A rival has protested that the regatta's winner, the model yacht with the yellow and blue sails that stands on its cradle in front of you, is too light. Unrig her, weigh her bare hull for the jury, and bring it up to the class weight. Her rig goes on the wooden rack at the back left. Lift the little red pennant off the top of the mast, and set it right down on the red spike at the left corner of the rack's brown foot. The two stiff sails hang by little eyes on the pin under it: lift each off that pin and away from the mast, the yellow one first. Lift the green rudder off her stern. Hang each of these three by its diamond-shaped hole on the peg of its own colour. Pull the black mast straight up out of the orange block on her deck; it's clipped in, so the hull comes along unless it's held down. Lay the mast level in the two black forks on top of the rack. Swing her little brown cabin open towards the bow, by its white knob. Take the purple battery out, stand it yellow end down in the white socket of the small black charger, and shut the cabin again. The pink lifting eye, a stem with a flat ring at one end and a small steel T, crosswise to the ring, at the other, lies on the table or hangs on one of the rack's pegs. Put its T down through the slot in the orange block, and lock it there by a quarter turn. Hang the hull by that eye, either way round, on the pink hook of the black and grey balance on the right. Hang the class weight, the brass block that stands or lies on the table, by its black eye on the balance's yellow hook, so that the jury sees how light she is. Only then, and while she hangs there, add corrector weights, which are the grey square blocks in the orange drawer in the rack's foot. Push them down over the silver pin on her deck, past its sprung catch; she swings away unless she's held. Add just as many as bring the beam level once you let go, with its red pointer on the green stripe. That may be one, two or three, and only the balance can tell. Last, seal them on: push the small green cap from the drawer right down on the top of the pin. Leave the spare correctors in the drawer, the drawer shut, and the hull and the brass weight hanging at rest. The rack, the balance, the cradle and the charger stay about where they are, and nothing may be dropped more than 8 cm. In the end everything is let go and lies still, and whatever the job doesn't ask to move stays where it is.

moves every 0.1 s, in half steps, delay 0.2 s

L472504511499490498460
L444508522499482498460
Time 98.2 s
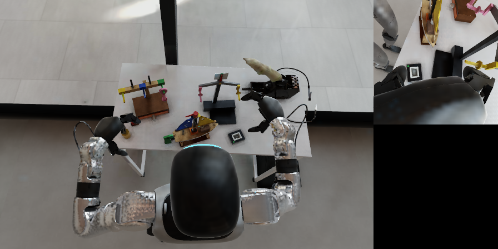C568 R551692337431572505480474594095e574680268 L456690313568572487532486594096e434674250

L447506523499482498461
L445514526499480498476
L445524530497478497487
L434534536495474497495
L455528523496482499500
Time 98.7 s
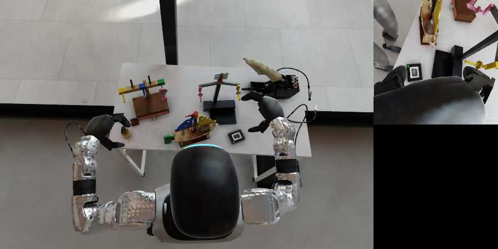C568 R551692337431572505480474594095e574680268 L445693318571570495519487597051e434674252

L467542521494484500500
L474554525492484501500
L474560529489482499500
L477552520490486501500
L488544514492490501500
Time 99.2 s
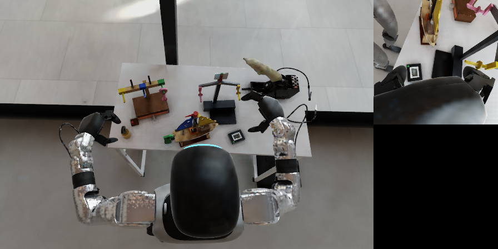C568 R551692337431572505480474594095e574680268 L437703324572570502505492600050e435676258

L495538512494494502500
L499534511496494501500
L499526509
L499520509498498501500
L499516509498498501500
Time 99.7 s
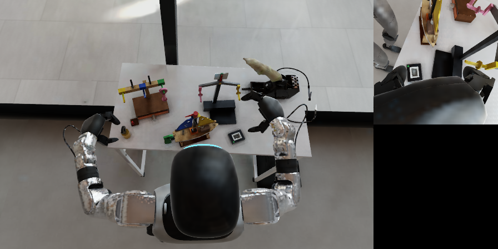C568 R551692337431572505480474594095e574680268 L435711327571570503498497600050e436677263

L501516508
L502514508498498501500
L502514508
L502508508
L502504506
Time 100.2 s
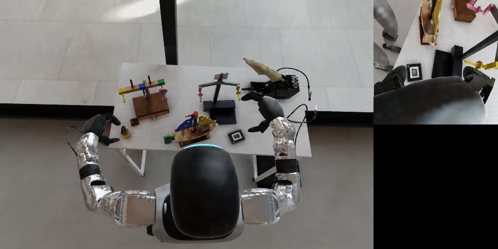C568 R551692337431572505480474594095e574680268 L435715328571570503496499600050e437678265

L501498504
L503496503
L504496505
L502496506
L501498504
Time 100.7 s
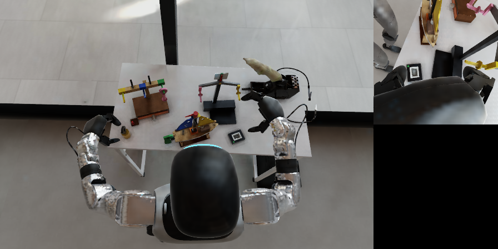C568 R551692337431572505480474594095e574680268 L435716328571570503496499600050e438678266

hold
hold
hold
L509506501498498501500
L515516501
L515514501
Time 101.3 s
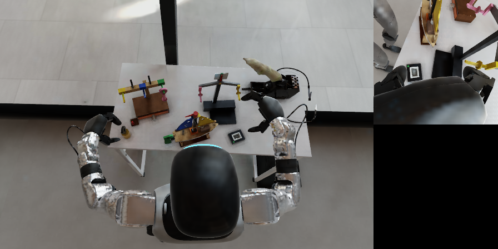C568 R551692337431572505480474594095e574680268 L435716329571570503496499600050e438678266

L514516498
L514516498
L516518497498498501500
L510514497
L508512499
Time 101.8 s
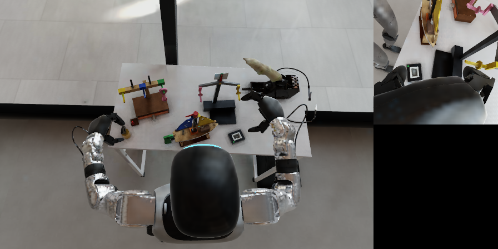C568 R551692337431572505480474594095e574680268 L439718329571570504495499600050e439680266

L510512499
L514514498
L513514500
L508510499
L506508498
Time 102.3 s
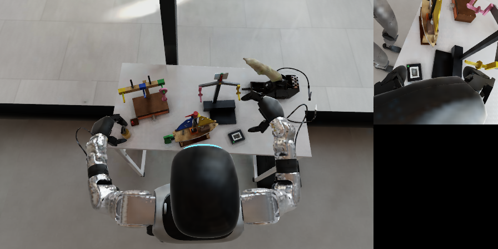C568 R551692337431572505480474594095e574680268 L441721329571570504495499600050e440681266

L502504499
L502502499
L501502497
L502502499
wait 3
L501502497500500500460
L502502499500500500460
L500500500500500500461
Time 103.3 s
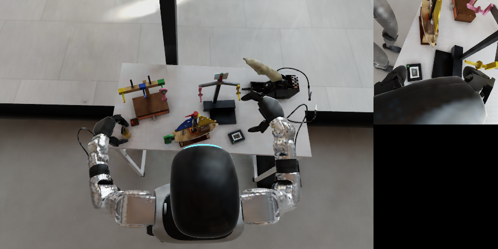C568 R551692337431572505480474594095e574680268 L441721329571570504495500600040e441681266

L500500500500500500474
L500500500500500500474
L500500500500500500474
L500488500
L499478498
L489472487
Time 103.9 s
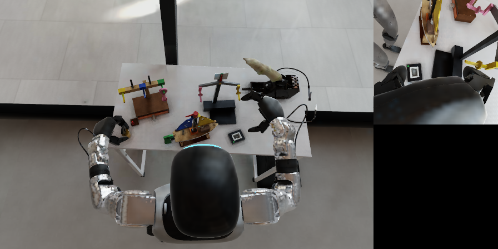C568 R551692337431572505480474594095e574680268 L441722329571571504494500600030e441681265

L476468483
L477472486
L482484489506502498490
L484492490506502498490
L481498487
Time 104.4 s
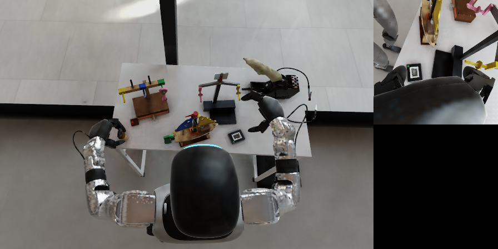C568 R551692337431572505480474594095e574680268 L439719324570571502495502600030e439680261

L481498487
L483494493
L487498498
L490502501
L492508502
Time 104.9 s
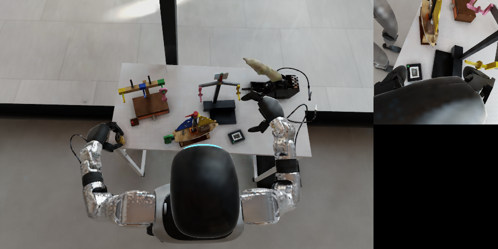C568 R551692337431572505480474594095e574680268 L437720321571571501496502600030e438680260

L495504504
L497500503
hold
hold
hold
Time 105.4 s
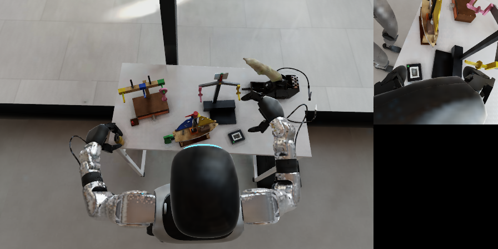C568 R551692337431572505480474594095e574680268 L436722321571570503496501600030e438680261

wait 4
L498498501500500500526
L499498503500500500526
L499498503500500500523
L500502500500500500514
L499502498500500500510
L501502497500500500508
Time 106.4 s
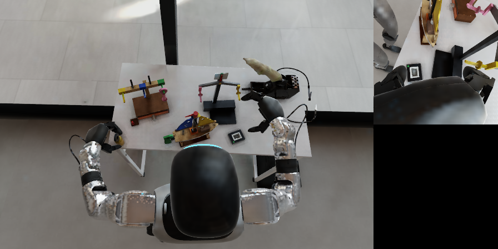C568 R551692337431572505480474594095e574680268 L435721322571571503496500600043e438680261

L501502497500500500507
L501502497500500500506
L500502500500500500505
L482482497500500500505
L463462497500500500505
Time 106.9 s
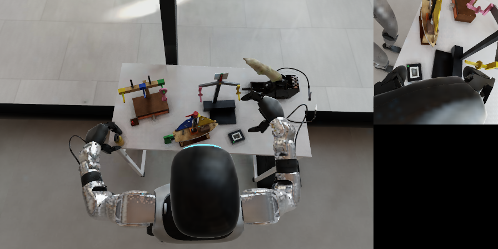C568 R551692337431572505480474594095e574680268 L435721322571571503496500600045e438679261

L464440499503500503505
L475434502504502507505
L505412509512506517505
L521396514517508526505
L542392520521512533505
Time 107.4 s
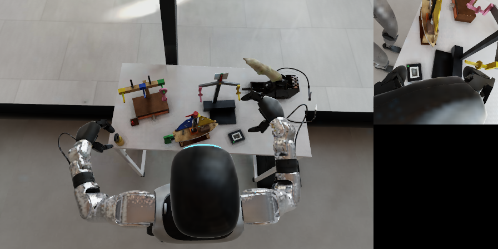C568 R551692337431572505480474594095e574680268 L430710321567575503498498600046e435676258

L550398524524514536505
L556416524524514536505
L557430521524514536505
L558444523522516537505
L560454523523518539505
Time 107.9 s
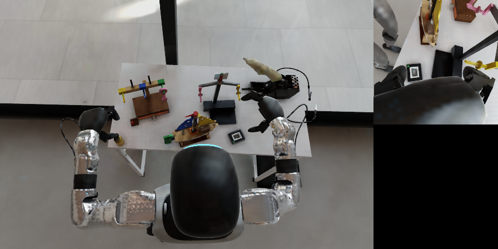C568 R551692337431572505480474594095e574680268 L441690326548587510511483598046e432673256

L558464523520518538505
L555472522520518538505
L554480523522518535505
L551486521522518535505
L550490524522518535505
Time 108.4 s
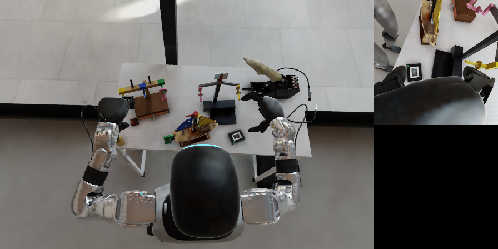C568 R551692337431572505480474594095e574680268 L455682331526595519532473591046e432672262

L550492524522520537505
L548496525522520535505
L545500523524522534505
L541504524524522534505
L540508525524522534505
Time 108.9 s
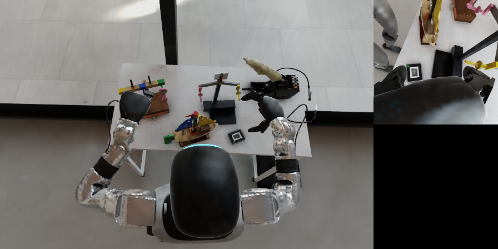C568 R551692337431572505480474594095e574680268 L466680336507594533553469579046e434672269

L538510526524522534505
L535512524524522534505
L531514526524522536505
L529516526526522534505
L525518526526522534505
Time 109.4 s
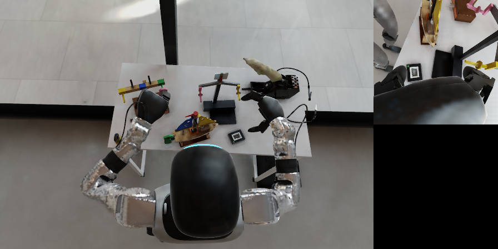C568 R551692337431572505480474594095e574680268 L474682341491587548572472563046e437673274

L523520526526524534505
L521522525526524534505
L521524525526524534505
L516526524526524534505
L515526527527524533505
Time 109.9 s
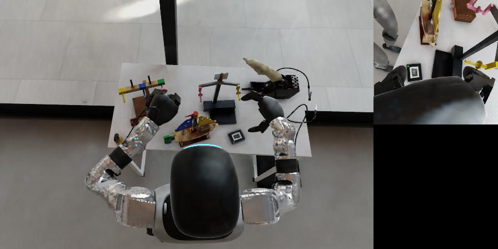C568 R551692337431572505480474594095e574680268 L479687346482574565588482545046e439674278

L510528526527524533505
L509530527527524531505
L504526524526520527505
L502524520523518524505e512492524
L500518525516510516505e511486528
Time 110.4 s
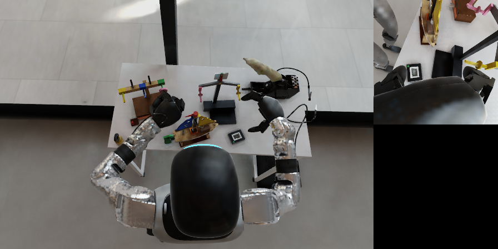C568 R551692337431572505480474594095e574680268 L481694350480557580596497526046e442674281

L497516528509506508505
L496516527503500501505
L495508518502500499505
L497502518502500499505
L500498519502500499505e509488520
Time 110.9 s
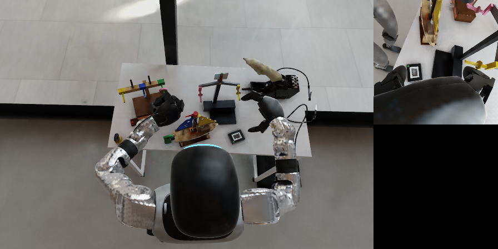C568 R551692337431572505480474594095e574680268 L480699355480550584598503521046e445673285

L500498521504500499505e512486524
L498502520502498499505
L497508518502498499505
L499502517502500499505
L500496513502500499505
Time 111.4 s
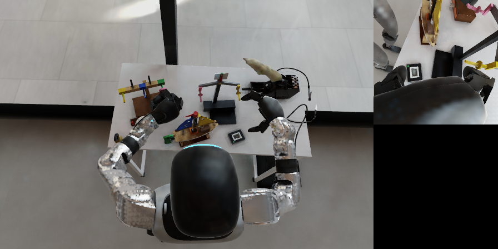C568 R551692337431572505480474594095e574680268 L480700358480550584598502521046e447673287

L501492510502500499505
L504492507502500499505
L504490507504500499505
L504490507504500499505
L504490507504500499505
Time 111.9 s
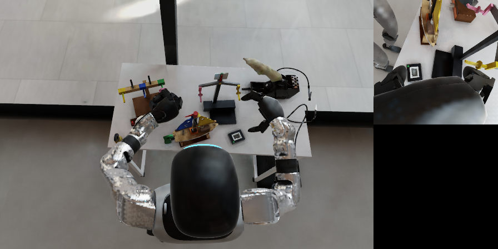C568 R551692337431572505480474594095e574680268 L479701358480551584598503521046e448673288

L502492506503500501505
L501494504502500499505
L501496502502500499505
L500498500500500500505
L500498500500500500505
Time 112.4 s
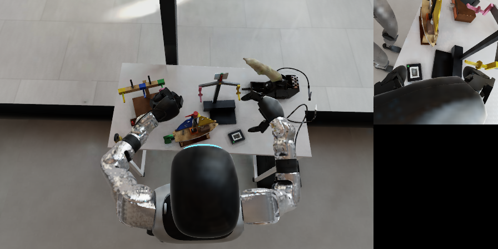C568 R551692337431572505480474594095e574680268 L480700359480550585598502521046e448673289

L500500500500500500505
L500500500500500500505
L500500500500500500505
L500500500500500500460
L500500500500500500460
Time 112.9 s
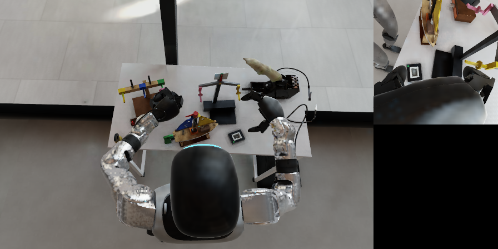C568 R551692337431572505480474594095e574680268 L480700359481549585598502521046e448673289

L500500500500500500462
L500500500500500500479
L500500500500500500493
L500502500500500500493
L500502500500500500493
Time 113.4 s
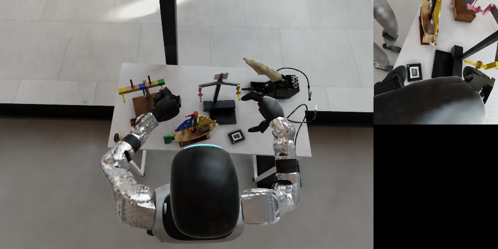C568 R551692337431572505480474594095e574680268 L480700359481549585598502521010e448673289

L500496500
L501492497
L503492491
L505494484
L508498472
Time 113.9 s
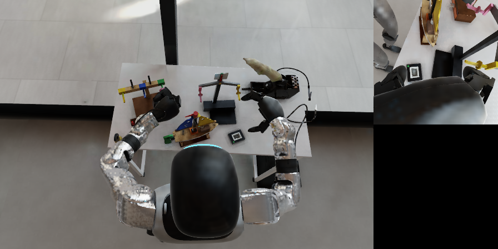C568 R551692337431572505480474594095e574680268 L480699359480549585598502522009e447672288

L512500465
L506502460497500499494
L502502460496498495494e477488486
L485506461492492488494e473488481
L474512458486488482494
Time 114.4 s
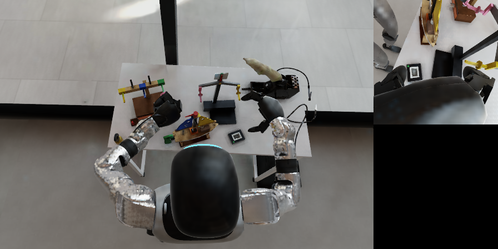C568 R551692337431572505480474594095e574680268 L480698352480550584597502522009e443672284

L463516455481484473494
L458516453478482469494
L461512458478478465494
L464508461479478467494
L469510464479478467494
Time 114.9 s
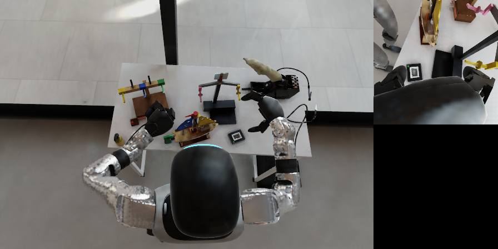C568 R551692337431572505480474594095e574680268 L472702343480565573593489535009e437670278

L470510466477476467494
L478512469478476465494
L480512471476476466494
L483514474477476467494
L486512475478476469494
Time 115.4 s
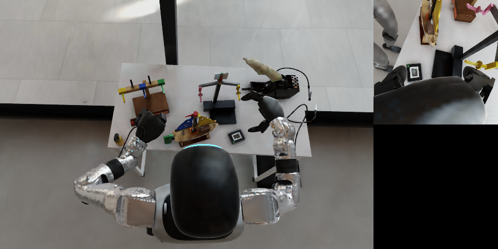C568 R551692337431572505480474594095e574680268 L467705336487581558581475553009e434670271

L489514478478474469494
L489516480475474468494
L492516482475474468494
L496518482475474468494
L499518484476474470494
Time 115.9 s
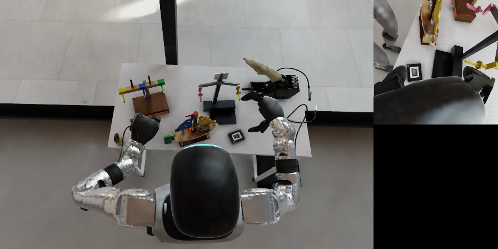C568 R551692337431572505480474594095e574680268 L464708331498591541563469572009e433671268

L500518485476474470494
L500516487478474469494
L501516489477474467494
L501518489477476467494
L501518489476476470494
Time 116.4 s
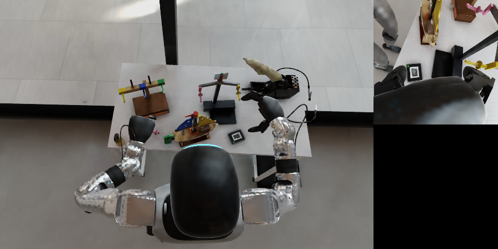C568 R551692337431572505480474594095e574680268 L464712329514596526540471587009e434673267

L503518491476476470494
L504518492476474470494
L501518491476474470494
L498520492476474470494
L496520493476474470494
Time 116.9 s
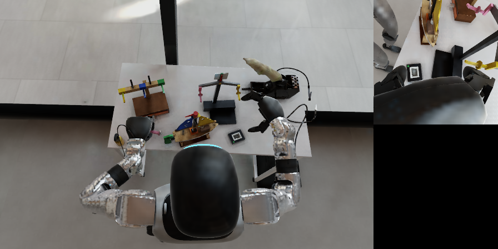C568 R551692337431572505480474594095e574680268 L466715328533593514518479596009e437677266

L498520494476472470494
L496520493476474472494
L494520494478474471494
L491520492483480478494
L494522494486484482494
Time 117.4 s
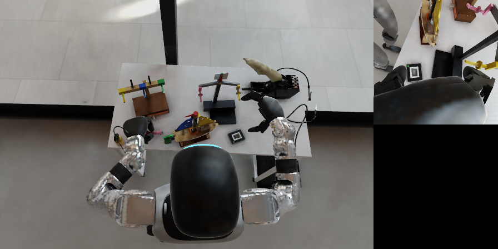C568 R551692337431572505480474594095e574680268 L466718328551586507495494600009e440680266

L496524493491490490494
L498524494494496496494
L498524494
L498524494
L502524493
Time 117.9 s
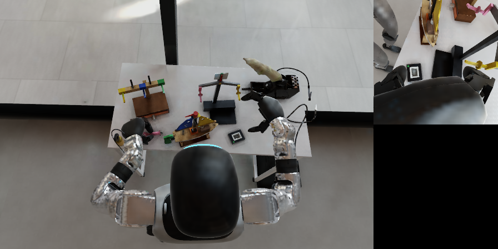C568 R551692337431572505480474594095e574680268 L465722328557582507487501599009e441681266

L501522491
L503516491
L501510491
L501508491
L501506491
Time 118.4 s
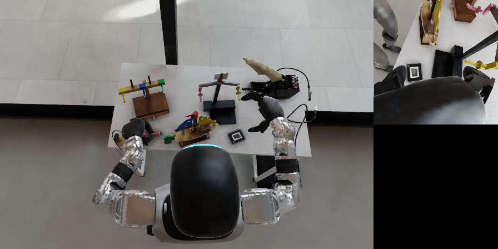C568 R551692337431572505480474594095e574680268 L465725328558581507487501599009e442682266

L501506491
L502504493
L501502497
hold
hold
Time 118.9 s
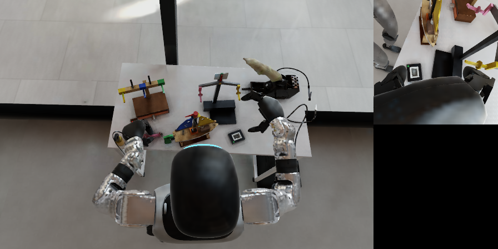C568 R551692337431572505480474594095e574680268 L465725327557582506488501599009e442682266

hold
L500500500500500500518
L500500500500500500518
L500500500500500500514
L500500500500500500510
L500500500500500500508
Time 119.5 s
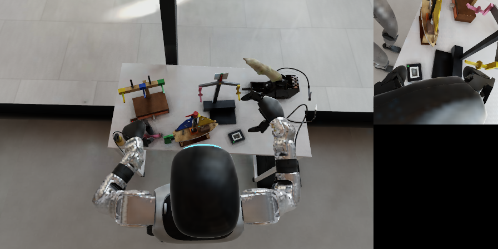C568 R551692337431573505480474594095e574680268 L465725327557582506488501599014e442682266

L500500500500500500507
L500500500500500500506
L500500500500500500505
L493476498500500500505
L485454499500500500505
L492426494499506498505
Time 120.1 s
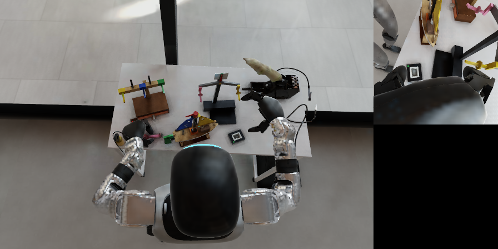C568 R551692337431572505480474594095e574680268 L465725327557582506488501599017e441681266

L508412491499510492505
L530398488499520490505
L543388488498524488505
L554384493498528488505
L559388494498528488505
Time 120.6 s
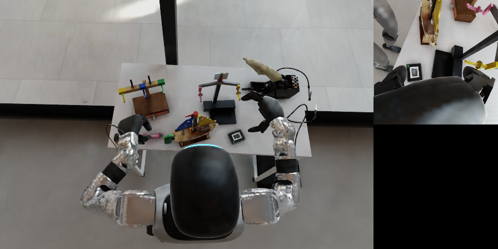C568 R551692337431572505480474594095e574680268 L467706325559581499499502600017e436675267

L565394498498528488505
L565398500497528490505
L573406504498528492505
L577416505494528496505
L586426506494528496505
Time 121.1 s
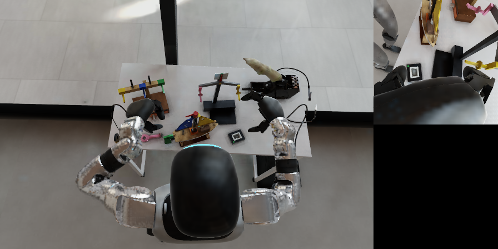C568 R551692337431572505480474594095e574680268 L481681327563577486522499597018e437666280

L589434509493526498505
L570460509494518500505
L544480507494510502505
L525494505496504501505
L521490506498504501505
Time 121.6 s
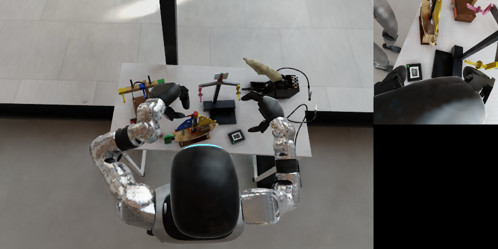C568 R551692337431572505480474594095e574680268 L499668328560576474540500592018e445657295

L518488505500504500505
L516488505
L516488505
L516488505500502500500
L514488506
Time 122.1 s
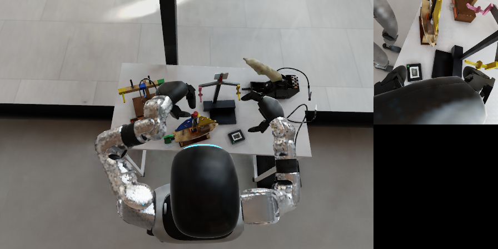C568 R551692337431573505480474594095e574680268 L503667328558576472543501590018e449656297

L510490505
L504492505
L502492506
L501492504
L501492504
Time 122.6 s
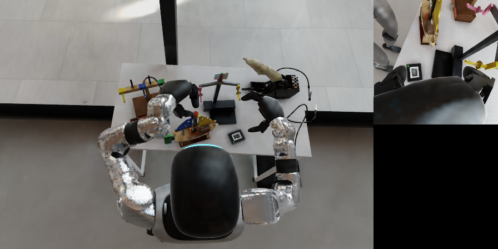C568 R551692337431573505480474594095e574680268 L504666329558576471544501590018e450655299

L501492504
L501494504
L501496502
L501496502
L501496502
hold
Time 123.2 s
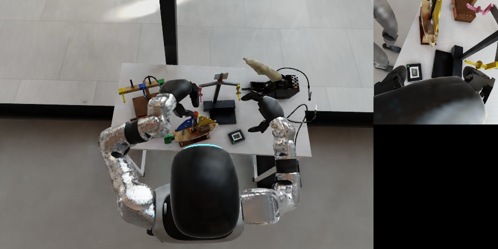C568 R551692337431573505480474594095e574680268 L504666329558576471544501590018e450655299

hold
hold
hold
L504510499501502497518
L508522499501502497518
L506518500501502497515
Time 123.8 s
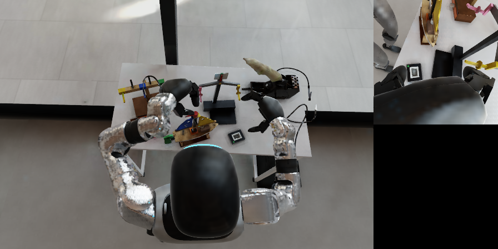C568 R551692337431573505480474594095e574680268 L505666329558576471544500590020e451655299

L506518498500500500510
L504520499501500502508
L505524496499500503507
L503518497499500503506
L503516497498500501505
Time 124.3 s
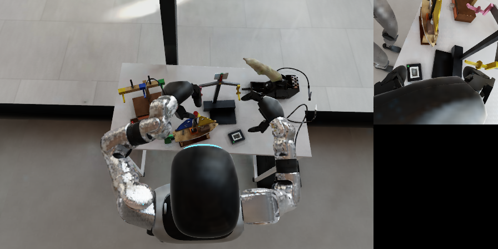C568 R551692337431573505480474594095e574680268 L506669329559576472544499590030e451658298

L503518497500500500505
L504522494498500501505
L504520494501500502505
L503514495501500502505
L499510498499500503505
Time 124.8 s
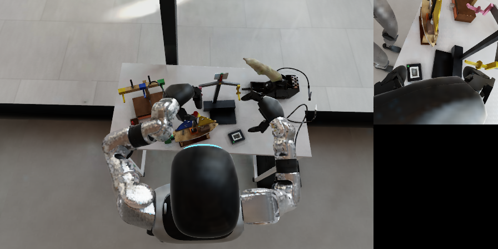C568 R551692337431573505480474594095e574680268 L507672329559575471544499590030e452660298

L499508498498500501505
L499508498498500501505
L501506496498502501505
L501504497498500501505
L499504498498500501505
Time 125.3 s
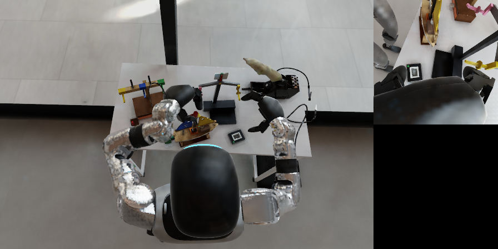C568 R551692337431573505480474594095e574680268 L507673329559576472544499590030e452660298

L499504498498500501505
L499504498500500500505
L499502498500500500505
L500500500500500500505
L500500500500500500505
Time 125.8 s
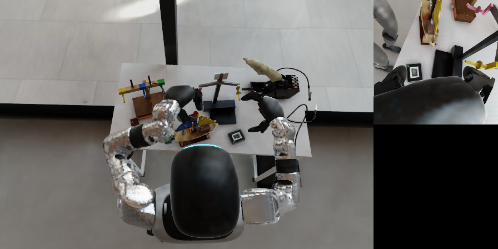C568 R551692337431573505480474595095e574680268 L507673328559576471544500590030e452661298

L500500500500500500505
L500500500500500500468
L500500500500500500468
L500500500500500500478
L500500500500500500492
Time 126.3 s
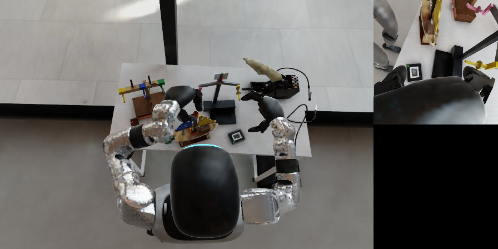C568 R551692337431573505480474595095e574680268 L507673328559576471544500590012e452661298

L500500500500500500492
L500500500500500500492
L500488500
L500476500
L500470500
L498470501
L486484496
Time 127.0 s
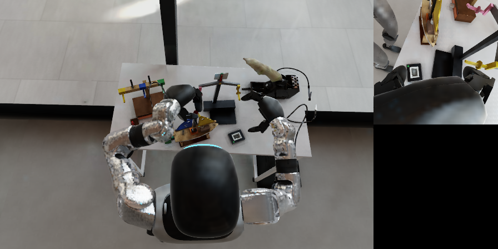C568 R551692337431573505480474595095e574680268 L507670328558576471544500590011e451659298

L476498491
L460512481501498496492
L452518475
L441522475501496496492
L438520476503496495492
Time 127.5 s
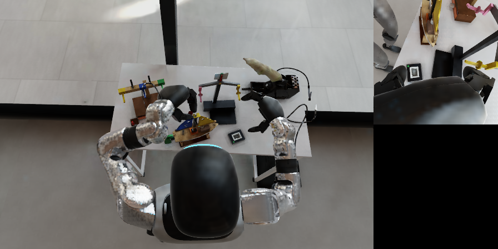C568 R551692337431573505480474595095e574680268 L500672326559575471542502591011e446660294

L438522476503498495492
L439524480504498494492
L438524484504498494492
L436528485504496494492
L456514493507498496492
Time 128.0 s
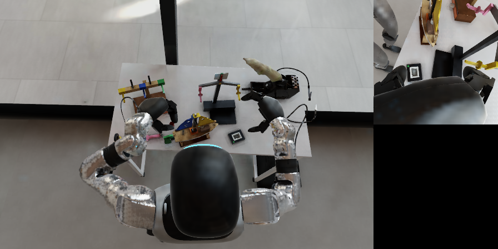C568 R551692337431573505480474595095e574680268 L485680320562573472538503592011e436666279

L456518500508496498492
L450528501506492498492
L435544500499490498492
L455524504501494497492
L456526512504492499492
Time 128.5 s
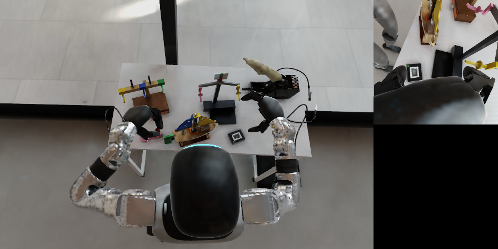C568 R551692337431573505480474595095e574680268 L474688318565572476533502594011e431669266

L452538515502488499492
L440554517500484500492
L458536513502490499492
L460536519503488501492
L459542528501484502492
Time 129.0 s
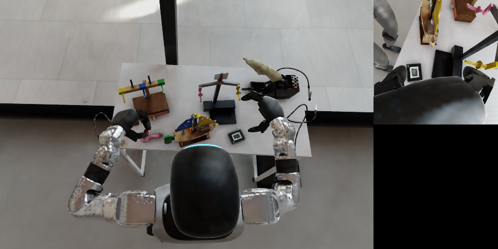C568 R551692337431573505480474595095e574680268 L464696321568571482525501597011e431670262

L449556537499478503492
L466542524499486503492
L467542527499484503492
L467540536499482504492
L465544543499478504492
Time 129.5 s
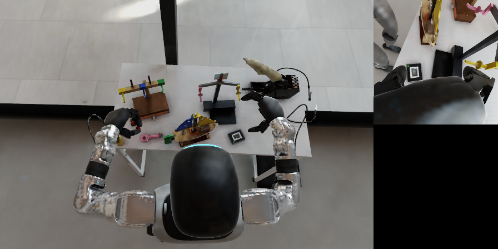C568 R551692337431573505480474595095e574680268 L456705328568572491514500599011e434673264

L469540533499482504492
L474534525499484504492
L480526523499488504492
L485520519499490504492
L488516516499492503492
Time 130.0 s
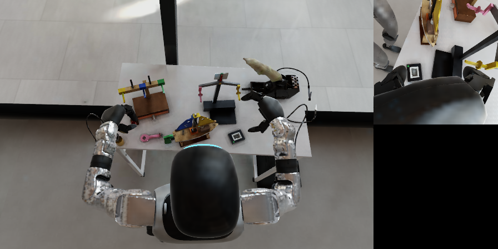C568 R551692337431573505480474595095e574680268 L450712336567574501500500600011e437676269

L489514512499492503492
L491510511501494502492
L493510511501494502492
L493510511
L495510510501496502492
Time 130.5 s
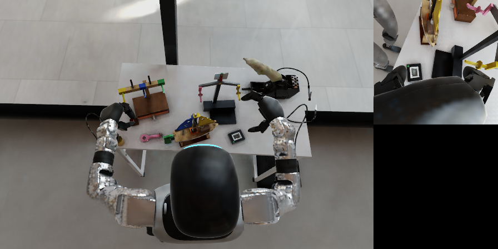C568 R551692337431573505480474595095e574680268 L448714340566575505493499600011e439676273

L497506505
hold
hold
hold
hold
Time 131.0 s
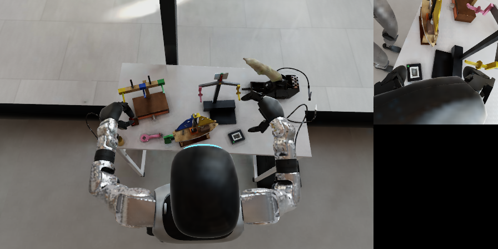C568 R551692337431573505480474595095e574680268 L447715341565576506491499600011e440677274

L503506501
L505512503500504500492
L503516501
L500518500
L499514498
L500514500
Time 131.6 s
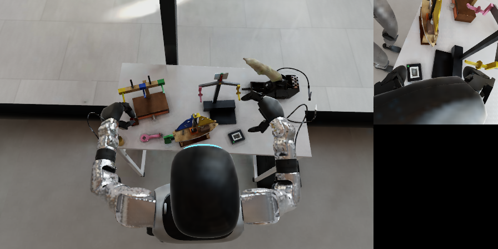C568 R551692337431573505480474595095e574680268 L447718341565576505493499600011e441677275

L500516500
L502514499
L504510499
hold
hold
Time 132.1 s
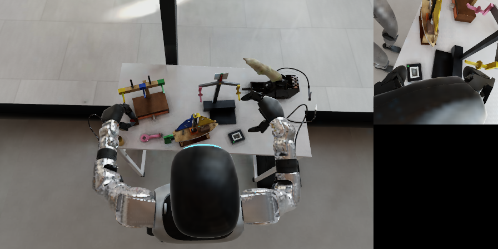C568 R551692337431573505480474595095e574680268 L447720341565576505493499600011e442677276

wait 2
L502500499499500498522
L502500499499500498522
L502500499499500498517
L500500500500500500512
L498500501500500500509
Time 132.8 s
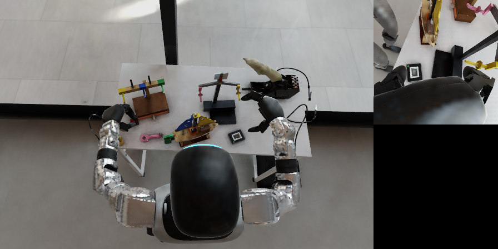C568 R551692337431573505480474595095e574680268 L447721341565576505493499600020e442677276

L498500501500500500507
L500500500500500500506
L499500498500500500505
L500500500500500500505
L499472498500500500505
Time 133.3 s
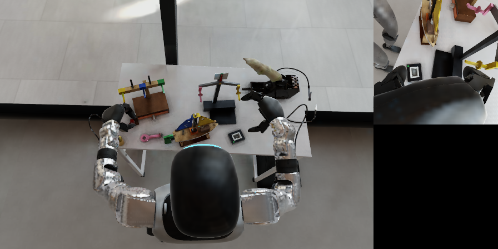C568 R551692337431573505480474595095e574680268 L447720341565576505493499600023e441677276

L497444499500500500505
L496424487499494492505
L492422475501486485505
L509422449502482474505
L527416435504480467505
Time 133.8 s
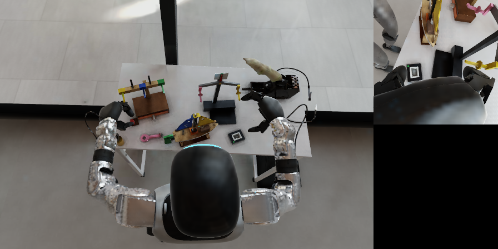C568 R551692337431573505480474595095e574680268 L446711338566575505491501600023e438676271

L545424437507482468505
L552436447509484474505
L552452452508486479505
L556474453508486479505
L559490456508488479505
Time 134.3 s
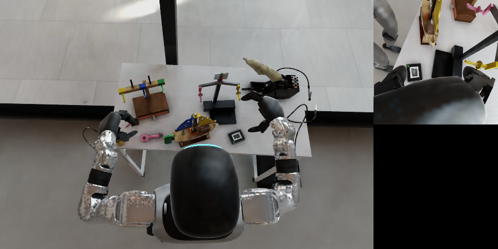C568 R551692337431573505480474595095e574680268 L456700324580558514480504598023e436678256

L562500459508490480505
L556522472509492482505
L555548480510494480505
L549558489509496482505
L535566499508498485505
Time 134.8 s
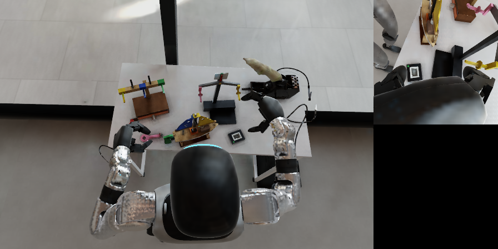C568 R551692337431573505480474595095e574680268 L469702317588542524473502596024e443684248

L523562507507500489505
L514556506504502492505
L522538503503502497505
L528524503500502500505
L530516503500500500505
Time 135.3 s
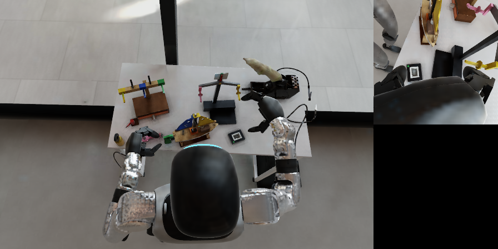C568 R551692337431573505480474595095e574680268 L475713318590533526472500596024e450688246

L521512500498500501505
L518512496498500501505
L518510498498500501505
L520510498498500501505
L518510498
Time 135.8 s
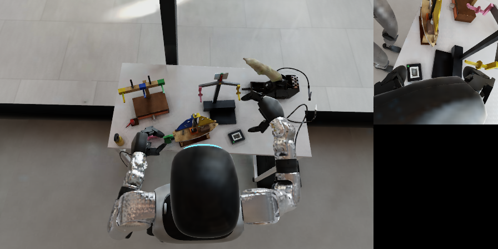C568 R551692337431573505480474595095e574680268 L479715320590533527472499596024e452689248

L518512498
L516510499
L513508496
L509506495
L506504494
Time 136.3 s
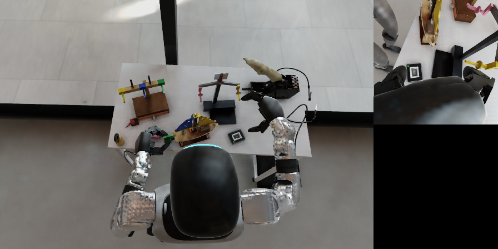C568 R551692337431573505480474595095e574680268 L482716321590534527472499596024e454690249

L504504494
L507502496
L506502494
L504502494
L503500497
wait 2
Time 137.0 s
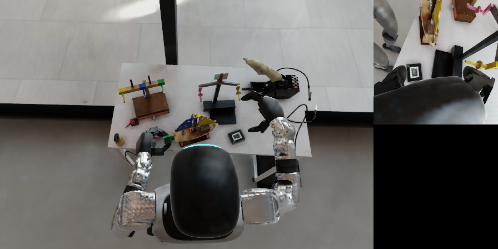C568 R551692337431573505480474595095e574680268 L482717320590534526472500596024e454690249

hold
L500500500499500498474
L500502500499500498474
L500502500500500500483
hold
hold
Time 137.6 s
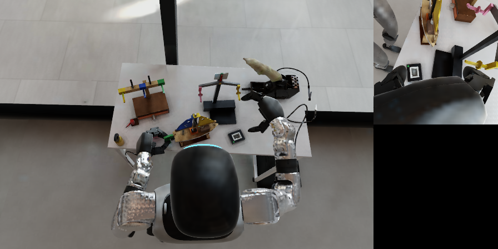C568 R551692337431573505480474595095e574680268 L482717320590534526472500596006e454690249

hold
L500490500
L500480500
L500474500
L498474501
L494480500
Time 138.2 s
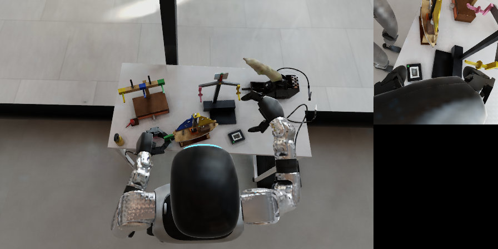C568 R551692337431573505480474595095e574680268 L483715320590534526472500596006e454690249

L489486499
L485486499
L482484497
L477478499500498494497
L476476504498494488497
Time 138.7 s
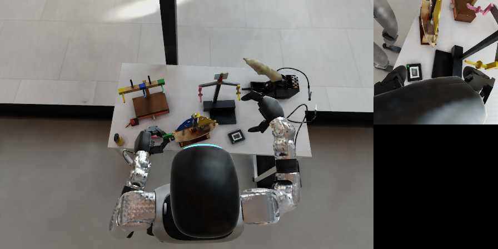C568 R551692337431573505480474595095e574680268 L481712319590534526472500596006e453690248

L475468512498492482497
L474464519496490476497
L485460538494486468497
L496460554492482463497
L513470565492482461497
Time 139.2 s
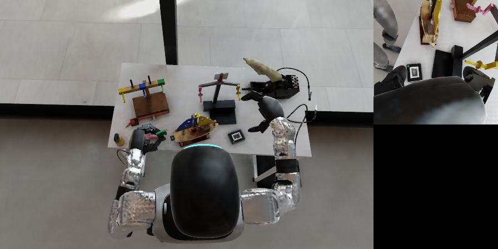C568 R551692337431573505480474595095e574680268 L477706322593522530468507594006e453690251

L521482567490484461497
L518490551491488473497
L517494547493490477497
L518492544493490479497
L523490545495492477497
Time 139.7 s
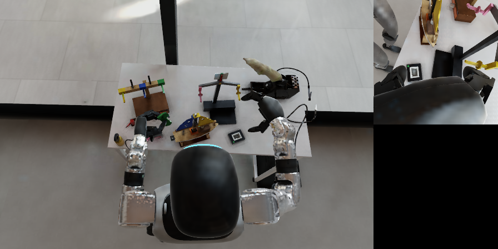C568 R551692337431573505480474595095e574680268 L481701335592501540461520590006e460692262

L519492538496494480497
L509496522496496489497
L509492520499496490497
L509488520499496490497
L511486522501498489497
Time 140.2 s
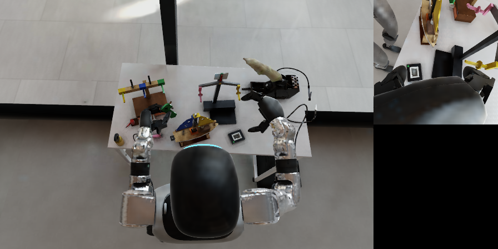C568 R551692337431573505480474595095e574680268 L484700342589492545459528587006e465692268

L508488518499498490497
L508488518499498490497
L508486518501498489497
L510488518501498491497
L509488514502498493497
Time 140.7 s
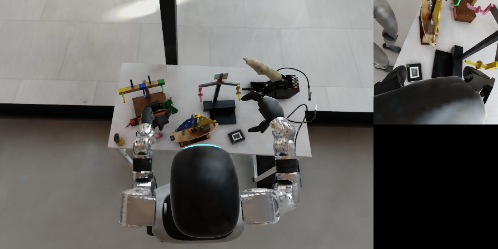C568 R551692337431573505480474595095e574680268 L486699346587486548459533585006e467691271

L507488510
L506488506
L506490504
L508488504
L508488504
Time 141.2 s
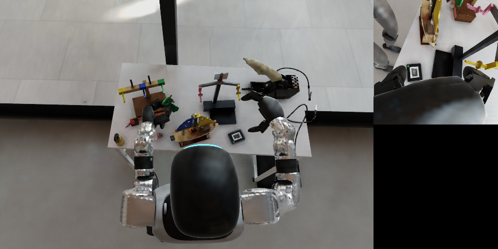C568 R551692337431573505480474595095e574680268 L486699347585484550458535584006e468691272

L505492503
L504494501
L503496501
hold
hold
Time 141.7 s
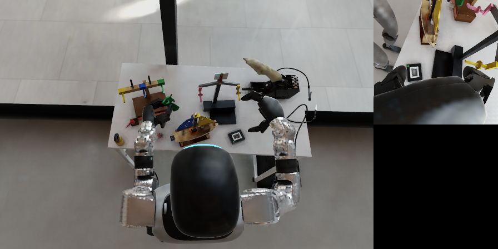C568 R551692337431573505480474595095e574680268 L486698347586483549458534584006e468691273

hold
hold
L498500507503502501497
L495500516504502501497
L492502521
L491504524
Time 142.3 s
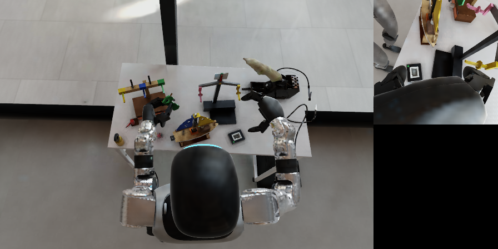C568 R551692337431573505480474595095e574680268 L486697349586482548459532586006e467690274

L489504525
L487504525
L488504516
L490506514
L490504514
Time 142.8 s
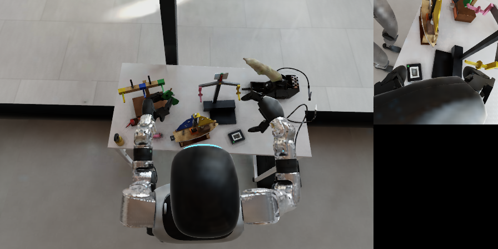C568 R551692337431573505480474595095e574680268 L486697354586481547460532586006e467688279

L490504516
L488506516
L488506516
L487508519
L487508513
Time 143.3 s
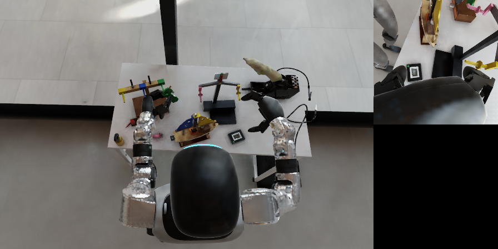C568 R551692337431573505480474595095e574680268 L485697356587480545462532587006e466687281

L489510506
L490510501
L490510501
L490510501
L490510501
L490508501
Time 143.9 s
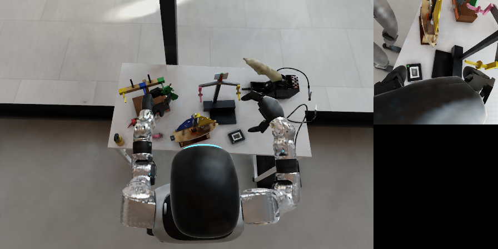C568 R551692337431573505480474595095e574680268 L485697358587480545462531587006e466686283

L492508501
hold
L504496499
L504498499
L504498499
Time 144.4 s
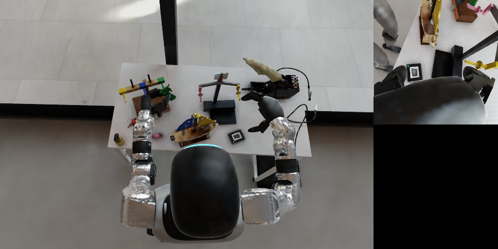C568 R551692337431573505480474595095e574680268 L483698358586483548459532585006e466686283

L502498499
hold
hold
L503498503506494498497
L504498507512488498497
L506498511514484498497
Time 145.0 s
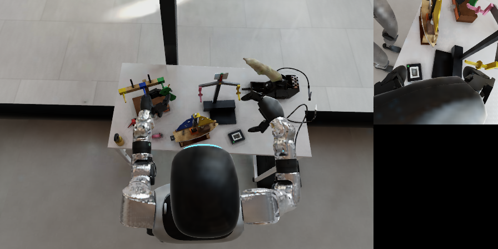C568 R551692337431573505480474595095e574680268 L484698358586481548459532586006e467686282

L502500514515484500497
L501502516510486499497
L499502517508490499497
L501500516506492500497
L504498511
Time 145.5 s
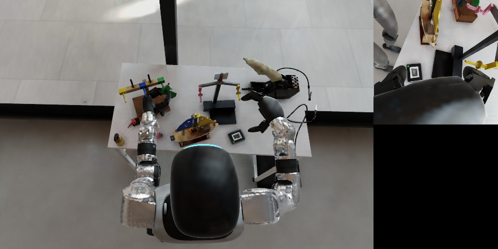C568 R551692337431573505480474595095e574680268 L484699361580475555450525583006e469686282

L504498505
L505498503
L507498502
L507498502
L507498502
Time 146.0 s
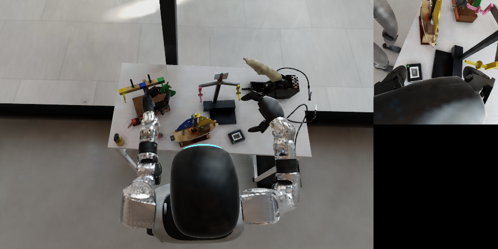C568 R551692337431573505480474595095e574680268 L483699362578474557448523582006e470686283

L505498503
L505498503
L504498501
hold
hold
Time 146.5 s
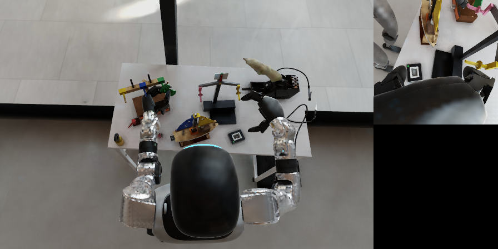C568 R551692337431573505480474595095e574680268 L483699362578475557448523582006e470686283

R500500500500500500460 L502498499500500500527
R500500500500500500460 L502498499500500500527
R500500500500500500460 L500498500500500500522
R500500500500500500460 L494500500500498500515
R500500500500500500462 L494500500500498500511
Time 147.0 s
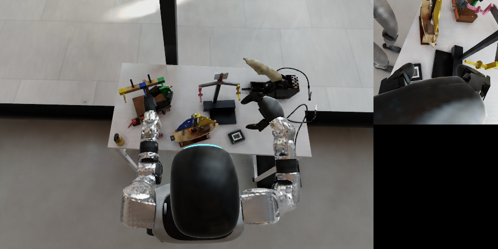C568 R551692337431573505480474595060e574680268 L485698362579474556449524583018e471686283

R500500500500500500473 L494500500500498500508
R500500500500500500485 L496502501500498500507
R500500500500500500494 L496502501500500500506
L497504499500500500505
L500500500500500500505
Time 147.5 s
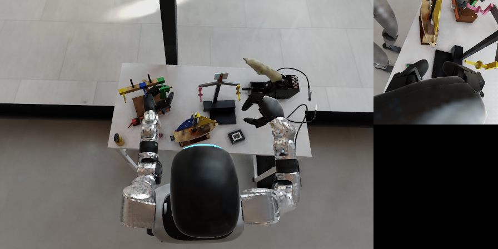C568 R551692337431573505480474595023e574680268 L484698362579475556448523582023e470686283

L500498500500500500505
R480480492497500490500 L491500490500500500505
R461460483493500479500 L479502481500500500505
R437454480492500469500 L476500478500500500505
R428460485492500467500 L477498482500500500505
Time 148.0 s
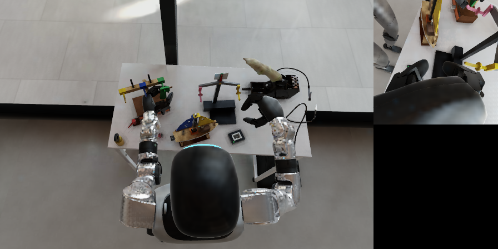C568 R549689335435576503478477595023e574679270 L482699361579475557448523582023e470686282

R439478488491502473500 L486498488499500498505
R439504494486502471500 L483500487499500498505
R434522498486500469500 L481500485499500498505
R444526501487500473500 L479500488499498498505
R458544499488500475500 L487500494500498500505
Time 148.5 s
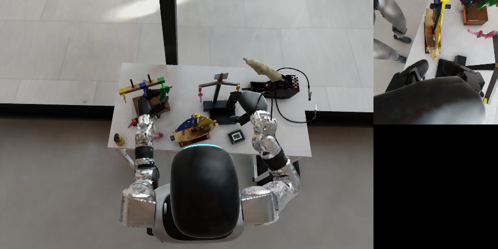C568 R533683334453588497472488595023e572676279 L479699357579475556448523582024e468688279

R468550500489498478500 L495500497499500498505
R473546502492498482500 L497502497500500500505
R482540502496500489500 L497502497500500500505
R488534502500502494500 L497502499500500500505
R492528502 L497500499500500500505
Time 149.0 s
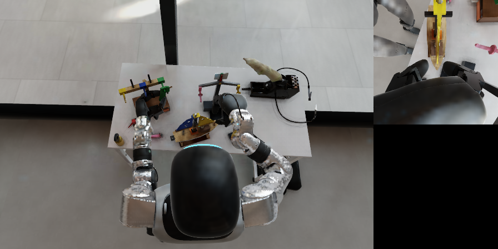C568 R525692333466593488469500595023e567675286 L478698357578475557448523582024e467689278

R497518503
R497514503
R494512502
R492514502
R492514502
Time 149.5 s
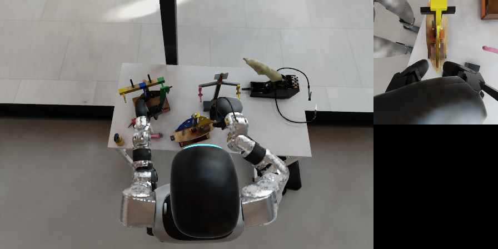C568 R524697333466593489470500595023e565678285 L477698357579475557448523582024e467689278

R494516502
R494512502
R497506503
R497502503
hold
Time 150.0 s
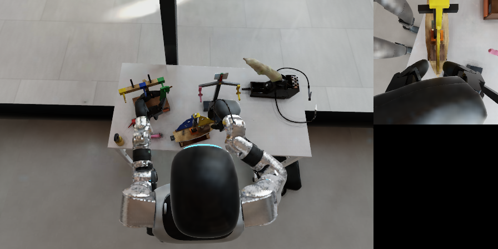C568 R523700333466594489470500595023e564679284 L477698356579475557448523582024e467689278

hold
hold
hold
hold
hold
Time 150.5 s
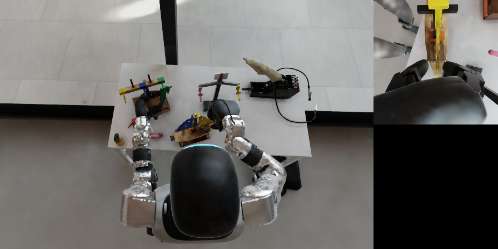C568 R523700333467594489470500595023e564679284 L477698356579475557448523582024e467689278

hold
R500500500500498500478 L500502500500500500492
R500500500500500500478 L500500500500500500492
R500500500500500500486 L500500500500500500495
hold
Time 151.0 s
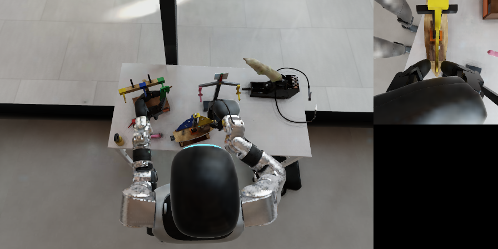C568 R523700333467594490469499595002e564679284 L477698356579475557448523582023e467689278

hold
hold
hold
R500488500 L503494482503500501500
R500476500 L505488463504502505500
R499470498 L509474443509504510500
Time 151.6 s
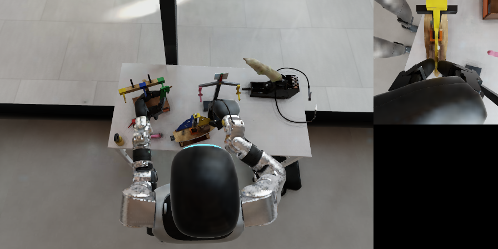C568 R523700333467594490470500595001e564679285 L477699356578475557448523582021e467689275

R499472498 L514462432515506514500
R499482498 L513466454512504511500
R504486501 L512460458514504512500
R511488503 L510456453515506514500
R523486507 L506442448519506519500
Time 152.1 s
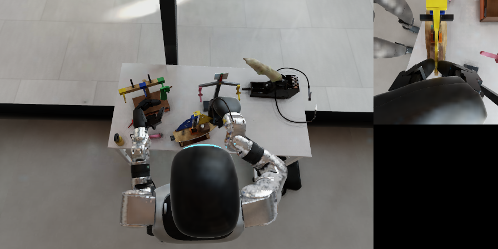C568 R523695333467594489470500595001e565677286 L478693344581476554448514584021e466693265

R529484512 L502426455524508522500
R521490508 L504446473517506513500
R514470506498500507500 L498444486519506515500
R510448505499500511500 L492432494524504515500
R497414509500498521500 L486422496531504517500
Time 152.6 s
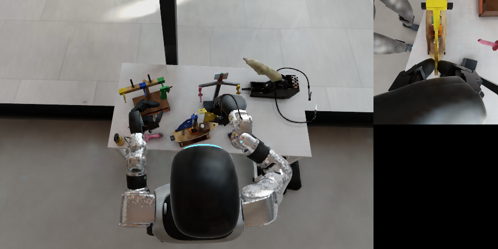C568 R528693334467594490470500595001e567674286 L478682336586479547451496587021e463693260

R479394513502496531500 L483428499530502514500
R456406514501492535500 L485458500520500508500
R444430514500490534500 L490480501509498503500
R453460511498492526500 L494496500
R448476515499492523500 L496498499
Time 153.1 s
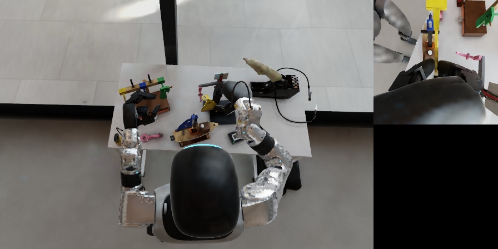C568 R521674337449585489466492594001e565671292 L476669336589479541455477586021e460692263

R438486516501490523500 L496498499
R424488518502486525500 L496500501
R422496519501486523500 L496502501
R422504519502486520500
R430508516502488518500
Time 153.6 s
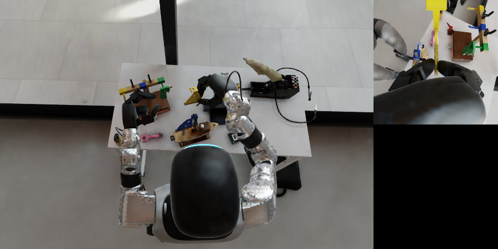C568 R507671341435575485461485591001e555672296 L476669336589479541455476586021e460692263

R445506511502490514500
R454504508502490512500
R460504507503492510500
R462502506502492508500
R468502504502494508500
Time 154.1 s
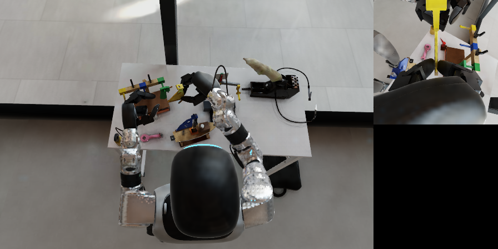C568 R495674343429567481458481589001e547674297 L475669336589479541455477586021e460692263

R473500502502494506500
R477498499502494506500
R479500499501494504500
R477498499502494506500
R477498499502492506500
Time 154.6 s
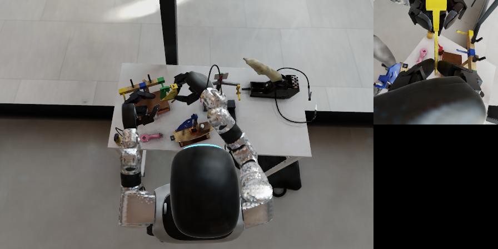C568 R491675345427565480457479588001e543675297 L475669336589479541455477586021e460692263

R480496498503494503500
R487492498503494501500
R491492497
R490492495
R492494494
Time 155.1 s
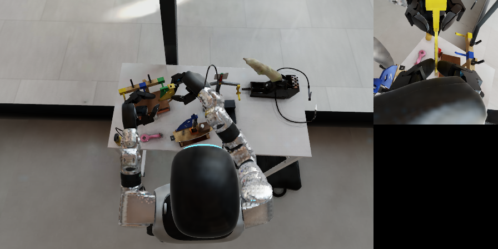C568 R489676345426564479456478587001e542675297 L475669336589479541455477586021e460692263

R492494494
R492496494
R495496497
R497496499
hold
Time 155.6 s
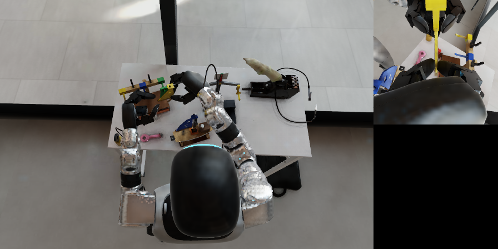C568 R488675345426564479455477586001e542674297 L475669336589479541455477586021e460692263

hold
hold
L510498505
L520494510
L518496509
L520496508
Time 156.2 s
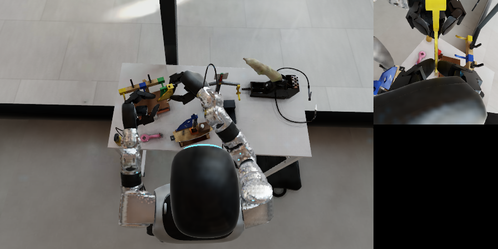C568 R488675345426564478454477586001e542674297 L476669337588479542454476586021e460692263

L520498508
L522496510
L514498506
L514496506
L514496506
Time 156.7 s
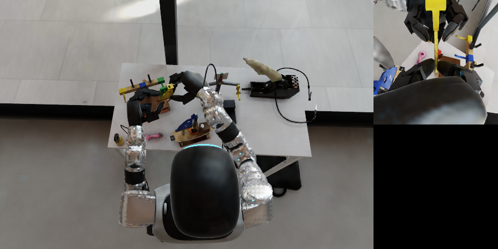C568 R488675345426564478454477586001e542674297 L480668338589479542454477586021e462692266

L519496507
L519496507
L514496504
L509498503
L505498503
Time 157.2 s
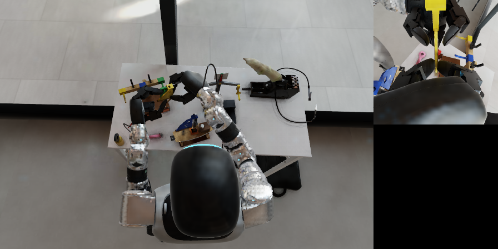C568 R488675345426564478454477586001e542674297 L482667339589479542454477586021e463692267

L504498501
L504498501
L506498500
L504498501
hold
hold
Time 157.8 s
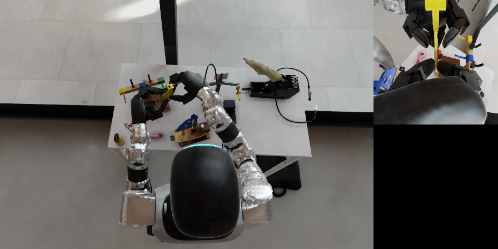C568 R488675345426564478454477586001e542674297 L482668339589480541455477586021e463692267

hold
hold
L500498500500502500481
L500498500500502500481
L500500500498502501488
hold
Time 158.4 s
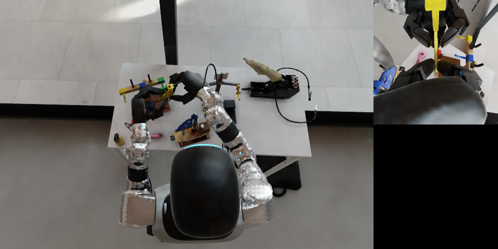C568 R488675345426564478454477586001e542674297 L483667340589480541455476586002e463692267

hold
hold
hold
hold
hold
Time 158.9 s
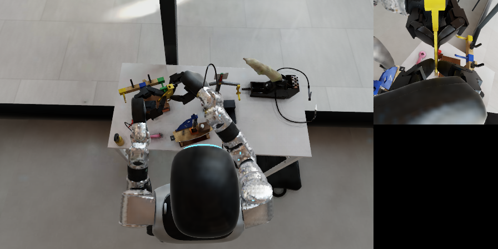C568 R488675345426564478454477586001e542674297 L483667340589480541455477586001e463692268

hold
R500500500501500502523
R500500500501500502523
R499500498500500500519
R499502498500500500513
R499504498500500500509
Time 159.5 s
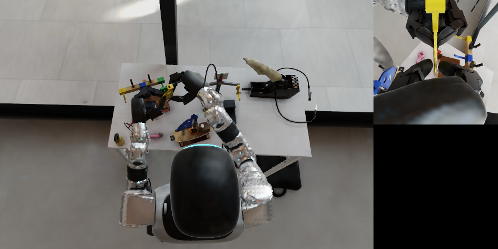C568 R488674345426564479455476586012e542674297 L483668340589481541455477587001e463692268

R499504498498500501507
R497502499500500500506
R497500499500500500506
R497500499500500500506
R511490503500500500505 L479518499491500499500
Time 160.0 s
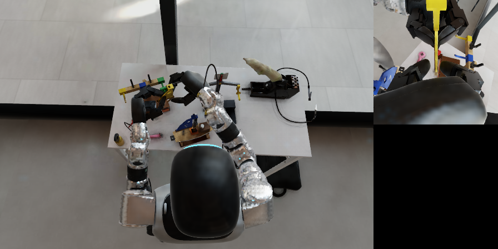C568 R488675345426563478455476586016e542674297 L483667340589480541455477587001e462692267

R523480507500500500505 L455534496481500500500
R530472509500500500505 L437548493475500500500
R528470510500500500505 L432550490473498500500
R526472509500500500505 L436546489475498500500
R517482507498500501505 L436546489475496500500
R509490503498500501505 L434550492474496498500
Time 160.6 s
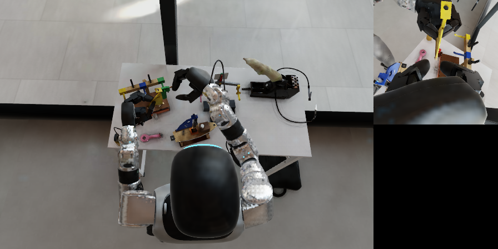C568 R493671346427564478454477586017e544673298 L471676338589488544455490589001e457691264

R504496501500500500505 L432550492477496499500
R505498503 L431550495479496499500
R503496503 L436546496481494500500
R503498503 L442542497483494499500
R503498503 L455532498487496500500
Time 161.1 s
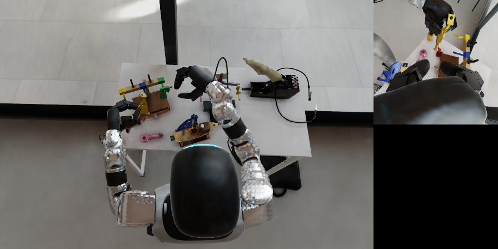C568 R494670346426564478454477586017e545672299 L458687336588496547453506588001e451689262

L460526500489496499500
L465522501492496501500
L468518500494496500500
L473512500
L477508501498498501500
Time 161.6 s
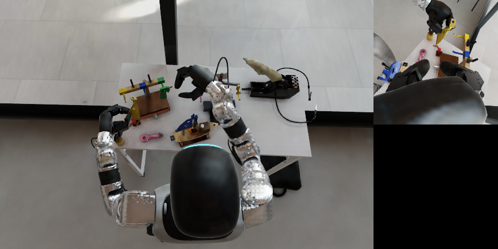C568 R494669347426564478454477586017e545672299 L451693336587499549452514586001e448687262

L477508501
L478506503496498501500
L478506503
L480504502
L485502500
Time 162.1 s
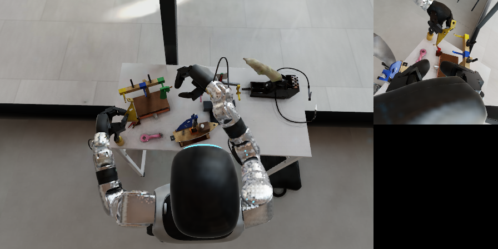C568 R494669347426564478454477586017e545672299 L448696336587500549452516586001e447687262

L489498499
L490496501
L490496501
L492496501
L492494501
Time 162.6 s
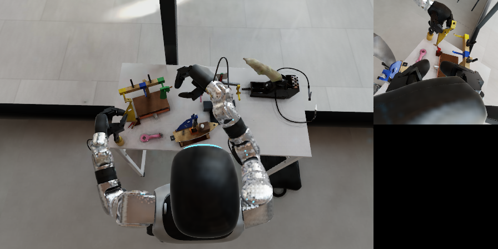C568 R494669347426564478454477586017e545672299 L447697336587500549452517586001e447686262

L494496500
L496496501
hold
hold
hold
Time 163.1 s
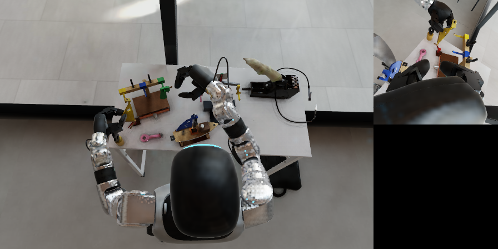C568 R494669347426564478454477586017e545672299 L446696336587500550451516586001e447686263

hold
L497502505496496501500
L495504510494494500500
L494504514496496499500
L493506519
L492506521
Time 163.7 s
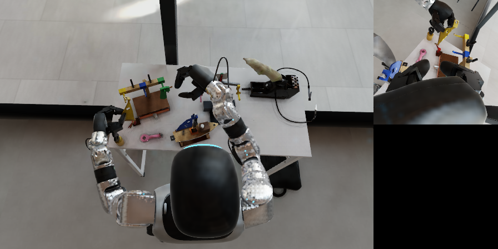C568 R494669347426564478454477586017e545672299 L445696338586501551449517584001e446686264

L494506521
L497506511
L497506511
L498504513
L499504515
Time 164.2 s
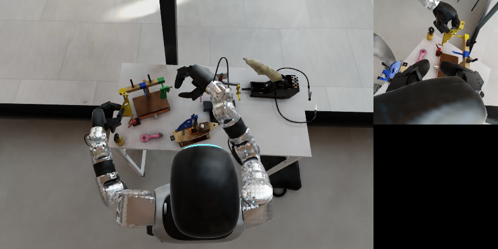C568 R494669347426564478454477586017e545672299 L443696341585501552448518584001e446685268

L498506513
L499506515
L498506513
L499504509
L501502504
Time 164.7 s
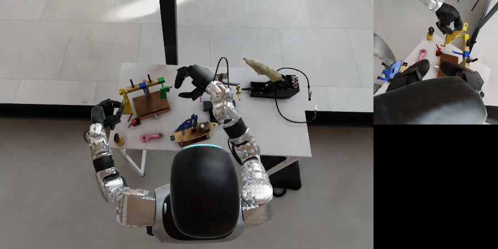C568 R494669347426564478454477586017e545672299 L442697345585501552449518584001e446683271

L503502503
L505500503
L505502503
hold
hold
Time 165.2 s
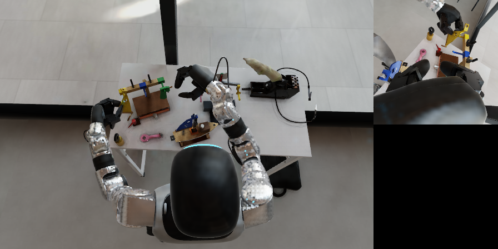C568 R494669347426564478454477586017e545672299 L442697345586501552449518584001e446683272

hold
hold
L498500507
L494500514
L495500512
L495502510
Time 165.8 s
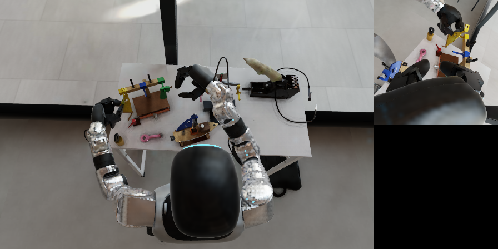C568 R494669347426564478454477586017e545672299 L442697347586501552449518584001e446683273

L495502512
L494502513
L495504512
L494504513
L495504512
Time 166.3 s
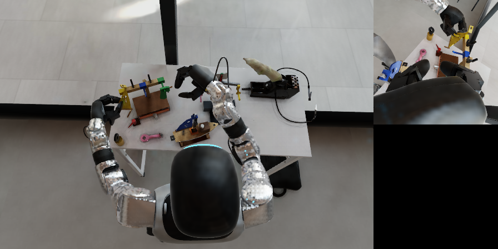C568 R494669347426564478454477586017e545672299 L441697349586501552449518584001e446681276

L497504505
hold
hold
hold
L500500500500502500526
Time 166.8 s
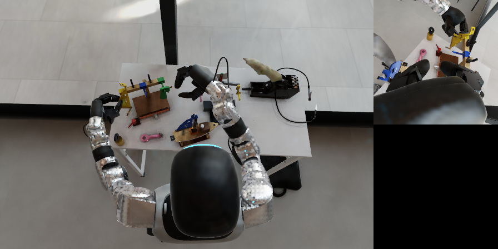C568 R494669347426564478454477586017e545672299 L441697351585501552449518584001e446680278

L500500500500500500526
L498500501500500500521
L500500500500500500514
L500500500500500500510
L500500500500500500508
L500500500500500500507
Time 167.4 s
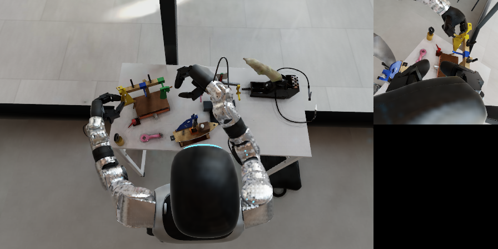C568 R494669347426564478454477586017e545672299 L441698351586502551449518584017e446680278

L500500500500500500506
L500500500500500500506
R525506486 L485500492500500500505
R552514471 L472498484500500500505
R546510473501500502500 L472500484500500500505
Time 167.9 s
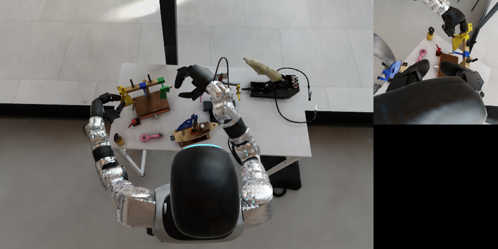C568 R495670346427564478454477586017e547673298 L440697350586502551450518584019e445680278

R547508476 L473496481502500499505
R556514478 L472494479502500499505
R574522476 L467490475502500499505
R545508483 L478490484502500499505
R545510490 L497478472503504503505
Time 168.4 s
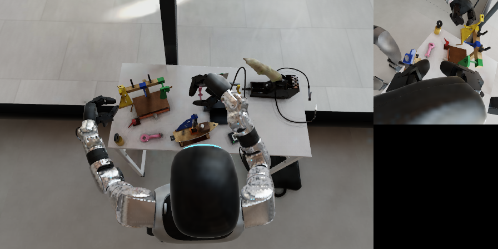C568 R509675341426564478455478587017e555677292 L434697346586503550450517585019e443679275

R555520495 L513466456504508507505
R560526497499500498500 L517458455505508509505
R535514499 L538462462507510508505
R512504498 L555472463505508509505
R504502499 L567478460506508511505
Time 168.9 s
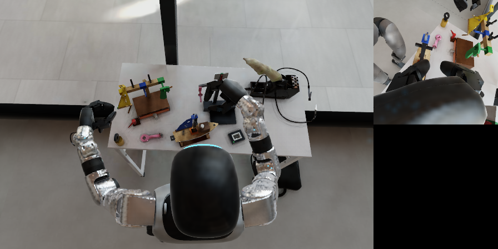C568 R519678340427565479454477586017e562679287 L437692338589507545454514588019e441681267

R504504499 L544482473504504507505
R504504499 L547490476504506507505
R504504499 L557500475501506508505
L574504468501508510505
L550502478501504508505
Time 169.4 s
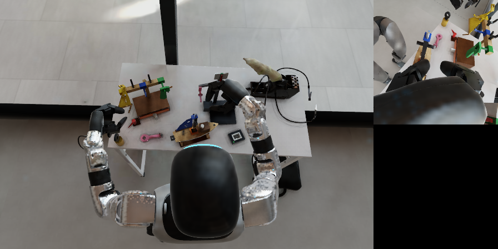C568 R519678340427565478454477586017e562679286 L450690332591512540459509591020e443684260

L550506480501502510505
L558512477499502511505
L575516472498506513505
L550510480499504509505
L551514482497504511505
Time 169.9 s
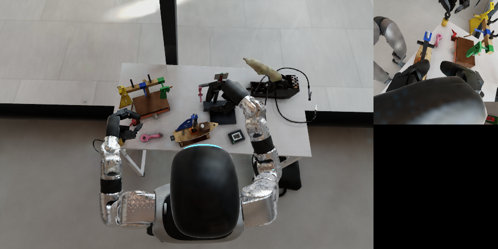C568 R519678340427565478454477586017e562679286 L464691327592518536463504593020e447687255

L558520479498504513505
L576524474497506516500
L574526474497508516500
L566526477497506516500
L553524481498506513500
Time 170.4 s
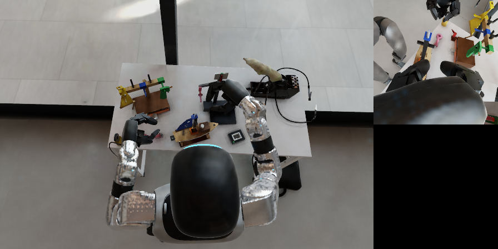C568 R519678340427565478454477586017e562679286 L477693323591527531468501595020e451689254

L544520492498502507500
L534518502
L529516505
L517516501
L515514501
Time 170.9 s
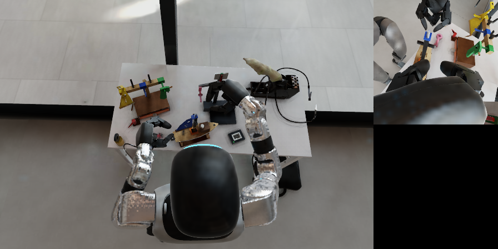C568 R519678340427565478454477586017e562679286 L487696322590532528470499595020e454691255

L513512502
L516512503
L516510503
L516512503
L513510502
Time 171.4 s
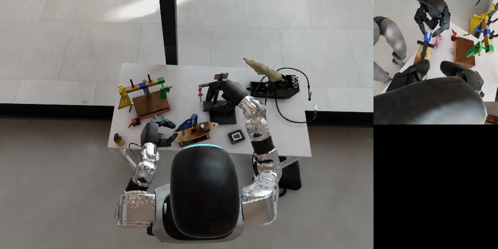C568 R519678340427565478454477586017e562679286 L490698323590533528470500595020e456691257

L508510499
L504504499
L503504497
L501502497
L501502497
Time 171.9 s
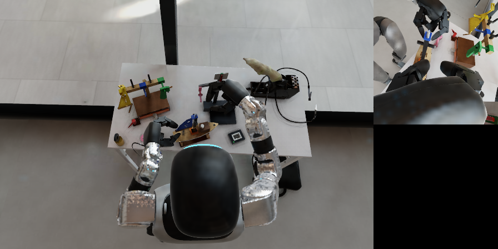C568 R519678340427565478454477586017e562679286 L491699323590533528470500595020e457692257

hold
hold
hold
hold
hold
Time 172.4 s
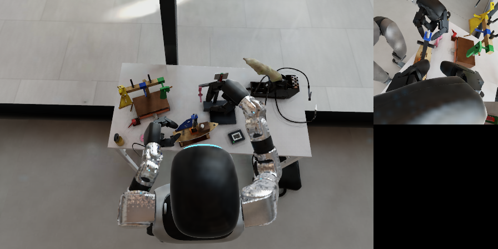C568 R519678340427565478454477586017e562679286 L491699323590533529470500595020e458692257

hold
hold
hold
hold
hold
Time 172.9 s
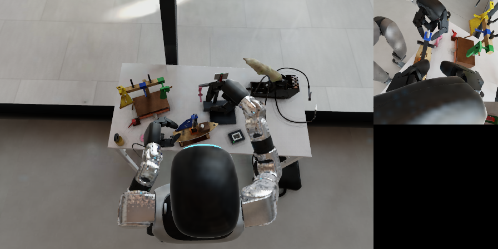C568 R519678340427565478454477586017e562679286 L491699323590533529470500595020e458692257

hold
hold
hold
hold
hold
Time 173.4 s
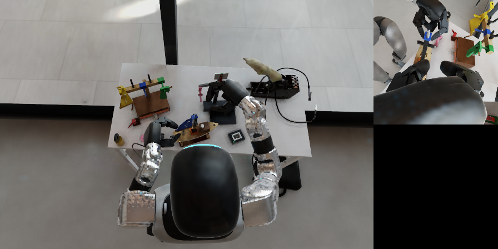C568 R519678340427565478454477586017e562679286 L491699323590533529470500595020e458692257

hold
hold
hold
hold
hold
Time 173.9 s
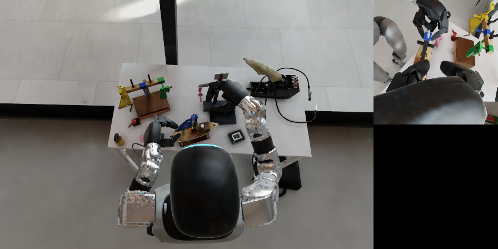C568 R519678340427565478454477586017e562679286 L491699323590533529469500595020e458692257

hold
hold
hold
hold
hold
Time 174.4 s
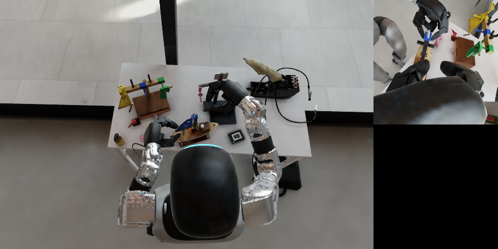C568 R519678340427565478454477586017e562679286 L491699323590533529469500595020e458692257

hold
hold
hold
hold
L500500500500500500478
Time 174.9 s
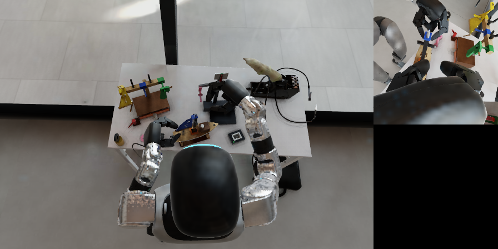C568 R519678340427565478454477586017e562679286 L491699323590533529469500595020e458692257

L500500500500500500478
L500500500500500500486
hold
hold
hold
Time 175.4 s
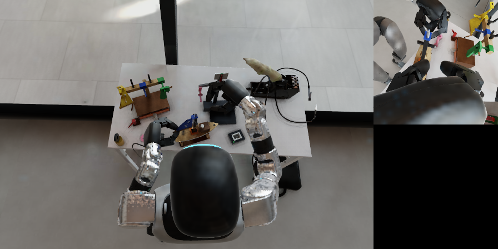C568 R519678340427565478454477586017e562679286 L491699323590533529469500595006e458692257

L500488500
L500476500
L501470502
L500472500
L498478501
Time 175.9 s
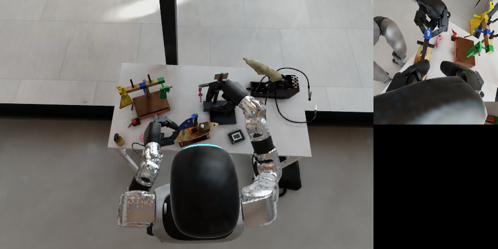C568 R519678340427565478454477586017e562679286 L492696323590533529470500595006e458692258

L496482501
L492488501
L487490500
L482492497
L480494496
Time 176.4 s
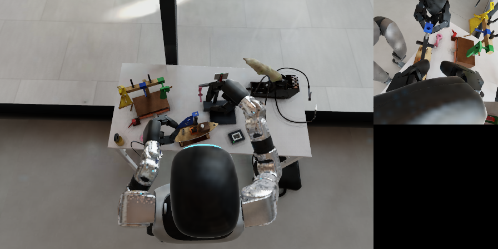C568 R519678340427565478454477586017e562679286 L491693322590533528470500595006e457691260

L473496494
L467496494500498500497
L453498496497490499497
L444500497497484497497
L431508507493472498497
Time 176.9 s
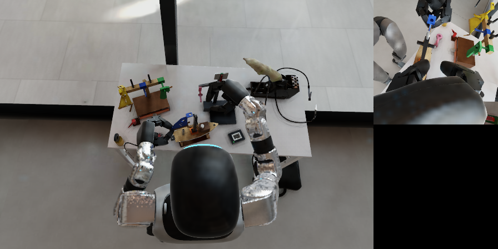C568 R519678340427565478454477586017e562679286 L485692321589534530468501595006e455691258

L424514518491466499497
L429524533489458497497
L436532542488456495497
L456526533491470499497
L464526531491474499497
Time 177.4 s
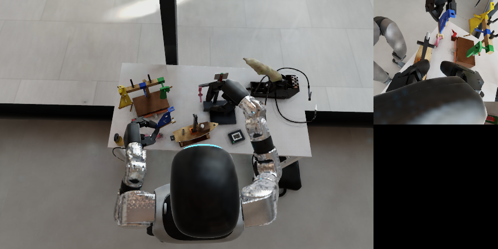C568 R519678340427565478454477586018e562679286 L472696325581533549446508584006e456691257

L470524531492474501497
L471524533491474499497
L474520523492480501497
L476516518494484500497
L480512515496486499497
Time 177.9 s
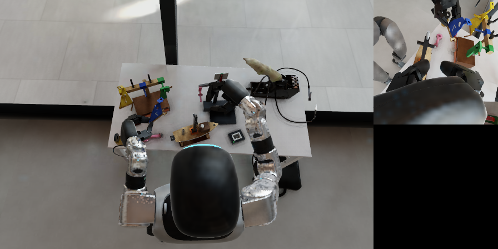C568 R519678340427565478454477586018e562679286 L467700331572535560433514573006e461692262

L482510514496486501497
L483508512498488501497
L485508511498490501497
L485506513498490501497
L486504515498492501497
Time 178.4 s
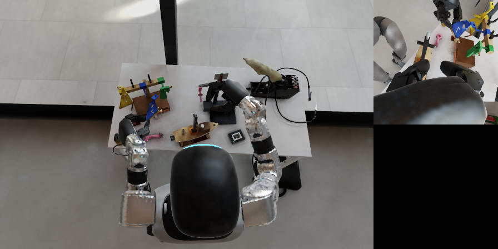C568 R519678340427565478454477586018e562679286 L463703334566537565426516565006e463692265

L490502509
L495502504
L497498503
L499498503
hold
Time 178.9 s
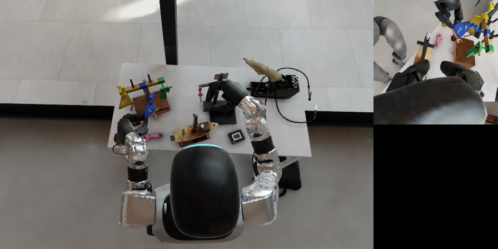C568 R519678340427565478454477586018e562679286 L462703335564538567424517563006e463692267

L499498503
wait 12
L497500509
L491502518500502500497
L490502522
L492504521
L495502523
L493502523
L497502516
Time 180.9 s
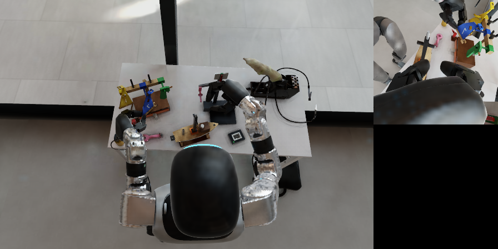C568 R519678340427565478454477586018e562679286 L460703340564538567424516563006e462691270

L498504513
L498502513
L497500516
L497502516
L499504515
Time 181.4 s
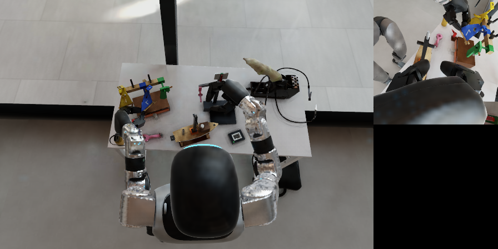C568 R519678340427565478454477586018e562679286 L458704343564538567424516563005e462690273

L499506515
L499504511
L501502504
hold
hold
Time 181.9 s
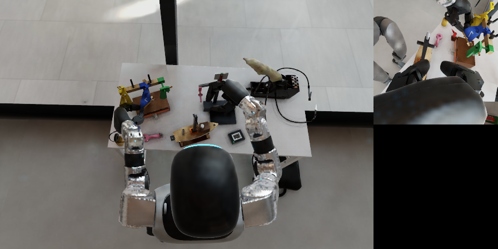C568 R519678340427565478454477586018e562679286 L457705346564538567424516563005e461689275

hold
hold
hold
hold
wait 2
R500500500501500502534 L500500500500502500529
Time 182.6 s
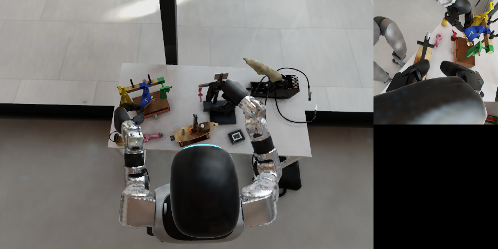C568 R519678340427565478454477586018e562679286 L458704346564538567424516563005e461689275

R500500500500500500534 L500500500500502500529
R500498500500500500528 L500500500500502500522
R500498500500500500518 L500502500500500500515
R500498500501500502512 L498502501500500500511
R498498501501500502509 L498502501500500500508
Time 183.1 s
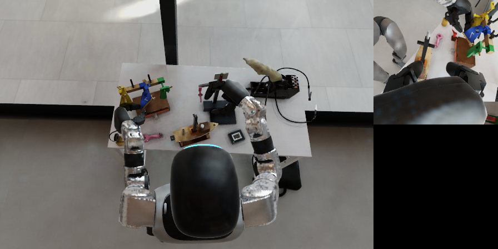C568 R519679339427565478454477586043e562679286 L458704346565537567425517564021e461689275

R498498501500500500507 L498502501500500500507
R498500501500500500506 L500500500500500500506
R500500500500500500505 L500500500500500500505
R500500500500500500505 L500500500500500500505
R507520496501504489505 L491494490500500500505
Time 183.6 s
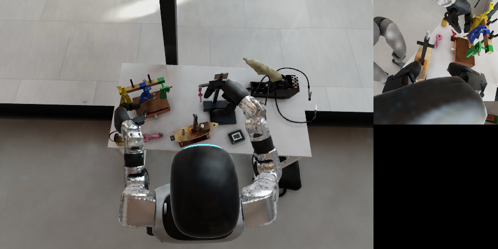C568 R519678340426564478455477586047e562679286 L458704346565537566425517564024e461689274

R513540489500508481500 L484490482500500500505
R518556486500514468500 L475482474500498500505
R521558487500516462500 L472478473500498500505
R517556488502518460500 L484476471502502499505
R515554489502520460500 L499476471502504499505
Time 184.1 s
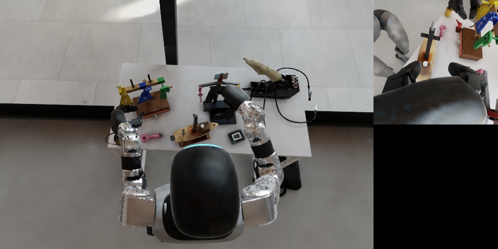C568 R522686337435574482457484589047e564680283 L454703342564538566425517564024e459689272

R506552486501520458500 L527470466506510498505
R501552485501520458500 L545464463506516498505
R495548485499518465500 L562462459508522499505
R489540487502514472500 L569466459508524499505
R488536489501512477500 L571470458508524499505
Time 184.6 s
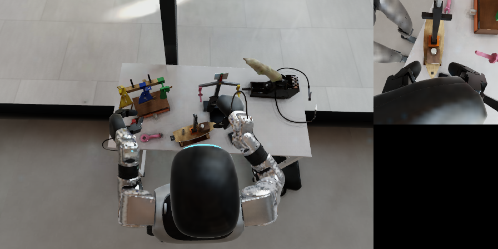C568 R522697334457590488466496594047e563681282 L460697335570536561431515571024e457690268

R493524492501508483500 L548480474504514499505
R499512498501506491500 L551486477504516501505
R504504501 L560492477504518501505
L576490474509524501505
L553494481507516502505
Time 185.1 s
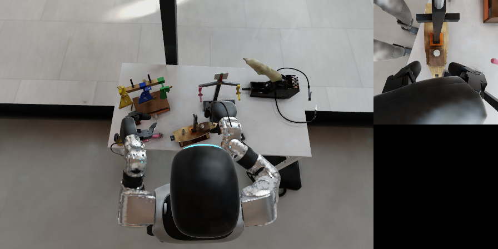C568 R521702332466593490470499595047e561683282 L473692328579533551443512581024e458691265

L555500487508518504505
L563506492508520504505
L571510492508524504505
L557510494505518503505
L546512498505514503505
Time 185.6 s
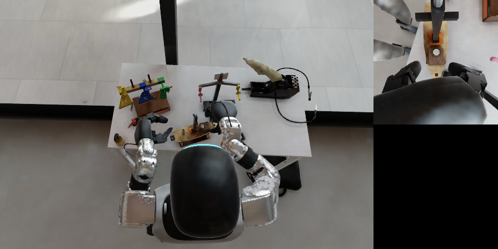C568 R521702332466594491471499596047e561683282 L487692325586532539457506590025e461692263

L538512500505512503505
L532512502505510503505
L528510503503508501505
L522508503503506501500
L518508503
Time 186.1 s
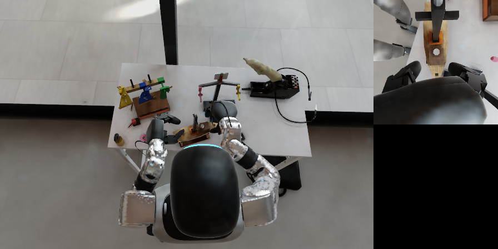C568 R521702332466594491471499596047e561683282 L495694325589533531466503594025e462693263

L516506503504504501500
L516504503
L518506503503504501500
L513504502
L507500502
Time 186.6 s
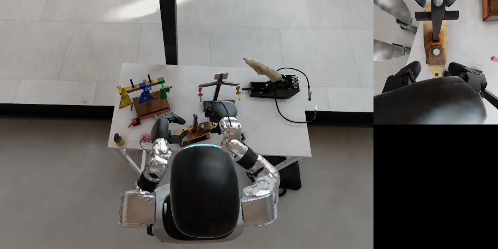C568 R521702332466594491471499596047e561683282 L499696325590533528470501595025e463693263

hold
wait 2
Le475492512
Le450484527
L505502496e433474534
L508502493496502495500e436468535
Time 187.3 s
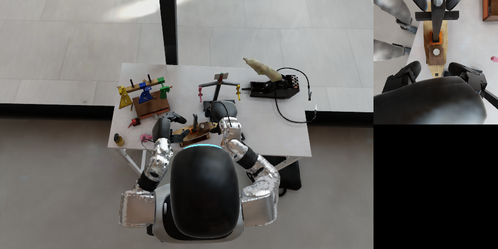C568 R521702332466594491471499596047e561683282 L499696326589534530469498595025e461692265

L503502497e445468530
L494502500
L489500504
L485500507501494504500
L487500506501496504500
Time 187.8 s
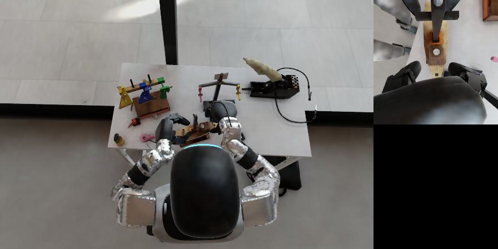C568 R521702332466594491471499596047e561683282 L501696324591531526472502596025e452688270

L491500505
hold
hold
hold
hold
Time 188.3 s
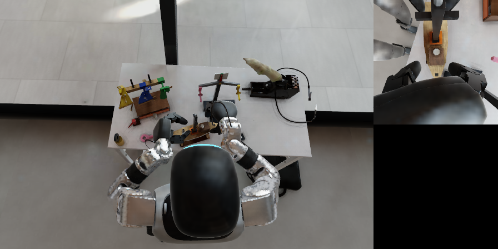C568 R521702332466594491471499596047e561683282 L500696325590532528470501596025e451687271

R496510499 L508504504501500502506
R493522498 L518508509501500502506
R491528497 L524510509501498502506
R491524499499498498500 L520510510501498502505
R491520499 L517508507501500502505
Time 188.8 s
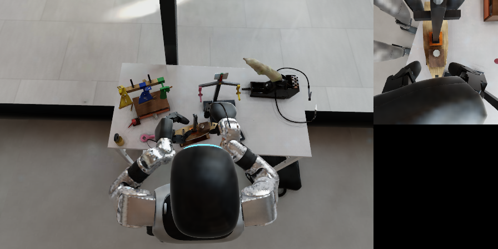C568 R520705332466594491471499596047e560684281 L502697326590533528470501596026e452687272

R493518498 L514508506501500502505
R493516498 L514506506500500500505
R493516498 L514504506502500499505
R493516498 L514504506502500499505
R494512496 L511502503502500499505
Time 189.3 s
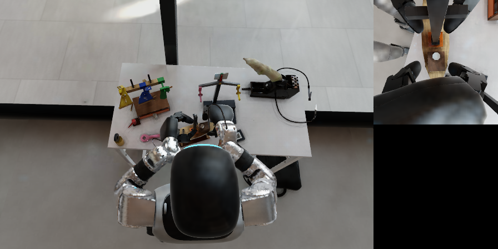C568 R519708332467594491471499596047e558685280 L506699327590533528470501596026e455688273

R497506497 L505500503500498500505
R497502497 L503498501501500502505
L501500502501500502505
L501498502502500499505
L500500500500500500505
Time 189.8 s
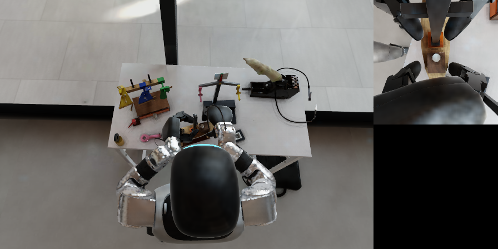C568 R519710332467594491471499596047e558686280 L507699328590533528470501595026e457688274

L500498500500500500505
L500500500500500500505
L500500500500500500505
L500498500502500499505
L500500500500500500505
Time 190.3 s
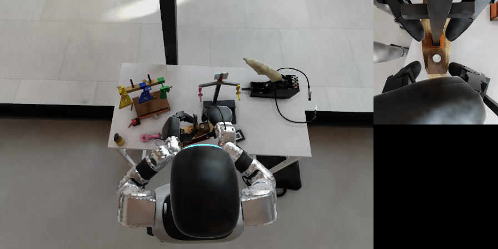C568 R518710332467594491470499596047e558686280 L507699328590533528470501595026e457688274

L500498500500500500505
L500500500500500500505
L500500500500500500505
R500500500500500500460 L500500500500500500472
R500500500500500500460 L500500500500500500472
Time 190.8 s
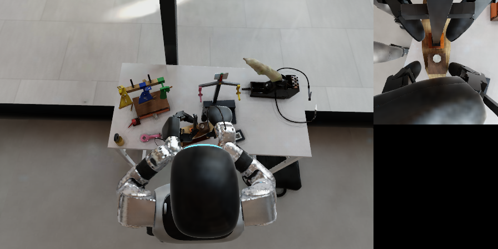C568 R518710332467594491470499595047e558686280 L507699328590533528470500595026e457688274

R500500500500500500461 L500500500500500500481
R500500500500500500474 L500500500500500500494
R500500500500500500474 L500500500500500500494
R500500500500500500474 L500500500500500500494
L500488500
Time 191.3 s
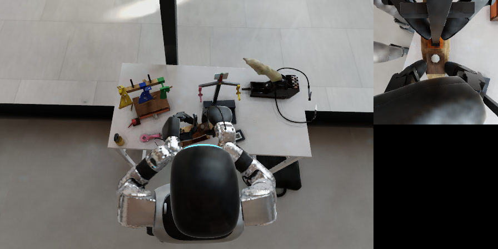C568 R518710332467594491470499595029e558686280 L507699328590533528470500595009e457688274

L500474500
L500464500
L503456501
L498466501
L494470502
L481470506500506506494
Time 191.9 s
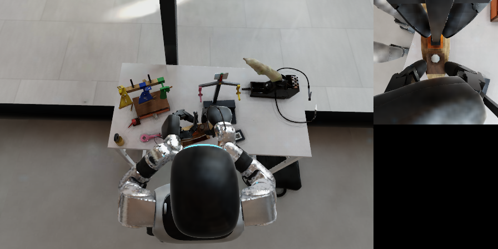C568 R518710331467594490470499595029e558686280 L507693328590533528470500595009e457687277

L470470510499510511494
L452464513499514517494
L442458516498516520494
L452464513499514515494e442444529
L452464513499514515494e436432523
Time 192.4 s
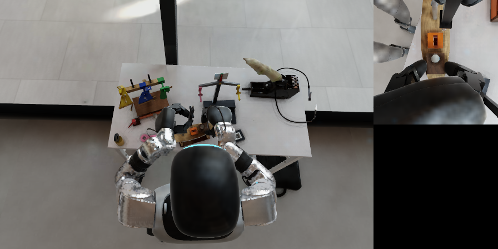C568 R518710331467594490470499595029e558686280 L500685330588542521478497597009e452681281

L447460513499516515494
L437454518500516521494
L457468512498512513494
L454466515500512515494
L445460520504512518494
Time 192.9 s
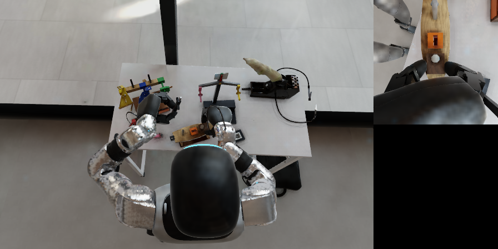C568 R518710331467594490470499595029e558686280 L488677333583554511490495599009e439665285

L426448526506512525494
L451464518505508515494
L449464518506508517494
L442460521506508519494
L423448527509508527494
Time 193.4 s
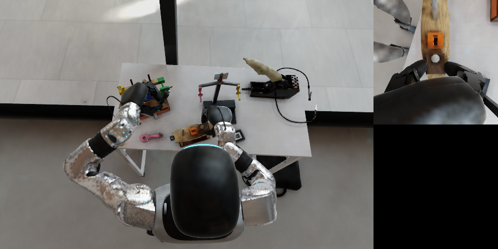C568 R518710332467594490470499595029e558686280 L478670335576565502502494600009e432651281

L445464520506504519494
L443466518509502520494
L433462520510502524494
L422452525514502529494
L420452526513502534494
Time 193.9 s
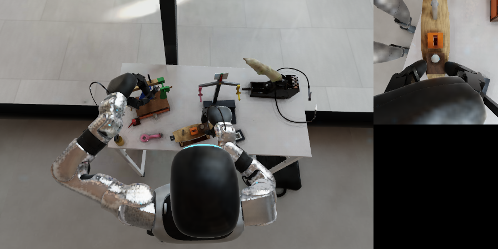C568 R518710332467594491470499595029e558686280 L466663338564577500510492599009e430643278

L416456525514500536494
L429462521514496529494
L431468522514492531494
L430468525516490537494
L428474530518484543494
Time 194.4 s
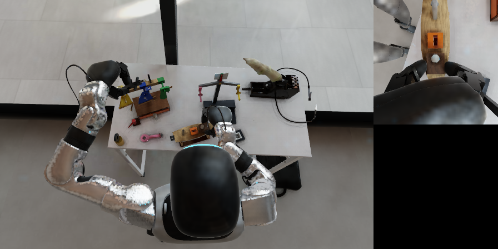C568 R518710332467594491470499595029e558686280 L453657342545589504516488598009e430639277

L434484530518478543494
L451496530517472541494
L464502531519470540494
L479510532519466538494
L488516533517464539494
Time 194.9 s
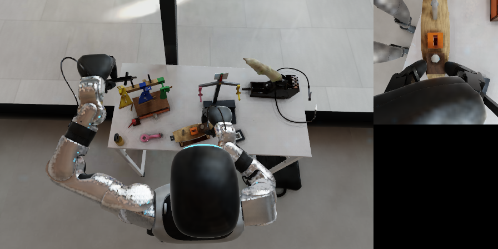C568 R518710332467594491470499595029e558686280 L443657348515598516509483598009e432639280

L498524534514460536494
L502528533511458534494
L511536534510456532494
L511536534510454530494
L501520523509464522494
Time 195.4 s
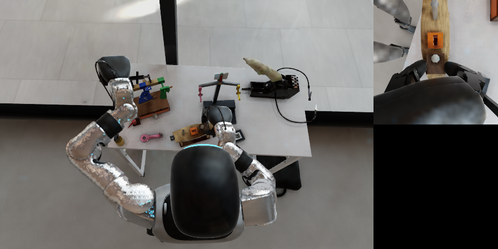C568 R518710332467594491470499595029e558686280 L449667355486597520494479598009e441644292

L493510519508468518494
L495506518507472517494
L507510521505474515494
L498504520506476513494
L490494514507482508494
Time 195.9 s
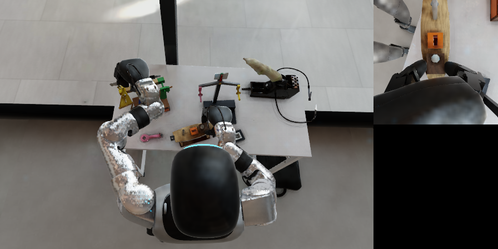C568 R518710332467594491470499595029e558686280 L455675359470594516480478595009e455649301

L490496509504484507494
L492498507502486506494
L496500508502486506494
L492500507502486506494
L494502506502486506494
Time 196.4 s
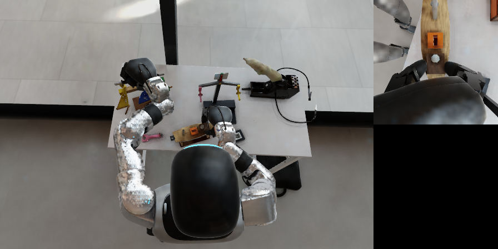C568 R518710332467594491470499595029e558686280 L457677361464592514474475593009e464652304

L492502507502486506494
L489500504501488504494
L484496501501490502494
L481492500503492501494
L485494500503494501494
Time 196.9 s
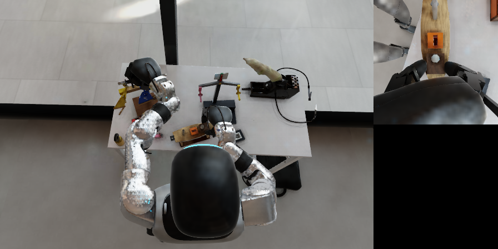C568 R518710332467594491470499595029e558686280 L459679362461591512470475592009e470654304

L487494500503494501494
L487492500502494499494
L491494499
L496494499
L498494501
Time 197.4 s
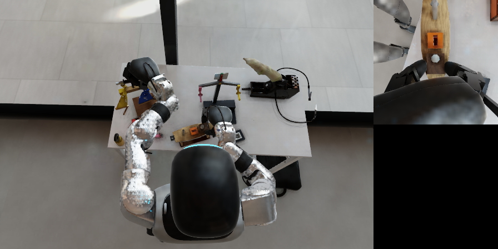C568 R518710332467594491470499595029e558686280 L457679362460591512469475592009e470654304

L498496501
L498496501
L498496501
hold
hold
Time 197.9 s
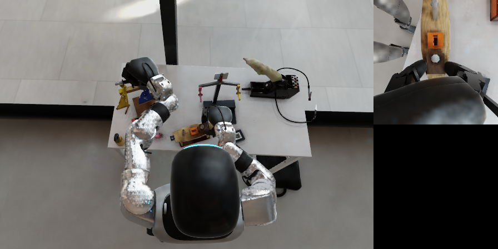C568 R518710332467594491470499595029e558686280 L457679362461591511468475591009e470654304

hold
hold
hold
hold
hold
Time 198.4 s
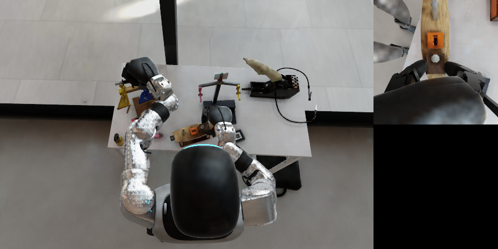C568 R518710332467594491470499595029e558686280 L457678362461591511468475591009e470654304

hold
hold
hold
hold
hold
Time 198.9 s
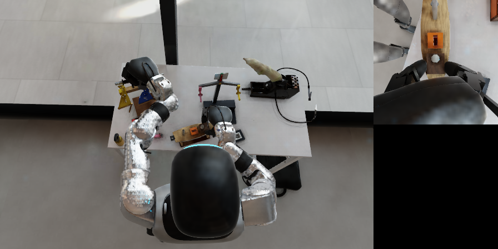C568 R518710332467594491470499595029e558686280 L457678362461591512468475591009e470654304

hold
hold
hold
hold
hold
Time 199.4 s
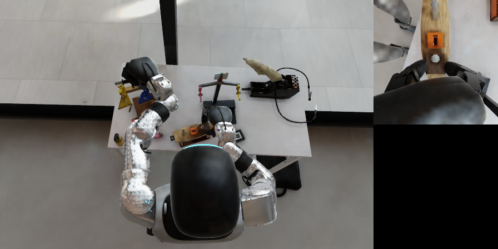C568 R518710332467594491470499595029e558686280 L457678362461591512468475591009e470654304

hold
hold
hold
hold
hold
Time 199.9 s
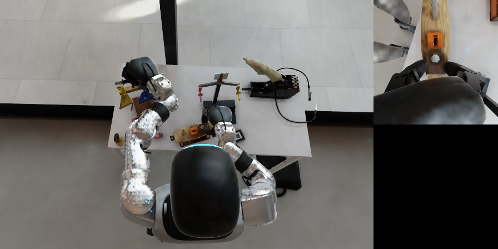C568 R518710332467594491470499595029e558686280 L457678362461591512468474591009e470654304

hold
hold
hold
hold
hold
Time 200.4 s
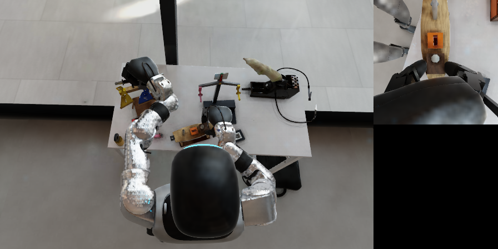C568 R518710332467594491470499595029e558686280 L457678362461591512468474591009e470654304

hold
hold
hold
hold
hold
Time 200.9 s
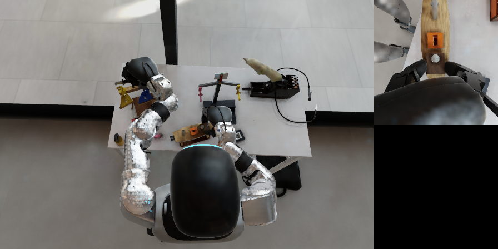C568 R518710332467594491470499595029e558686280 L457678362461591512468474591009e470654304

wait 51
L500500500499498498494
L500500500498494494494
L500500500499494492494
L500504500499494492494
L500506500498496494494
L499508498498496494494
L499514498
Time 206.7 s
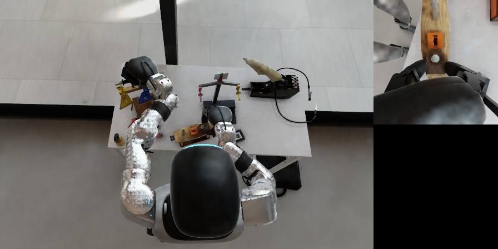C568 R518710332467594491470499595029e558686280 L457678362463592511464475590009e471654304

L500518500
L499520498
L499522498
L499524496
L501526496
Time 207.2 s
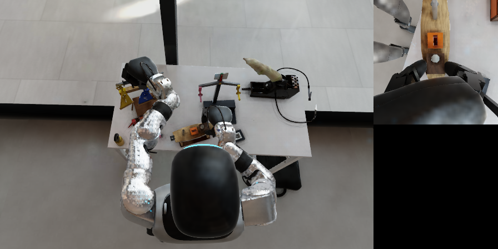C568 R518710332467594491470499595029e558686280 L457680363464593511463475590009e473655304

L501524496
L503520495495498497494
L500518494495498497494
L500516494495498497494
L500516494495500497494
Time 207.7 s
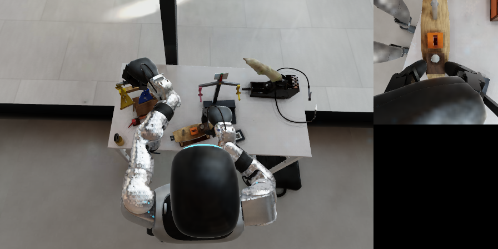C568 R518710332467594491470499595029e558686280 L457681363464592512463474589009e475656304

L500516494495500497494
L501512496
L501508496
L499508496
L499506496
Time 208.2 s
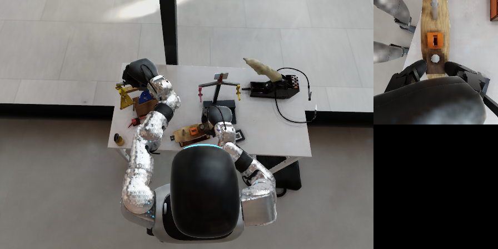C568 R518710332467594491470499595029e558686280 L457682363464593512464475590009e475656304

L499506498
L499506498
L499506498
L499504498
L499504498
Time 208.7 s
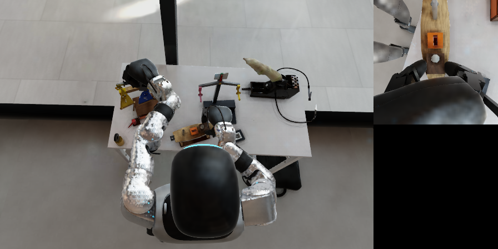C568 R518710332467594491470499595029e558686280 L457682363463592512464474590009e475656304

L499504498
L499504498
L499504498
L499504498
L499504498
R500500500500500500527 L500500500499500498527
R500500500500500500527 L500498500500500500527
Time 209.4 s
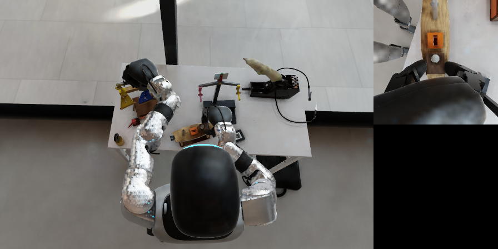C568 R518710332467594491470499595029e558686280 L457682363464592512464475590009e474656304

R500500500500500500524 L500498500500500500522
R498500501500500500515 L501480508508502506515
R498500501500500500511 L501476510508504506510
R498498501500500500508 L499474511508502506508
R507470502500498500507 L507462510508504506507
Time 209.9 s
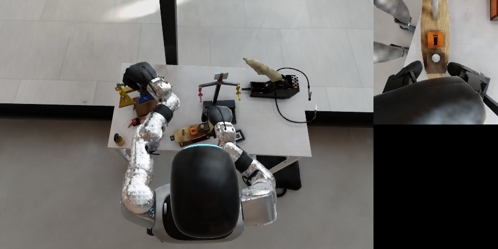C568 R518710332467594491471499596045e558685280 L457685361467594506461480590024e474657304

R518442505500498500506 L513450506508502506506
R516444505503500501505 L512458505508502504505
R515446500505498488505 L517460501505502503505
R517444493508494472505 L518454498504500501505
R517438493513488462505 L513460500505502503505
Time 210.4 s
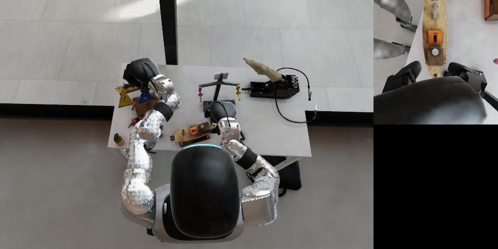C568 R521701332469595491470499595047e561681284 L459680361465593509463478590026e473654304

R510446491513486462505 L506478500503502503505
R499462492513484462500 L501488502503500501505
R494476494515484462500 L501488504504500501505
R479502492517482461500 L499488504504500501505
R470520491519482462500 L501488504504500501505
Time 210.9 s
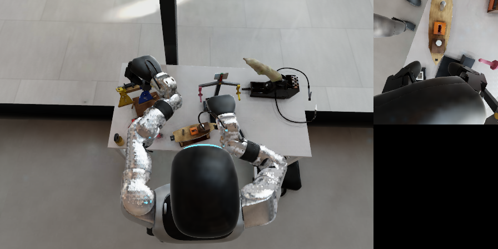C568 R522690332498600500458499591047e562674291 L460676361465593509463477590026e472651305

R462538491519484467500 L501490504504500501505
R465542495516488472500 L501492502502500499505
R474532498512492479500 L501496502502500499505
R492532502506496487500 L500498500500500500505
R504532505504500494500 L500502500500500500505
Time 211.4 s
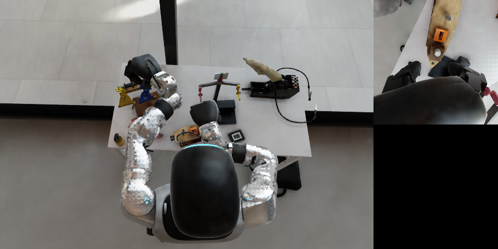C568 R514696329519597513447499585047e556676293 L460674362464593511463476590026e472651305

R506532504 L500502500500500500505
R503520503 L500500500500500500505
R503516503 L500502500500500500505
R503516503 L500502500500500500505
R505520503 L500502500500500500505
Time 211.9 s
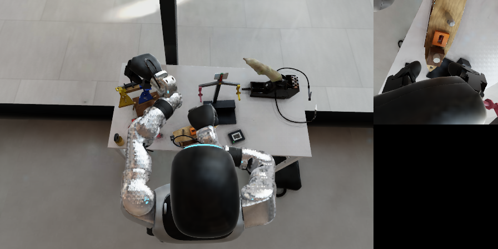C568 R515701330521596515447498585047e555678291 L460674362464593511463475590026e472651305

R503518503 L499502498498500501505
R503518503 L499502498498500501505
R503516503 L499502498498500501505
R503512501 L498500501500500500505
R500506500 L498500501500500500505
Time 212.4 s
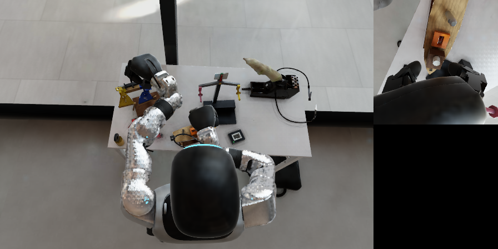C568 R516705331521597515447498585047e556679290 L460674362464593511463476590026e472651305

L498500501500500500505
L500500500500500500505
L500500500500500500505
L500500500500500500505
L500500500500500500505
L500500500500500500505
L500500500500500500505
L500500500500500500505
L500500500500500500505
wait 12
R500500500500500500460
R500500500500500500460
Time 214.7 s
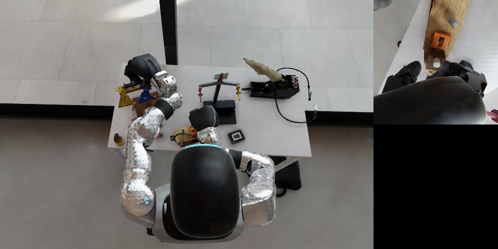C568 R516705331521597515447499585047e555680289 L460674362464593511463476590026e472651305

R500500500500500500461
R500500500500500500477
R500500500500500500490
R500500500500500500493
R500500500500500500493
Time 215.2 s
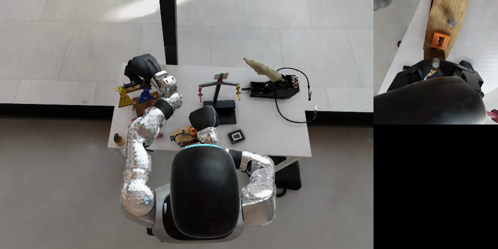C568 R516705331521597515447499585010e556680289 L460674362464593511463476590027e472651305

R500500500500500500493
R503498501497500509493
R507494502494498521493
R509492503490498533493
R511490503488498540493
R511488503487500544493
R511488503487500544493
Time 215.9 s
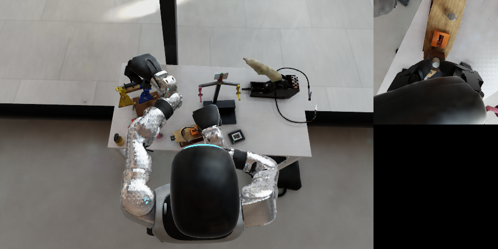C568 R517705331505599510447494585010e560680286 L460674362464593511463476590027e472651305

R511490503487498544493
R510490505487498544493
R512490505487498546493
R512492505487498546493
R513492506487496546493
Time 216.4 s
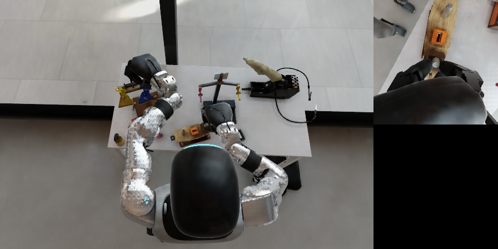C568 R520704332473596500451486586010e566681280 L460674362464593511463476590027e472651305

R513492506487496546493
R513494506487498546493
R512494505487498546493
R514494506487498546493
R514496506487498546493
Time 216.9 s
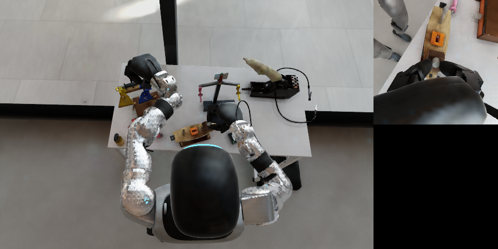C568 R523704333443582491456480588010e568682275 L460674362464593511463476590027e472651305

R513496506487498546493
R512496505488498548493
R512498505488500548493
R514498504488500548493
R514498504488498548493
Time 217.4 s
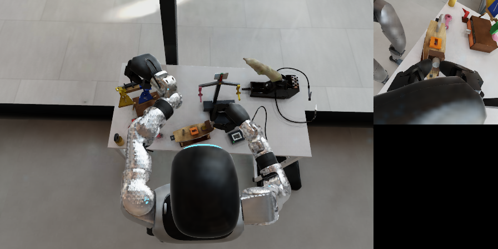C568 R526705334420558483464476590010e567683274 L460674362464593511463476590027e472651305

R512500505488498548493
R512500505489498545493
R511500503492500540493
R509496501496500527493
R507494502500500513493
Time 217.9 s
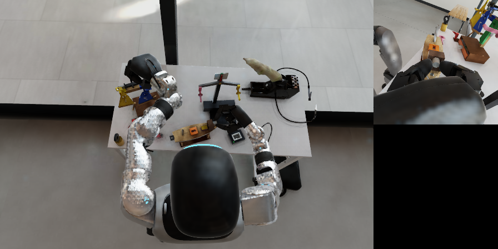C568 R528707335406527479472475592010e563684277 L460674362464593511463476590027e472651305

R503490503
R501490502
R499490503
R499490503
R501492502
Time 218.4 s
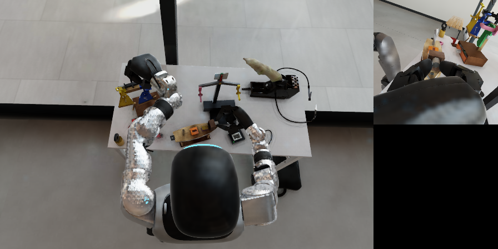C568 R529707334405523479473475593010e561685279 L460674362464593511463476590027e472651305

R499494503
R498496501
hold
hold
hold
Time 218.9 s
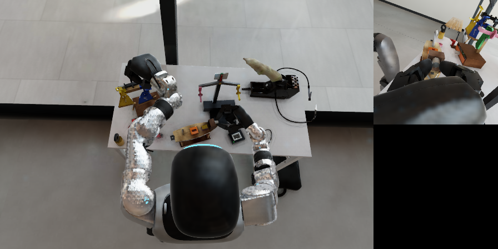C568 R529706335405522479473473592010e561684279 L460674362464593511463476590027e472650305

hold
Le509474503
Le520460502
L499506496
L494512494
L494494500
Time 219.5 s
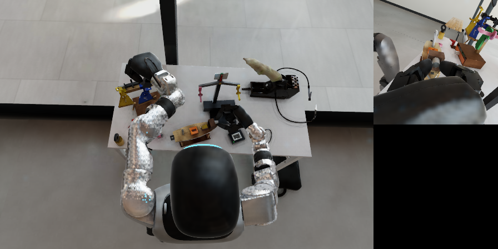C568 R528706335405522479473473592010e561684279 L461675361466593510463477590027e474647305

L498482507506502506500
L500480506506502506500
L500486506506502504500
L499492503
L500496500
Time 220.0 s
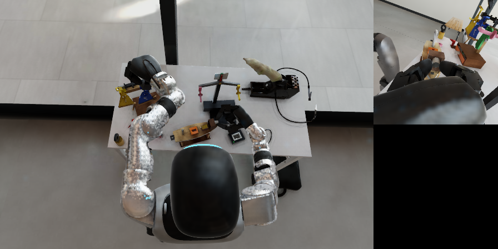C568 R529706335405522479473473593010e561685279 L460675361465593510463476590027e474646305

hold
hold
hold
hold
R500500500500500500528 L500500500500500500494
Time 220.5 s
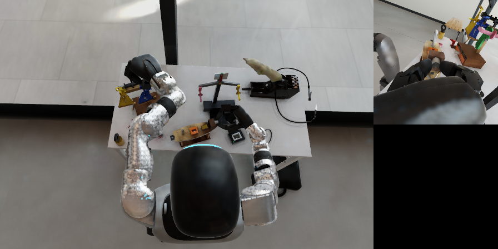C568 R529706335405522479473473593010e561685279 L460675361464593511463476590027e474646305

R500500500500500500528 L500500500500500500494
R500500500500500500522
R502500499500500500515
R500500500500500500511
R500500500500500500508
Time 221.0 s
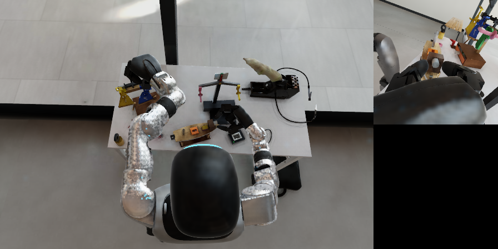C568 R529706335405522479473473592025e561685279 L460675361464593511463476590025e474646305

R500500500500500500507
R500500500500500500506
R500500500500500500505
R500500500500500500505
R516496503500500500505 L509498489496510495500
R530494507500500500505 L520496477495520491500
R544490511500502500505 L530490461492530482500
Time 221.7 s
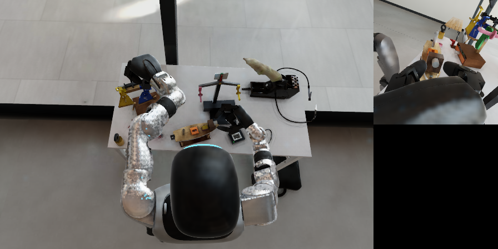C568 R529706335405522478473473592029e561684280 L460674361465593511464476590025e471644305

R548490512501502502505 L542488455490538474500
R534492508501502502505 L549486451489538466500
R518498503499500503505 L559490449488538462500
R506500498498500501505 L575502451490532461500
R503500501500500500505 L581508453492528461500
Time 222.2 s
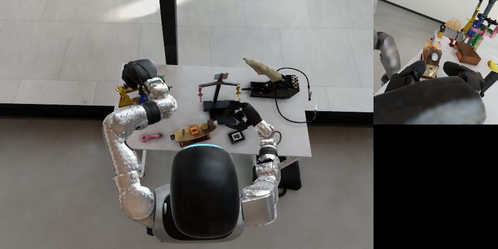C568 R536704336405522479473473592029e562682283 L464671352484598510481487597025e459636302

R501498502500500500505 L567512466495520470500
R501500502500500500505 L561522468495512472500
R498500501500500500505 L569532465493510471500
L580540462492512467500
L558528473494508475500
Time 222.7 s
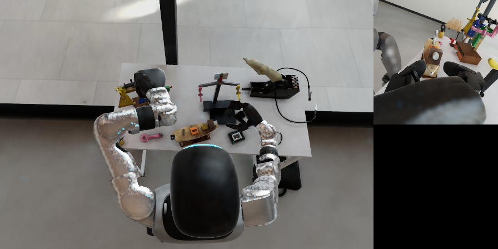C568 R537704337405522479473473593029e562681283 L477674345505600507493493599025e456635301

L557528475495508478500
L562532478497506478500
L575544472494508475500
L558528479495506478500
L557526482498504480500
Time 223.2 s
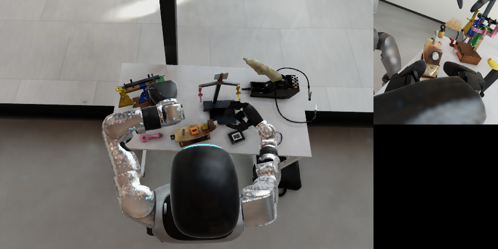C568 R537704337405522479473473592029e562681283 L489683339519598503497497600025e459641303

L561532480500504479500e523520505
L572544475497504478500e529522505
L551532482498502482500
L553536481497504484500
L549534482497502484500
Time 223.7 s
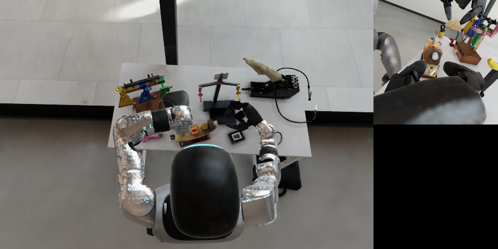C568 R537704337405522479473473592029e562681283 L501691335530595502500498600025e464647304

L551534482497502484500e526516502
L544526486498502486500e521510501
L530520488497502490500
L527516487497502490500
L524514490497502490500
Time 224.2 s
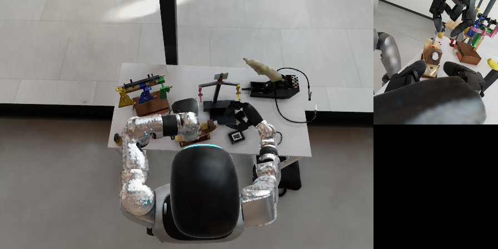C568 R537704337405522479473473592029e562681283 L509697333537593501502498600025e469650305

L526514490497502490500
L524512490498502492500
L522512489498500492500
L522512489498502492500
L522512491498502492500
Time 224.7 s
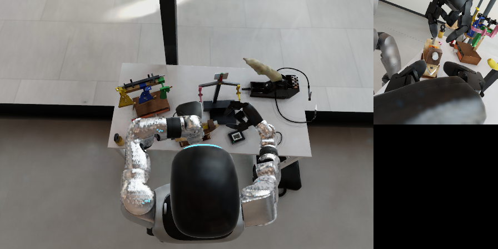C568 R537704337405522479473473592029e562681283 L512700332539592500502499600025e471653305

L520510491498502492500
L516506491496500493500
L510502491496500495500
L510502491496500495500
L510502491496502495500
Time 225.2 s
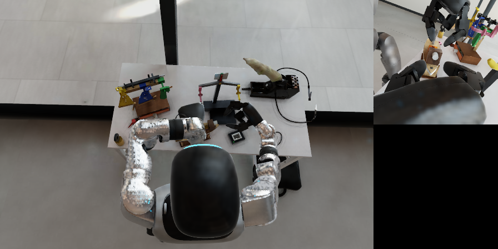C568 R537704337405522479473473592029e562681283 L513701332540592501502498600025e472654304

L510502491496502495500
L508498493496502495500
L508498498
L504500499
L502500499
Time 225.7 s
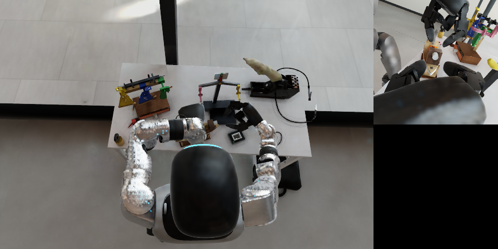C568 R537704337405522479473473592029e562681283 L514702331542591499502500600025e472654304

hold
hold
L502510499
L506522498
L508528499
L504528501503502501500
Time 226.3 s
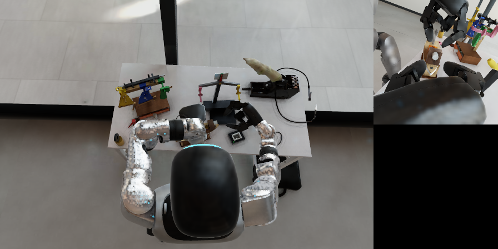C568 R537704337405522479473473592029e562681283 L515703331543590499502500600025e473655304

L503522501
L501514502
L503514501
L502516499
L502520499
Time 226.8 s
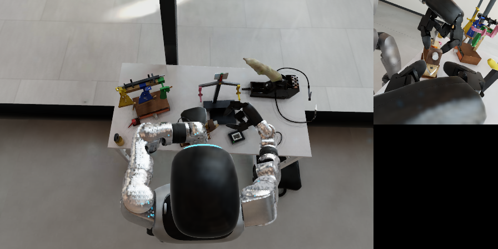C568 R537704337405522479473473592029e562681283 L516707331543590500503499600025e474658303

L502518499
L500512500
L500506500
L498504501
L498504501
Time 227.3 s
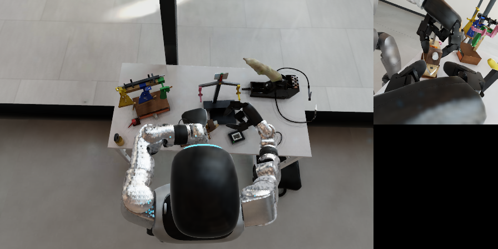C568 R537704337405522479473473592029e562681283 L517709331543590500503499600025e475659303

hold
hold
hold
hold
hold
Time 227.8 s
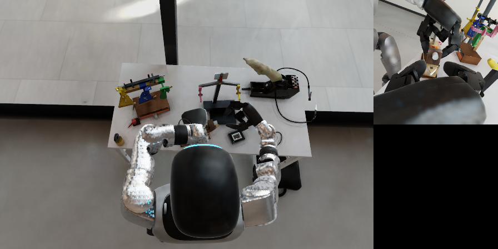C568 R537704337405522479473473592029e562681283 L517710331542591500503499600025e475659303

hold
R500500500500500500496 L500500500500500500476
L500500500500500500476
L500500500500500500485
L500500500500500500488
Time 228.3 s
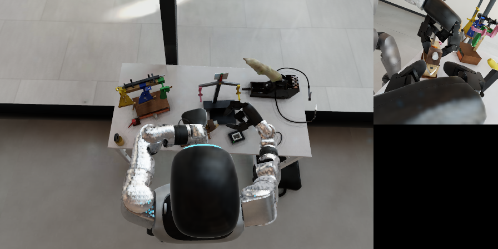C568 R537704337405522479473473592029e562682282 L517710331542591500503499600015e475659303

L500500500500500500488
L500500500500500500488
R500488479502502508500 L500486500
R498478461503506516500 L500474500
R488452456509508529500 L501466497
R479430467513508534500 L502468499
R471418482512510538500 L499474496499500496490
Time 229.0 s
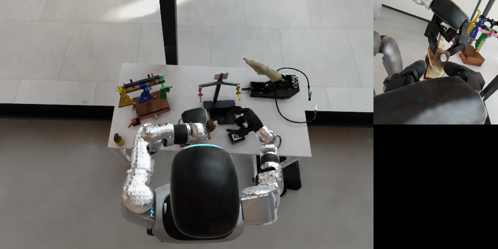C568 R536703330403515481478472593029e564685275 L516707331542591500503499600015e475658303

R463416491510508539500 L497478497500500494490
R475440500509506527500 L499484496500500494490
R472444505505506523500 L498482494499500492490
R467442508502506527500 L496480493501500489490
R466448507502504525500 L494480494501500489490
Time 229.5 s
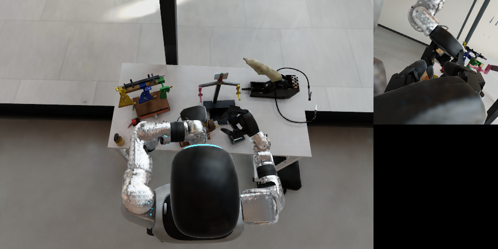C568 R530690328401494487490462592029e564688266 L516703330544590500504498600015e472656304

R464450505502504525500 L494474489501502485490
R461448508502504525500 L489464487501502479490
R468460506502502518500 L484450484504502467490
R484480501501500508500 L486440482506506460490
R497494499 L488438483511508455490
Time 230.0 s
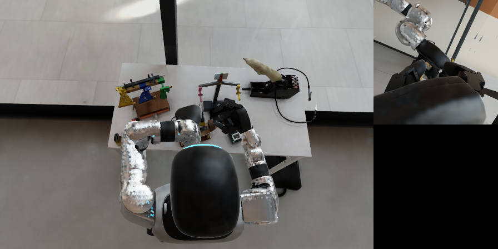C568 R521678330404475490501460592029e561689266 L512697329554584502503496600015e463655303

R499496498 L493438485514510451490
L499444490516512451490
L500448494518512452490
L504454499520512452490
L503456501521512453490
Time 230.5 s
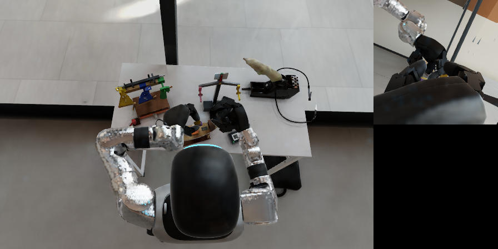C568 R521678330404475490501460592029e560690267 L508688327578563504505488599015e448655297

L503458503523514453490
L503460503523514455490
L504464505523514455490
L502466506524514457490
L500470506524514459490
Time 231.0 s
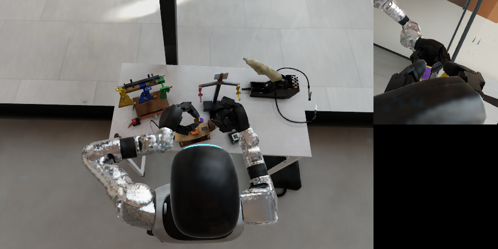C568 R521678330404475490501460592029e560690266 L508683327594533503507473596014e440660289

L500470506526514458490
L499476504518510471490
L499474504518510471490
L497474505519512469490
L497480503515508474490
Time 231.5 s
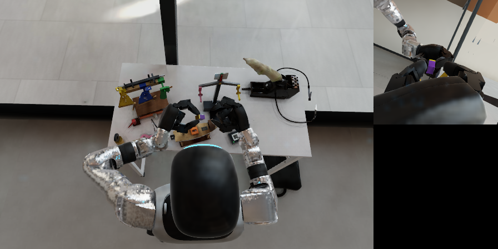C568 R521678330404475490501460592029e560690266 L508679328600509497507459591014e440666286

L495478504517510474490
L494478502517510474490
L495482504512508479490
L495486504507502489490
L496490501
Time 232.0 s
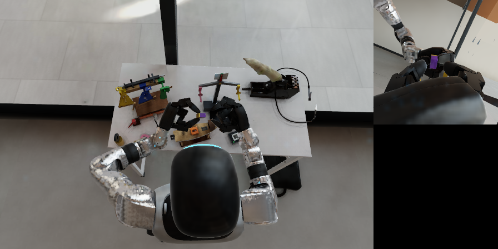C568 R521678330404475490501460592029e560690266 L509677329599491489505449586014e442670285

L498490501
L496490501
L496492501
L498494501
L498496501
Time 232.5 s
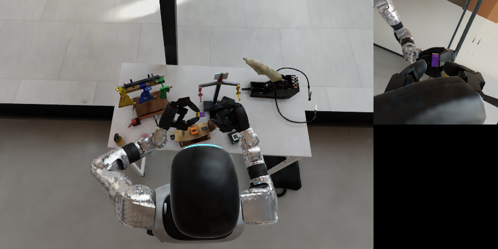C568 R521678330404475490501460592029e560690266 L508676329599490488505447585014e443671285

hold
hold
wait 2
R487498500494498500506
R477494499488494502506
R478496497490494501500
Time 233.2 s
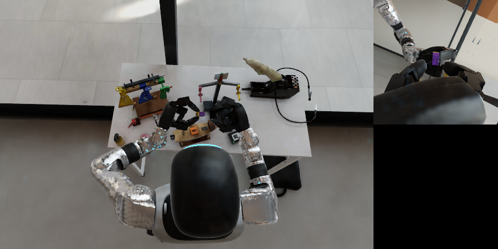C568 R521678330404475490501461592029e560690266 L508675329599489488504447585014e443671285

R478496497492494501500
R479496499496496499500
R479496499494496500500
R480494498
R480494498
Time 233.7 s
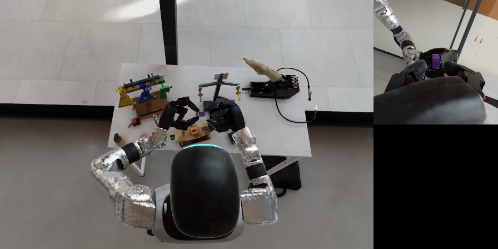C568 R517677329404474489498466594029e560690267 L508675329599489489504447585014e443671285

R479494499
R479496499
R485498499
R491498499
R496500499
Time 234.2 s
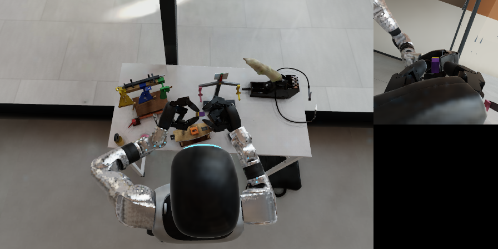C568 R514676329405472489498468595029e559690267 L508675329599489489504447585014e443671285

R496500499
R496500499
R496500499
R496500499
hold
hold
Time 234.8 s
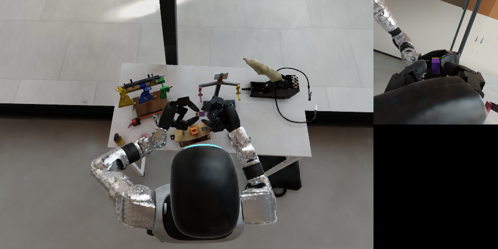C568 R513676329404473488498468595029e559690267 L508675329599489489504447585014e443671285

hold
hold
R500500500500500500469
R500500500500500500469
R500500500500500500479
R500500500500500500491
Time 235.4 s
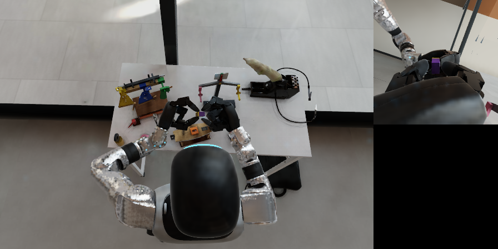C568 R513676329404473488497468595013e559690267 L508675329599489489504447585014e443671285

R500500500500500500491
R500500500500500500491
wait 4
L500500500500500500526
L500500500500500500526
L500500500500500500520
L500500500500500500514
L500500500500500500510
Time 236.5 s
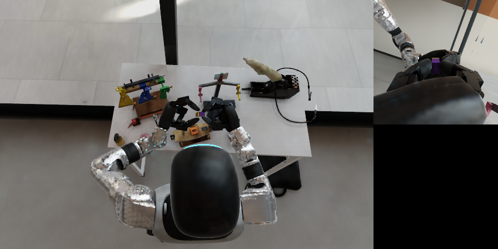C568 R513676329404473488497468595012e559690267 L508675329599489489504447585025e443671285

L500500500500500500508
L500500500500500500507
L500500500500500500506
L500500500500500500505
R518516492503498489491 L484502501500500500505
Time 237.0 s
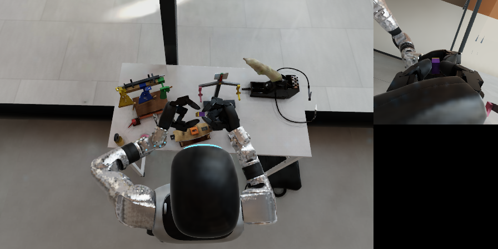C568 R513676329404473488497468595012e560689267 L508675329599489489504447585030e442671284

R536532482503496478491 L470504503500500500505
R555546476505496465491 L456504506500500500505
R562550476504496459491 L454502506499500498505
R546534485503498472491 L466500505501500497505
R543534488503498470491 L484500501501500497505
R547538489505498465491 L496498501502502499505
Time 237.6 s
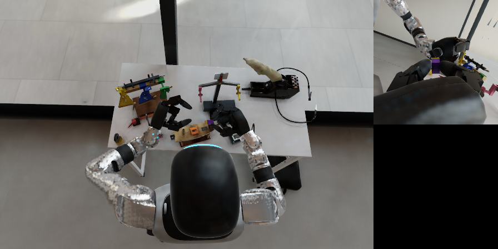C568 R522684324401495485487468594012e566687263 L500676330599489489504448585030e440670282

R557548488504498455491 L498500501500500500505
R556546490504498455491 L498500501500500500505
R551542494504498453491 L500498500500500500505
R549540497504500453491 L500500500500500500505
R546538498503500451491 L500500500500500500505
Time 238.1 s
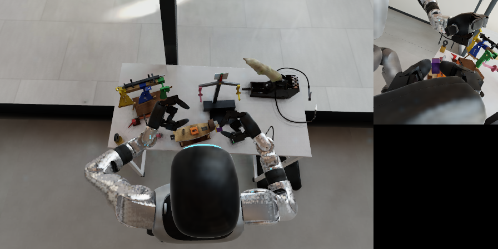C568 R531693322405525481474471592012e572682261 L500676329599489489504447585031e439670282

R544538500503502451491 L500500500500500500505
R541536504503502451491
R539536504504502453491
R537534505501502451491
R534530508503502451491
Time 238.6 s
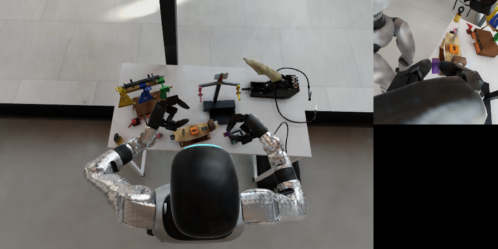C568 R539701321420557481464480591012e577678261 L500676329599489489504447585031e439670282

R532528509503504451491
R530528509503504451491
R531526511501504451491
R530524514501504449491
R529526512501504449491
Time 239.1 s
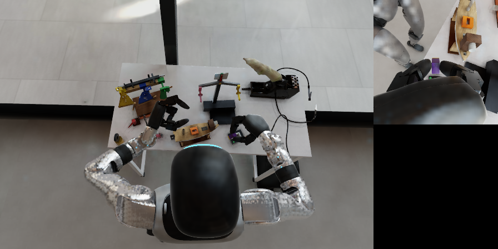C568 R544707322445581482458492590012e579675263 L500676329599489489504447585031e439670282

R526526510500504448491
R526526510500504448491
R525524513500506448491
R525524513501506449491
R523522512501506451491
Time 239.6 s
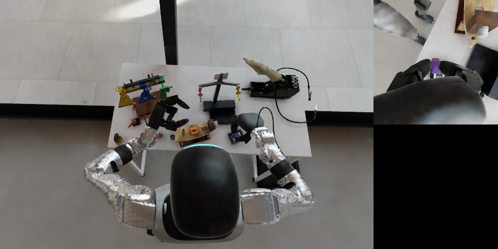C568 R547712325477596482458507590012e578674268 L500676329599489489504447585031e439670282

R520516508500504466491
R517512507500504468491
R518512509500504466491
R516512512502506466491
R518514511501506464491
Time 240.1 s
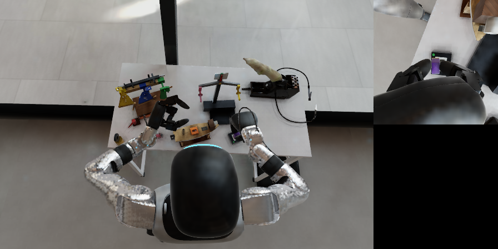C568 R548715326503598482461518590012e575675274 L500676329599489489504447585031e439670282

R516514512499506463491
R516510510499504471491
R517506507501504483491
R518502503501504491491
R512498505503504495491
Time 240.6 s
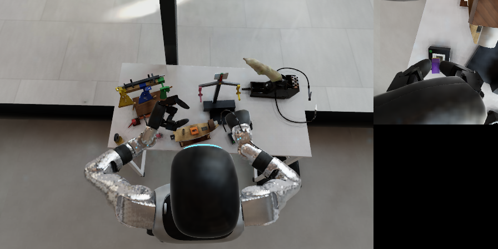C568 R548718328522596481465526590012e572676278 L500676329599489489504447585031e439670282

R512498505
R511498507
R510498505
R506496504
R503496503
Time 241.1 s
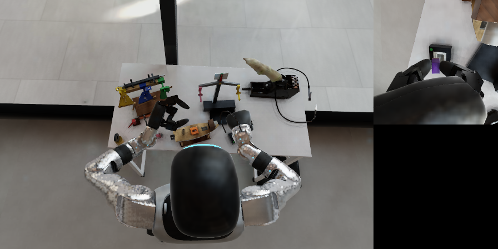C568 R549718328524595481467526591012e572676278 L500676329599489489504447585031e439670282

hold
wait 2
R503506501
R503514501503502501491
R501516502
R497516499
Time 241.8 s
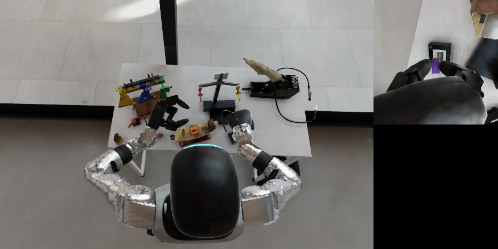C568 R550718329524595482468525591012e572677278 L500676329599489489504447585031e439670282

R496510499501500504491
R493508498504500505491
R491506499505500509491
R487506500506500511491
R487504500506500511491
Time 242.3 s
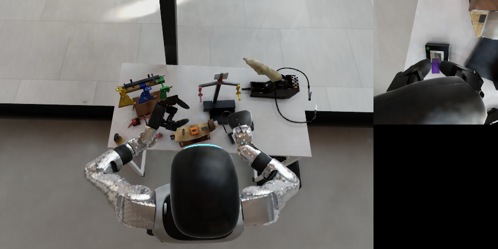C568 R550720329522596484468522592012e571678277 L500676329599489489504447585031e439670282

R489504499506498511491
R495504497509498514491
R496504495511498515491
R498504494512498519491
R498504494513498521491
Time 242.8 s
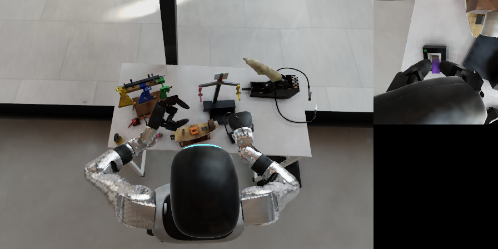C568 R549720329514599491467513593012e572679274 L500676329599489489504447585031e439670282

R497502497512498519491
R497502497511498515491
R496502495508498512491
R496502495506498511491
R496508495502498508491
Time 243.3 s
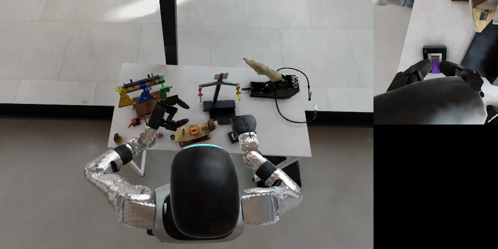C568 R550721329503600501465500594012e573679270 L500676329599489489504447585031e439670282

R497514497
R497514497
R496514493
R497512490
R496512489
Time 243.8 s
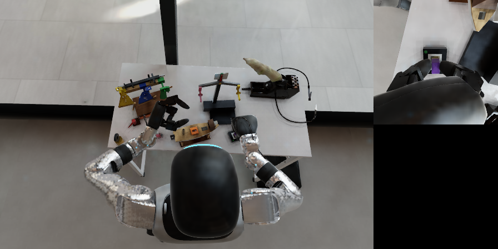C568 R550721330501600505465496593012e573680268 L500676329599489489504447585031e439670282

R496512489
R496512489
R497510490
R499502496
hold
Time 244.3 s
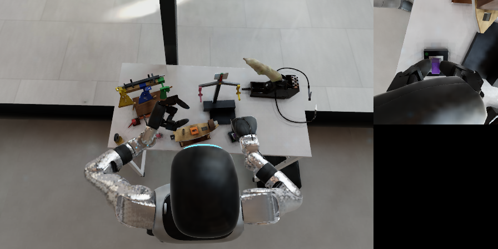C568 R549722328500600502465498594012e573680268 L500676329599489489504447585031e439670282

hold
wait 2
R498500501500500500519
R498500501500500500519
R501500502500500500516
R501498502502500499511
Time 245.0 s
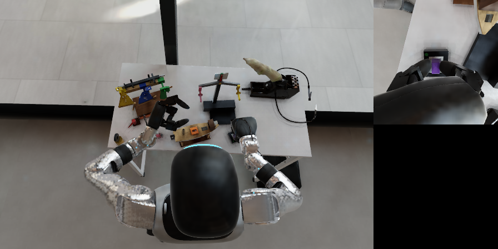C568 R549723328500600502465498594016e573680268 L500676329599489489504447585031e439670282

R501498502502500499508
R501498502502502499507
R501498502502502499506
R501498502502500499505
R500500500500500500505
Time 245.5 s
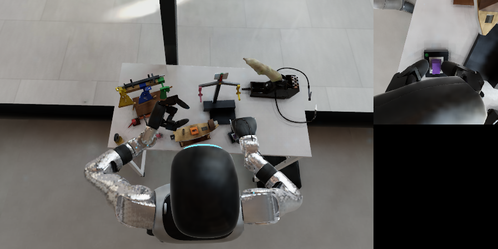C568 R549722328500600502465498594022e574680268 L500676329599489489504447585031e439669282

R500474500500500500505 L500480500
R500448500500500500505 L500460500
R497426503499498511505 L500444500
R491420505499498523505 L502436499
R483428506497498537505 L502456499
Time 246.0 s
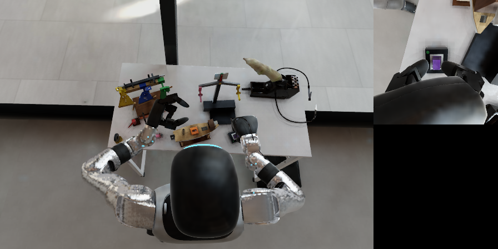C568 R549716328499600502464498593022e575678268 L499671329599490488505447585031e438667282

R477436505496496541505 L502478499
R473452507495496544505 L503494501
R473460507497496543505 L501496502
R469470508496496545505 L501496502
R470476510496498545500 L501494502
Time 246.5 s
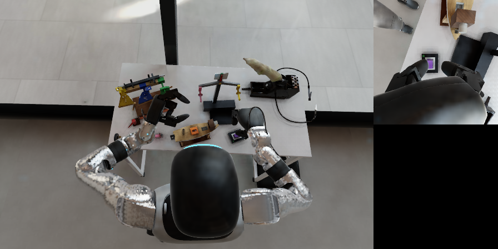C568 R544703329471596499464490593022e577675268 L500666329599490489504448585031e436663282

R466480511496498545500
R466482513497498543500
R464484514497496543500
R466488513497496543500
R477490507497498530500
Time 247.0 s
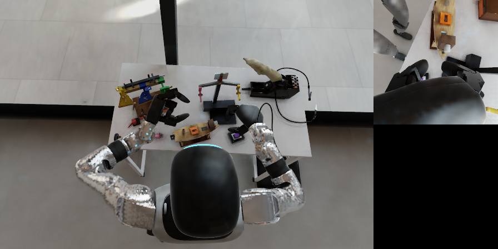C568 R537700331443582496467481592022e575678268 L500666329599489489504447585031e436663282

R481490506498498526500
R482488508500498525500
R480488509498498526500
R485490507499498521500
R487488504500498519500
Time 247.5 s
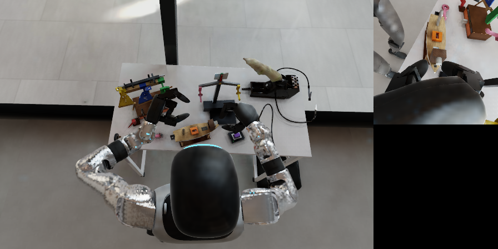C568 R532699333428569494469476592022e572681269 L500666330599489489504447585031e436663283

R485488505500498519500
R485484505500498521500
R485486505500498519500
R490490503500498513500
R495492504501500508500
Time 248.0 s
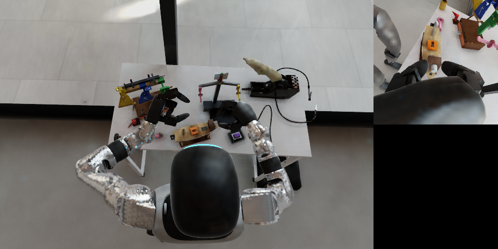C568 R529697334420559492472473592022e570683270 L500666330599489489504447585031e436663283

R499494503
R498494501
R498494501
R498494501
R498496501
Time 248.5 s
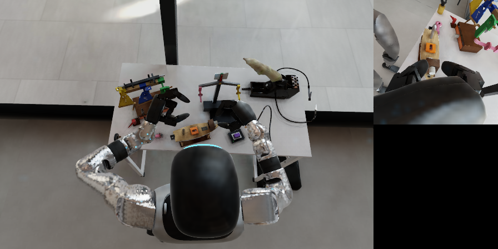C568 R529697334419558493472473592022e569683270 L500666330599489489504447585031e436663283

hold
hold
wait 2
R500512500500498500511
R500522500500498500511
R500520500500498500510
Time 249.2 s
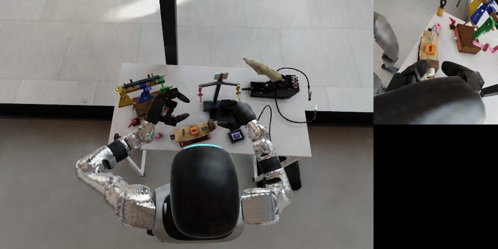C568 R528697334418556493473472592023e569683270 L500666330599489489504447585031e436663283

R497522499499498498508
R497522499499500498507
R497524499499500498506
R499516498499500498505
R499516498499498498505
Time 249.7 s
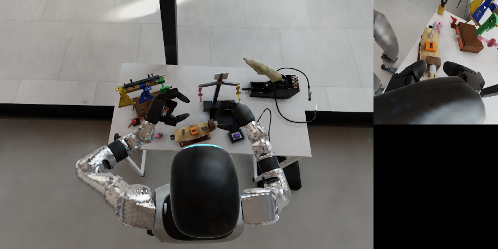C568 R528700334417555492473472592028e568684271 L500666330599489489504447585031e436663283

R499516498499498498505
R499520498499500498505
R499520498499500498505
R499514498499500498505
R499510496499498498505
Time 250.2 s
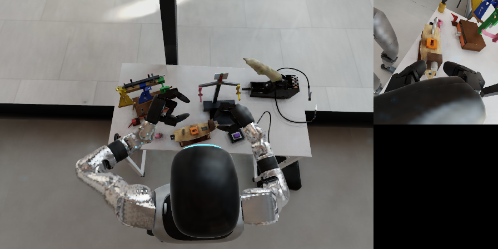C568 R528703335417555492473472592029e567684271 L500666330599489489504447585031e436663283

R497504497499498498505
R497504499499498498505
R499504498499500498505
R499504498499500498505
R499504498499500498505
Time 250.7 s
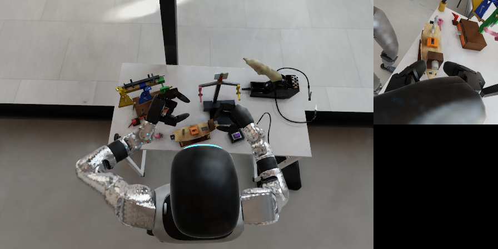C568 R528704334417556492472472592029e567684271 L500666330599489489504447585031e436663283

R499502498500500500505
hold
hold
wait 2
R500500500500500500469
R500500500500500500469
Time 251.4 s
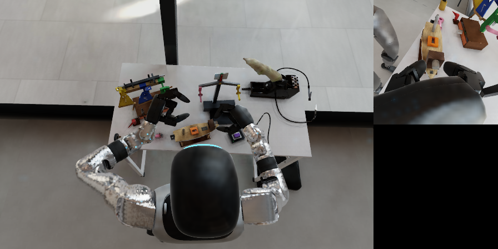C568 R528705334418556492472473592029e567684271 L500666330599489489504447585031e436663283

R500500500500500500479
R500500500500500500495
R500500500500500500495
R500500500500500500495
R496496499503500489495
R493494498505500477495
R489492499510500465495
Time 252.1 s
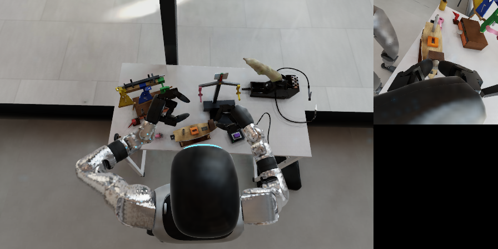C568 R528705334418557492472473592008e567684271 L500666330599489489504447585031e436663283

R489492497512500458495
R487494498513502454496
R487494498512502452496
R487496498512502452496
R489498497514502451496
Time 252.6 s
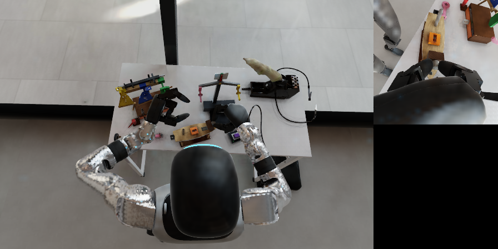C568 R525703333438578497464475590008e568683272 L500666330599489489504447585031e436663283

R489500497514504451496
R491500497514504451496
R491502499514504451496
R491502499514504451496
R491504499514504451496
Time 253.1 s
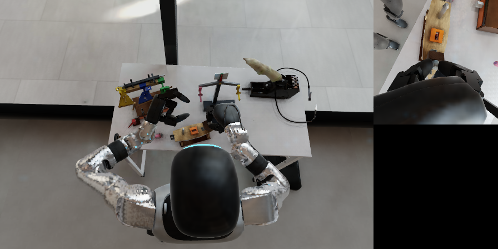C568 R522702332468595505456480587007e566682277 L500666330599489489504447585031e436663283

R491506497514504451496
R493508498514504453496
R493508498514504453496
R493510498514504451496
R493510498516504451496
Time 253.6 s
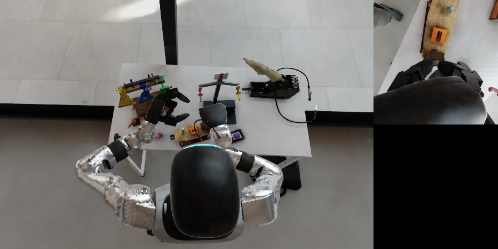C568 R518702332501599514450488586007e560681284 L500666330599489489504447585031e436663283

R495512497516504451496
R496512499514504453496
R500510500510504467496
R500508500509504470496
R497508499509502470496e475488521
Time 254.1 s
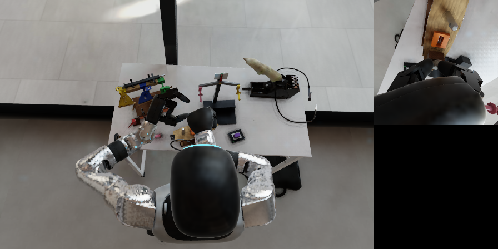C568 R515704331531592523448497585007e553681289 L500666330599489489504447585031e436663283

R498508501508502472496e476484524
R500506500506502486497
R503504501503502495497
R504502501
R504502501
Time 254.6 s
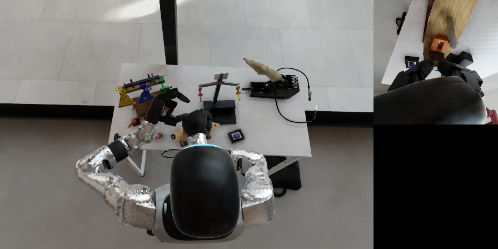C568 R514705331544586526448500586005e549680292 L500666330599489489504447585031e436663283

hold
hold
hold
R503500501500502500534 L500500500500500500493
R503500501500502500534 L500500500500500500493
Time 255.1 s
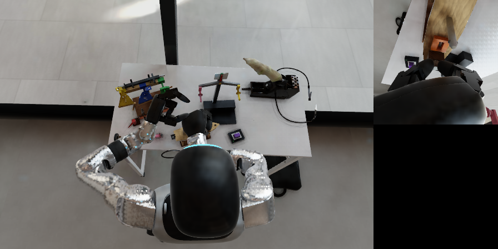C568 R514705331544586526448500586005e549679292 L500666330599489489504447585031e436663283

R503500501500500500527 L500502500500500500495
R498498501503498501518
R496496501503498501512
R496496499501498502509
R496496501502498499507
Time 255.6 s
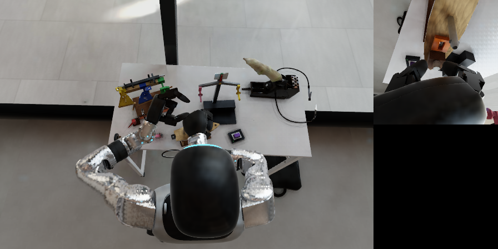C568 R515706330545585525449501586027e549679292 L500666330599489489504447585029e436663283

R496496501502500499506
R499498503502500499505
R501500502500500500505
R487478494500500500505
R474456485498500501505
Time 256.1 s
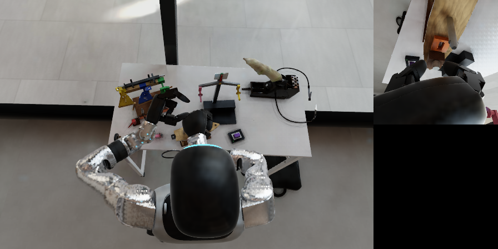C568 R515705331545585526449500586028e549679292 L500666330599489489504447585029e436663283

R483454487499500503505
R498468488499502504505
R518486492497504509505
R525494494494504514505
R542502493490506522505
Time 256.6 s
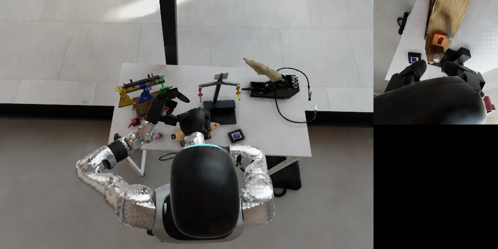C568 R513698329543586526449499586029e550676294 L500666330599489489504447585029e436663283

R550502492488508529505
R565500494488510535505
R571498492486510540505
R577498492486510542505 L503502501497496509500
R573498491485510545505 L506504500493492519500
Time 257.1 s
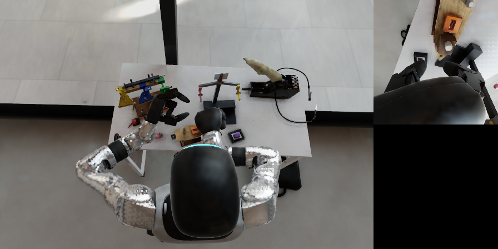C568 R527698328528594517455497589029e562673290 L500666330599489489504447585029e436662283

R567498491486510542505 L511508501489488531500
R561494493488510540505 L511512501486486536500
R534492500493504525505 L506518500486484540500
R510490505500502513505 L502524499486484540500
R497492505 L497530499484482543500
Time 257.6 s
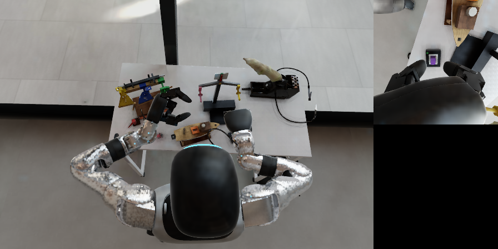C568 R542699325503600505464496593029e577669280 L501667330600509497507454588029e434657283

R503496501 L494534500484482543500
R504498501 L489538499484482543500
R504498501 L485540499486484542500
L479542499486484542500
L477544499487484544500
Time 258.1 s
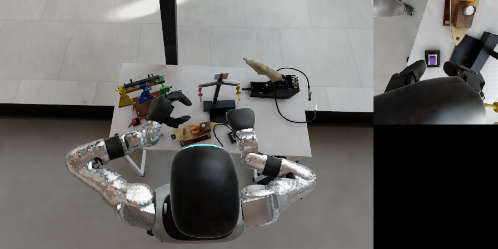C568 R541698326501600506463494593029e578668278 L500673330592538506508466594028e435651286

L474548498485484545500
L472552497485484545500
L466554498487484544500
L464554499487484544500
L460556500487484544500
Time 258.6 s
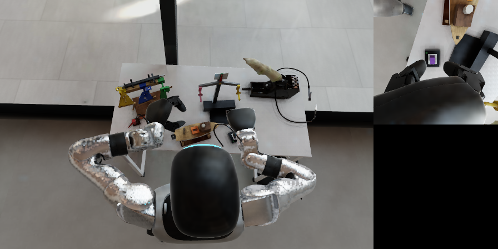C568 R541698326501600507464494593029e578668278 L495682328575565510506478597028e438648290

L456558500487482544500
L454560500489482545500
Re499508492 L452560501489484545500
Re499508492 L450560501489486545500
L448560502489484545500
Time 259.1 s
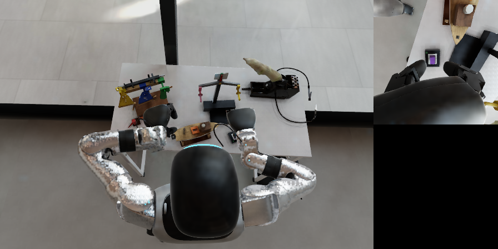C568 R541698326501600506464494593029e578668278 L488694327551586509501489599028e443651294

L448564502490484547500
L446564501488486548500
L458544501492490534500
L461536502495492529500
L465536501496492527500
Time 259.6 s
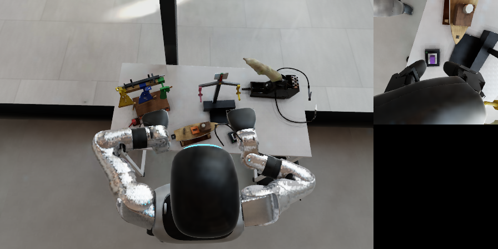C568 R541698326501600507464494593029e578669277 L479706327523597505494496600028e448656297

L467536502494492527500
L472528503495494523500
L475522502496494520500
L477520501497496518500e516494510
L482518502499496515500e516492512
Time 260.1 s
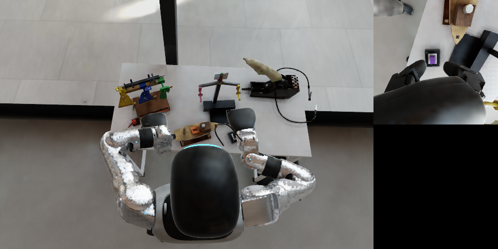C568 R541698326501600507464494593029e578669277 L475713327508600502489499599028e452658299

L482516502498496513500
L481516500498496513500
L482512504500498513500
L482512504500498513500
L486508502499500509500
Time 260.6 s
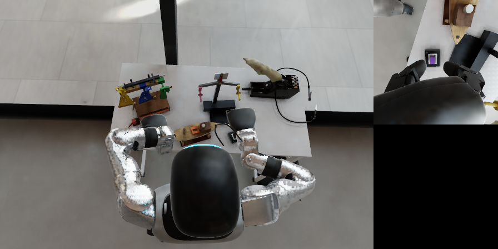C568 R541698326501600507464494593029e578669277 L473716327501600500487500599028e455659300

L490504501500500506500e506492504
L490500503
L492498502
L492498502
L494498502
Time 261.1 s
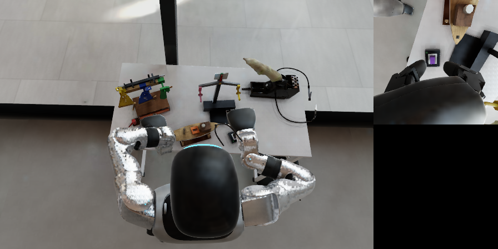C568 R541698326501600507464494593029e578669277 L472717327498600499487501599028e456659300

L495498504
L495498504
hold
hold
hold
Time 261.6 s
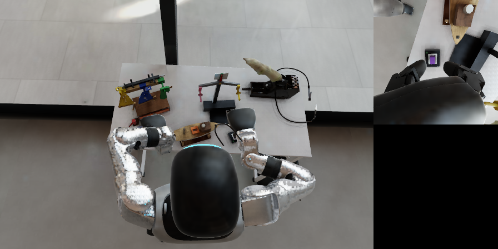C568 R541698326501600507464494593029e578669277 L471717327497600500487500599028e457658300

hold
L500512500
L500522500
L500530500
L499528498
L497524499
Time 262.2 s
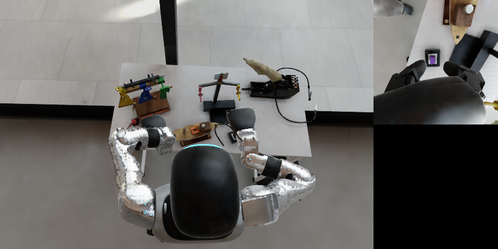C568 R541698326501600507464494593029e578669277 L471720327497600500487500599028e457660300

L497516499
L497514499
L499516498
L499520496
L499520496
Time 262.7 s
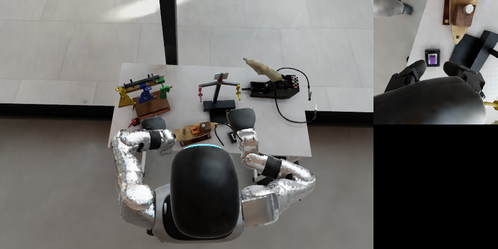C568 R541698326501600507464494593029e578669277 L471723328497600500487499599028e458662300

L499514496
L499508498
L499504498
L499504496
L501504496
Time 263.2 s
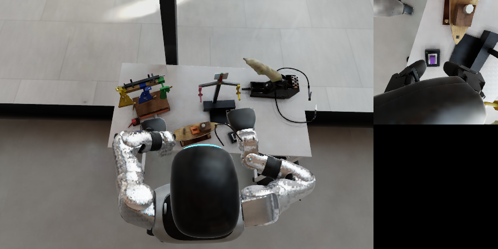C568 R541698326501600507464494593029e578669277 L471725328497600500487499599028e459663300

L501504496
L499504498
hold
hold
hold
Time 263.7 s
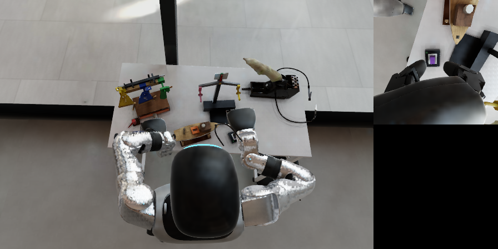C568 R541698326501600507464494593029e578669277 L471726328497600500487500599028e459663300

hold
R500500500500500500496 L500500500501500502473
L499500498501500502473
L500500500501500502482
L499498498500500500493
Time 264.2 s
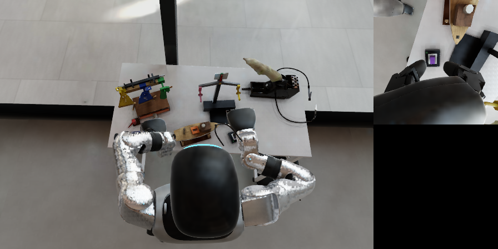C568 R541698326501600507464494593029e578669277 L471726327496600500487499599010e459664299

L500498500500500500493
L500498500500500500493
R497494499507496508500 L501480502
R494488496515492514500 L503462501
R487478492524486524500 L508446504498500488493
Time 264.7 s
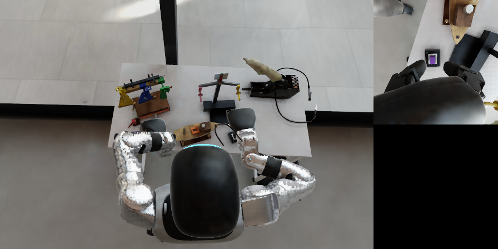C568 R541698326500600508464493593029e579669275 L470725327495600500486499599010e458662300

R484470495530482528500 L516444503499502477493
R481466493533480529500 L523438505499502463493
R480462496535480531500 L532436507498502454493
R479462494535480531500 L533432512496502449493
R479464494535480531500 L537432516498504448493
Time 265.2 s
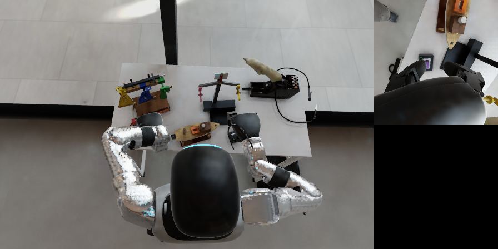C568 R539695324480595525458468585029e582669266 L471713329511599499485503599010e451654299

R481464493533480531500 L537430517498504448493
R483468493533480531500 L538430519498504448493
R485468492531482532500e498504469 L536428520498504448493
R483470493531482532500e496508476 L534428521498504448493
R485470492531482532500 L533426523499504450493
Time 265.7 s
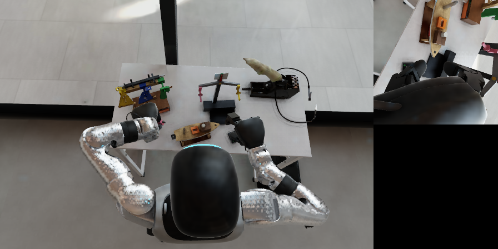C568 R536688322456579543458440568029e583669257 L475700332546588496487512598010e443643294

R484472490531480530500 L533426523499502450493
R486476488529482533500 L531424524499500450493
R486476488529482533500 L529424524498498448493
R486476488529482533500 L529424524498498448493
R485478486529480531500 L528424522498498448493
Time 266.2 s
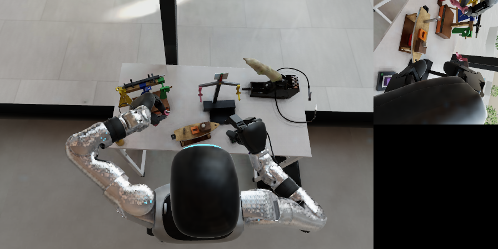C568 R533682321434554553468417545029e581671255 L481687335574566492492521597010e438639290

R485480486527480531500 L528426521496498449493
R487480485527480531500 L526428521496496449493
R487480485527482531500 L525432519496496449493
R487480485527482531500 L524434515496494449493
R487480487527482531500 L525434513496494447493
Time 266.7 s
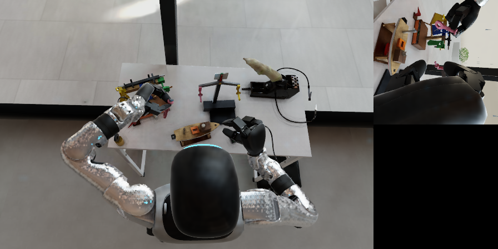C568 R530676319418525552484403520029e578676259 L486675338593536492497528596010e437638288

R487480487527480531500 L525436511496494447493
R487480487527482531500 L526438509496494447493
R487480487527482531500e461534523 L527440506496494447493
R487480487527482531500e455536523 L528444502496492447493
R490478489529482531500 L527446498496492449493e494534496
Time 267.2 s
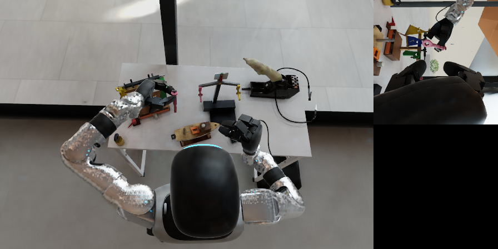C568 R527671317410493543505400496029e573681265 L491666340600502496503535594010e436641287

R493480490527482525500 L529450493496490449493e494542494
R491484490524484524500 L532446488500490448493
R496490493514490517500 L531448486502490447493
R499496496507494508500 L530452482502490447493
R504498499e482510495 L528454476502488449493
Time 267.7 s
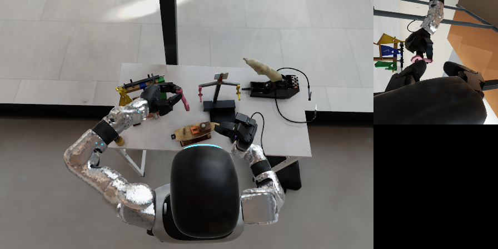C568 R524667315410468530526406478029e563687269 L496662338594467506508541591010e435651286

Re477512495 L527458472505486450493
L528468464505484450493
L528478457504484453493
L526488452504484455493
Re475512493 L523492455505486463493e540580460
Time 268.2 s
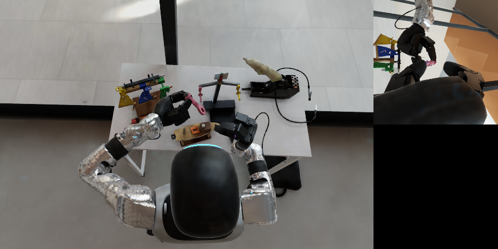C568 R525667315409469529525406477029e559690269 L504660331576437518514542590010e438668281

Re471512495 L520496458505490469493e540570460
L510490474507492481493
L504490480508494487493
L508494479505496488493
L510498474502498487493
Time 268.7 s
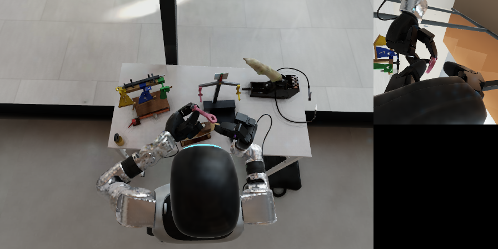C568 R525666315410468528526406477029e556691269 L508661324560423523514539591010e445681275

Re476508497 L509496476502498487493
Re474508498 L508498479503498489493
L508498479503498489493
L508496479503498489493
L507494481503498489493
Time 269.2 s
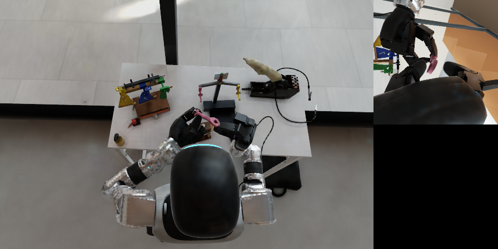C568 R525667315410468528526406478029e553692269 L510663321554420526514539591010e448684272

L503492484504500492493
L503492489504502494493
L501492491
L499492492
L499492492
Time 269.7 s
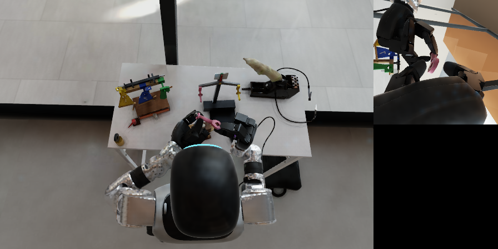C568 R525667315410468528527406478029e553692269 L511663319551418526515538592010e449686270

L499492492
L500492494
L501494496
hold
hold
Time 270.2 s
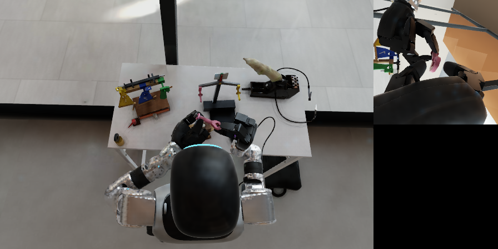C568 R525666315410467528527406477029e553692269 L511662318550417524516536592010e449686270

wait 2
R490494503499500496500
R481490506498502492500
R477486507498502494500
R479486507498502494500
R483490506
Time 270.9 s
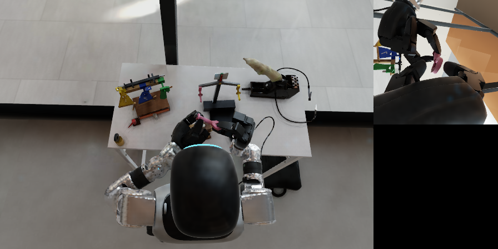C568 R522666316409471529523405479029e552692269 L511662318550417524516536592010e449686269

R490492503
R490494501
R488494502
R484492503
R484492503
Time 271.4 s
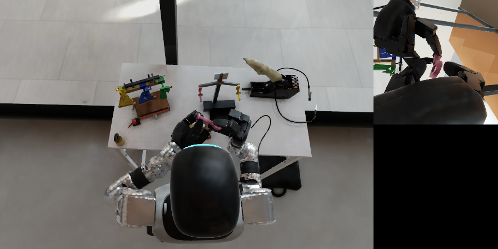C568 R519664317408473530521404480029e550692269 L511662318550417524516536592010e449686269

R490494501
R494498500
R497498499
hold
hold
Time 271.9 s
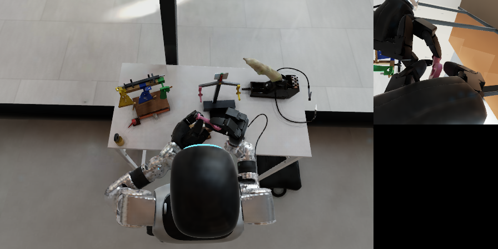C568 R517664318408473530521404480029e549692270 L511662318550417524516536592010e449686269

R499498498500498500472
R500498500500500500472
R500498500500500500482
R500498500501500502492
R500500500501500502492
R500500500501500502492
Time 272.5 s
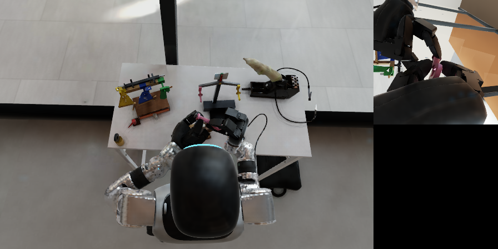C568 R517664318408474530521404480011e549692270 L511662318550417524516536592010e449686269

hold
hold
hold
hold
L500502500500500500526
L500502500500500500526
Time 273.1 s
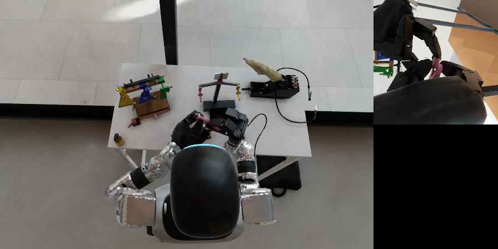C568 R517664318408473530522405479011e549692270 L511662318550417524516536592010e450686269

L500502500500500500520
L500500500500500500514
L500500500500500500510
L500500500500500500508
L500500500500500500506
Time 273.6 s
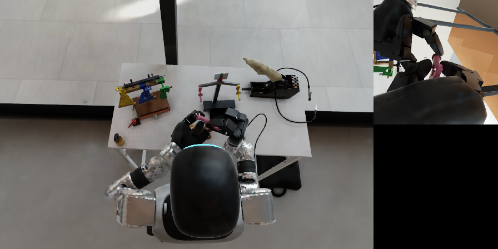C568 R517663318408472529522405479011e549692270 L511662318550417524516536592025e449686269

L500500500500500500506
L500500500500500500505
L487522494500500500505
L473542488501500502505
L453556486501498502505
L445552486503500501505
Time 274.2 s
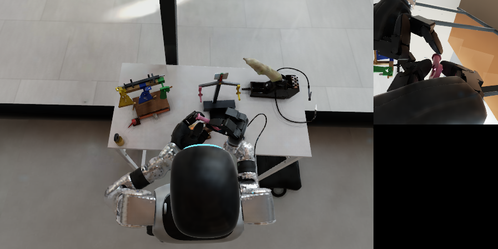C568 R517664318408473529522405479011e549692270 L509666317550417525516537592026e448686267

L451540491502500499505
L442530497502500499505
L434530498501498497505
L433528501500498500505
R501506502501496489492 L433526501499498498505
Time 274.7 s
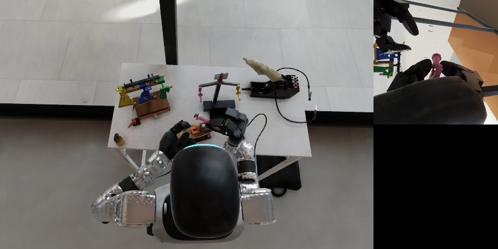C568 R517664318408473529522405479011e549692270 L497676314552418524516536592026e441682259

R497510503503494478492 L427526500502498499505
R496518506506490467492 L448520500499498498505
R493520504507486462492 L472508503499498498505
R492524507506486458492 L490498503499498498505
R492524507506486458492 L493498504500498500505
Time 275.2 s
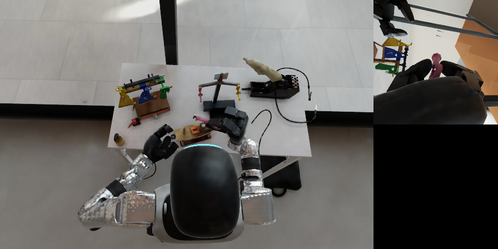C568 R516666319404488524506403477011e553690273 L487681314551417524516536592026e436678255

R494526506506486458492 L493500504501498502505
R494526506507486458492 L493500504501498502505
R494524508507486458492 L495500504500498500505e504506492
R494524508507486458492 L498498501500498500505e506506492
R496524508506486458492 L500498500500500500505
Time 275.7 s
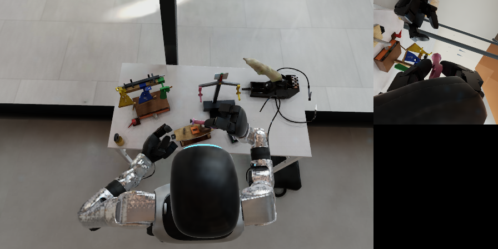C568 R514671320403519514478407471011e559685280 L486681314551417524516536592026e436678255

R496524508506486458492 L500500500501500502505
R497522509506488458492e523458533 L502500499500500500505
R497524509507488458492e521456531 L502500499500500500505
R495522512506488458492 L500500500500500500505
R493520511506488460492 L500500500500500500505
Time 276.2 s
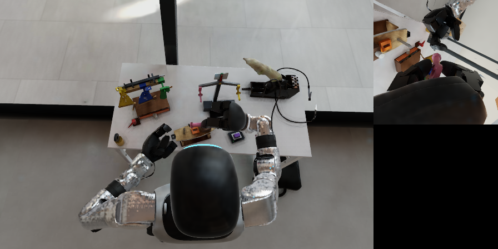C568 R513677321414550505452421462011e562677288 L486681314550417525515537592027e436678255

R497522511506488458492
R497522511507488458492
R497520511507488458492
R497522511507490458492
R497520511507488458492e490454528
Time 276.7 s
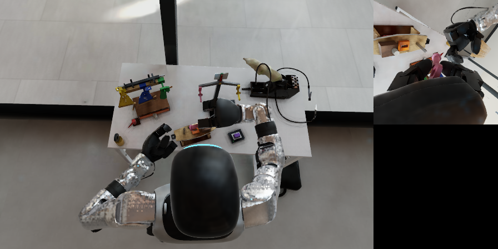C568 R511682323433575499435441452011e562669295 L486681314550417525515537592027e437678254

R495520512507488458492e486452530 Le506506492
R495520512506490460492 Le506508492
R492520509505490463492
R495518510506488460492
R496518514507488458492
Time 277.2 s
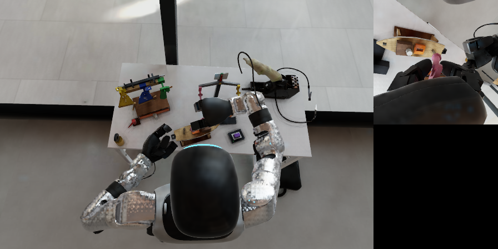C568 R509688324461592498425467442011e557661301 L486681314550417525515537592027e437679254

R496520514507490458492
R498520513508490460492
R501512510504494473492e475464512
R501508510505496477492e474464510
R497508509504496480492
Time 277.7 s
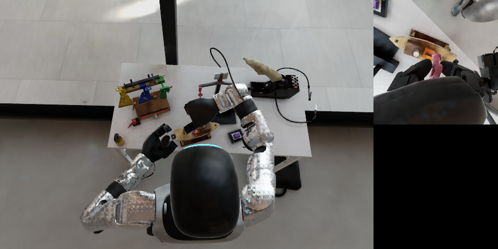C568 R508693326492600501426494433011e548655305 L486681314550417524515536592027e437679254

R490510509503494478492
R495502510503498484492
R502502512505500484492
R499502511505498482492
R497502511507496481492
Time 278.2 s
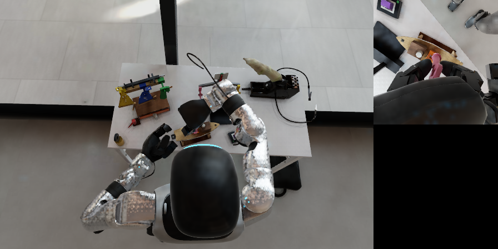C568 R508696326507600502430506429011e541651307 L486681314550417524515536592027e437679253

R499500511505500488492
R504496511e490484501
R499492509
R496490508
R498490507
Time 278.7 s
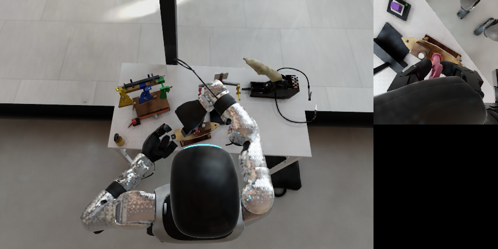C568 R507697327517598505433515427011e536649307 L486681314550417525515536592027e437679253

R496488508
R496490508
R497494505
hold
hold
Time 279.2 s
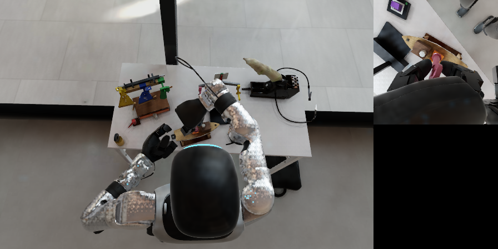C568 R507696328515599505432514428011e536648307 L486681314550417525515537592027e437679253

hold
hold
R498506501
R499512503
R499516503
R505520503
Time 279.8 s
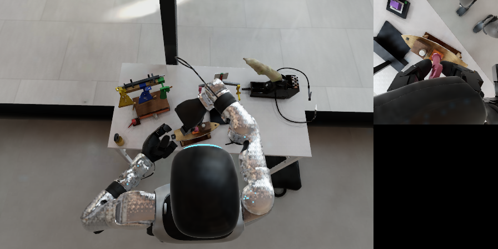C568 R506697328514599505432513428011e535648306 L486681314550417525515537592027e437679253

R504516505
R503512510
R506508511500500500492
R509506510501502502492
R510506505499502504492
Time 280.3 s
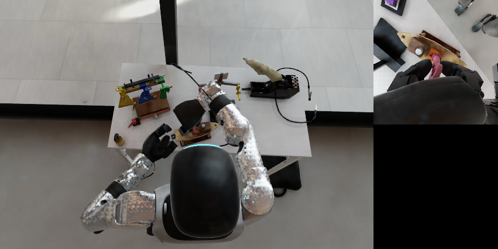C568 R505699328513599504432512428011e532650306 L486681314550417525515537592027e437679253

R509506501498500507492
R506506500497500509492
R506508500497500511492
R511512501495500512492
R515516501495500512492
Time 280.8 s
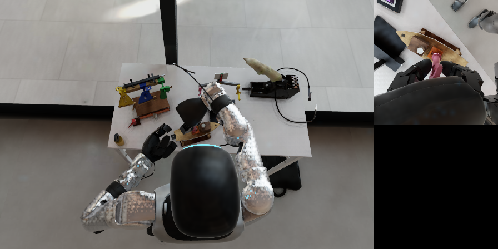C568 R506699329506600503431506428011e533651306 L486681314550417525515537592027e437679253

R513514502498500507492
R511514501
R508514499
R508514499
R508514499
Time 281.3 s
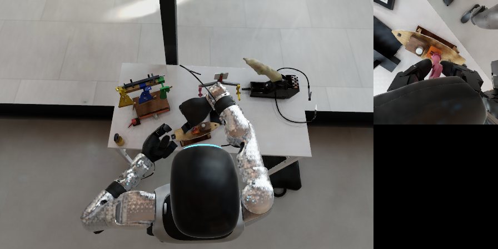C568 R506699329497600501430498428011e534652306 L486681314550417525515537592027e437679253

R508514499
R508512499
R508512498500500494492
R508512498500500494492
R508512498500500494492
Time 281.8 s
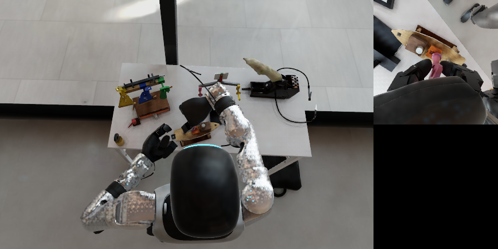C568 R506699330496600501430498428011e534652306 L486681314550417525515537592027e437679253

R508512498500500494492
R510512499500500494492
R510512499500500494492
R510512499498500494492
R503502497499500492492
R499492498500500487492
R501490496501502483492
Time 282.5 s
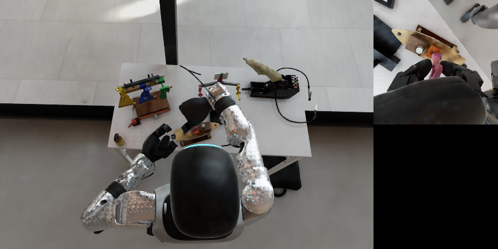C568 R506699330497600501431499428011e534651306 L486681314550417525515537592027e437679253

R503490497501502483492
R503492495502502487492
R501494496504500486492
R501494496503500489492
R498496494501500491492
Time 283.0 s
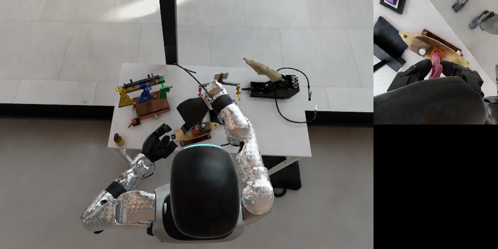C568 R508698329510599504431510428011e533650306 L486681314550417525515537592027e437679253

R501498497
R499500496501500497492
R499504498
R498506501e489498497
R497506505e469500495
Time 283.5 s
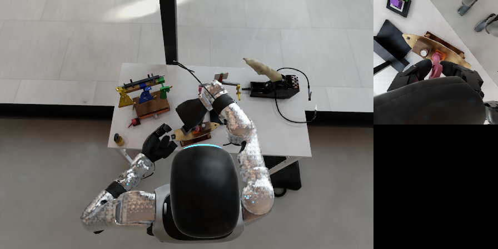C568 R508699329515599506432515428011e533649306 L486681314550417525515537592027e437679253

R497506511
R501506510
R507504508
R510500505
R507500502
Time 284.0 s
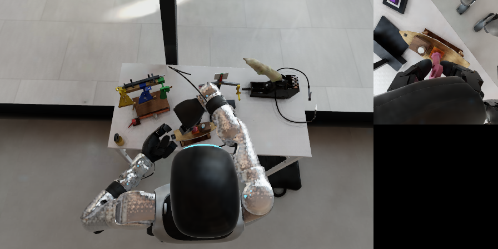C568 R506699330514599505432513428011e529650305 L486681314550417525515537592027e437679253

R507500502
R504500501
R505500503
R505500503
R505500503
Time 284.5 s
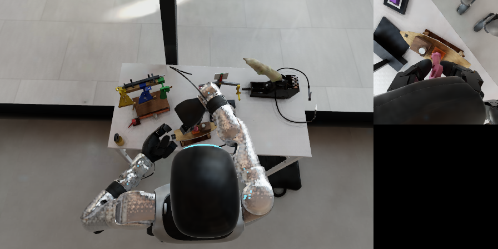C568 R506699330514599505432513428011e529650305 L486681314550417525515537592027e437679253

hold
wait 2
R502502499
R502504499498500501492
R499504498497500505492e492508496
R497504499496500508492
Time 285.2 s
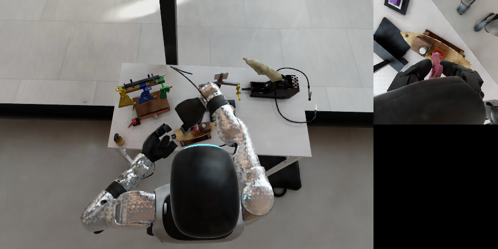C568 R507699330514599505432514428011e529650305 L486681314550417525515537592027e437679253

R497506497495500512492
R495506497496500514492
R497508497494498514492
R497510497494498514492
R499514496494498514492
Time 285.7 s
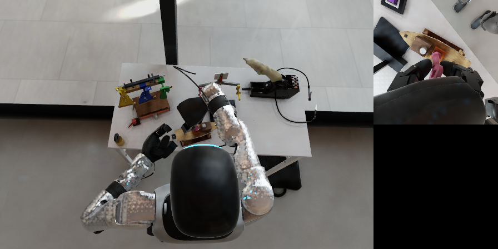C568 R507699330508600504430508429011e530651305 L486681314550417525515537592027e437679253

R501516496494498514492
R500516494494496508492
R498514492495496504492
R499514492494498500492
R499514492494498500492
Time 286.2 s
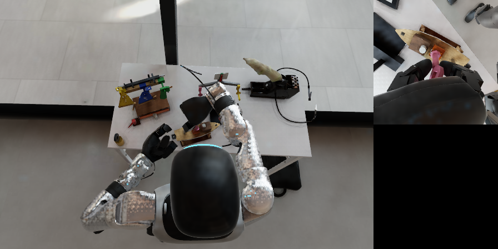C568 R507699331499600503430502428011e533651306 L486681314550417525515537592027e437679253

R499514492494500500492
R500512494493500498492
R500514494493500498492
R500514494493498498492
R499512492494498500492
R499512492494498500493
R499512492494498500493
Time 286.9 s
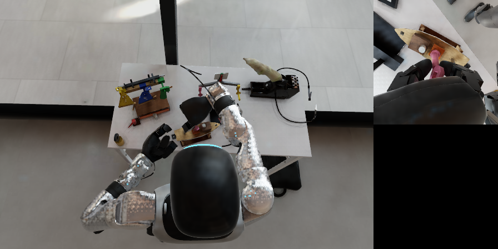C568 R507699331499600503430501429011e533651306 L486681314550417525515537592027e437679253

R500512494493498498493
R500512494493498498493
R500506494499500496493
R499500496502500493493
R496502493501500489493
R494502494499500490493
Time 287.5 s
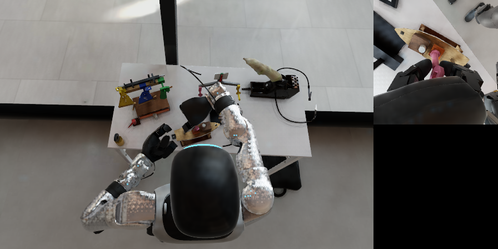C568 R507699331501600504431504428011e533651306 L486681314550417525515537592027e437679253

R492502494497500490493
R494502494497500490493
R494500494499502492493
R496500493499502492493
R491500492500500494493
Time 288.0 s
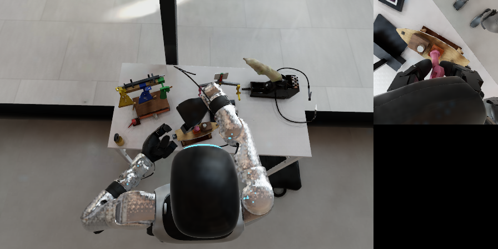C568 R507700330510599505431510428011e531650306 L486681314550417525515537592027e437679253

R489502491500500494493
R489502491
R487504492
R487504492
R487506492496498506493
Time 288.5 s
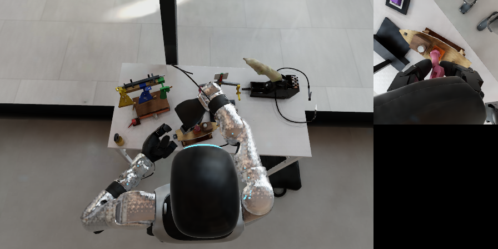C568 R507700330516598508432517429011e530650306 L486681314550417525515537592027e437679253

R489504493496498506493
R492502494496498506493
R492500496497500505493
R494500496
R494500494
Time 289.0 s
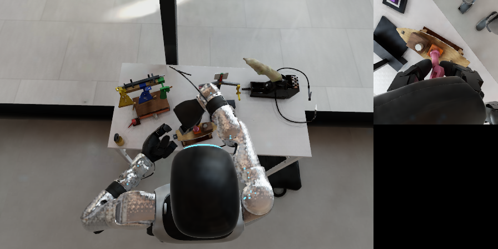C568 R506701330515599507432515429011e529651305 L486681314550417525515537592027e437679253

R492498494496500506493
R492498494e493502498
hold
R503500503
hold
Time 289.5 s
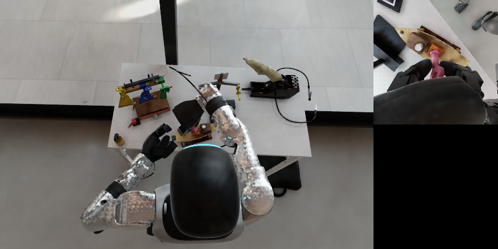C568 R505701329512599505431512429011e529651305 L486681314550417525515537592027e437679253

hold
hold
hold
hold
R502498499501500504493
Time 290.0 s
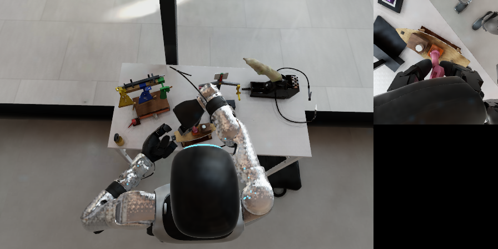C568 R505701329513599505431512429011e530651305 L486681314550417525515537592027e437679253

R503498497503500510493
R503498495502498514493
R493496492501496516493
R492496494501496516493
R494496494501498516493
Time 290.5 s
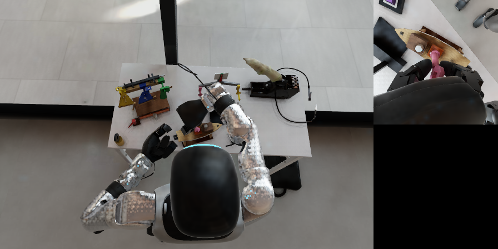C568 R507701329509599507431511429011e537650306 L486681314550417525515537592027e437679253

R494494496501498516493
R496494495501498516493
R496494495500498519493
R496494495500498519493
R494494496501496516493
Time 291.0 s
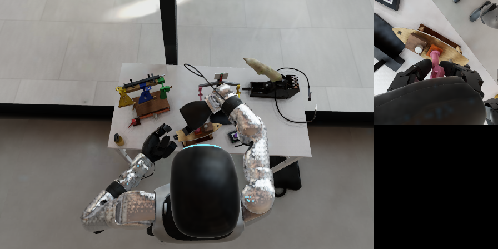C568 R508701329499600509430506429011e543650307 L486681314550417525515537592027e437679253

R494494496501496516493
R494494496500498515493
R495494497500498513493
R495500497501498508493
R493504498500498506493
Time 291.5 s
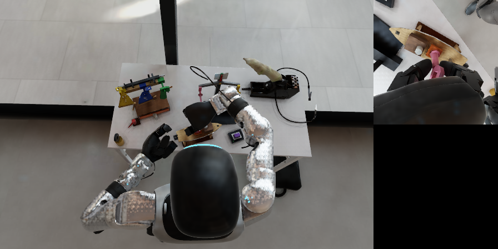C568 R509701329491599509431501428011e546651306 L486681314550417525515537592027e437679253

R493502498
R495502497
R495502497
R496502499
R496502499
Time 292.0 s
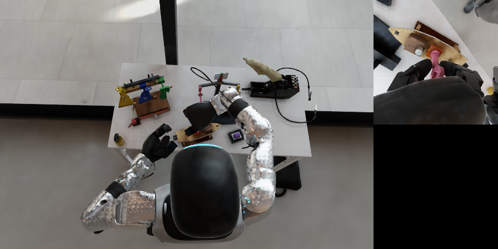C568 R508701329489599509431499427011e547652306 L486681314550417525515537592027e437679253

R495502497
R497502497
hold
hold
hold
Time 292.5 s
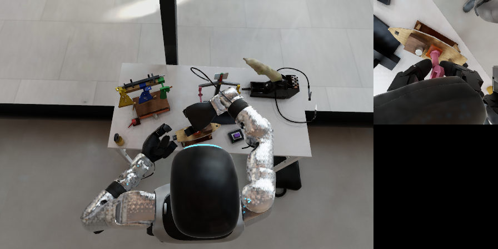C568 R508701329488599510432499427011e547652306 L486681314550417525515537592027e437679253

hold
R499502498498510501493
R499504498497518503493
R499504498497528503493
R499502498498534501493
R499502498499540498493
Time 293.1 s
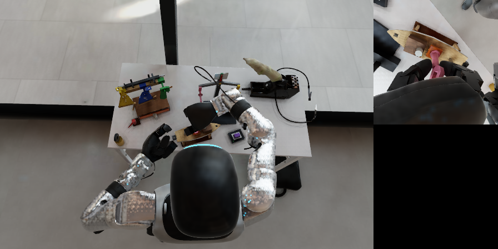C568 R508701329487599510425496434011e551653305 L486681314550417525515537592027e437679253

R499502498499542498493
R499502498499542498493
R499500498499542498493
R499500498499538498493
R500502500499536498493
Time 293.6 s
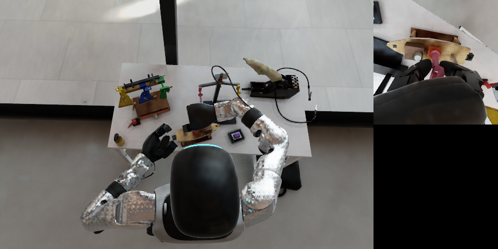C568 R508701329490599513409496460011e559657301 L486681314550417525515537592027e437679253

R500502500499522498493
R502502499500512500493
hold
hold
hold
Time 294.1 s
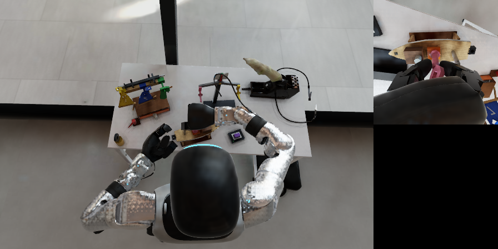C568 R508701329492599515403497474011e564659298 L486681314550417525515537592027e437679253

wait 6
R503502497
R503502497
R504502499497512499493
R504504499497522499493
R506502498497536499493
R506502498497542499493
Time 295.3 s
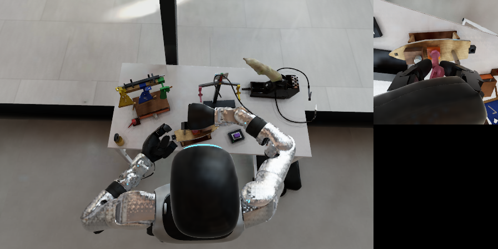C568 R508701329493599515402496480011e565660297 L486681314550417525515537592027e437679253

R506502500499546498493
R506502500499548498493
R506502500499548498493
R508502499499550498493
R508502499499548498493
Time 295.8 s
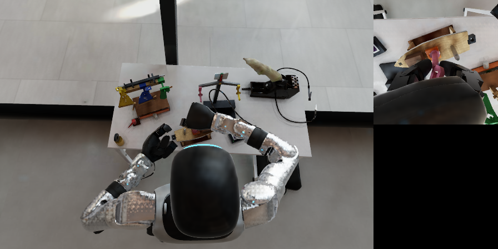C568 R508701329497599515401495513011e567665293 L486681314550417525515537592027e437679253

R508502499499548498493
R508502499499548498493
R508502499499548498493
R508504499501544497493
R509504501501542497493
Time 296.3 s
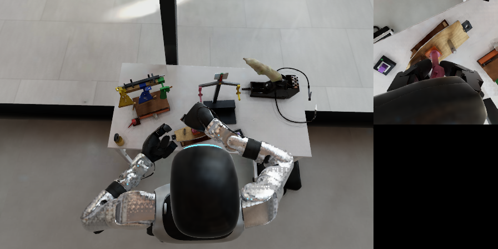C568 R508701329503599514412496547011e565671291 L486681314550417525515537592027e437679253

R508504499501526497493
R510504499499514498493
R510504499
R508504499
R508504498
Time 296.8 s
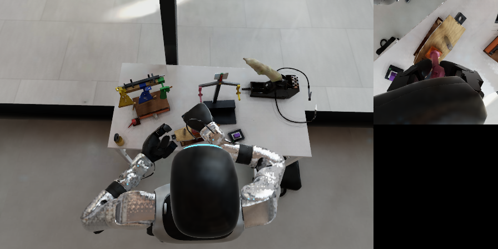C568 R508701329505599514421495561011e562675291 L486681314550417525515537592027e437679253

R508504498
R508504498
R506504498
R504504499
R502504499
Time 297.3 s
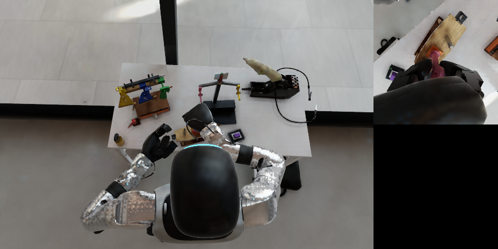C568 R509701329505599514422495562011e562675290 L486681314550417525515537592027e437679253

hold
R502502499
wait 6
R502504499499500498528 L500500500500500500507
R502502499499500498528 L500500500500500500507
R502502499499500498523 L500500500500500500506
R492488507508496504515 L500500500500500500506
R492488507508496504511 L500500500500500500505
R493488504506498504508 L500500500500500500505
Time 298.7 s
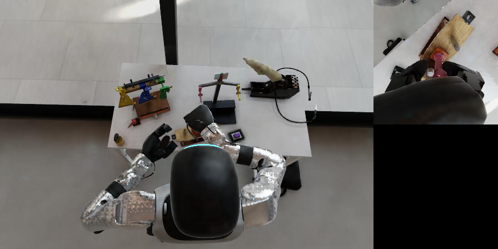C568 R510703328509599510422500563026e562675290 L486681314550417525515537592029e437679253

R495492504503500503507 L500500500500500500505
R497494503503500501506 L500500500500500500505
R499496503502500499505 L500500500500500500505
R498498501500500500505 L500500500500500500505
R497472499500500500505 L503504503502500512505
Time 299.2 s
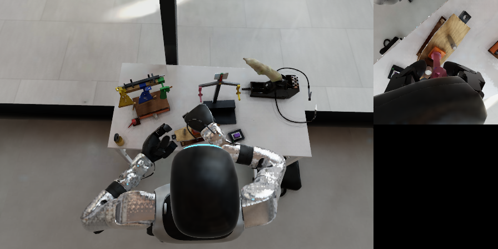C568 R510702329507599513422498562029e562674291 L486681314550417525515537592029e437679254

R499446498500500500505 L506508506503500522505
R499424498501500502505 L511512509507500535505
R501420496499502503505 L513514508507500542505
R501448496496502501505 L510510505505502530505
R501448496496502501505 L508508504504502526505
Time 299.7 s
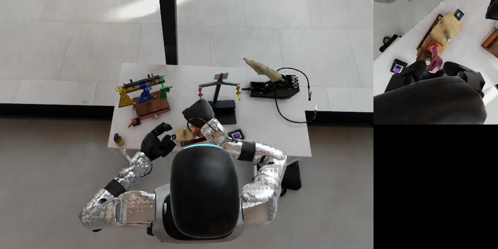C568 R509690329507599514422496562029e562670294 L486683316564426523508536593029e436678255

R503440497496502499505 L508508504504500526505
R501424497498500501505 L508508506506500532505
R503424497498500501505 L508508506506502532505
R503422497498502501505 L506508506506502532505
R503424497497502499505 L506510506506500532505
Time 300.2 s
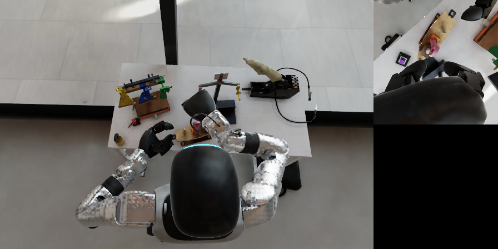C568 R509676329506599514421496562029e561662298 L488684317578440521501534594029e434675257

R503424497496502499505 L507510508507500535505
R504424499496502499505 L507510508507500540505
R506444500496502499505 L504508507506500532505
R507472502496502499505 L504510507507500534505
R507494502496502499505 L506512511506500538505
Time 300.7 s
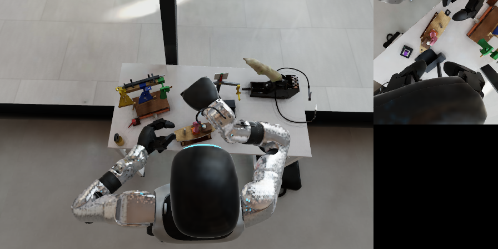C568 R508658328506599516421495561029e559653302 L489686318590461519493530595029e433673261

R505500503 L508514512508500546505
R503500503 L510516511507500548505
R503500503 L510518511507500548505
R504500505 L510520511508498550505
R503500503 L513522513510498549505
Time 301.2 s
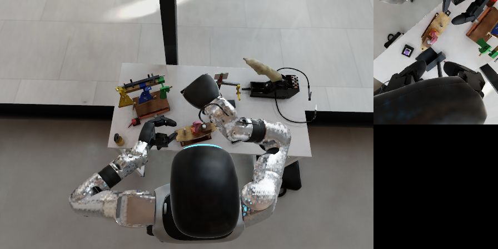C568 R509658328506599514421496561030e559652303 L491689321598489517486522597029e432670266

L514522512510498549505
L519524513507498548505
L519526513507498548505
L523528514508498550505
L526530515508498550500
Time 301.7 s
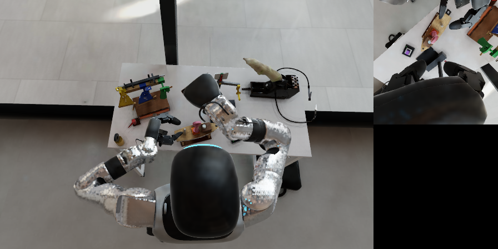C568 R509658328506599514421497562030e559652303 L495693323596521517480510597029e436670274

L525528513506498546500
L521530512505498541500
L521526512502498527500
L521522512503498516500
L519518513502498508500
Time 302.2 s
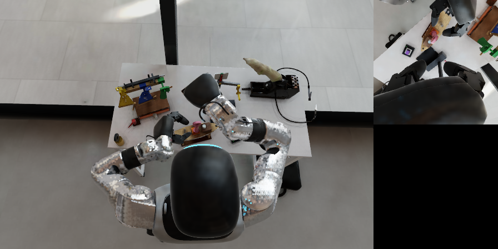C568 R509658328507599514421497562030e559651303 L502698325586547518479500598030e444673283

L511508513504498505500
L509504514505498503500
L510502511
L514502512
L513502513
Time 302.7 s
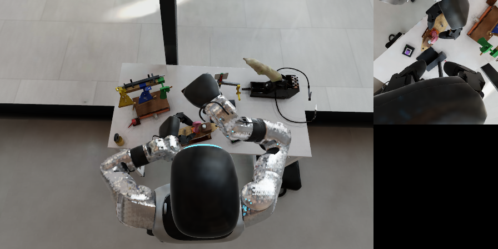C568 R509658328507599514421497562030e559651303 L505702326585549518479501598030e448676286

L513502513
L510502511e517512501
L507498510e513510500
L500496513
L497494511
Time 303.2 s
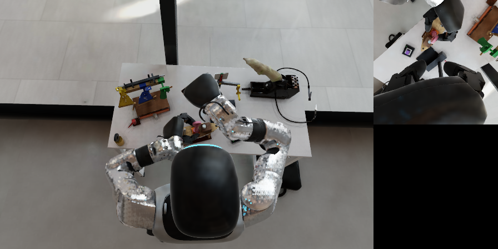C568 R509658328507599514421497562030e559651303 L508703326585549518479500598030e451677286

L499494509
L499492509
L499492509
L501494508
L500496506
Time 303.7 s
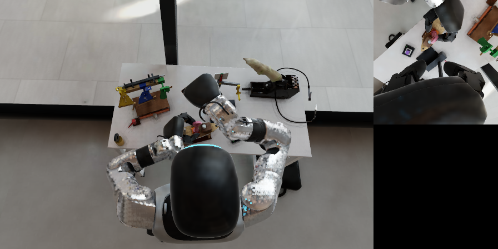C568 R509658328507599514421497562030e559651303 L508703327585550519479500598030e451678286

hold
hold
hold
L500500500500500500469
L500500500500500500469
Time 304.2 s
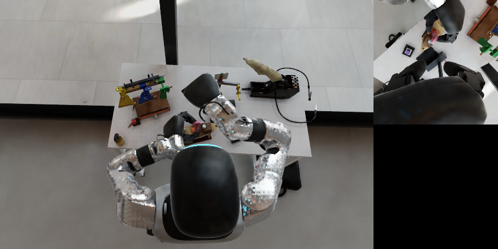C568 R509658328507599513421497562030e559651303 L508703328585550519479498598030e452678286

L500500500500500500478
L500500500500500500492
L500500500500500500492
L500500500500500500492
L500488500
L500476500
L500464500
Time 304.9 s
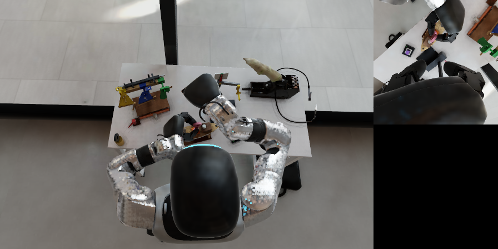C568 R509658328507599513421497562030e559651303 L508703328584550519478498598011e452677286

L502458499
L501460508501496497492
L499464517501492496492
L503476537501490496492e525504511
L506488546499490496492e530504514
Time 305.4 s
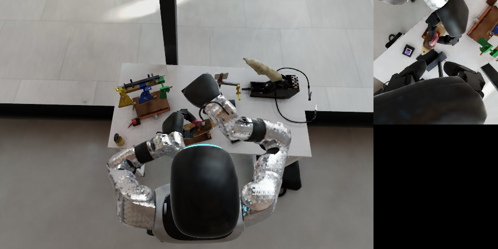C568 R509658328507599513421497562030e559651303 L508695329584550521477498597011e453676288

L506496544501490497492
L504500539502492499492
L510500530
L515498527
L513502521
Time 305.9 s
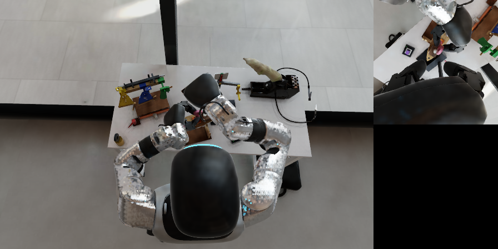C568 R509658328507599513421497562030e559651303 L509695337583549526471499596011e457676291

L514502517501500497492
L512500517
L513498515
L512498517501500497492
L510498511
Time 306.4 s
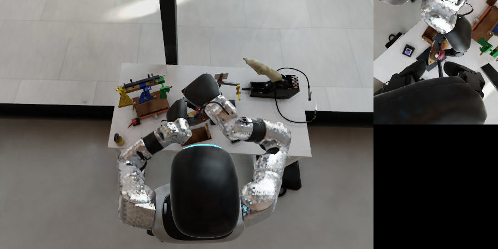C568 R509658328507599513421497562030e559651303 L511696341583549526470500595011e459675293

L508496506
L507494502
L507492502
L507492502
L507492502
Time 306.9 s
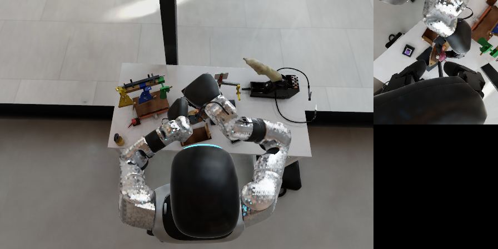C568 R509658328507599513421497562030e559651303 L511697342583549527469500595011e461674293

L504496501
hold
hold
hold
hold
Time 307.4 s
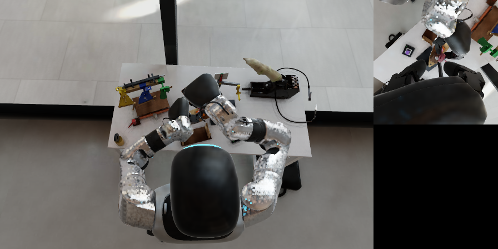C568 R509658328507599513421497562030e559651303 L512696342584548526470500595011e461674294

hold
hold
hold
hold
hold
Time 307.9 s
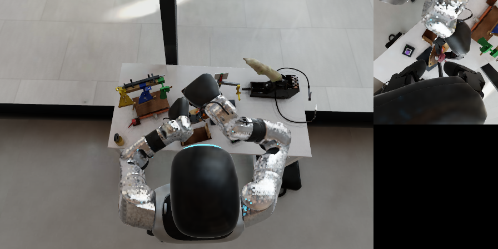C568 R509658328507599513421497562030e559651303 L512696342584548526470499595011e461674294

hold
hold
hold
hold
hold
hold
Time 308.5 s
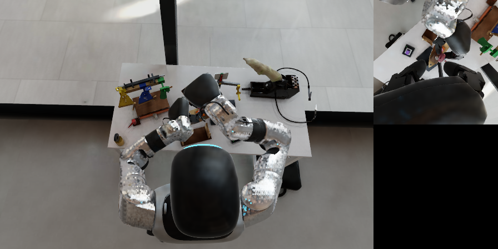C568 R509658328507599513421497562030e559651303 L512696342584548526470499595011e461674294

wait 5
L501498504497500503492
L500498506491500505492
L499502515490500503492
L497504522492500501492
L498504526
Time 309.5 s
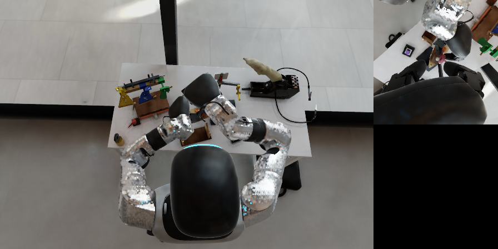C568 R509658328507599513421497562030e559651303 L512695343583551525471501596011e462673295

L497504524
L499506517
L499506515
L502506512
L501508510
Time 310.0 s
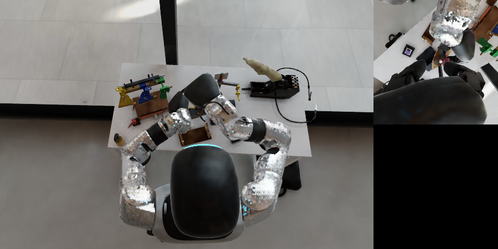C568 R509658328507599513421497562030e559651303 L512696348583551524471503596011e463671297

L502512508
L502514506
L505516503
L506516500
L506518498
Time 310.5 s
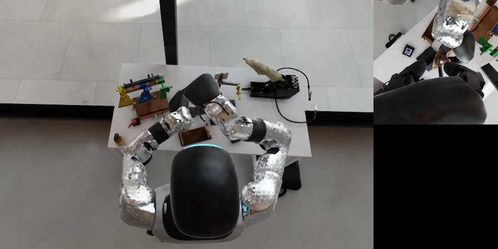C568 R509658328507599513421497562030e559651303 L512698350583551524470502596011e464670297

L502516499
L500512500
L499508498
L501506497
L501506497
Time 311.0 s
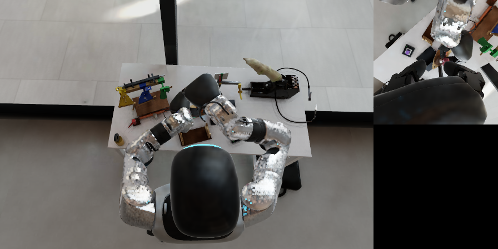C568 R509658328507599513421497562030e559651303 L513700350583550525470502596011e465671297

L501504497
L497504499
hold
hold
hold
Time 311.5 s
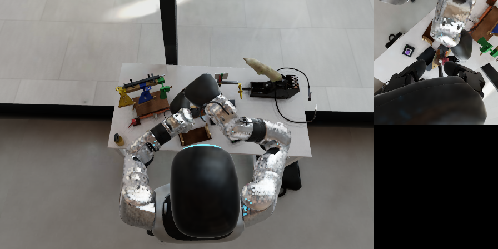C568 R509658328507599513421497562030e559651303 L513700350583551524470503596011e465671297

hold
L500500500500500500528
L500500500500500500528
L500500500500500500522
L500502500498500501515
L500502500498500501511
L500502500498500501508
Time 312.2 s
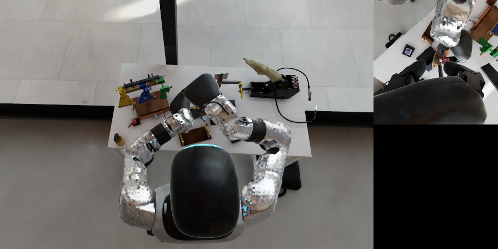C568 R509658328507599513421497562030e559651303 L513700350583550525470502595026e465671297

L500502500500500500507
L500500500500500500506
L500500500500500500506
L500500500500500500505
R524516496 L475484493500500500505
R549530495 L450470487500500500505
R542524493 L458472486499500498505
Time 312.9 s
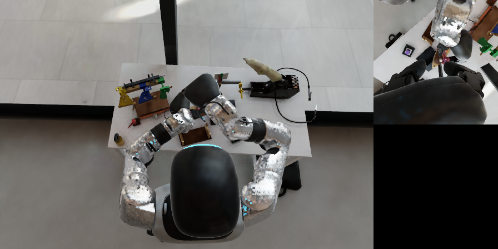C568 R510658328507599513422497563030e561652301 L512700350582551525470502595029e463671296

R539522492 L464480478495508504505
R548528493 L455484472490514509505
R565538492 L440486469487518513505
R560534489502496499500 L446484463488522514505
R560534491 L445486459488522516505
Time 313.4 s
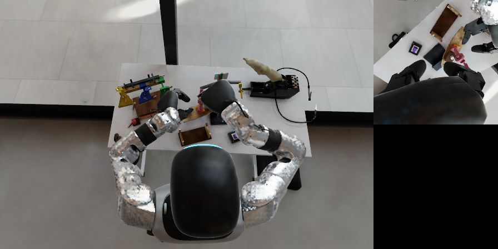C568 R524667328508599512423498564030e572657292 L499695346581556518475504597029e452667294

R558534492 L444490455489522518505
R560534491503494501500 L441492454491522518505
R561532493503494503500 L440494452493522519505
R561532495 L439494454496520520505
R560530496503496503500 L443492453499520521505
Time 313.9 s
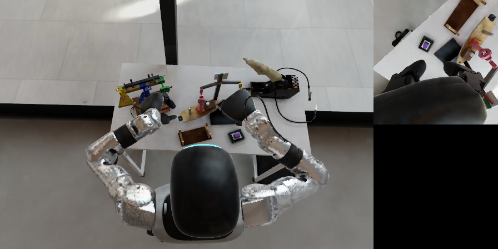C568 R539676326509599512423499564030e583657276 L485692337573568502489509599029e440658289

R560532497e514484447 L441494454499520523505
R560532497e509486455 L441494454501520523505
R563530499 L444496455502518525505
R569530499 L445498454502516525505
R569532499 L445502454502514525505
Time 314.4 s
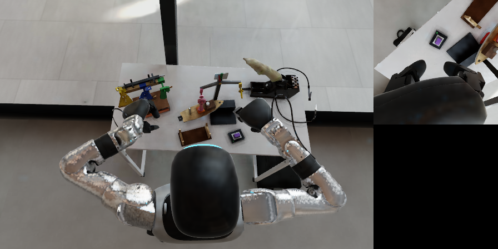C568 R553685324507599512422498563030e587653264 L471690327560580492502509600029e431648280

R569534499 L447502458504512526505
R570536496 L447502460505512528505
R570538494 L450502462505512528505
R571542492 L445504461505510530505
R572548489 L445504461507510534505
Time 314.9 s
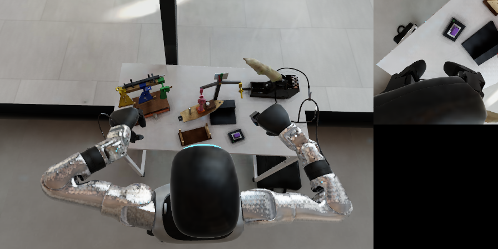C568 R568692324507599515422496563030e587652260 L460690318542590489510507599029e427640269

R557538488 L459504469505508528505
R532524488 L458504474508506531505
R510512491 L453504473510504537505
R501504496 L446504475512502544500
R499504496 L452502480512502544500
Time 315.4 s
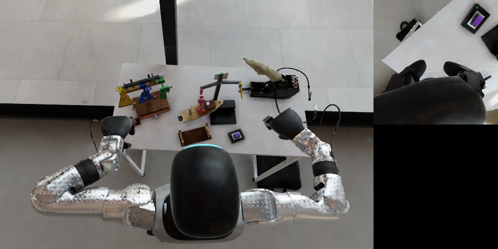C568 R579698323508599514422497562030e587654261 L451690311520598493516504599029e427636263

R501502496 L456502489512500544500
R499502496 L458502494512498544500
R501502496 L470502497508498531500
L479500499503498516500
L488500495500498506500
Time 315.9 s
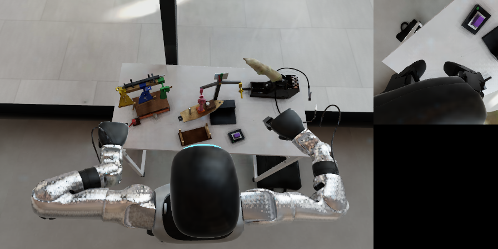C568 R579699323508599514422497562030e587654261 L444690309491600501517500598030e427637262

L492502494
L492502496
L494504494
L496502495
hold
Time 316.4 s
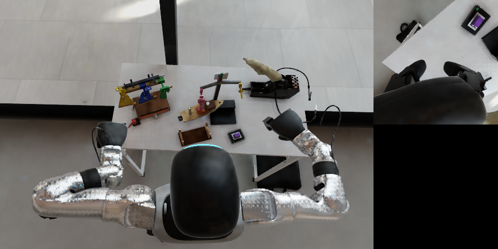C568 R578699323507599514422497563030e587654261 L443690309489599501517501599030e427637262

hold
hold
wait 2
L490514516499500492522
L480530530498500482522
L470544539496498474518
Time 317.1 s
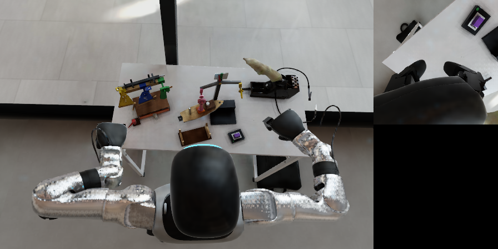C568 R578699323507599514422497563030e587654261 L443690309490599502518500598033e427638262

L469544540496498474513
L474538538496500476509
L480528530496500482507
L482522523498498486506
L483518518498498488506
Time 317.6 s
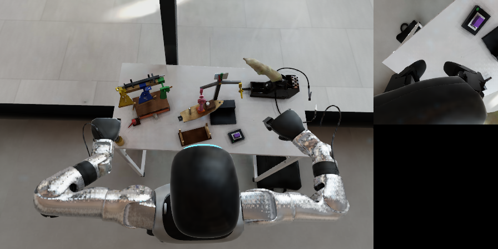C568 R578699323507599514422497563030e587654261 L438699317506600499518500598045e426640263

L485516518498498488506
L488514516499498490505
L490512514499496492505
L487510513499496492505
L487510513499496492505
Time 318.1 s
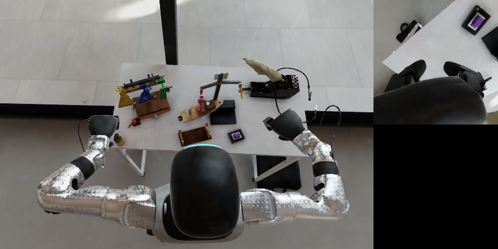C568 R578699323507599514422497563030e587654261 L436702320513599498519500598046e426642265

L489508512499498492505
L492506509501498496505
L493502504499498498505
L497500503499496498505
L497498503499496498505
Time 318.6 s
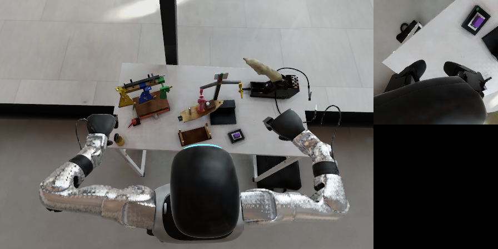C568 R579699323507599514422497563030e587654261 L434704322517599497519500598046e426644266

L497498503499496498505
L497498503499498498505
L497498503502498499505
L499498504502498499505
L501498504502500499505
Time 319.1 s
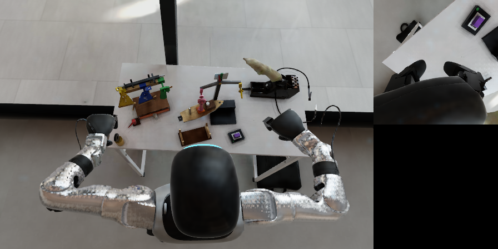C568 R579699323507599514422497563030e587653261 L434704321517599497518500598046e426644266

L501498502502500499505
L501498502500500500505
L498498501500500500505
L498500501500500500505
L499500498500500500505
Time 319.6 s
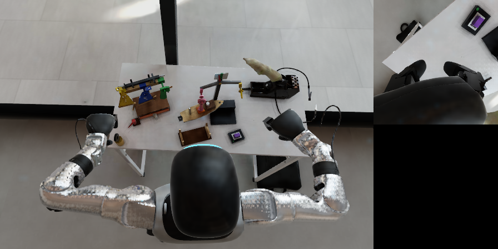C568 R579699323507599514422497563030e587653261 L434704322517599498517499598046e426644266

L497500499500500500505
L499500498500500500505
L499500498500500500505
L499500498500500500505
L500500500500500500505
L500500500500500500505
L500500500500500500505
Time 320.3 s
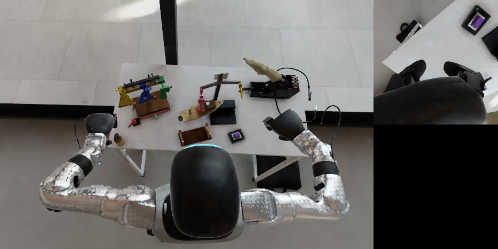C568 R579699323507599514422497563030e587653261 L434704322517599498517499598047e426644266

L504512499500500500505
L504522499500500500505
L506530498500500500505
L501528497498500501505
L501524497499500503505
L499514498499500503505
L499514498499500503505
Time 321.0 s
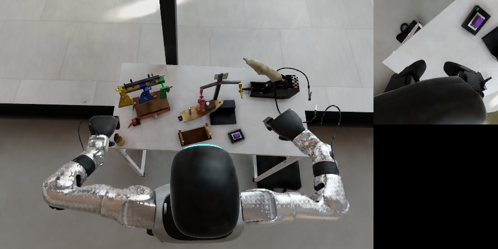C568 R579699323507599514422497563030e587653261 L435708322518598498517499599047e426647268

L499518496498502501505
L501522497498502501505
L503520497498502501505
L501512497501500502505
L499506496501500502505
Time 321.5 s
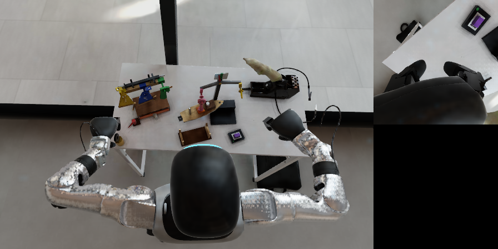C568 R579699323507599514422497563030e587653261 L435711322518598498517499599047e427649268

L499504496499500503505
L501504497498502501505
L499504498498502501505
L502502499498502501505
L502502499500502500505
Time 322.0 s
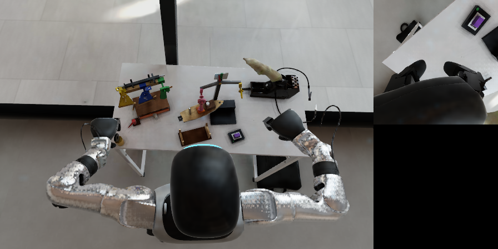C568 R579699323507599514422497563030e587653261 L435712322518598498517499599047e427650269

L502500499500500500505
L503500501500500500505
L500500500500500500505
L498500501500500500505
L500500500500500500505
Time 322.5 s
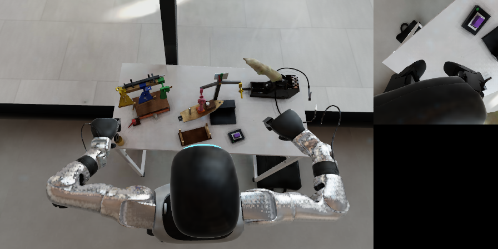C568 R579699323507599514422497563030e587653261 L435712322517598498517499599047e427650269

L500500500500500500505
L500500500500500500505
L500500500500500500505
L500500500500500500505
L500502500500500500460
L498506501500500500460
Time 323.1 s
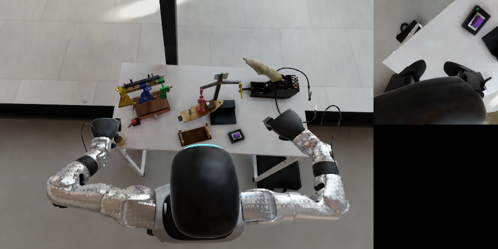C568 R579699323507599514422497563030e587653261 L435712322517598497517499598047e427650269

L498506501500500500461
L497504499500500500476
L499504498500500500476
L499504498500500500476
L499504498
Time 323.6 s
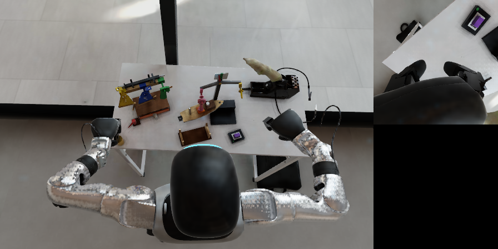C568 R579699323507599514422497563030e587653261 L435712322518598498518499598028e427650269

L499504498
L499504496
L499504496
L499504496
L499504496
L499504496
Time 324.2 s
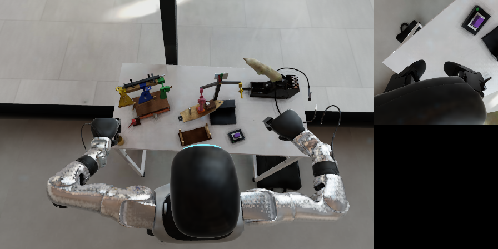C568 R579699323507599514422497563030e587654261 L435712322518598499518498598028e427649269

L499504496
L499504496
R480498498492500509518 L499484498
R461496496486502515518 L500466500500500500490
R435492494477504526515 L520444498502510499490
R422492493473504534510 L544428505506518498490
R427490494473506534508 L564428503508526498490
R434494492476504529506 L571434498506528500490
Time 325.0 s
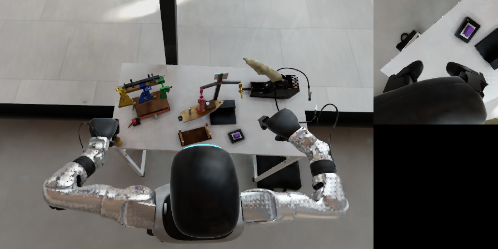C568 R570697322496600503424495564041e587654262 L436706320517598496521501598028e426646267

R443494491477504526506 L572438496506528500490
R441494494479504526505 L574440495506528500490
R442494496479504526505 L576444495506528498490
R441494494479504526505 L577446492504526501490
R443494493479504526505 L577448492506526500490
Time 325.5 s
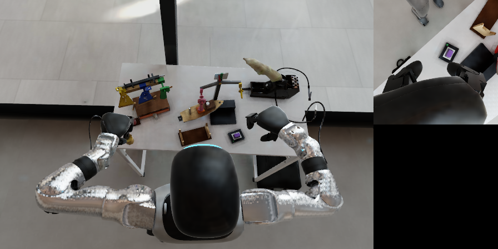C568 R558696321477596487428492569043e586658264 L451696318517598493540500592028e426640265

R443492493479504526505 L579450491506526500490
R444492495479502526500 L579454491506526500490
R441492494478502524500 L581452491506526500490
R441494494478502524500 L579452489506526500490
R443494491478502524500 L578452488506526500490
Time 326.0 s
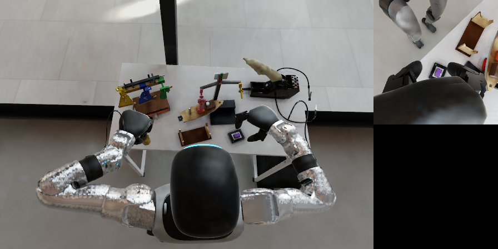C568 R547694321459588474432489572044e584662267 L468687315516598490556500583028e427640269

R439492492477504526500 L575452486506526500490
R432490492476504529500 L574450487506524498490
R443492493480502523500 L554460491506518498490
R439492492479502526500 L530474497506510500490
R430490491476502529500 L509482503509502501490
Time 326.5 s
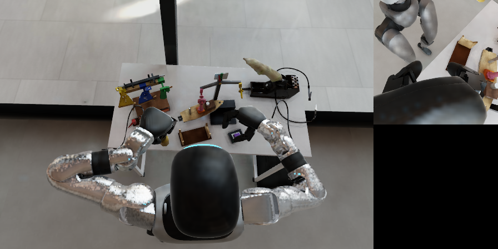C568 R535693320443573463437489577044e581667270 L484679312514598486570500571028e429643277

R417488489471502534500 L506484504509500501490e501498504
R417488489469502535500 L504482505510500499490e501492502
R417488489469504535500 L505486503508500499490
R417488489469504535500 L504494499
R417488489469502535500 L506488504510502499490
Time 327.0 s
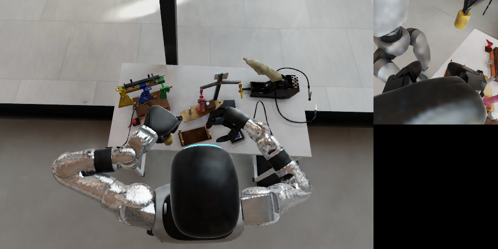C568 R519691319426549454443491582044e576674274 L484679311514598485570501571028e430646279

R419486488471502533500 L502486506510500499490
R444490491481500521500 L503494501
R451492491485500518500
R451492493487500519500
R447490492486500521500
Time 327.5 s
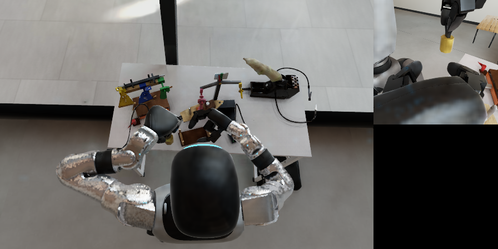C568 R506690318416524450448495585044e568681277 L485677312514598489571497570028e430650279

R460492492488498516500
R465492490492498513500
R467492490493496511500
R467490490493496511500
R472492490492496509500
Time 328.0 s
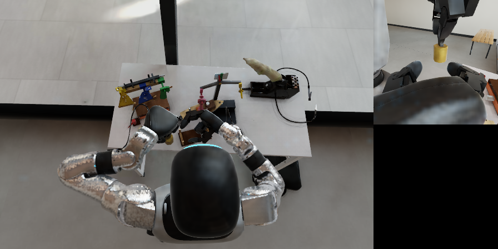C568 R499689318413509451451497587044e563684277 L485677312514598489571497570028e431652279

R472490490495496510500
R472490490497496509500
R472490490497496509500
R478492490498496507500
R484492488499494504500
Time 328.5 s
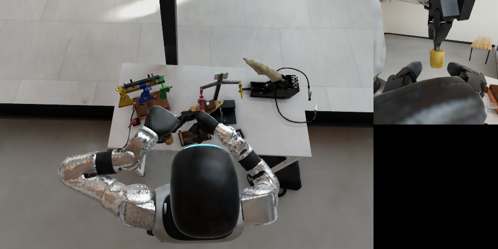C568 R495688317412502452452499588044e561685278 L485677312514598489571498570028e431652279

R486492490501494504500
R486492488501494504500
R486492490503494503500
R487492487503494503500
R491492490
R494494494
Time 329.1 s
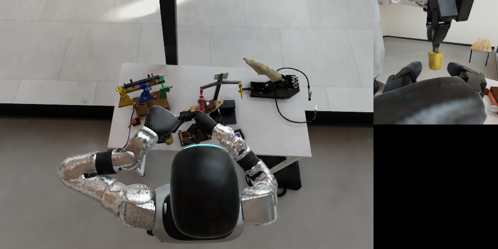C568 R494688317413500451451500587044e560686278 L485677312514598489571498570028e431652279

R497498497
hold
hold
hold
R490498495499498498500
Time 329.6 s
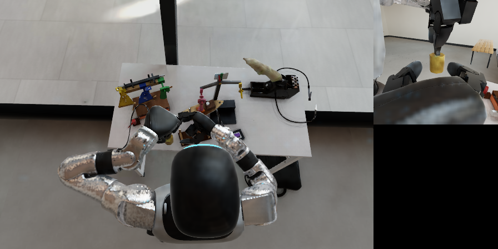C568 R493687316413499450450498587044e559686278 L485677312514598489571498570028e431652279

R480498490501496497500
R475500487
R477502488
R482502491
R487502494
R489502493
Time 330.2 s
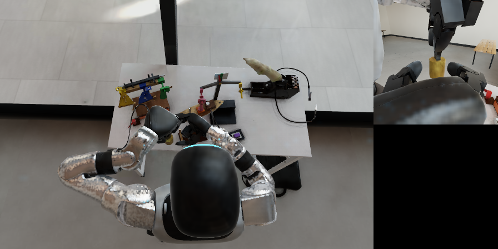C568 R489687314414500448448498586044e557687278 L485677312514598489571498570028e431652279

R487502494
R487502492
R487504494
R492504496
R497504499
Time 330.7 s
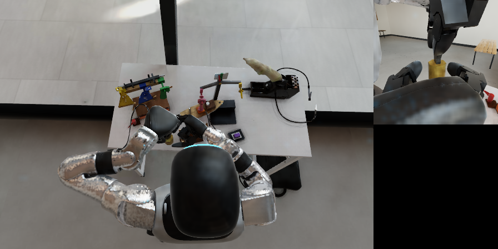C568 R486686312414500448448498586044e556687278 L485677312514598489571498570028e431652279

R500504500
hold
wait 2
R500502500499500498460
R500502500499500498460
R500502500500500500466
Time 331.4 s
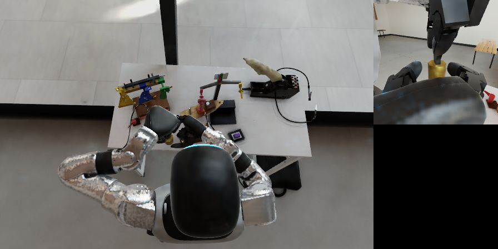C568 R486687312414501448448498586037e555687278 L485677312514598489571498570028e431652279

R500500500500498500472
R500500500500498500472
R500500500500500500472
hold
hold
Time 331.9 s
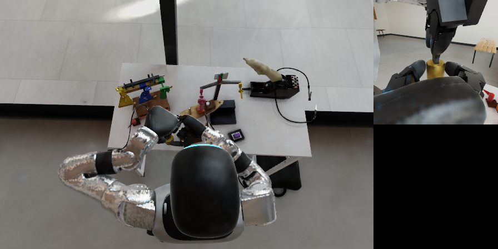C568 R486687312414501449449499586031e555687279 L485677312514598489571497570028e431652279

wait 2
L498500501498500501526
L498500501500500500526
L498500501500500500522
L500502500498500501514
R500496500 L501502497498500501510
L499502498498500501508
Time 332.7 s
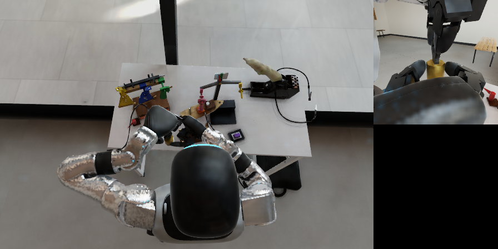C568 R486688312414501449449500586031e555687278 L485677312514598490571497570040e430652278

L499500503500500500507
L499498503501500502506
L499500503500498500506
L496476506498498501505
L492452507500498500505
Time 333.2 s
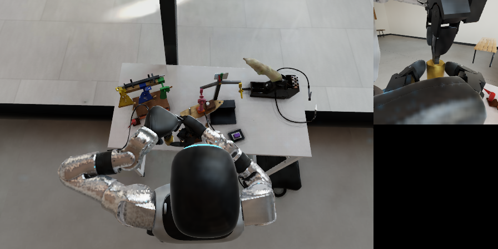C568 R486687312414501449449499586031e555687278 L485677312514598489572497570043e430651279

L492428507499500498505
L493420504499498498505
L499446503497500499505
L499476503497498499505
R526504515500508500490 L496498501496498499505
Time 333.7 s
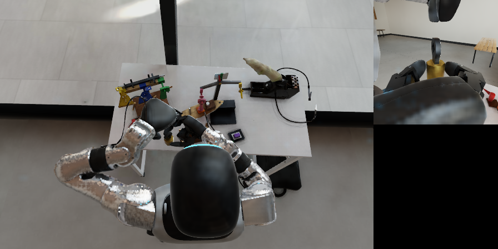C568 R486687312414501449449499586031e556687278 L485664312513599491572497569043e430647279

R551506528500516500490 L499498503497498499505
R571508538500524500490 L499498503497498499505
R574506539501526502490 L497500503497498499505
R575506539501526504490 L499500503499498498505
R576506541501526504490 L499498503500500500505
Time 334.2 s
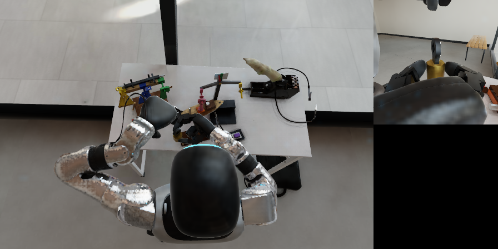C568 R496690317409503459459499591031e560687275 L484664312514598489572498570043e431646280

R577506543501528502490 L500498500502500499505
R574506541501528502490 L500500500500500500505
R576506541501528502490 L500500500500500500505
R579508542499528503490 L500500500500500500505
R579508542499528503490 L500500500500500500505
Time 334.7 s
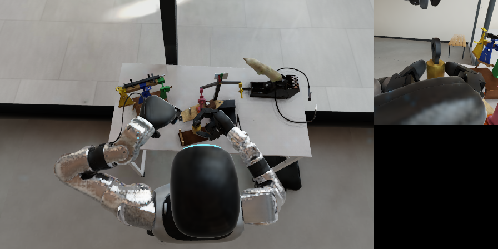C568 R511691325402502478478498598031e566686270 L484663313514598489572497570044e431646280

R579506542499528503490 L500500500500500500505
R581506541501528502490 L500500500500500500505
R581504541501528502490 L500500500500500500505
R581504543501528502490 L500500500500500500505
R579504542498526501490 L500500500500500500505
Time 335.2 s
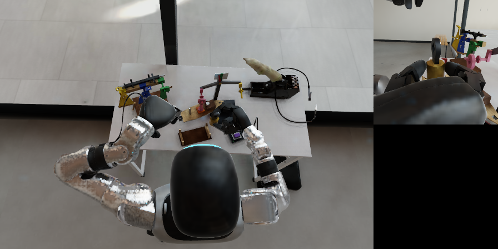C568 R527693333400501498498497600031e568685268 L484663313514598489572498570044e431646280

R571502538498524501490 L500500500500500500505
R558500530500520500490 L500500500500500500505
R548498525501516502490 L500500500500500500505
R542498520500512500490 L500500500500500500505
R538496519500510500490 L500500500500500500505
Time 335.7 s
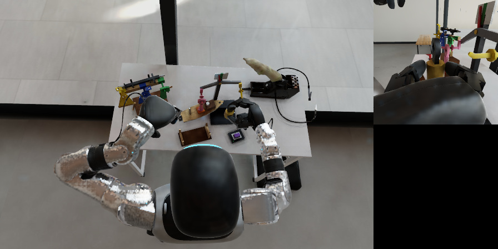C568 R539694340401500513513498599031e569684269 L484663313514598489572498570044e431646280

R533496517500508500490 L500500500500500500505
R528496514500508500490 L500500500500500500505
R525498511500508500490 L500500500500500500505
R525496511500508500490 L500500500500500500505
R525496513502508499490 L500500500500500500505
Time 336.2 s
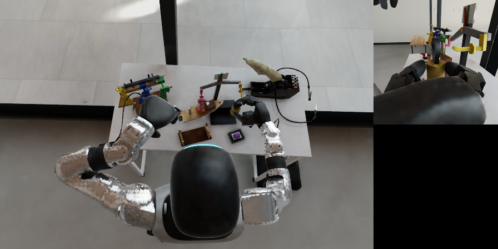C568 R544694343402500518518499598031e569683271 L484663313514598489572498570044e431646280

R523494512502506499490 L500500500500500500505
R518496509 L500500500500500500505
R512496505 L500500500500500500505
R509496503 L500500500500500500505
R509496503 L500500500500500500505
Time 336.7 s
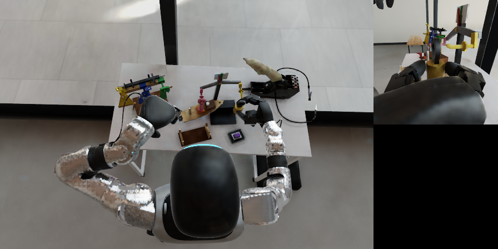C568 R547694344402500521521498598031e569683272 L484663313514598489572498570044e431646280

R509496503 L500500500500500500505
R509496503 L500500500500500500505
R507496502 L500500500500500500505
R504496501 L500500500500500500505
L500500500500500500505
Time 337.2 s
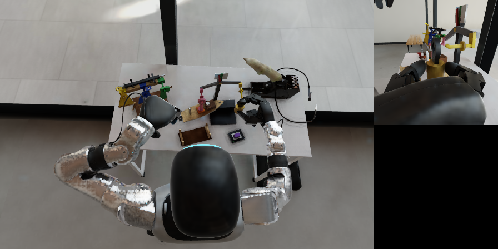C568 R548694345402500521521498598031e569682272 L484663313514598489572498570044e431646280

L500500500500500500505
hold
hold
R497502509499502503490
R495502518497504503490
R496504527
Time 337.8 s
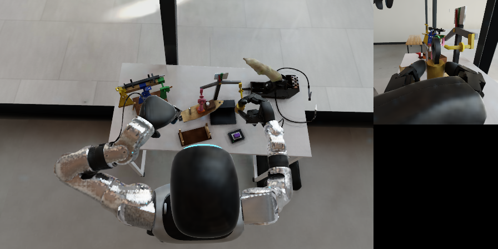C568 R548693345402500521521498598031e569682273 L484663313514598489572498570044e431646280

R498508526
R497512522
R498510520
R496510514
R495512512
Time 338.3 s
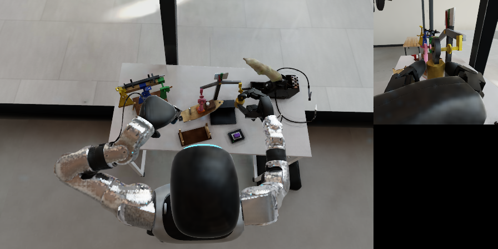C568 R548693351403499524524499597031e567681277 L484663313514598489572498570044e431646280

R494516506
R493518504
R492522501
R489524499
R489528497
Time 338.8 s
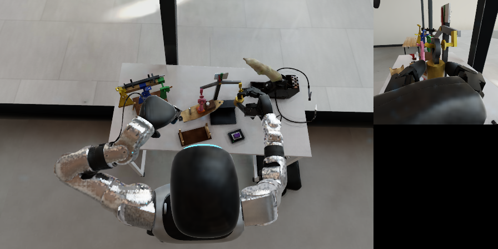C568 R548695353403498524524499597031e566681280 L484663313514598489572498570044e431646280

R489532497
R489532497
R489530497
R488530495
R488528495
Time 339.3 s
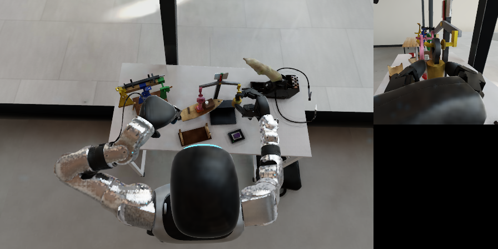C568 R546698353403497524524498597031e563682281 L484663313514598489572498570044e431646280

R488526495
R492520496
R492516496
R492514496
R492514496
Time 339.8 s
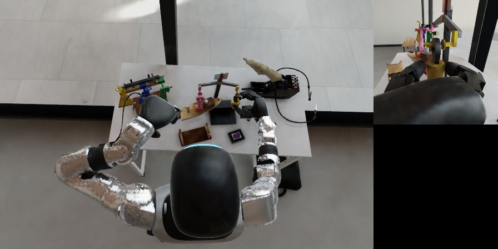C568 R546700353403497524524498597031e562682282 L484663313514598489572498570044e431646280

R492514496
R494512496
R497508497
R497504499
hold
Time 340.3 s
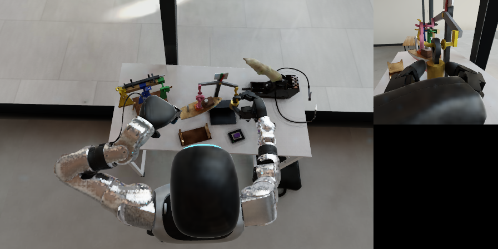C568 R545702352403499523523499597031e562682282 L484663313514598489572498570044e431646280

hold
hold
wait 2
R500500500500500500525 L500500500500500500478
R500500500500500500525 L500500500500500500478
R500500500500500500521 L500500500500500500483
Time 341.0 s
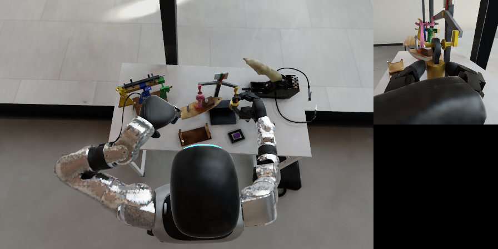C568 R545702352403499523523499597031e562682282 L484663313514598489572498570042e431646280

R500500500500500500513 L500500500500500500493
R500500500500500500510
R502500499500500500508
R502500499500500500506
R502500499500500500505
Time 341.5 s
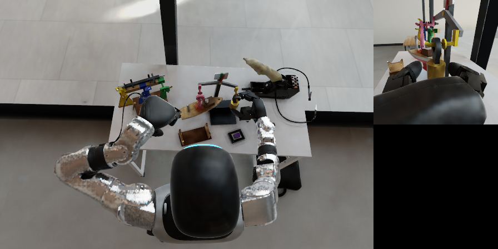C568 R545702352403499523523499597045e562682282 L484663313514598489572498570027e430646279

R500500500500500500505
R500500500500500500505
R516500497500500500505 L483524507506508504500
R530500495500500500505 L466546517513518506500
R528498495502500499505 L469538516513516506500
R528494497 L480534523519520507500
R528494497 L484544530523522507500
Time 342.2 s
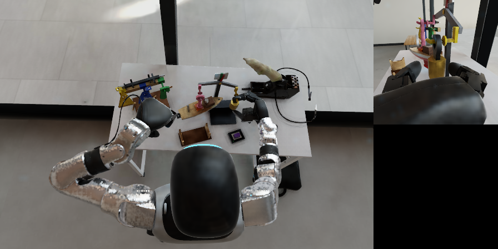C568 R548703351403500522522500597046e563681282 L479670314511599490575498566027e428648274

R537494497 L473568534521522512500
R525496498 L478572536521522514500
R515494500 L483574539521522514500
R504494501 L486576540521520514500
R503494501 L490554526514514512500
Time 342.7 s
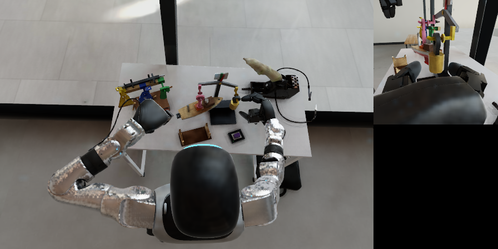C568 R553703350402500522522500598046e564680283 L475682322505600506584493554027e427652271

R503496501 L490554526514512512500
R504496501 L491558532518512511500
R503496501 L492570540521514514500
L493552530516510512500
L493550532517510513500
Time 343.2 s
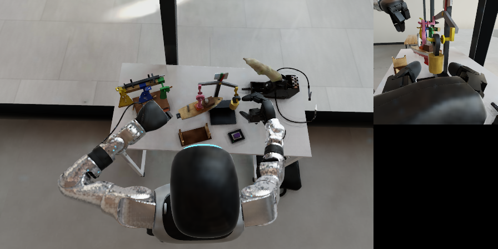C568 R553702350403499522522499597047e564680283 L474695330498598520589493544027e430659274

L493554538519510513500
L494566546522512516500
L491548532516508512500
L489546531517508513500
L490542535516508512500
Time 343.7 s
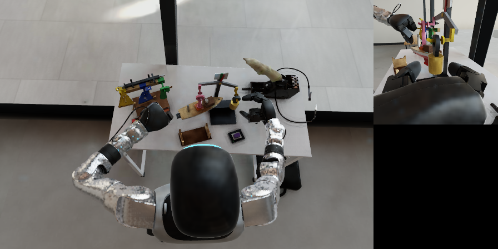C568 R553702351402499522522499598047e564680283 L472708338490594533593497537027e435666278

L495544535516508512500
L490538528511504509500
L492532521506502504500
L495526518
L497516511
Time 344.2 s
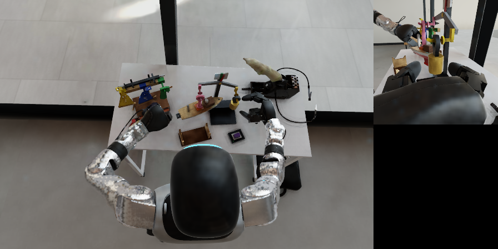C568 R553702351402499522522499598047e564680283 L470717344485590542594500533027e440671282

L501512508
L502510508
L505512509
L502512508
L503512510
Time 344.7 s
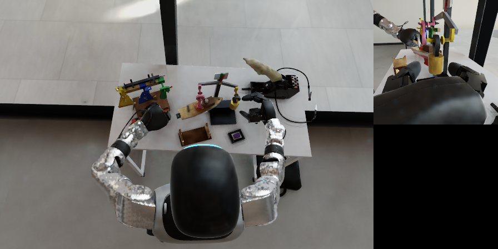C568 R553702351402499522522499598047e564680283 L469721346485589542594500534027e443673284

L503510510
L504504505
L505500503
L507496502
L507496502
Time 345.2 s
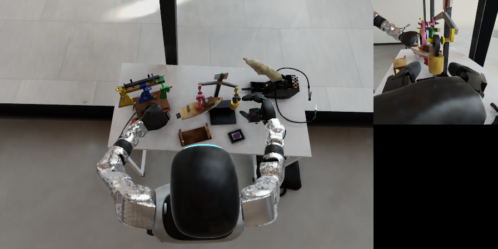C568 R553702351402499522522499598047e564680283 L468723347484589542594500534027e446674285

L509496501
L509496501
L507496502
L504496501
hold
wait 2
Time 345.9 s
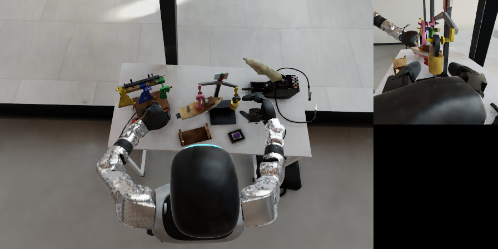C568 R553702351402499522522499598047e564680283 L470723347485589543595500532027e446674286

hold
L498502501500498500475
L498502501502498499475
L498500501502500499484
L504500499502502499489
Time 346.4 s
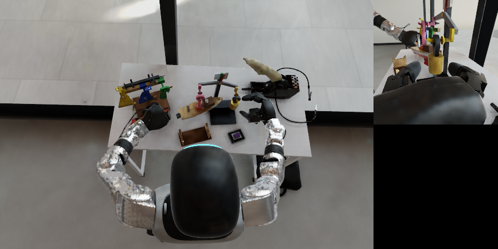C568 R553702351402499522522499598047e564680283 L469723347484589542594501534014e446674285

L504500499500502500489
L504500499500502500489
L513500475
L520500452
L527498439
L525498446
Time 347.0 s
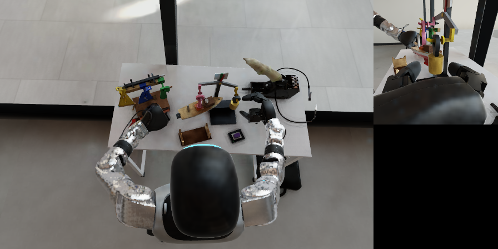C568 R553702351402499522522499598047e564680283 L470723344485589543594500533014e444674283

L521498455
L514498472
L512498477
L512500479
L512500477
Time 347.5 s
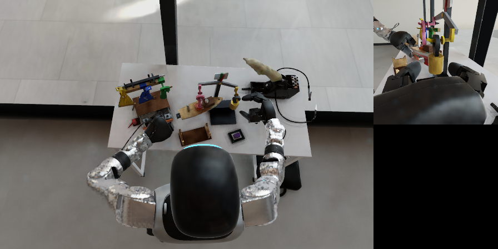C568 R553702351402499522522499598047e564680283 L473723335485589542594500534014e440674277

L512500479
L510498480
L511500482
L511498482
L510500484
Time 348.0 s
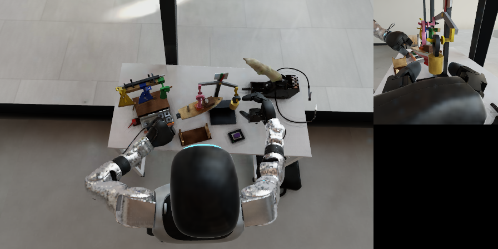C568 R553702351402499522522499598047e564680283 L475723331485589542594500534014e439675275

L507500489
L504500494
L505500496
L505500496
L505500496
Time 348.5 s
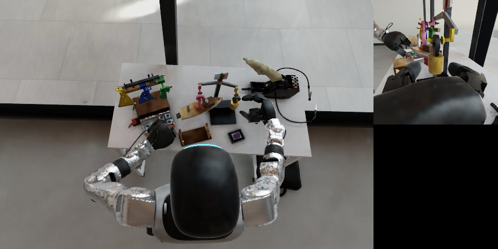C568 R553702351402499522522499598047e564680283 L475723330484589543594500534014e438675274

L505500496
L505500496
L504500499
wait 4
L502500499499502498518
L502500499499502498518
L502500499499502498515
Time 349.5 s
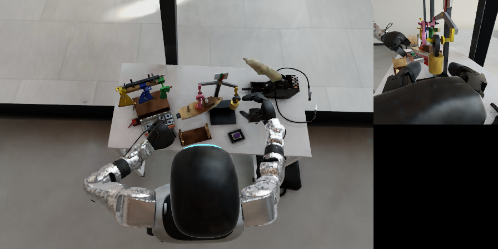C568 R553702351402499522522499598047e564680283 L475723330484589543594500533014e438675274

L494500502498496501510
L492500502499496503508
L492500502501496502506
L492498502501498502506
L494500502501498502505
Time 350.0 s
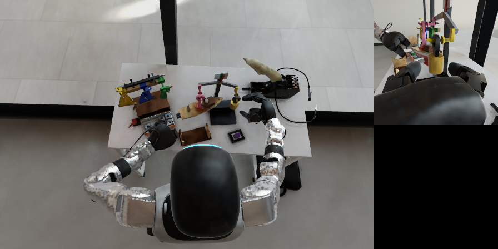C568 R553702351402499522522499598047e564680283 L477723329486589543595500531022e438675274

L498486494501498502505
L502472487500498500505
L508458480500500500505
L510454478499500498505
L508468485501500497505
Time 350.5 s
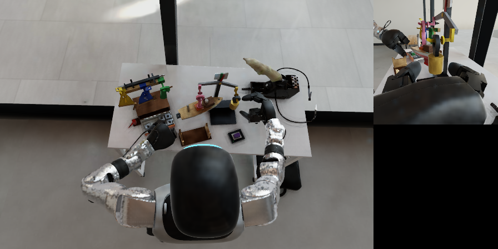C568 R553702351402499522522499598047e564680283 L476719328484589542595501533022e436673273

L506484492501500497505
L504496499500500500505
L500498500500500500505
L500500500500500500505
L500500500500500500505
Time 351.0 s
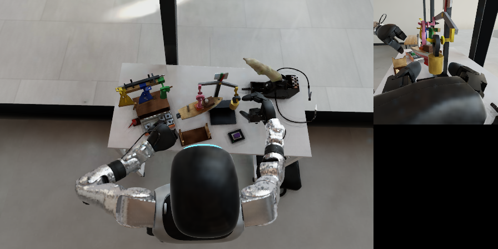C568 R553702351402499522522499598047e565680282 L477715326485589542595500533022e434670272

R505502482498506492470 L492498507492498496509
R507504464497510484470 L481496512483496493509
R490490444498514475477 L471494520473492488508
R470474438500516473490 L464494524466490486507
R469470457502512480500 L476498518473492488506
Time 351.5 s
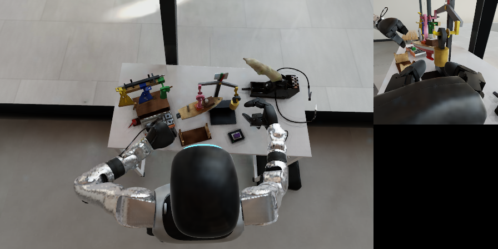C568 R555705344404509528528500596023e568682274 L475714328487593535594500534025e434669274

R455464472503512484500 L476498516475492489505
R448464475501518485500 L476498516475492489505
R443468468500520485500 L473494519477492488505
R435468481498520488500 L471494520475490487505
R429472495499522490500 L469494521473490488505
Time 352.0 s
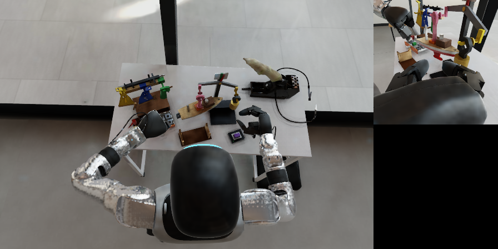C568 R545698335410522539539496592021e570684261 L469714332494599516592500539026e434665278

R431478501498520492500 L471492522475490487505
R433484513498520492500 L474494517477492486505
R440492521496518493500 L477496514477492488505
R447496523496516495500 L479498513480492492505
R463504516496512495500 L484498509486494494505
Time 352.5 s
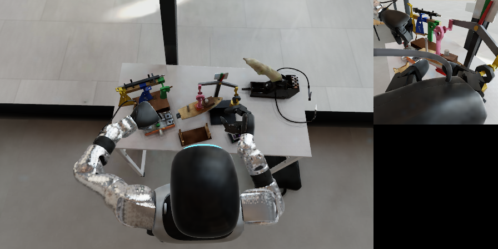C568 R529692337417525551551494586021e562689264 L464713336501600499590499544026e435662282

R472506517496510495500 L487500506492496496505
R476506518497510497500 L492498502497498497505
R478506517497508499500 L497498503499498498505
R483506514497506499500 L499496504500498500505
R487504513 L497496505500498500505
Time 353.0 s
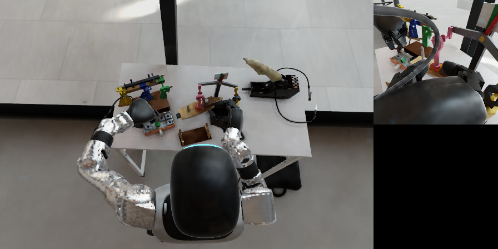C568 R522691342422526556557495582021e554691271 L462713336504600492589500545026e437662285

R485502511499504498500 L497496505500498500505
R485504511 L499498503500498500505
R484504509499504498500 L500498500500500500505
R488502508 L500500500500500500505
R491500505 L500500500500500500505
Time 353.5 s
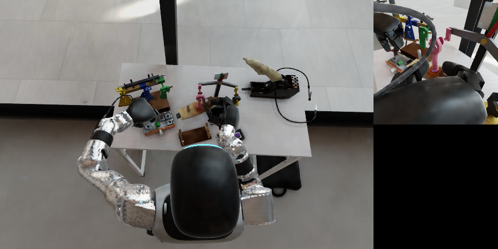C568 R520692344423528558559495581021e551691274 L462712337504600492589500546026e437662285

R494502502 L500500500500500500505
R496502499 L500500500500500500505
R496500499 L500500500500500500505
R494500500 L500500500500500500505
R494500500 L500500500500500500505
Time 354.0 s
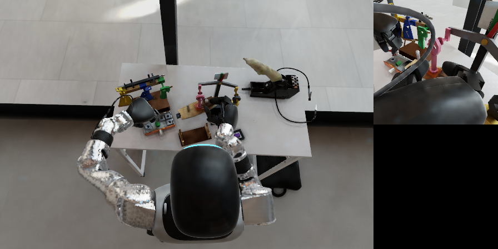C568 R520692345424528558560495580021e550690275 L462712337504600492589500546026e437662285

L500500500500500500505
L500500500500500500505
L500500500500500500505
L500500500500500500505
R491500505501502502500 L500512500
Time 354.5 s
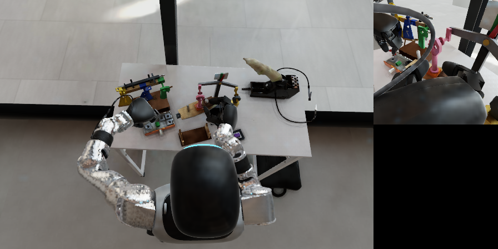C568 R519692345424528558560495580021e549690275 L462712337504600492589500546026e437662285

R483504512 L500522500
R478506516501504502500 L497530499
R480508515 L495530497
R481508512 L497526497
R488506508 L496520495
R489504506 L496518495
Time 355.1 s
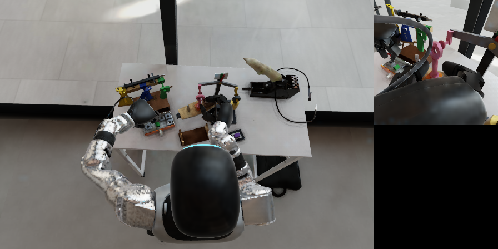C568 R515693348425527560561495579021e546690277 L462717337505600493589499546026e439664286

R489504506 L498520494
R486504509 L501522496
R486506509 L499522496
R491504505 L496516495
R494502502 L496510495
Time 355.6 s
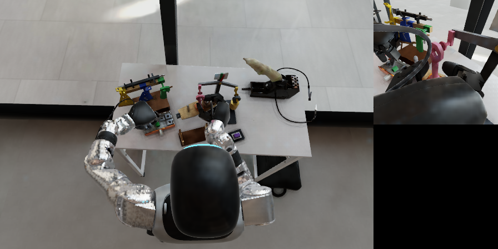C568 R513694349425527560562495579021e544690278 L462720337505600493588499547026e440665287

L499506496
L499506496
L499506496
L501504496
L499504498
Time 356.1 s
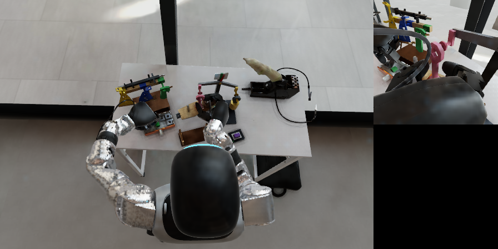C568 R512694350425527560562495579021e543690279 L462721337504600493589500546026e441666287

hold
hold
hold
hold
R500500500500500500480 L500498500500500500472
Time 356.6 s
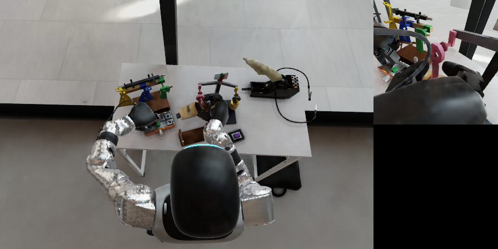C568 R512694350425527560561495579021e543690279 L462721337505600492589499546026e441666287

R500500500500500500480 L500498500500500500472
R500500500500500500488 L500498500500500500481
R500500500500500500493 L501498502500500500484
R500500500500500500493 L501498502502500499484
R500500500500500500493 L501498502502500499484
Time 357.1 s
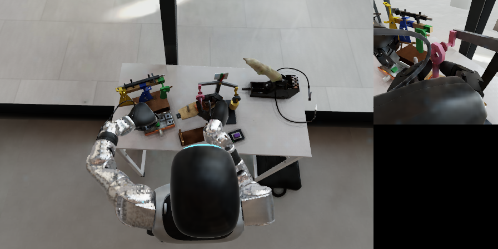C568 R512694350425527560561495579011e543690279 L462721337504600492589500546019e440665287

L501474502
L500450500
L506438498504490499490
L520442496506482500490
L531438492511470501490
L537430490513464500490
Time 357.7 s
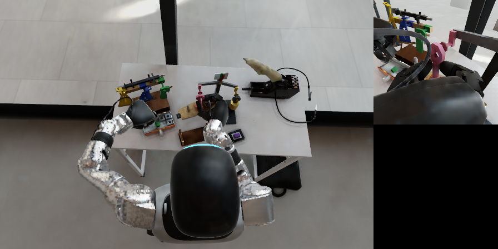C568 R512694350425527560561495579011e543690279 L461714336502600493587502550019e436662283

L546424485515458500490
L552424485516456499490
L558428484516454497490
L558432485515454495490
L565438492512454492490
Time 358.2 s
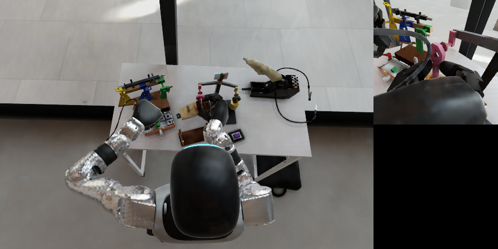C568 R512694350425527560561495579011e543690279 L470701331501600500568500573019e433661278

L566444496510454493490
L541464497509468495490
L542474506506470492490
L551478515503466489490
L550478518503474491490
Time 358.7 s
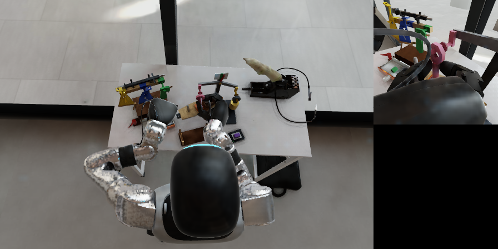C568 R512694350425527560561495579011e543690279 L482691330504600504545494589019e443666288

L536488528501472491490
L535494537497474490490
L547492542498474488490
L524494530499480492490
L516496529499484492490e532516502
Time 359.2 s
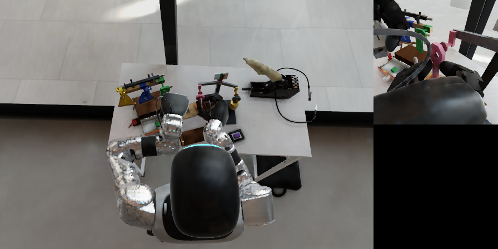C568 R512694350425527560561495579011e543690279 L495688336511599504528493596019e455667296

L514494529500490494490e529518499
L517492532500492494490
L510490530503492497490
L512494524501494496490
L512492519503496497490
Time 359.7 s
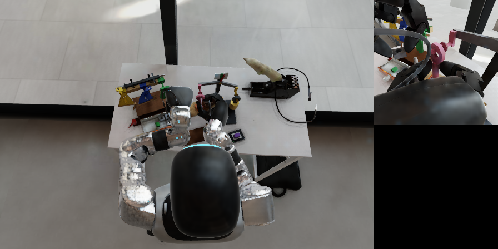C568 R512694350425527560561495579010e543690279 L498689341515599502519495598019e463668298

L512492519501496496490
L512492519
L512492517503496497490
L508492512
L506492506
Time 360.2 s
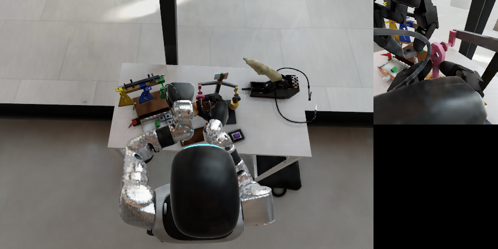C568 R512694350425527560561495579010e543690279 L500689344517599501515496599019e466668299

L506492504
L507492502
L505492503
L505490503
L505492503
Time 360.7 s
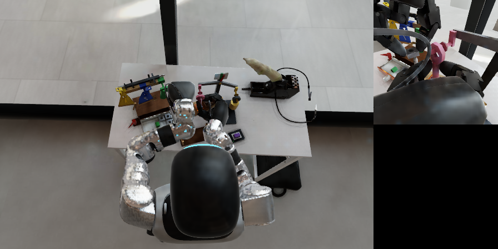C568 R512694350425527560561495579010e543690279 L500689345517598501514496599019e467668299

L503494501
L503496501
hold
hold
hold
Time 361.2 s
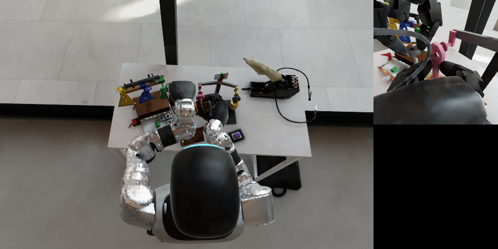C568 R512694350425527560561495579010e543690279 L501688345518598503515494599019e467668299

hold
L497502499497498499490
L495504497499496498490
L495510497
L496516499
L500520500
L503520503
L501518502
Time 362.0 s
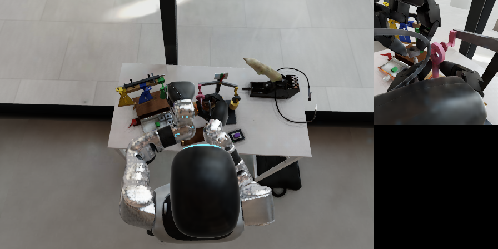C568 R512694350425527560561495579010e543690279 L500689345518598505513493599019e467669298

L494514502
L494510496
L494510489
L501508489
L505508490
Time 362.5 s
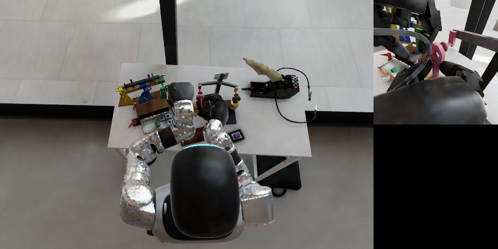C568 R512694350425527560561495579010e543690279 L500691346519598504513493599019e468671298

L507512496
L504516499
L501522502
L500524500
L501526497
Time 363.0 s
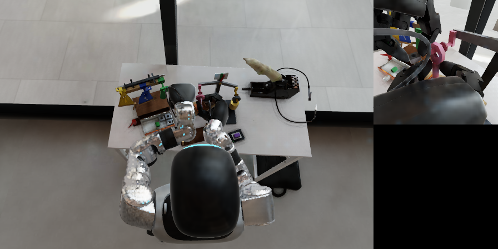C568 R512694350425527560561495579010e543690279 L500692345518598505513493599019e469672297

L501528497
L501528497
L501526497
L501520497
L501520496
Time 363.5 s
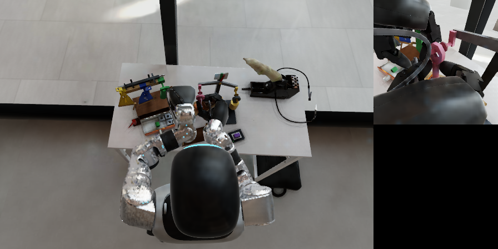C568 R512694350425527560561495579010e543690279 L501697346518598505513493599019e470674296

L501522496
L503520495
L501516496
L501510496
L501508496
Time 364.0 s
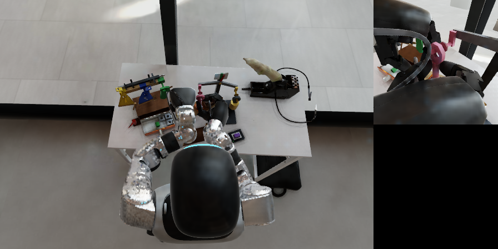C568 R512694350425527560561495579010e543690279 L501699346518598505513493599019e470675294

L501508496
L501508496
L501508496
L501506496
L499504498
hold
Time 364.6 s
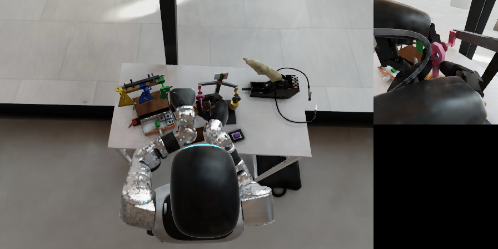C568 R512694350425527560561495579010e543690279 L501700346519598504513494599019e470675294

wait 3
L497502505
L495502512
L495502512
L497498516
L497496518
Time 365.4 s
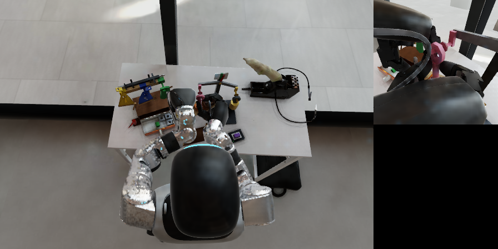C568 R512694350425527560561495579010e543690279 L501701346518598503514495599019e471675294

L497494518
L498492513
L501492508
L500492506
L499492504
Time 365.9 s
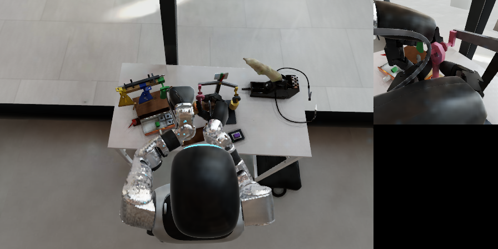C568 R512694350425527560561495579010e543690279 L500702348518598502513496599019e471675295

L501490504
L501490504
L501492504
L501494504
L501496502
hold
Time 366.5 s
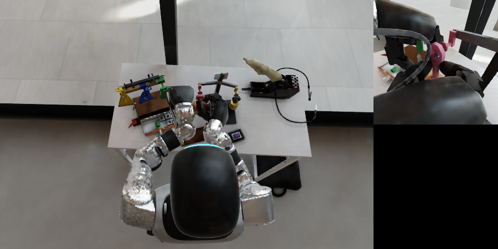C568 R512694350425527560561495579010e543690279 L500701349519598503513495599019e471675295

hold
hold
hold
R500500500500500500540 L500500500500500500528
R500500500500500500540 L500500500500500500528
R500500500500500500540 L500500500500500500523
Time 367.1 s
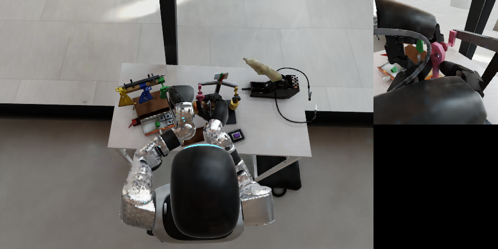C568 R512694350425527560561495579013e543690279 L500700349519598503513494599019e471675295

R500500500500500500530 L500500500500500500516
R500500500500500500521 L500500500500500500511
R500500500500500500514 L500500500500500500508
R500500500500500500510 L500500500500500500507
R500500500500500500508 L500500500500500500506
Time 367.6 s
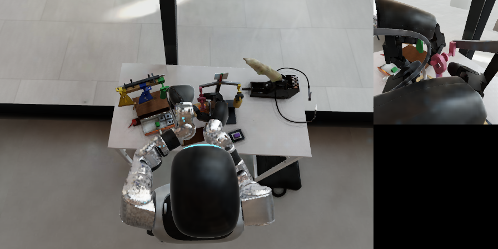C568 R512694350425527560561495579047e543690279 L500700349519598503513494599036e471675295

R500500500500500500506 L500500500500500500505
R500500500500500500505 L500500500500500500505
R500500500500500500505 L500500500500500500505
R500500500500500500505 L500500500500500500505
R500500500500500500505 L498486501500500500505
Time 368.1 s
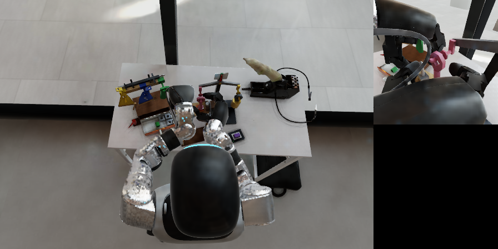C568 R512694350425527560561495579049e543690279 L500700349519598503513494599037e471674295

R500500500500500500505 L496476499500500500505
R500500500500500500505 L495474497500500500505
L499480496498500501505
L499484496498500501505
L497486497498500501505
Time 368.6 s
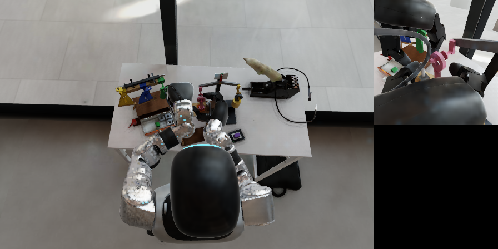C568 R512694350425527560561495579050e543690279 L499696349519598504513493599037e470673296

L497486497498500501505
L497484499500500500505
L497486499500500500505
L497492499498500501505
L499498498498500501505
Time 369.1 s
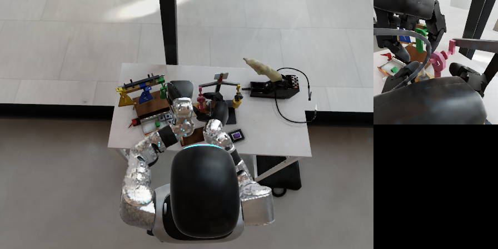C568 R512694350425527560561495579050e543690279 L499692349519598504513493599037e469671297

L499502498498500501505
L497502499500500500505
L497502499500500500505
L497502499498500501505
L497504499498498501505
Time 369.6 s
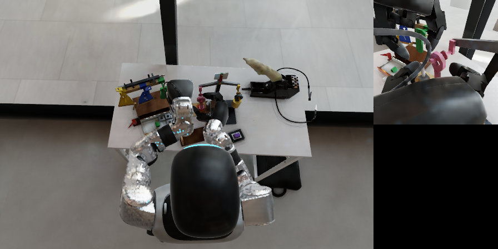C568 R512694350425527560561495579050e543690279 L499691349519598504513493599038e468670298

L497504499498498501505
L500504500500500500505
L500502500500500500505
L502502499500500500505
L502500499500500500505
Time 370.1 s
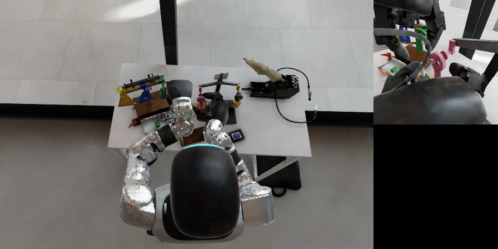C568 R512694350425527560561495579050e543690279 L499692349518598504513494599038e468671298

L500500500500500500505
L500500500500500500505
L500500500500500500505
R517498493498494494500 L490502501500512500482
R532496483496488489500 L479508500498522501482
R544492473495482485500 L471512495497536499487
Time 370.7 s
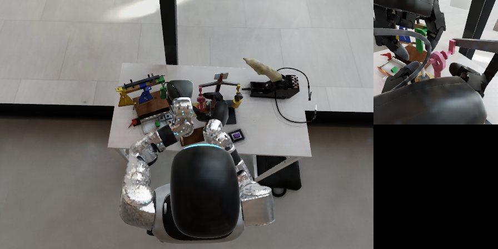C568 R512694350425528560561495579050e545689278 L498692349518598504514494599037e466671297

R541492470493480485500 L474510490497544499494
R527494479495486491500 L474510485499548498500
R509496489497494497500 L479510481502550499500
L478512478502550499500
L478512478504550499500
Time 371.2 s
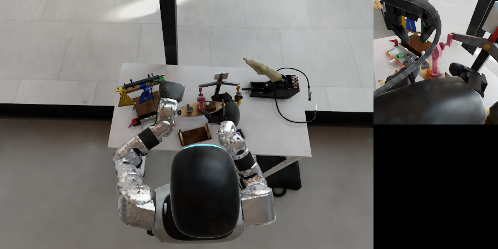C568 R520692345422537551551491585050e553688278 L490697347515599497542497591025e454672292

L476514478504548499500
L476516478504548501500
L472520479504546501500
L470524480505546503500
L469530483505546503500
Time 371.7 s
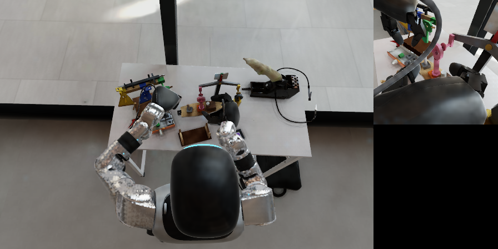C568 R520692345422537551551491585050e553689277 L483701343509600496571496570025e444670287

L469534483503546503500
L478522490501530502500
L479518494503524501500
L480516496503522501500
L474518498503524503500
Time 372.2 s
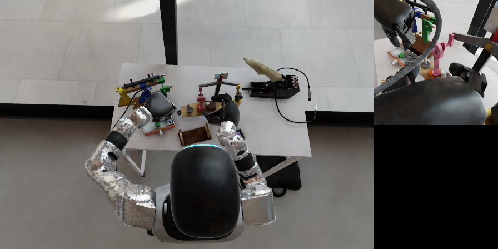C568 R520693345422537551551492585050e553689277 L478707340505600497588497547025e440667286

L480512498503516501500
L483510499502512499500
L488508502502510499500
L484508503502510499500
L488508502502510499500
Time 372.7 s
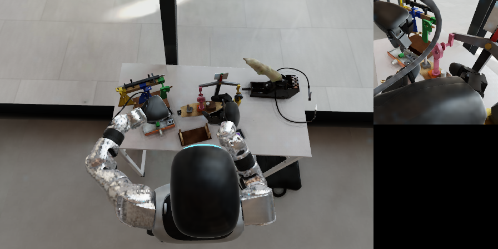C568 R520693345422537551551492585050e553689277 L473711339501600499594500534025e441665287

L488508502502510499500
L490506503502508499500
L492502502
L496498501
L499494503
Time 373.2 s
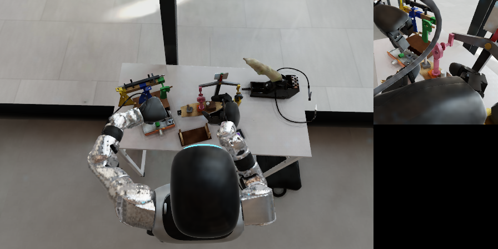C568 R520693345422537551551492585050e553689277 L471714339498600500597501526025e442664289

L501494504
L501494504
L501494504
L501494504
L501494504
L499496503
L499496503
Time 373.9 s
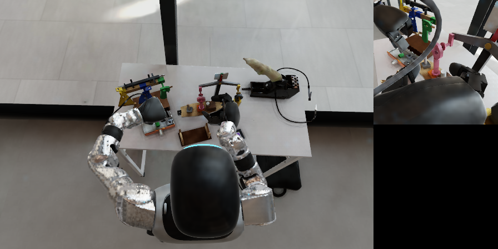C568 R520693345422537551551492585050e553689277 L471713339500600500597500526025e442664289

hold
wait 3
L500512500
L500522500
L498532501
L497532497
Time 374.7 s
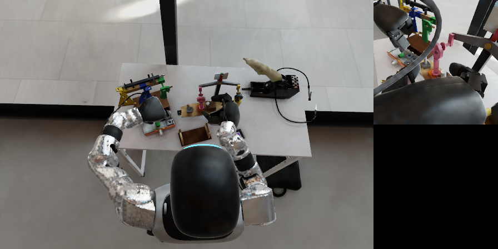C568 R520693345422537551551492585050e553689277 L471714340502600501596498527025e443665289

L497528497
L497518497
L497520497
L499520496
L499524496
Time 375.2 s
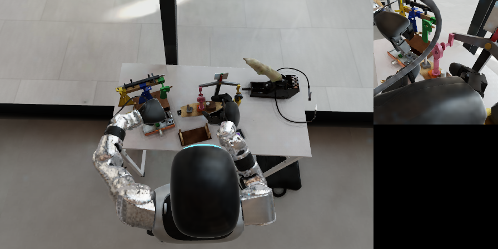C568 R520693345422537551551492585050e553689277 L471718340502600501596498527025e445667291

L499522496
L498518494
L499510496
L499506496
L499506496
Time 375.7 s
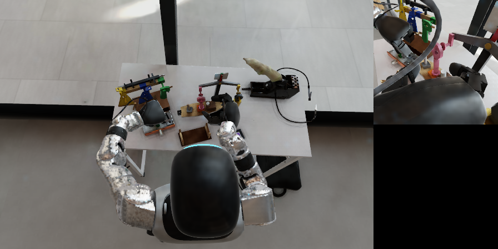C568 R520693345422537551551492585050e553689277 L471721340502600501596498528025e447667291

L500506494
L500506494
L501506496
L499506496
L499504498
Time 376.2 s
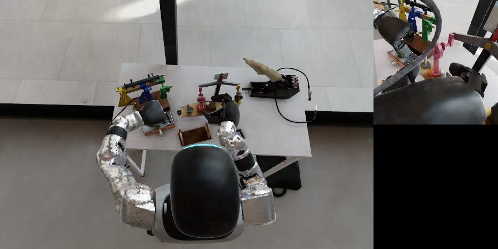C568 R520693345422537551551492585050e553689277 L471721340501600501596499527025e447667291

L499504496
L499504496
L499504498
L499504498
L499504498
L499502496
L499502496
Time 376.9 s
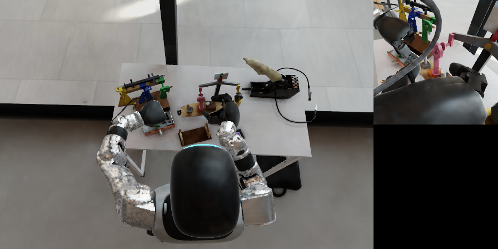C568 R520693345422537551551492585050e553689277 L471721340501600501596499527024e447668291

hold
hold
L502494506
L502494506
L502496506
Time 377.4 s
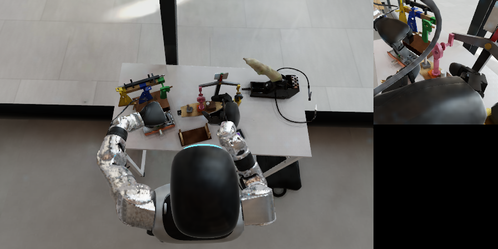C568 R520693345422537551551492585050e553689277 L471722339499600499596501526024e447668291

L502496506
L502496506
L501496504
hold
hold
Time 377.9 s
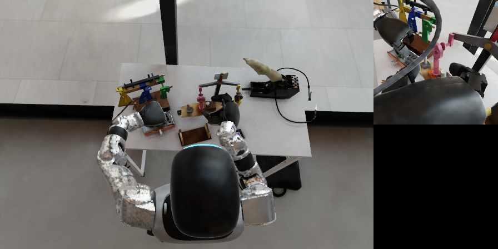C568 R520693345422537551551492585050e553689277 L471722340500600500596500527024e447668291

hold
L501498502500502500477
L501500502500502500477
L500500500500502500485
L499504496498500501489
L499502498500500500489
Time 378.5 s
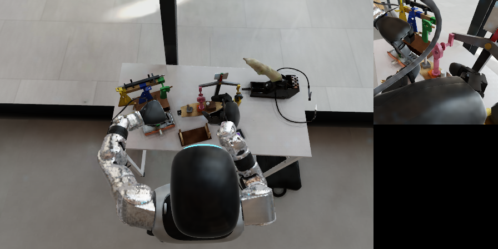C568 R520693345422537551551492585050e553689277 L471721340500600501597499526014e448667292

L497502499500500500489
L499478498
L497452497
L502450499504496501490
L509464501511496501490
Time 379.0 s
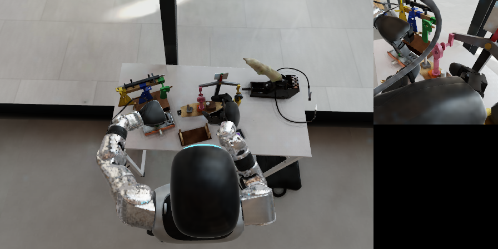C568 R520693345422537551551492585050e553689277 L469718340498600500597502526014e446667290

L508476504519492507490
L500476506526490509490
L497474509533488512490
L495476510538486515490
L491478511542486518490
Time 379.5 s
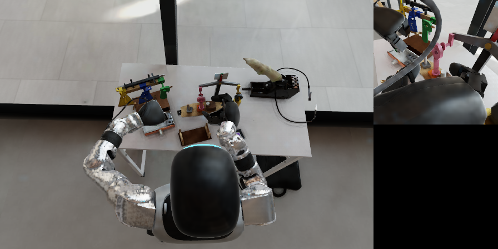C568 R520693345422537551551492585050e553689277 L469714338492599511595504531014e439666284

L492480513543486518490
L490482514544486519490
L487486513543484518490
L487490511544484519490
L488496508544486519490
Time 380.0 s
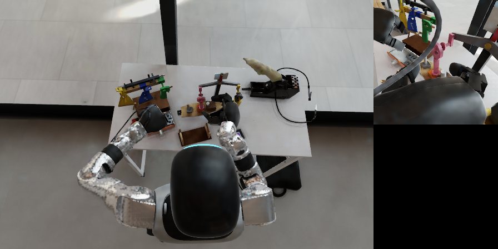C568 R520693345422537551551492585050e553689277 L467713339476590536590507542014e436669277

L487498506542486520490
L485500507542486520490
L483502506542486520490
L482502504540486521490
L488500502528490514490e514512504
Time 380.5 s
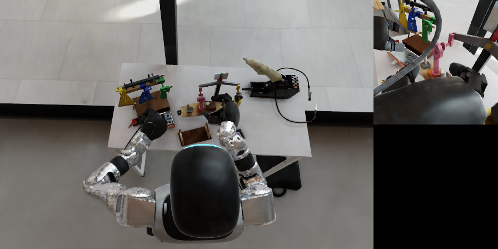C568 R520693345422537551551492585050e553689277 L464714339460573556584505554014e439676274

L489500499528490514490e516510510
L487504498531490517490
L486508496533488517490
L487502498533488519490
L491500497521494512490
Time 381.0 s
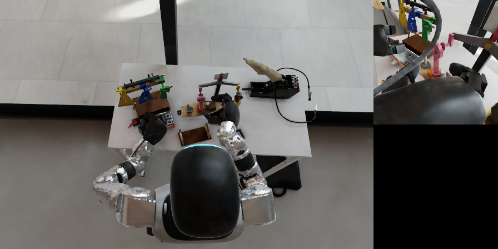C568 R520693345422537551551492585050e553689277 L462715340447553566579501562014e443680274

L496498495511498507490e508504506
L499498496e498496507
L503504495
L501506496
L501502497
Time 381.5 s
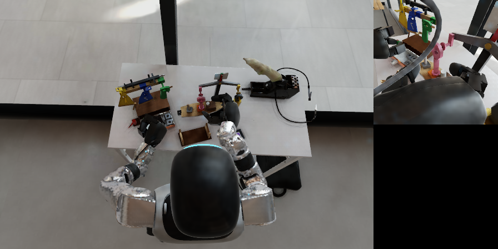C568 R520693345422537551551492585050e553689277 L461715340443544569577499564014e447682275

hold
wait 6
L501508497
L501516497
L500518500
L496516501
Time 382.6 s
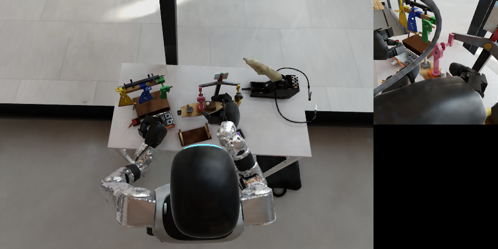C568 R520693345422537551551492585051e553689277 L462716339444544570577499563014e448683275

L492512502e513500515
L494514502e513500515
L496516499
L495516497
L494508502
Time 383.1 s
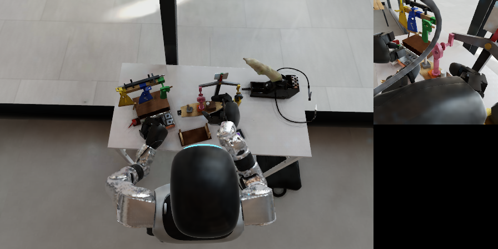C568 R520693345422537551551492585051e553689277 L462719339444544570577499564014e451684276

L496504501
L496502501
L496502501
L496502501
hold
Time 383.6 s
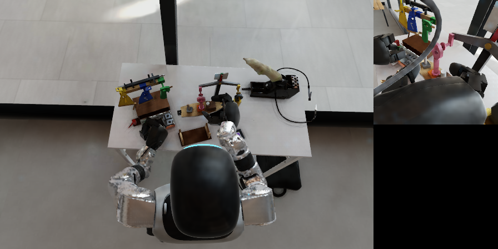C568 R520693345422537551551492585051e553689277 L462720339444544570577499563014e452685276

hold
hold
hold
hold
R500500500500500500466 L500500500499500503523
R500500500500500500466 L499500498499500503523
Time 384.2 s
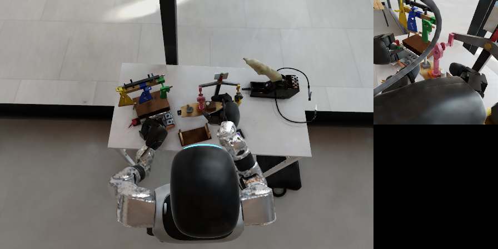C568 R520693345422537551551492585051e553689277 L461720340443544570577499564014e452685276

R500500500500500500474 L501500497499500503519
R500500500500500500488 L500498500503500501513
L498498501502500499510
L498498501502500499508
L500498500500500500506
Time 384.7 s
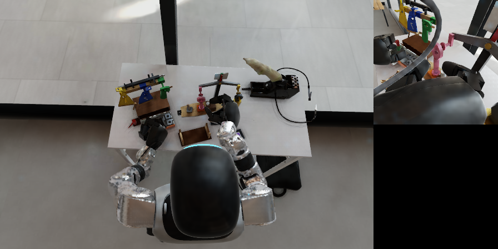C568 R520693345422537551551492585021e553689277 L461721339442544569577500564025e452685276

L502498499500500500506
L502500499500500500505
R503502501501504502500 L511476490502502499505
R503504501501508502500 L521458481502502499505
R503504503503510503500 L528448476501504497505
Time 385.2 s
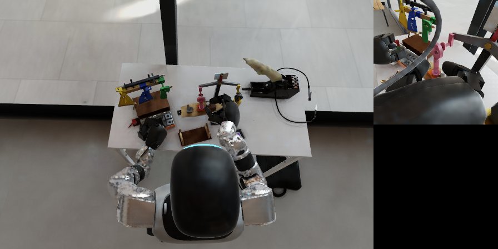C568 R520693345422537551552492585021e553689277 L460720339441544568576500565027e450683276

R503508503503514503500 L532458481491502484505
R502514499503518503500 L525466486481496474505e467454527
R502512499503514503500 L518476492473494469505e472452530
R500504500503506501500 L511488490468490466505
L503500489466488465505
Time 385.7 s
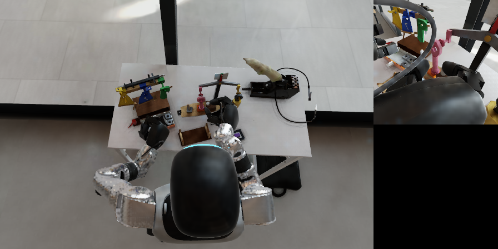C568 R520695345427534559560492579021e550690275 L465709337446553565575497566027e442676278

L503498497467490464505
L502496506469490464505
L501496510472490465505
L502498512472490465505
L498500513472490465505
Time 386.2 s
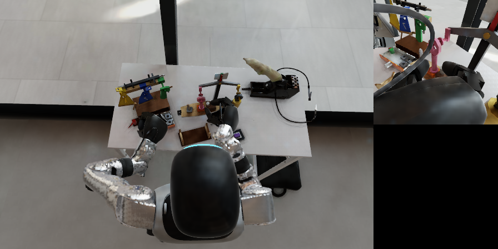C568 R520695345427534559561492579021e550691275 L464711335458580543568497573027e438670280

L496500514472490465505
L497498516472490465505
L499496515472488465505
L497496516472488465505
L496494514474488466505
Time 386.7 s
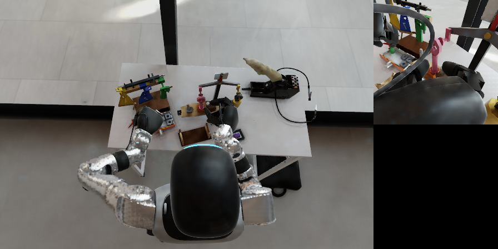C568 R520695345427534559561492579021e550691275 L462713337477595519561499579027e436666281

L496492514478490469505
L500488513487494479505
L500486513496498489505
L499486511503498497505
L497486511506498498505
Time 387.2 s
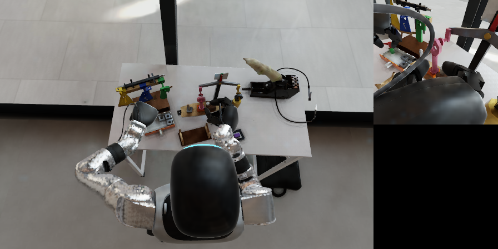C568 R520695345427534559561492579021e550691275 L462714337494600502557502582027e435664281

L497486511506498498505
L499486511504500499505
L501490508502500499505
L500494506502500499505
L499498503502498499505
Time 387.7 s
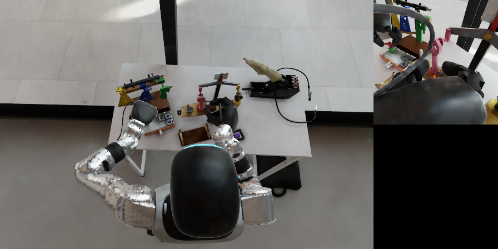C568 R520695345427534559561492579021e550691275 L462712338495600504557500582027e435664281

L498498501500500500505
L500500500500500500505
L502502499500500500505
L502500499500500500505
L502500499500500500505
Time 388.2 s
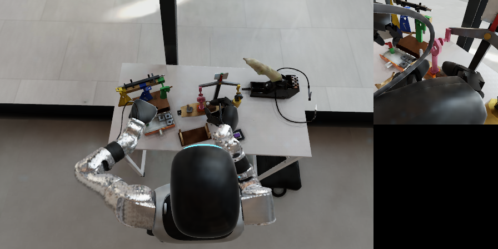C568 R520695345427534559561492579021e550691275 L462712339495600504556500583027e435664281

L501500497500500500505
L500500500500500500505
L500502500500500500505
L497502499
hold
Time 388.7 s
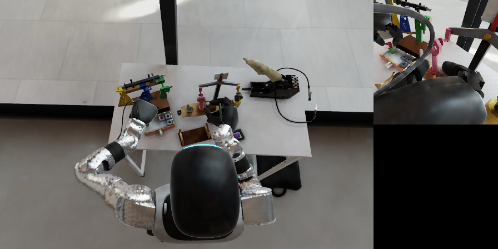C568 R520695345427534559561492579021e549691275 L462712339495600504556499583027e435664281

hold
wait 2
R492500507 L498502501501510504494
R483498514 L497506503504522505494
R480500517502500499500 L495510504505532509500
R484500516 L495510504505536509500
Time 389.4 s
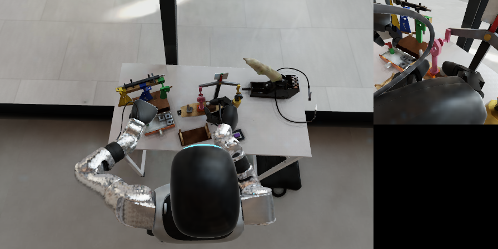C568 R519694346427533559560492579021e549690276 L462712339494600505560499580027e435663281

R487502511 L496510501504532507500
R490502509501500502500 L496508501504526505500
R492508507 L496516501501516504500
R494508506 L495520504501508504500
R493508504 L497522503
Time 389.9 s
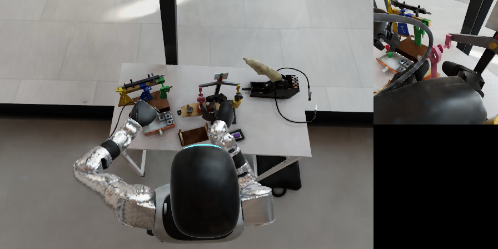C568 R516695349427532560561491579021e546690278 L461714339492599510576499565026e435662282

R493508504 L499520503
R490510503 L498520501
R490510503 L496522499
R490510503 L496522499
R491506505 L496518499
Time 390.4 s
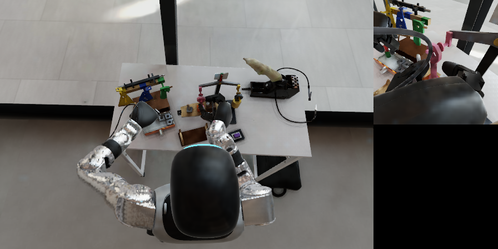C568 R515697350427532560561491579021e545690278 L461718340491599512576499564026e437664283

R494504502 L497512499
L499506498
L499506498
L501504497
L499504498
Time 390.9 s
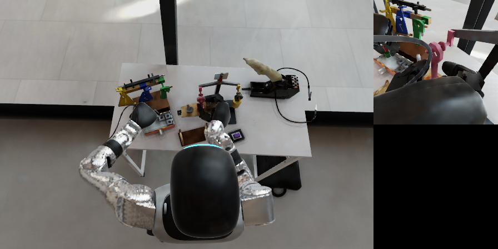C568 R514698350427532560561491579021e545690278 L460720340491599512576499564026e437665283

hold
hold
hold
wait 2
R500500500500498500481 L502500499499500498476
R500500500500498500481 L502500499500500500476
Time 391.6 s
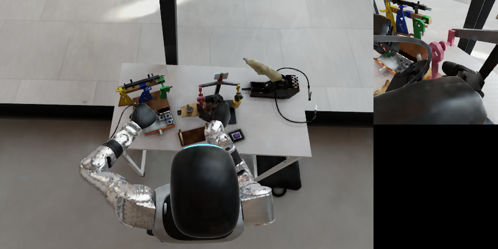C568 R514698350427532560561491579021e545690278 L460721340491599511577500564026e438665283

R498498501500500500488 L500500500500500500484
R501498502500500500493 L500498500500500500489
R503500501500500500493 L500500500500500500489
R501498502500500500493 L500500500500500500489
L500478500
L500458500
L508450499502498499490
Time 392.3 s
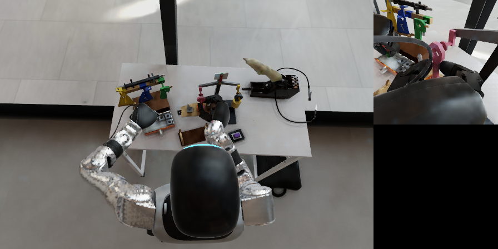C568 R513698350426532559560491580011e545690278 L460720340490599510577501564014e437665283

L517452501503496497490
L532452496505490496490
L540446493507484496490
L555438495508480493490
L560438496506476494490
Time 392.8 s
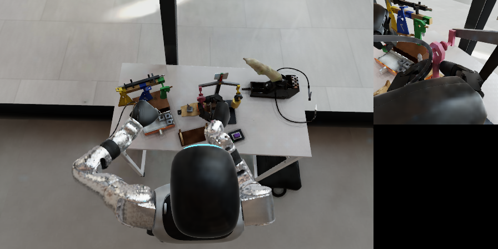C568 R513698350426532559560491580011e545690279 L464710338490599511574500568014e435661282

L558442498506478494490
L563442507508478491490
L563446513506476487490
L566448517506474487490
L564458523504472486490
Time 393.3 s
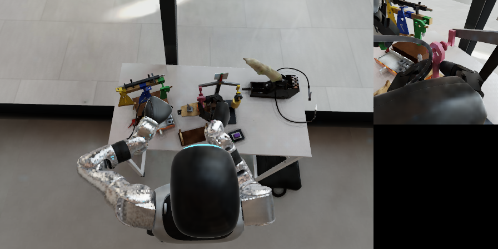C568 R513698350426532559560491580011e545690279 L478700338494599511562495578014e439663286

L562466529502474487490
L552478530500478487490
L535482524499482492490
L528488522499486492490
L524490524502488493490
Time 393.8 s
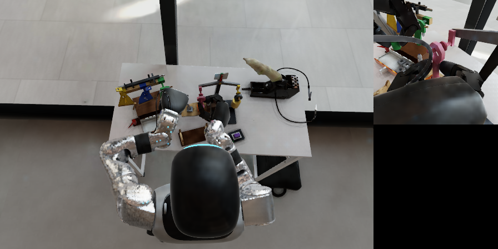C568 R514698350426532559560492580011e545690279 L492694342502600509547491588014e451665295

L522492522502490493490
L517492522502492493490
L514490518502492493490
L516490516503494495490e520492510
L518490515503496495490
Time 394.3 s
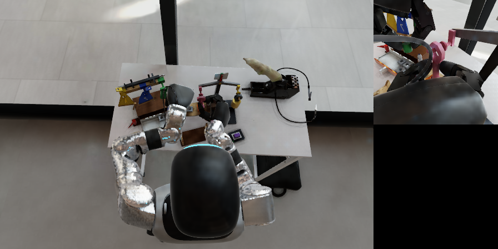C568 R514698350426532559560491580011e545690279 L496694346506599508541490591014e458666298

L515492514501496496490
L514496510
L509492510
L506490506
L504490505
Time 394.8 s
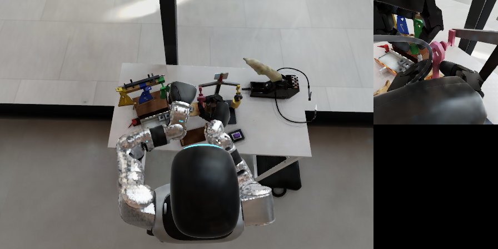C568 R514698350426532559560491580011e545690279 L499693348508599507538490592014e461665299

L506490504
L506490504
L506490504
L503492503
L503494503
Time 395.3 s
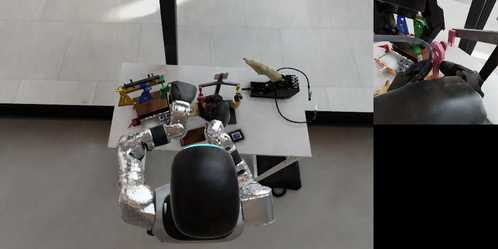C568 R514698350426532559560491580011e545690279 L499693348509599508538490592014e461665299

L503496501
hold
hold
hold
hold
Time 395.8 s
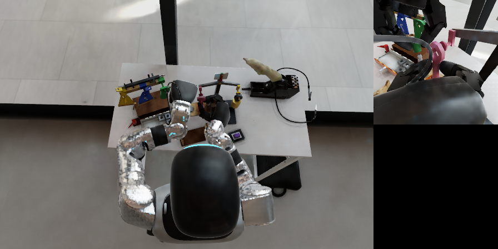C568 R514698350426532559560491580010e545690279 L500692348509599509538488592014e461665299

L501500502501498502490
L501498502499496503490
L501504504
L499512503
L501518502
L503520503
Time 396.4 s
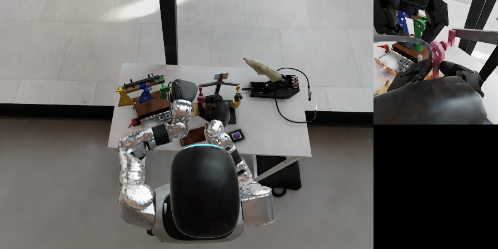C568 R514698350426532559560492580010e545690279 L500692349508599509536488592014e462665300

L503518501
L499516503
L495512497
L494510494
L499508490
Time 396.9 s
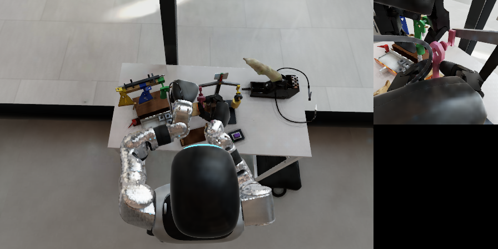C568 R514698350426532559560492580010e545690279 L500694350507599510536488592014e463666299

L503508489
L506510494
L507514496
L504518499
L502522499
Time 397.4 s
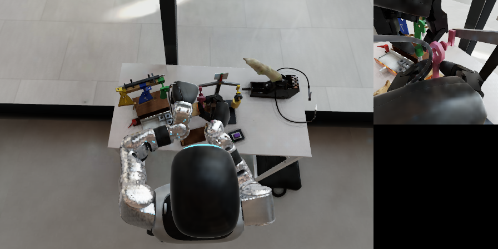C568 R514698350426532559560492580010e545690279 L501695349508599510536488593014e463667299

L502520499
L504520499
L505520496
L505520496
L503514495
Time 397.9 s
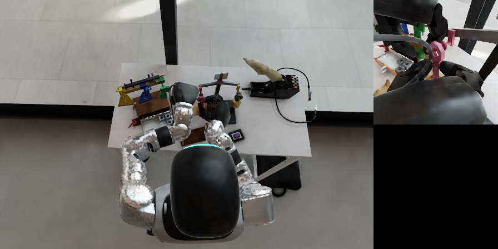C568 R514698350426533559560491579010e545690279 L501698350507599510536488592014e465668299

L503512495
L501510496
L501510496
L500510494
L500510494
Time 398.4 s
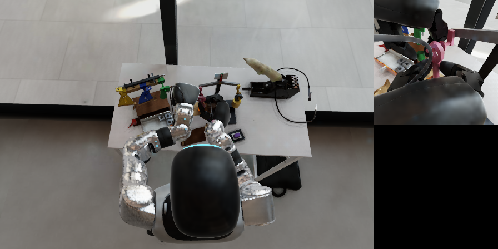C568 R514698350426533559560491579010e545690279 L501698350507599510536488592014e465669298

L500508494
L501506496
L501506496
L501504496
L501504497
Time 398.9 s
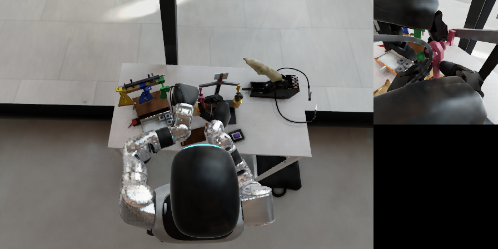C568 R514698350426533559560492580010e545690279 L501699350508599510536488592014e465669298

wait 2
R500498500500500500529 L499502498499500503523
R500498500501500502529 L499502498499500503523
R500500500501500502523 L500502500499500503519
R502508499497502499515 L500492506504500501513
R504510499496502499510 L500490506506500500510
R504510499495502497508 L500490506504500499508
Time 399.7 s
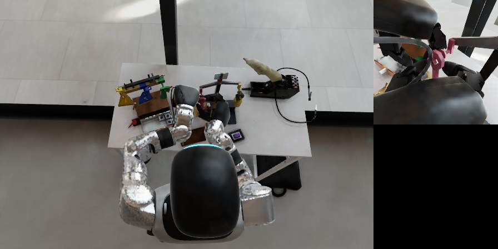C568 R513697350426531560560491580026e545690279 L501701348507600506537492593025e465669298

R504506499497500499507 L500492506504500499506
R502504499497500499506 L499494504502500499506
R500502500500500500505 L499496503502500499505
R510486493500500500505 L498474501502500499505
R521472487501500497505 L497450497502500499505
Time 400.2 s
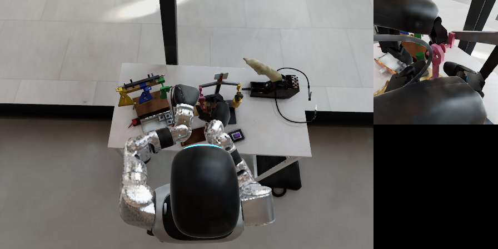C568 R514698350426532559560492579029e545690278 L501700349507599508537490592027e465668299

R524460482500500500505 L494446494502500499505
R523458480500500500505 L491458490500502500505
R527470472500500500505 L475468487500510500505
R533480466499500498505 L458468488503514501505
R538492456500500500505 L446466482504522501505
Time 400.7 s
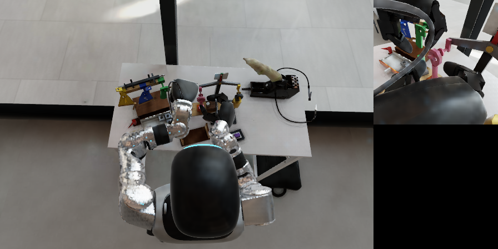C568 R518691346426532559560492580029e548690276 L498690349507599510537488592027e459663299

R540498449500500500505 L444466476504528499505
R537500450502498499505 L448468477504528499505
R538502448 L454472475508532499505
R542506442 L451476472511536501505
R537502452 L459482476509530501505
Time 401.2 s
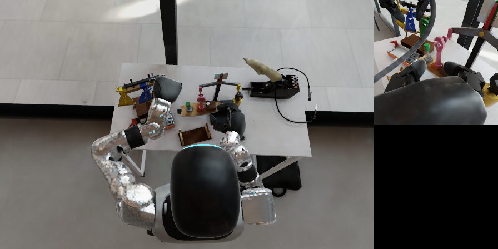C568 R527692336427535559560492580030e554691267 L484683345506599514552485584028e443659292

R519492475 L468492472511534503505
R504490494 L469504470516536505505
R502496499 L466522465520538508505
L480532462522540510505
L491548465523538514505
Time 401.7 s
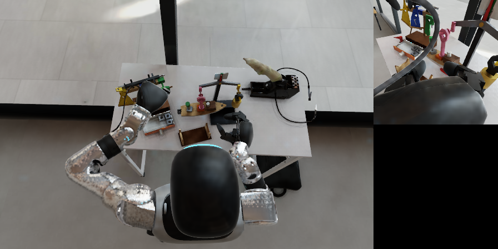C568 R531693330426533559560491580030e559691260 L473683339505597523572480567028e432655280

L495564464524536517505
L502576468523532518505
L503582470524528522505
L503562478516518516505
L502564480516516518505
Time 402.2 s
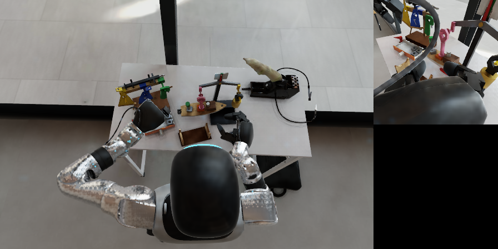C568 R531693330426533559560491580030e559691259 L473695333503591540589479541028e430657274

L504570480516516518505
L506568479514514517505
L502566480514512518505
L503564482512510519505
L503564482510508518505
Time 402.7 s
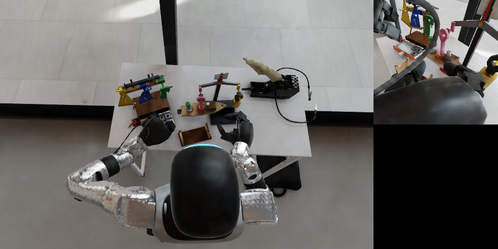C568 R531693330426533559560491580030e559691259 L476707330498585553595486527028e432665274

L499550484509506514500
L497544484506504513500
L496538487504504511500e510514505
L498534488501502510500e510510505
L496532487501502508500
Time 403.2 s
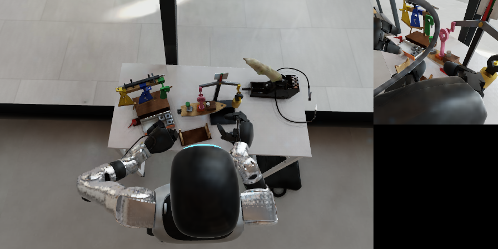C568 R531693330426533559560491580030e559691259 L477716328493579561598494520028e436671274

L498530486500502506500
L496528487500502506500
L498530486500502506500
L498526486
L496520487
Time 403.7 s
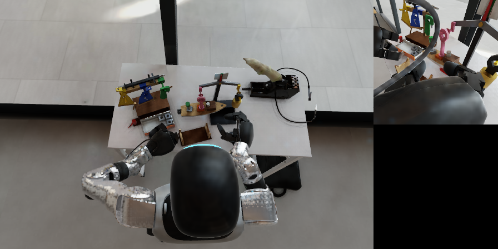C568 R531693330426533559560491580030e559691259 L478720328491576564599498517028e437673275

L494514487
L496514489
L496514489
L496512489
L497508490
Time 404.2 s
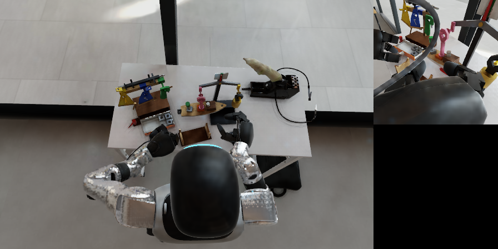C568 R531693330426533559560491580030e559691259 L478722327490576565599499516028e438674275

L498506494
L499502496
hold
hold
hold
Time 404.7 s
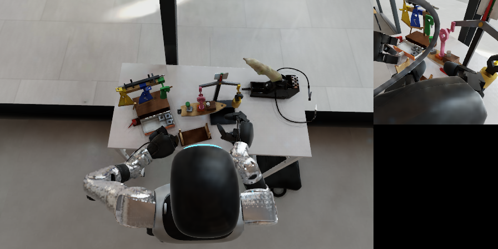C568 R531693330426533559560491580030e559691259 L478722326490576564599499516028e438674275

hold
L490500522
L483500545
L477500564
L476498569
L481498546
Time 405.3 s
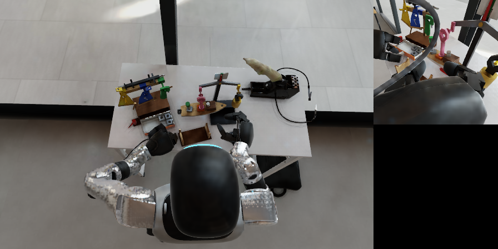C568 R531693330426533559560491580030e559691259 L476723331490577563599500516028e439674277

L482498542
L484496541501498502500
L484494547
L488494533
L488494529
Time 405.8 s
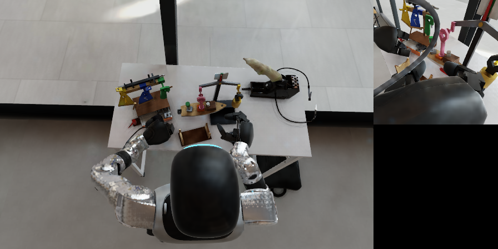C568 R531693330426533559560491580030e559691259 L472723340489577563599501516028e443674282

L490494528
L490492528
L490492526
L491492526
L490492526
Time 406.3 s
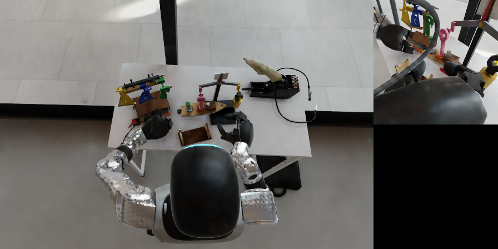C568 R531693330426533559560491580030e559691259 L471724344489577562599501516028e446674285

L491492526
L492492521
L494492514
L497492511
L499490509
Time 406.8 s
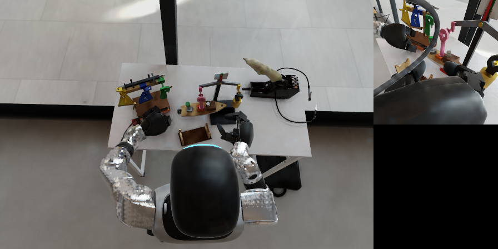C568 R531693330426533559560491580030e559691259 L470724347489577562599501516028e448675286

L499490509
L499490509
L499492509
L498494507
L499496504
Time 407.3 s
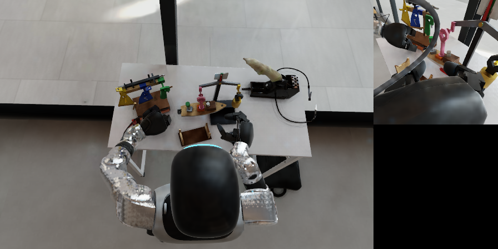C568 R531693330426533559560491580030e559691259 L469723348489577563599501517028e448674287

hold
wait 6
L504496492
L508492485
L507492483
L506500479
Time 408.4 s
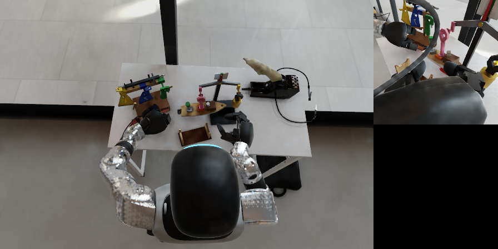C568 R531693330426533559560491580030e559691259 L470721348489576564598500518028e447674286

L505502477
L505502475
L505502475
L505502475
L503504478
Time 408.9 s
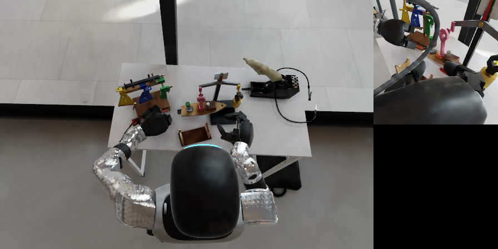C568 R531693330426533559560491580030e559691259 L471719345489576564598499518028e443672284

L503506482
L500508487
L497510490
L497512490
L497512490
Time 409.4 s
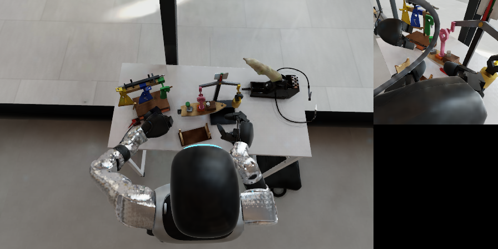C568 R531693330426533559560491580030e559691259 L472718344489576564598499518028e442672283

L498508492
L498506494
L501502496
hold
hold
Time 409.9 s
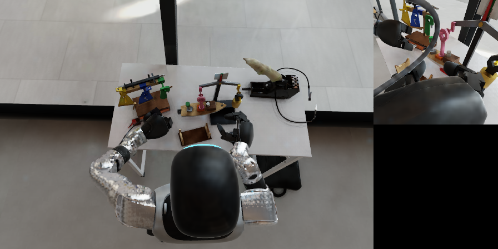C568 R531693330426533559560491580030e559691259 L471719343489577563598500517028e442672283

hold
hold
hold
hold
hold
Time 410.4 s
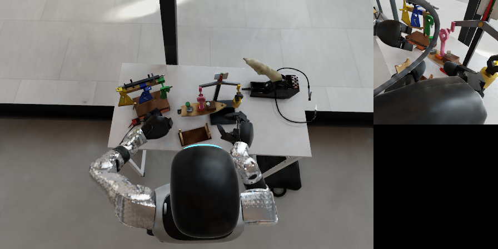C568 R531693330426533559560491580030e559691259 L471719343489577563599500517028e442672283

hold
hold
hold
hold
hold
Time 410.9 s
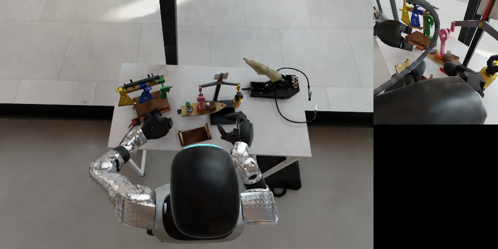C568 R531693330426533559560491580030e559691259 L471719343489577563599500517028e442672283

hold
hold
hold
hold
hold
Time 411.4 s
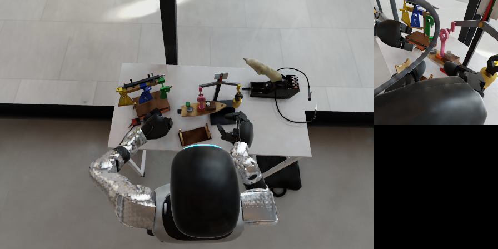C568 R531693330426533559560491580030e559691259 L471719343489577563599500517028e442672283

done
